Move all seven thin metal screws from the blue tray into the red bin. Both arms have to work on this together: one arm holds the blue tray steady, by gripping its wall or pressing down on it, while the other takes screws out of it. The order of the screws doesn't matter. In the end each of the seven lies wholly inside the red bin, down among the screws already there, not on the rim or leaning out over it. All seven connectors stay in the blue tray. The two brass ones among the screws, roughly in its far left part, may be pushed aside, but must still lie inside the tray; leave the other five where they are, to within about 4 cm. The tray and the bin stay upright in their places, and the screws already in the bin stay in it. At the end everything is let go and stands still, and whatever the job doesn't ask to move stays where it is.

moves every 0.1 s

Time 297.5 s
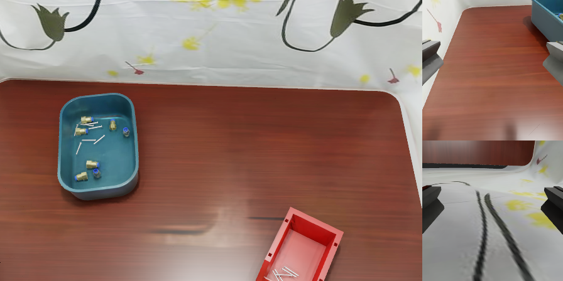C558 R610630348499595532500468595082e574549268 L386697328504537593600505494083e383649184

L500499502e500502501
L500499506501499498500e499506503
L502498511503496492500e498513507
L503496518504497494500e496519511
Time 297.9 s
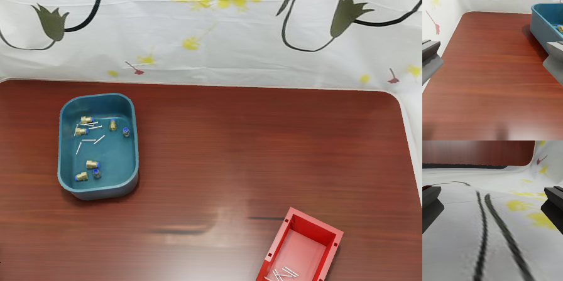C558 R610630348499595532500468595082e575549268 L387695332503534594600499497083e383652186

L505494524505498496500e495525515
L508494528505495487500e496530520
L511494533506496488500e495534525
L516494536505497486500e495537531
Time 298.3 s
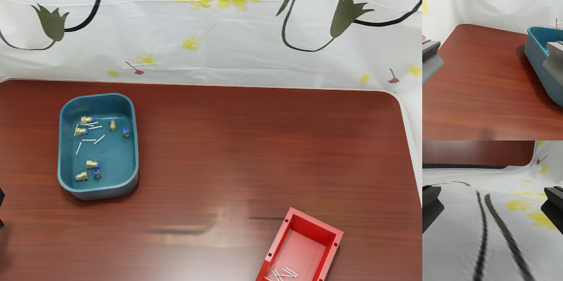C558 R610630348499595532500468595082e575549268 L391692344503527596599483501083e381664195

L521494540504498487500e495538537
L528497542503499484500e496539544
L535498544502501485500e498537549
L542498544500503487500e499535556
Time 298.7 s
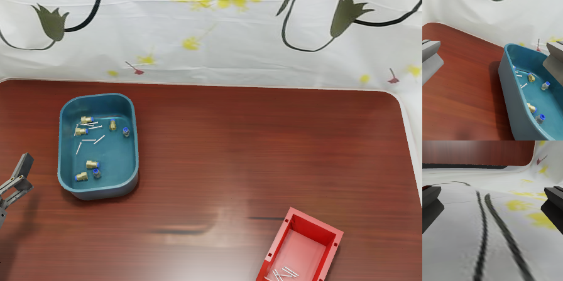C558 R610630348499595532500468595082e575549268 L404692361509523597592462501083e380679213

L550498545498505488500e500532562
L558498544496507490500e501527568
L563496540495510492500e502521571
L566495536494512496500e504513573
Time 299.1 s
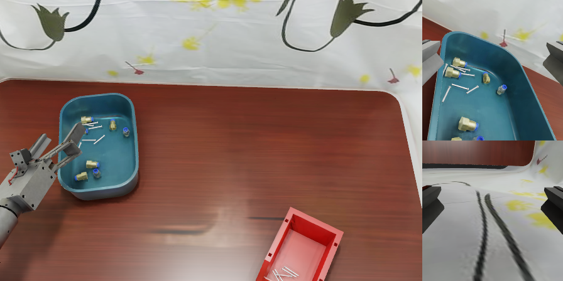C558 R610630348499595532500468595082e575549268 L429692377524528593586449493083e381689240

L568495532493513499500e505506577
L565494527494513503500e505498576
L561494522493514507500e506490576
L552494517493513510500e507483575
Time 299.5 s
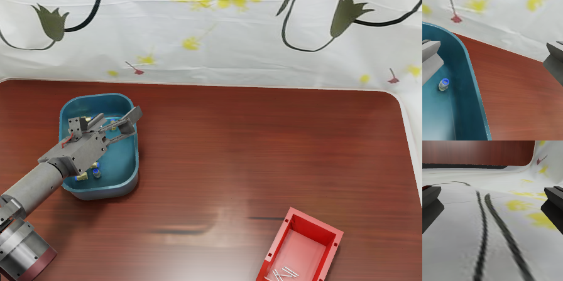C558 R610630348499595532500468595082e575549268 L457691386540539583586453481083e384688271

L543493514494513513500e506475571
L531495512494512516500e506469567
L519493510494510518500e506463562
L507491509495508519500e505458557
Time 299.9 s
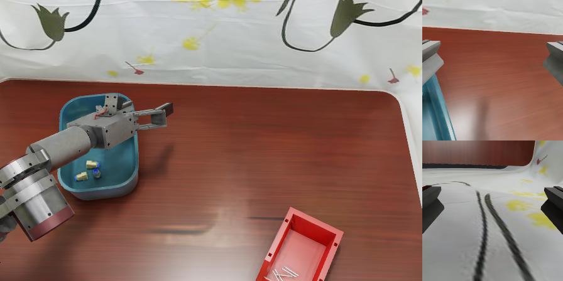C558 R610630348499595532500468595082e575549268 L469690388542554572590469471083e386678295

L495489509496507519500e503456549
L484487509496505521500e503454543
L477485509496503520500e503452538
L472481508496502519500e502453532
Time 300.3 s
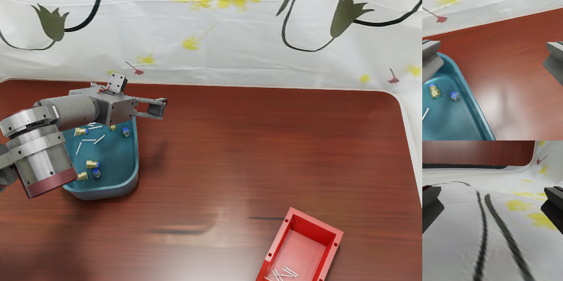C558 R610630348499595532500468595082e575549268 L463686391528571564593496464083e388657314

L467479506496500518500e501455526
L467479503497499516500e500458520
L467478502497499514500e498462515
L469479501497499512500e499467511
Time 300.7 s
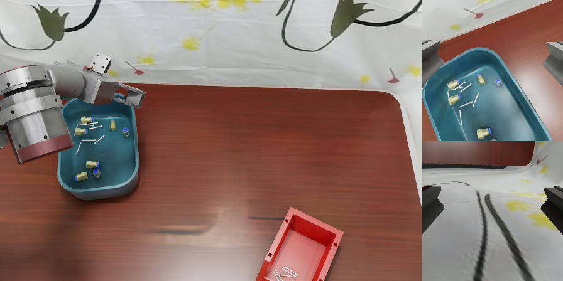C558 R610630348499595532500468595082e575549268 L451679392511579561592515463083e388641322

L472481500497498510500e499471509
L477484499498498508500e499476506
L483488499498499506500e499483504
L489494499499499504500e499490502
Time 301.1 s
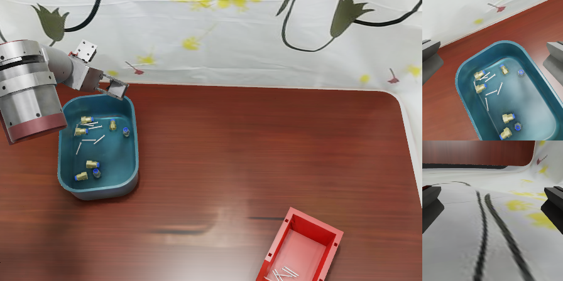C558 R610630348499595532500468595082e575549268 L443673392502581559590523464083e388632325

L494498499e499496501
L497500499
L497501499
L498501499
L498501499
L498501499
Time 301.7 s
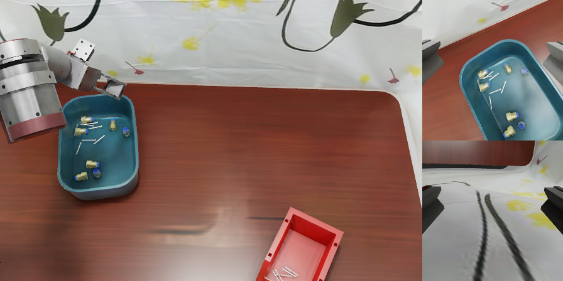C558 R610630348499595532500468595082e575549268 L442673392501581559590525465083e387631325

hold
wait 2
L499503500498501501500e500499500
L497511499495502503500e502498501
L494520497492503505500e504496501
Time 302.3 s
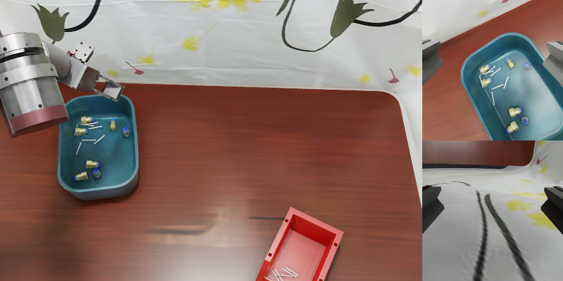C558 R610630348499595532500468595082e575549268 L440676392499584555589526462083e388630325

L493527495488504507500e506494501
L490531493485504508500e509492502
L490533490484505507500e510491502
L489532489483505505500e510490502
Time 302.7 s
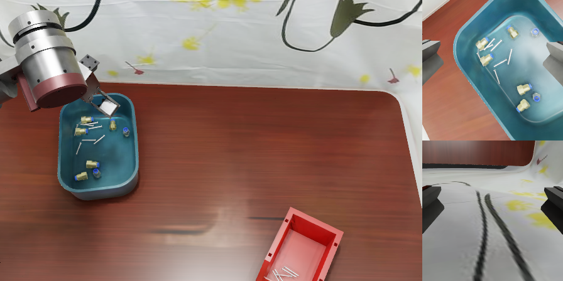C558 R610630348499595532500468595082e575549268 L435690388492593535582526450083e391627326

L489528489482504503500e511489502
L491523489484503500500e512488501
L494517492486502498500e511489501
L496512495488502496500e512489501
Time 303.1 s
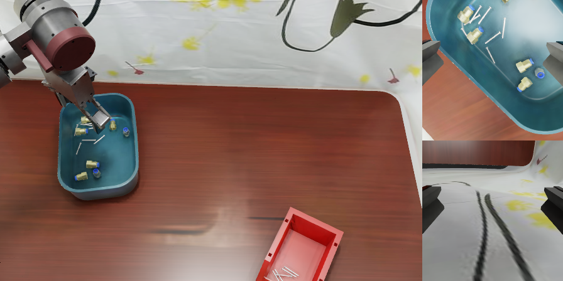C558 R610630348499595532500468595082e575549268 L431699384493599513579513440083e396623326

L500506498491501494500e510490500
L500503501494500494500e509491500
L501500504496500494500e508492500
L501499504498500495500e507494500
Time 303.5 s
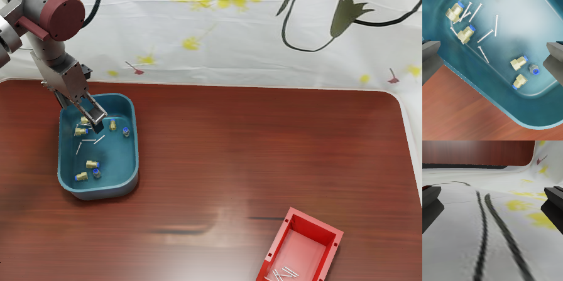C558 R610630348499595532500468595082e575549268 L431701385501600504579502438083e399619326

L502498503e504496500
Le504498500
hold
hold
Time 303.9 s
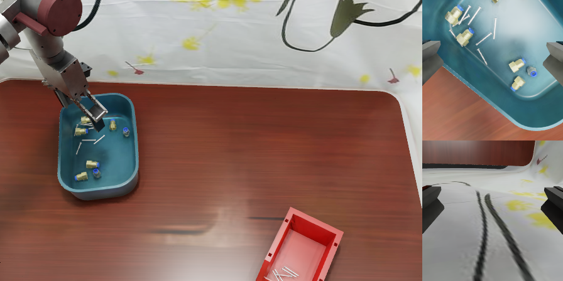C558 R610630348499595532500468595082e574549268 L431700385503600504579500439083e400619326

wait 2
R498501504500499499500e499501502
R491504516501496498500e496505509
R481510532502492496500e491511518
R468518544502489495500e487517525
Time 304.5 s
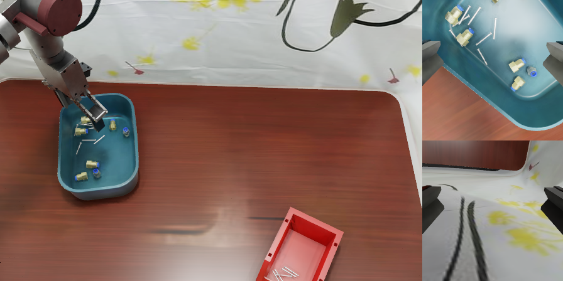C558 R605632357500594534491466594082e572552273 L431700385503600504579500439083e400619326

R450529553502485495500e484523532
R432542557501481496500e482530536
R413557553500478499500e481537538
R394572542499477504500e481543538
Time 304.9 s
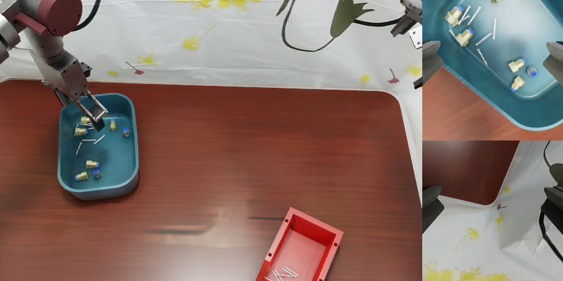C558 R574650381493593537465463586082e565565287 L431700385503600504579500439083e400619326

R377583524497477509500e481549535
R366588503495477513500e482553532
R362587480493479517500e485555527
R366578461491484520500e487555522
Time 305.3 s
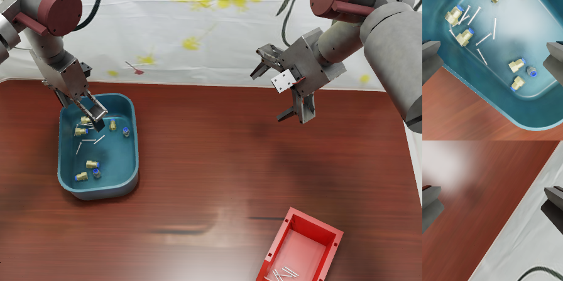C558 R517683381463589525448458574082e558585299 L431700385503600504579500438083e400619326

R371566447489487523500e490555517
R383550441487491524500e492553513
R402534442487495522500e494548508
R418521446488498520500e495541503
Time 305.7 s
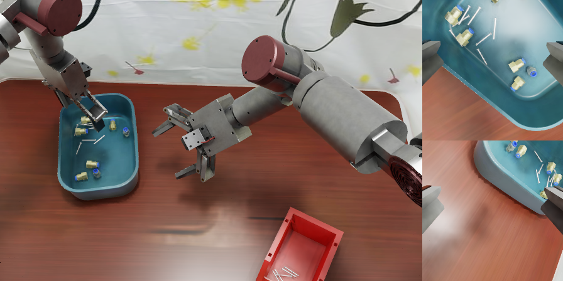C558 R470700360433574506454453575082e555605304 L431700385503600504579500438083e400619326

R437511456489500517500e497534501
R456505469491501513500e498526500
R477503483494501507500e499516500
R491502493498500502500e500507500
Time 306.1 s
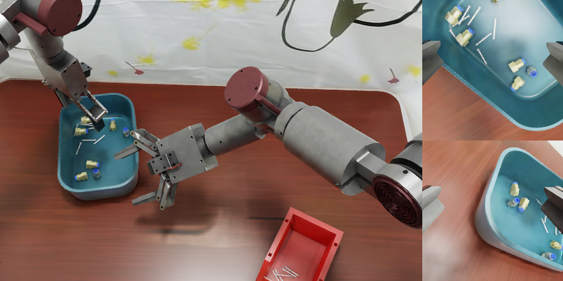C558 R454701349422563500462454580082e554614304 L431700385503600504579500438083e400619326

R498501498
hold
hold
hold
R498508503503501500500e499502498
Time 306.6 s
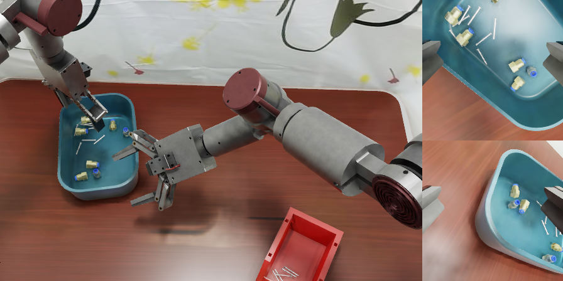C558 R454702350422563500462453580082e554615304 L431700385503600504579500438083e400619326

R494521507508503499500e495507495
R494525505508504498500e494508493
R497514500504502499500e496504496
R499503499
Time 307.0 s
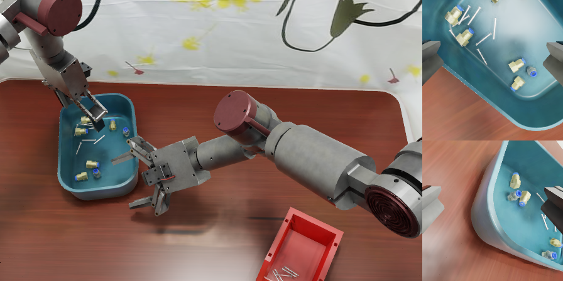C558 R452708351423563508464446577082e553616302 L431700385503600504579500438083e400619326

hold
hold
hold
R500500500500500500495 L500500500500500500495
R500500500500500500495 L500500500500500500495
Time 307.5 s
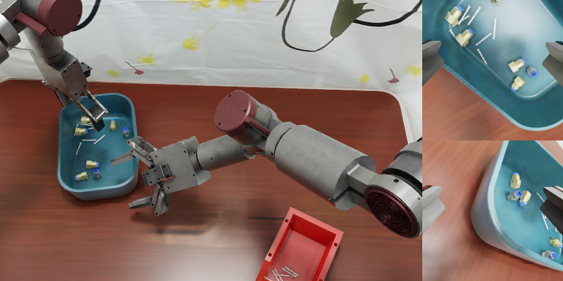C558 R452708351423563508464447577080e553616302 L431700385503600504579500438081e400619326

R500500500500500500489 L500500500500500500489
R500500500500500500489 L500500500500500500489
R500500500500500500489 L500500500500500500489
R500500500500500500489 L499501500500500500489
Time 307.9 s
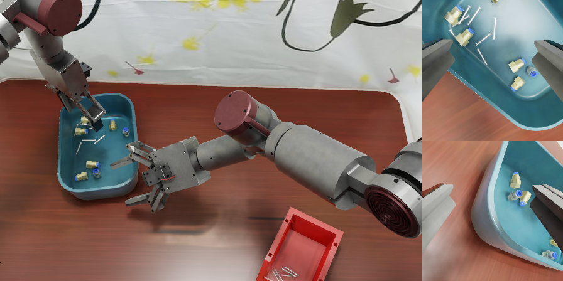C558 R452708351423563508464447577065e553616302 L431700385503600504579500438066e400619326

R500500500500500500489 L499500500500500500489
R500500500500500500489 L500500500499500500489
R500500500500500500489 L500500500500499500489
R500501500500500500489 L502500500500499500489
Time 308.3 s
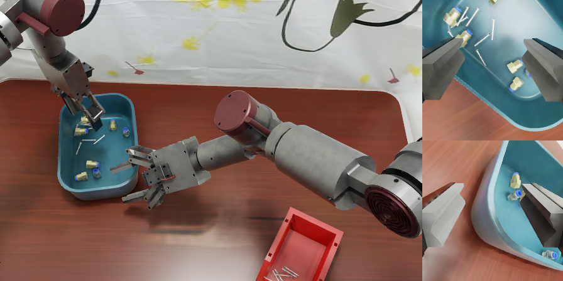C558 R452708351423563508464447577049e553616302 L432700385503600504579500438050e401619326

R500500500500500500489 L500500500500501500489
R500500500500500500489 L500500500500500500489
R500500500500500500489 L499500500500500500489
R500500500500500500489 L500500500500499500489
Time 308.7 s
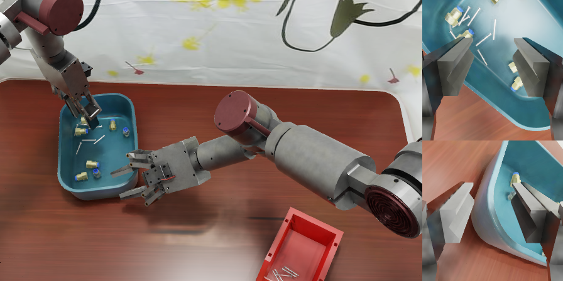C558 R452708352423563508464447577033e553616302 L432700385503600504579500438035e400619326

R500500500500500500489 L500500500500500500489
R500500500500500500489 L500500500500500500489
R500500500500500500489 L500500500500500500489
R500500500500500500489 L500500500500500500490
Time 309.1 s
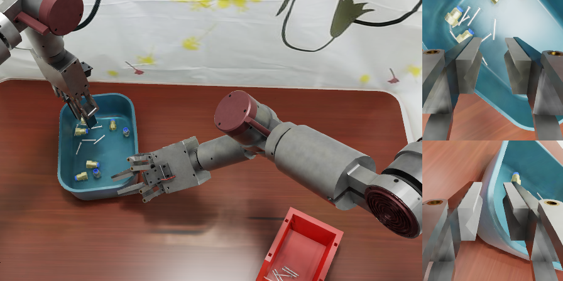C558 R452708352423563508464447577017e553616302 L432700385503600504579500438019e400619326

R500500500500500500490 L500500500500500500494
R500500500500500500492
R500500500500500500494
R500500500500500500495
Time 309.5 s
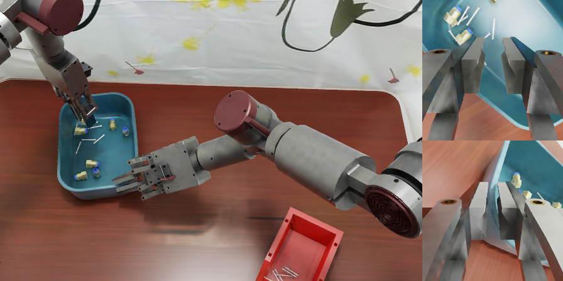C558 R452708352423563508464447577008e553616302 L432700385503600504579500438016e400619326

R500500500500500500495
R500500500500500500495
R500500500500500500505
hold
hold
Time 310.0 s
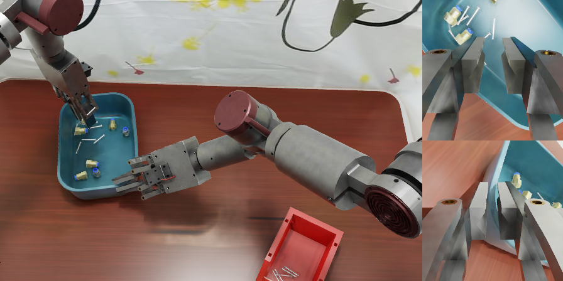C558 R452708352423563508464447577008e553616302 L432700385503600504579500438016e400619326

hold
L504520505501500500500e503510499
L510556512504500499500e508530497
L511565509504500499500e506536496
L504538500e503520497
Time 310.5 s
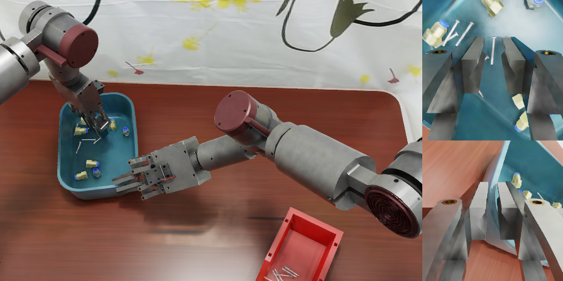C558 R452708352423563508464447577008e553616302 L435718389504600508579502438016e402628325

L501510498
hold
hold
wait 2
L501501500
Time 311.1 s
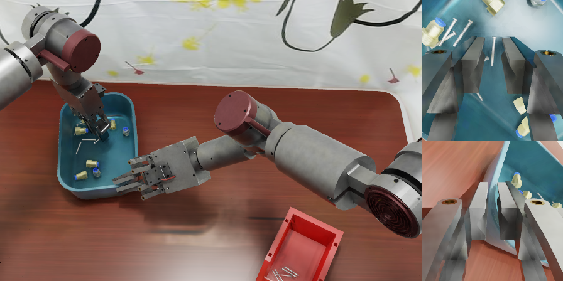C558 R452708351423563508464447577008e553616302 L435719389504600508579502439016e403629325

L501501501
L501502501
L502502500
L502502500e496502500
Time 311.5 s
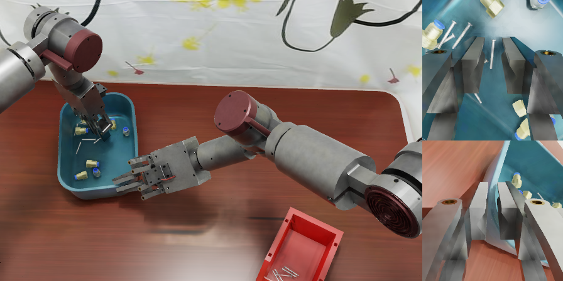C558 R452708351423563508464447577008e553616302 L435720389504600508579502439016e404629325

L501502501501500500500e496502500
L501502501e494502500
hold
L500502500
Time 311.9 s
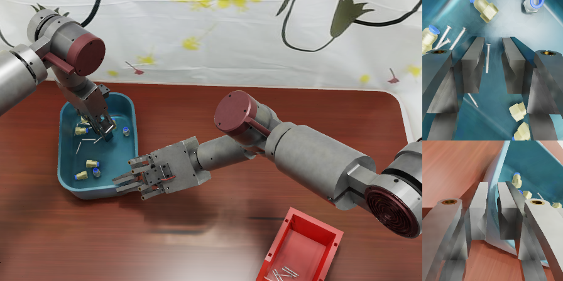C558 R452708351423563508464447577008e553616302 L437720389504599509578503438016e404629325

L500502500
hold
L500502500
L500503500
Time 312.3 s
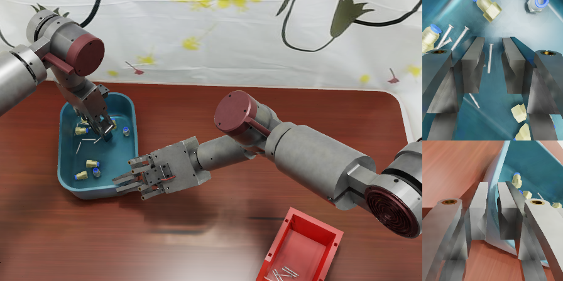C558 R452708351423563508464447577008e553616302 L436721390504599510579503439016e404629325

L500502500
L500502500
L500502500
L500503499
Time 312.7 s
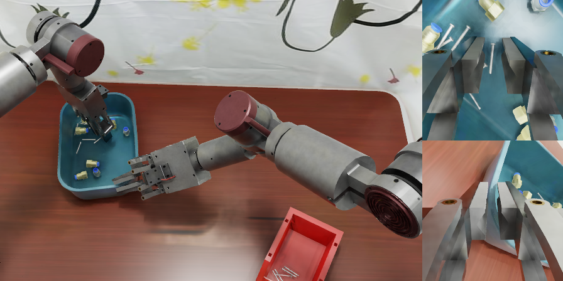C558 R452708351423563508464447577008e553616302 L436722390504599509579503439016e404630324

L500503500
hold
L500502500
L500502499
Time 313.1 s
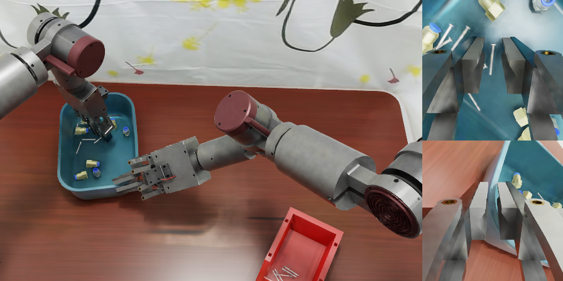C558 R452708351423563508464447577008e553616302 L436723390504599509579503439016e405630324

hold
L500502500
L500503501
L500500500
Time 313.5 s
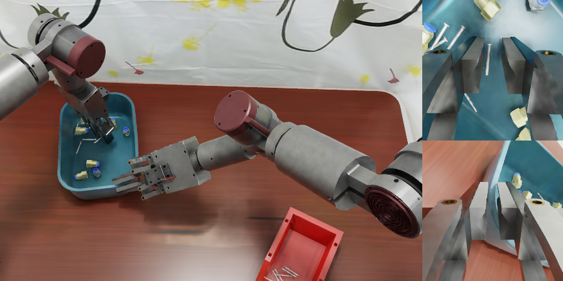C558 R452708352423563509465447577008e553616302 L436723389505599509579502439016e405630324

L500500500
hold
L500500500
L500499499
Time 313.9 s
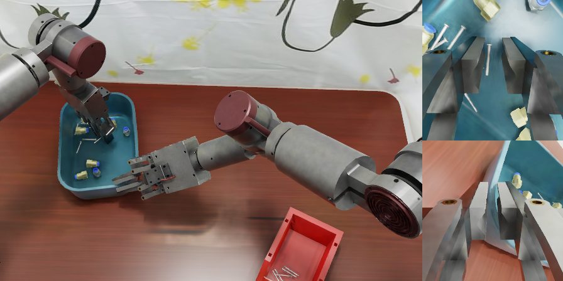C558 R452708352423563509465447577008e553616302 L437723389504599509579502438016e405630324

L500498499
hold
L499500500500500500484
L500500500500500500484
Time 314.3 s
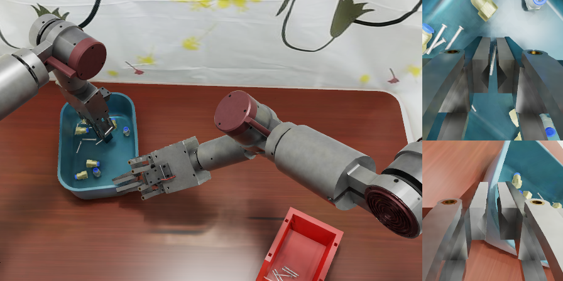C558 R452708352423563509465447577008e553616302 L437723389504599509578502438004e404630324

L499500500500500500494
hold
hold
hold
L500483500
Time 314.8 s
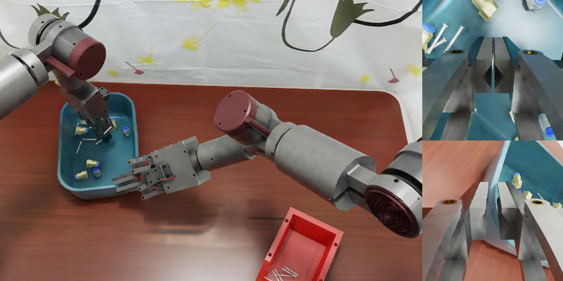C558 R452708352423563509465447577008e553616302 L437722389504600509578502438002e404629325

L500467500
L500452502
L500445502
L500466503
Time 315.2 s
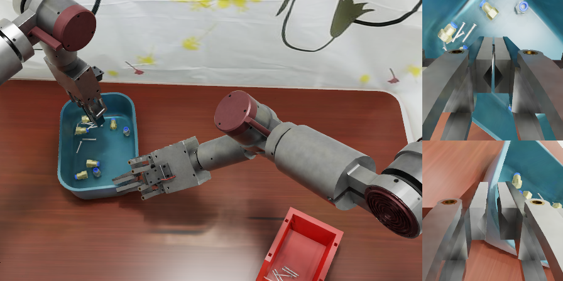C558 R452708352423563509465447577008e553616302 L436704389504600509578503438002e402621326

L501488502
hold
hold
L500497495
L500495489500502499498
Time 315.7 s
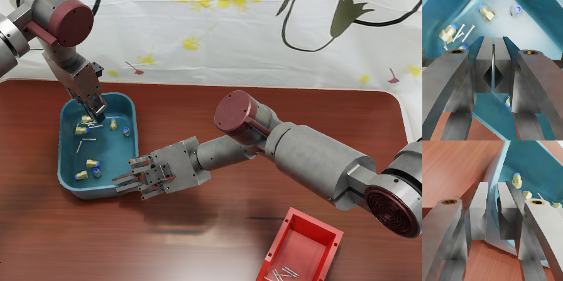C558 R452708352423563509465447577008e553616302 L437702387505599509578502437002e400620326

L498494488
L497493488500502499498
L498493488
L498496493
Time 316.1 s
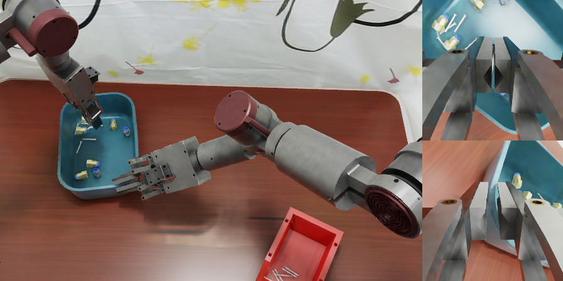C558 R452708352423563509465447577008e553616302 L437699383506599509576501436002e391620326

L499498492501501499498
L501498488501502499498
L499498487500503499498
L500497486
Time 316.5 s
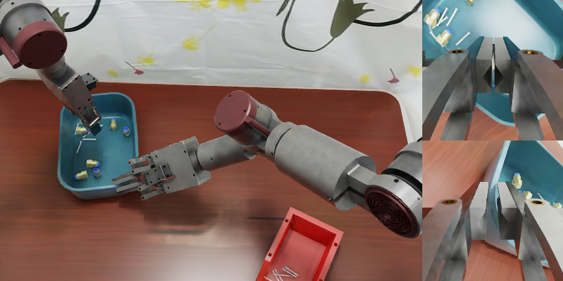C558 R452708352423563509465447577008e553616302 L437698378508599510575501434002e386621326

L500497486500502499498
L500498486
L500498486500502499498
L500498488
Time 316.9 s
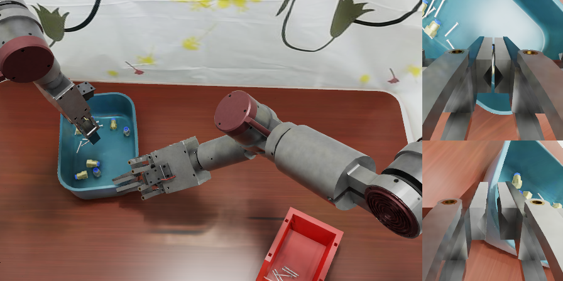C558 R452708352423563509465447577008e553616302 L438697372509599509573500431002e381621325

L501498488501502499498
L502498487
L502499487500502499498
L503499487
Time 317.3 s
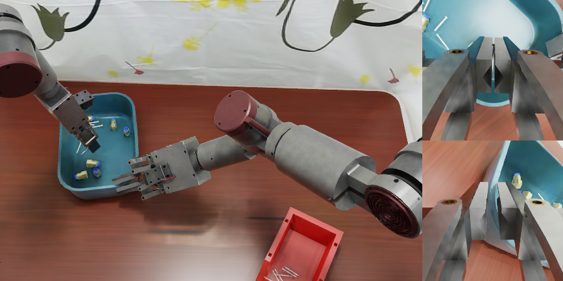C558 R452708352423563509465447577008e553616302 L439696366511599510571499430002e377622324

L503498486500502499498
L502498486501503499498
L502498486
L502499488500502499498
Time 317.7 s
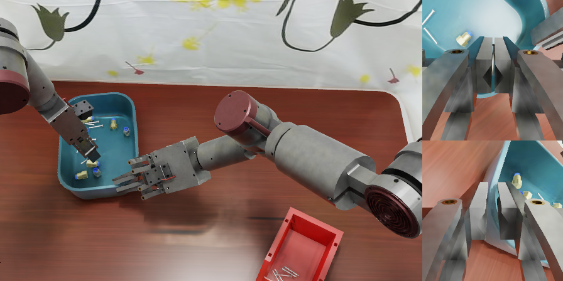C558 R452708352423563509465447577008e553616302 L440696361512599510569499428002e375623324

L504499489
L505499488500502499498
L505499487501502498498
L505499487501502499498
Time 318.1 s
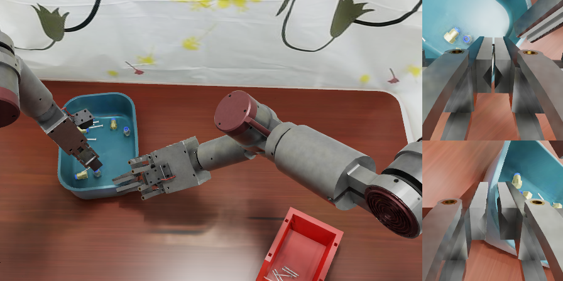C558 R452708352423563509465447577008e553616302 L442695355515598510567498426002e373624323

L505499487500502499498
L506499487500502499498
L505499486500502499498
L504499489501502499498
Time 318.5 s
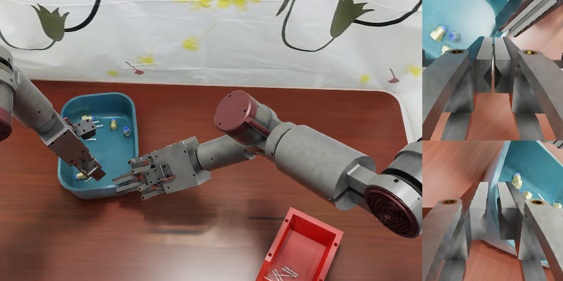C558 R452708352423563509465447577008e553616302 L444695350516598510565497424002e372624323

L506499490501502499498
L507499489500502499498
L508499488500502499498
L508499488501502499498
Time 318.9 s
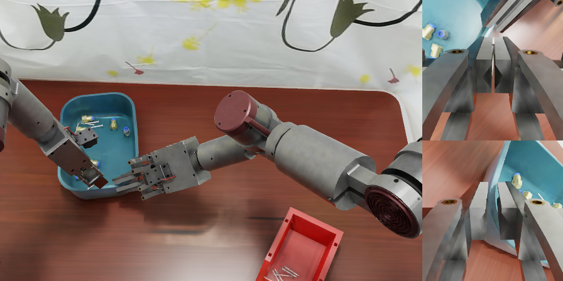C558 R452708352423563509465447577008e553616302 L446694345518598510563497423002e371625322

L508499488501503499498
L509499488
L509499488500502499498
L507500490
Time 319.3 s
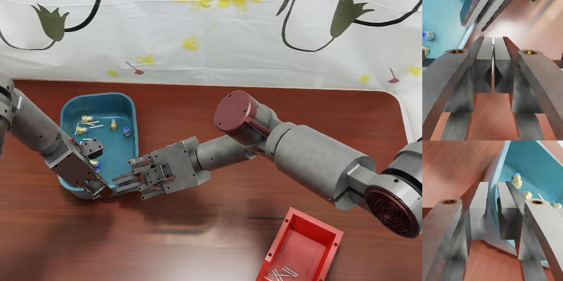C558 R452708352423563509465447577008e553616302 L449694341519598510561496421002e373625323

L508500491501502499498
L510499490
L511499490501502499498
L511500490501503499498
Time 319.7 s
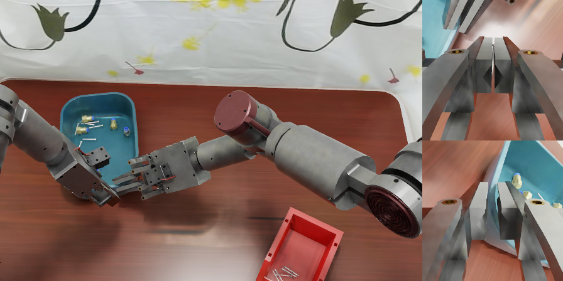C558 R452708352423563509465447577008e553616302 L453694336521597511559496419002e375626323

L511500490500503499498
L510499490500502499498
L511499490501502499498
L509500492
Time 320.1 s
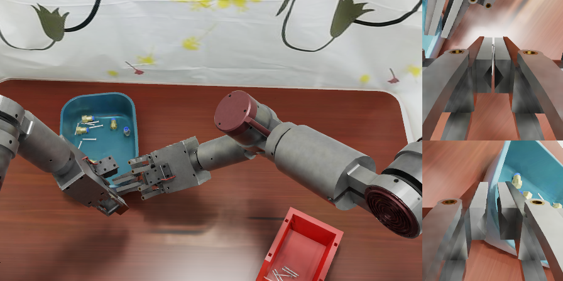C558 R452708352423563509465447577008e553616302 L458694332523597511556496418002e377626324

L510500492500502499498
L511500492500503498498
L512500492
L512500492501502499498
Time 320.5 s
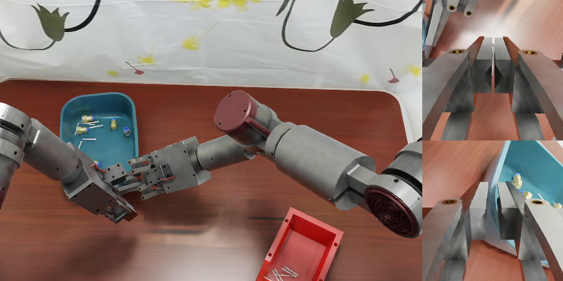C558 R452708352423563509465447577008e553616302 L462693329525596510554495416002e380626324

L513499492501503499498
L513500492
L512500492501502499498
L510499493
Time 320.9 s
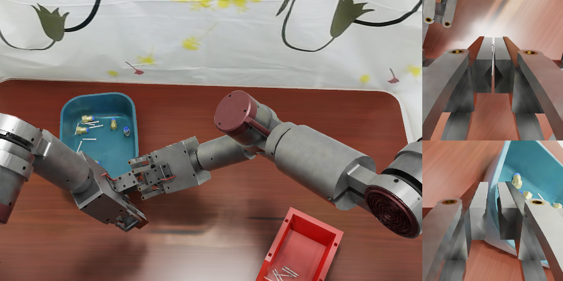C558 R452708352423563509465447577008e553616302 L467694326526596510551495414002e384627325

L511500494501502499498
L513500494
L514500494501502499498
L514500494501503499498
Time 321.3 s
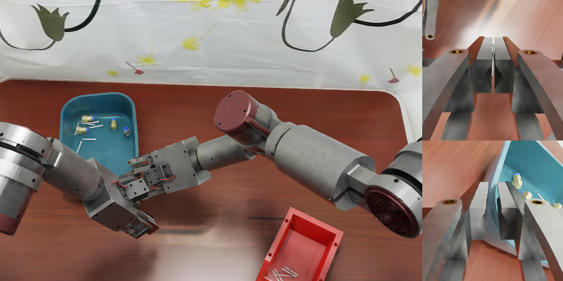C558 R452708352423563509465447577008e553616302 L472694323528595511549496413002e388627325

L514500494501503499498
L514500494e512506500
L513500493500502499498e511506500
L511501493
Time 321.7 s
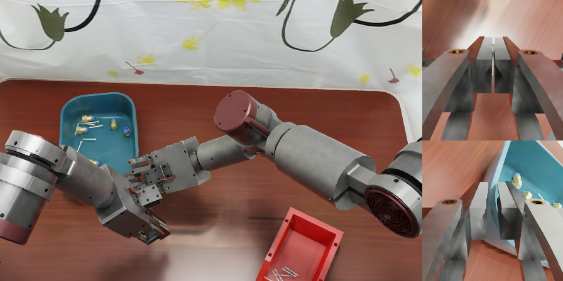C558 R452708352423563509465447577008e553616302 L477694321529595511546496412002e393628326

L512500495501502499498
L514500496
L514501496501502499498
L514501496501503498498
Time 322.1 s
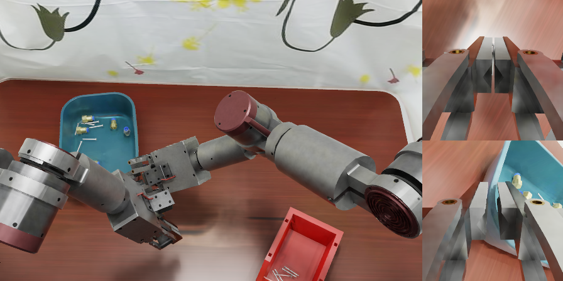C558 R452708352423563509465447577008e553616302 L483694319531594511544496410002e397628325

L514500495
L514500495500502499498
L514501495
L512501496501502499498
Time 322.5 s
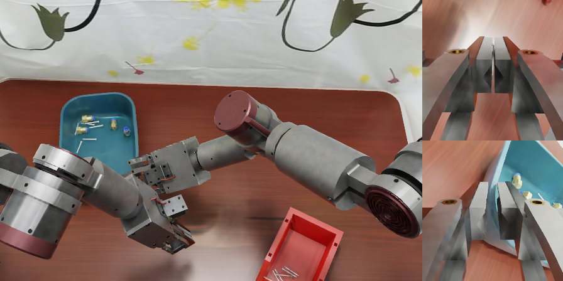C558 R452708352423563509465447577008e553616302 L488694317533594511542496409002e401628325

L513500497
L514501497501502499498
L514501497
L514501497501502499498
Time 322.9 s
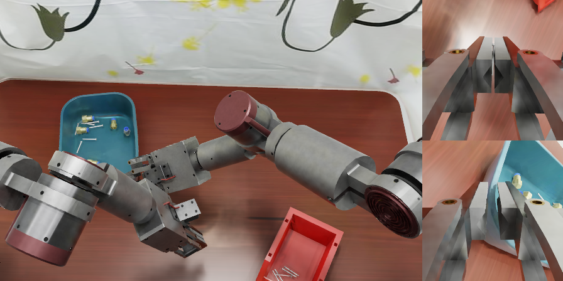C558 R452708352423563509465447577008e553616302 L494695316534593511540496408002e405628325

L515500497501503499498
L515501497
L514501497501502499498
L512500497
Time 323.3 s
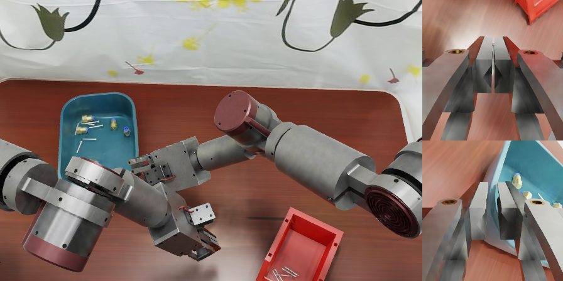C558 R452708352423563509465447577008e553616302 L500695315536593511537497407002e410628324

L512501497501502499498
L514501498
L515501498501502498498
L515501498501502498498
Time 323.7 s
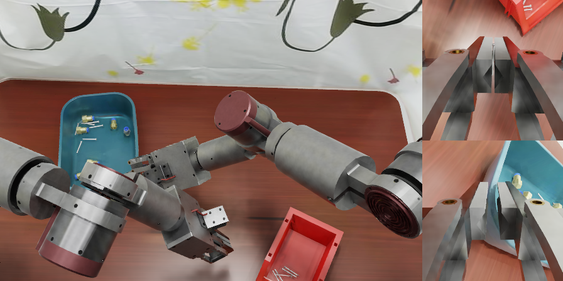C558 R452708352423563509465447577008e553616302 L505695315538592512535498406002e413628323

L514502498501502499498
L514501497
L514501498501502499498
L513501498
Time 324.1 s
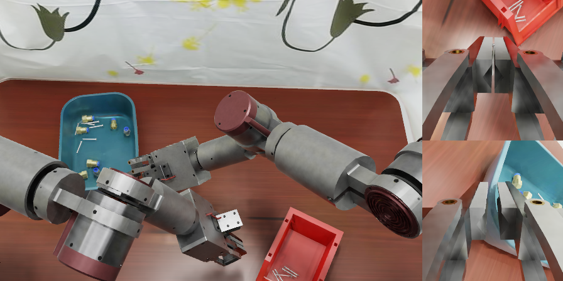C558 R452708352423563509465447577008e553616302 L511696314539591512532498405002e417629322

L513502498500502499498
L514502498501503499498
L514502499
L514502499501502499498
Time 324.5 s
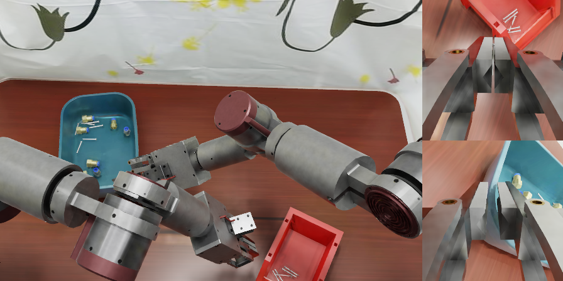C558 R452708352423563509465447577008e553616302 L517697313541591512530499404002e421629320

L515502499
L515502499501502499498
L514502498
L512501498501502499498e506493498
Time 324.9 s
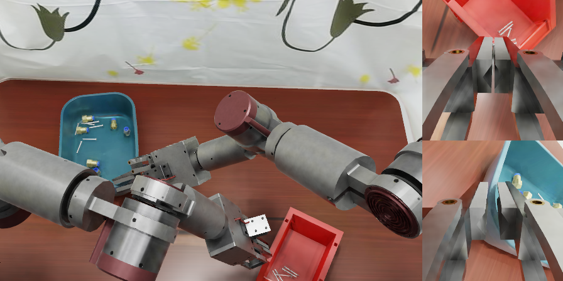C558 R452708352423563509465447577008e553616302 L523698313542590512527500404002e425629319

L512502499e505493499
L511503501501501499498
L509503500
L508504499500502499498
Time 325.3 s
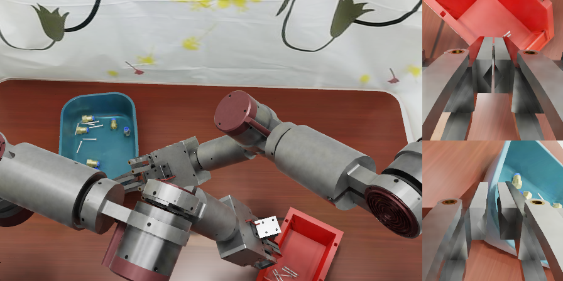C558 R452708352423563509465447577008e553616302 L527699313543589512525501403002e427627318

L508503499
L507503499e505493499
L507502499501501500498e505491499
L506501501
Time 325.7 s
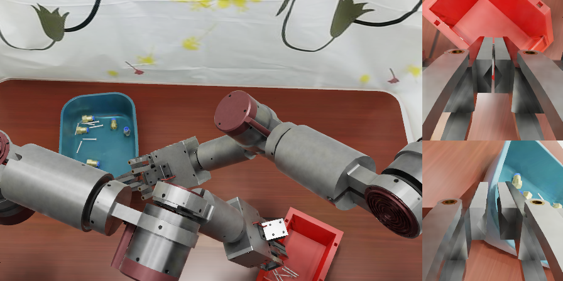C558 R452708352423563509465447577008e553616302 L530700313544589512524501403002e429626317

L505501500
L505502500
L505502500500501499498
L504501499
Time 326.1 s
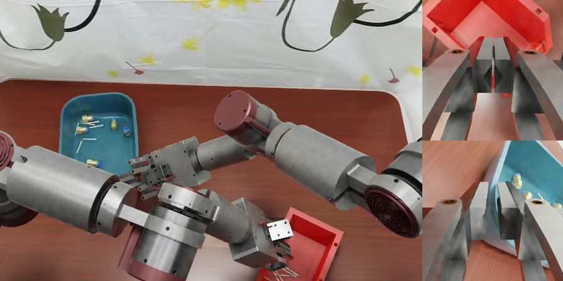C558 R452708352423563509465447577008e553616302 L532700313545589512523501403002e430626316

L503501500e501493500
L503501500e502491500
L503500501
L502501500501501500498
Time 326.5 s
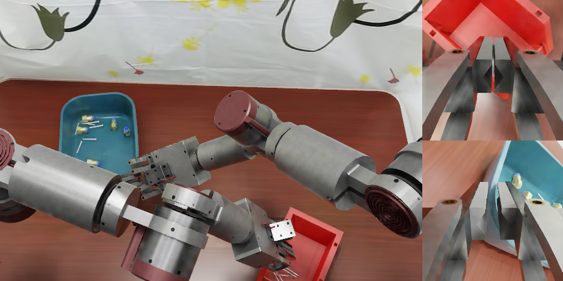C558 R452708352423563509465447577008e553616302 L533701313545589512523501403002e431624316

L502501500
L502501500
L502501499
L503501499
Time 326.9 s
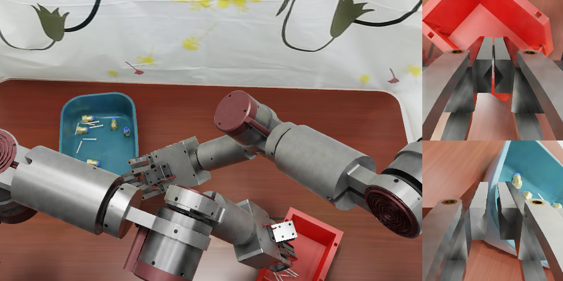C558 R452708352423563509465447577008e553616302 L534702313545589512523502403002e431624316

L503500500e501492500
L502500499e500491501
L502500501501501499498
L502501500
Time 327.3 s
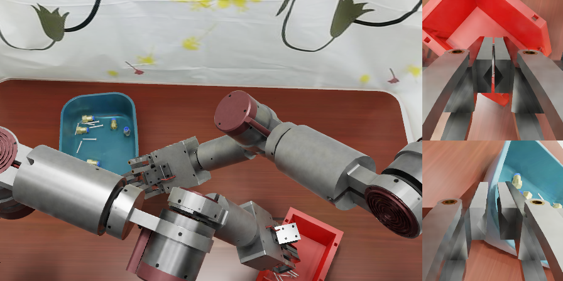C558 R452708352423563509465447577008e553616302 L535702313546588512521502402002e432622316

L502501500
hold
hold
Le500495500
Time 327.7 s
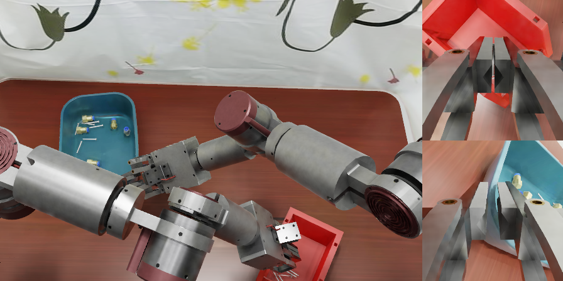C558 R452708352423563509465447577008e553616302 L535702313546588512521502402002e432622316

Le500495500
hold
hold
hold
L502506501
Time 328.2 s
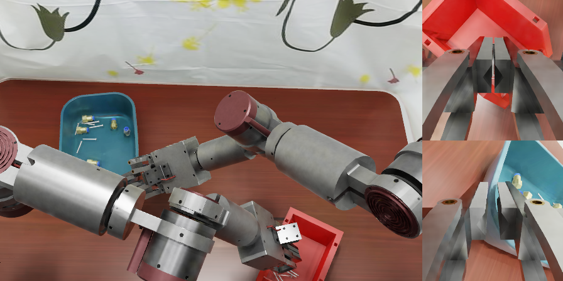C558 R452708352423563509465447577008e553616302 L536702313546588512521502402002e432621316

L505511502
L506513501
L505513501
L505514501
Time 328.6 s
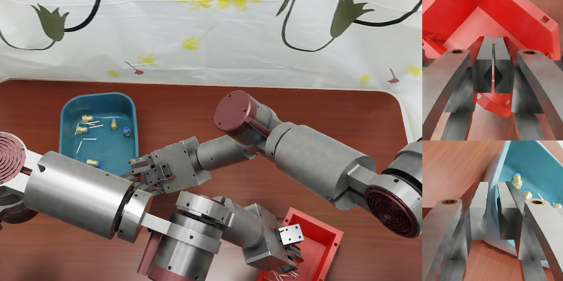C558 R452708352423563509465447577008e553616302 L538707314546588512522502402002e434624314

L504510501
L504510500
L505512502
L506514502e507501496
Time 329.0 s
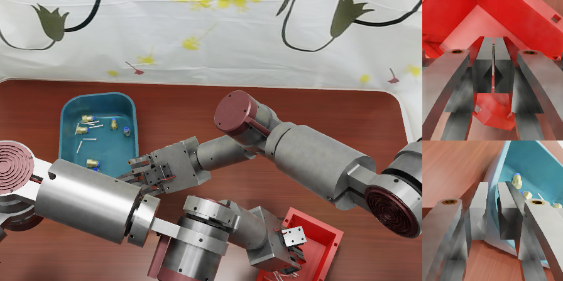C558 R452708352423563509465447577008e553616302 L540712315546588512522502402002e436626313

L506514501e507501495
L505510502
L503506501
L502505500
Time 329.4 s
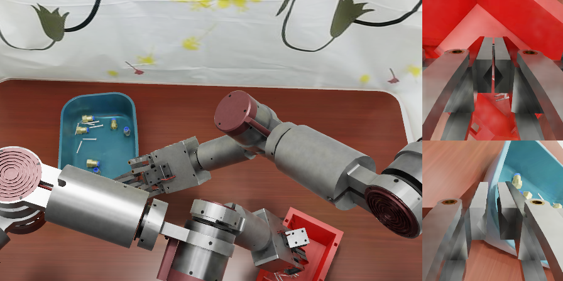C558 R452708352423563509465447577008e553616302 L541715316546588512522502402002e438627311

L501503500500500500519
L501501499500500500519
L500500500500500500514
hold
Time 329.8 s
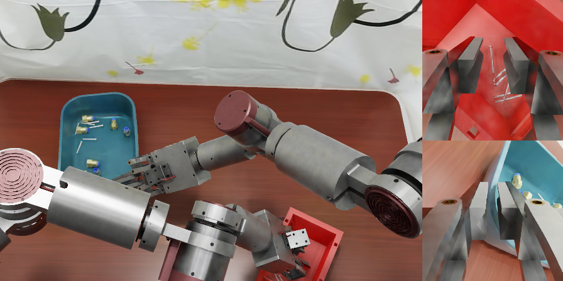C558 R452708352423563509465447577008e553616302 L542716316546588512522502402019e438627311

hold
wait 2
L495488497
L490477495
L486467496
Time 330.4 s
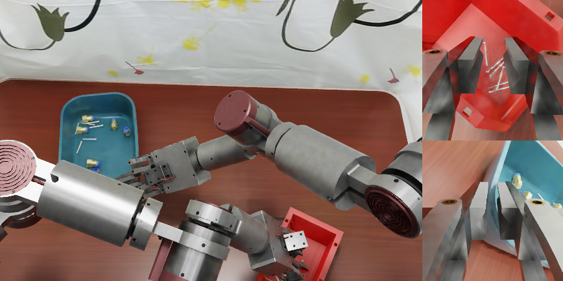C558 R452708352423563509465447577008e553616302 L539710313546588511520502402019e436624313

L484462496
L490475499
L497492502
hold
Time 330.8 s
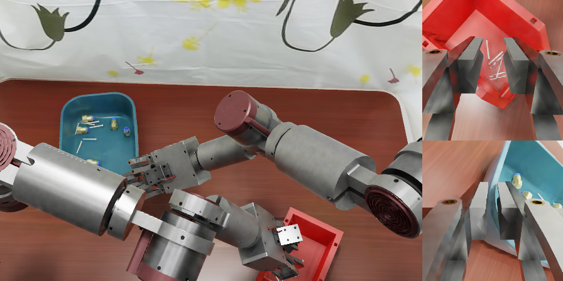C558 R452708352423563509465447577008e553616302 L536702312546588512520503402019e432619316

hold
hold
L489500504501501502500e496496502
L461498516504504509500e485487508
L424494529507507518500e472476514
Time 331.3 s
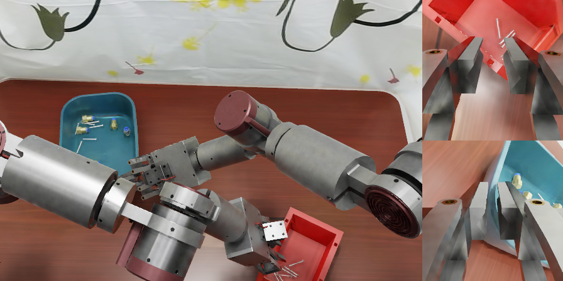C558 R452708352423563509465447577008e553616302 L524703316537592514515508402019e428615318

L394487533508510524500e460468516
L376477531508512527500e451463514
L369470525506513528500e447461509
L380467516504513526500e451466504
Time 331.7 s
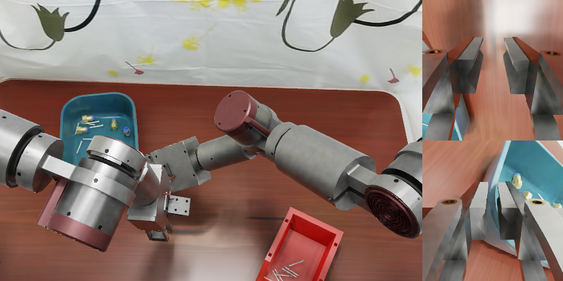C558 R452708352423563509465447577008e553616302 L473694327502598520489520403019e410602323

L403469508502511521500e460474500
L439479504500506513500e473483499
L476491502500502504500e488493499
L495498501
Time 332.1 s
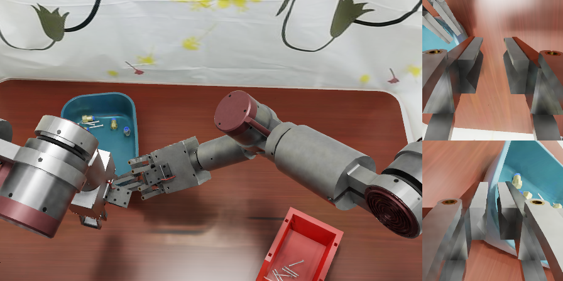C558 R452708352423563509465447577008e553616302 L451687329488597521478518404019e400596323

hold
hold
hold
L500500501e502500500
L501502505498499500500e501501500
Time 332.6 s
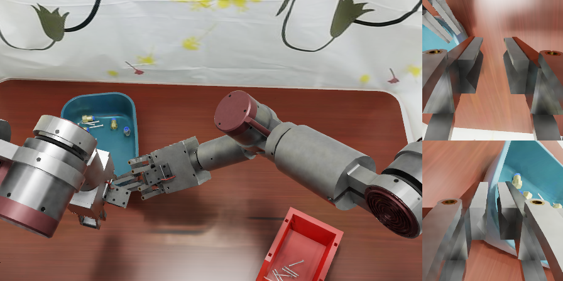C558 R452708352423563509465447577008e553616302 L451687330488597521477518404019e400596323

L503504510496498500500e501504501
L503506515495497500500e501506502
L503508520494496499500e500508502
L502510526493496498500e499510503
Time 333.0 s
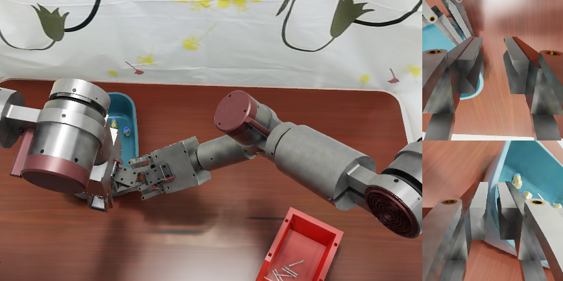C558 R452708352423563509465447577008e553616302 L453689337489599513480511403019e400598324

L499512531493495497500e498511503
L496513535493494497500e498511503
L492513540494494496500e499512503
L487514543495494496500e498513503
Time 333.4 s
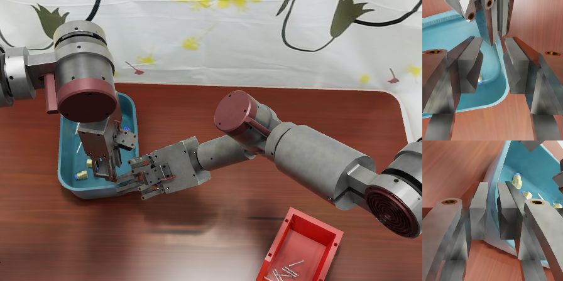C558 R452708352423563509465447577008e553616302 L451694353493600503487502401019e399603325

L481515545497494496500e498513502
L476514545498494496500e497513502
L472513543499495496500e497512502
L470512540501495496500e496511502
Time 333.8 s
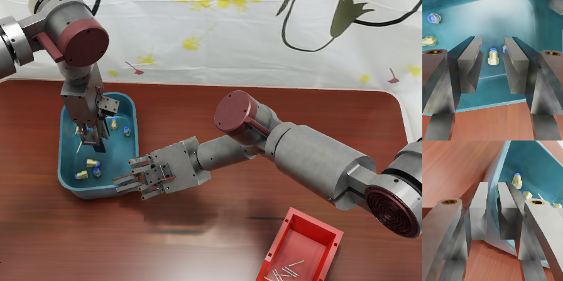C558 R452708352423563509465447577008e553616302 L441699372499600501493501400019e399608326

L468510537502495497500e496510501
L470508531502496498500e499509501
L474506524502497499500e500508501
L479504518e500506500
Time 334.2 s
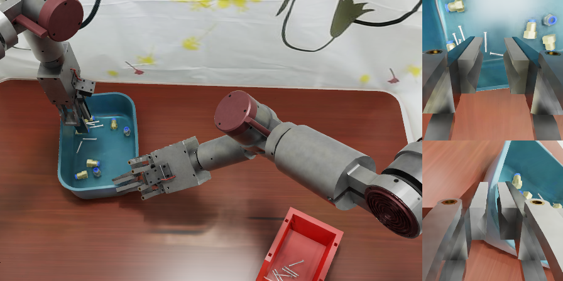C558 R452708352423563509465447577008e553616302 L429702385502600504497504400019e398611326

L487503511501498500500e501504500
L496502504e497501500
hold
hold
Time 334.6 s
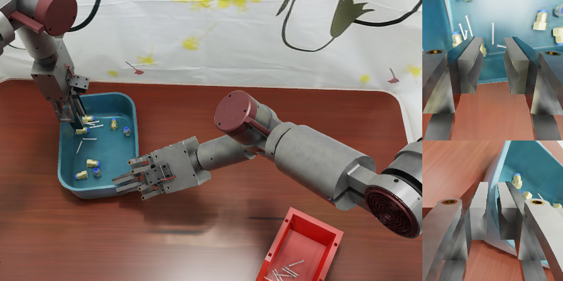C558 R452708352423563509465447577008e553616302 L427703387502600504498504400019e398613326

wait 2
L504515501500501498500e499508500
L512544503501501495500e500525500
L512551502501500495500e501529500
L506529499e502517499
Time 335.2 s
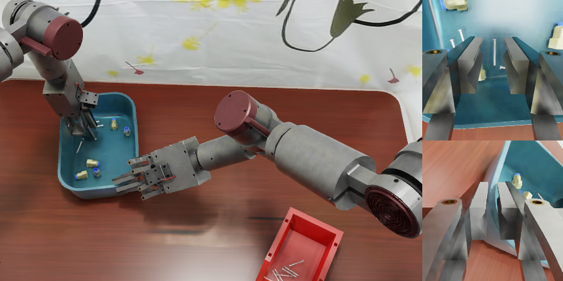C558 R452708352423563509465447577008e553616302 L431717388507600505498505400019e398620326

L501507498
hold
hold
hold
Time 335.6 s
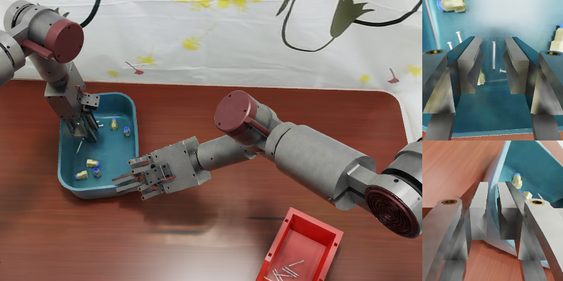C558 R452708352423563509465447577008e553616302 L431718388507600505498505400019e398621326

hold
L500504500e504503500
L500511499500500501500e506507499
L500513499e507508499
L500508499e505505499
L500502499
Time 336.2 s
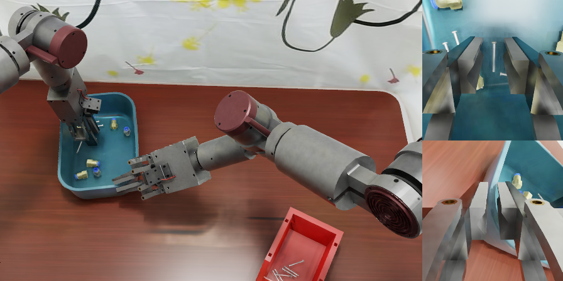C558 R452708352423563509465447577008e553616302 L431721388507600505498505400019e399622326

hold
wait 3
L500501500
L500502500
L500503500
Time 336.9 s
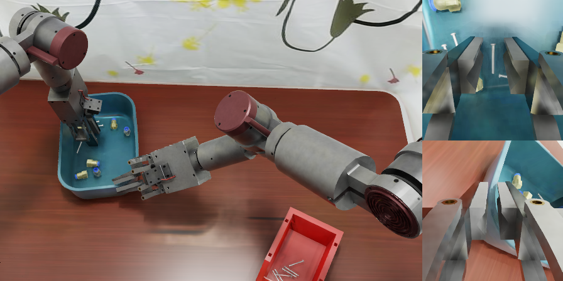C558 R452708352423563509465447577008e553616302 L431722387507600505498505400019e399623326

L500502500
L500502500
L500502500
L500503500
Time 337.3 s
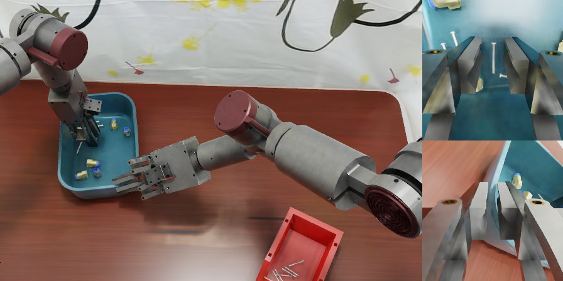C558 R452708352423563509465447577008e553616302 L431722388507600505498506400019e399623326

L500503500
L500502499
L500501500
L500500500
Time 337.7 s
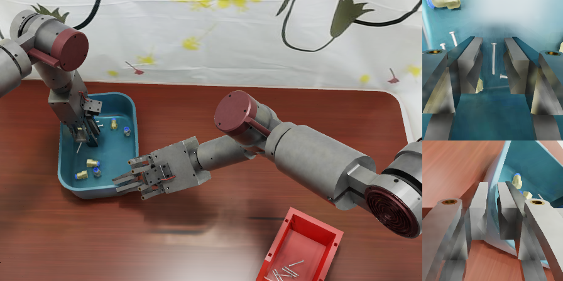C558 R452708352423563509465447577008e553616302 L431723388507600505498506400019e399623326

L500500500
hold
hold
hold
L500501500
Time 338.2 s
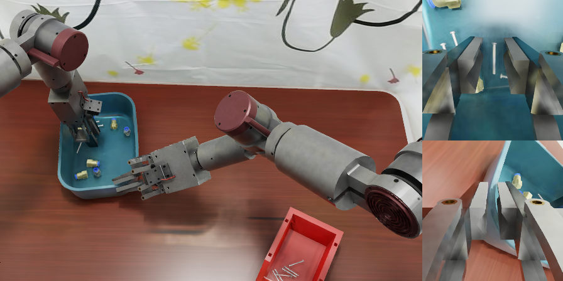C558 R452708352423563509465447577008e553616302 L431723388507600506498506400019e399623326

L500501500500500500480
L500500500500500500480
L500498500500501500490
L499499499
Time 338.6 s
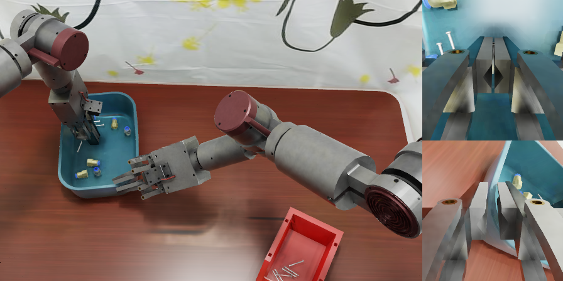C558 R452708352423563509465447577008e553616302 L431723387506600505498505400002e399623326

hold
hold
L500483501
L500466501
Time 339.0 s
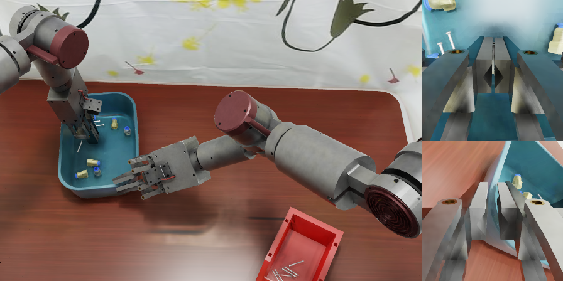C558 R452708352423563509465447577008e553616302 L431719387506600504497505400001e399621326

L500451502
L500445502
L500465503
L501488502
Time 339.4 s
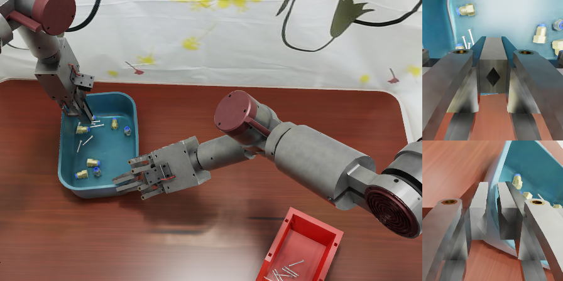C558 R452708352423563509465447577008e553616302 L431702387507600505497505400000e397612326

hold
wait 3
L499500500500499500500e496499500
L499500500500496500500e496499500
L498500501500492500500e496499500
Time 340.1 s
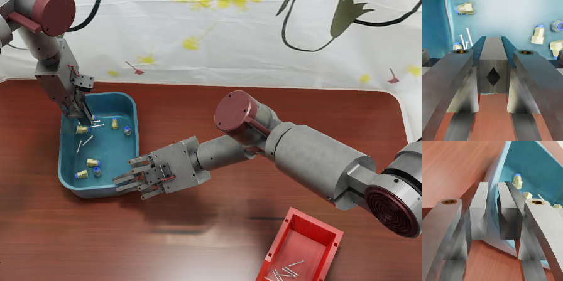C558 R452708352423563509465447577008e553616302 L431703387506600505502505400000e397612326

L497500501500488500500e496499500
L496500501500485500500e496499500
L495500501499483500500e497499500
L494500501499480499500e498499500
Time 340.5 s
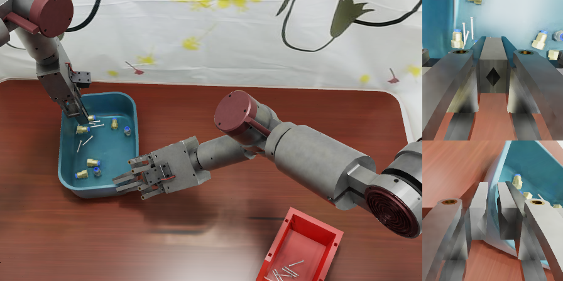C558 R452708352423563509465447577008e553616302 L429703387505600505526504403000e396612326

L495500501499478499500e496499500
L494500501499477500500e498499500
L493500501499475500500e498499500
L494500501499475499500e496499500
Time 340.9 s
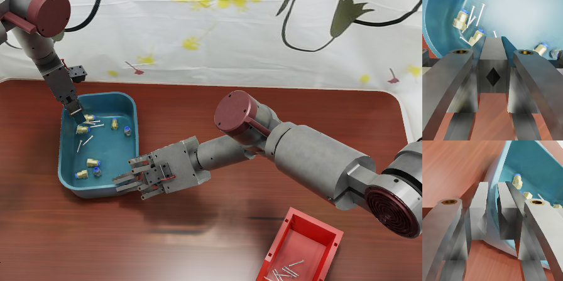C558 R452708352423563509465447577008e553616302 L427703388504600506559502419000e395611326

L494500502500475499500e496499500
L493501501500475500500e496499500
L493500501499476500500e498499500
L494500501499477499500e499500500
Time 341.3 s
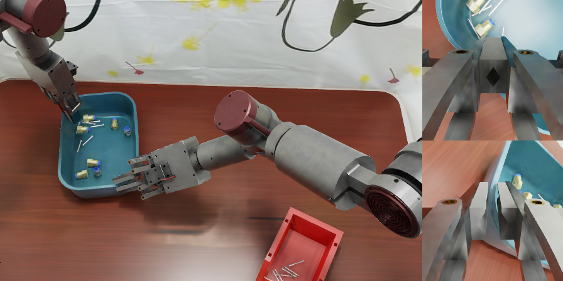C558 R452708352423563509465447577008e553616302 L424703388503600506583501444000e394611326

L495500501500477499500e496499500
L494500501500479500500e496499500
L494500501500482500500e498499500
L496501500500485499500e498499500
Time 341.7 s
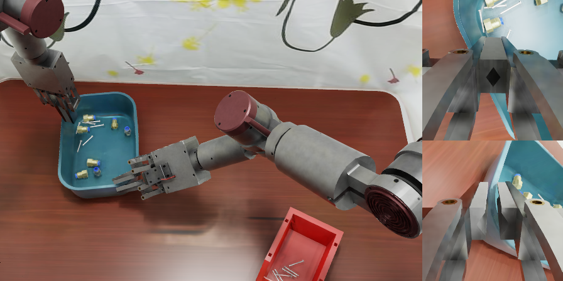C558 R452708352423563509465447577008e553616302 L422703388502600506597500475000e393611326

L496500500500488499500e498499500
L497500501500491500500e500500500
L499500500500495500500e502501500
Le501500500
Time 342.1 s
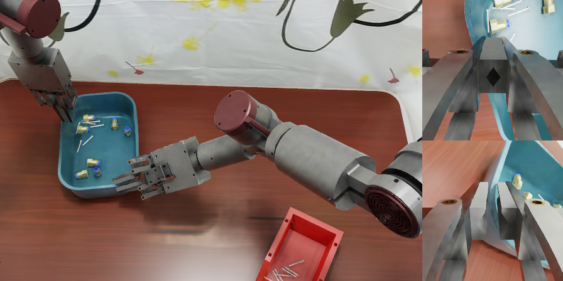C558 R452708352423563509465447577008e553616302 L421703389502600507599499487000e392610326

hold
hold
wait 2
L502515505501499500500e504509501
L505542514504499499500e507524501
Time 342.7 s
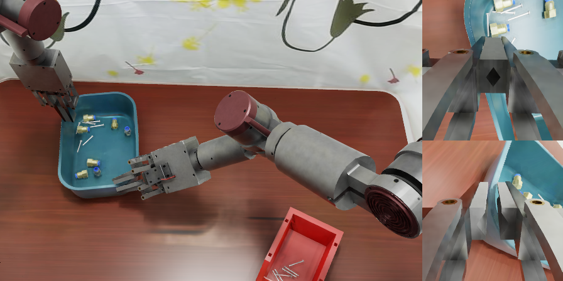C558 R452708352423563509465447577008e553616302 L421705390502600508599499488000e392611326

L505549512504500499500e505527501
L502529503e503515500
L500508499
hold
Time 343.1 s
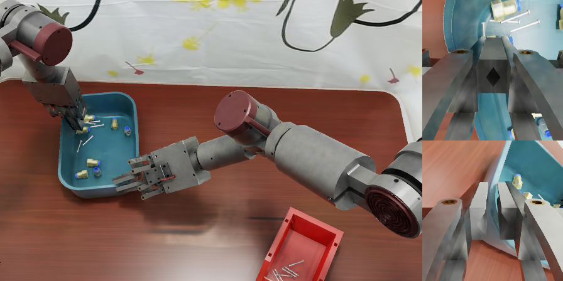C558 R452708352423563509465447577008e553616302 L422717393503599511599499487000e393618326

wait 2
L501502499
L502505500
L501505500
L500504499
L500503500
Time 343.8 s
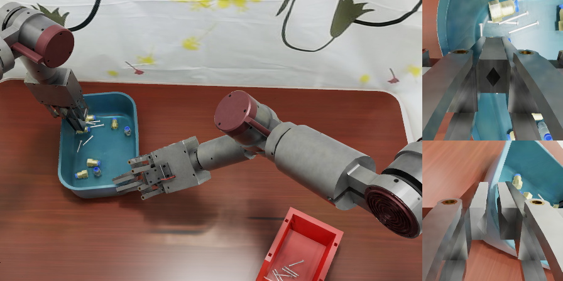C558 R452708352423563509465447577008e553616302 L423719393503599511599499488000e394619326

L500503500
L504503500
L508502499
L510502498
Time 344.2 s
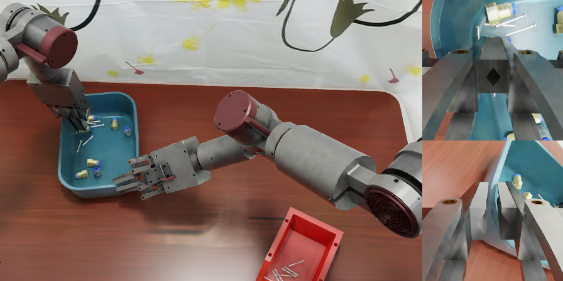C558 R452708352423563509465447577008e553616302 L424719394503599512599499488000e396619326

L510501498
L510500498
L510500497
L510501498
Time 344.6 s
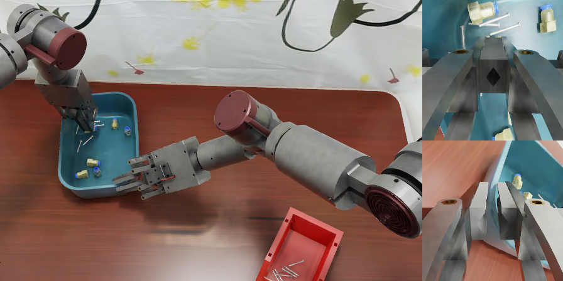C558 R452708352423563509465447577008e553616302 L428719393503599512599499488000e398620326

L510501498
L510501498
L510501498
L510501498
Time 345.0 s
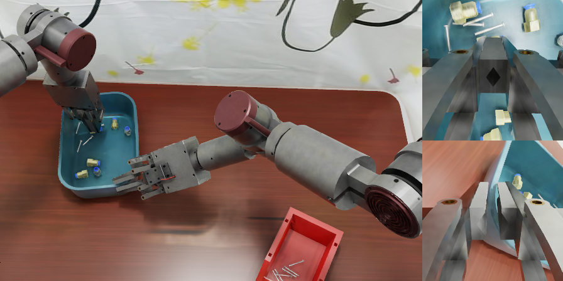C558 R452708352423563509465447577008e553616302 L432719392503599512599499487000e402620326

L510501497
L510501498
L509502499
L507502498
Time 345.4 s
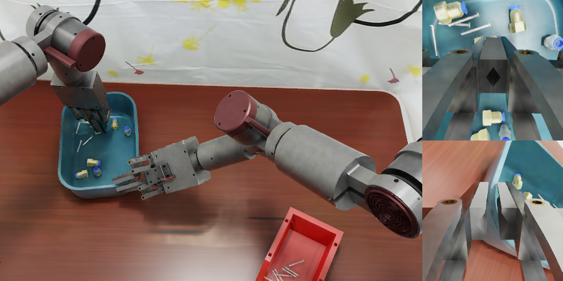C558 R452708352423563509465447577008e553616302 L435719392503599512599499488000e405621325

L506502498
L506501498
L507501498
L504501499
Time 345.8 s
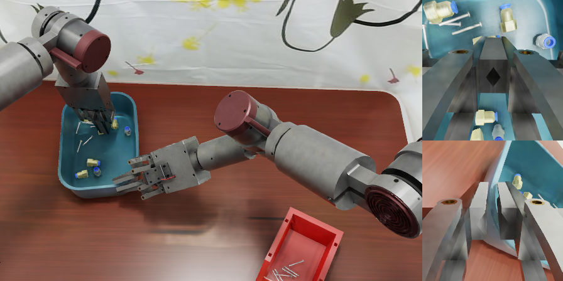C558 R452708352423563509465447577008e553616302 L437719392503599512599499488000e407621325

L502497499
L501492499
L501489500501500499515
L500488500502500498515
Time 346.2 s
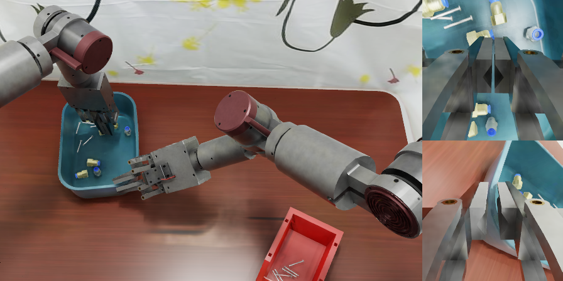C558 R452708352423563509465447577008e553616302 L439717390504599511599498487007e406619326

L498492501502501499512
L498496502
hold
hold
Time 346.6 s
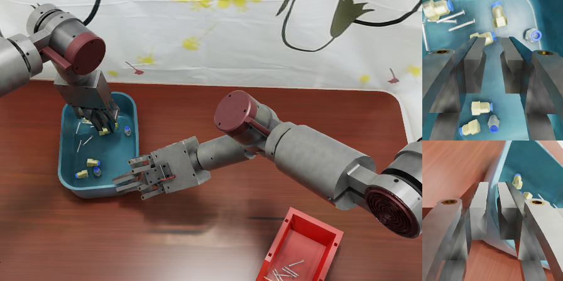C558 R452708352423563509465447577008e553616302 L439715390504599513599497486014e402617326

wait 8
L499500500500501500500e500500500
L496500499499505501500e500501500
L491501497498510502500e500502500
L489502495498513503500e499502500
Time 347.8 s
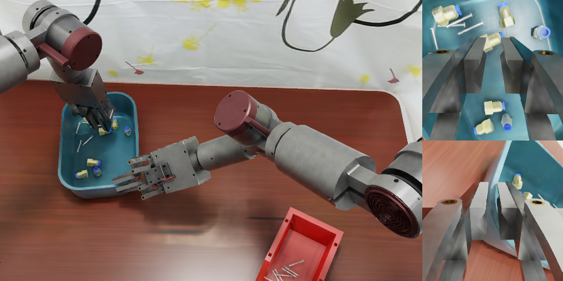C558 R452708352423563509465447577008e553616302 L436715391503599512597499476014e402617326

L486501495497516503500e498503500
L484501494496518503500e499504500
L484502492496518502500e498503500
L485502492496518502500e496502500
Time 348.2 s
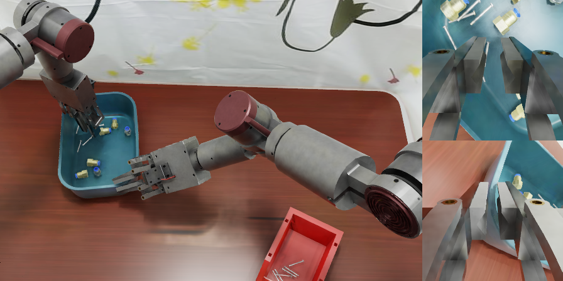C558 R452708352423563509465447577008e553616302 L430715388502600506587502450014e401618326

L486501493496516501500e498503500
L489501493497514501500e497503500
L492501494498511501500e496502500
L494501496498506500500e499501500
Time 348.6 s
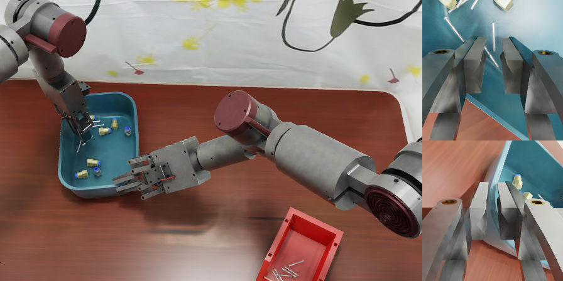C558 R452708352423563509465447577008e553616302 L426716386501600502576501435014e400619326

L497500498e501500500
hold
hold
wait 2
L504507502501501499500e501503500
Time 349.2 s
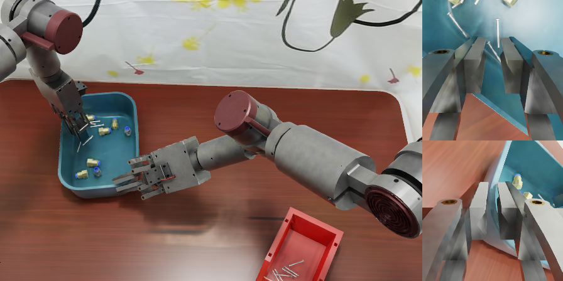C558 R452708352423563509465447577008e553616302 L425716386501600502576500435014e401620326

L510518507503501498500e504511499
L511520507503500498500e506513499
L506512502e505508499
L501503500
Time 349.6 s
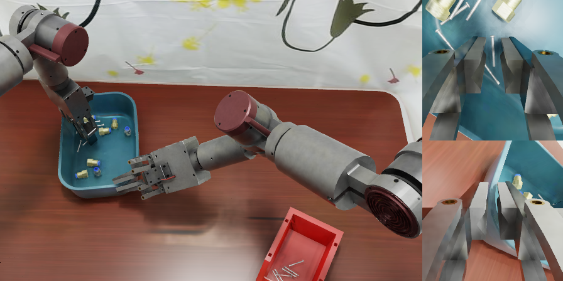C558 R452708352423563509465447577008e553616302 L428721387504600504575500434014e401623326

hold
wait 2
L501501501
L501502501
L501503500
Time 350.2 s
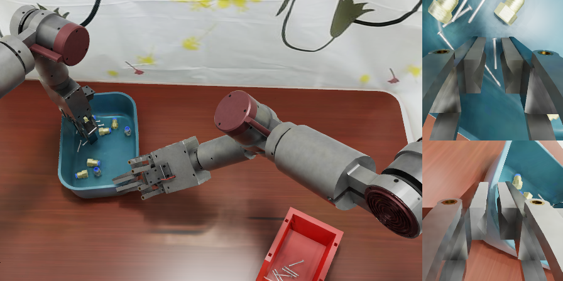C558 R452708352423563509465447577008e553616302 L428722388503600505575500434014e402623326

L500502501
L500502501
L500502500e497501500
L500502500e496500500
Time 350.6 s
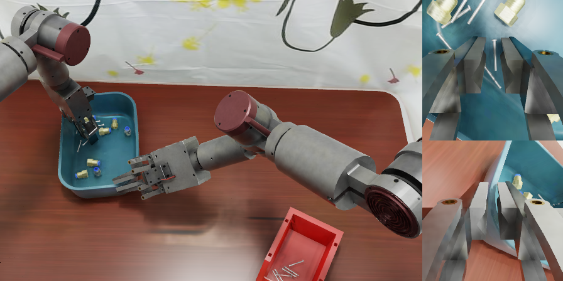C558 R452708352423563509465447577008e553616302 L428723388504600504576500434014e404624325

L500503500
L500502500e496501500
Le496501500
hold
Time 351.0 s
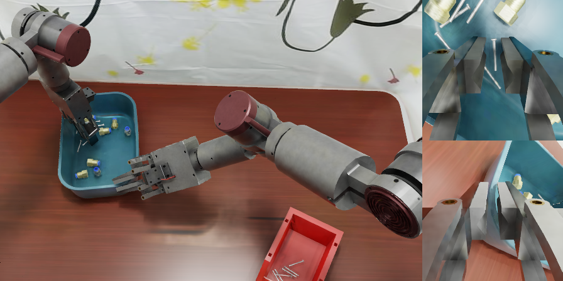C558 R452708352423563509465447577008e553616302 L428723388504600504575500434014e404624325

hold
hold
hold
L500500500500500500486
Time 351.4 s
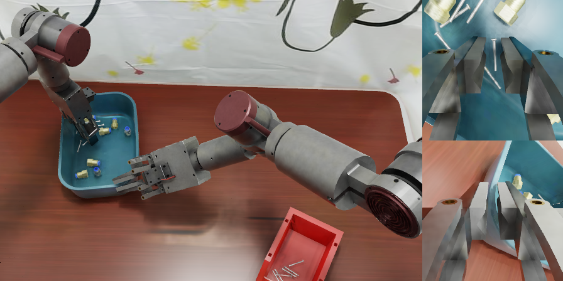C558 R452708352423563509465447577008e553616302 L428723388504600504575500434010e404625325

L500500500500500500486
L500500501500500500494
hold
hold
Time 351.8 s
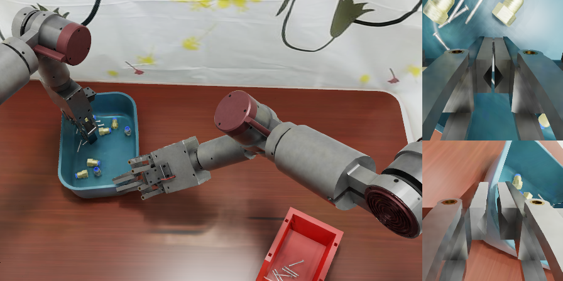C558 R452708352423563509465447577008e553616302 L428723388504600504576500435002e404624325

hold
L500483500
L500467500
L499451502
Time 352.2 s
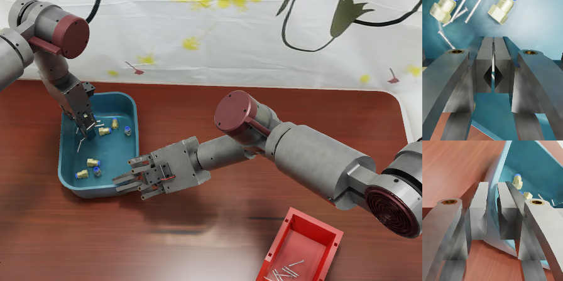C558 R452708352423563509465447577008e553616302 L429715387503600503575500434002e402620326

L498445503
L500464503
L501488502
hold
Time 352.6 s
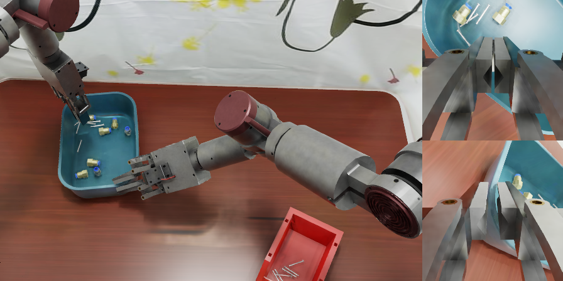C558 R452708352423563509465447577008e553616302 L429703388503600505575500434002e401613326

hold
hold
L502499499e498498500
L508497495e498496500
L515494489499502499498e497494500
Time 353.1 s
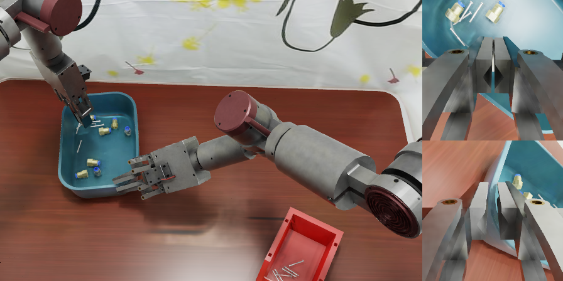C558 R452708352423563509465447577008e553616302 L431703386504600503575500433002e400612326

L521491484498503499498e498492500
L526488478498503499498e498490499
L530485472498504499498e495487499
L529482469498505500498e495485498
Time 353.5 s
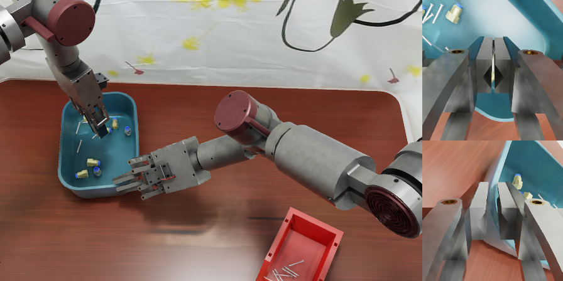C558 R452708352423563509465447577008e553616302 L442698375505600500572496430002e399608326

L528479465499505500498e495484498
L526478461500505501498e493483497
L522478459501506502498e493482497
L518477457502507502498e493482496
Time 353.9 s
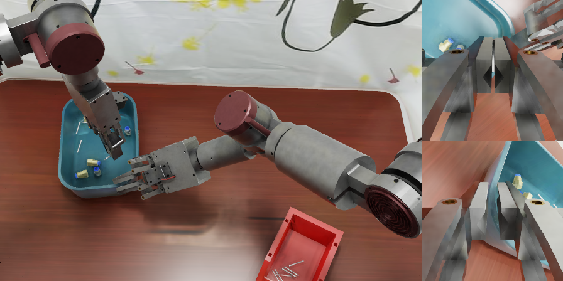C558 R452708352423563509465447577008e553616302 L452690357503600499567497425002e397601325

L512477458503507502498e492482496
L507480460504507503498e492483495
L502482462505507503498e493484495
L498483465506507503498e492485495
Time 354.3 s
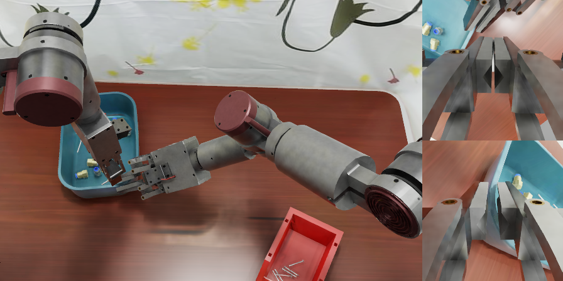C558 R452708352423563509465447577008e553616302 L454682340499600505560504420002e394594323

L495485470507506502498e492486495
L493488475507505502498e493487495
L492490481506504502498e495490496
L492492485505503502498e496492496
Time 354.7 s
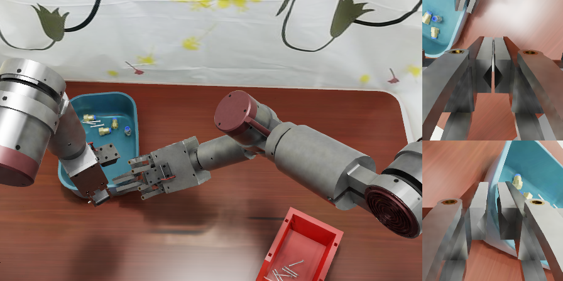C558 R452708352423563509465447577008e553616302 L451677330496599514555513417002e391590321

L494495490504502501498e496494497
L496497494502502500498e497496498
L498498498e498498499
hold
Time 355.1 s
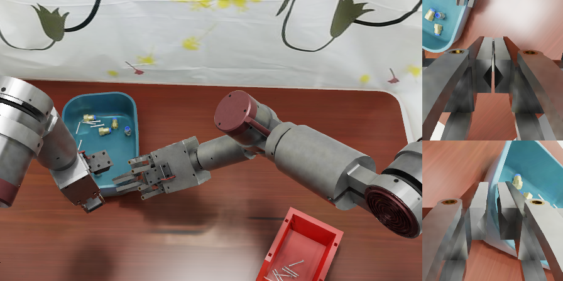C558 R452708352423563509465447577008e553616302 L449676328496599517553516417002e391588321

hold
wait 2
L507502501e505500500
L526509502500501497498e516502502
L551518502501503493498e529506503
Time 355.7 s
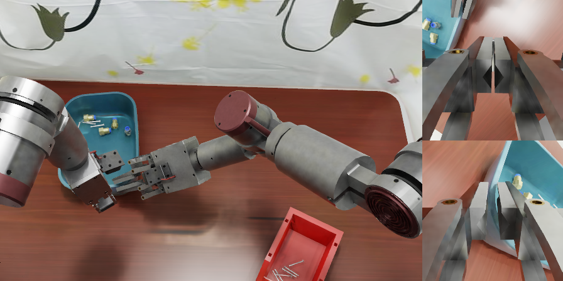C558 R452708352423563509465447577008e553616302 L454677329499599517554515417002e393588321

L572525501501505491498e542510502
L586531497501507490498e552514499
L597535492502509488498e558518495
L600536485503511487498e558521491
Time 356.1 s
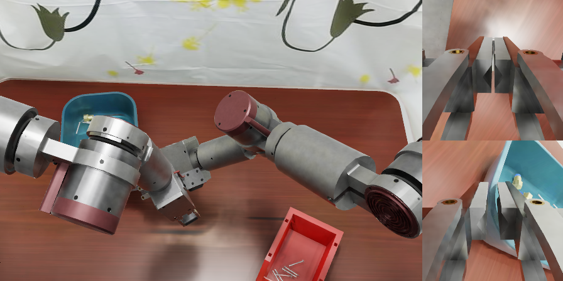C558 R452708352423563509465447577008e553616302 L494690328519596519546508412002e415594319

L597533477503512487498e556523486
L589529471502513488498e551522483
L576524469502512490498e543520482
L557517471502510492498e532516484
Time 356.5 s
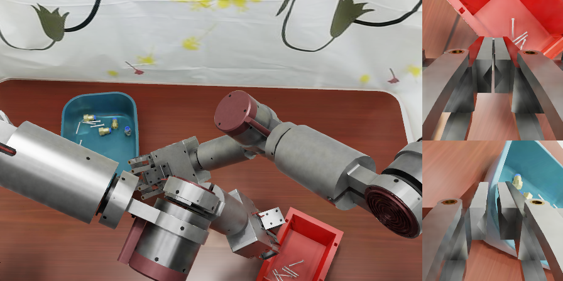C558 R452708352423563509465447577008e553616302 L529701317538591517532504405002e434602313

L534510479501507495498e519510490
L512505491500503498498e507504496
L502502498
hold
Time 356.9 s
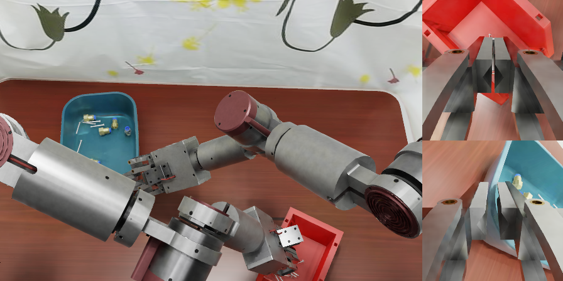C558 R452708352423563509465447577008e553616302 L535703312542590515528503404002e438605311

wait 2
L502505501
L505510502
L506513502
L506514502
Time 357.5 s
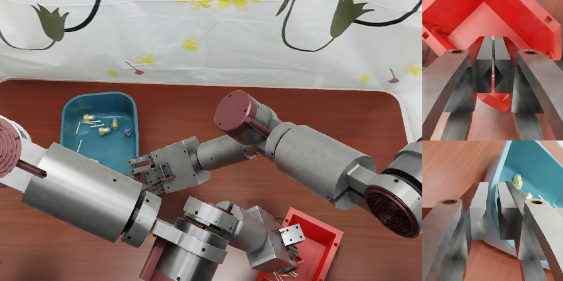C558 R452708352423563509465447577008e553616302 L536706314542590516529503404002e439607310

L506514502
L504510500
L504510500
L505511502
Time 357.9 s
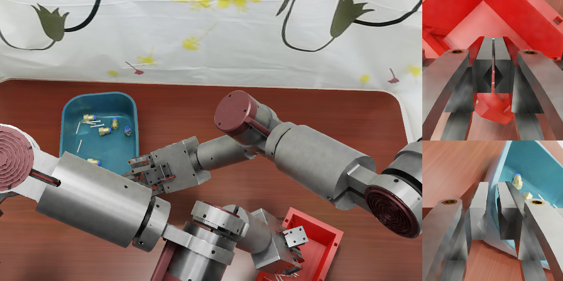C558 R452708352423563509465447577008e553616302 L539711315542590516529503404002e441611309

L506513502
L506514502e505517497
L505512501e504516497
L503509499
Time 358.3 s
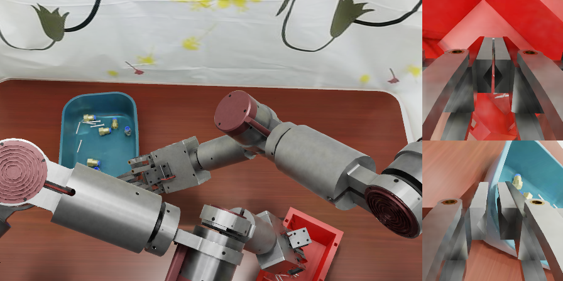C558 R452708352423563509465447577008e553616302 L541716316542590516529503404002e443616308

L502506499
L501503500500500500514
L500501500500500500510
L500500500500500500507
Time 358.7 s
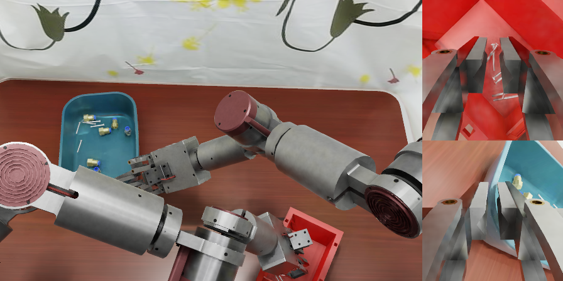C558 R452708352423563509465447577008e553616302 L541716316542590516529503404011e444617308

hold
hold
hold
L494488497
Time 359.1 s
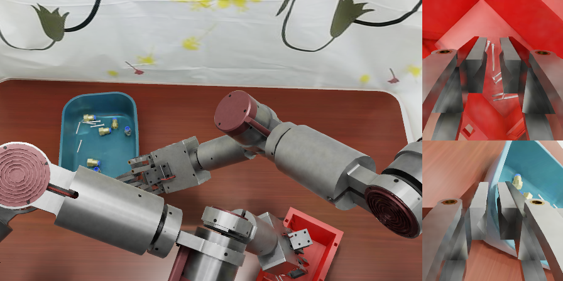C558 R452708352423563509465447577008e553616302 L541716315542590515528503404011e443616308

L489476495
L485467494501500500488
L483461496501500500488
L490476499e489488506
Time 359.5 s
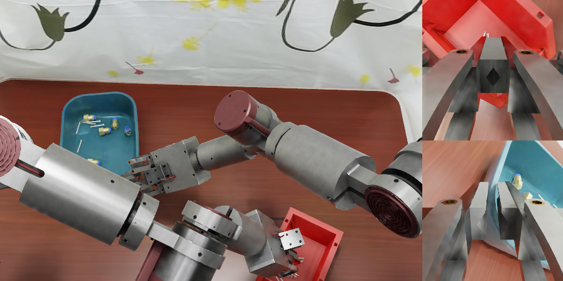C558 R452708352423563509465447577008e553616302 L535704312542590515528504404000e438608311

L497492502e496499503
hold
hold
hold
L491499505499497502500e496498502
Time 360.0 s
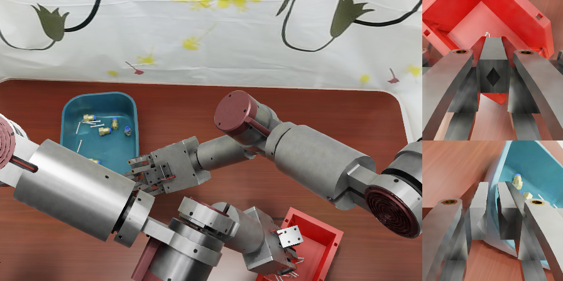C558 R452708352423563509465447577008e553616302 L534703313541590516528504404000e436607313

L464498516498491506500e484493509
L431494527496483510500e467487517
L403488533494477514500e452483522
L383481531494475516500e441481521
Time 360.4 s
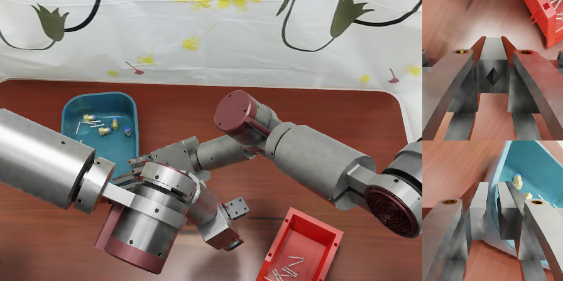C558 R452708352423563509465447577008e553616302 L502700323520596518551505414000e423602318

L374476523495475516500e434481517
L376472514497476516500e435484511
L389472506498480515500e442487505
L412477501499485511500e452491501
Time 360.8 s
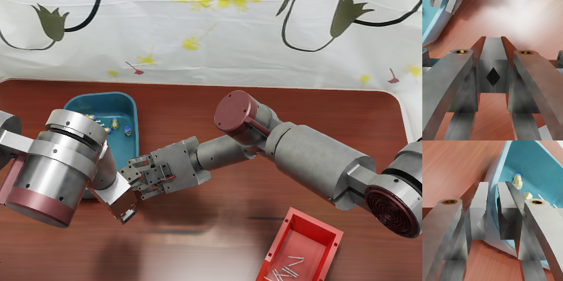C558 R452708352423563509465447577008e553616302 L454690328493598516573516434000e400596323

L447485500500491506500e469495499
L479494500500497502500e487498499
L496498501
hold
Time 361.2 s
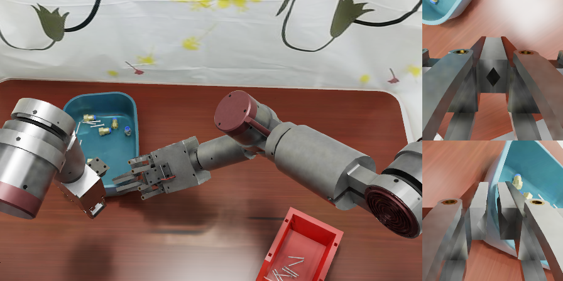C558 R452708352423563509465447577008e553616302 L445687329489598515576519438000e393595323

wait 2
L500501501e501500500
L502502504499498500500e502501500
L505503508497496499500e503503501
L507505512496495499500e504505502
L507507517496493498500e505507502
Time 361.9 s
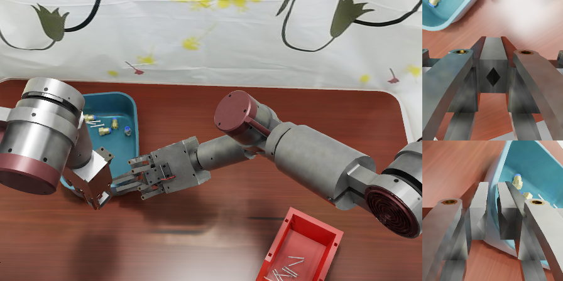C558 R452708352423563509465447577008e553616302 L447688333489599511581515443000e394596324

L508509521495492498500e505508502
L507510525495491498500e506509502
L505512529496490497500e506510502
L503513534496489496500e505511503
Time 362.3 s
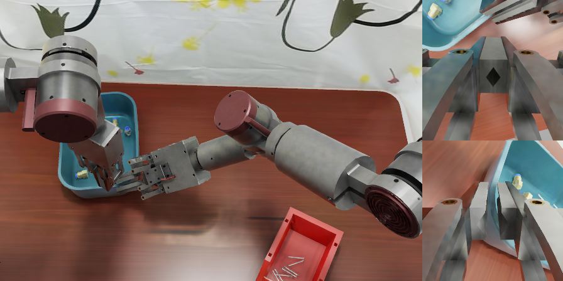C558 R452708352423563509465447577008e553616302 L450692345493600503588508453000e396600324

L499513537497489496500e506512502
L496514539498488497500e507512502
L492514541499488497500e508512502
L488513540500489497500e507512502
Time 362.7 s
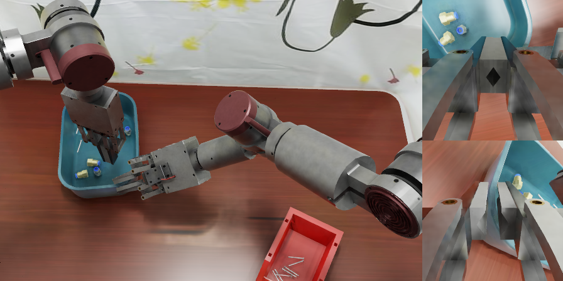C558 R452708352423563509465447577008e553616302 L448697362498600500595502468000e399605325

L484513541501490497500e506512501
L482512539502490497500e506512501
L480510537502490498500e506511501
L479508533502492499500e507510501
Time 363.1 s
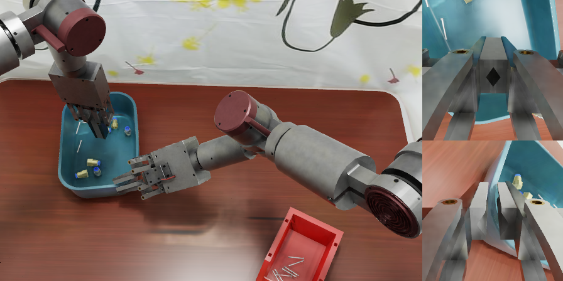C558 R452708352423563509465447577008e553616302 L440701379501600503598499481000e401609326

L481506527503493499500e504508500
L483505521503495499500e501506500
L486503516502497500500e502505500
L491502510e503504500
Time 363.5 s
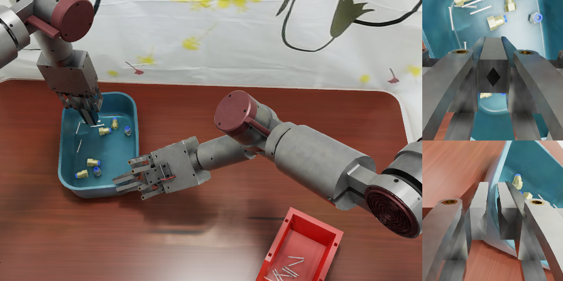C558 R452708352423563509465447577008e553616302 L434703387502600506599499487000e402611326

L497501504e501501500
hold
Le496499500
Le495499500
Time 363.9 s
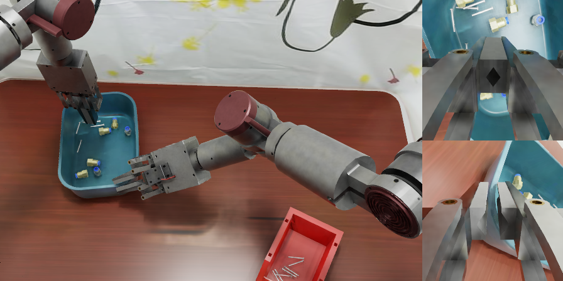C558 R452708352423563509465447577008e553616302 L434703387502600506599499487000e404613326

Le495499500
L502515505502499499500e497507501
L505542513504499498500e500523501
L504548512504500499500e504528500
L502529504e502516499
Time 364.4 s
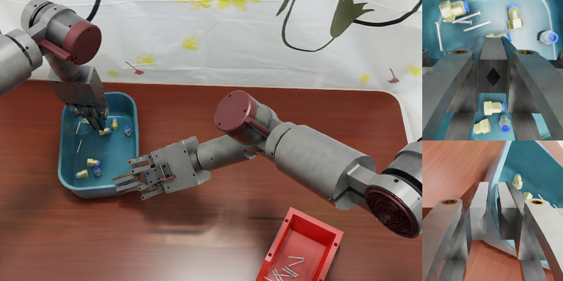C558 R452708352423563509465447577008e553616302 L435716391503599511599498487000e404619326

L501508499
hold
hold
hold
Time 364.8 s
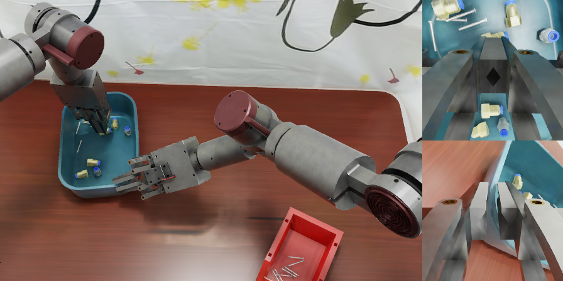C558 R452708352423563509465447577008e553616302 L436717391503599511599498487000e405620326

hold
L498503501
L497506502
L498505501
L500503500
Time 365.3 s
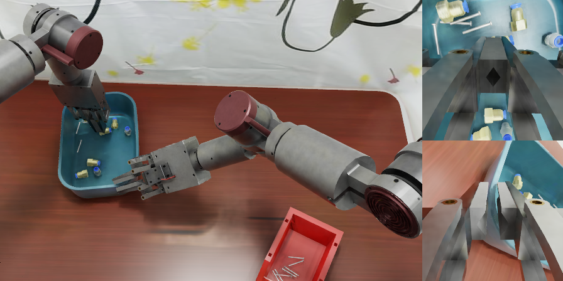C558 R452708352423563509465447577008e553616302 L435718392503599511599498488000e405621326

L501502500
L501503500
L503503497
L506502495
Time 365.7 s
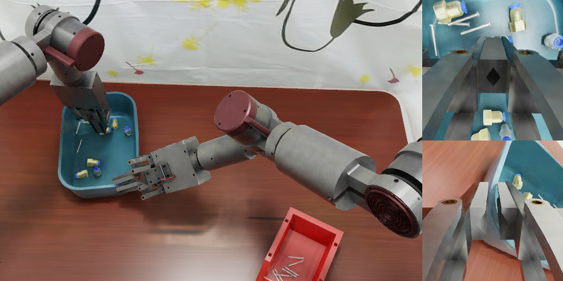C558 R452708352423563509465447577008e553616302 L435719392503599512599498488000e405621326

L507501495
L508501494
L508501493
L507501493
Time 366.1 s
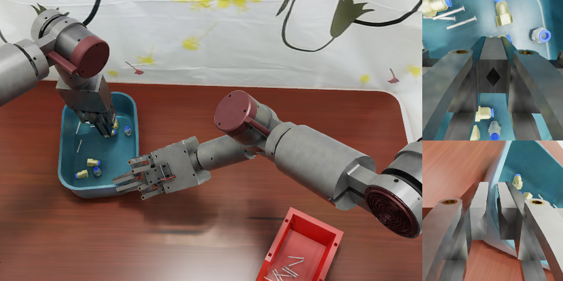C558 R452708352423563509465447577008e553616302 L439719390503599512599498488000e404620326

L507501493
L506500494
L504500496
L504500496
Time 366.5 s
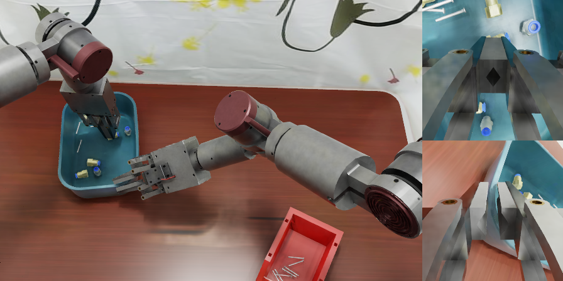C558 R452708352423563509465447577008e553616302 L441719388504599512599498487000e403619326

L505501495
L505501496
L503500498
L501496498
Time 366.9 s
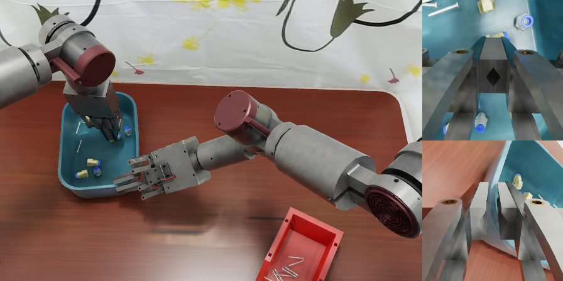C558 R452708352423563509465447577008e553616302 L442719387503599511599498487000e403619326

L501492499
L500489500498500500515
L500488501497500500515
L502493499498500500513
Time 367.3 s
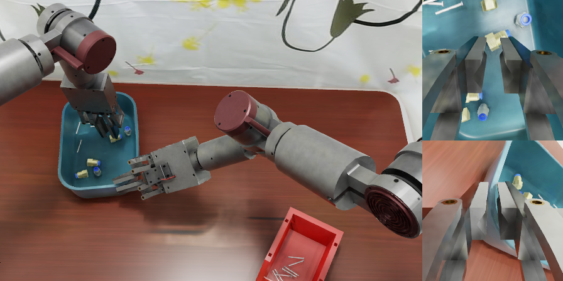C558 R452708352423563509465447577008e553616302 L442715386503600508599498488013e406618325

L502499499
hold
hold
hold
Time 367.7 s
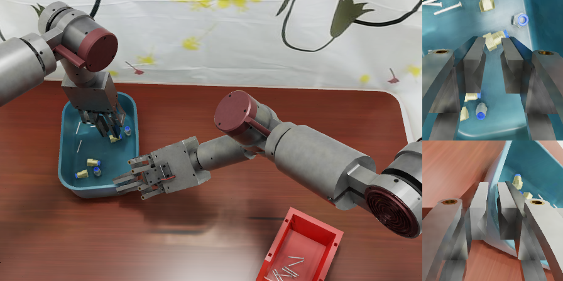C558 R452708352423563509465447577008e553616302 L442715386503600508599498488014e407618325

hold
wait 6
L497500504501501500486
L493500507501502500486
L492500507501502500494
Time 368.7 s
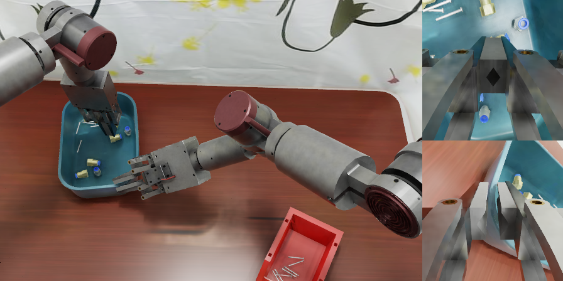C558 R452708352423563509465447577008e553616302 L441715388503600509599498485000e407618325

L494501506
L494501506501501500500
L495500505e493499501
L495500504501501500500
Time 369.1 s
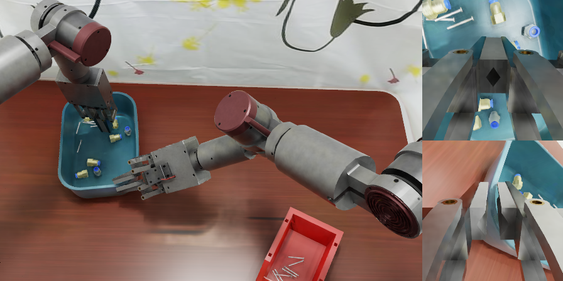C558 R452708352423563509465447577008e553616302 L439715390504599510599498483000e407619325

L496500504e493499501
L495500504501501500500
L497501503e494500501
L497500504501501500500
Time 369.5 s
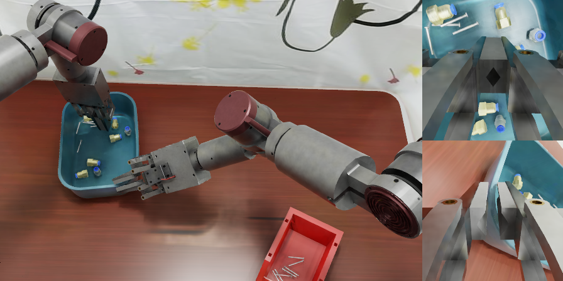C558 R452708352423563509465447577008e553616302 L438715392504599511598498482000e406619325

L497500504
L497500503
L498501502501501500500
L498501502e495500501
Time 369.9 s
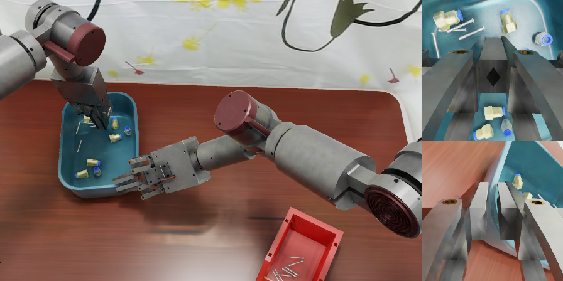C558 R452708352423563509465447577008e553616302 L437716393504599512598499480000e405619326

L498500502
L497500502
hold
L498500501
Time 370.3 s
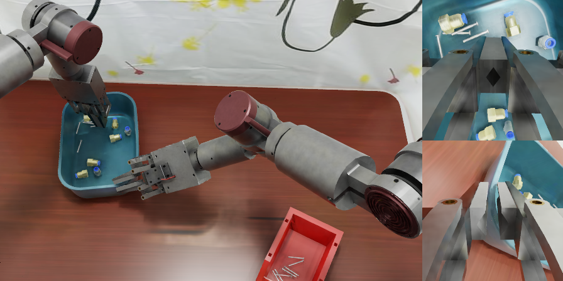C558 R452708352423563509465447577008e553616302 L435715394504599513598499481000e405619326

L498500502500501500500
L498500502
L499501501e496499501
L499501501501500500500e494499501
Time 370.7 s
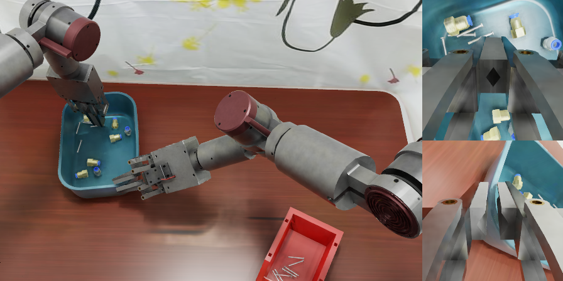C558 R452708352423563509465447577008e553616302 L434715394504599513598499480000e406620326

L498500502e493499501
L498499502
L498500502500501500500
hold
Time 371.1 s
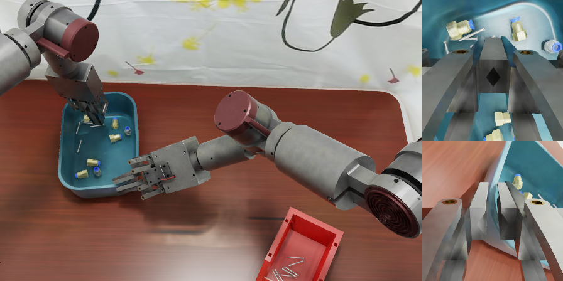C558 R452708352423563509465447577008e553616302 L434715395504599514598499479000e404620326

hold
hold
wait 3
L501505503501500500500e499502500
L502514509503500499500e502509499
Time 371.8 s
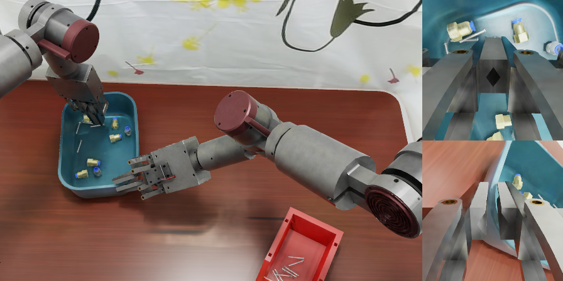C558 R452708352423563509465447577008e553616302 L434717396504599515598499479000e405621326

L502516510503500499500e502511499
L500510504e501507499
L501503500e498502500
Le495500501
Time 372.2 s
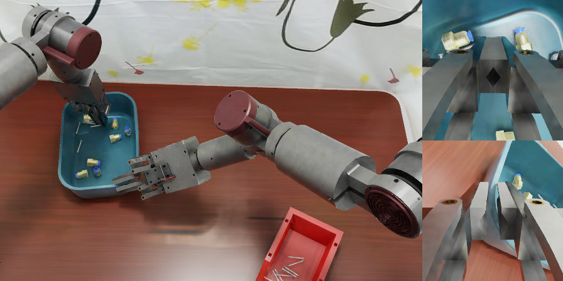C558 R452708352423563509465447577008e553616302 L434720398505598517598499479000e407623325

hold
hold
hold
L500502501
L500505501
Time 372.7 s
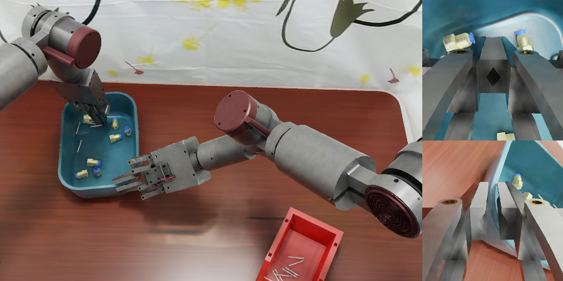C558 R452708352423563509465447577008e553616302 L434720399505598517598499479000e407624325

L501505500e498502500
L501504499e496500501
L501502500e495501501
L500502500e495501501
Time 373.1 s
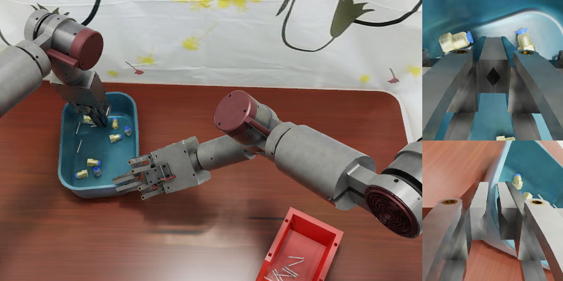C558 R452708352423563509465447577008e553616302 L434722398505598517598499479000e409625325

Le495501501
L500501501e495501501
L500501496
L499501492498500500500e484496503
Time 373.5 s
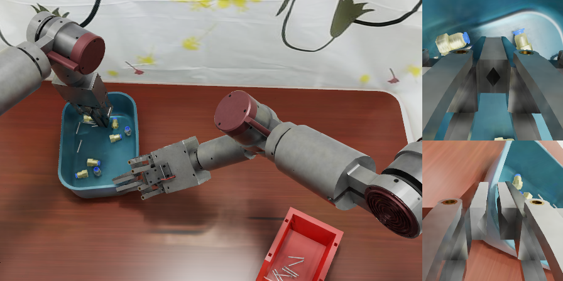C558 R452708352423563509465447577008e553616302 L435722398505598517598499479000e407624325

L497500491e489499502
L499502490498500501500e489498502
L496501492e493497501
L498501490498500501500
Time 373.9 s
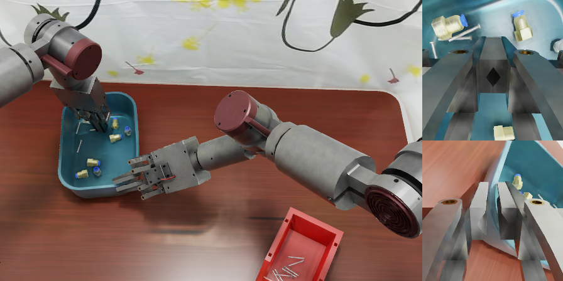C558 R452708352423563509465447577008e553616302 L434722394504599515598499478000e402622326

L497501490497500500500e496498500
L498501491
L498501490498500501500
L497501490497500501500e498499500
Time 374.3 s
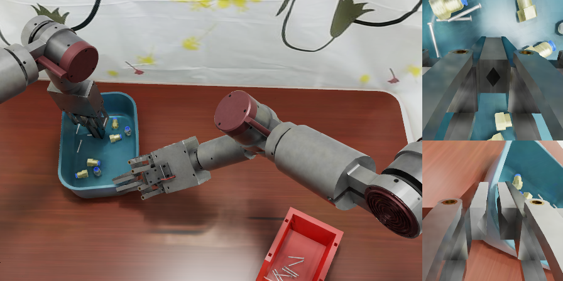C558 R452708352423563509465447577008e553616302 L433723390503599511598499479000e399621326

L498501490
L498501490498500501500
L498501489497501501500
L498501491
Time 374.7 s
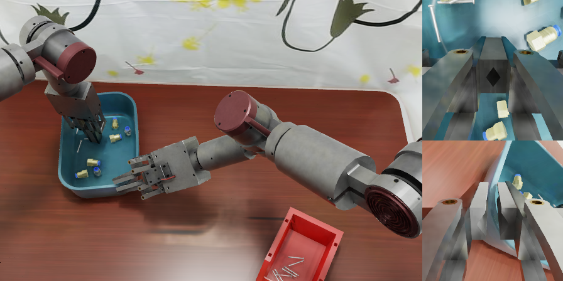C558 R452708352423563509465447577008e553616302 L432722388502600509598499479000e398620326

L498493494
L499485497
L498483497498500500500
L497485495496500501500
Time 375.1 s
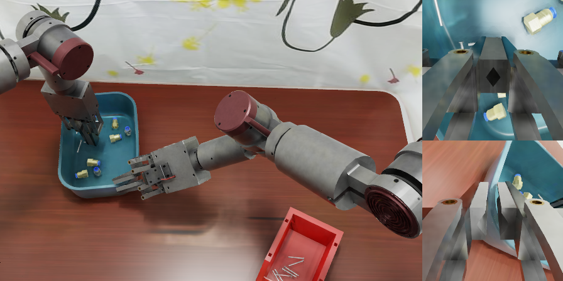C558 R452708352423563509465447577008e553616302 L431718384501600505598500479000e397618326

L498490494495499501515
L500492494495500501515
L500496497498500501512
L502500499
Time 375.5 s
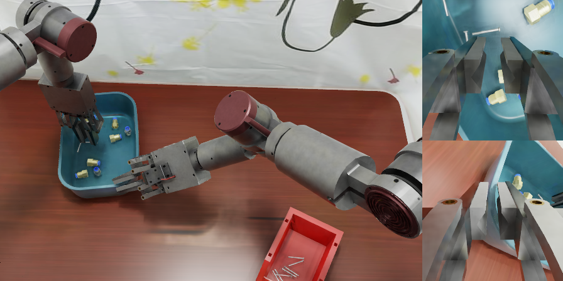C558 R452708352423563509465447577008e553616302 L431716382500600500598500478013e402618326

hold
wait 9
L500500500500501500500e500500500
L500501500500504500500e500501500
L500501500500507500500e500501500
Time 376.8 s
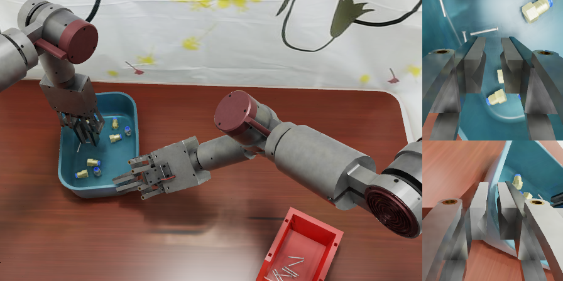C558 R452708352423563509465447577008e553616302 L431716382500600500597500475013e402618326

L500502501500511500500e500502500
L499502502500514499500e500502500
L499503501500516499500e499502500
L499503501500519499500e499503500
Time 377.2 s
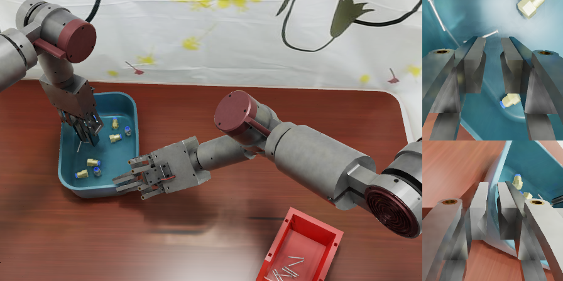C558 R452708352423563509465447577008e553616302 L430717383501600501588500453013e402619326

L499503502500521500500e500504500
L499504502501522500500e501504500
L500505501501523499500e498503500
L499504502500524499500e501504500
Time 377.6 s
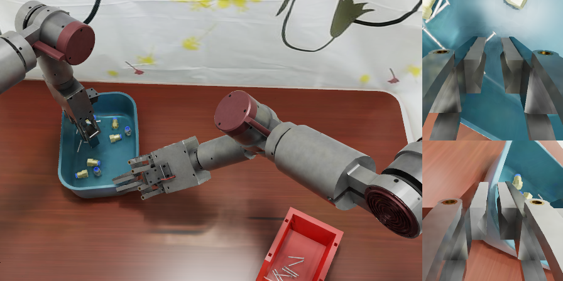C558 R452708352423563509465447577008e553616302 L430718383502600501570500429013e402620326

L498504502500523500500e503505499
L499504501501523500500e499504500
L499504501501523499500e497504500
L498504502501523499500e500504500
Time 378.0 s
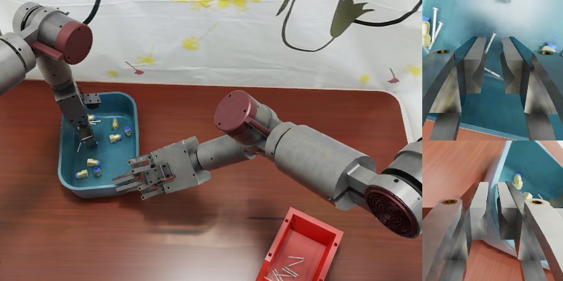C558 R452708352423563509465447577008e553616302 L430720384503600501535500406013e402622326

L497505501500521500500e502504499
L498504501500519500500e503504499
L499503501501516500500e498503500
L499503500501515500500e495502500
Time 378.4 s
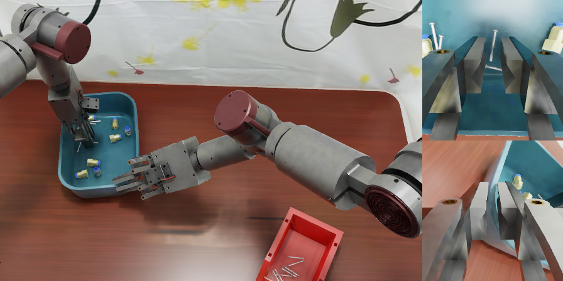C558 R452708352423563509465447577008e553616302 L429721385504600502508501400013e403623326

L499503500500512500500e498502500
L499502500500508500500e501502500
L500501500500505500500e497501500
Le497500500
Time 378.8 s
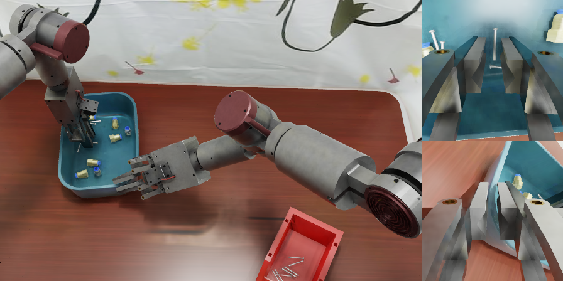C558 R452708352423563509465447577008e553616302 L428721386504600502498502400013e403624325

Le497500500
Le495500501
Le495500501
Le495500501
L501501499e495499501
L501502499e496500500
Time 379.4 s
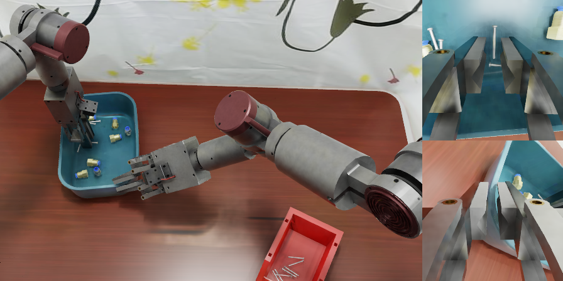C558 R452708352423563509465447577008e553616302 L428722385504600501497502400013e403624325

L501502500
L501502500
L501502500
L501502500
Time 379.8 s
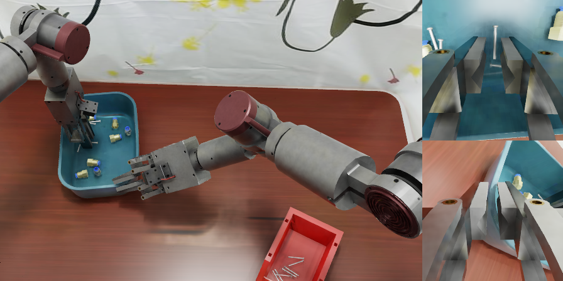C558 R452708352423563509465447577008e553616302 L428722386504600502498502400013e404625325

L500503499e496501500
L500503499e495501500
hold
L500500500
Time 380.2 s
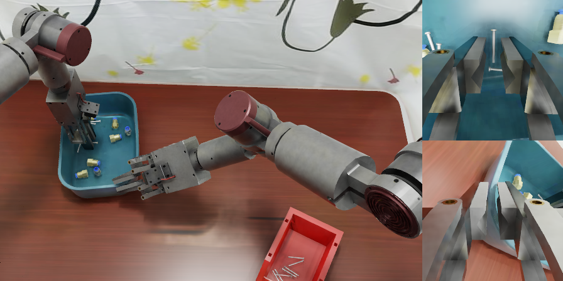C558 R452708352423563509465447577008e553616302 L429723385504600502497502400014e404625325

hold
hold
hold
L500500500500500500486
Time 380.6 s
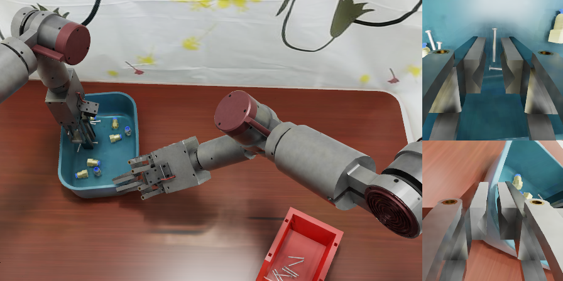C558 R452708352423563509465447577008e553616302 L428723385504600501498501400010e404625325

L500500500500500500486
L500500501500500500494
L498499501
Le492497501
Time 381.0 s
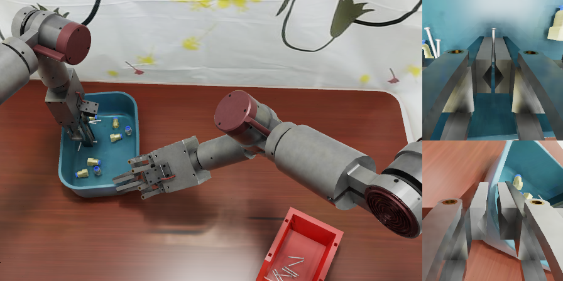C558 R452708352423563509465447577008e553616302 L428723386503600501497502400002e404625325

Le493497501
L500483500
L500466500
L499451502
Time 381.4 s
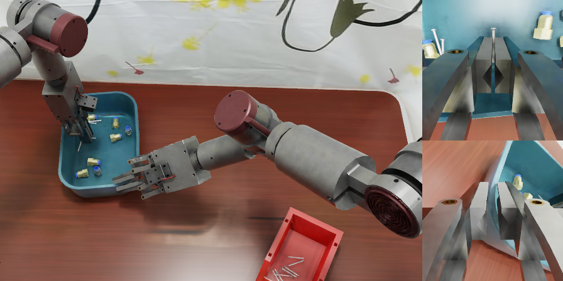C558 R452708352423563509465447577008e553616302 L429714384503600501497501400002e402620326

L500445502
L500465503
L501489503
hold
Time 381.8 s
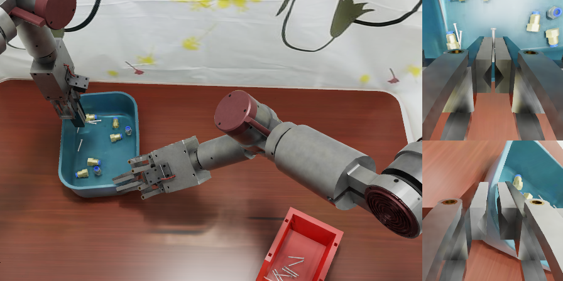C558 R452708352423563509465447577008e553616302 L428703386504600502498502400002e400613326

hold
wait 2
L502499498e496498500
L507499493e496497500
L512498488499501500498e497496500
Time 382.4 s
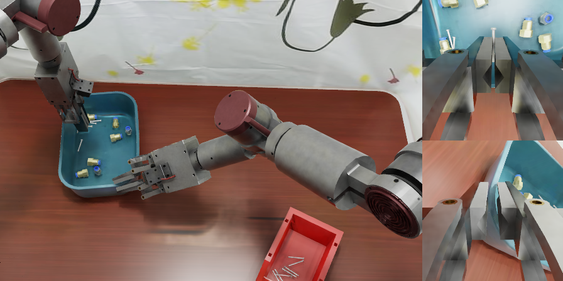C558 R452708352423563509465447577008e553616302 L431703383503600500497501400002e399612326

L516497483498502501498e500496500
L521496477497502501498e502495500
L525495472497502501498e499494499
L525493468498503502498e497492499
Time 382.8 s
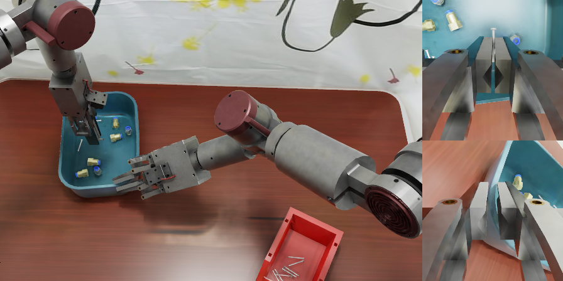C558 R452708352423563509465447577008e553616302 L439702372502600496495497400002e398610326

L524491465499504502498e495491499
L522489463499503502498e495491499
L520488460500504503498e495491499
L517487460502505503498e495490499
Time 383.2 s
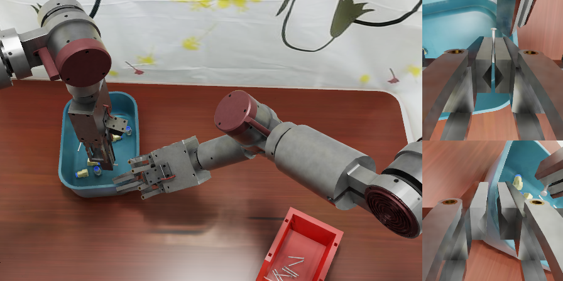C558 R452708352423563509465447577008e553616302 L448697355498600496491495401002e397606326

L513487461503505502498e494490499
L510487464504504502498e494491498
L506487466505504502498e495491498
L503488468506505501498e495491498
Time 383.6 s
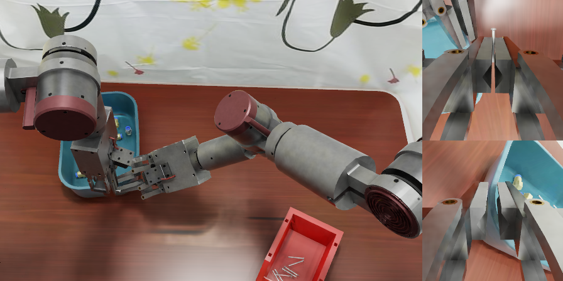C558 R452708352423563509465447577008e553616302 L452693341495600501487500401002e395603325

L501489473506504501498e495492498
L499491477506503501498e497493499
L499492481505503500498e497494499
L498493485504503500498e497495499
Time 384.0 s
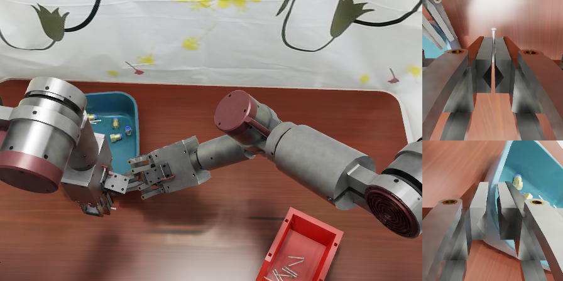C558 R452708352423563509465447577008e553616302 L451689331494599509482508402002e394600324

L498495490504502500498e498497499
L499497494e499498500
L500499498e499499500
hold
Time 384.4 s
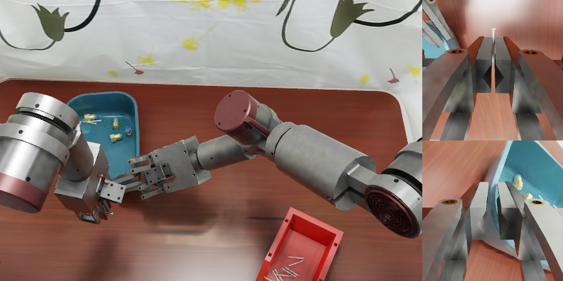C558 R452708352423563509465447577008e553616302 L451688328494599512481511403002e394599324

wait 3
L507501500500499499498e503500500
L526506500501496495498e513500500
L550512499501492491498e526501500
L571517497501490488498e540502498
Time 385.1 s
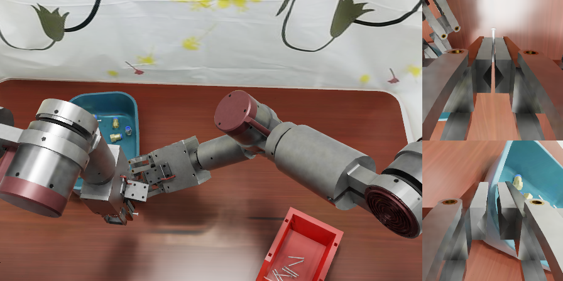C558 R452708352423563509465447577008e553616302 L466691328503599513492514401002e401599324

L585520494501489486498e549503494
L596521491501488484498e555505490
L599520486500490483498e556507486
L596518480500492483498e554508482
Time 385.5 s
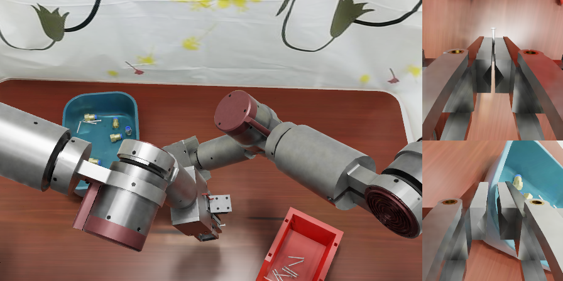C558 R452708352423563509465447577008e553616302 L505698324524596516514513402002e421601319

L588513476499493484498e548508480
L575510474499496486498e541508480
L556507477499498489498e530507483
L533504484499500494498e518504489
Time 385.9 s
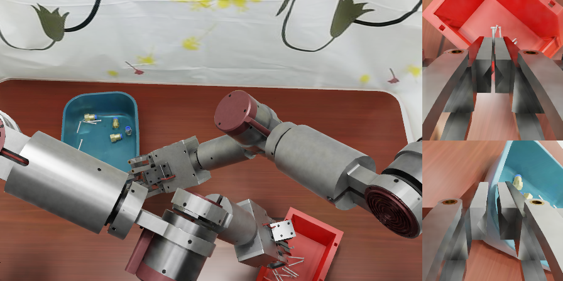C558 R452708352423563509465447577008e553616302 L532702315541590516523507403002e436604312

L512502492e508502495
L503501498
hold
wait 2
L502505501
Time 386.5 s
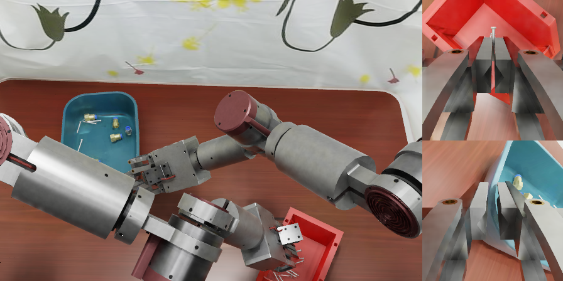C558 R452708352423563509465447577008e553616302 L535702314541590516523507403002e438605311

L505511502
L506514501
L506514501
L506513501
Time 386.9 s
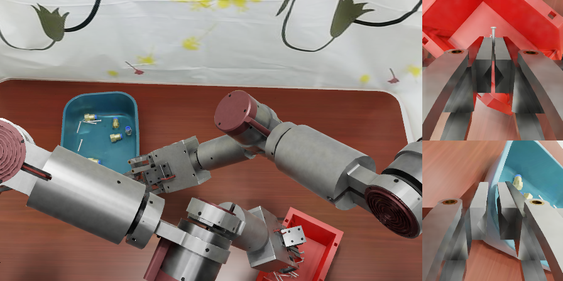C558 R452708352423563509465447577008e553616302 L537708315541590516523506403002e440608310

L504509500
L504510500
L505512502
L506514501
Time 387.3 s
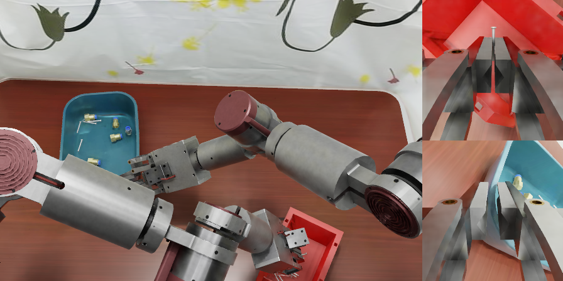C558 R452708352423563509465447577008e553616302 L539712316541590516523507403002e442612309

L506514501e504517497
L505511500e503516498
L503508499
L502506500
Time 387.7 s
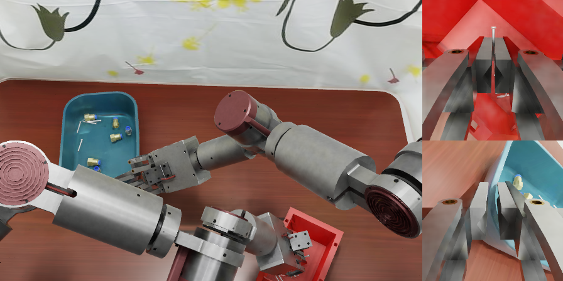C558 R452708352423563509465447577008e553616302 L541716316541590516523506403002e443617308

L501503500500500500514
L500501499500500500510
L500500500500500500507
hold
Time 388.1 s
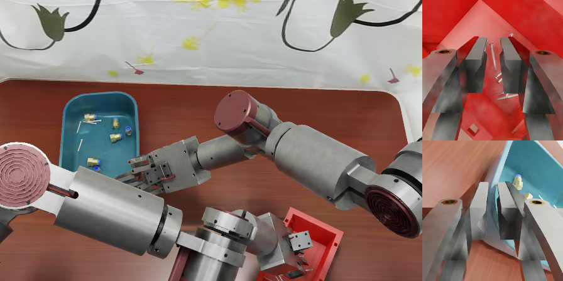C558 R452708352423563509465447577008e553616302 L541716316541590516523507403012e443617308

hold
hold
L495488498
L489477496
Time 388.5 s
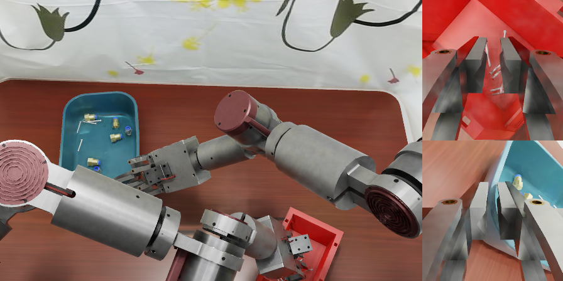C558 R452708352423563509465447577008e553616302 L540714314541590515522506403012e443615308

L485466497500500500488
L482461497501500500488
L490475499
L498491502
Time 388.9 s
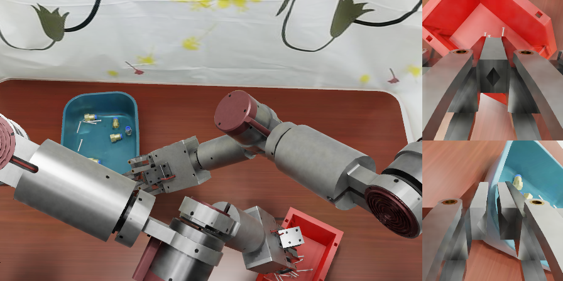C558 R452708352423563509465447577008e553616302 L535702313541590516522507403000e437607312

hold
hold
L490500505500500502500e494499504
L463498515502502507500e482493510
L430494525503504514500e466486517
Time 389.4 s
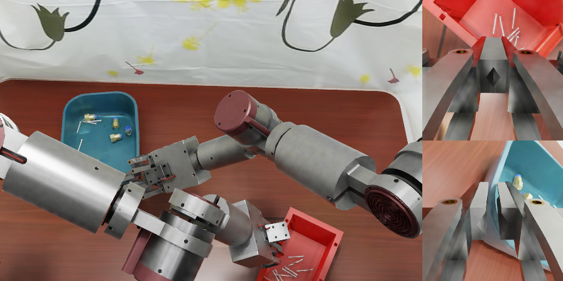C558 R452708352423563509465447577008e553616302 L524703317534592517519511402000e432605314

L401487531504506519500e452481521
L382480529504508522500e441478520
L374473524504510523500e436478515
L377471515502511522500e436482509
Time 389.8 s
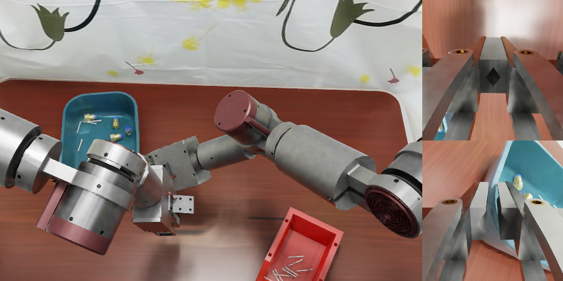C558 R452708352423563509465447577008e553616302 L475695327506598520498520402000e410597322

L390471509501510520500e442486503
L414476505501508515500e454490500
L447485502500505509500e470494498
L479494501500501503500e488498499
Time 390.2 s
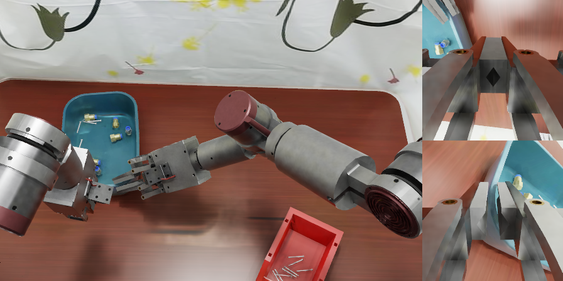C558 R452708352423563509465447577008e553616302 L444686330489597521484519403000e393593322

L496498500
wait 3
L501501501e501501500
L503502504498500500500e502502501
L506503508497500500500e502503501
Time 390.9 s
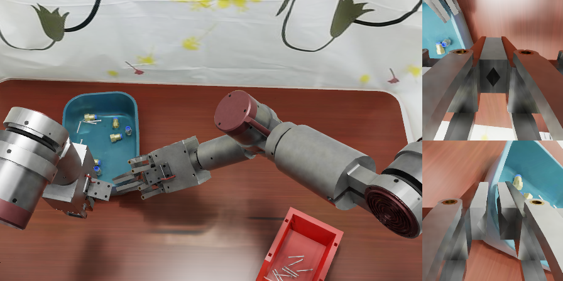C558 R452708352423563509465447577008e553616302 L445686331489597520484518403000e392593323

L508505512496500499500e503505502
L509507516494500499500e502507502
L509508521494500498500e503509503
L510510526494500497500e504510503
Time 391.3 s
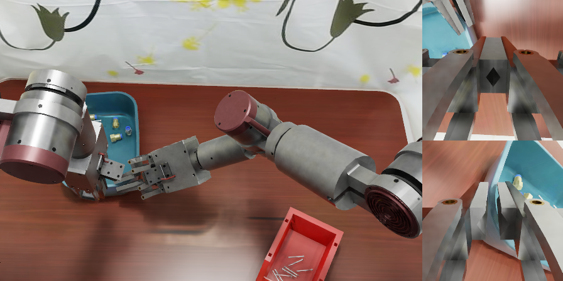C558 R452708352423563509465447577008e553616302 L449689339491599513482511402000e394596323

L508512531494500497500e505511503
L505512535495500496500e505512503
L502513540496499496500e505513503
L497514543497499496500e506514503
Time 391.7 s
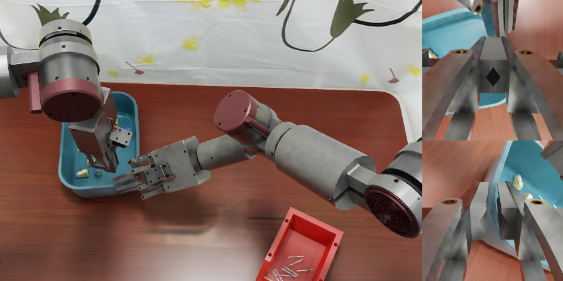C558 R452708352423563509465447577008e553616302 L450694355497600506481506402000e395601325

L493515545498500496500e506514503
L487514547499500496500e505514502
L482513546501500497500e505513502
L478512545502500497500e504513502
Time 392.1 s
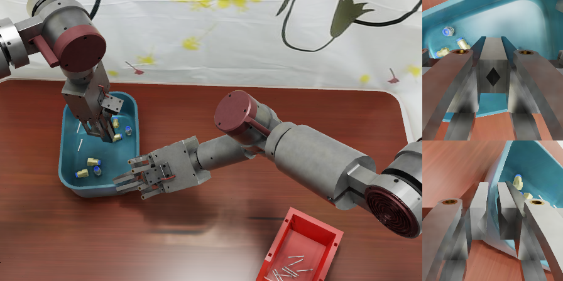C558 R452708352423563509465447577008e553616302 L444699376502600506479507402000e398606326

L475511543503500498500e504512501
L473510539504499499500e503511501
L474507533504500499500e502510501
L474505528504500500500e502509501
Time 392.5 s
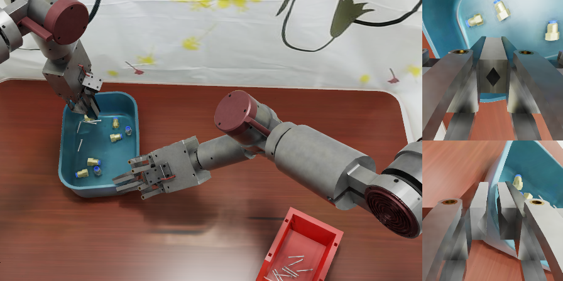C558 R452708352423563509465447577008e553616302 L434702391504599512478512403000e399611326

L478504522503500500500e502508500
L483503517502500500500e503506500
L490502509e502504500
L497501503e499501500
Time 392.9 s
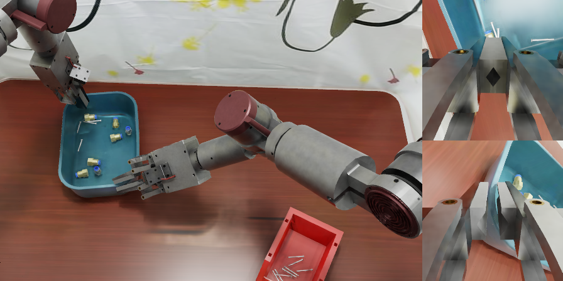C558 R452708352423563509465447577008e553616302 L428703398504599515478515404000e401613326

hold
Le495499500
Le495499500
Le495499500
L504517500501500500500e499508500
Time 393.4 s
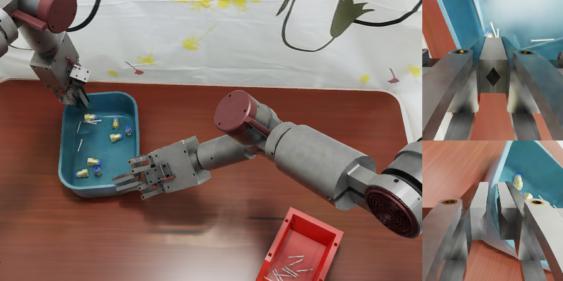C558 R452708352423563509465447577008e553616302 L428704398504599515478515404000e401614326

L511549499e507526499
L512557497e514533498
L507533495e510519498
L503510497
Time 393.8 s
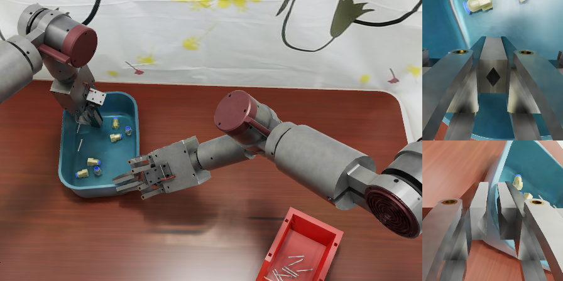C558 R452708352423563509465447577008e553616302 L432720397504599515478515404000e405622325

hold
hold
hold
L499501501
L499503502
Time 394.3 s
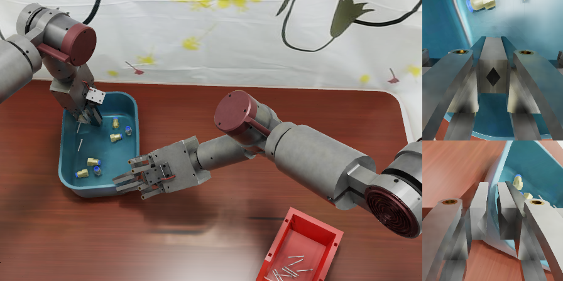C558 R452708352423563509465447577008e553616302 L431719398504599515478516404000e405623325

L499505501e498502500
L501506499e495501501
L500503500e492500501
L500502499e489499501
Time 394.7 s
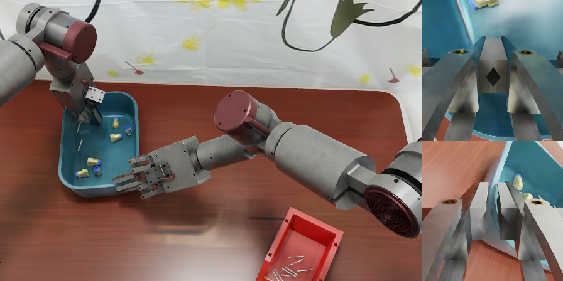C558 R452708352423563509465446577008e553616302 L431720398504599516479516404000e407623325

L499501498e487498502
L499500499e486497502
L500500499e488498502
L500500498e489498501
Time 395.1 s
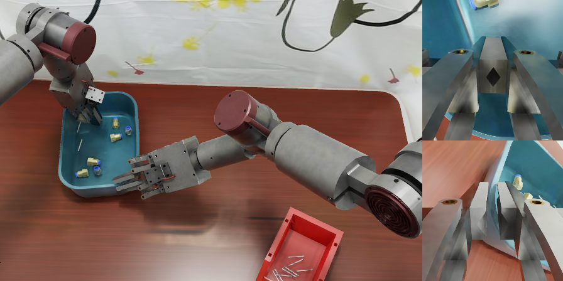C558 R452708352423563509465446577008e553616302 L431720398504599516478516404000e406622325

L500500495e486497502
L501501492499501500500e486496502
L501501491498501500500
L501500491
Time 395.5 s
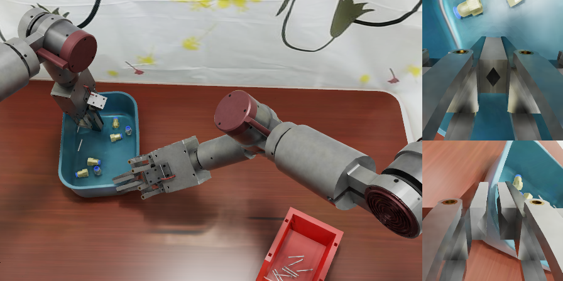C558 R452708352423563509465446577008e553616302 L433721394504599513477514404000e402622326

L501501491498500501500
L500501492e499499500
L503503491498500500500
L500502492
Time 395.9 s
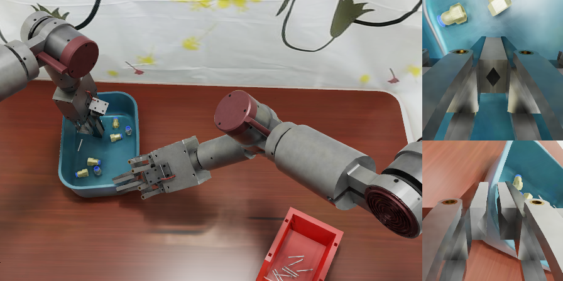C558 R452708352423563509465446577008e553616302 L433721390503599511477511403000e400621326

L501502491498500501500
L500502492e500499500
L502503491498500500500
L501502491
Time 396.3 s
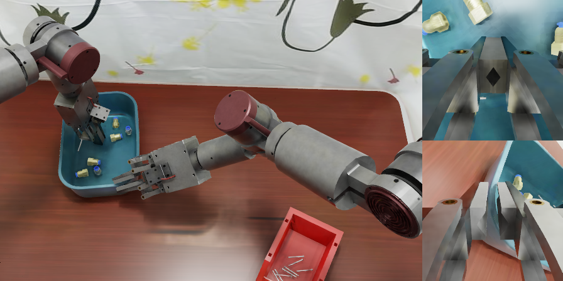C558 R452708352423563509465446577008e553616302 L434723386503600508477508403000e399620326

L501502491498500501500
L501501492e502500500
L501501492498499500500
L501501492
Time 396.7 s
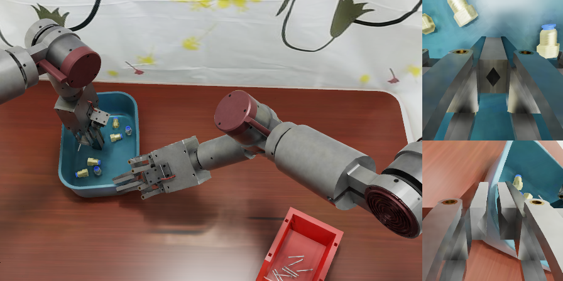C558 R452708352423563509465447577008e553616302 L434723383501600506477506403000e398620326

L501494494
L500487498
L496489503499501501500e503495500
L494495504e505500500
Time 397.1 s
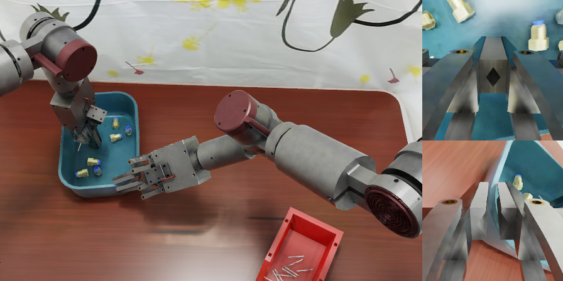C558 R452708352423563509465447577008e553616302 L432719383501600505477505403000e398618326

L494497503499501500500
L494498503
L494499503500501500500
L495500502
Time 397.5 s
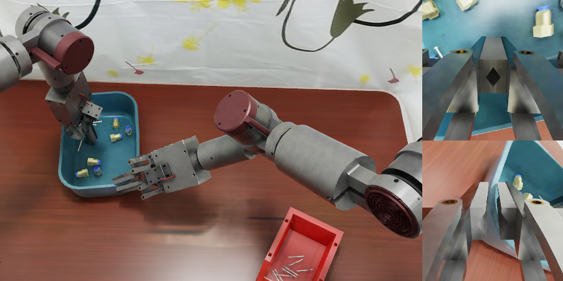C558 R452708352423563509465447577008e553616302 L430719384501600505475505403000e398618326

L495500502500501500500
L495500502
L496501502499501500500
L497501501499501500515
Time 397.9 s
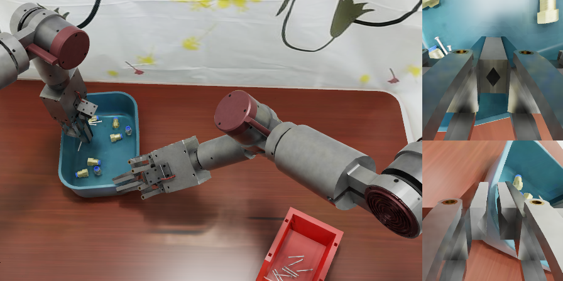C558 R452708352423563509465447577008e553616302 L428718386501600504473504404001e398619326

L497501501500500500515
L498501501500501500512
L497500501
L498499501499501500500
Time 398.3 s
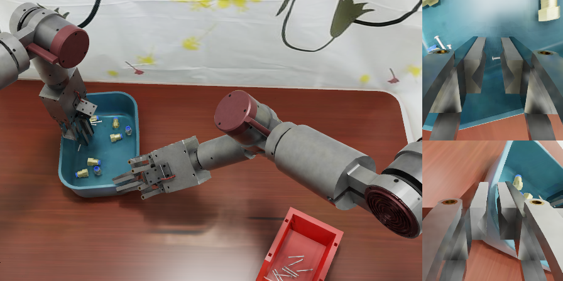C558 R452708352423563509465447577008e553616302 L427718386501600504472504404013e399619326

L498499501
L499501500
L498501500
L498501501500501501500
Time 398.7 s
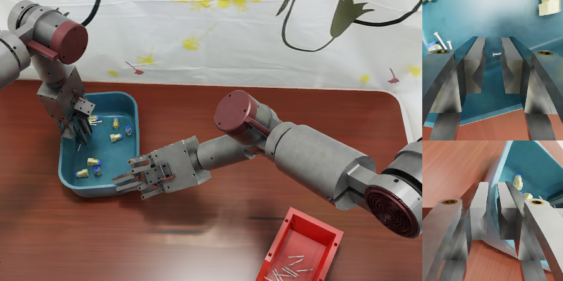C558 R452708352423563509465447577008e553616302 L426718386501600503471504404013e400620326

L498502501
L499502500
L498502500500501500500
L498501501
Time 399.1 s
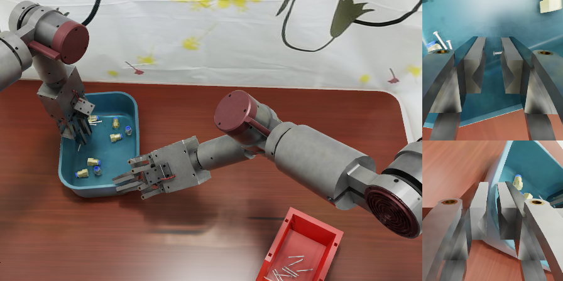C558 R452708352423563509465447577008e553616302 L426719386500600503470503405013e401621326

L497501501
L498501501499501500500
L498502501e509505499
L501503499
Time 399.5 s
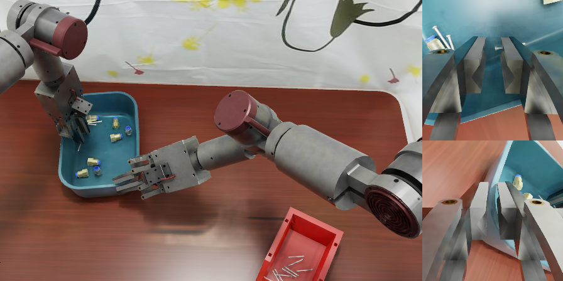C558 R452708352423563509465447577008e553616302 L425720387500600503469503405014e404622326

L501502499
L500502500
L500502500
L500500500
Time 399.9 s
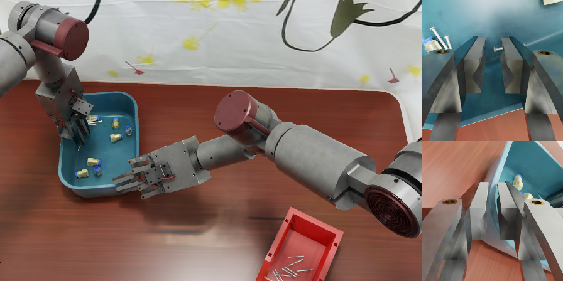C558 R452708352423563509465447577008e553616302 L425720387500600503469503405014e404623326

L500500500
hold
hold
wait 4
L500494500
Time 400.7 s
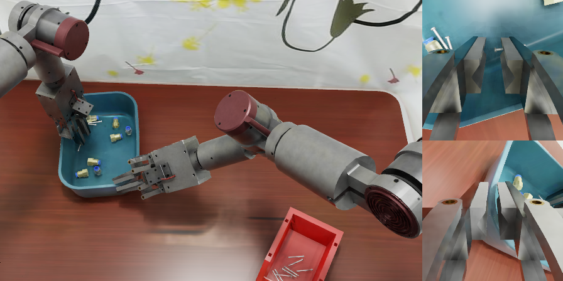C558 R452708352423563509465447577008e553616302 L425720387500600502469502405014e405622326

L500488500
L500487501500500500486
L500488501500500500486
L500494500500500500495e495495501
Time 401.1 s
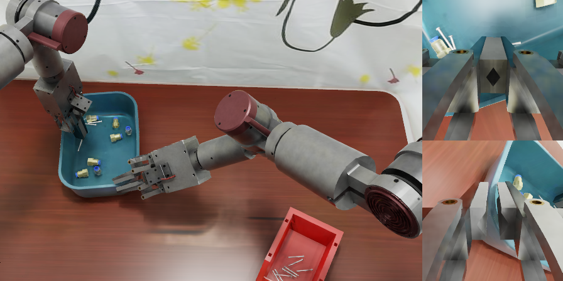C558 R452708352423563509465447577008e553616302 L425716386500600502468502405000e404620326

L500498501e495497501
hold
Le495499501
Le494497501
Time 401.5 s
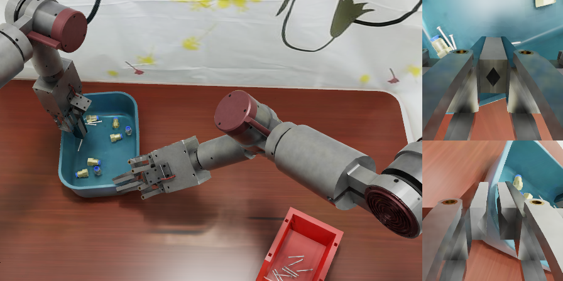C558 R452708352423563509465447577008e553616302 L425716387500600502469502405000e404620326

L500500500501497500500e494497501
L501499501501494500500e494498501
L500499503501493499500e500500500
L501500502501491499500e503500500
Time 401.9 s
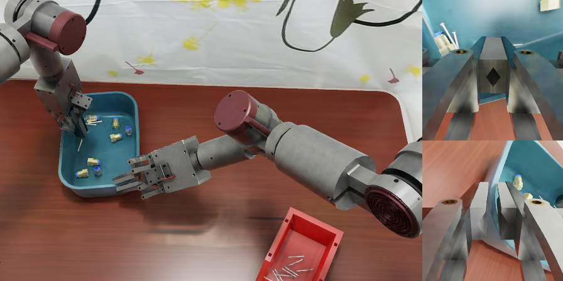C558 R452708352423563509465447577008e553616302 L426716387501600503477503403000e402619326

L501500502501489500500e503500500
L501500504501486500500e506501499
L503501503501485499500e506500500
L504501503501484499500e503499500
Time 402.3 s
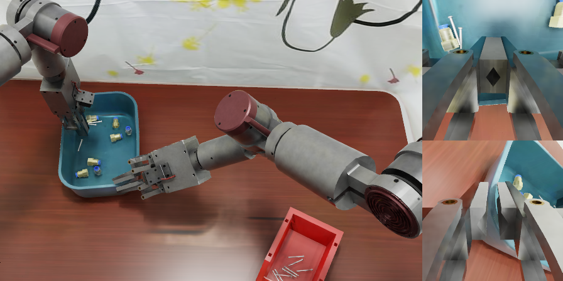C558 R452708352423563509465447577008e553616302 L427716388501600505499505400000e402619326

L503500504501482499500e504500500
L503500504501480498500e502500500
L504501504501480498500e499499500
L504501504501479498500e500499500
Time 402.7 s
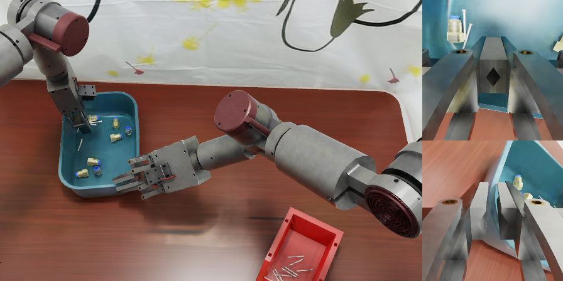C558 R452708352423563509465447577008e553616302 L428716390502600507530506405000e403618326

L503500504502478498500e498498500
L504500504502478498500e497497500
L502499505501478498500e502499500
L504500505501477497500e504500500
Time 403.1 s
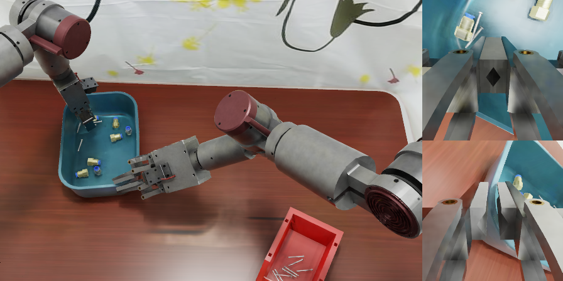C558 R452708352423563509465447577008e553616302 L429716392502599510561506421000e403618326

L505501504501477497500e501499500
L504501504501478497500e501499500
L504500504501477497500e500498500
L504500504501478497500e500498500
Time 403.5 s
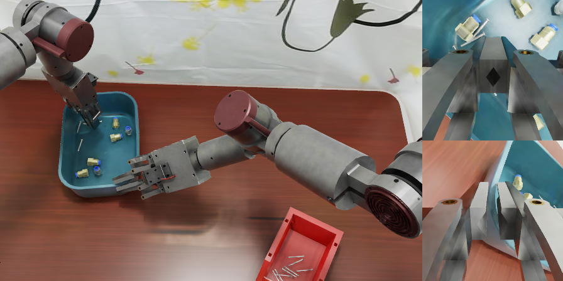C558 R452708352423563509465447577008e553616302 L431716394503599512585503448000e403617326

L504500504501479497500e500499500
L504500503501480497500e500499500
L503500503501481497500e500498500
L503500503501482497500e501499500
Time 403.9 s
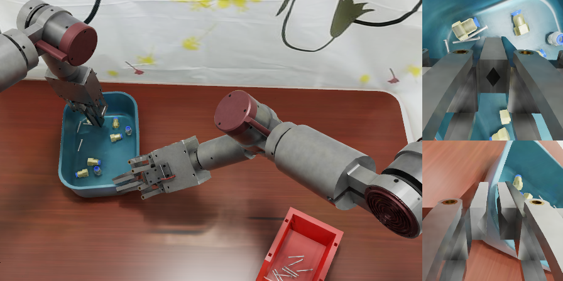C558 R452708352423563509465447577008e553616302 L434716395504599514597499476000e403617326

L502500503500483497500e502500500
L502501503500484497500e503500500
L503501502501485498500e501499500
L503500501500488498500e500499500
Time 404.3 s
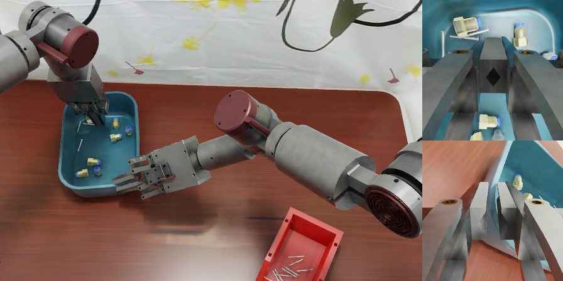C558 R452708352423563509465447577008e553616302 L435716396504599516600495500000e403616326

L501500502500491498500e501500500
L501501501500492498500e500500500
L500501501500494499500e499499500
L500500501500497500500e500500500
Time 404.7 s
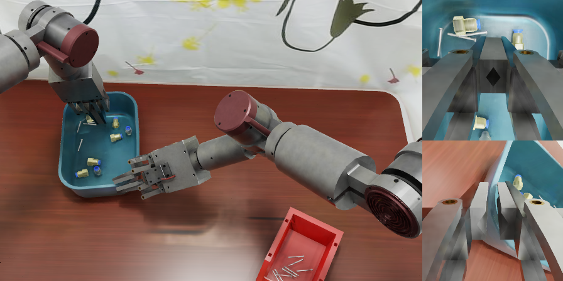C558 R452708352423563509465447577008e553616302 L435716397505598517599493510000e403616326

Le500500500
hold
hold
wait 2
L500501501501502500500e499500500
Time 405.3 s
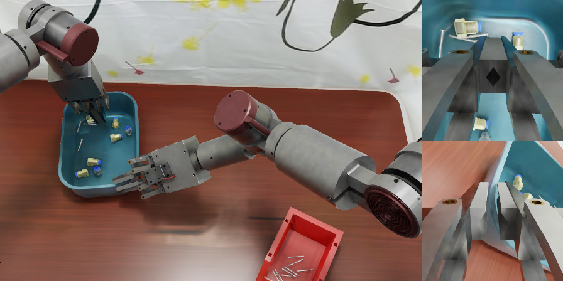C558 R452708352423563509465447577008e553616302 L435716397505598517599493510000e404617326

L501504504501509501500e501504500
L500508507502515502500e507510499
L504511507503517502500e506511499
L502511506503516503500e506511499
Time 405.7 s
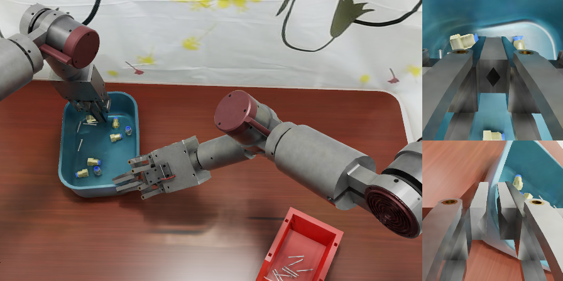C558 R452708352423563509465447577008e553616302 L435719400506598519599496489000e405620326

L501507504502510502500e505508499
L501504501500505501500e504504499
hold
L502501499e498499500
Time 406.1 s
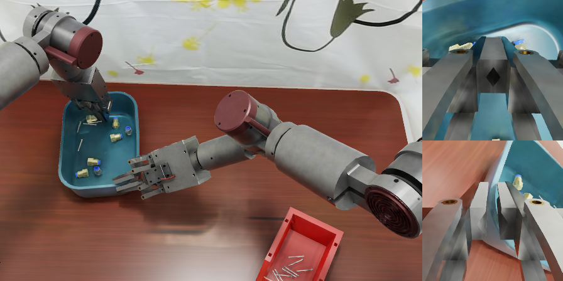C558 R452708352423563509465447577008e553616302 L435720401506598520598498482000e408622325

Le494498501
Le494498501
Le495499501
Le495499501
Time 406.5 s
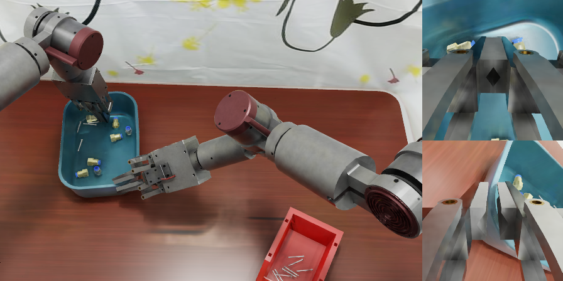C558 R452708352423563509465447577008e553616302 L435720400506598519598498482000e408622325

L500502500e496499501
L500505500e498502500
L500505500e498503500
L500503500
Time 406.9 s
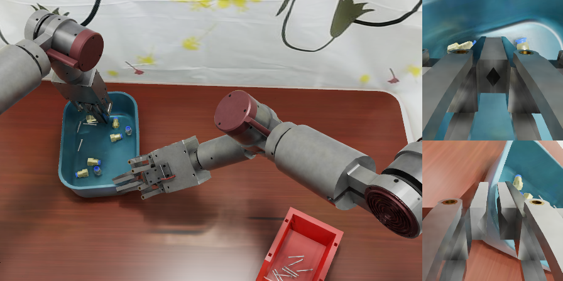C558 R452708352423563509465447577008e553616302 L435721401505598519598498482000e408623325

L501502500
L501503500e499501500
L501503500e499502500
Le497501500
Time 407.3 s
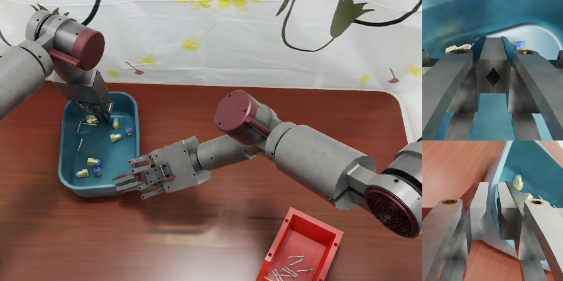C558 R452708352423563509465447577008e553616302 L435722401506598520598498482000e410624325

L501502496e493498501
L501502492498500500500e488495502
L500500491
L501501490498500501500
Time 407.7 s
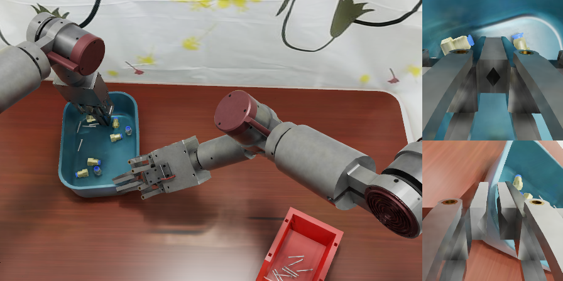C558 R452708352423563509465447577008e553616302 L436722399505598519598498482000e407622325

L499500491497500501500e497498501
L501501490
L502502489498500500500e493497501
L500501491498501500500
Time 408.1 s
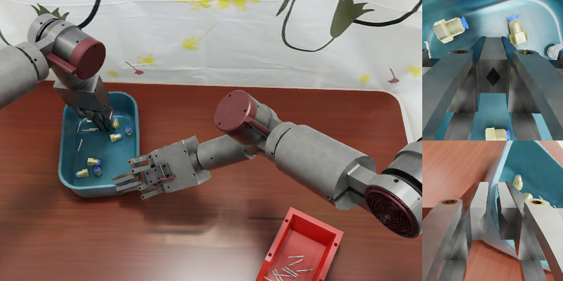C558 R452708352423563509465447577008e553616302 L436722395505599516598498482000e405620326

L500502491497500501500
L501502490
L502502489498500501500e497497501
L500501490498500501500
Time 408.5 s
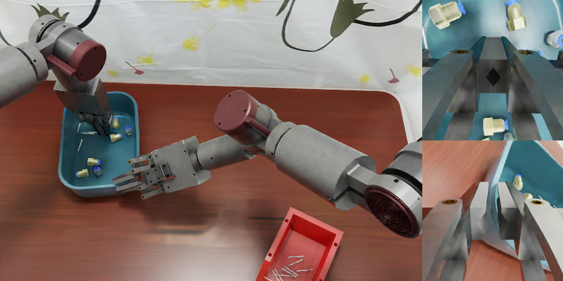C558 R452708352423563509465447577008e553616302 L436722392504599513598499482000e404619326

L500502490497500500500
L501501490
L501502489497500501500
L500502490497500501500e502500500
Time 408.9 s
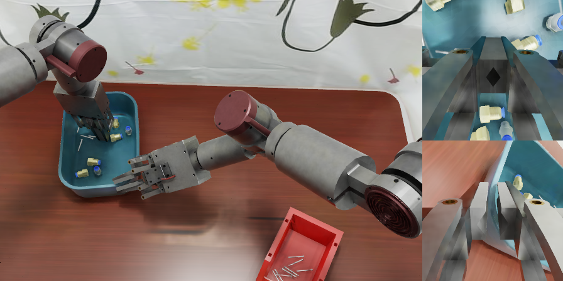C558 R452708352423563509465447577008e553616302 L436722388503599510598499482000e404619326

L502503489
L501502488498500501500
L500494491
L500495481495500501500
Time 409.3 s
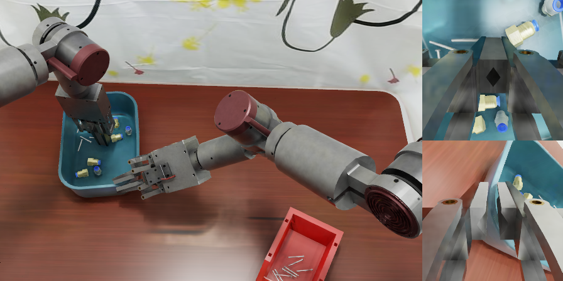C558 R452708352423563509465447577008e553616302 L437722384502600507598499482000e403617326

L496488490496497500500
L493487492497493500500
L493489491496492501515
L493490493496492501515
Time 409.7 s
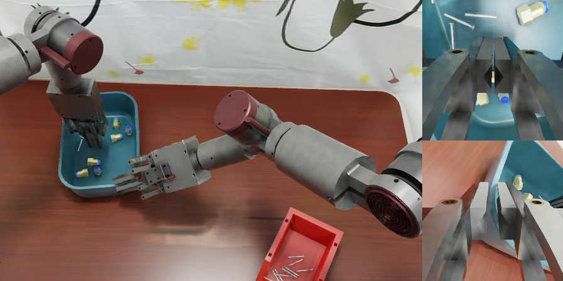C558 R452708352423563509465447577008e553616302 L434717381500600501600500492007e402615326

L496495497498495501512
hold
hold
hold
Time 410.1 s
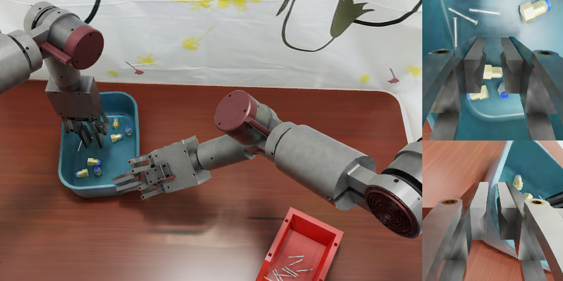C558 R452708352423563509465447577008e553616302 L433716380500600500600500494013e403615326

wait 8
L500500500500500500506
L500500500500500500506
hold
hold
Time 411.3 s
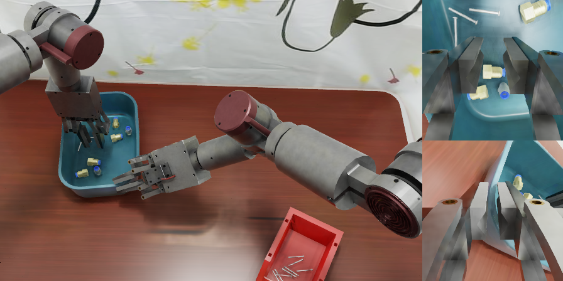C558 R452708352423563509465447577008e553616302 L433716380500600500600500494018e403615326

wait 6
L500501501500508500500
L500502503501515499500
L500503503501516499500
L501503503501517499500
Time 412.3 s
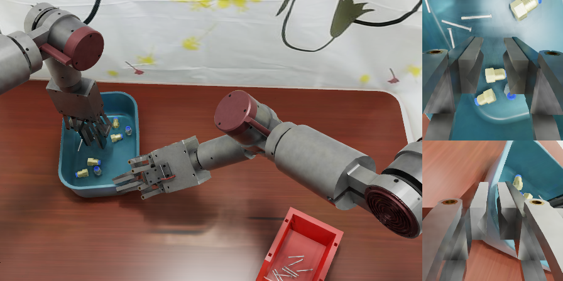C558 R452708352423563509465447577008e553616302 L434717381501600501596499473018e403615326

L500503503501517499500
L500503503502517499500
L500503504502517499500
L499503504501516499500
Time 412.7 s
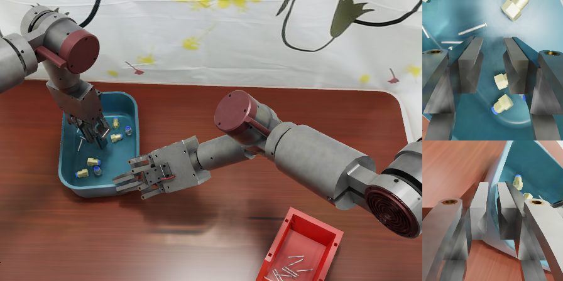C558 R452708352423563509465447577008e553616302 L434718383503600503586499449018e400616326

L500503503501516499500
L500503503501517499500
L499503504501517499500
L500503503501516499500
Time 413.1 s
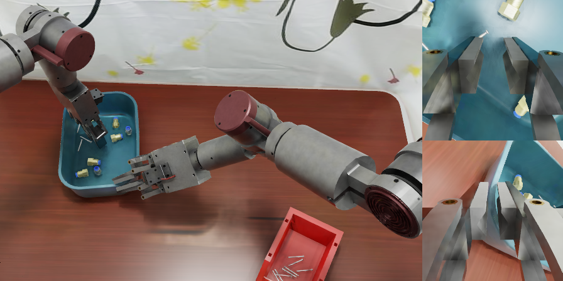C558 R452708352423563509465447577008e553616302 L434719384505600504570499428018e400618326

L500502501501509500500
L500502502501508500500
L500502503501512499500
L500502502500510499500
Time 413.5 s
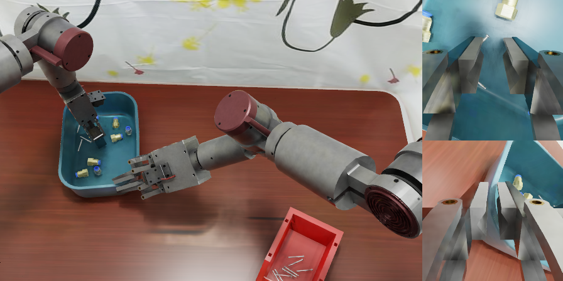C558 R452708352423563509465447577008e553616302 L434720385506600504557500418018e400619326

L500502501500509500500
L500502501501509500500
L501502501501510499500
L500502502500508499500
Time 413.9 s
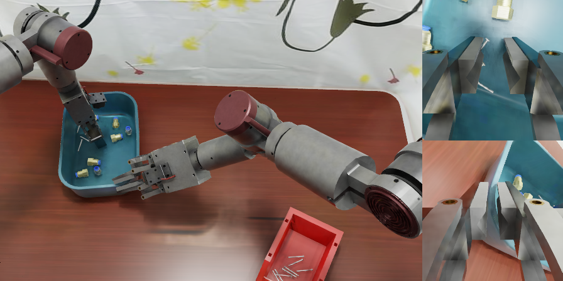C558 R452708352423563509465447577008e553616302 L434720386508600504545501411018e400620326

L500502502500507500500
L500502501501508500500
L501502500501509499500
L500501502500508499500
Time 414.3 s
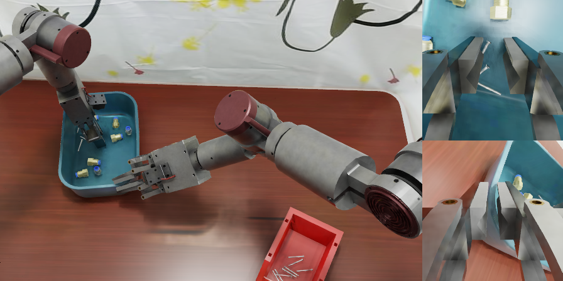C558 R452708352423563509465447577008e553616302 L433721387509600504533501406018e401621326

L500501502500508500500e507505499
L502503500500508500500
L501502501501509499500
L501502501501508499500e501502500
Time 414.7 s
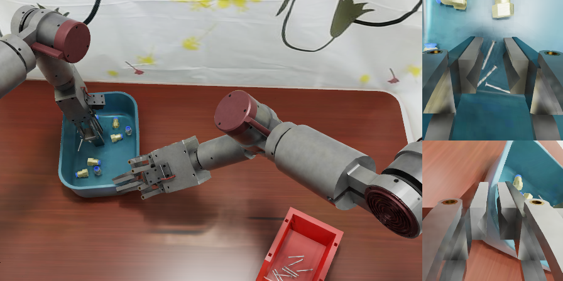C558 R452708352423563509465447577008e553616302 L434721387510599504521502402018e403623326

L500501501500504500500
hold
L502500499e498499500
Le495498501
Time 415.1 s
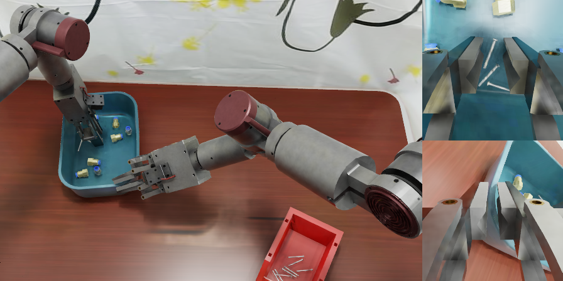C558 R452708352423563509465447577008e553616302 L433722388510599503519501402019e405624325

Le494499501
Le495499501
Le495499501
Le494499501
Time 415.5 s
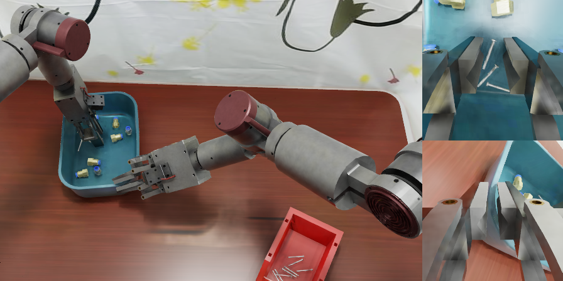C558 R452708352423563509465447577008e553616302 L434722387510599503519501402019e405624325

Le494499501
Le494499501
L499501500e494498501
L499502500e493498501
L498501501e492499501
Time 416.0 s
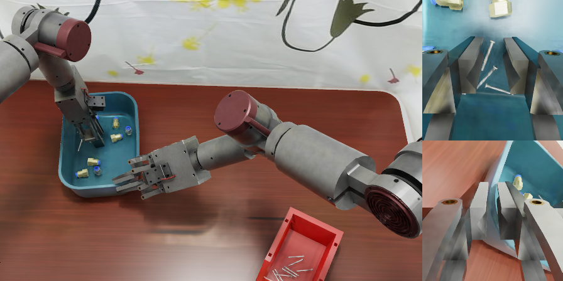C558 R452708352423563509465447577008e553616302 L434722387510599503519501402019e405624325

L498502501e491499501
Le490499501
L500502500e489499501
L500502500e488499501
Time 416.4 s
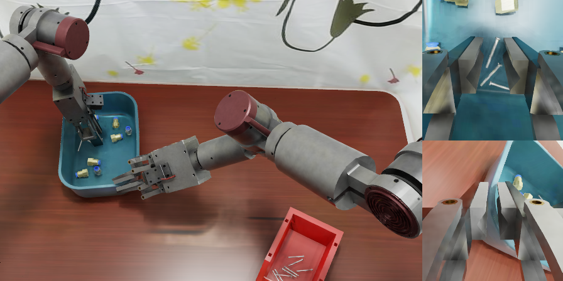C558 R452708352423563509465447577008e553616302 L433722388510599504519502402019e406624325

L500502500e488499501
L500503500e487500501
L500502500e487500502
L500500500
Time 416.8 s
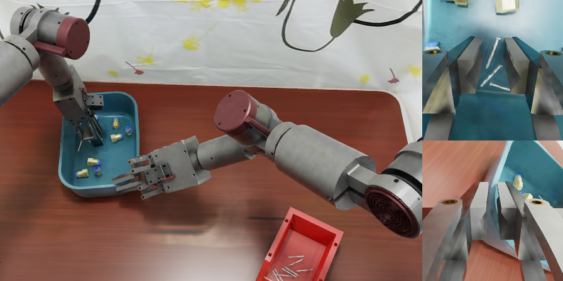C558 R452708352423563509465447577008e553616302 L433723388510599504519502402019e407624325

hold
hold
hold
L500500500500500500480
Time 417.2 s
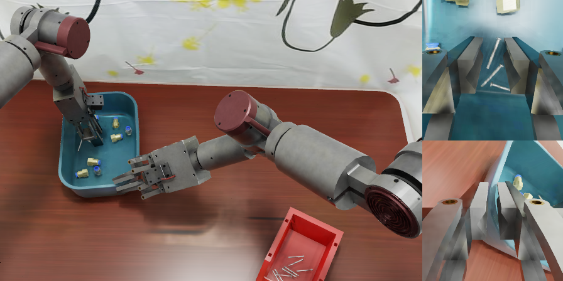C558 R452708352423563509465446577008e553616302 L433723388510599503519501402015e408624325

L500500500500500500480
L500499500500500500490
hold
hold
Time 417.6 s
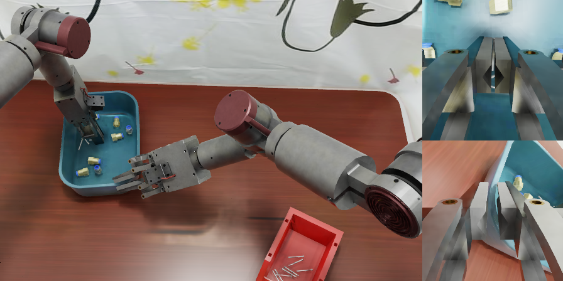C558 R452708352423563509465446577008e553616302 L434723388510599503519501402002e407624325

Le495498501
L500483501e486484503
L499466501e480472504
L499451503e481466503
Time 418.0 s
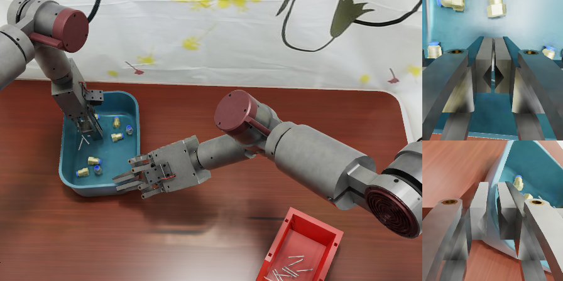C558 R452708352423563509465446577008e553616302 L434715387510599503518501402002e404618326

L498444503
L499464503
L500488502
hold
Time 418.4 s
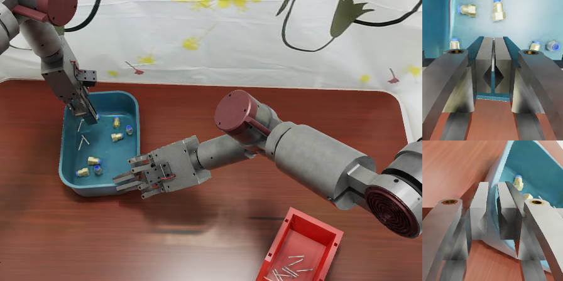C558 R452708352423563509465446577008e553616302 L434703388510599503518502402002e402610326

hold
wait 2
L502499499e499498500
L508497495e499495500
L515493490e499492499
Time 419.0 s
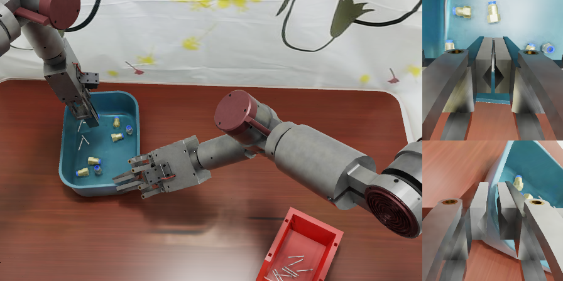C558 R452708352423563509465446577008e553616302 L436703386510599503519501402002e402609326

L520488486499501500498e501489499
L525483481498501500498e504487498
L530481475499501501498e503484497
L532478471e500480496
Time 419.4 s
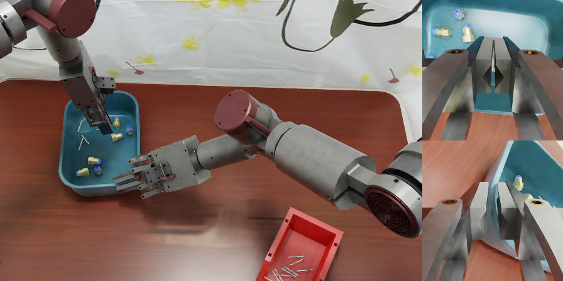C558 R452708352423563509465446577008e553616302 L446696376509600501519499402002e401603325

L530474470501502502498e500478495
L529471467502502503498e501477494
L527471464504503503498e499476493
L522472464506504503498e497475492
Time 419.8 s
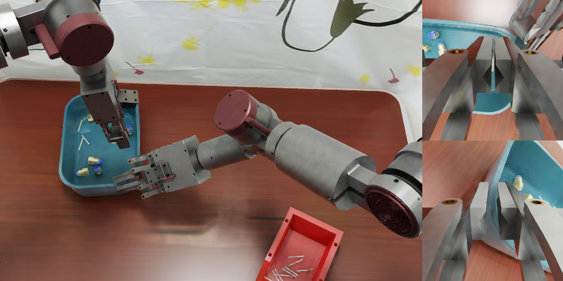C558 R452708352423563509465446577008e553616302 L457685361505600504517503402002e401594322

L518471464508503503498e497475491
L515471465509503503498e497475490
L511473466510504502498e498477490
L506476469511504502498e496478489
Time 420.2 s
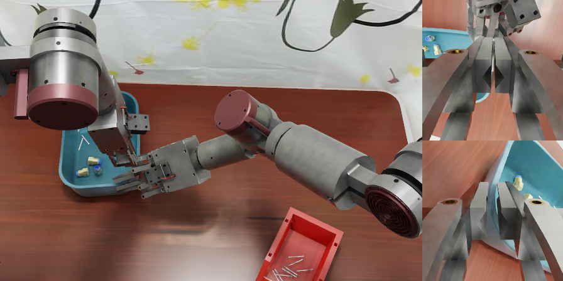C558 R452708352423563509465446577008e553616302 L463676347502599515515514402002e400585319

L503479473511504501498e497479489
L501481476510503501498e497481490
L499483480510503500498e498484490
L498486483509503500498e497486491
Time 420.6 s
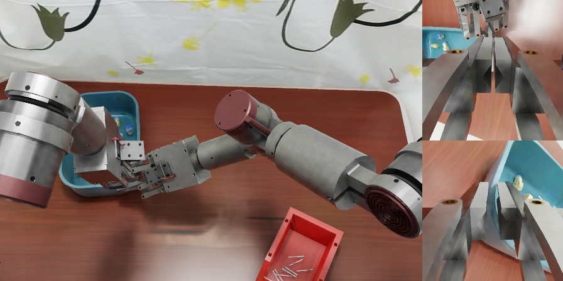C558 R452708352423563509465446577008e553616302 L463668336502595530511530405002e398577315

L498489488508502500498e498489493
L498492492506502499498e498492495
L499496495503502499498e498495497
L499498498e500498499
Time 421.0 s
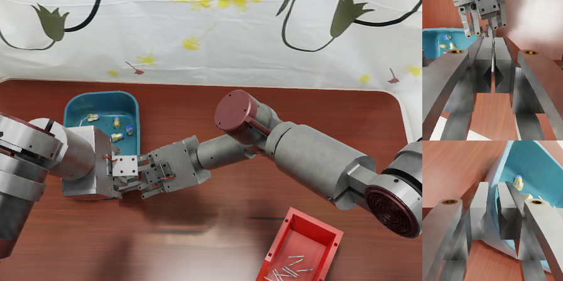C558 R452708352423563509465446577008e553616302 L462665332503593537509536407002e398574313

hold
hold
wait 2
L509504500499499499498e507502501
L532516499497498495498e521508504
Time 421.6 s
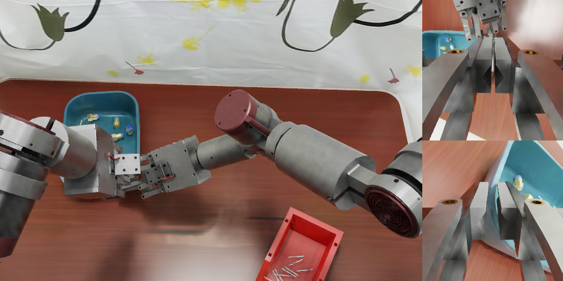C558 R452708352423563509465446577008e553616302 L465666333506593536511535407002e400575313

L561532495494497490498e537518507
L583546490492496487498e550528508
L597555482491496485498e559537504
L602559474491498484498e561543499
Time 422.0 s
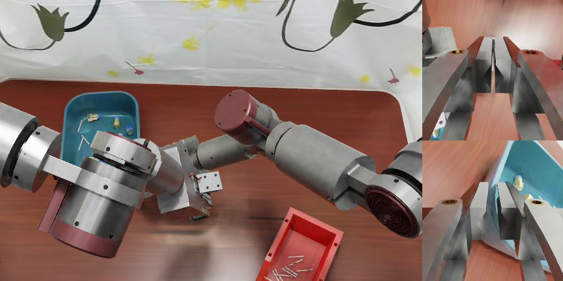C558 R452708352423563509465446577008e553616302 L501684328523594526524521405002e419586315

L598557467491499485498e557545493
L583548463492500487498e548542489
L566537464494502489498e536534488
L540523474496502493498e521521491
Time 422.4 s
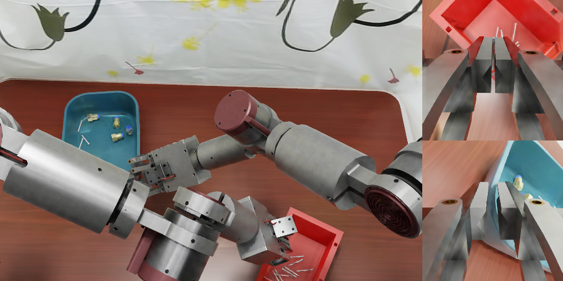C558 R452708352423563509465446577008e553616302 L533701315540590517527506404002e437601311

L515510488498501498498e508509496
L502502497
hold
hold
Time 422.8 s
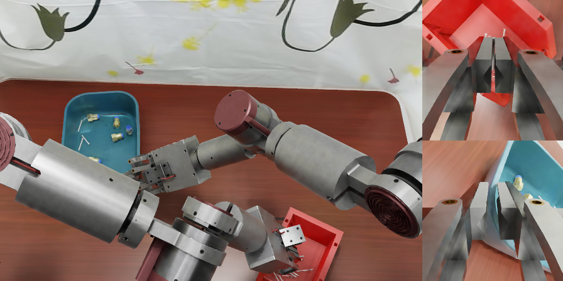C558 R452708352423563509465446577008e553616302 L535703313541590516526505404002e439603310

hold
L502506501
L505511502
L506514502
L506514502
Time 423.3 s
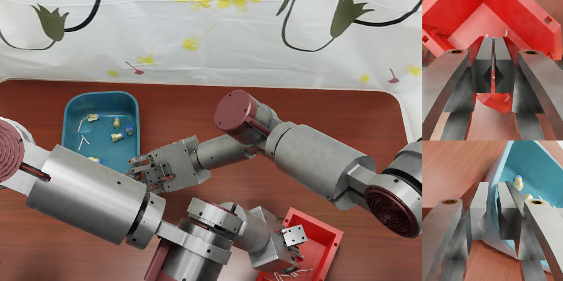C558 R452708352423563509465446577008e553616302 L537706314541590516527505404002e440606309

L506513502
L504509501
L504510501e501513500
L505512502e502516500
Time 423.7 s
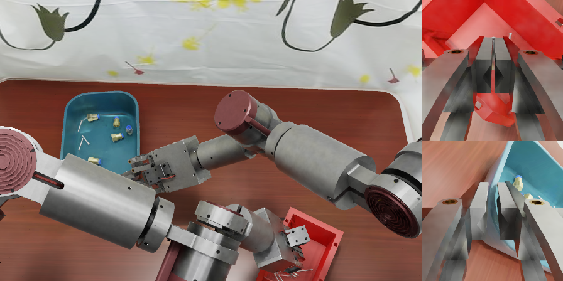C558 R452708352423563509465446577008e553616302 L539711316541590516527505404002e442611308

L505514501
L505514501
L505512500
L504508500
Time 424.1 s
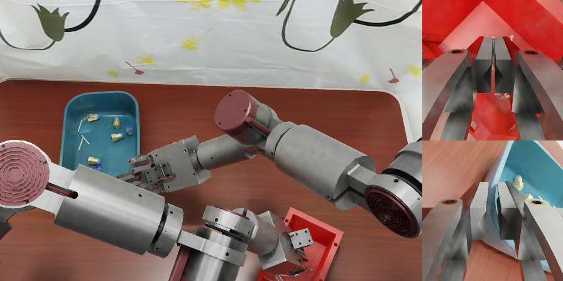C558 R452708352423563509465446577008e553616302 L541715317541590516527505404002e444615307

L502505500
L501503500500500499514
L500501500500500500513
L500500500500500500510
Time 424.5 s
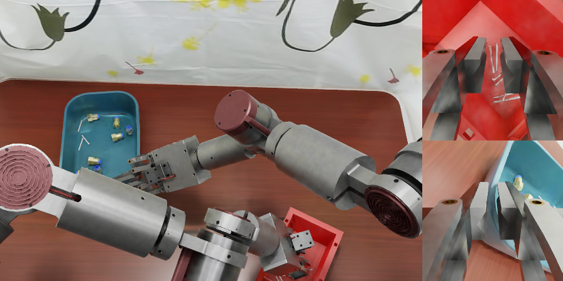C558 R452708352423563509465446577008e553616302 L542716316541590516527505404013e445616307

hold
hold
hold
L495488497
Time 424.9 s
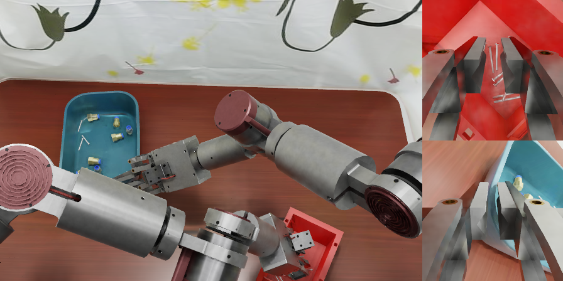C558 R452708352423563509465446577008e553616302 L541716315541590516526505404014e444615307

L489476495
L485466496e483479512
L483462495e482478511
L490476498
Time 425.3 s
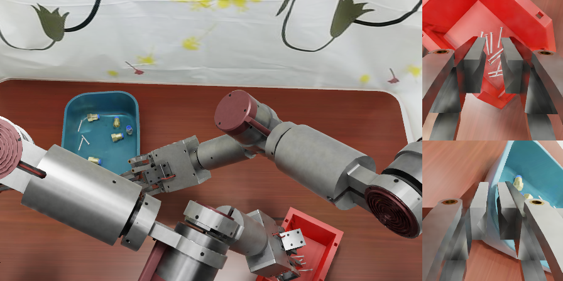C558 R452708352423563509465446577008e553616302 L536704312542590515526505404014e439608311

L498491502
hold
hold
L495500502501501502500e498499501
L480500509502503505500e493497504
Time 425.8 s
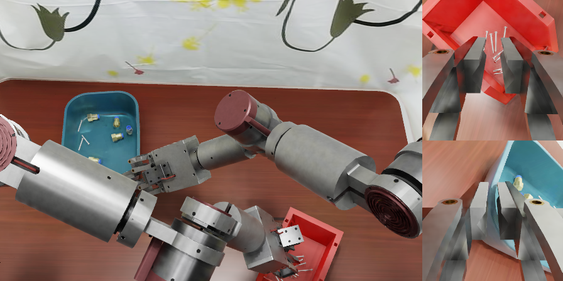C558 R452708352423563509465446577008e553616302 L533703314540590516525507403014e437606312

L461499516504505510500e485494509
L443496522505507515500e480491511
L428493523505510518500e474489513
L418489523505512520500e469487514
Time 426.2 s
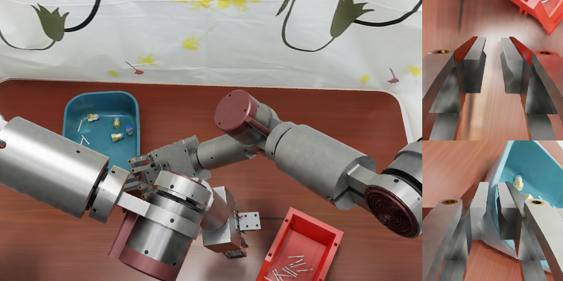C558 R452708352423563509465446577008e553616302 L508701322520596520507519402014e428603316

L413485520504514522500e468487512
L410480516502516522500e466488511
L414478511499516521500e466489509
L422477508498514519500e470490506
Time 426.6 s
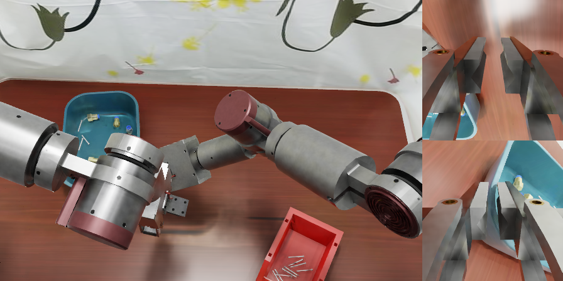C558 R452708352423563509465446577008e553616302 L471694328493598520476518405014e415598321

L432478505498512516500e474492504
L449483503498510512500e479494503
L470489502499506507500e488497501
L489495501500502503500e496499500
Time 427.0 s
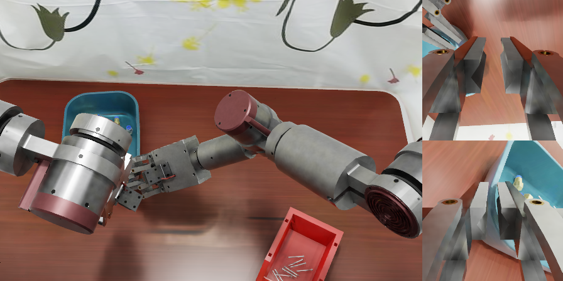C558 R452708352423563509465446577008e553616302 L453688330481596520462512408014e408596322

L498499500
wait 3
L500501501e499501500
L500502504498500500500e498502501
L501503508496500499500e498503501
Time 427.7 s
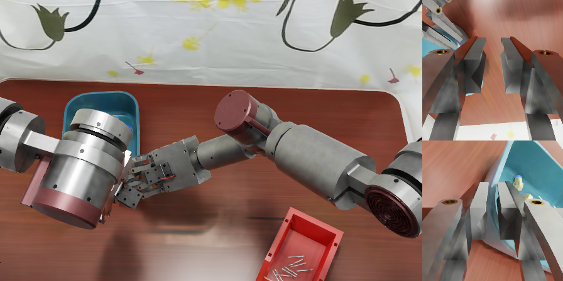C558 R452708352423563509465446577008e553616302 L453687331481596519461510409014e408596322

L502505513495499499500e497505502
L501507517494498499500e498507502
L500509521494498498500e497508503
L499510525493499498500e496509503
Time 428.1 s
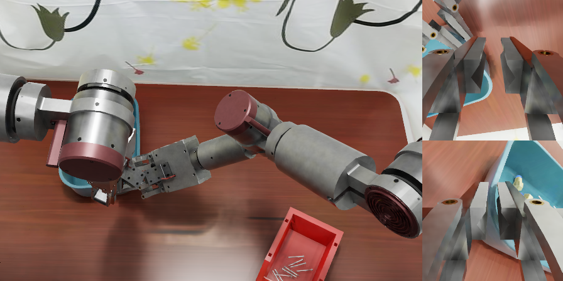C558 R452708352423563509465446577008e553616302 L454690338482598512461504408014e407598323

L496511529493499497500e497511503
L493512532494498496500e495511503
L488513536494498496500e495512503
L484513539495498496500e495512503
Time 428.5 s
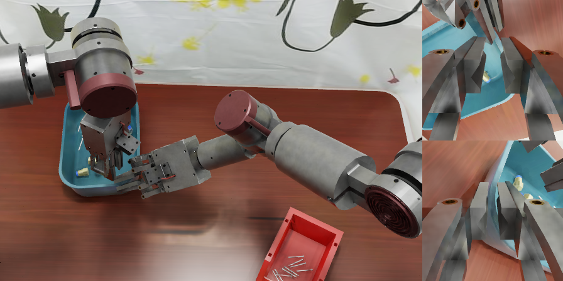C558 R452708352423563509465446577008e553616302 L450695354488599501461496408014e405603324

L481513539497498495500e494512503
L476513540498499495500e493512503
L472512539499499496500e495511502
L470511537501498497500e495511502
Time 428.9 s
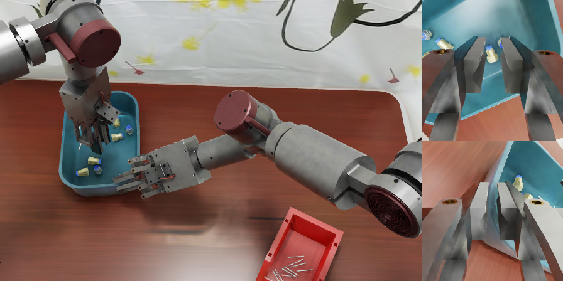C558 R452708352423563509465446577008e553616302 L441699370494600499461497408014e403608325

L470509533502499497500e495510502
L469508530502499498500e496509501
L471506525502499498500e499508501
L475505520e499507501
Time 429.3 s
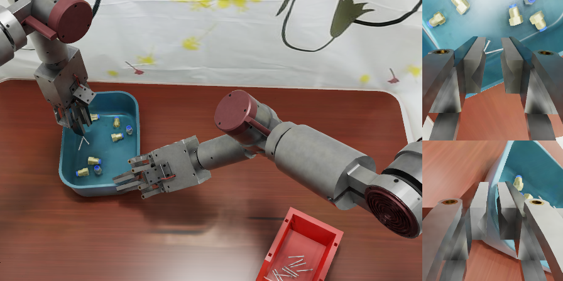C558 R452708352423563509465446577008e553616302 L429702383498600502461501408014e401611326

L480504515e501506500
L488503508501499500500e498503500
L497502502e494501500
hold
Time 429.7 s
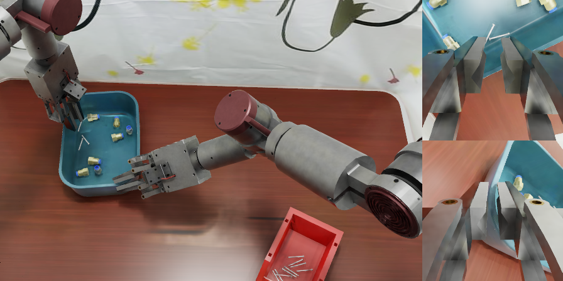C558 R452708352423563509465446577008e553616302 L425703385498600502460501408014e401613326

hold
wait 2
L504519500500503500500e505511500
L511555498500508500500e513532499
L512565494499509500500e515537497
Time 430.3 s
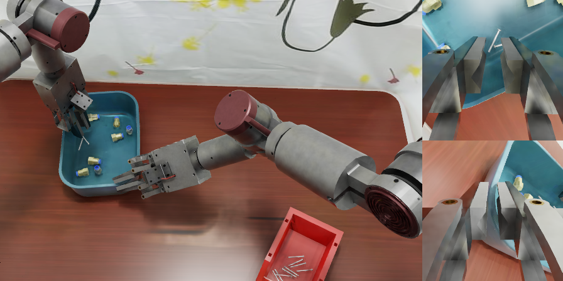C558 R452708352423563509465446577008e553616302 L427716386499600503455502411014e403619326

L507537492499505501500e511521498
L502510497
hold
hold
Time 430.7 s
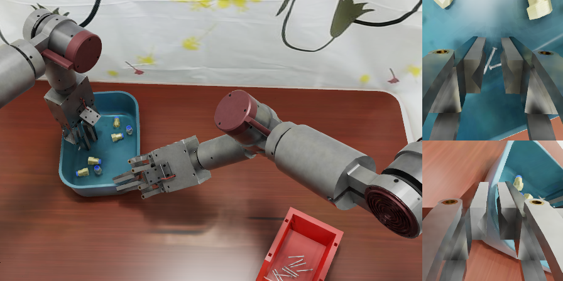C558 R452708352423563509465446577008e553616302 L429722384498600503452501412014e405623325

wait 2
L500501500
L500502500
L500502499
hold
L500502500e505503499
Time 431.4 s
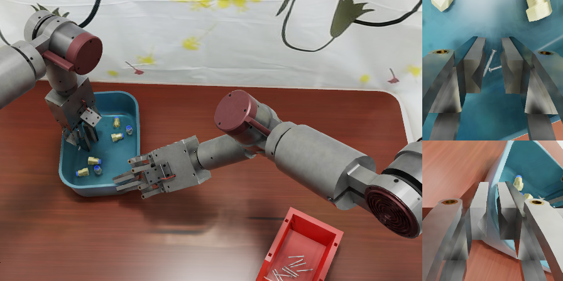C558 R452708352423563509465446577008e553616302 L429722384498600503451501413014e404624325

L500502500e507504499
L500503500e506503499
L500503500e507503499
L500502499
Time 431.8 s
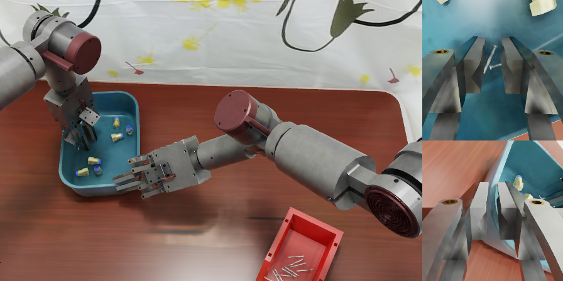C558 R452708352423563509465446577008e553616302 L428723385497600503452501412014e405624325

L500502499
L500500500
L500500500
L499500500
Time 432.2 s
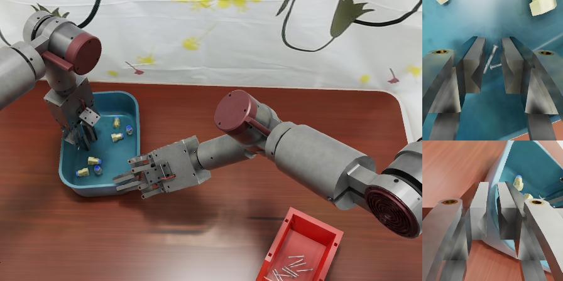C558 R452708352423563509465446577008e553616302 L428723385498600503452502412014e404624325

hold
L500500500500500500485
L501500500500500500485
L501500500500500500494
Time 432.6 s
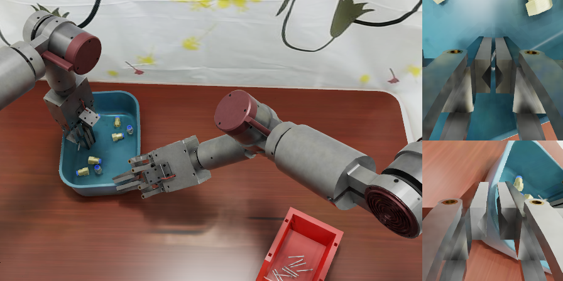C558 R452708352423563509465446577008e553616302 L428723385497600503452501412003e404624325

L500500500
hold
hold
L501483500
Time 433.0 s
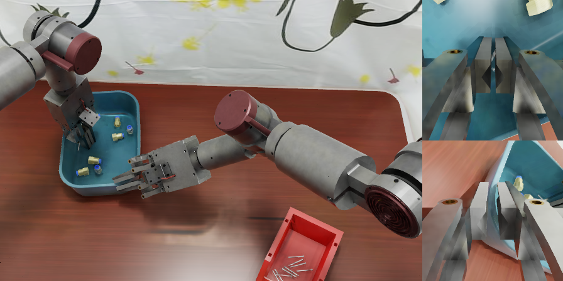C558 R452708352423563509465446577008e553616302 L428722384497600502451501413003e404623325

L500466500
L499451502
L500445502
L501466502
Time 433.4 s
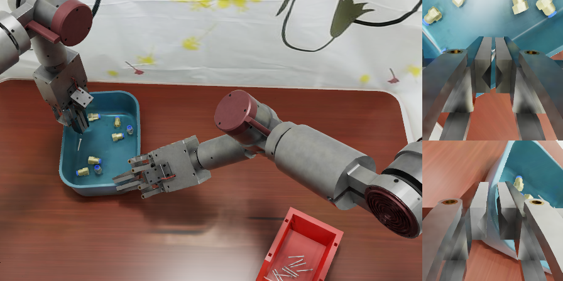C558 R452708352423563509465446577008e553616302 L428704384497600503451501413003e402614326

L501489502
hold
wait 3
L502499498e497499500
L508497496500499499497e496497500
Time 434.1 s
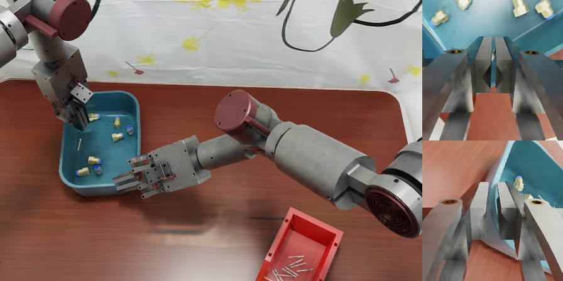C558 R452708352423563509465446577008e553616302 L430703384498600503452501412003e402612326

L516494492500498498497e495495500
L523490488500498497497e494493500
L529486484500498496497e493491500
L533482480500498495497e493489499
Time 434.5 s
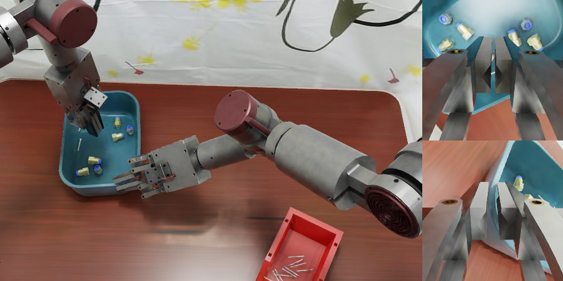C558 R452708352423563509465446577008e553616302 L440699377502600502456503410003e399610326

L537478477500498495497e492488499
L538473474501497494498e492487499
L537471470502497494498e489487498
L535468468502498494498e489486498
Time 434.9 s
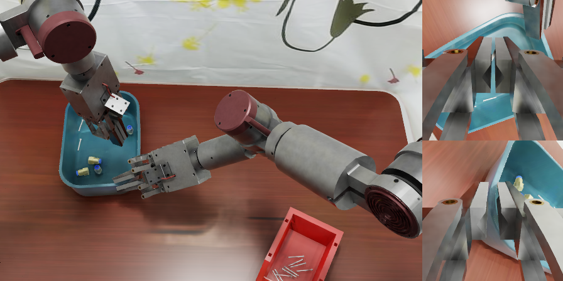C558 R452708352423563509465446577008e553616302 L456688365511599503462507408003e395605325

L532466466503498494498e490486497
L528465464504498494498e489487497
L523467465504498495498e490488497
L520468465505498495498e491488497
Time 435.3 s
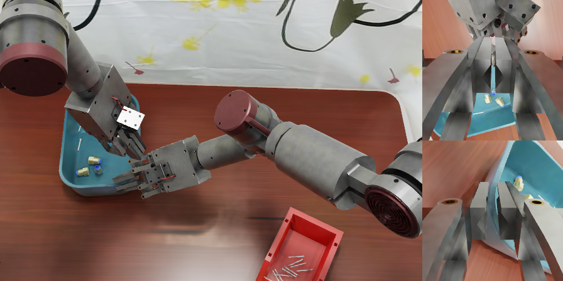C558 R452708352423563509465446577008e553616302 L466676351518598507467513407003e391600324

L516470467505499494498e489488496
L511473470505499494498e489490496
L507476473505498495498e491491497
L505481477505499496498e493493497
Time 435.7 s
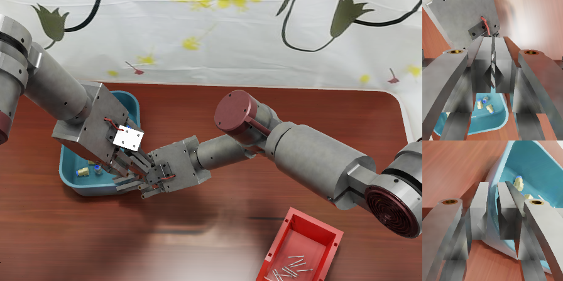C558 R452708352423563509465446577008e553616302 L471664336526595515472522407003e387596323

L503485481504500496498e494494497
L502489487503500497498e494496498
L501493493e497497499
L500497497e499499500
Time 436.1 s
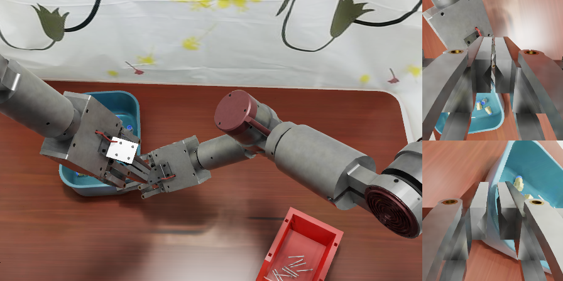C558 R452708352423563509465446577008e553616302 L471660332529594519473527407003e385594322

hold
hold
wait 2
L505502500500499499498e503500500
L520509498498495498498e513500502
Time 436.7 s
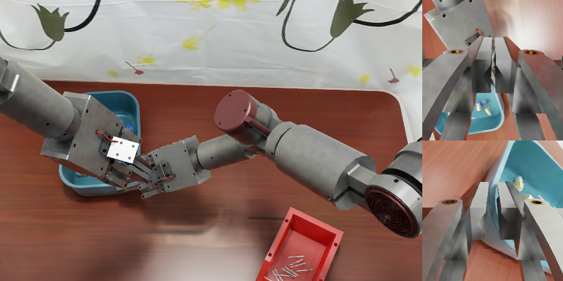C558 R452708352423563509465446577008e553616302 L473661332530594519476527407003e387594322

L537519494495492497498e528501503
L552529491493489496498e541502502
L562537488493487496498e550503499
L569544485493486495498e558505495
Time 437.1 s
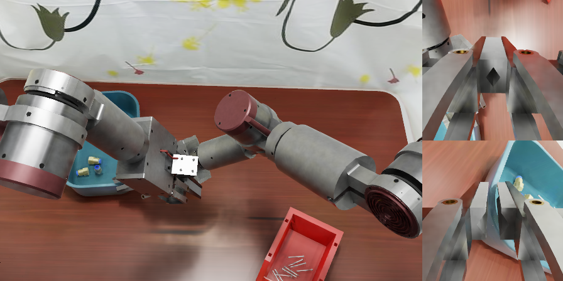C558 R452708352423563509465446577008e553616302 L496673328533593515496518402000e404595322

L570548481494486495500e561509491
L567549479495488495500e561511486
L563547476496490494500e556512482
L500500500500500500500
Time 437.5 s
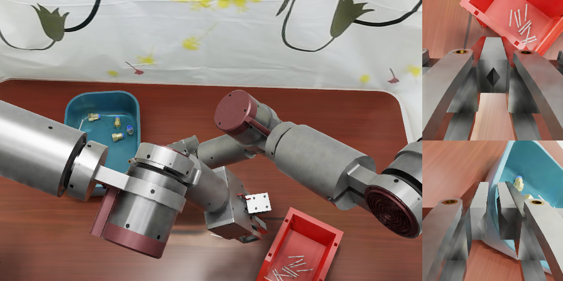C558 R452708352423563509465446577008e553616302 L518690320536592514513510401000e425598317

L500500500500500500500
L514505502499493497500
L509509492
hold
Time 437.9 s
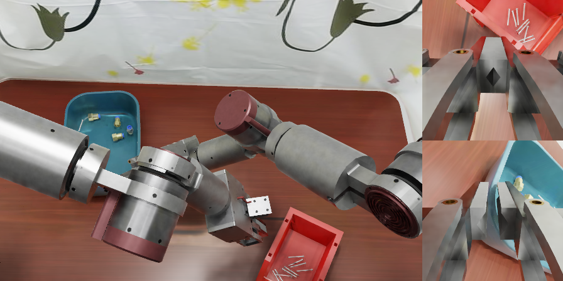C558 R452708352423563509465446577008e553616302 L520691320537592515516509402000e426598317

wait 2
L497508504501502502500e503503500
L488529511504507509500e511509497
L476550519508512516500e521516494
L467561522510515521500e527521491
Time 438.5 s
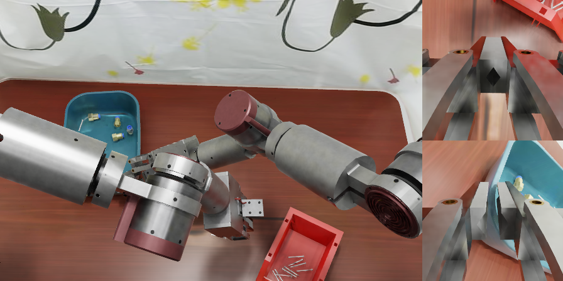C558 R452708352423563509465446577008e553616302 L513704328524595520501520402000e430602315

L465557522509516521500e527522489
L470547518508515519500e523519489
L480528511505510512500e516513492
L492511502501504505500e506505497
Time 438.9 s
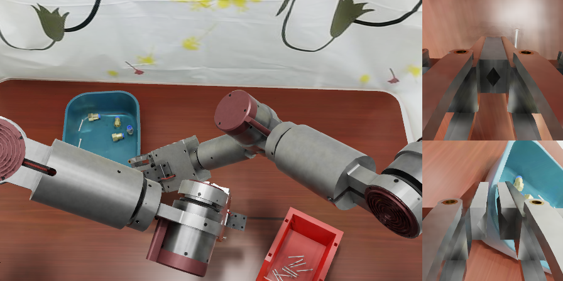C558 R452708352423563509465446577008e553616302 L503720335507596527478528406000e438608311

L499502501
L500501500
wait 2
L501501499
L501501499
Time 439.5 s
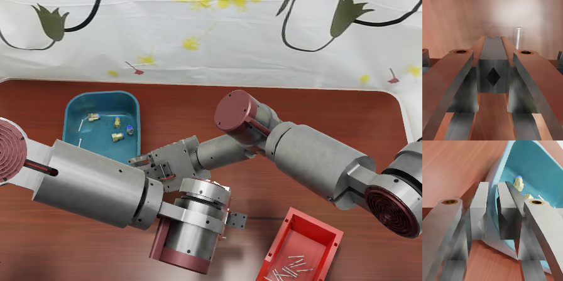C558 R452708352423563509465446577008e553616302 L503720335507596526477527406000e439609311

L501502498
L501502498
L501502498
L501502498e498507502
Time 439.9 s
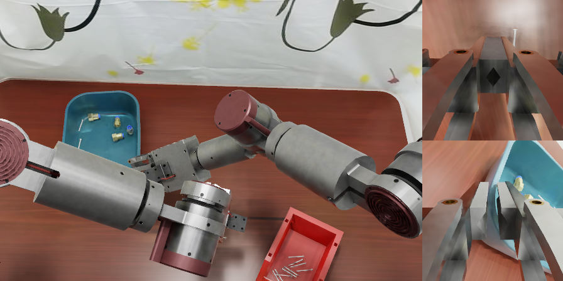C558 R452708352423563509465446577008e553616302 L503721334506596526477527407000e439609311

L500502499e497508503
L500503499
L500502500
L500502500
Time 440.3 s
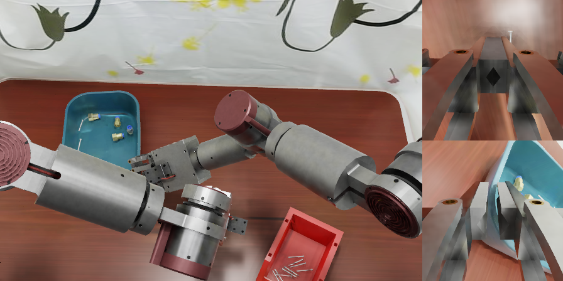C558 R452708352423563509465446577008e553616302 L503722333506596526476527407000e439611311

L500503500
L501503500
L501503499
L500502499e497508502
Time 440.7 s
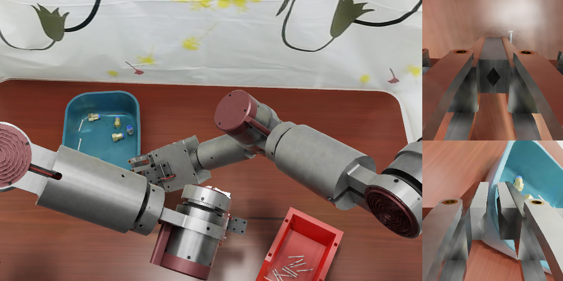C558 R452708352423563509465446577008e553616302 L503723334506596526476527407000e439612312

L500502500e497509503
L500504499
L500500500
L500500500
L500500500
L500499499
L500498499
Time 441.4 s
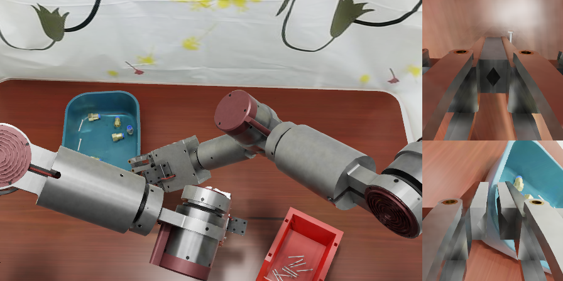C558 R452708352423563509465446577008e553616302 L503723333507596526476527407000e438614312

hold
L499500496
L498501491
L497500489498500501500
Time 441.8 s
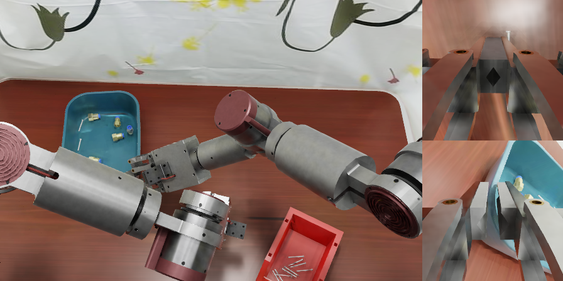C558 R452708352423563509465446577008e553616302 L502723331506596526477527406000e438613312

L496500488496500501500
L495500488496500501500
L494500488496500501500
L494501487495500501500
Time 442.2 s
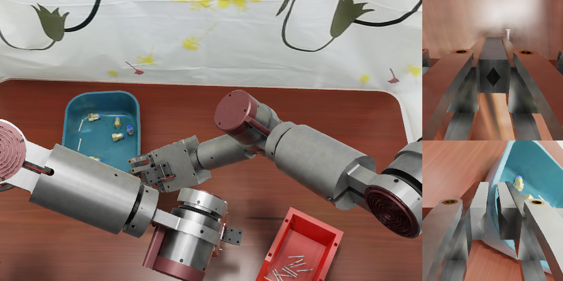C558 R452708352423563509465446577008e553616302 L500723326505598520477521405000e437613313

L495501487495500501500e495506504
L497500492
L497501492498500500500
L496501490497500501500
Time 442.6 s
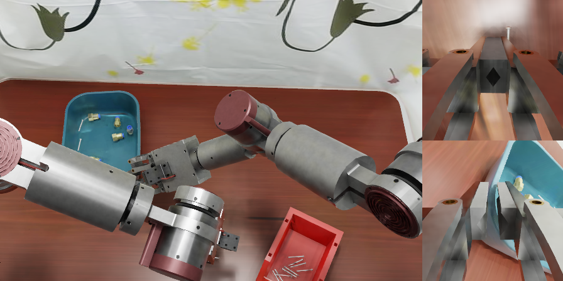C558 R452708352423563509465446577008e553616302 L498723322504599516476516404000e435614314

L497500493
L499493497
L500486500
L496484498496500500500
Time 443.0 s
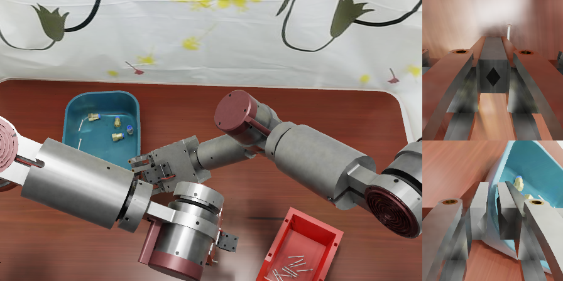C558 R452708352423563509465446577008e553616302 L497720320503599513476513404000e434613314

L492484496492500501500
L494490498494499501520
L497496499497499501520
L498499499498500501516
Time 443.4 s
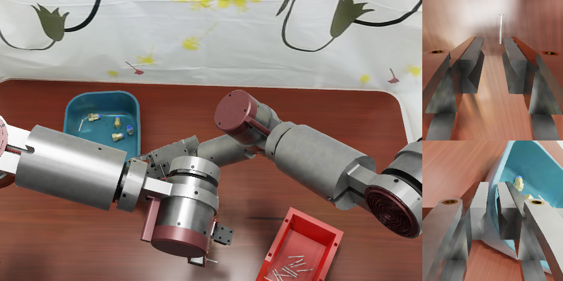C558 R452708352423563509465446577008e553616302 L495716320501600506476506403018e432612316

L498499498498500500500
L498500498498499500500
L498500499498499501500
L498499499498500501500
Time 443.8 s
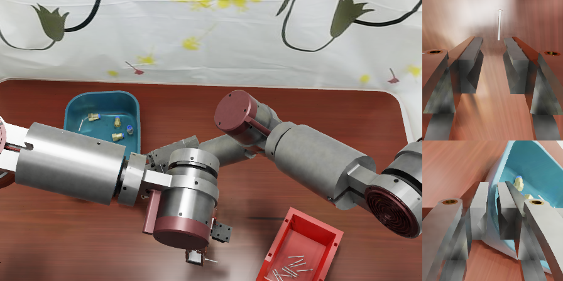C558 R452708352423563509465446577008e553616302 L494716320501600504476504403019e432612316

L498499499498500500500
L498500498498500500500
L498500498498500501500
hold
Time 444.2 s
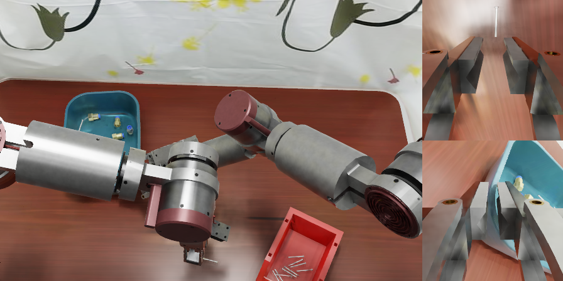C558 R452708352423563509465446577008e553616302 L493716319500600501476501403019e432612316

hold
hold
hold
L505507498e504505498
L514520495500501499500e513514493
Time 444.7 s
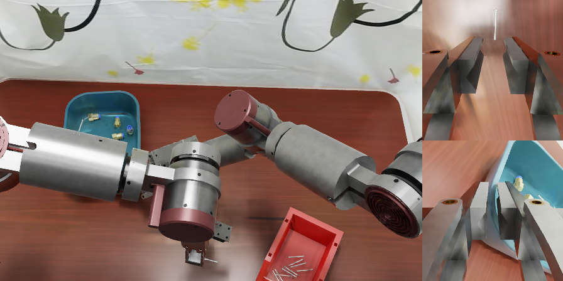C558 R452708352423563509465446577008e553616302 L493716319500600500477500403019e432613316

L515522492500502499500e514515492
L507512494e508509495
L502503498
hold
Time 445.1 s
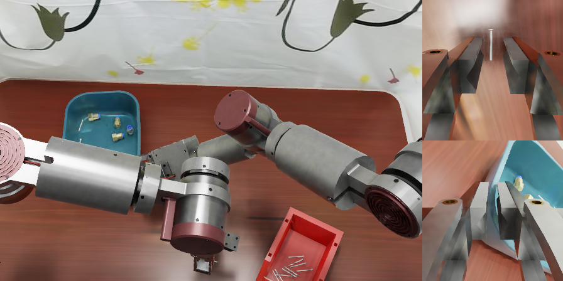C558 R452708352423563509465446577008e553616302 L497722317501600500475500403019e436617314

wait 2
L500501500
L500502501
L500502501
L500502501
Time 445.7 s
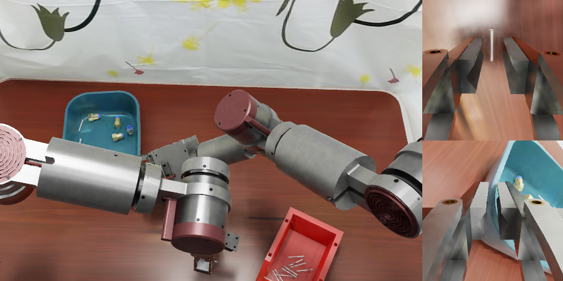C558 R452708352423563509465446577008e553616302 L497722317500600500475500403019e436617314

L500502501
L500502500
L500503500
L500503500
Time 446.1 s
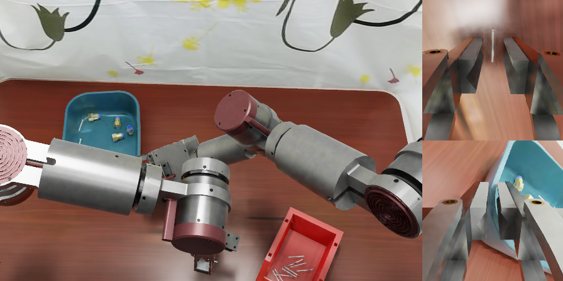C558 R452708352423563509465446577008e553616302 L497723317500600500475500403019e436618314

L500503500
hold
hold
L500501500
L500500500
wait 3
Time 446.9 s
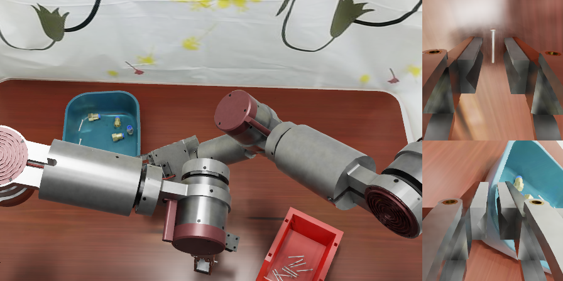C558 R452708352423563509465446577008e553616302 L497724317501600500475500403019e436618314

L500501500500500500480
L500500500500500500480
L500498502501500500489
hold
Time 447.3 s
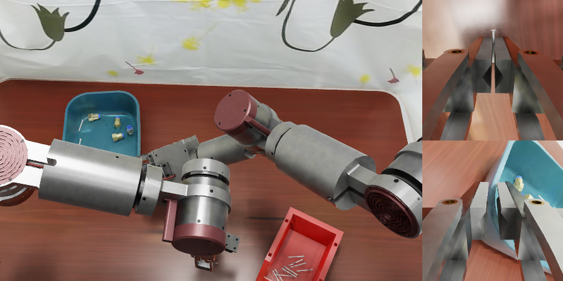C558 R452708352423563509465446577008e553616302 L497724317501600500475500403002e436618314

L499498499
L500498499
L500481500
L500464501
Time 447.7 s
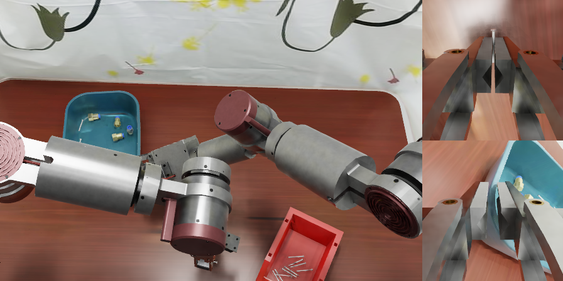C558 R452708352423563509465446577008e553616302 L497719317500600500474500403002e436615314

L501450502
L501442502
L501463502
L501489502
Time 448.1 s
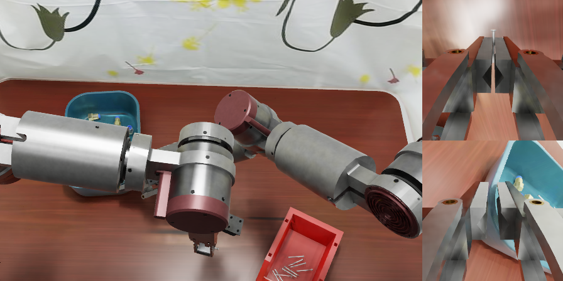C558 R452708352423563509465446577008e553616302 L498702317500600501475501403002e435605313

hold
hold
L501501501500499499498e499500501
L506501503502496498498e499500500
L512502506504493496498e501500499
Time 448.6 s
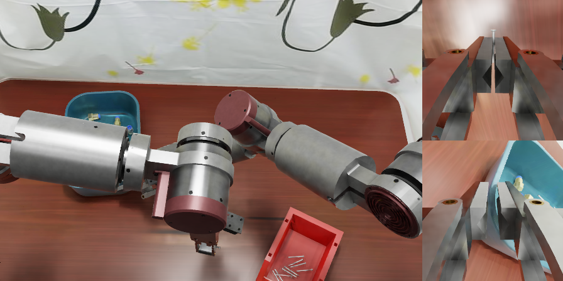C558 R452708352423563509465446577008e553616302 L499702318503600502479503402002e434605314

L518503507505490494498e502499499
L523502508505488493498e503499498
L528501507505487491498e503499498
L531501505504485489498e502498498
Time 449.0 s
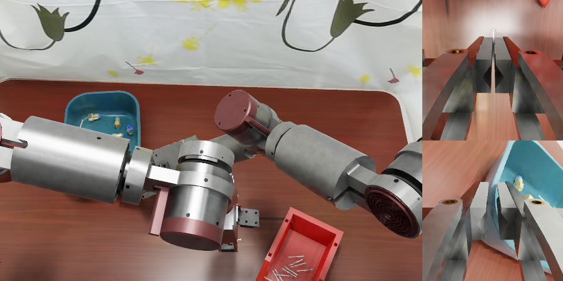C558 R452708352423563509465446577008e553616302 L509703321513599510501510401002e435605313

L533500503503485488498e502498498
L534498499502486487498e502498498
L532497495501488487498e502498498
L531497492500489487498e502498498
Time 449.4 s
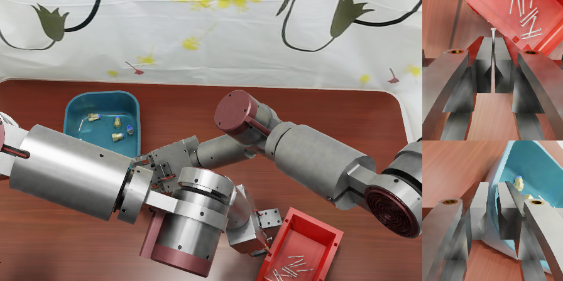C558 R452708352423563509465446577008e553616302 L523702319529594516525509404002e436604312

L528497490498490488498e502498498
L524497488497492490498e502499498
L519497489497494492498e502499498
L514498490497496494498e502499499
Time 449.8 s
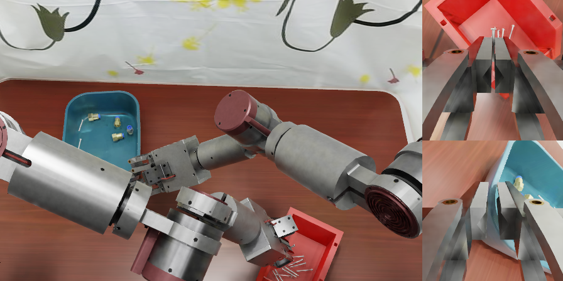C558 R452708352423563509465446577008e553616302 L533701315540590516537500407002e437604312

L508499494498498497498e501500499
L503500498e501500499
hold
hold
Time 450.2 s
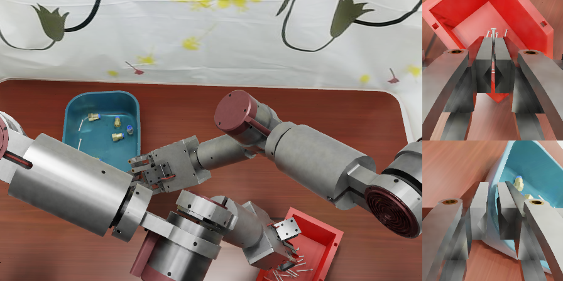C558 R452708352423563509465446577008e553616302 L534701314541590515538499407002e437604311

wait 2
L503505500
L505511501
L505514501
L505514501
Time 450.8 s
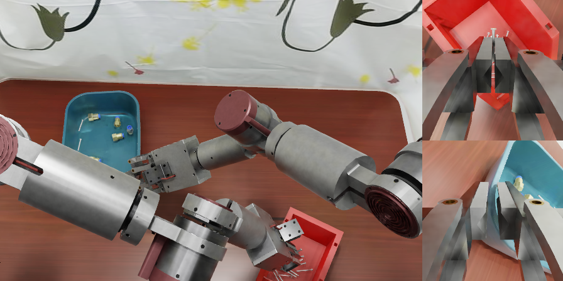C558 R452708352423563509465446577008e553616302 L536705314541590516539498408002e439606311

L505514501
L505514501
L504512501
L504512501
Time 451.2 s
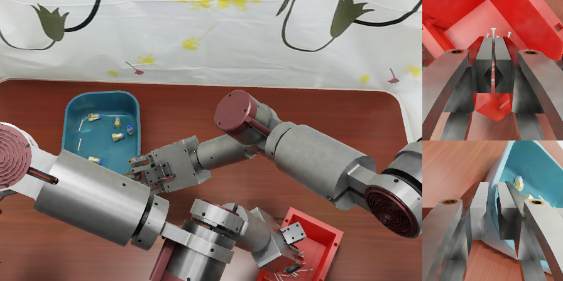C558 R452708352423563509465446577008e553616302 L538710315541590516539498408002e441610310

L505513501
L506514501e504517498
L506514500e504518497
L505514499
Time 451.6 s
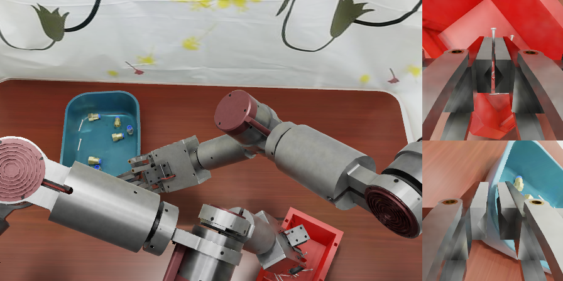C558 R452708352423563509465446577008e553616302 L540715316541590516539498408002e443616308

L504510500
L503507500
L501503500500500500514
L500501499500500500510
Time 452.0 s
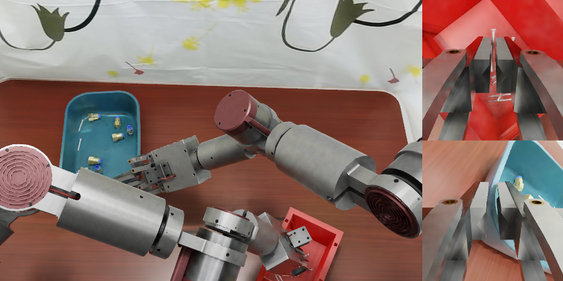C558 R452708352423563509465446577008e553616302 L541717317541590516538499408004e444618307

L500500499500500500507
hold
hold
hold
L494488498
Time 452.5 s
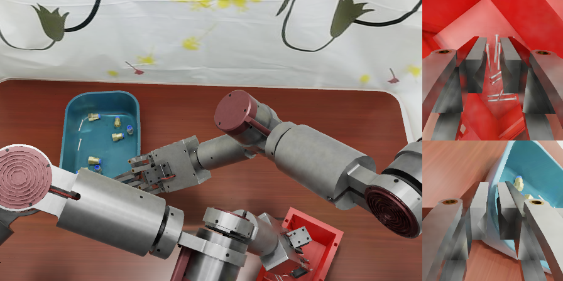C558 R452708352423563509465446577008e553616302 L541717316541590516538499408012e444618307

L488475496
L484464496501500500488
L481458497501500500488
L489473500e486485508
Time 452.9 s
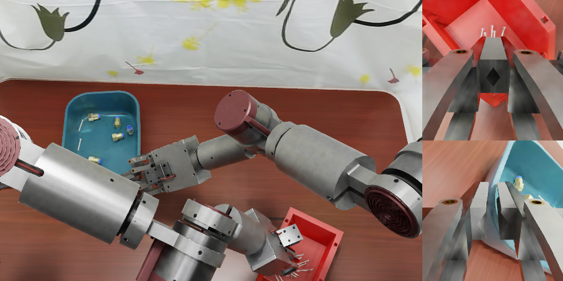C558 R452708352423563509465446577008e553616302 L535704313541590516537499407000e438608311

L497491503e494498504
hold
hold
hold
L492499504499498501500e495499503
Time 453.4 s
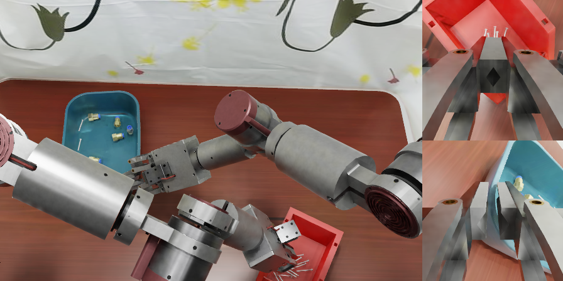C558 R452708352423563509465446577008e553616302 L534702314541590516538499407000e435607313

L470497516498494505500e484496510
L441492528496488509500e470491516
L416486531494484512500e456487520
L398480528493484515500e446486521
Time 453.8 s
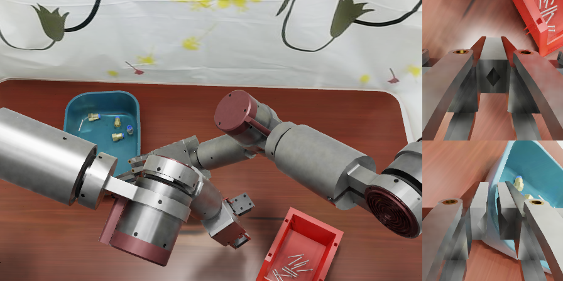C558 R452708352423563509465446577008e553616302 L506699324524596515553500415000e423604319

L392476520492485516500e442487517
L393473510492486515500e441488512
L404473502493489513500e445490507
L425478499495493509500e456493503
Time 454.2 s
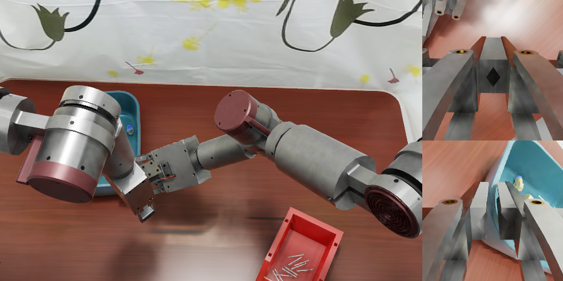C558 R452708352423563509465446577008e553616302 L468690327502600508566505425000e403600324

L454486498497496505500e471496501
L482494499499498502500e489499500
L497498500
hold
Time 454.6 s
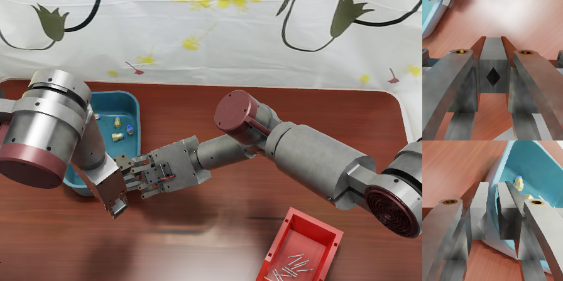C558 R452708352423563509465446577008e553616302 L456686327497600506569506427000e396599324

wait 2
L500501502e500501500
L500502507498497500500e500502500
L499505513497493500500e501504501
L499507520497490500500e501505501
L497510526496488499500e501506501
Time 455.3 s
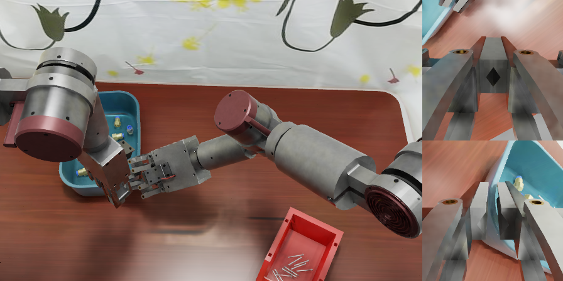C558 R452708352423563509465446577008e553616302 L456688334497600502576503435000e396600324

L494512533495486499500e501508502
L489514538496484499500e502510502
L485515541497483499500e502510502
L479516545497482500500e503511502
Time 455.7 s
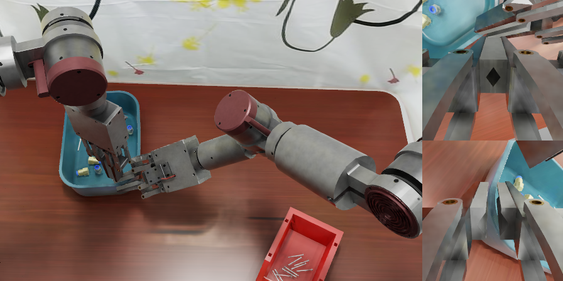C558 R452708352423563509465446577008e553616302 L452694351499600496589499454000e397604325

L474516545498482500500e503511502
L469516545500482499500e501511502
L466515544501483500500e500510501
L462513542501484500500e503510501
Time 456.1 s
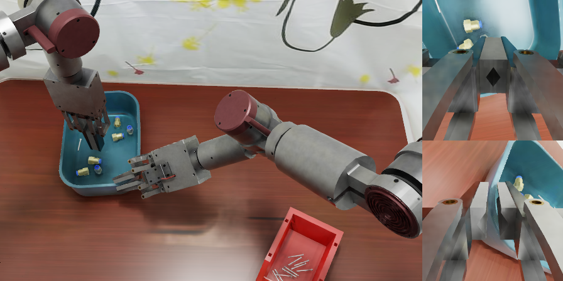C558 R452708352423563509465446577008e553616302 L438700371501600496598498478000e398608326

L463510536502486500500e501510501
L465508530503488501500e500509501
L470506524503490501500e500507501
L477503517502493501500e501505500
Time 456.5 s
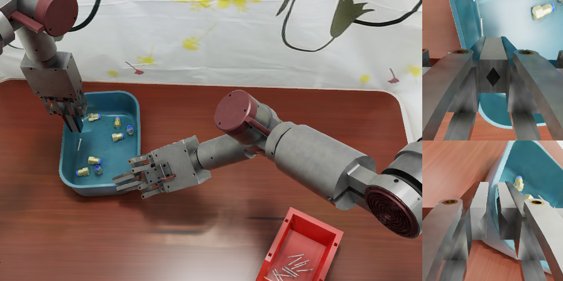C558 R452708352423563509465446577008e553616302 L427702382501600499600499492000e398611326

L485502510501496500500e502503500
L495501503e500501500
hold
hold
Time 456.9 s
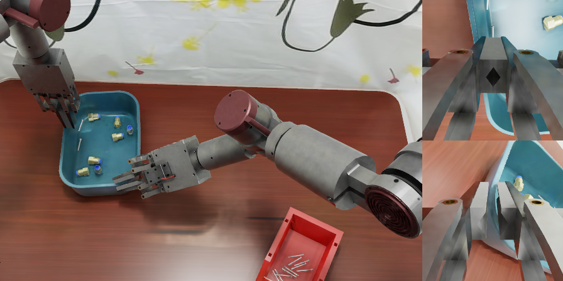C558 R452708352423563509465446577008e553616302 L423703384500600500600500496000e398613326

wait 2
L503519500e504510500
L507553498e507528500
L507560494e506532499
L503535493e504519499
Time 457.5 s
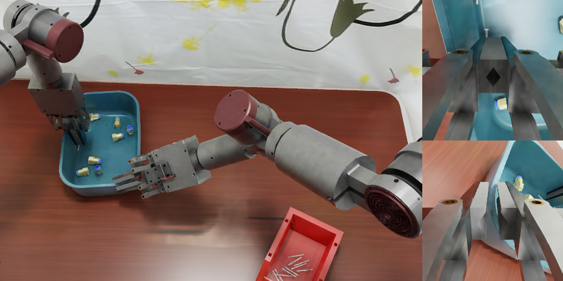C558 R452708352423563509465446577008e553616302 L425720383501600500600499496000e399620326

L500509498
hold
hold
hold
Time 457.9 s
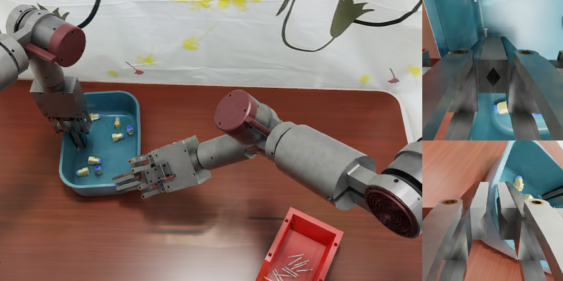C558 R452708352423563509465446577008e553616302 L425721383501600500600499496000e399621326

hold
L498502499
L496505499
L497504500
L499503500
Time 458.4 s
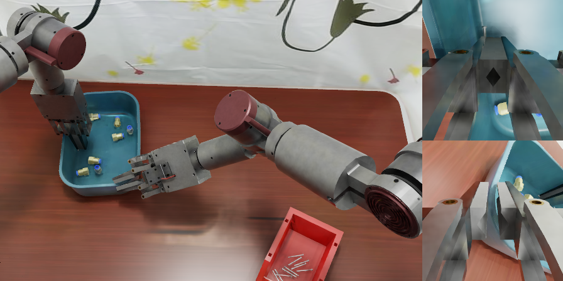C558 R452708352423563509465446577008e553616302 L425722383501600500600499495000e399622326

L500503500
L500503500
L500502500
hold
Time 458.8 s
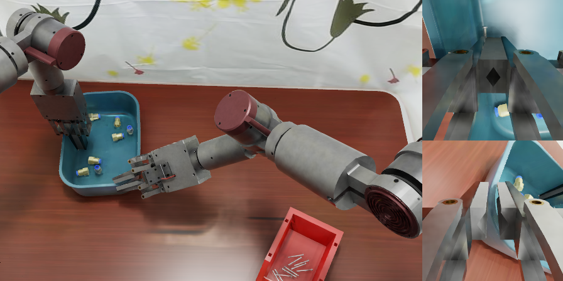C558 R452708352423563509465446577008e553616302 L425722383501600500600499496000e399622326

L502501500
L505501499
L507501498
L508501497
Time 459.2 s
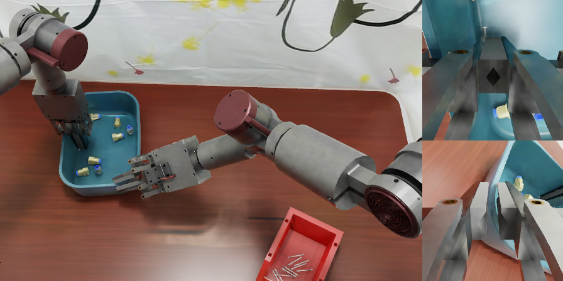C558 R452708352423563509465446577008e553616302 L425722383500600501600500496000e399622326

L508501497
L507500498
L508500498
L508501497
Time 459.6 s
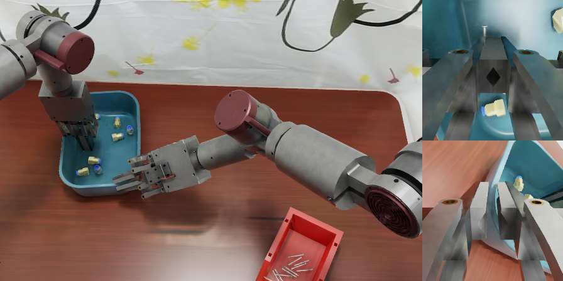C558 R452708352423563509465446577008e553616302 L429723382501600501600499496000e400622326

L505494498
L501486499
L497484495
L495486491
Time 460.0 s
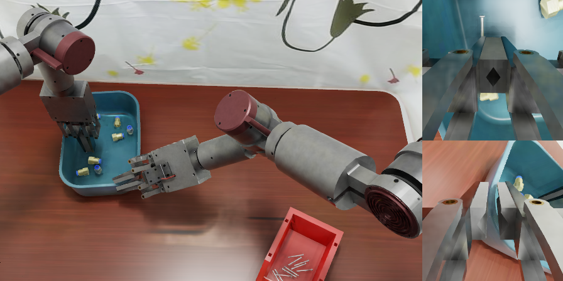C558 R452708352423563509465446577008e553616302 L430719379500600499600500495000e398619326

L493488492501500500515
L494491493500500500515
L496495497500500500513
L498498500
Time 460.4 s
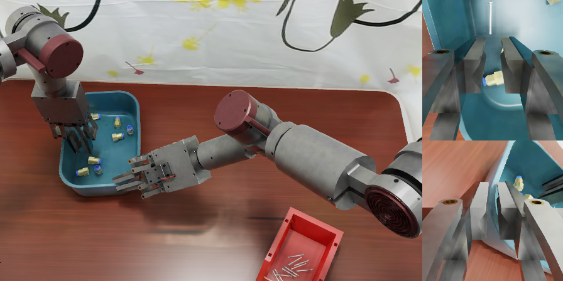C558 R452708352423563509465446577008e553616302 L428716377500600500600500495014e392615326

hold
hold
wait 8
L500502501e503502500
L500506506e510506500
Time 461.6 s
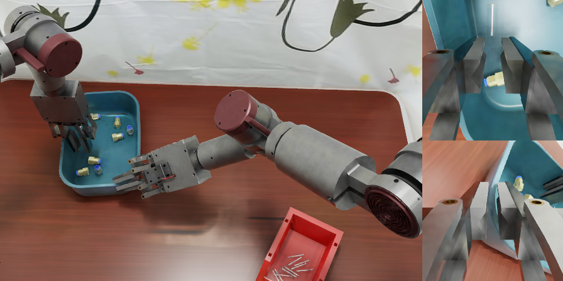C558 R452708352423563509465446577008e553616302 L427716378500600500600500496014e392616326

L499510511e519511500
L500513512e526516500
L501513511500501501500e528517498
L502512508e525515498
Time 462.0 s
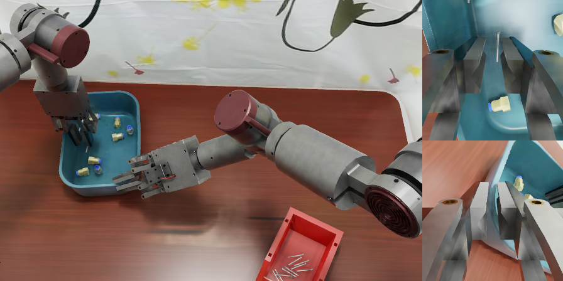C558 R452708352423563509465446577008e553616302 L427720384500600501600500496014e400621326

L502508504e516510498
L502504500e504504499
L501502499e497500500
hold
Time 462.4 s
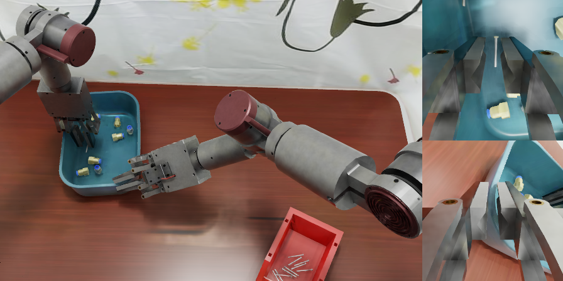C558 R452708352423563509465446577008e553616302 L427722384500600501600500495014e405623325

Le495499501
Le495500501
Le495500501
Le495499501
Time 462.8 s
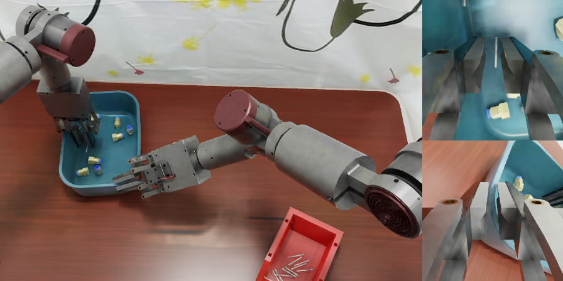C558 R452708352423563509465446577008e553616302 L427722384500600500600500495014e405623325

Le495499501
Le495499501
Le495499501
L501500500e495498501
L502501499e496499501
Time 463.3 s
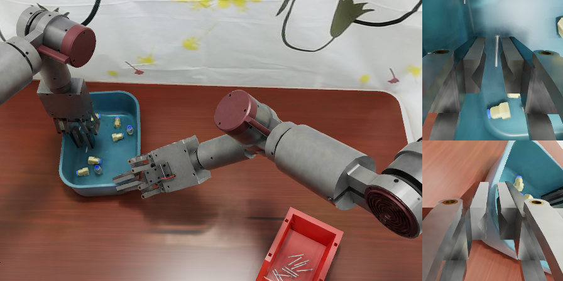C558 R452708352423563509465446577008e553616302 L427722384500600500600500495014e405623325

L502502500e496500501
L502502500
L502501499e495499501
L501501499e494500501
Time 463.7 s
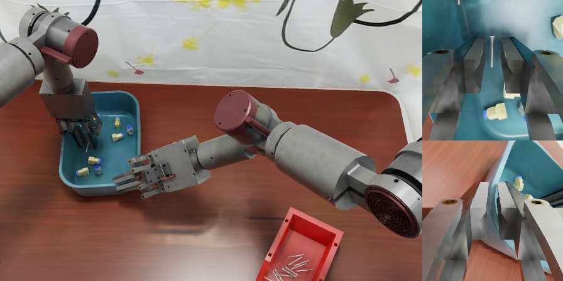C558 R452708352423563509465446577008e553616302 L428722384500600500600500495014e406623325

L500502500e495501501
L500503500
L500503500e496500501
L500502500e495500501
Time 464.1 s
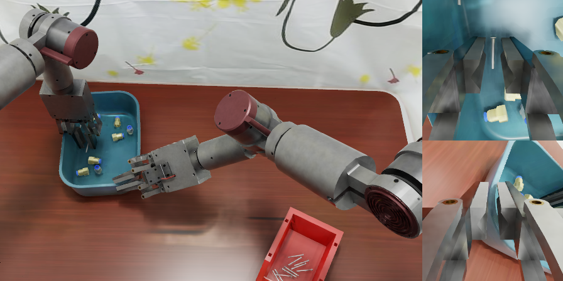C558 R452708352423563509465446577008e553616302 L428723384500600500600500496014e406624325

L500500500
hold
L499499500
L500498500
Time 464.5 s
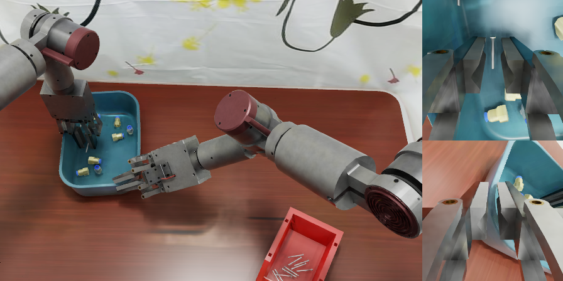C558 R452708352423563509465446577008e553616302 L428723384499600501600501494014e406624325

hold
L500500500500500500485
L500500500500500500485
L500500500500500500494
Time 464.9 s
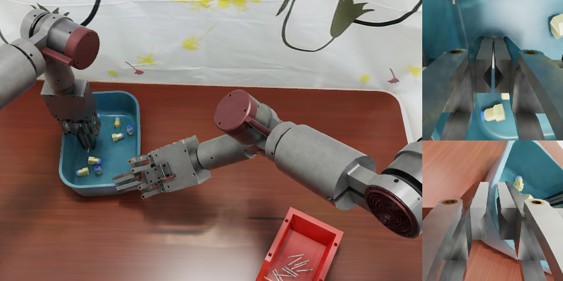C558 R452708352423563509465446577008e553616302 L429723384500600500600500494002e406623325

hold
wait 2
L500483500
L500466500
L499451502
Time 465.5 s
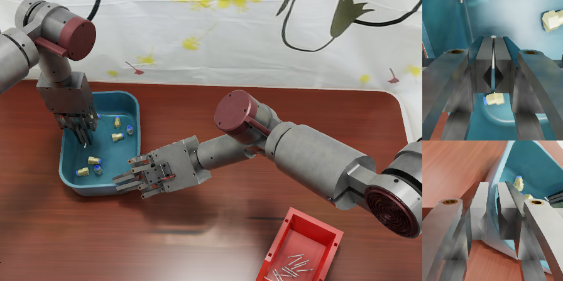C558 R452708352423563509465446577008e553616302 L428714383499600500600501494002e404618326

L500446502
L500465503
L501489502
hold
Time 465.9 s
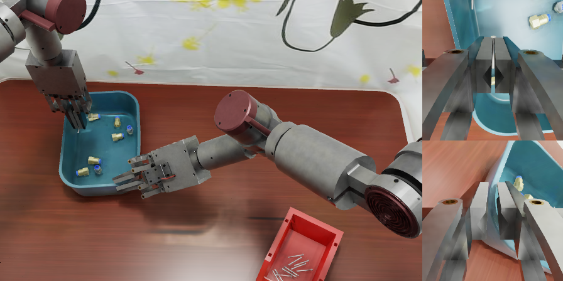C558 R452708352423563509465446577008e553616302 L428703384500600501600500495002e403611326

hold
L502500498500501500498e500499500
L507499493499504500498e499498500
L513499486498508500498e500497500
L521498479497512500498e500495500
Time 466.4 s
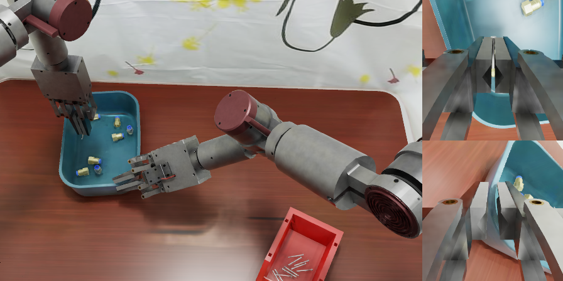C558 R452708352423563509465446577008e553616302 L431703380499600499599501489002e402611326

L524496473497515501498e500494499
L527494467497519501498e498492499
L528492464498521501498e497491499
L527489461498523501498e497490499
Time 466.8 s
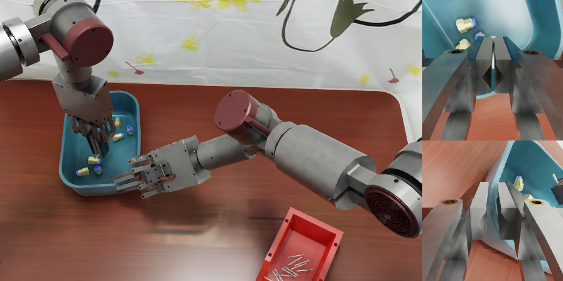C558 R452708352423563509465446577008e553616302 L443701364497600495591501459002e401607325

L524487459499525501498e497489499
L521487459501525501498e496489498
L518485459502526501498e496489498
L514485461503525502498e497490498
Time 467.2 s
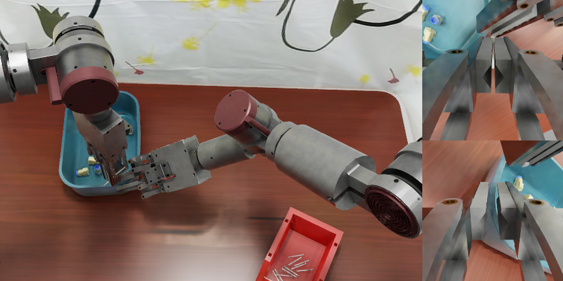C558 R452708352423563509465446577008e553616302 L451695346493600497569503428002e399603325

L510486466504524502498e498490498
L507486468504524501498e497490498
L504487472504521501498e496492498
L502489477505518501498e497493498
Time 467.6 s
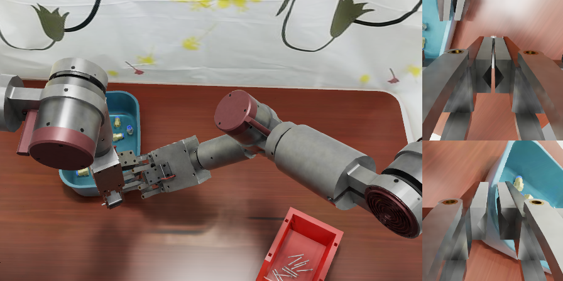C558 R452708352423563509465446577008e553616302 L454690333491599506542509410002e398599324

L501492483504515500498e497494499
L500494489503510500498e497496499
L499496493502506500498e499498499
L500498497e500499500
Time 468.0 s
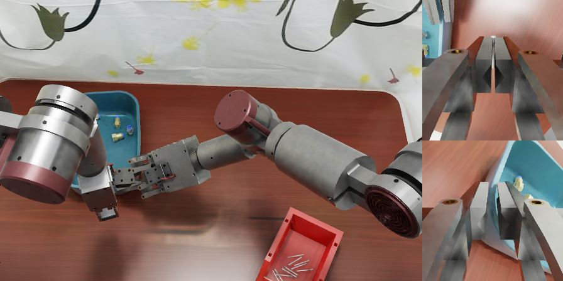C558 R452708352423563509465446577008e553616302 L454688328492599511530512405002e398598324

hold
hold
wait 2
L507502500500499499498e504500500
L525507501501498496498e514500499
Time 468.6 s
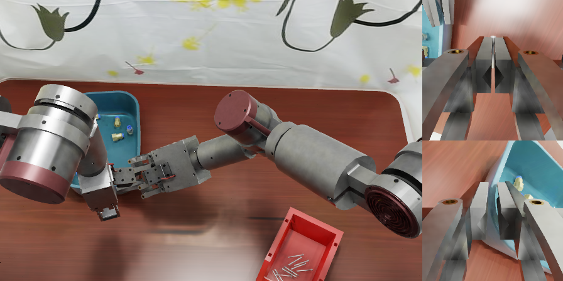C558 R452708352423563509465446577008e553616302 L454688329493599511530512406002e397598324

L549513500502496492498e526501498
L569517498503495489498e537502496
L585520494503496486498e545503493
L594521490503497484498e549505489
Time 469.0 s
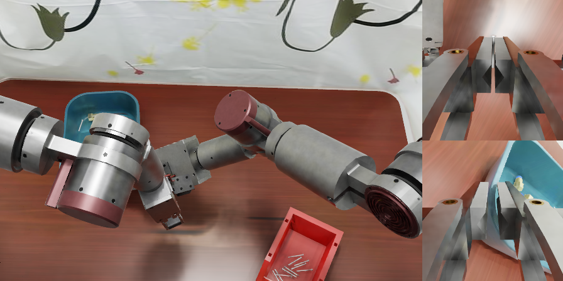C558 R452708352423563509465446577008e553616302 L487695328512598515541509409002e414599321

L597520485502498483498e551507485
L593517479502500484498e549508482
L585513474501501485498e545508480
L573510472500502486498e537507480
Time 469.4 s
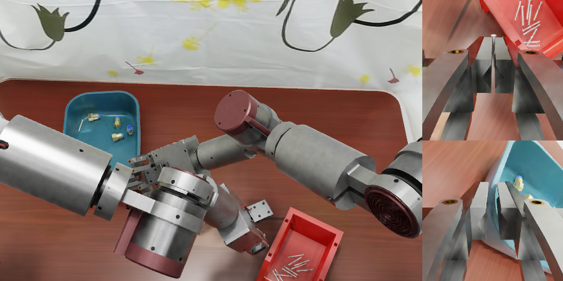C558 R452708352423563509465446577008e553616302 L524701319534592517544500410002e432601314

L554507476500502490498e528506484
L531504483500502494498e517504489
L512502492e507502496
L503500498
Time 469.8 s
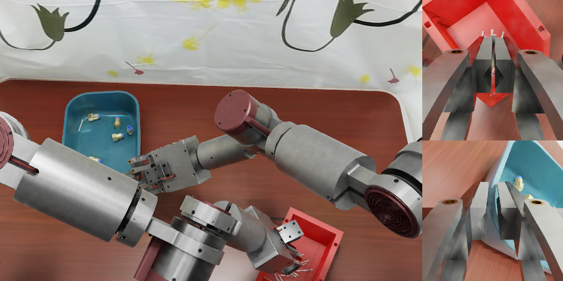C558 R452708352423563509465446577008e553616302 L535702313542590515542496409002e439603310

hold
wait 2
L502506501
L505511502
L506514502
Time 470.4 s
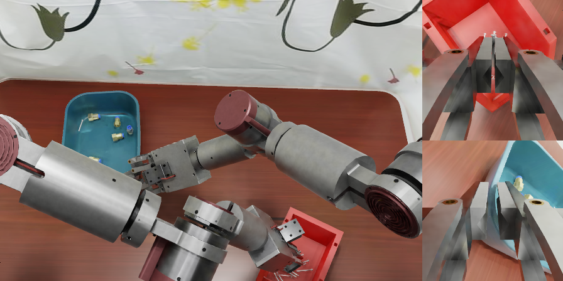C558 R452708352423563509465446577008e553616302 L537705314542589516543496410002e440605310

L506514501
L505514501
L504509500
L504509501
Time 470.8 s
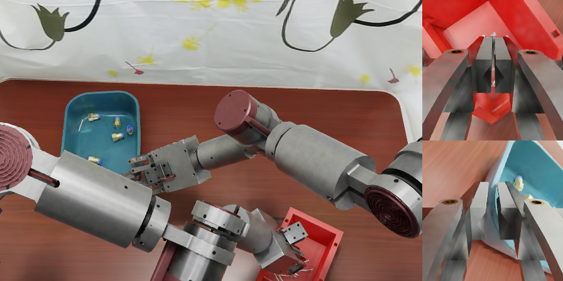C558 R452708352423563509465446577008e553616302 L538709315542589516543496410002e442608309

L505512502e504516498
L505514501e505518498
L505515500
L505512500
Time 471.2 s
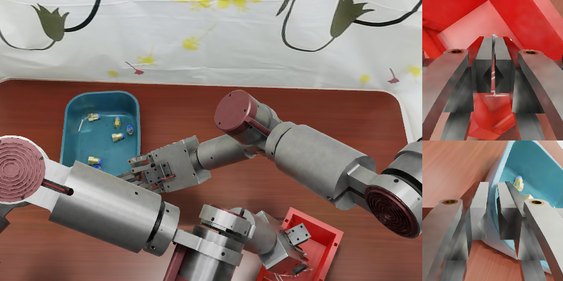C558 R452708352423563509465446577008e553616302 L541714316542589516543496410002e443614308

L503508499
L502505499
L501503500500500501514
L501501500500500500510
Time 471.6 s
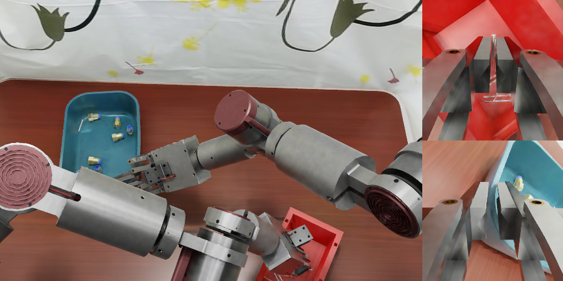C558 R452708352423563509465446577008e553616302 L542716316542590516543496410008e445616307

L501500499500500500507
hold
Le498504501
Le498504502
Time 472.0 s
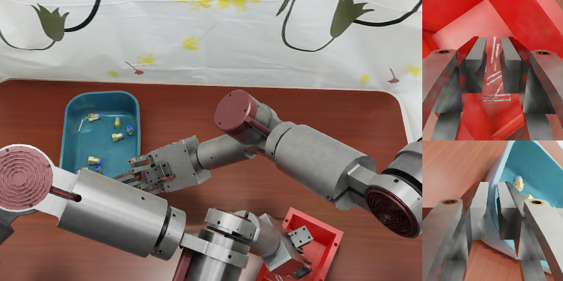C558 R452708352423563509465446577008e553616302 L542716316541590516543496410012e444616307

L494489497
L489477496
L486465497501500500488
L484460496501500500488
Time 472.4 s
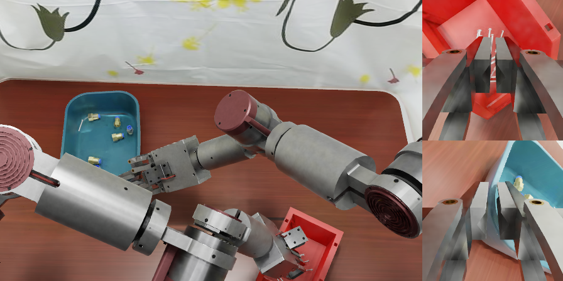C558 R452708352423563509465446577008e553616302 L537707312541590515542496409002e441610309

L490475500
L498492503
L500498501
hold
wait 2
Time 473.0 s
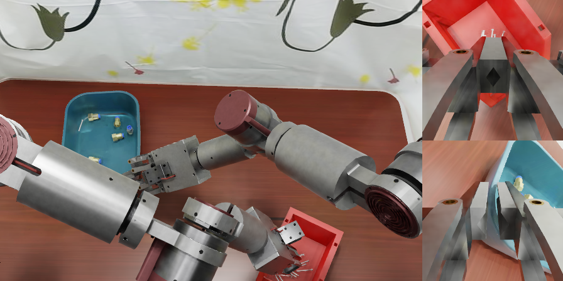C558 R452708352423563509465446577008e553616302 L535703313541590516542497409000e438606311

hold
hold
L494500503e496500503
L477499511500499504500e487498508
L453496520500498509500e477494514
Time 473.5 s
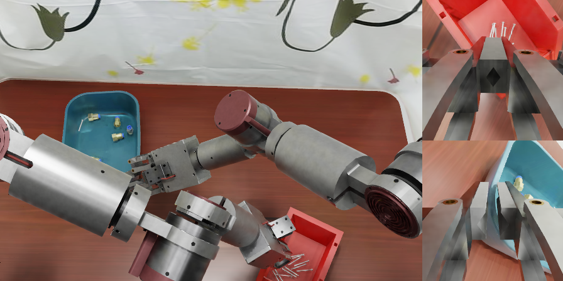C558 R452708352423563509465446577008e553616302 L528702316537591517543499410000e434605313

L432492525499497513500e466491518
L417488526499498515500e457490519
L405484523499499516500e449489519
L401481519499500516500e446490516
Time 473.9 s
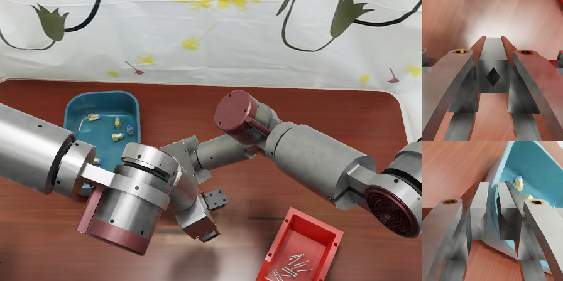C558 R452708352423563509465446577008e553616302 L493698325515598516542508410000e418601321

L402478514498501515500e446492512
L408478509498502514500e448493508
L420480505499503512500e456495504
L440484502499502509500e466497501
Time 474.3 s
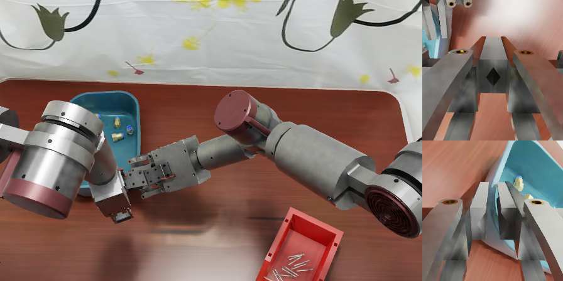C558 R452708352423563509465446577008e553616302 L457689329496599514536515408000e399599324

L463490501499501506500e479498500
L486496501e492499500
L497499501
hold
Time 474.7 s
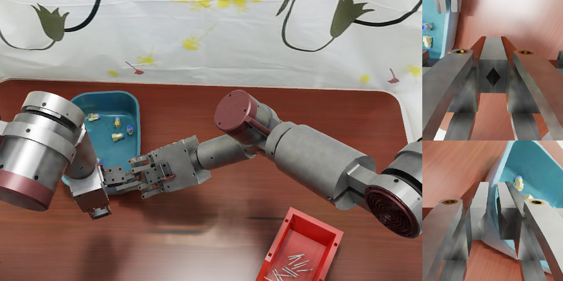C558 R452708352423563509465446577008e553616302 L450688329492599514535515408000e395599324

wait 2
L500500501500499499500e499500500
L502501504499497499500e499501500
L503503510498493499500e501503501
L504506514497490498500e501505501
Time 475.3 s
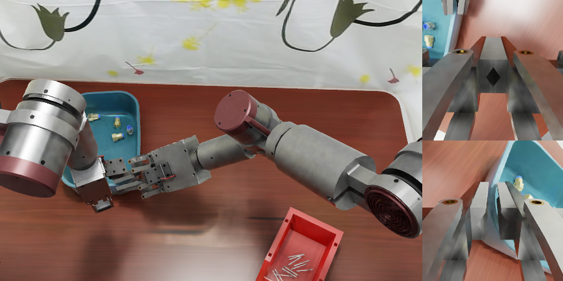C558 R452708352423563509465446577008e553616302 L451688333493599512542513410000e394599324

L503508519496488498500e501506501
L503510524495485497500e502507502
L501512530495483497500e502508502
L498512535496482497500e502508502
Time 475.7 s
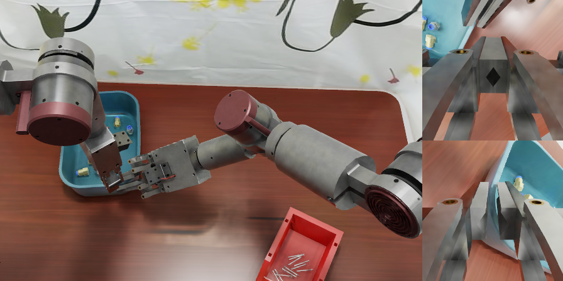C558 R452708352423563509465446577008e553616302 L452692344495600504561506421000e395602325

L495513539497480497500e502509502
L491514542498479496500e502510502
L486515545499479496500e501510502
L481514546500480497500e502510502
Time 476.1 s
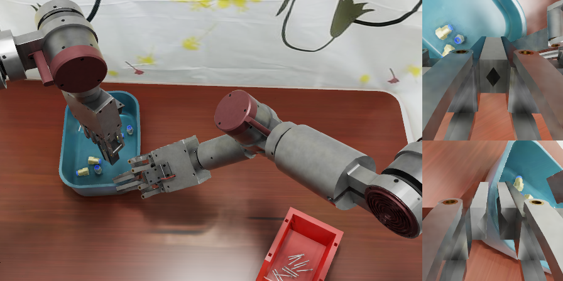C558 R452708352423563509465446577008e553616302 L448697362500600501581500442000e396606326

L476513548501479497500e503511501
L472511546502480498500e502510501
L469510544503482498500e501510501
L468508540504483498500e500509501
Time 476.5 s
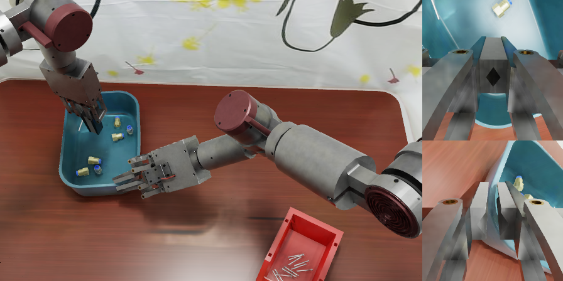C558 R452708352423563509465446577008e553616302 L436701382503600505594499467000e397610326

L468506535504485499500e500508501
L470504530504488500500e501507501
L475503523503490500500e500505500
L480502517503492500500e499504500
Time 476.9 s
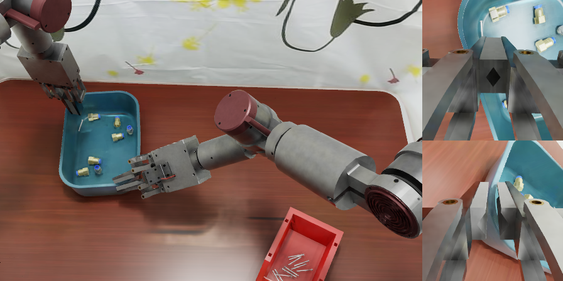C558 R452708352423563509465446577008e553616302 L424703394502599511599499483000e398612326

L489501509502495500500e497502500
L495501503e499501500
hold
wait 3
L500517501e502510500
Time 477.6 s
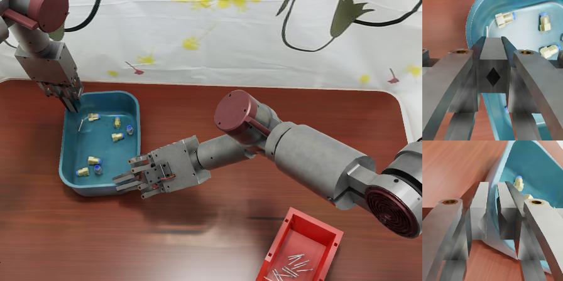C558 R452708352423563509465446577008e553616302 L423703395502599512599499485000e398613326

L498549502e506528500
L497558499e506533499
L498533496e503519499
L499510497
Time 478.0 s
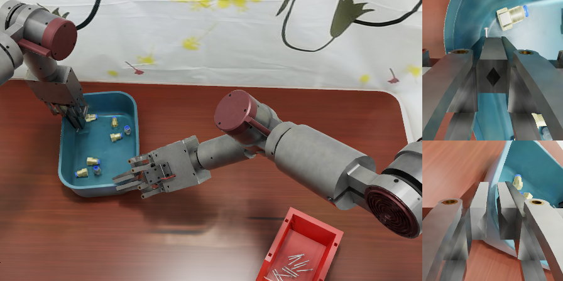C558 R452708352423563509465446577008e553616302 L422720395503599511599499486000e400622326

hold
hold
hold
hold
L499501500
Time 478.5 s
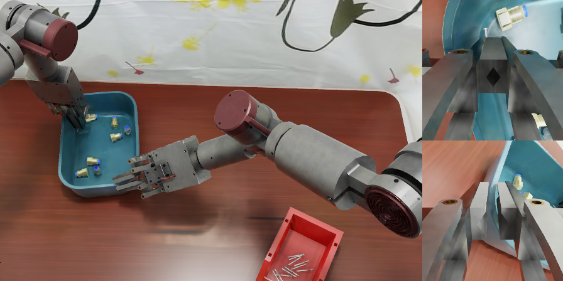C558 R452708352423563509465446577008e553616302 L422720395502599511599499485000e400623326

L498503500
L499505500
L499506500
L500505500
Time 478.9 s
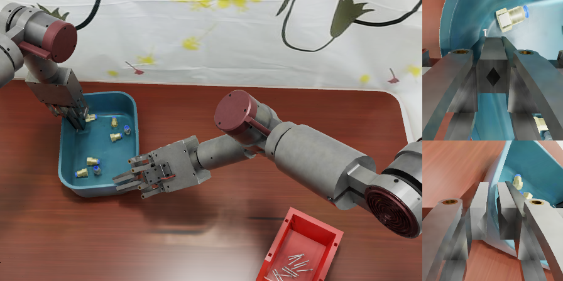C558 R452708352423563509465446577008e553616302 L422721396503599512599499486000e399623326

L500503500
hold
L500501499
L499502500
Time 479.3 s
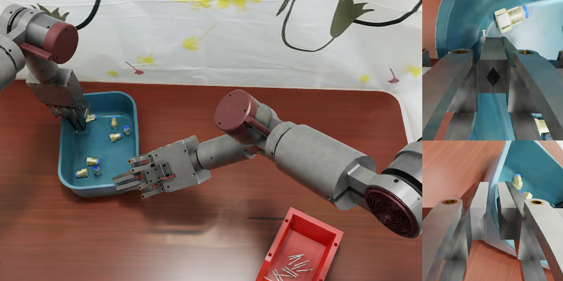C558 R452708352423563509465446577008e553616302 L422722396503599512599499486000e400624326

hold
L503502497
L505502494498500500500
L505501493e509502499
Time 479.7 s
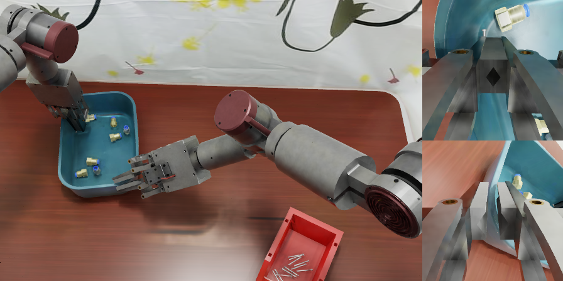C558 R452708352423563509465446577008e553616302 L422722395502599511599499486000e401624326

L507502493498500500500
L505501492e505500500
L508502491498500500500
L506501492498500500500e506500500
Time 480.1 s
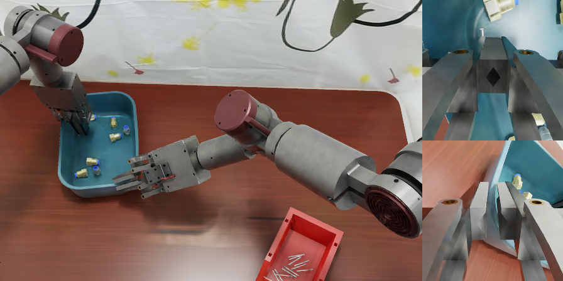C558 R452708352423563509465446577008e553616302 L424722393502600509599499486000e401624326

L507502491498500501500
L506501491498500500500
L506501492498500500500
L505501492498500500500e508501499
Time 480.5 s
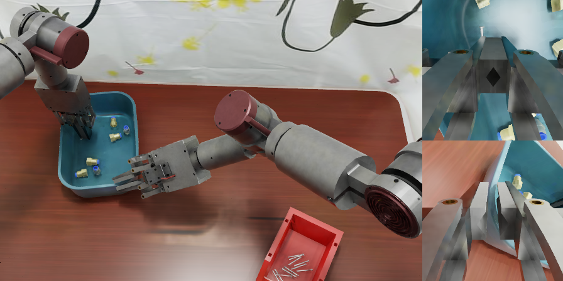C558 R452708352423563509465446577008e553616302 L426722390501600507599500486000e402624326

L506501492498500500500
L506501492498500501500e508501499
L506502491498500501500
L507502491498500500500
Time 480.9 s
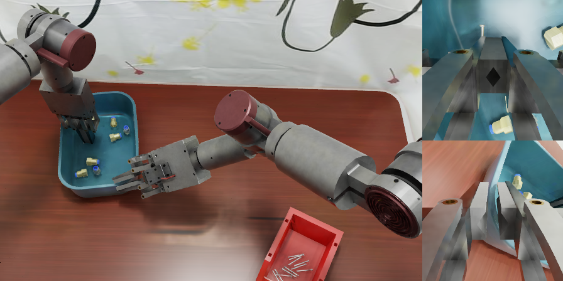C558 R452708352423563509465446577008e553616302 L428722387500600504599500486000e403623326

L506501492498500500500
L505494494
L502486497
L497484497499499500500
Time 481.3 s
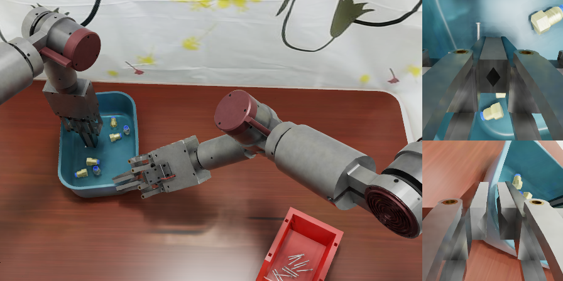C558 R452708352423563509465446577008e553616302 L430720384500600502599500485000e403622326

L494485495
L494489494499498500515
L493491496499498500515
L496495499500498500512
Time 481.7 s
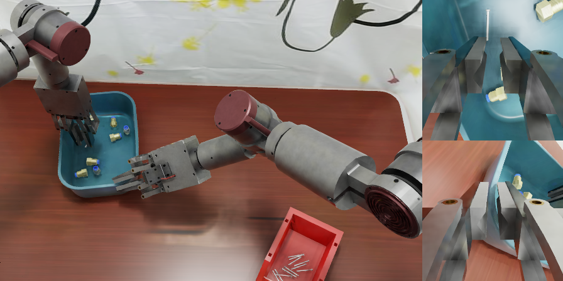C558 R452708352423563509465446577008e553616302 L428716381500600500599500488013e398618326

L499498500
hold
hold
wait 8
L499507505501501500500e506506500
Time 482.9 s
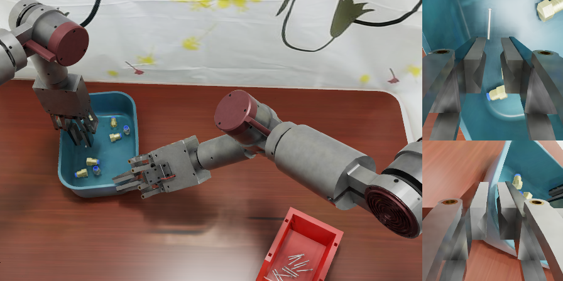C558 R452708352423563509465446577008e553616302 L428716382500600501599500488013e398618326

L498519514502504500500e516516498
L498522513502505500500e520519498
L501513504e510511498
L501504499
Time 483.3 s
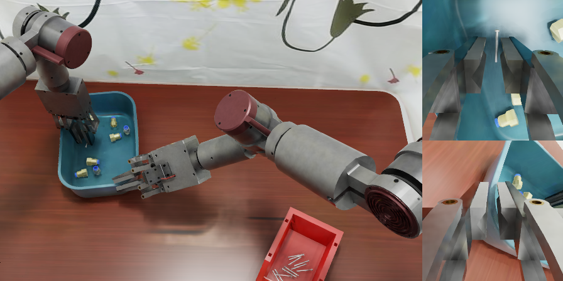C558 R452708352423563509465446577008e553616302 L426722386500600503599500485013e402623326

hold
hold
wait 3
L500502500
L501502500
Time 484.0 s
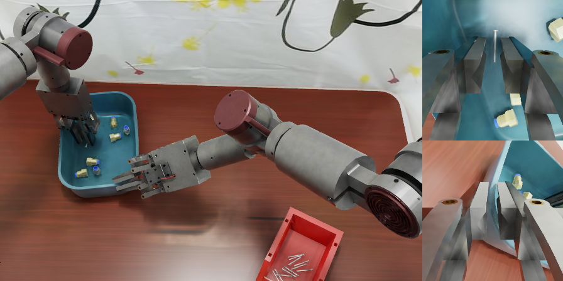C558 R452708352423563509465446577008e553616302 L427722386500600503599500484013e402623326

L501502499
L501502499
L500502500
L500503500
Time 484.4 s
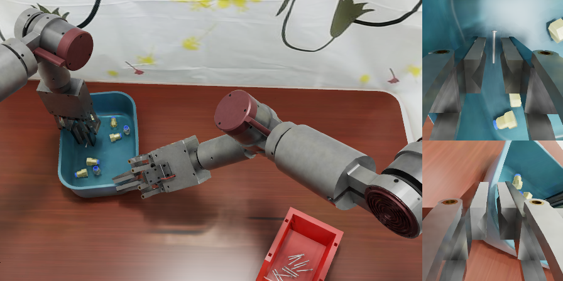C558 R452708352423563509465446577008e553616302 L427723386501600503599500484013e402624326

L500503500
L500502499
L500502499
L500500500
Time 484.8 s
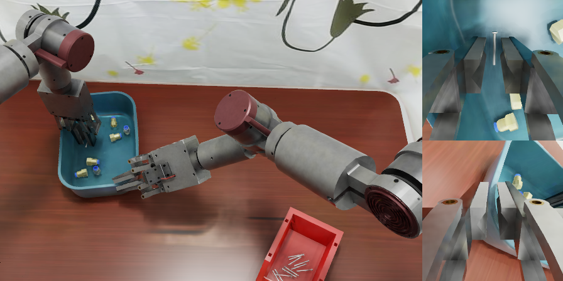C558 R452708352423563509465446577008e553616302 L427723386500600503599500484013e403624326

hold
hold
hold
L500500500500500500486
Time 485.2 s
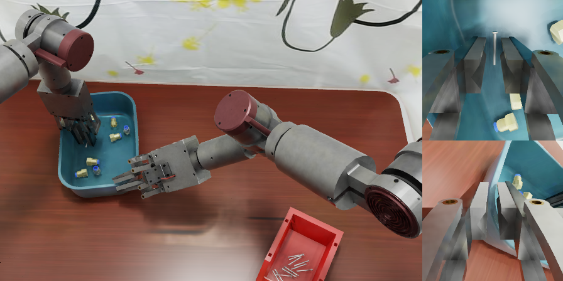C558 R452708352423563509465446577008e553616302 L427723386500600503599500484010e403624326

L500500500500500500486
L499499500500500500494
L499500500
hold
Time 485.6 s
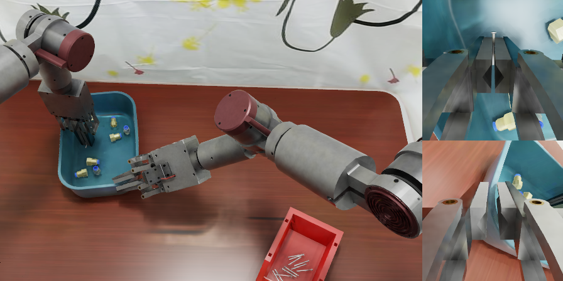C558 R452708352423563509465446577008e553616302 L427723386500600503599500483002e402623326

hold
L500482500
L500466500
L499452502
L499445502
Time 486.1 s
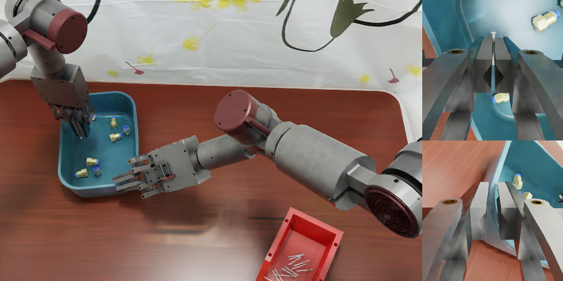C558 R452708352423563509465446577008e553616302 L427709385500600503599500483002e400616326

L500465503
L501488502
hold
hold
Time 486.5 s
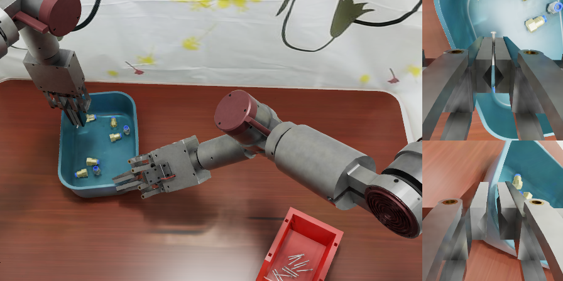C558 R452708352423563509465446577008e553616302 L427703386500600503599500484002e400612326

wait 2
L502500498e500500500
L509499492499502500498e500498500
L518498484498506500498e501496500
L525496477497508500498e501495500
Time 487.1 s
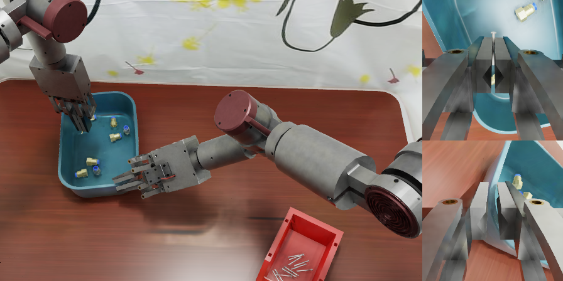C558 R452708352423563509465446577008e553616302 L432702381500600501598500479002e399611326

L530493470497509500498e500493499
L533491463497511500498e499492499
L533489458497513500498e499491499
L530487455498514501498e499490499
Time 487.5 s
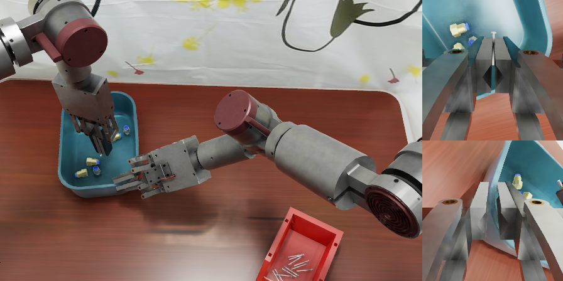C558 R452708352423563509465446577008e553616302 L445699364500600496593499463002e399608326

L526485453499516502498e499490499
L522484453500516502498e499490499
L517485455501515502498e498490498
L511485458503515502498e498490498
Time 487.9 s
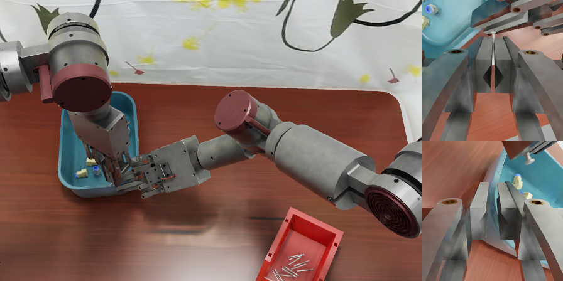C558 R452708352423563509465446577008e553616302 L453693344496600497583502444002e398604325

L506486463504514502498e497491498
L503487468504513502498e498492498
L501489473504512502498e499493499
L499491479504510501498e498494499
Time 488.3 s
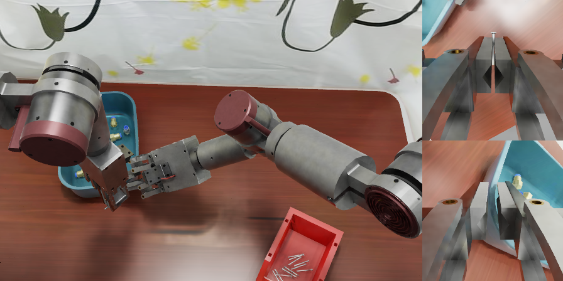C558 R452708352423563509465446577008e553616302 L454688331493600503571507430002e397601325

L498494485503507500498e498495499
L499496492502504500498e499497499
L500498497e501499500
hold
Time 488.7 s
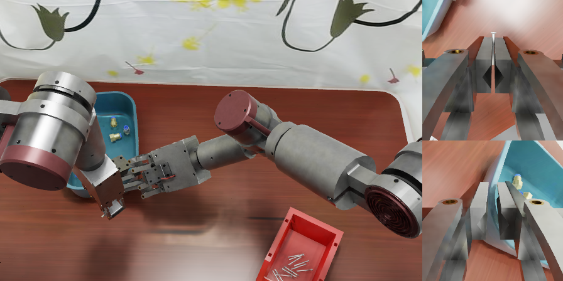C558 R452708352423563509465446577008e553616302 L454687328493600506567509427002e397600324

hold
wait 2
L506502501e504500500
L525507502501501497498e513500499
L549513502503504493498e524501498
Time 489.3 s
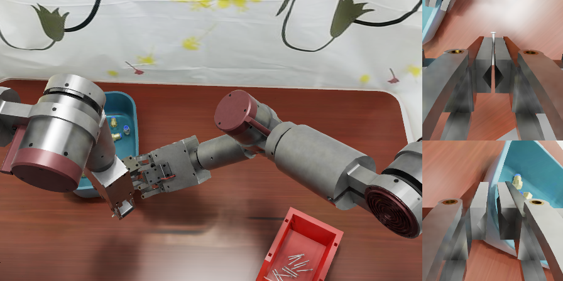C558 R452708352423563509465446577008e553616302 L458688328495600507568508427002e399600324

L569518501505507490498e534502496
L583521497506509487498e542503493
L592521492506511486498e547504489
L595520486506513486498e550505485
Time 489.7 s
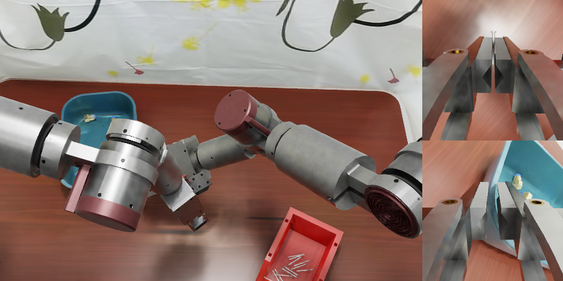C558 R452708352423563509465446577008e553616302 L496696327518597515558502419002e418601320

L593518480506514486498e549506482
L585514474506515487498e544507481
L571510472505514489498e537507481
L553508474504511492498e527505484
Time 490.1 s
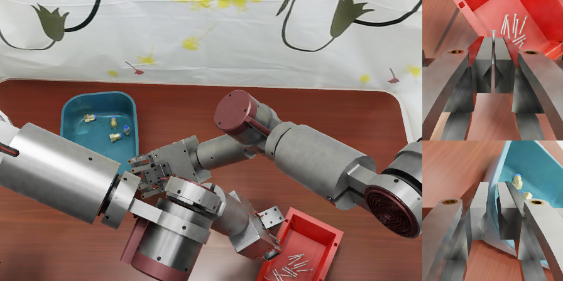C558 R452708352423563509465446577008e553616302 L529701317538591516542499409002e434603314

L530505483502507495498e516503490
L512502492501503498498e506501496
L502500497
L500500500
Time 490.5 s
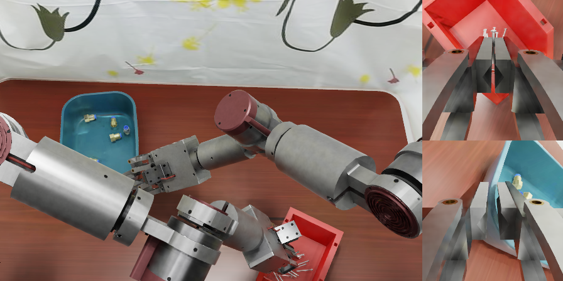C558 R452708352423563509465446577008e553616302 L534702313541590516537499407002e438604311

hold
hold
L503505501
L505511502
L506514502
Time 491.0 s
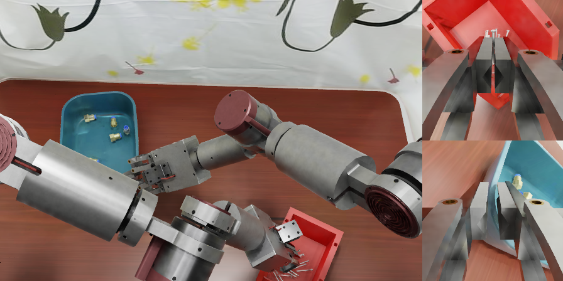C558 R452708352423563509465446577008e553616302 L535705314541590516538499408002e438606311

L506514502
L505513502
L504511501
L505511501
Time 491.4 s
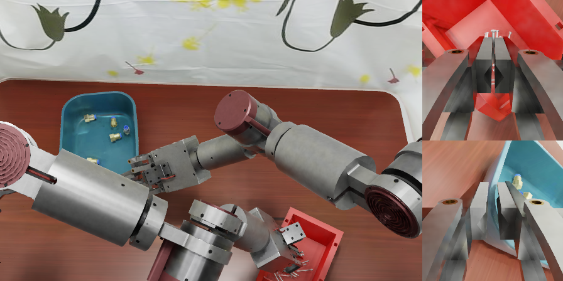C558 R452708352423563509465446577008e553616302 L538710315541590516538499408002e441610310

L506513502
L506514501e504517498
L506514501e504518498
L505514501
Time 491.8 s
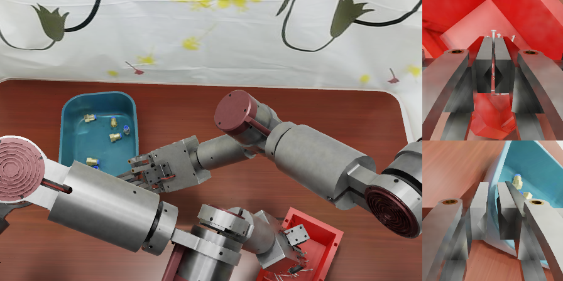C558 R452708352423563509465446577008e553616302 L540715317541590516538499407002e443615309

L504510500
L502506500
L501503500500501500514
L501501500500501500510
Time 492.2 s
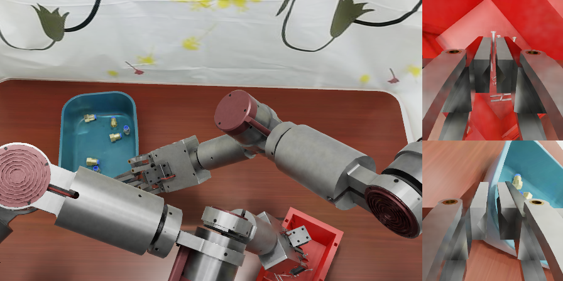C558 R452708352423563509465446577008e553616302 L541717317542589516537500407008e443618308

L500501500500500500507
hold
hold
hold
L495487497
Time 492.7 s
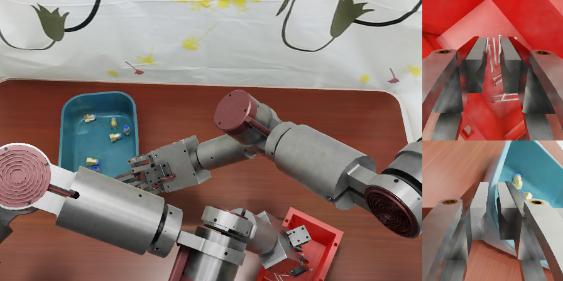C558 R452708352423563509465446577008e553616302 L541717316541590516537499407012e443616308

L489474494
L485463495500500500533
L482459495501500500533
L489451498501500500521
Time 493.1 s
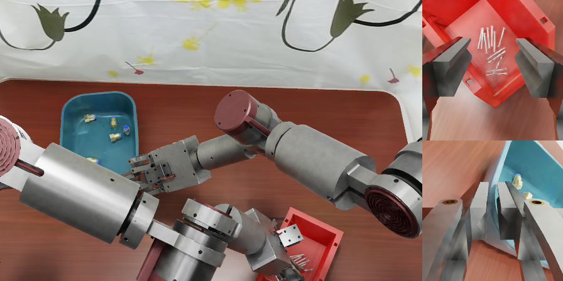C558 R452708352423563509465446577008e553616302 L535702312541590515536499407042e438607311

L497446502
L500467502
L500489501
hold
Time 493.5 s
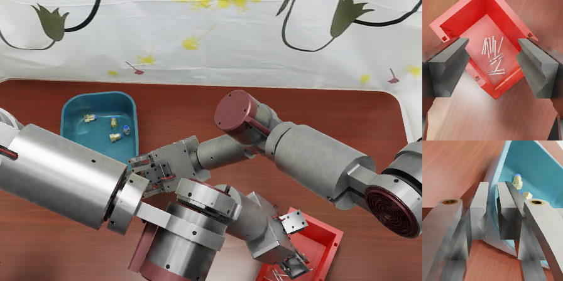C558 R452708352423563509465446577008e553616302 L535691313541590516536499407043e436600311

hold
hold
R500500500500500500535
R500500500500500500535
R500500500500500500525
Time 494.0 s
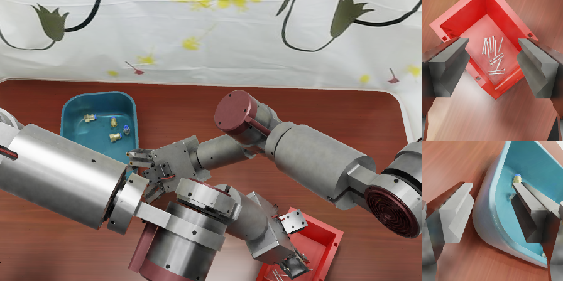C558 R452708352423563509465446577038e553616302 L535691313541590516536500407043e436600311

R500500500500500500507
hold
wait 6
R501495499498499500500e501500501
R504483497493498501500e504496505
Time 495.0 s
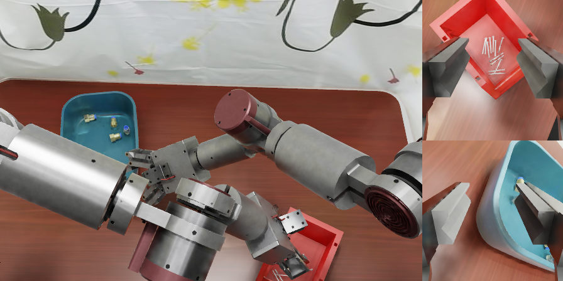C558 R452707350423563505464449578042e553616302 L535691313541590516536500407043e436600311

R508470496489497503500e508492509
R512462495488496503500e510489511
R514462495489496502500e510489510
R511474497493497501500e507493506
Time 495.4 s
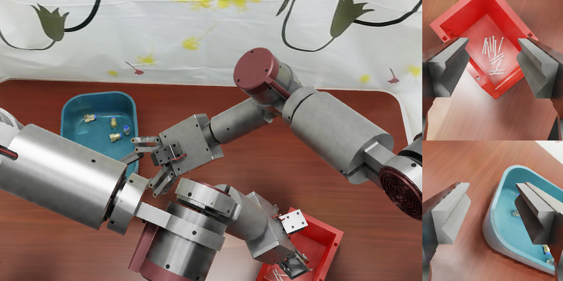C558 R457693347421561491461461584042e556613306 L535691313541590516536500407043e436600311

R505489499497499500500e503497503
R501498500
hold
hold
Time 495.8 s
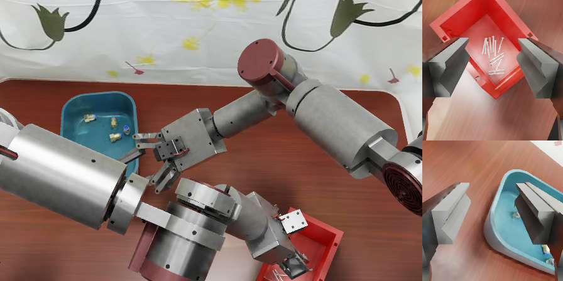C558 R457691347421560490460463584042e557612306 L535691313541590516536500407043e436600311

hold
hold
hold
hold
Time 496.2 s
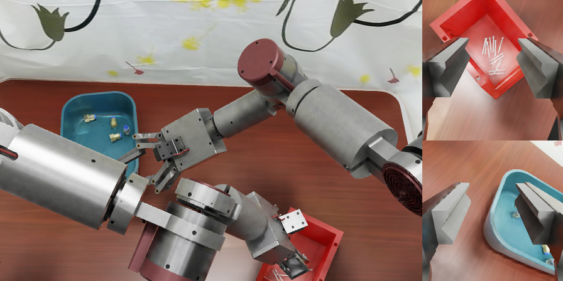C558 R457691347421560490460463584042e557612306 L535691313541590516536500407043e436600311

hold
hold
hold
hold
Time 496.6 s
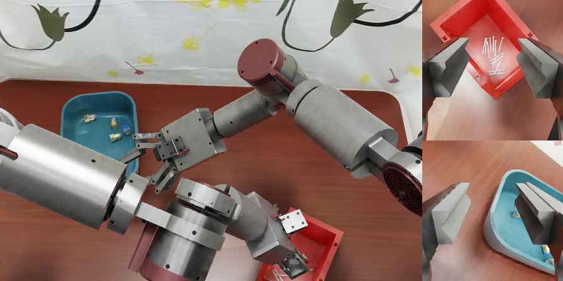C558 R457691347421560490460463584042e557612306 L535691313541590516536500407043e436600311

hold
hold
hold
hold
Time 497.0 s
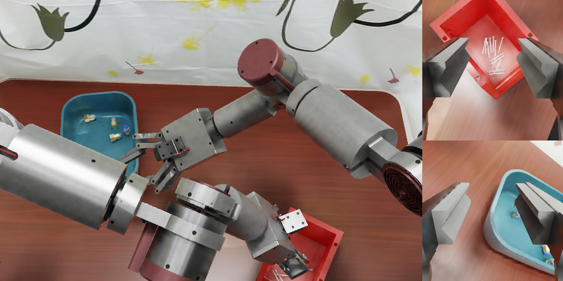C558 R457691347421560490460463584042e557612306 L535691313541590516536500407043e436600311

done
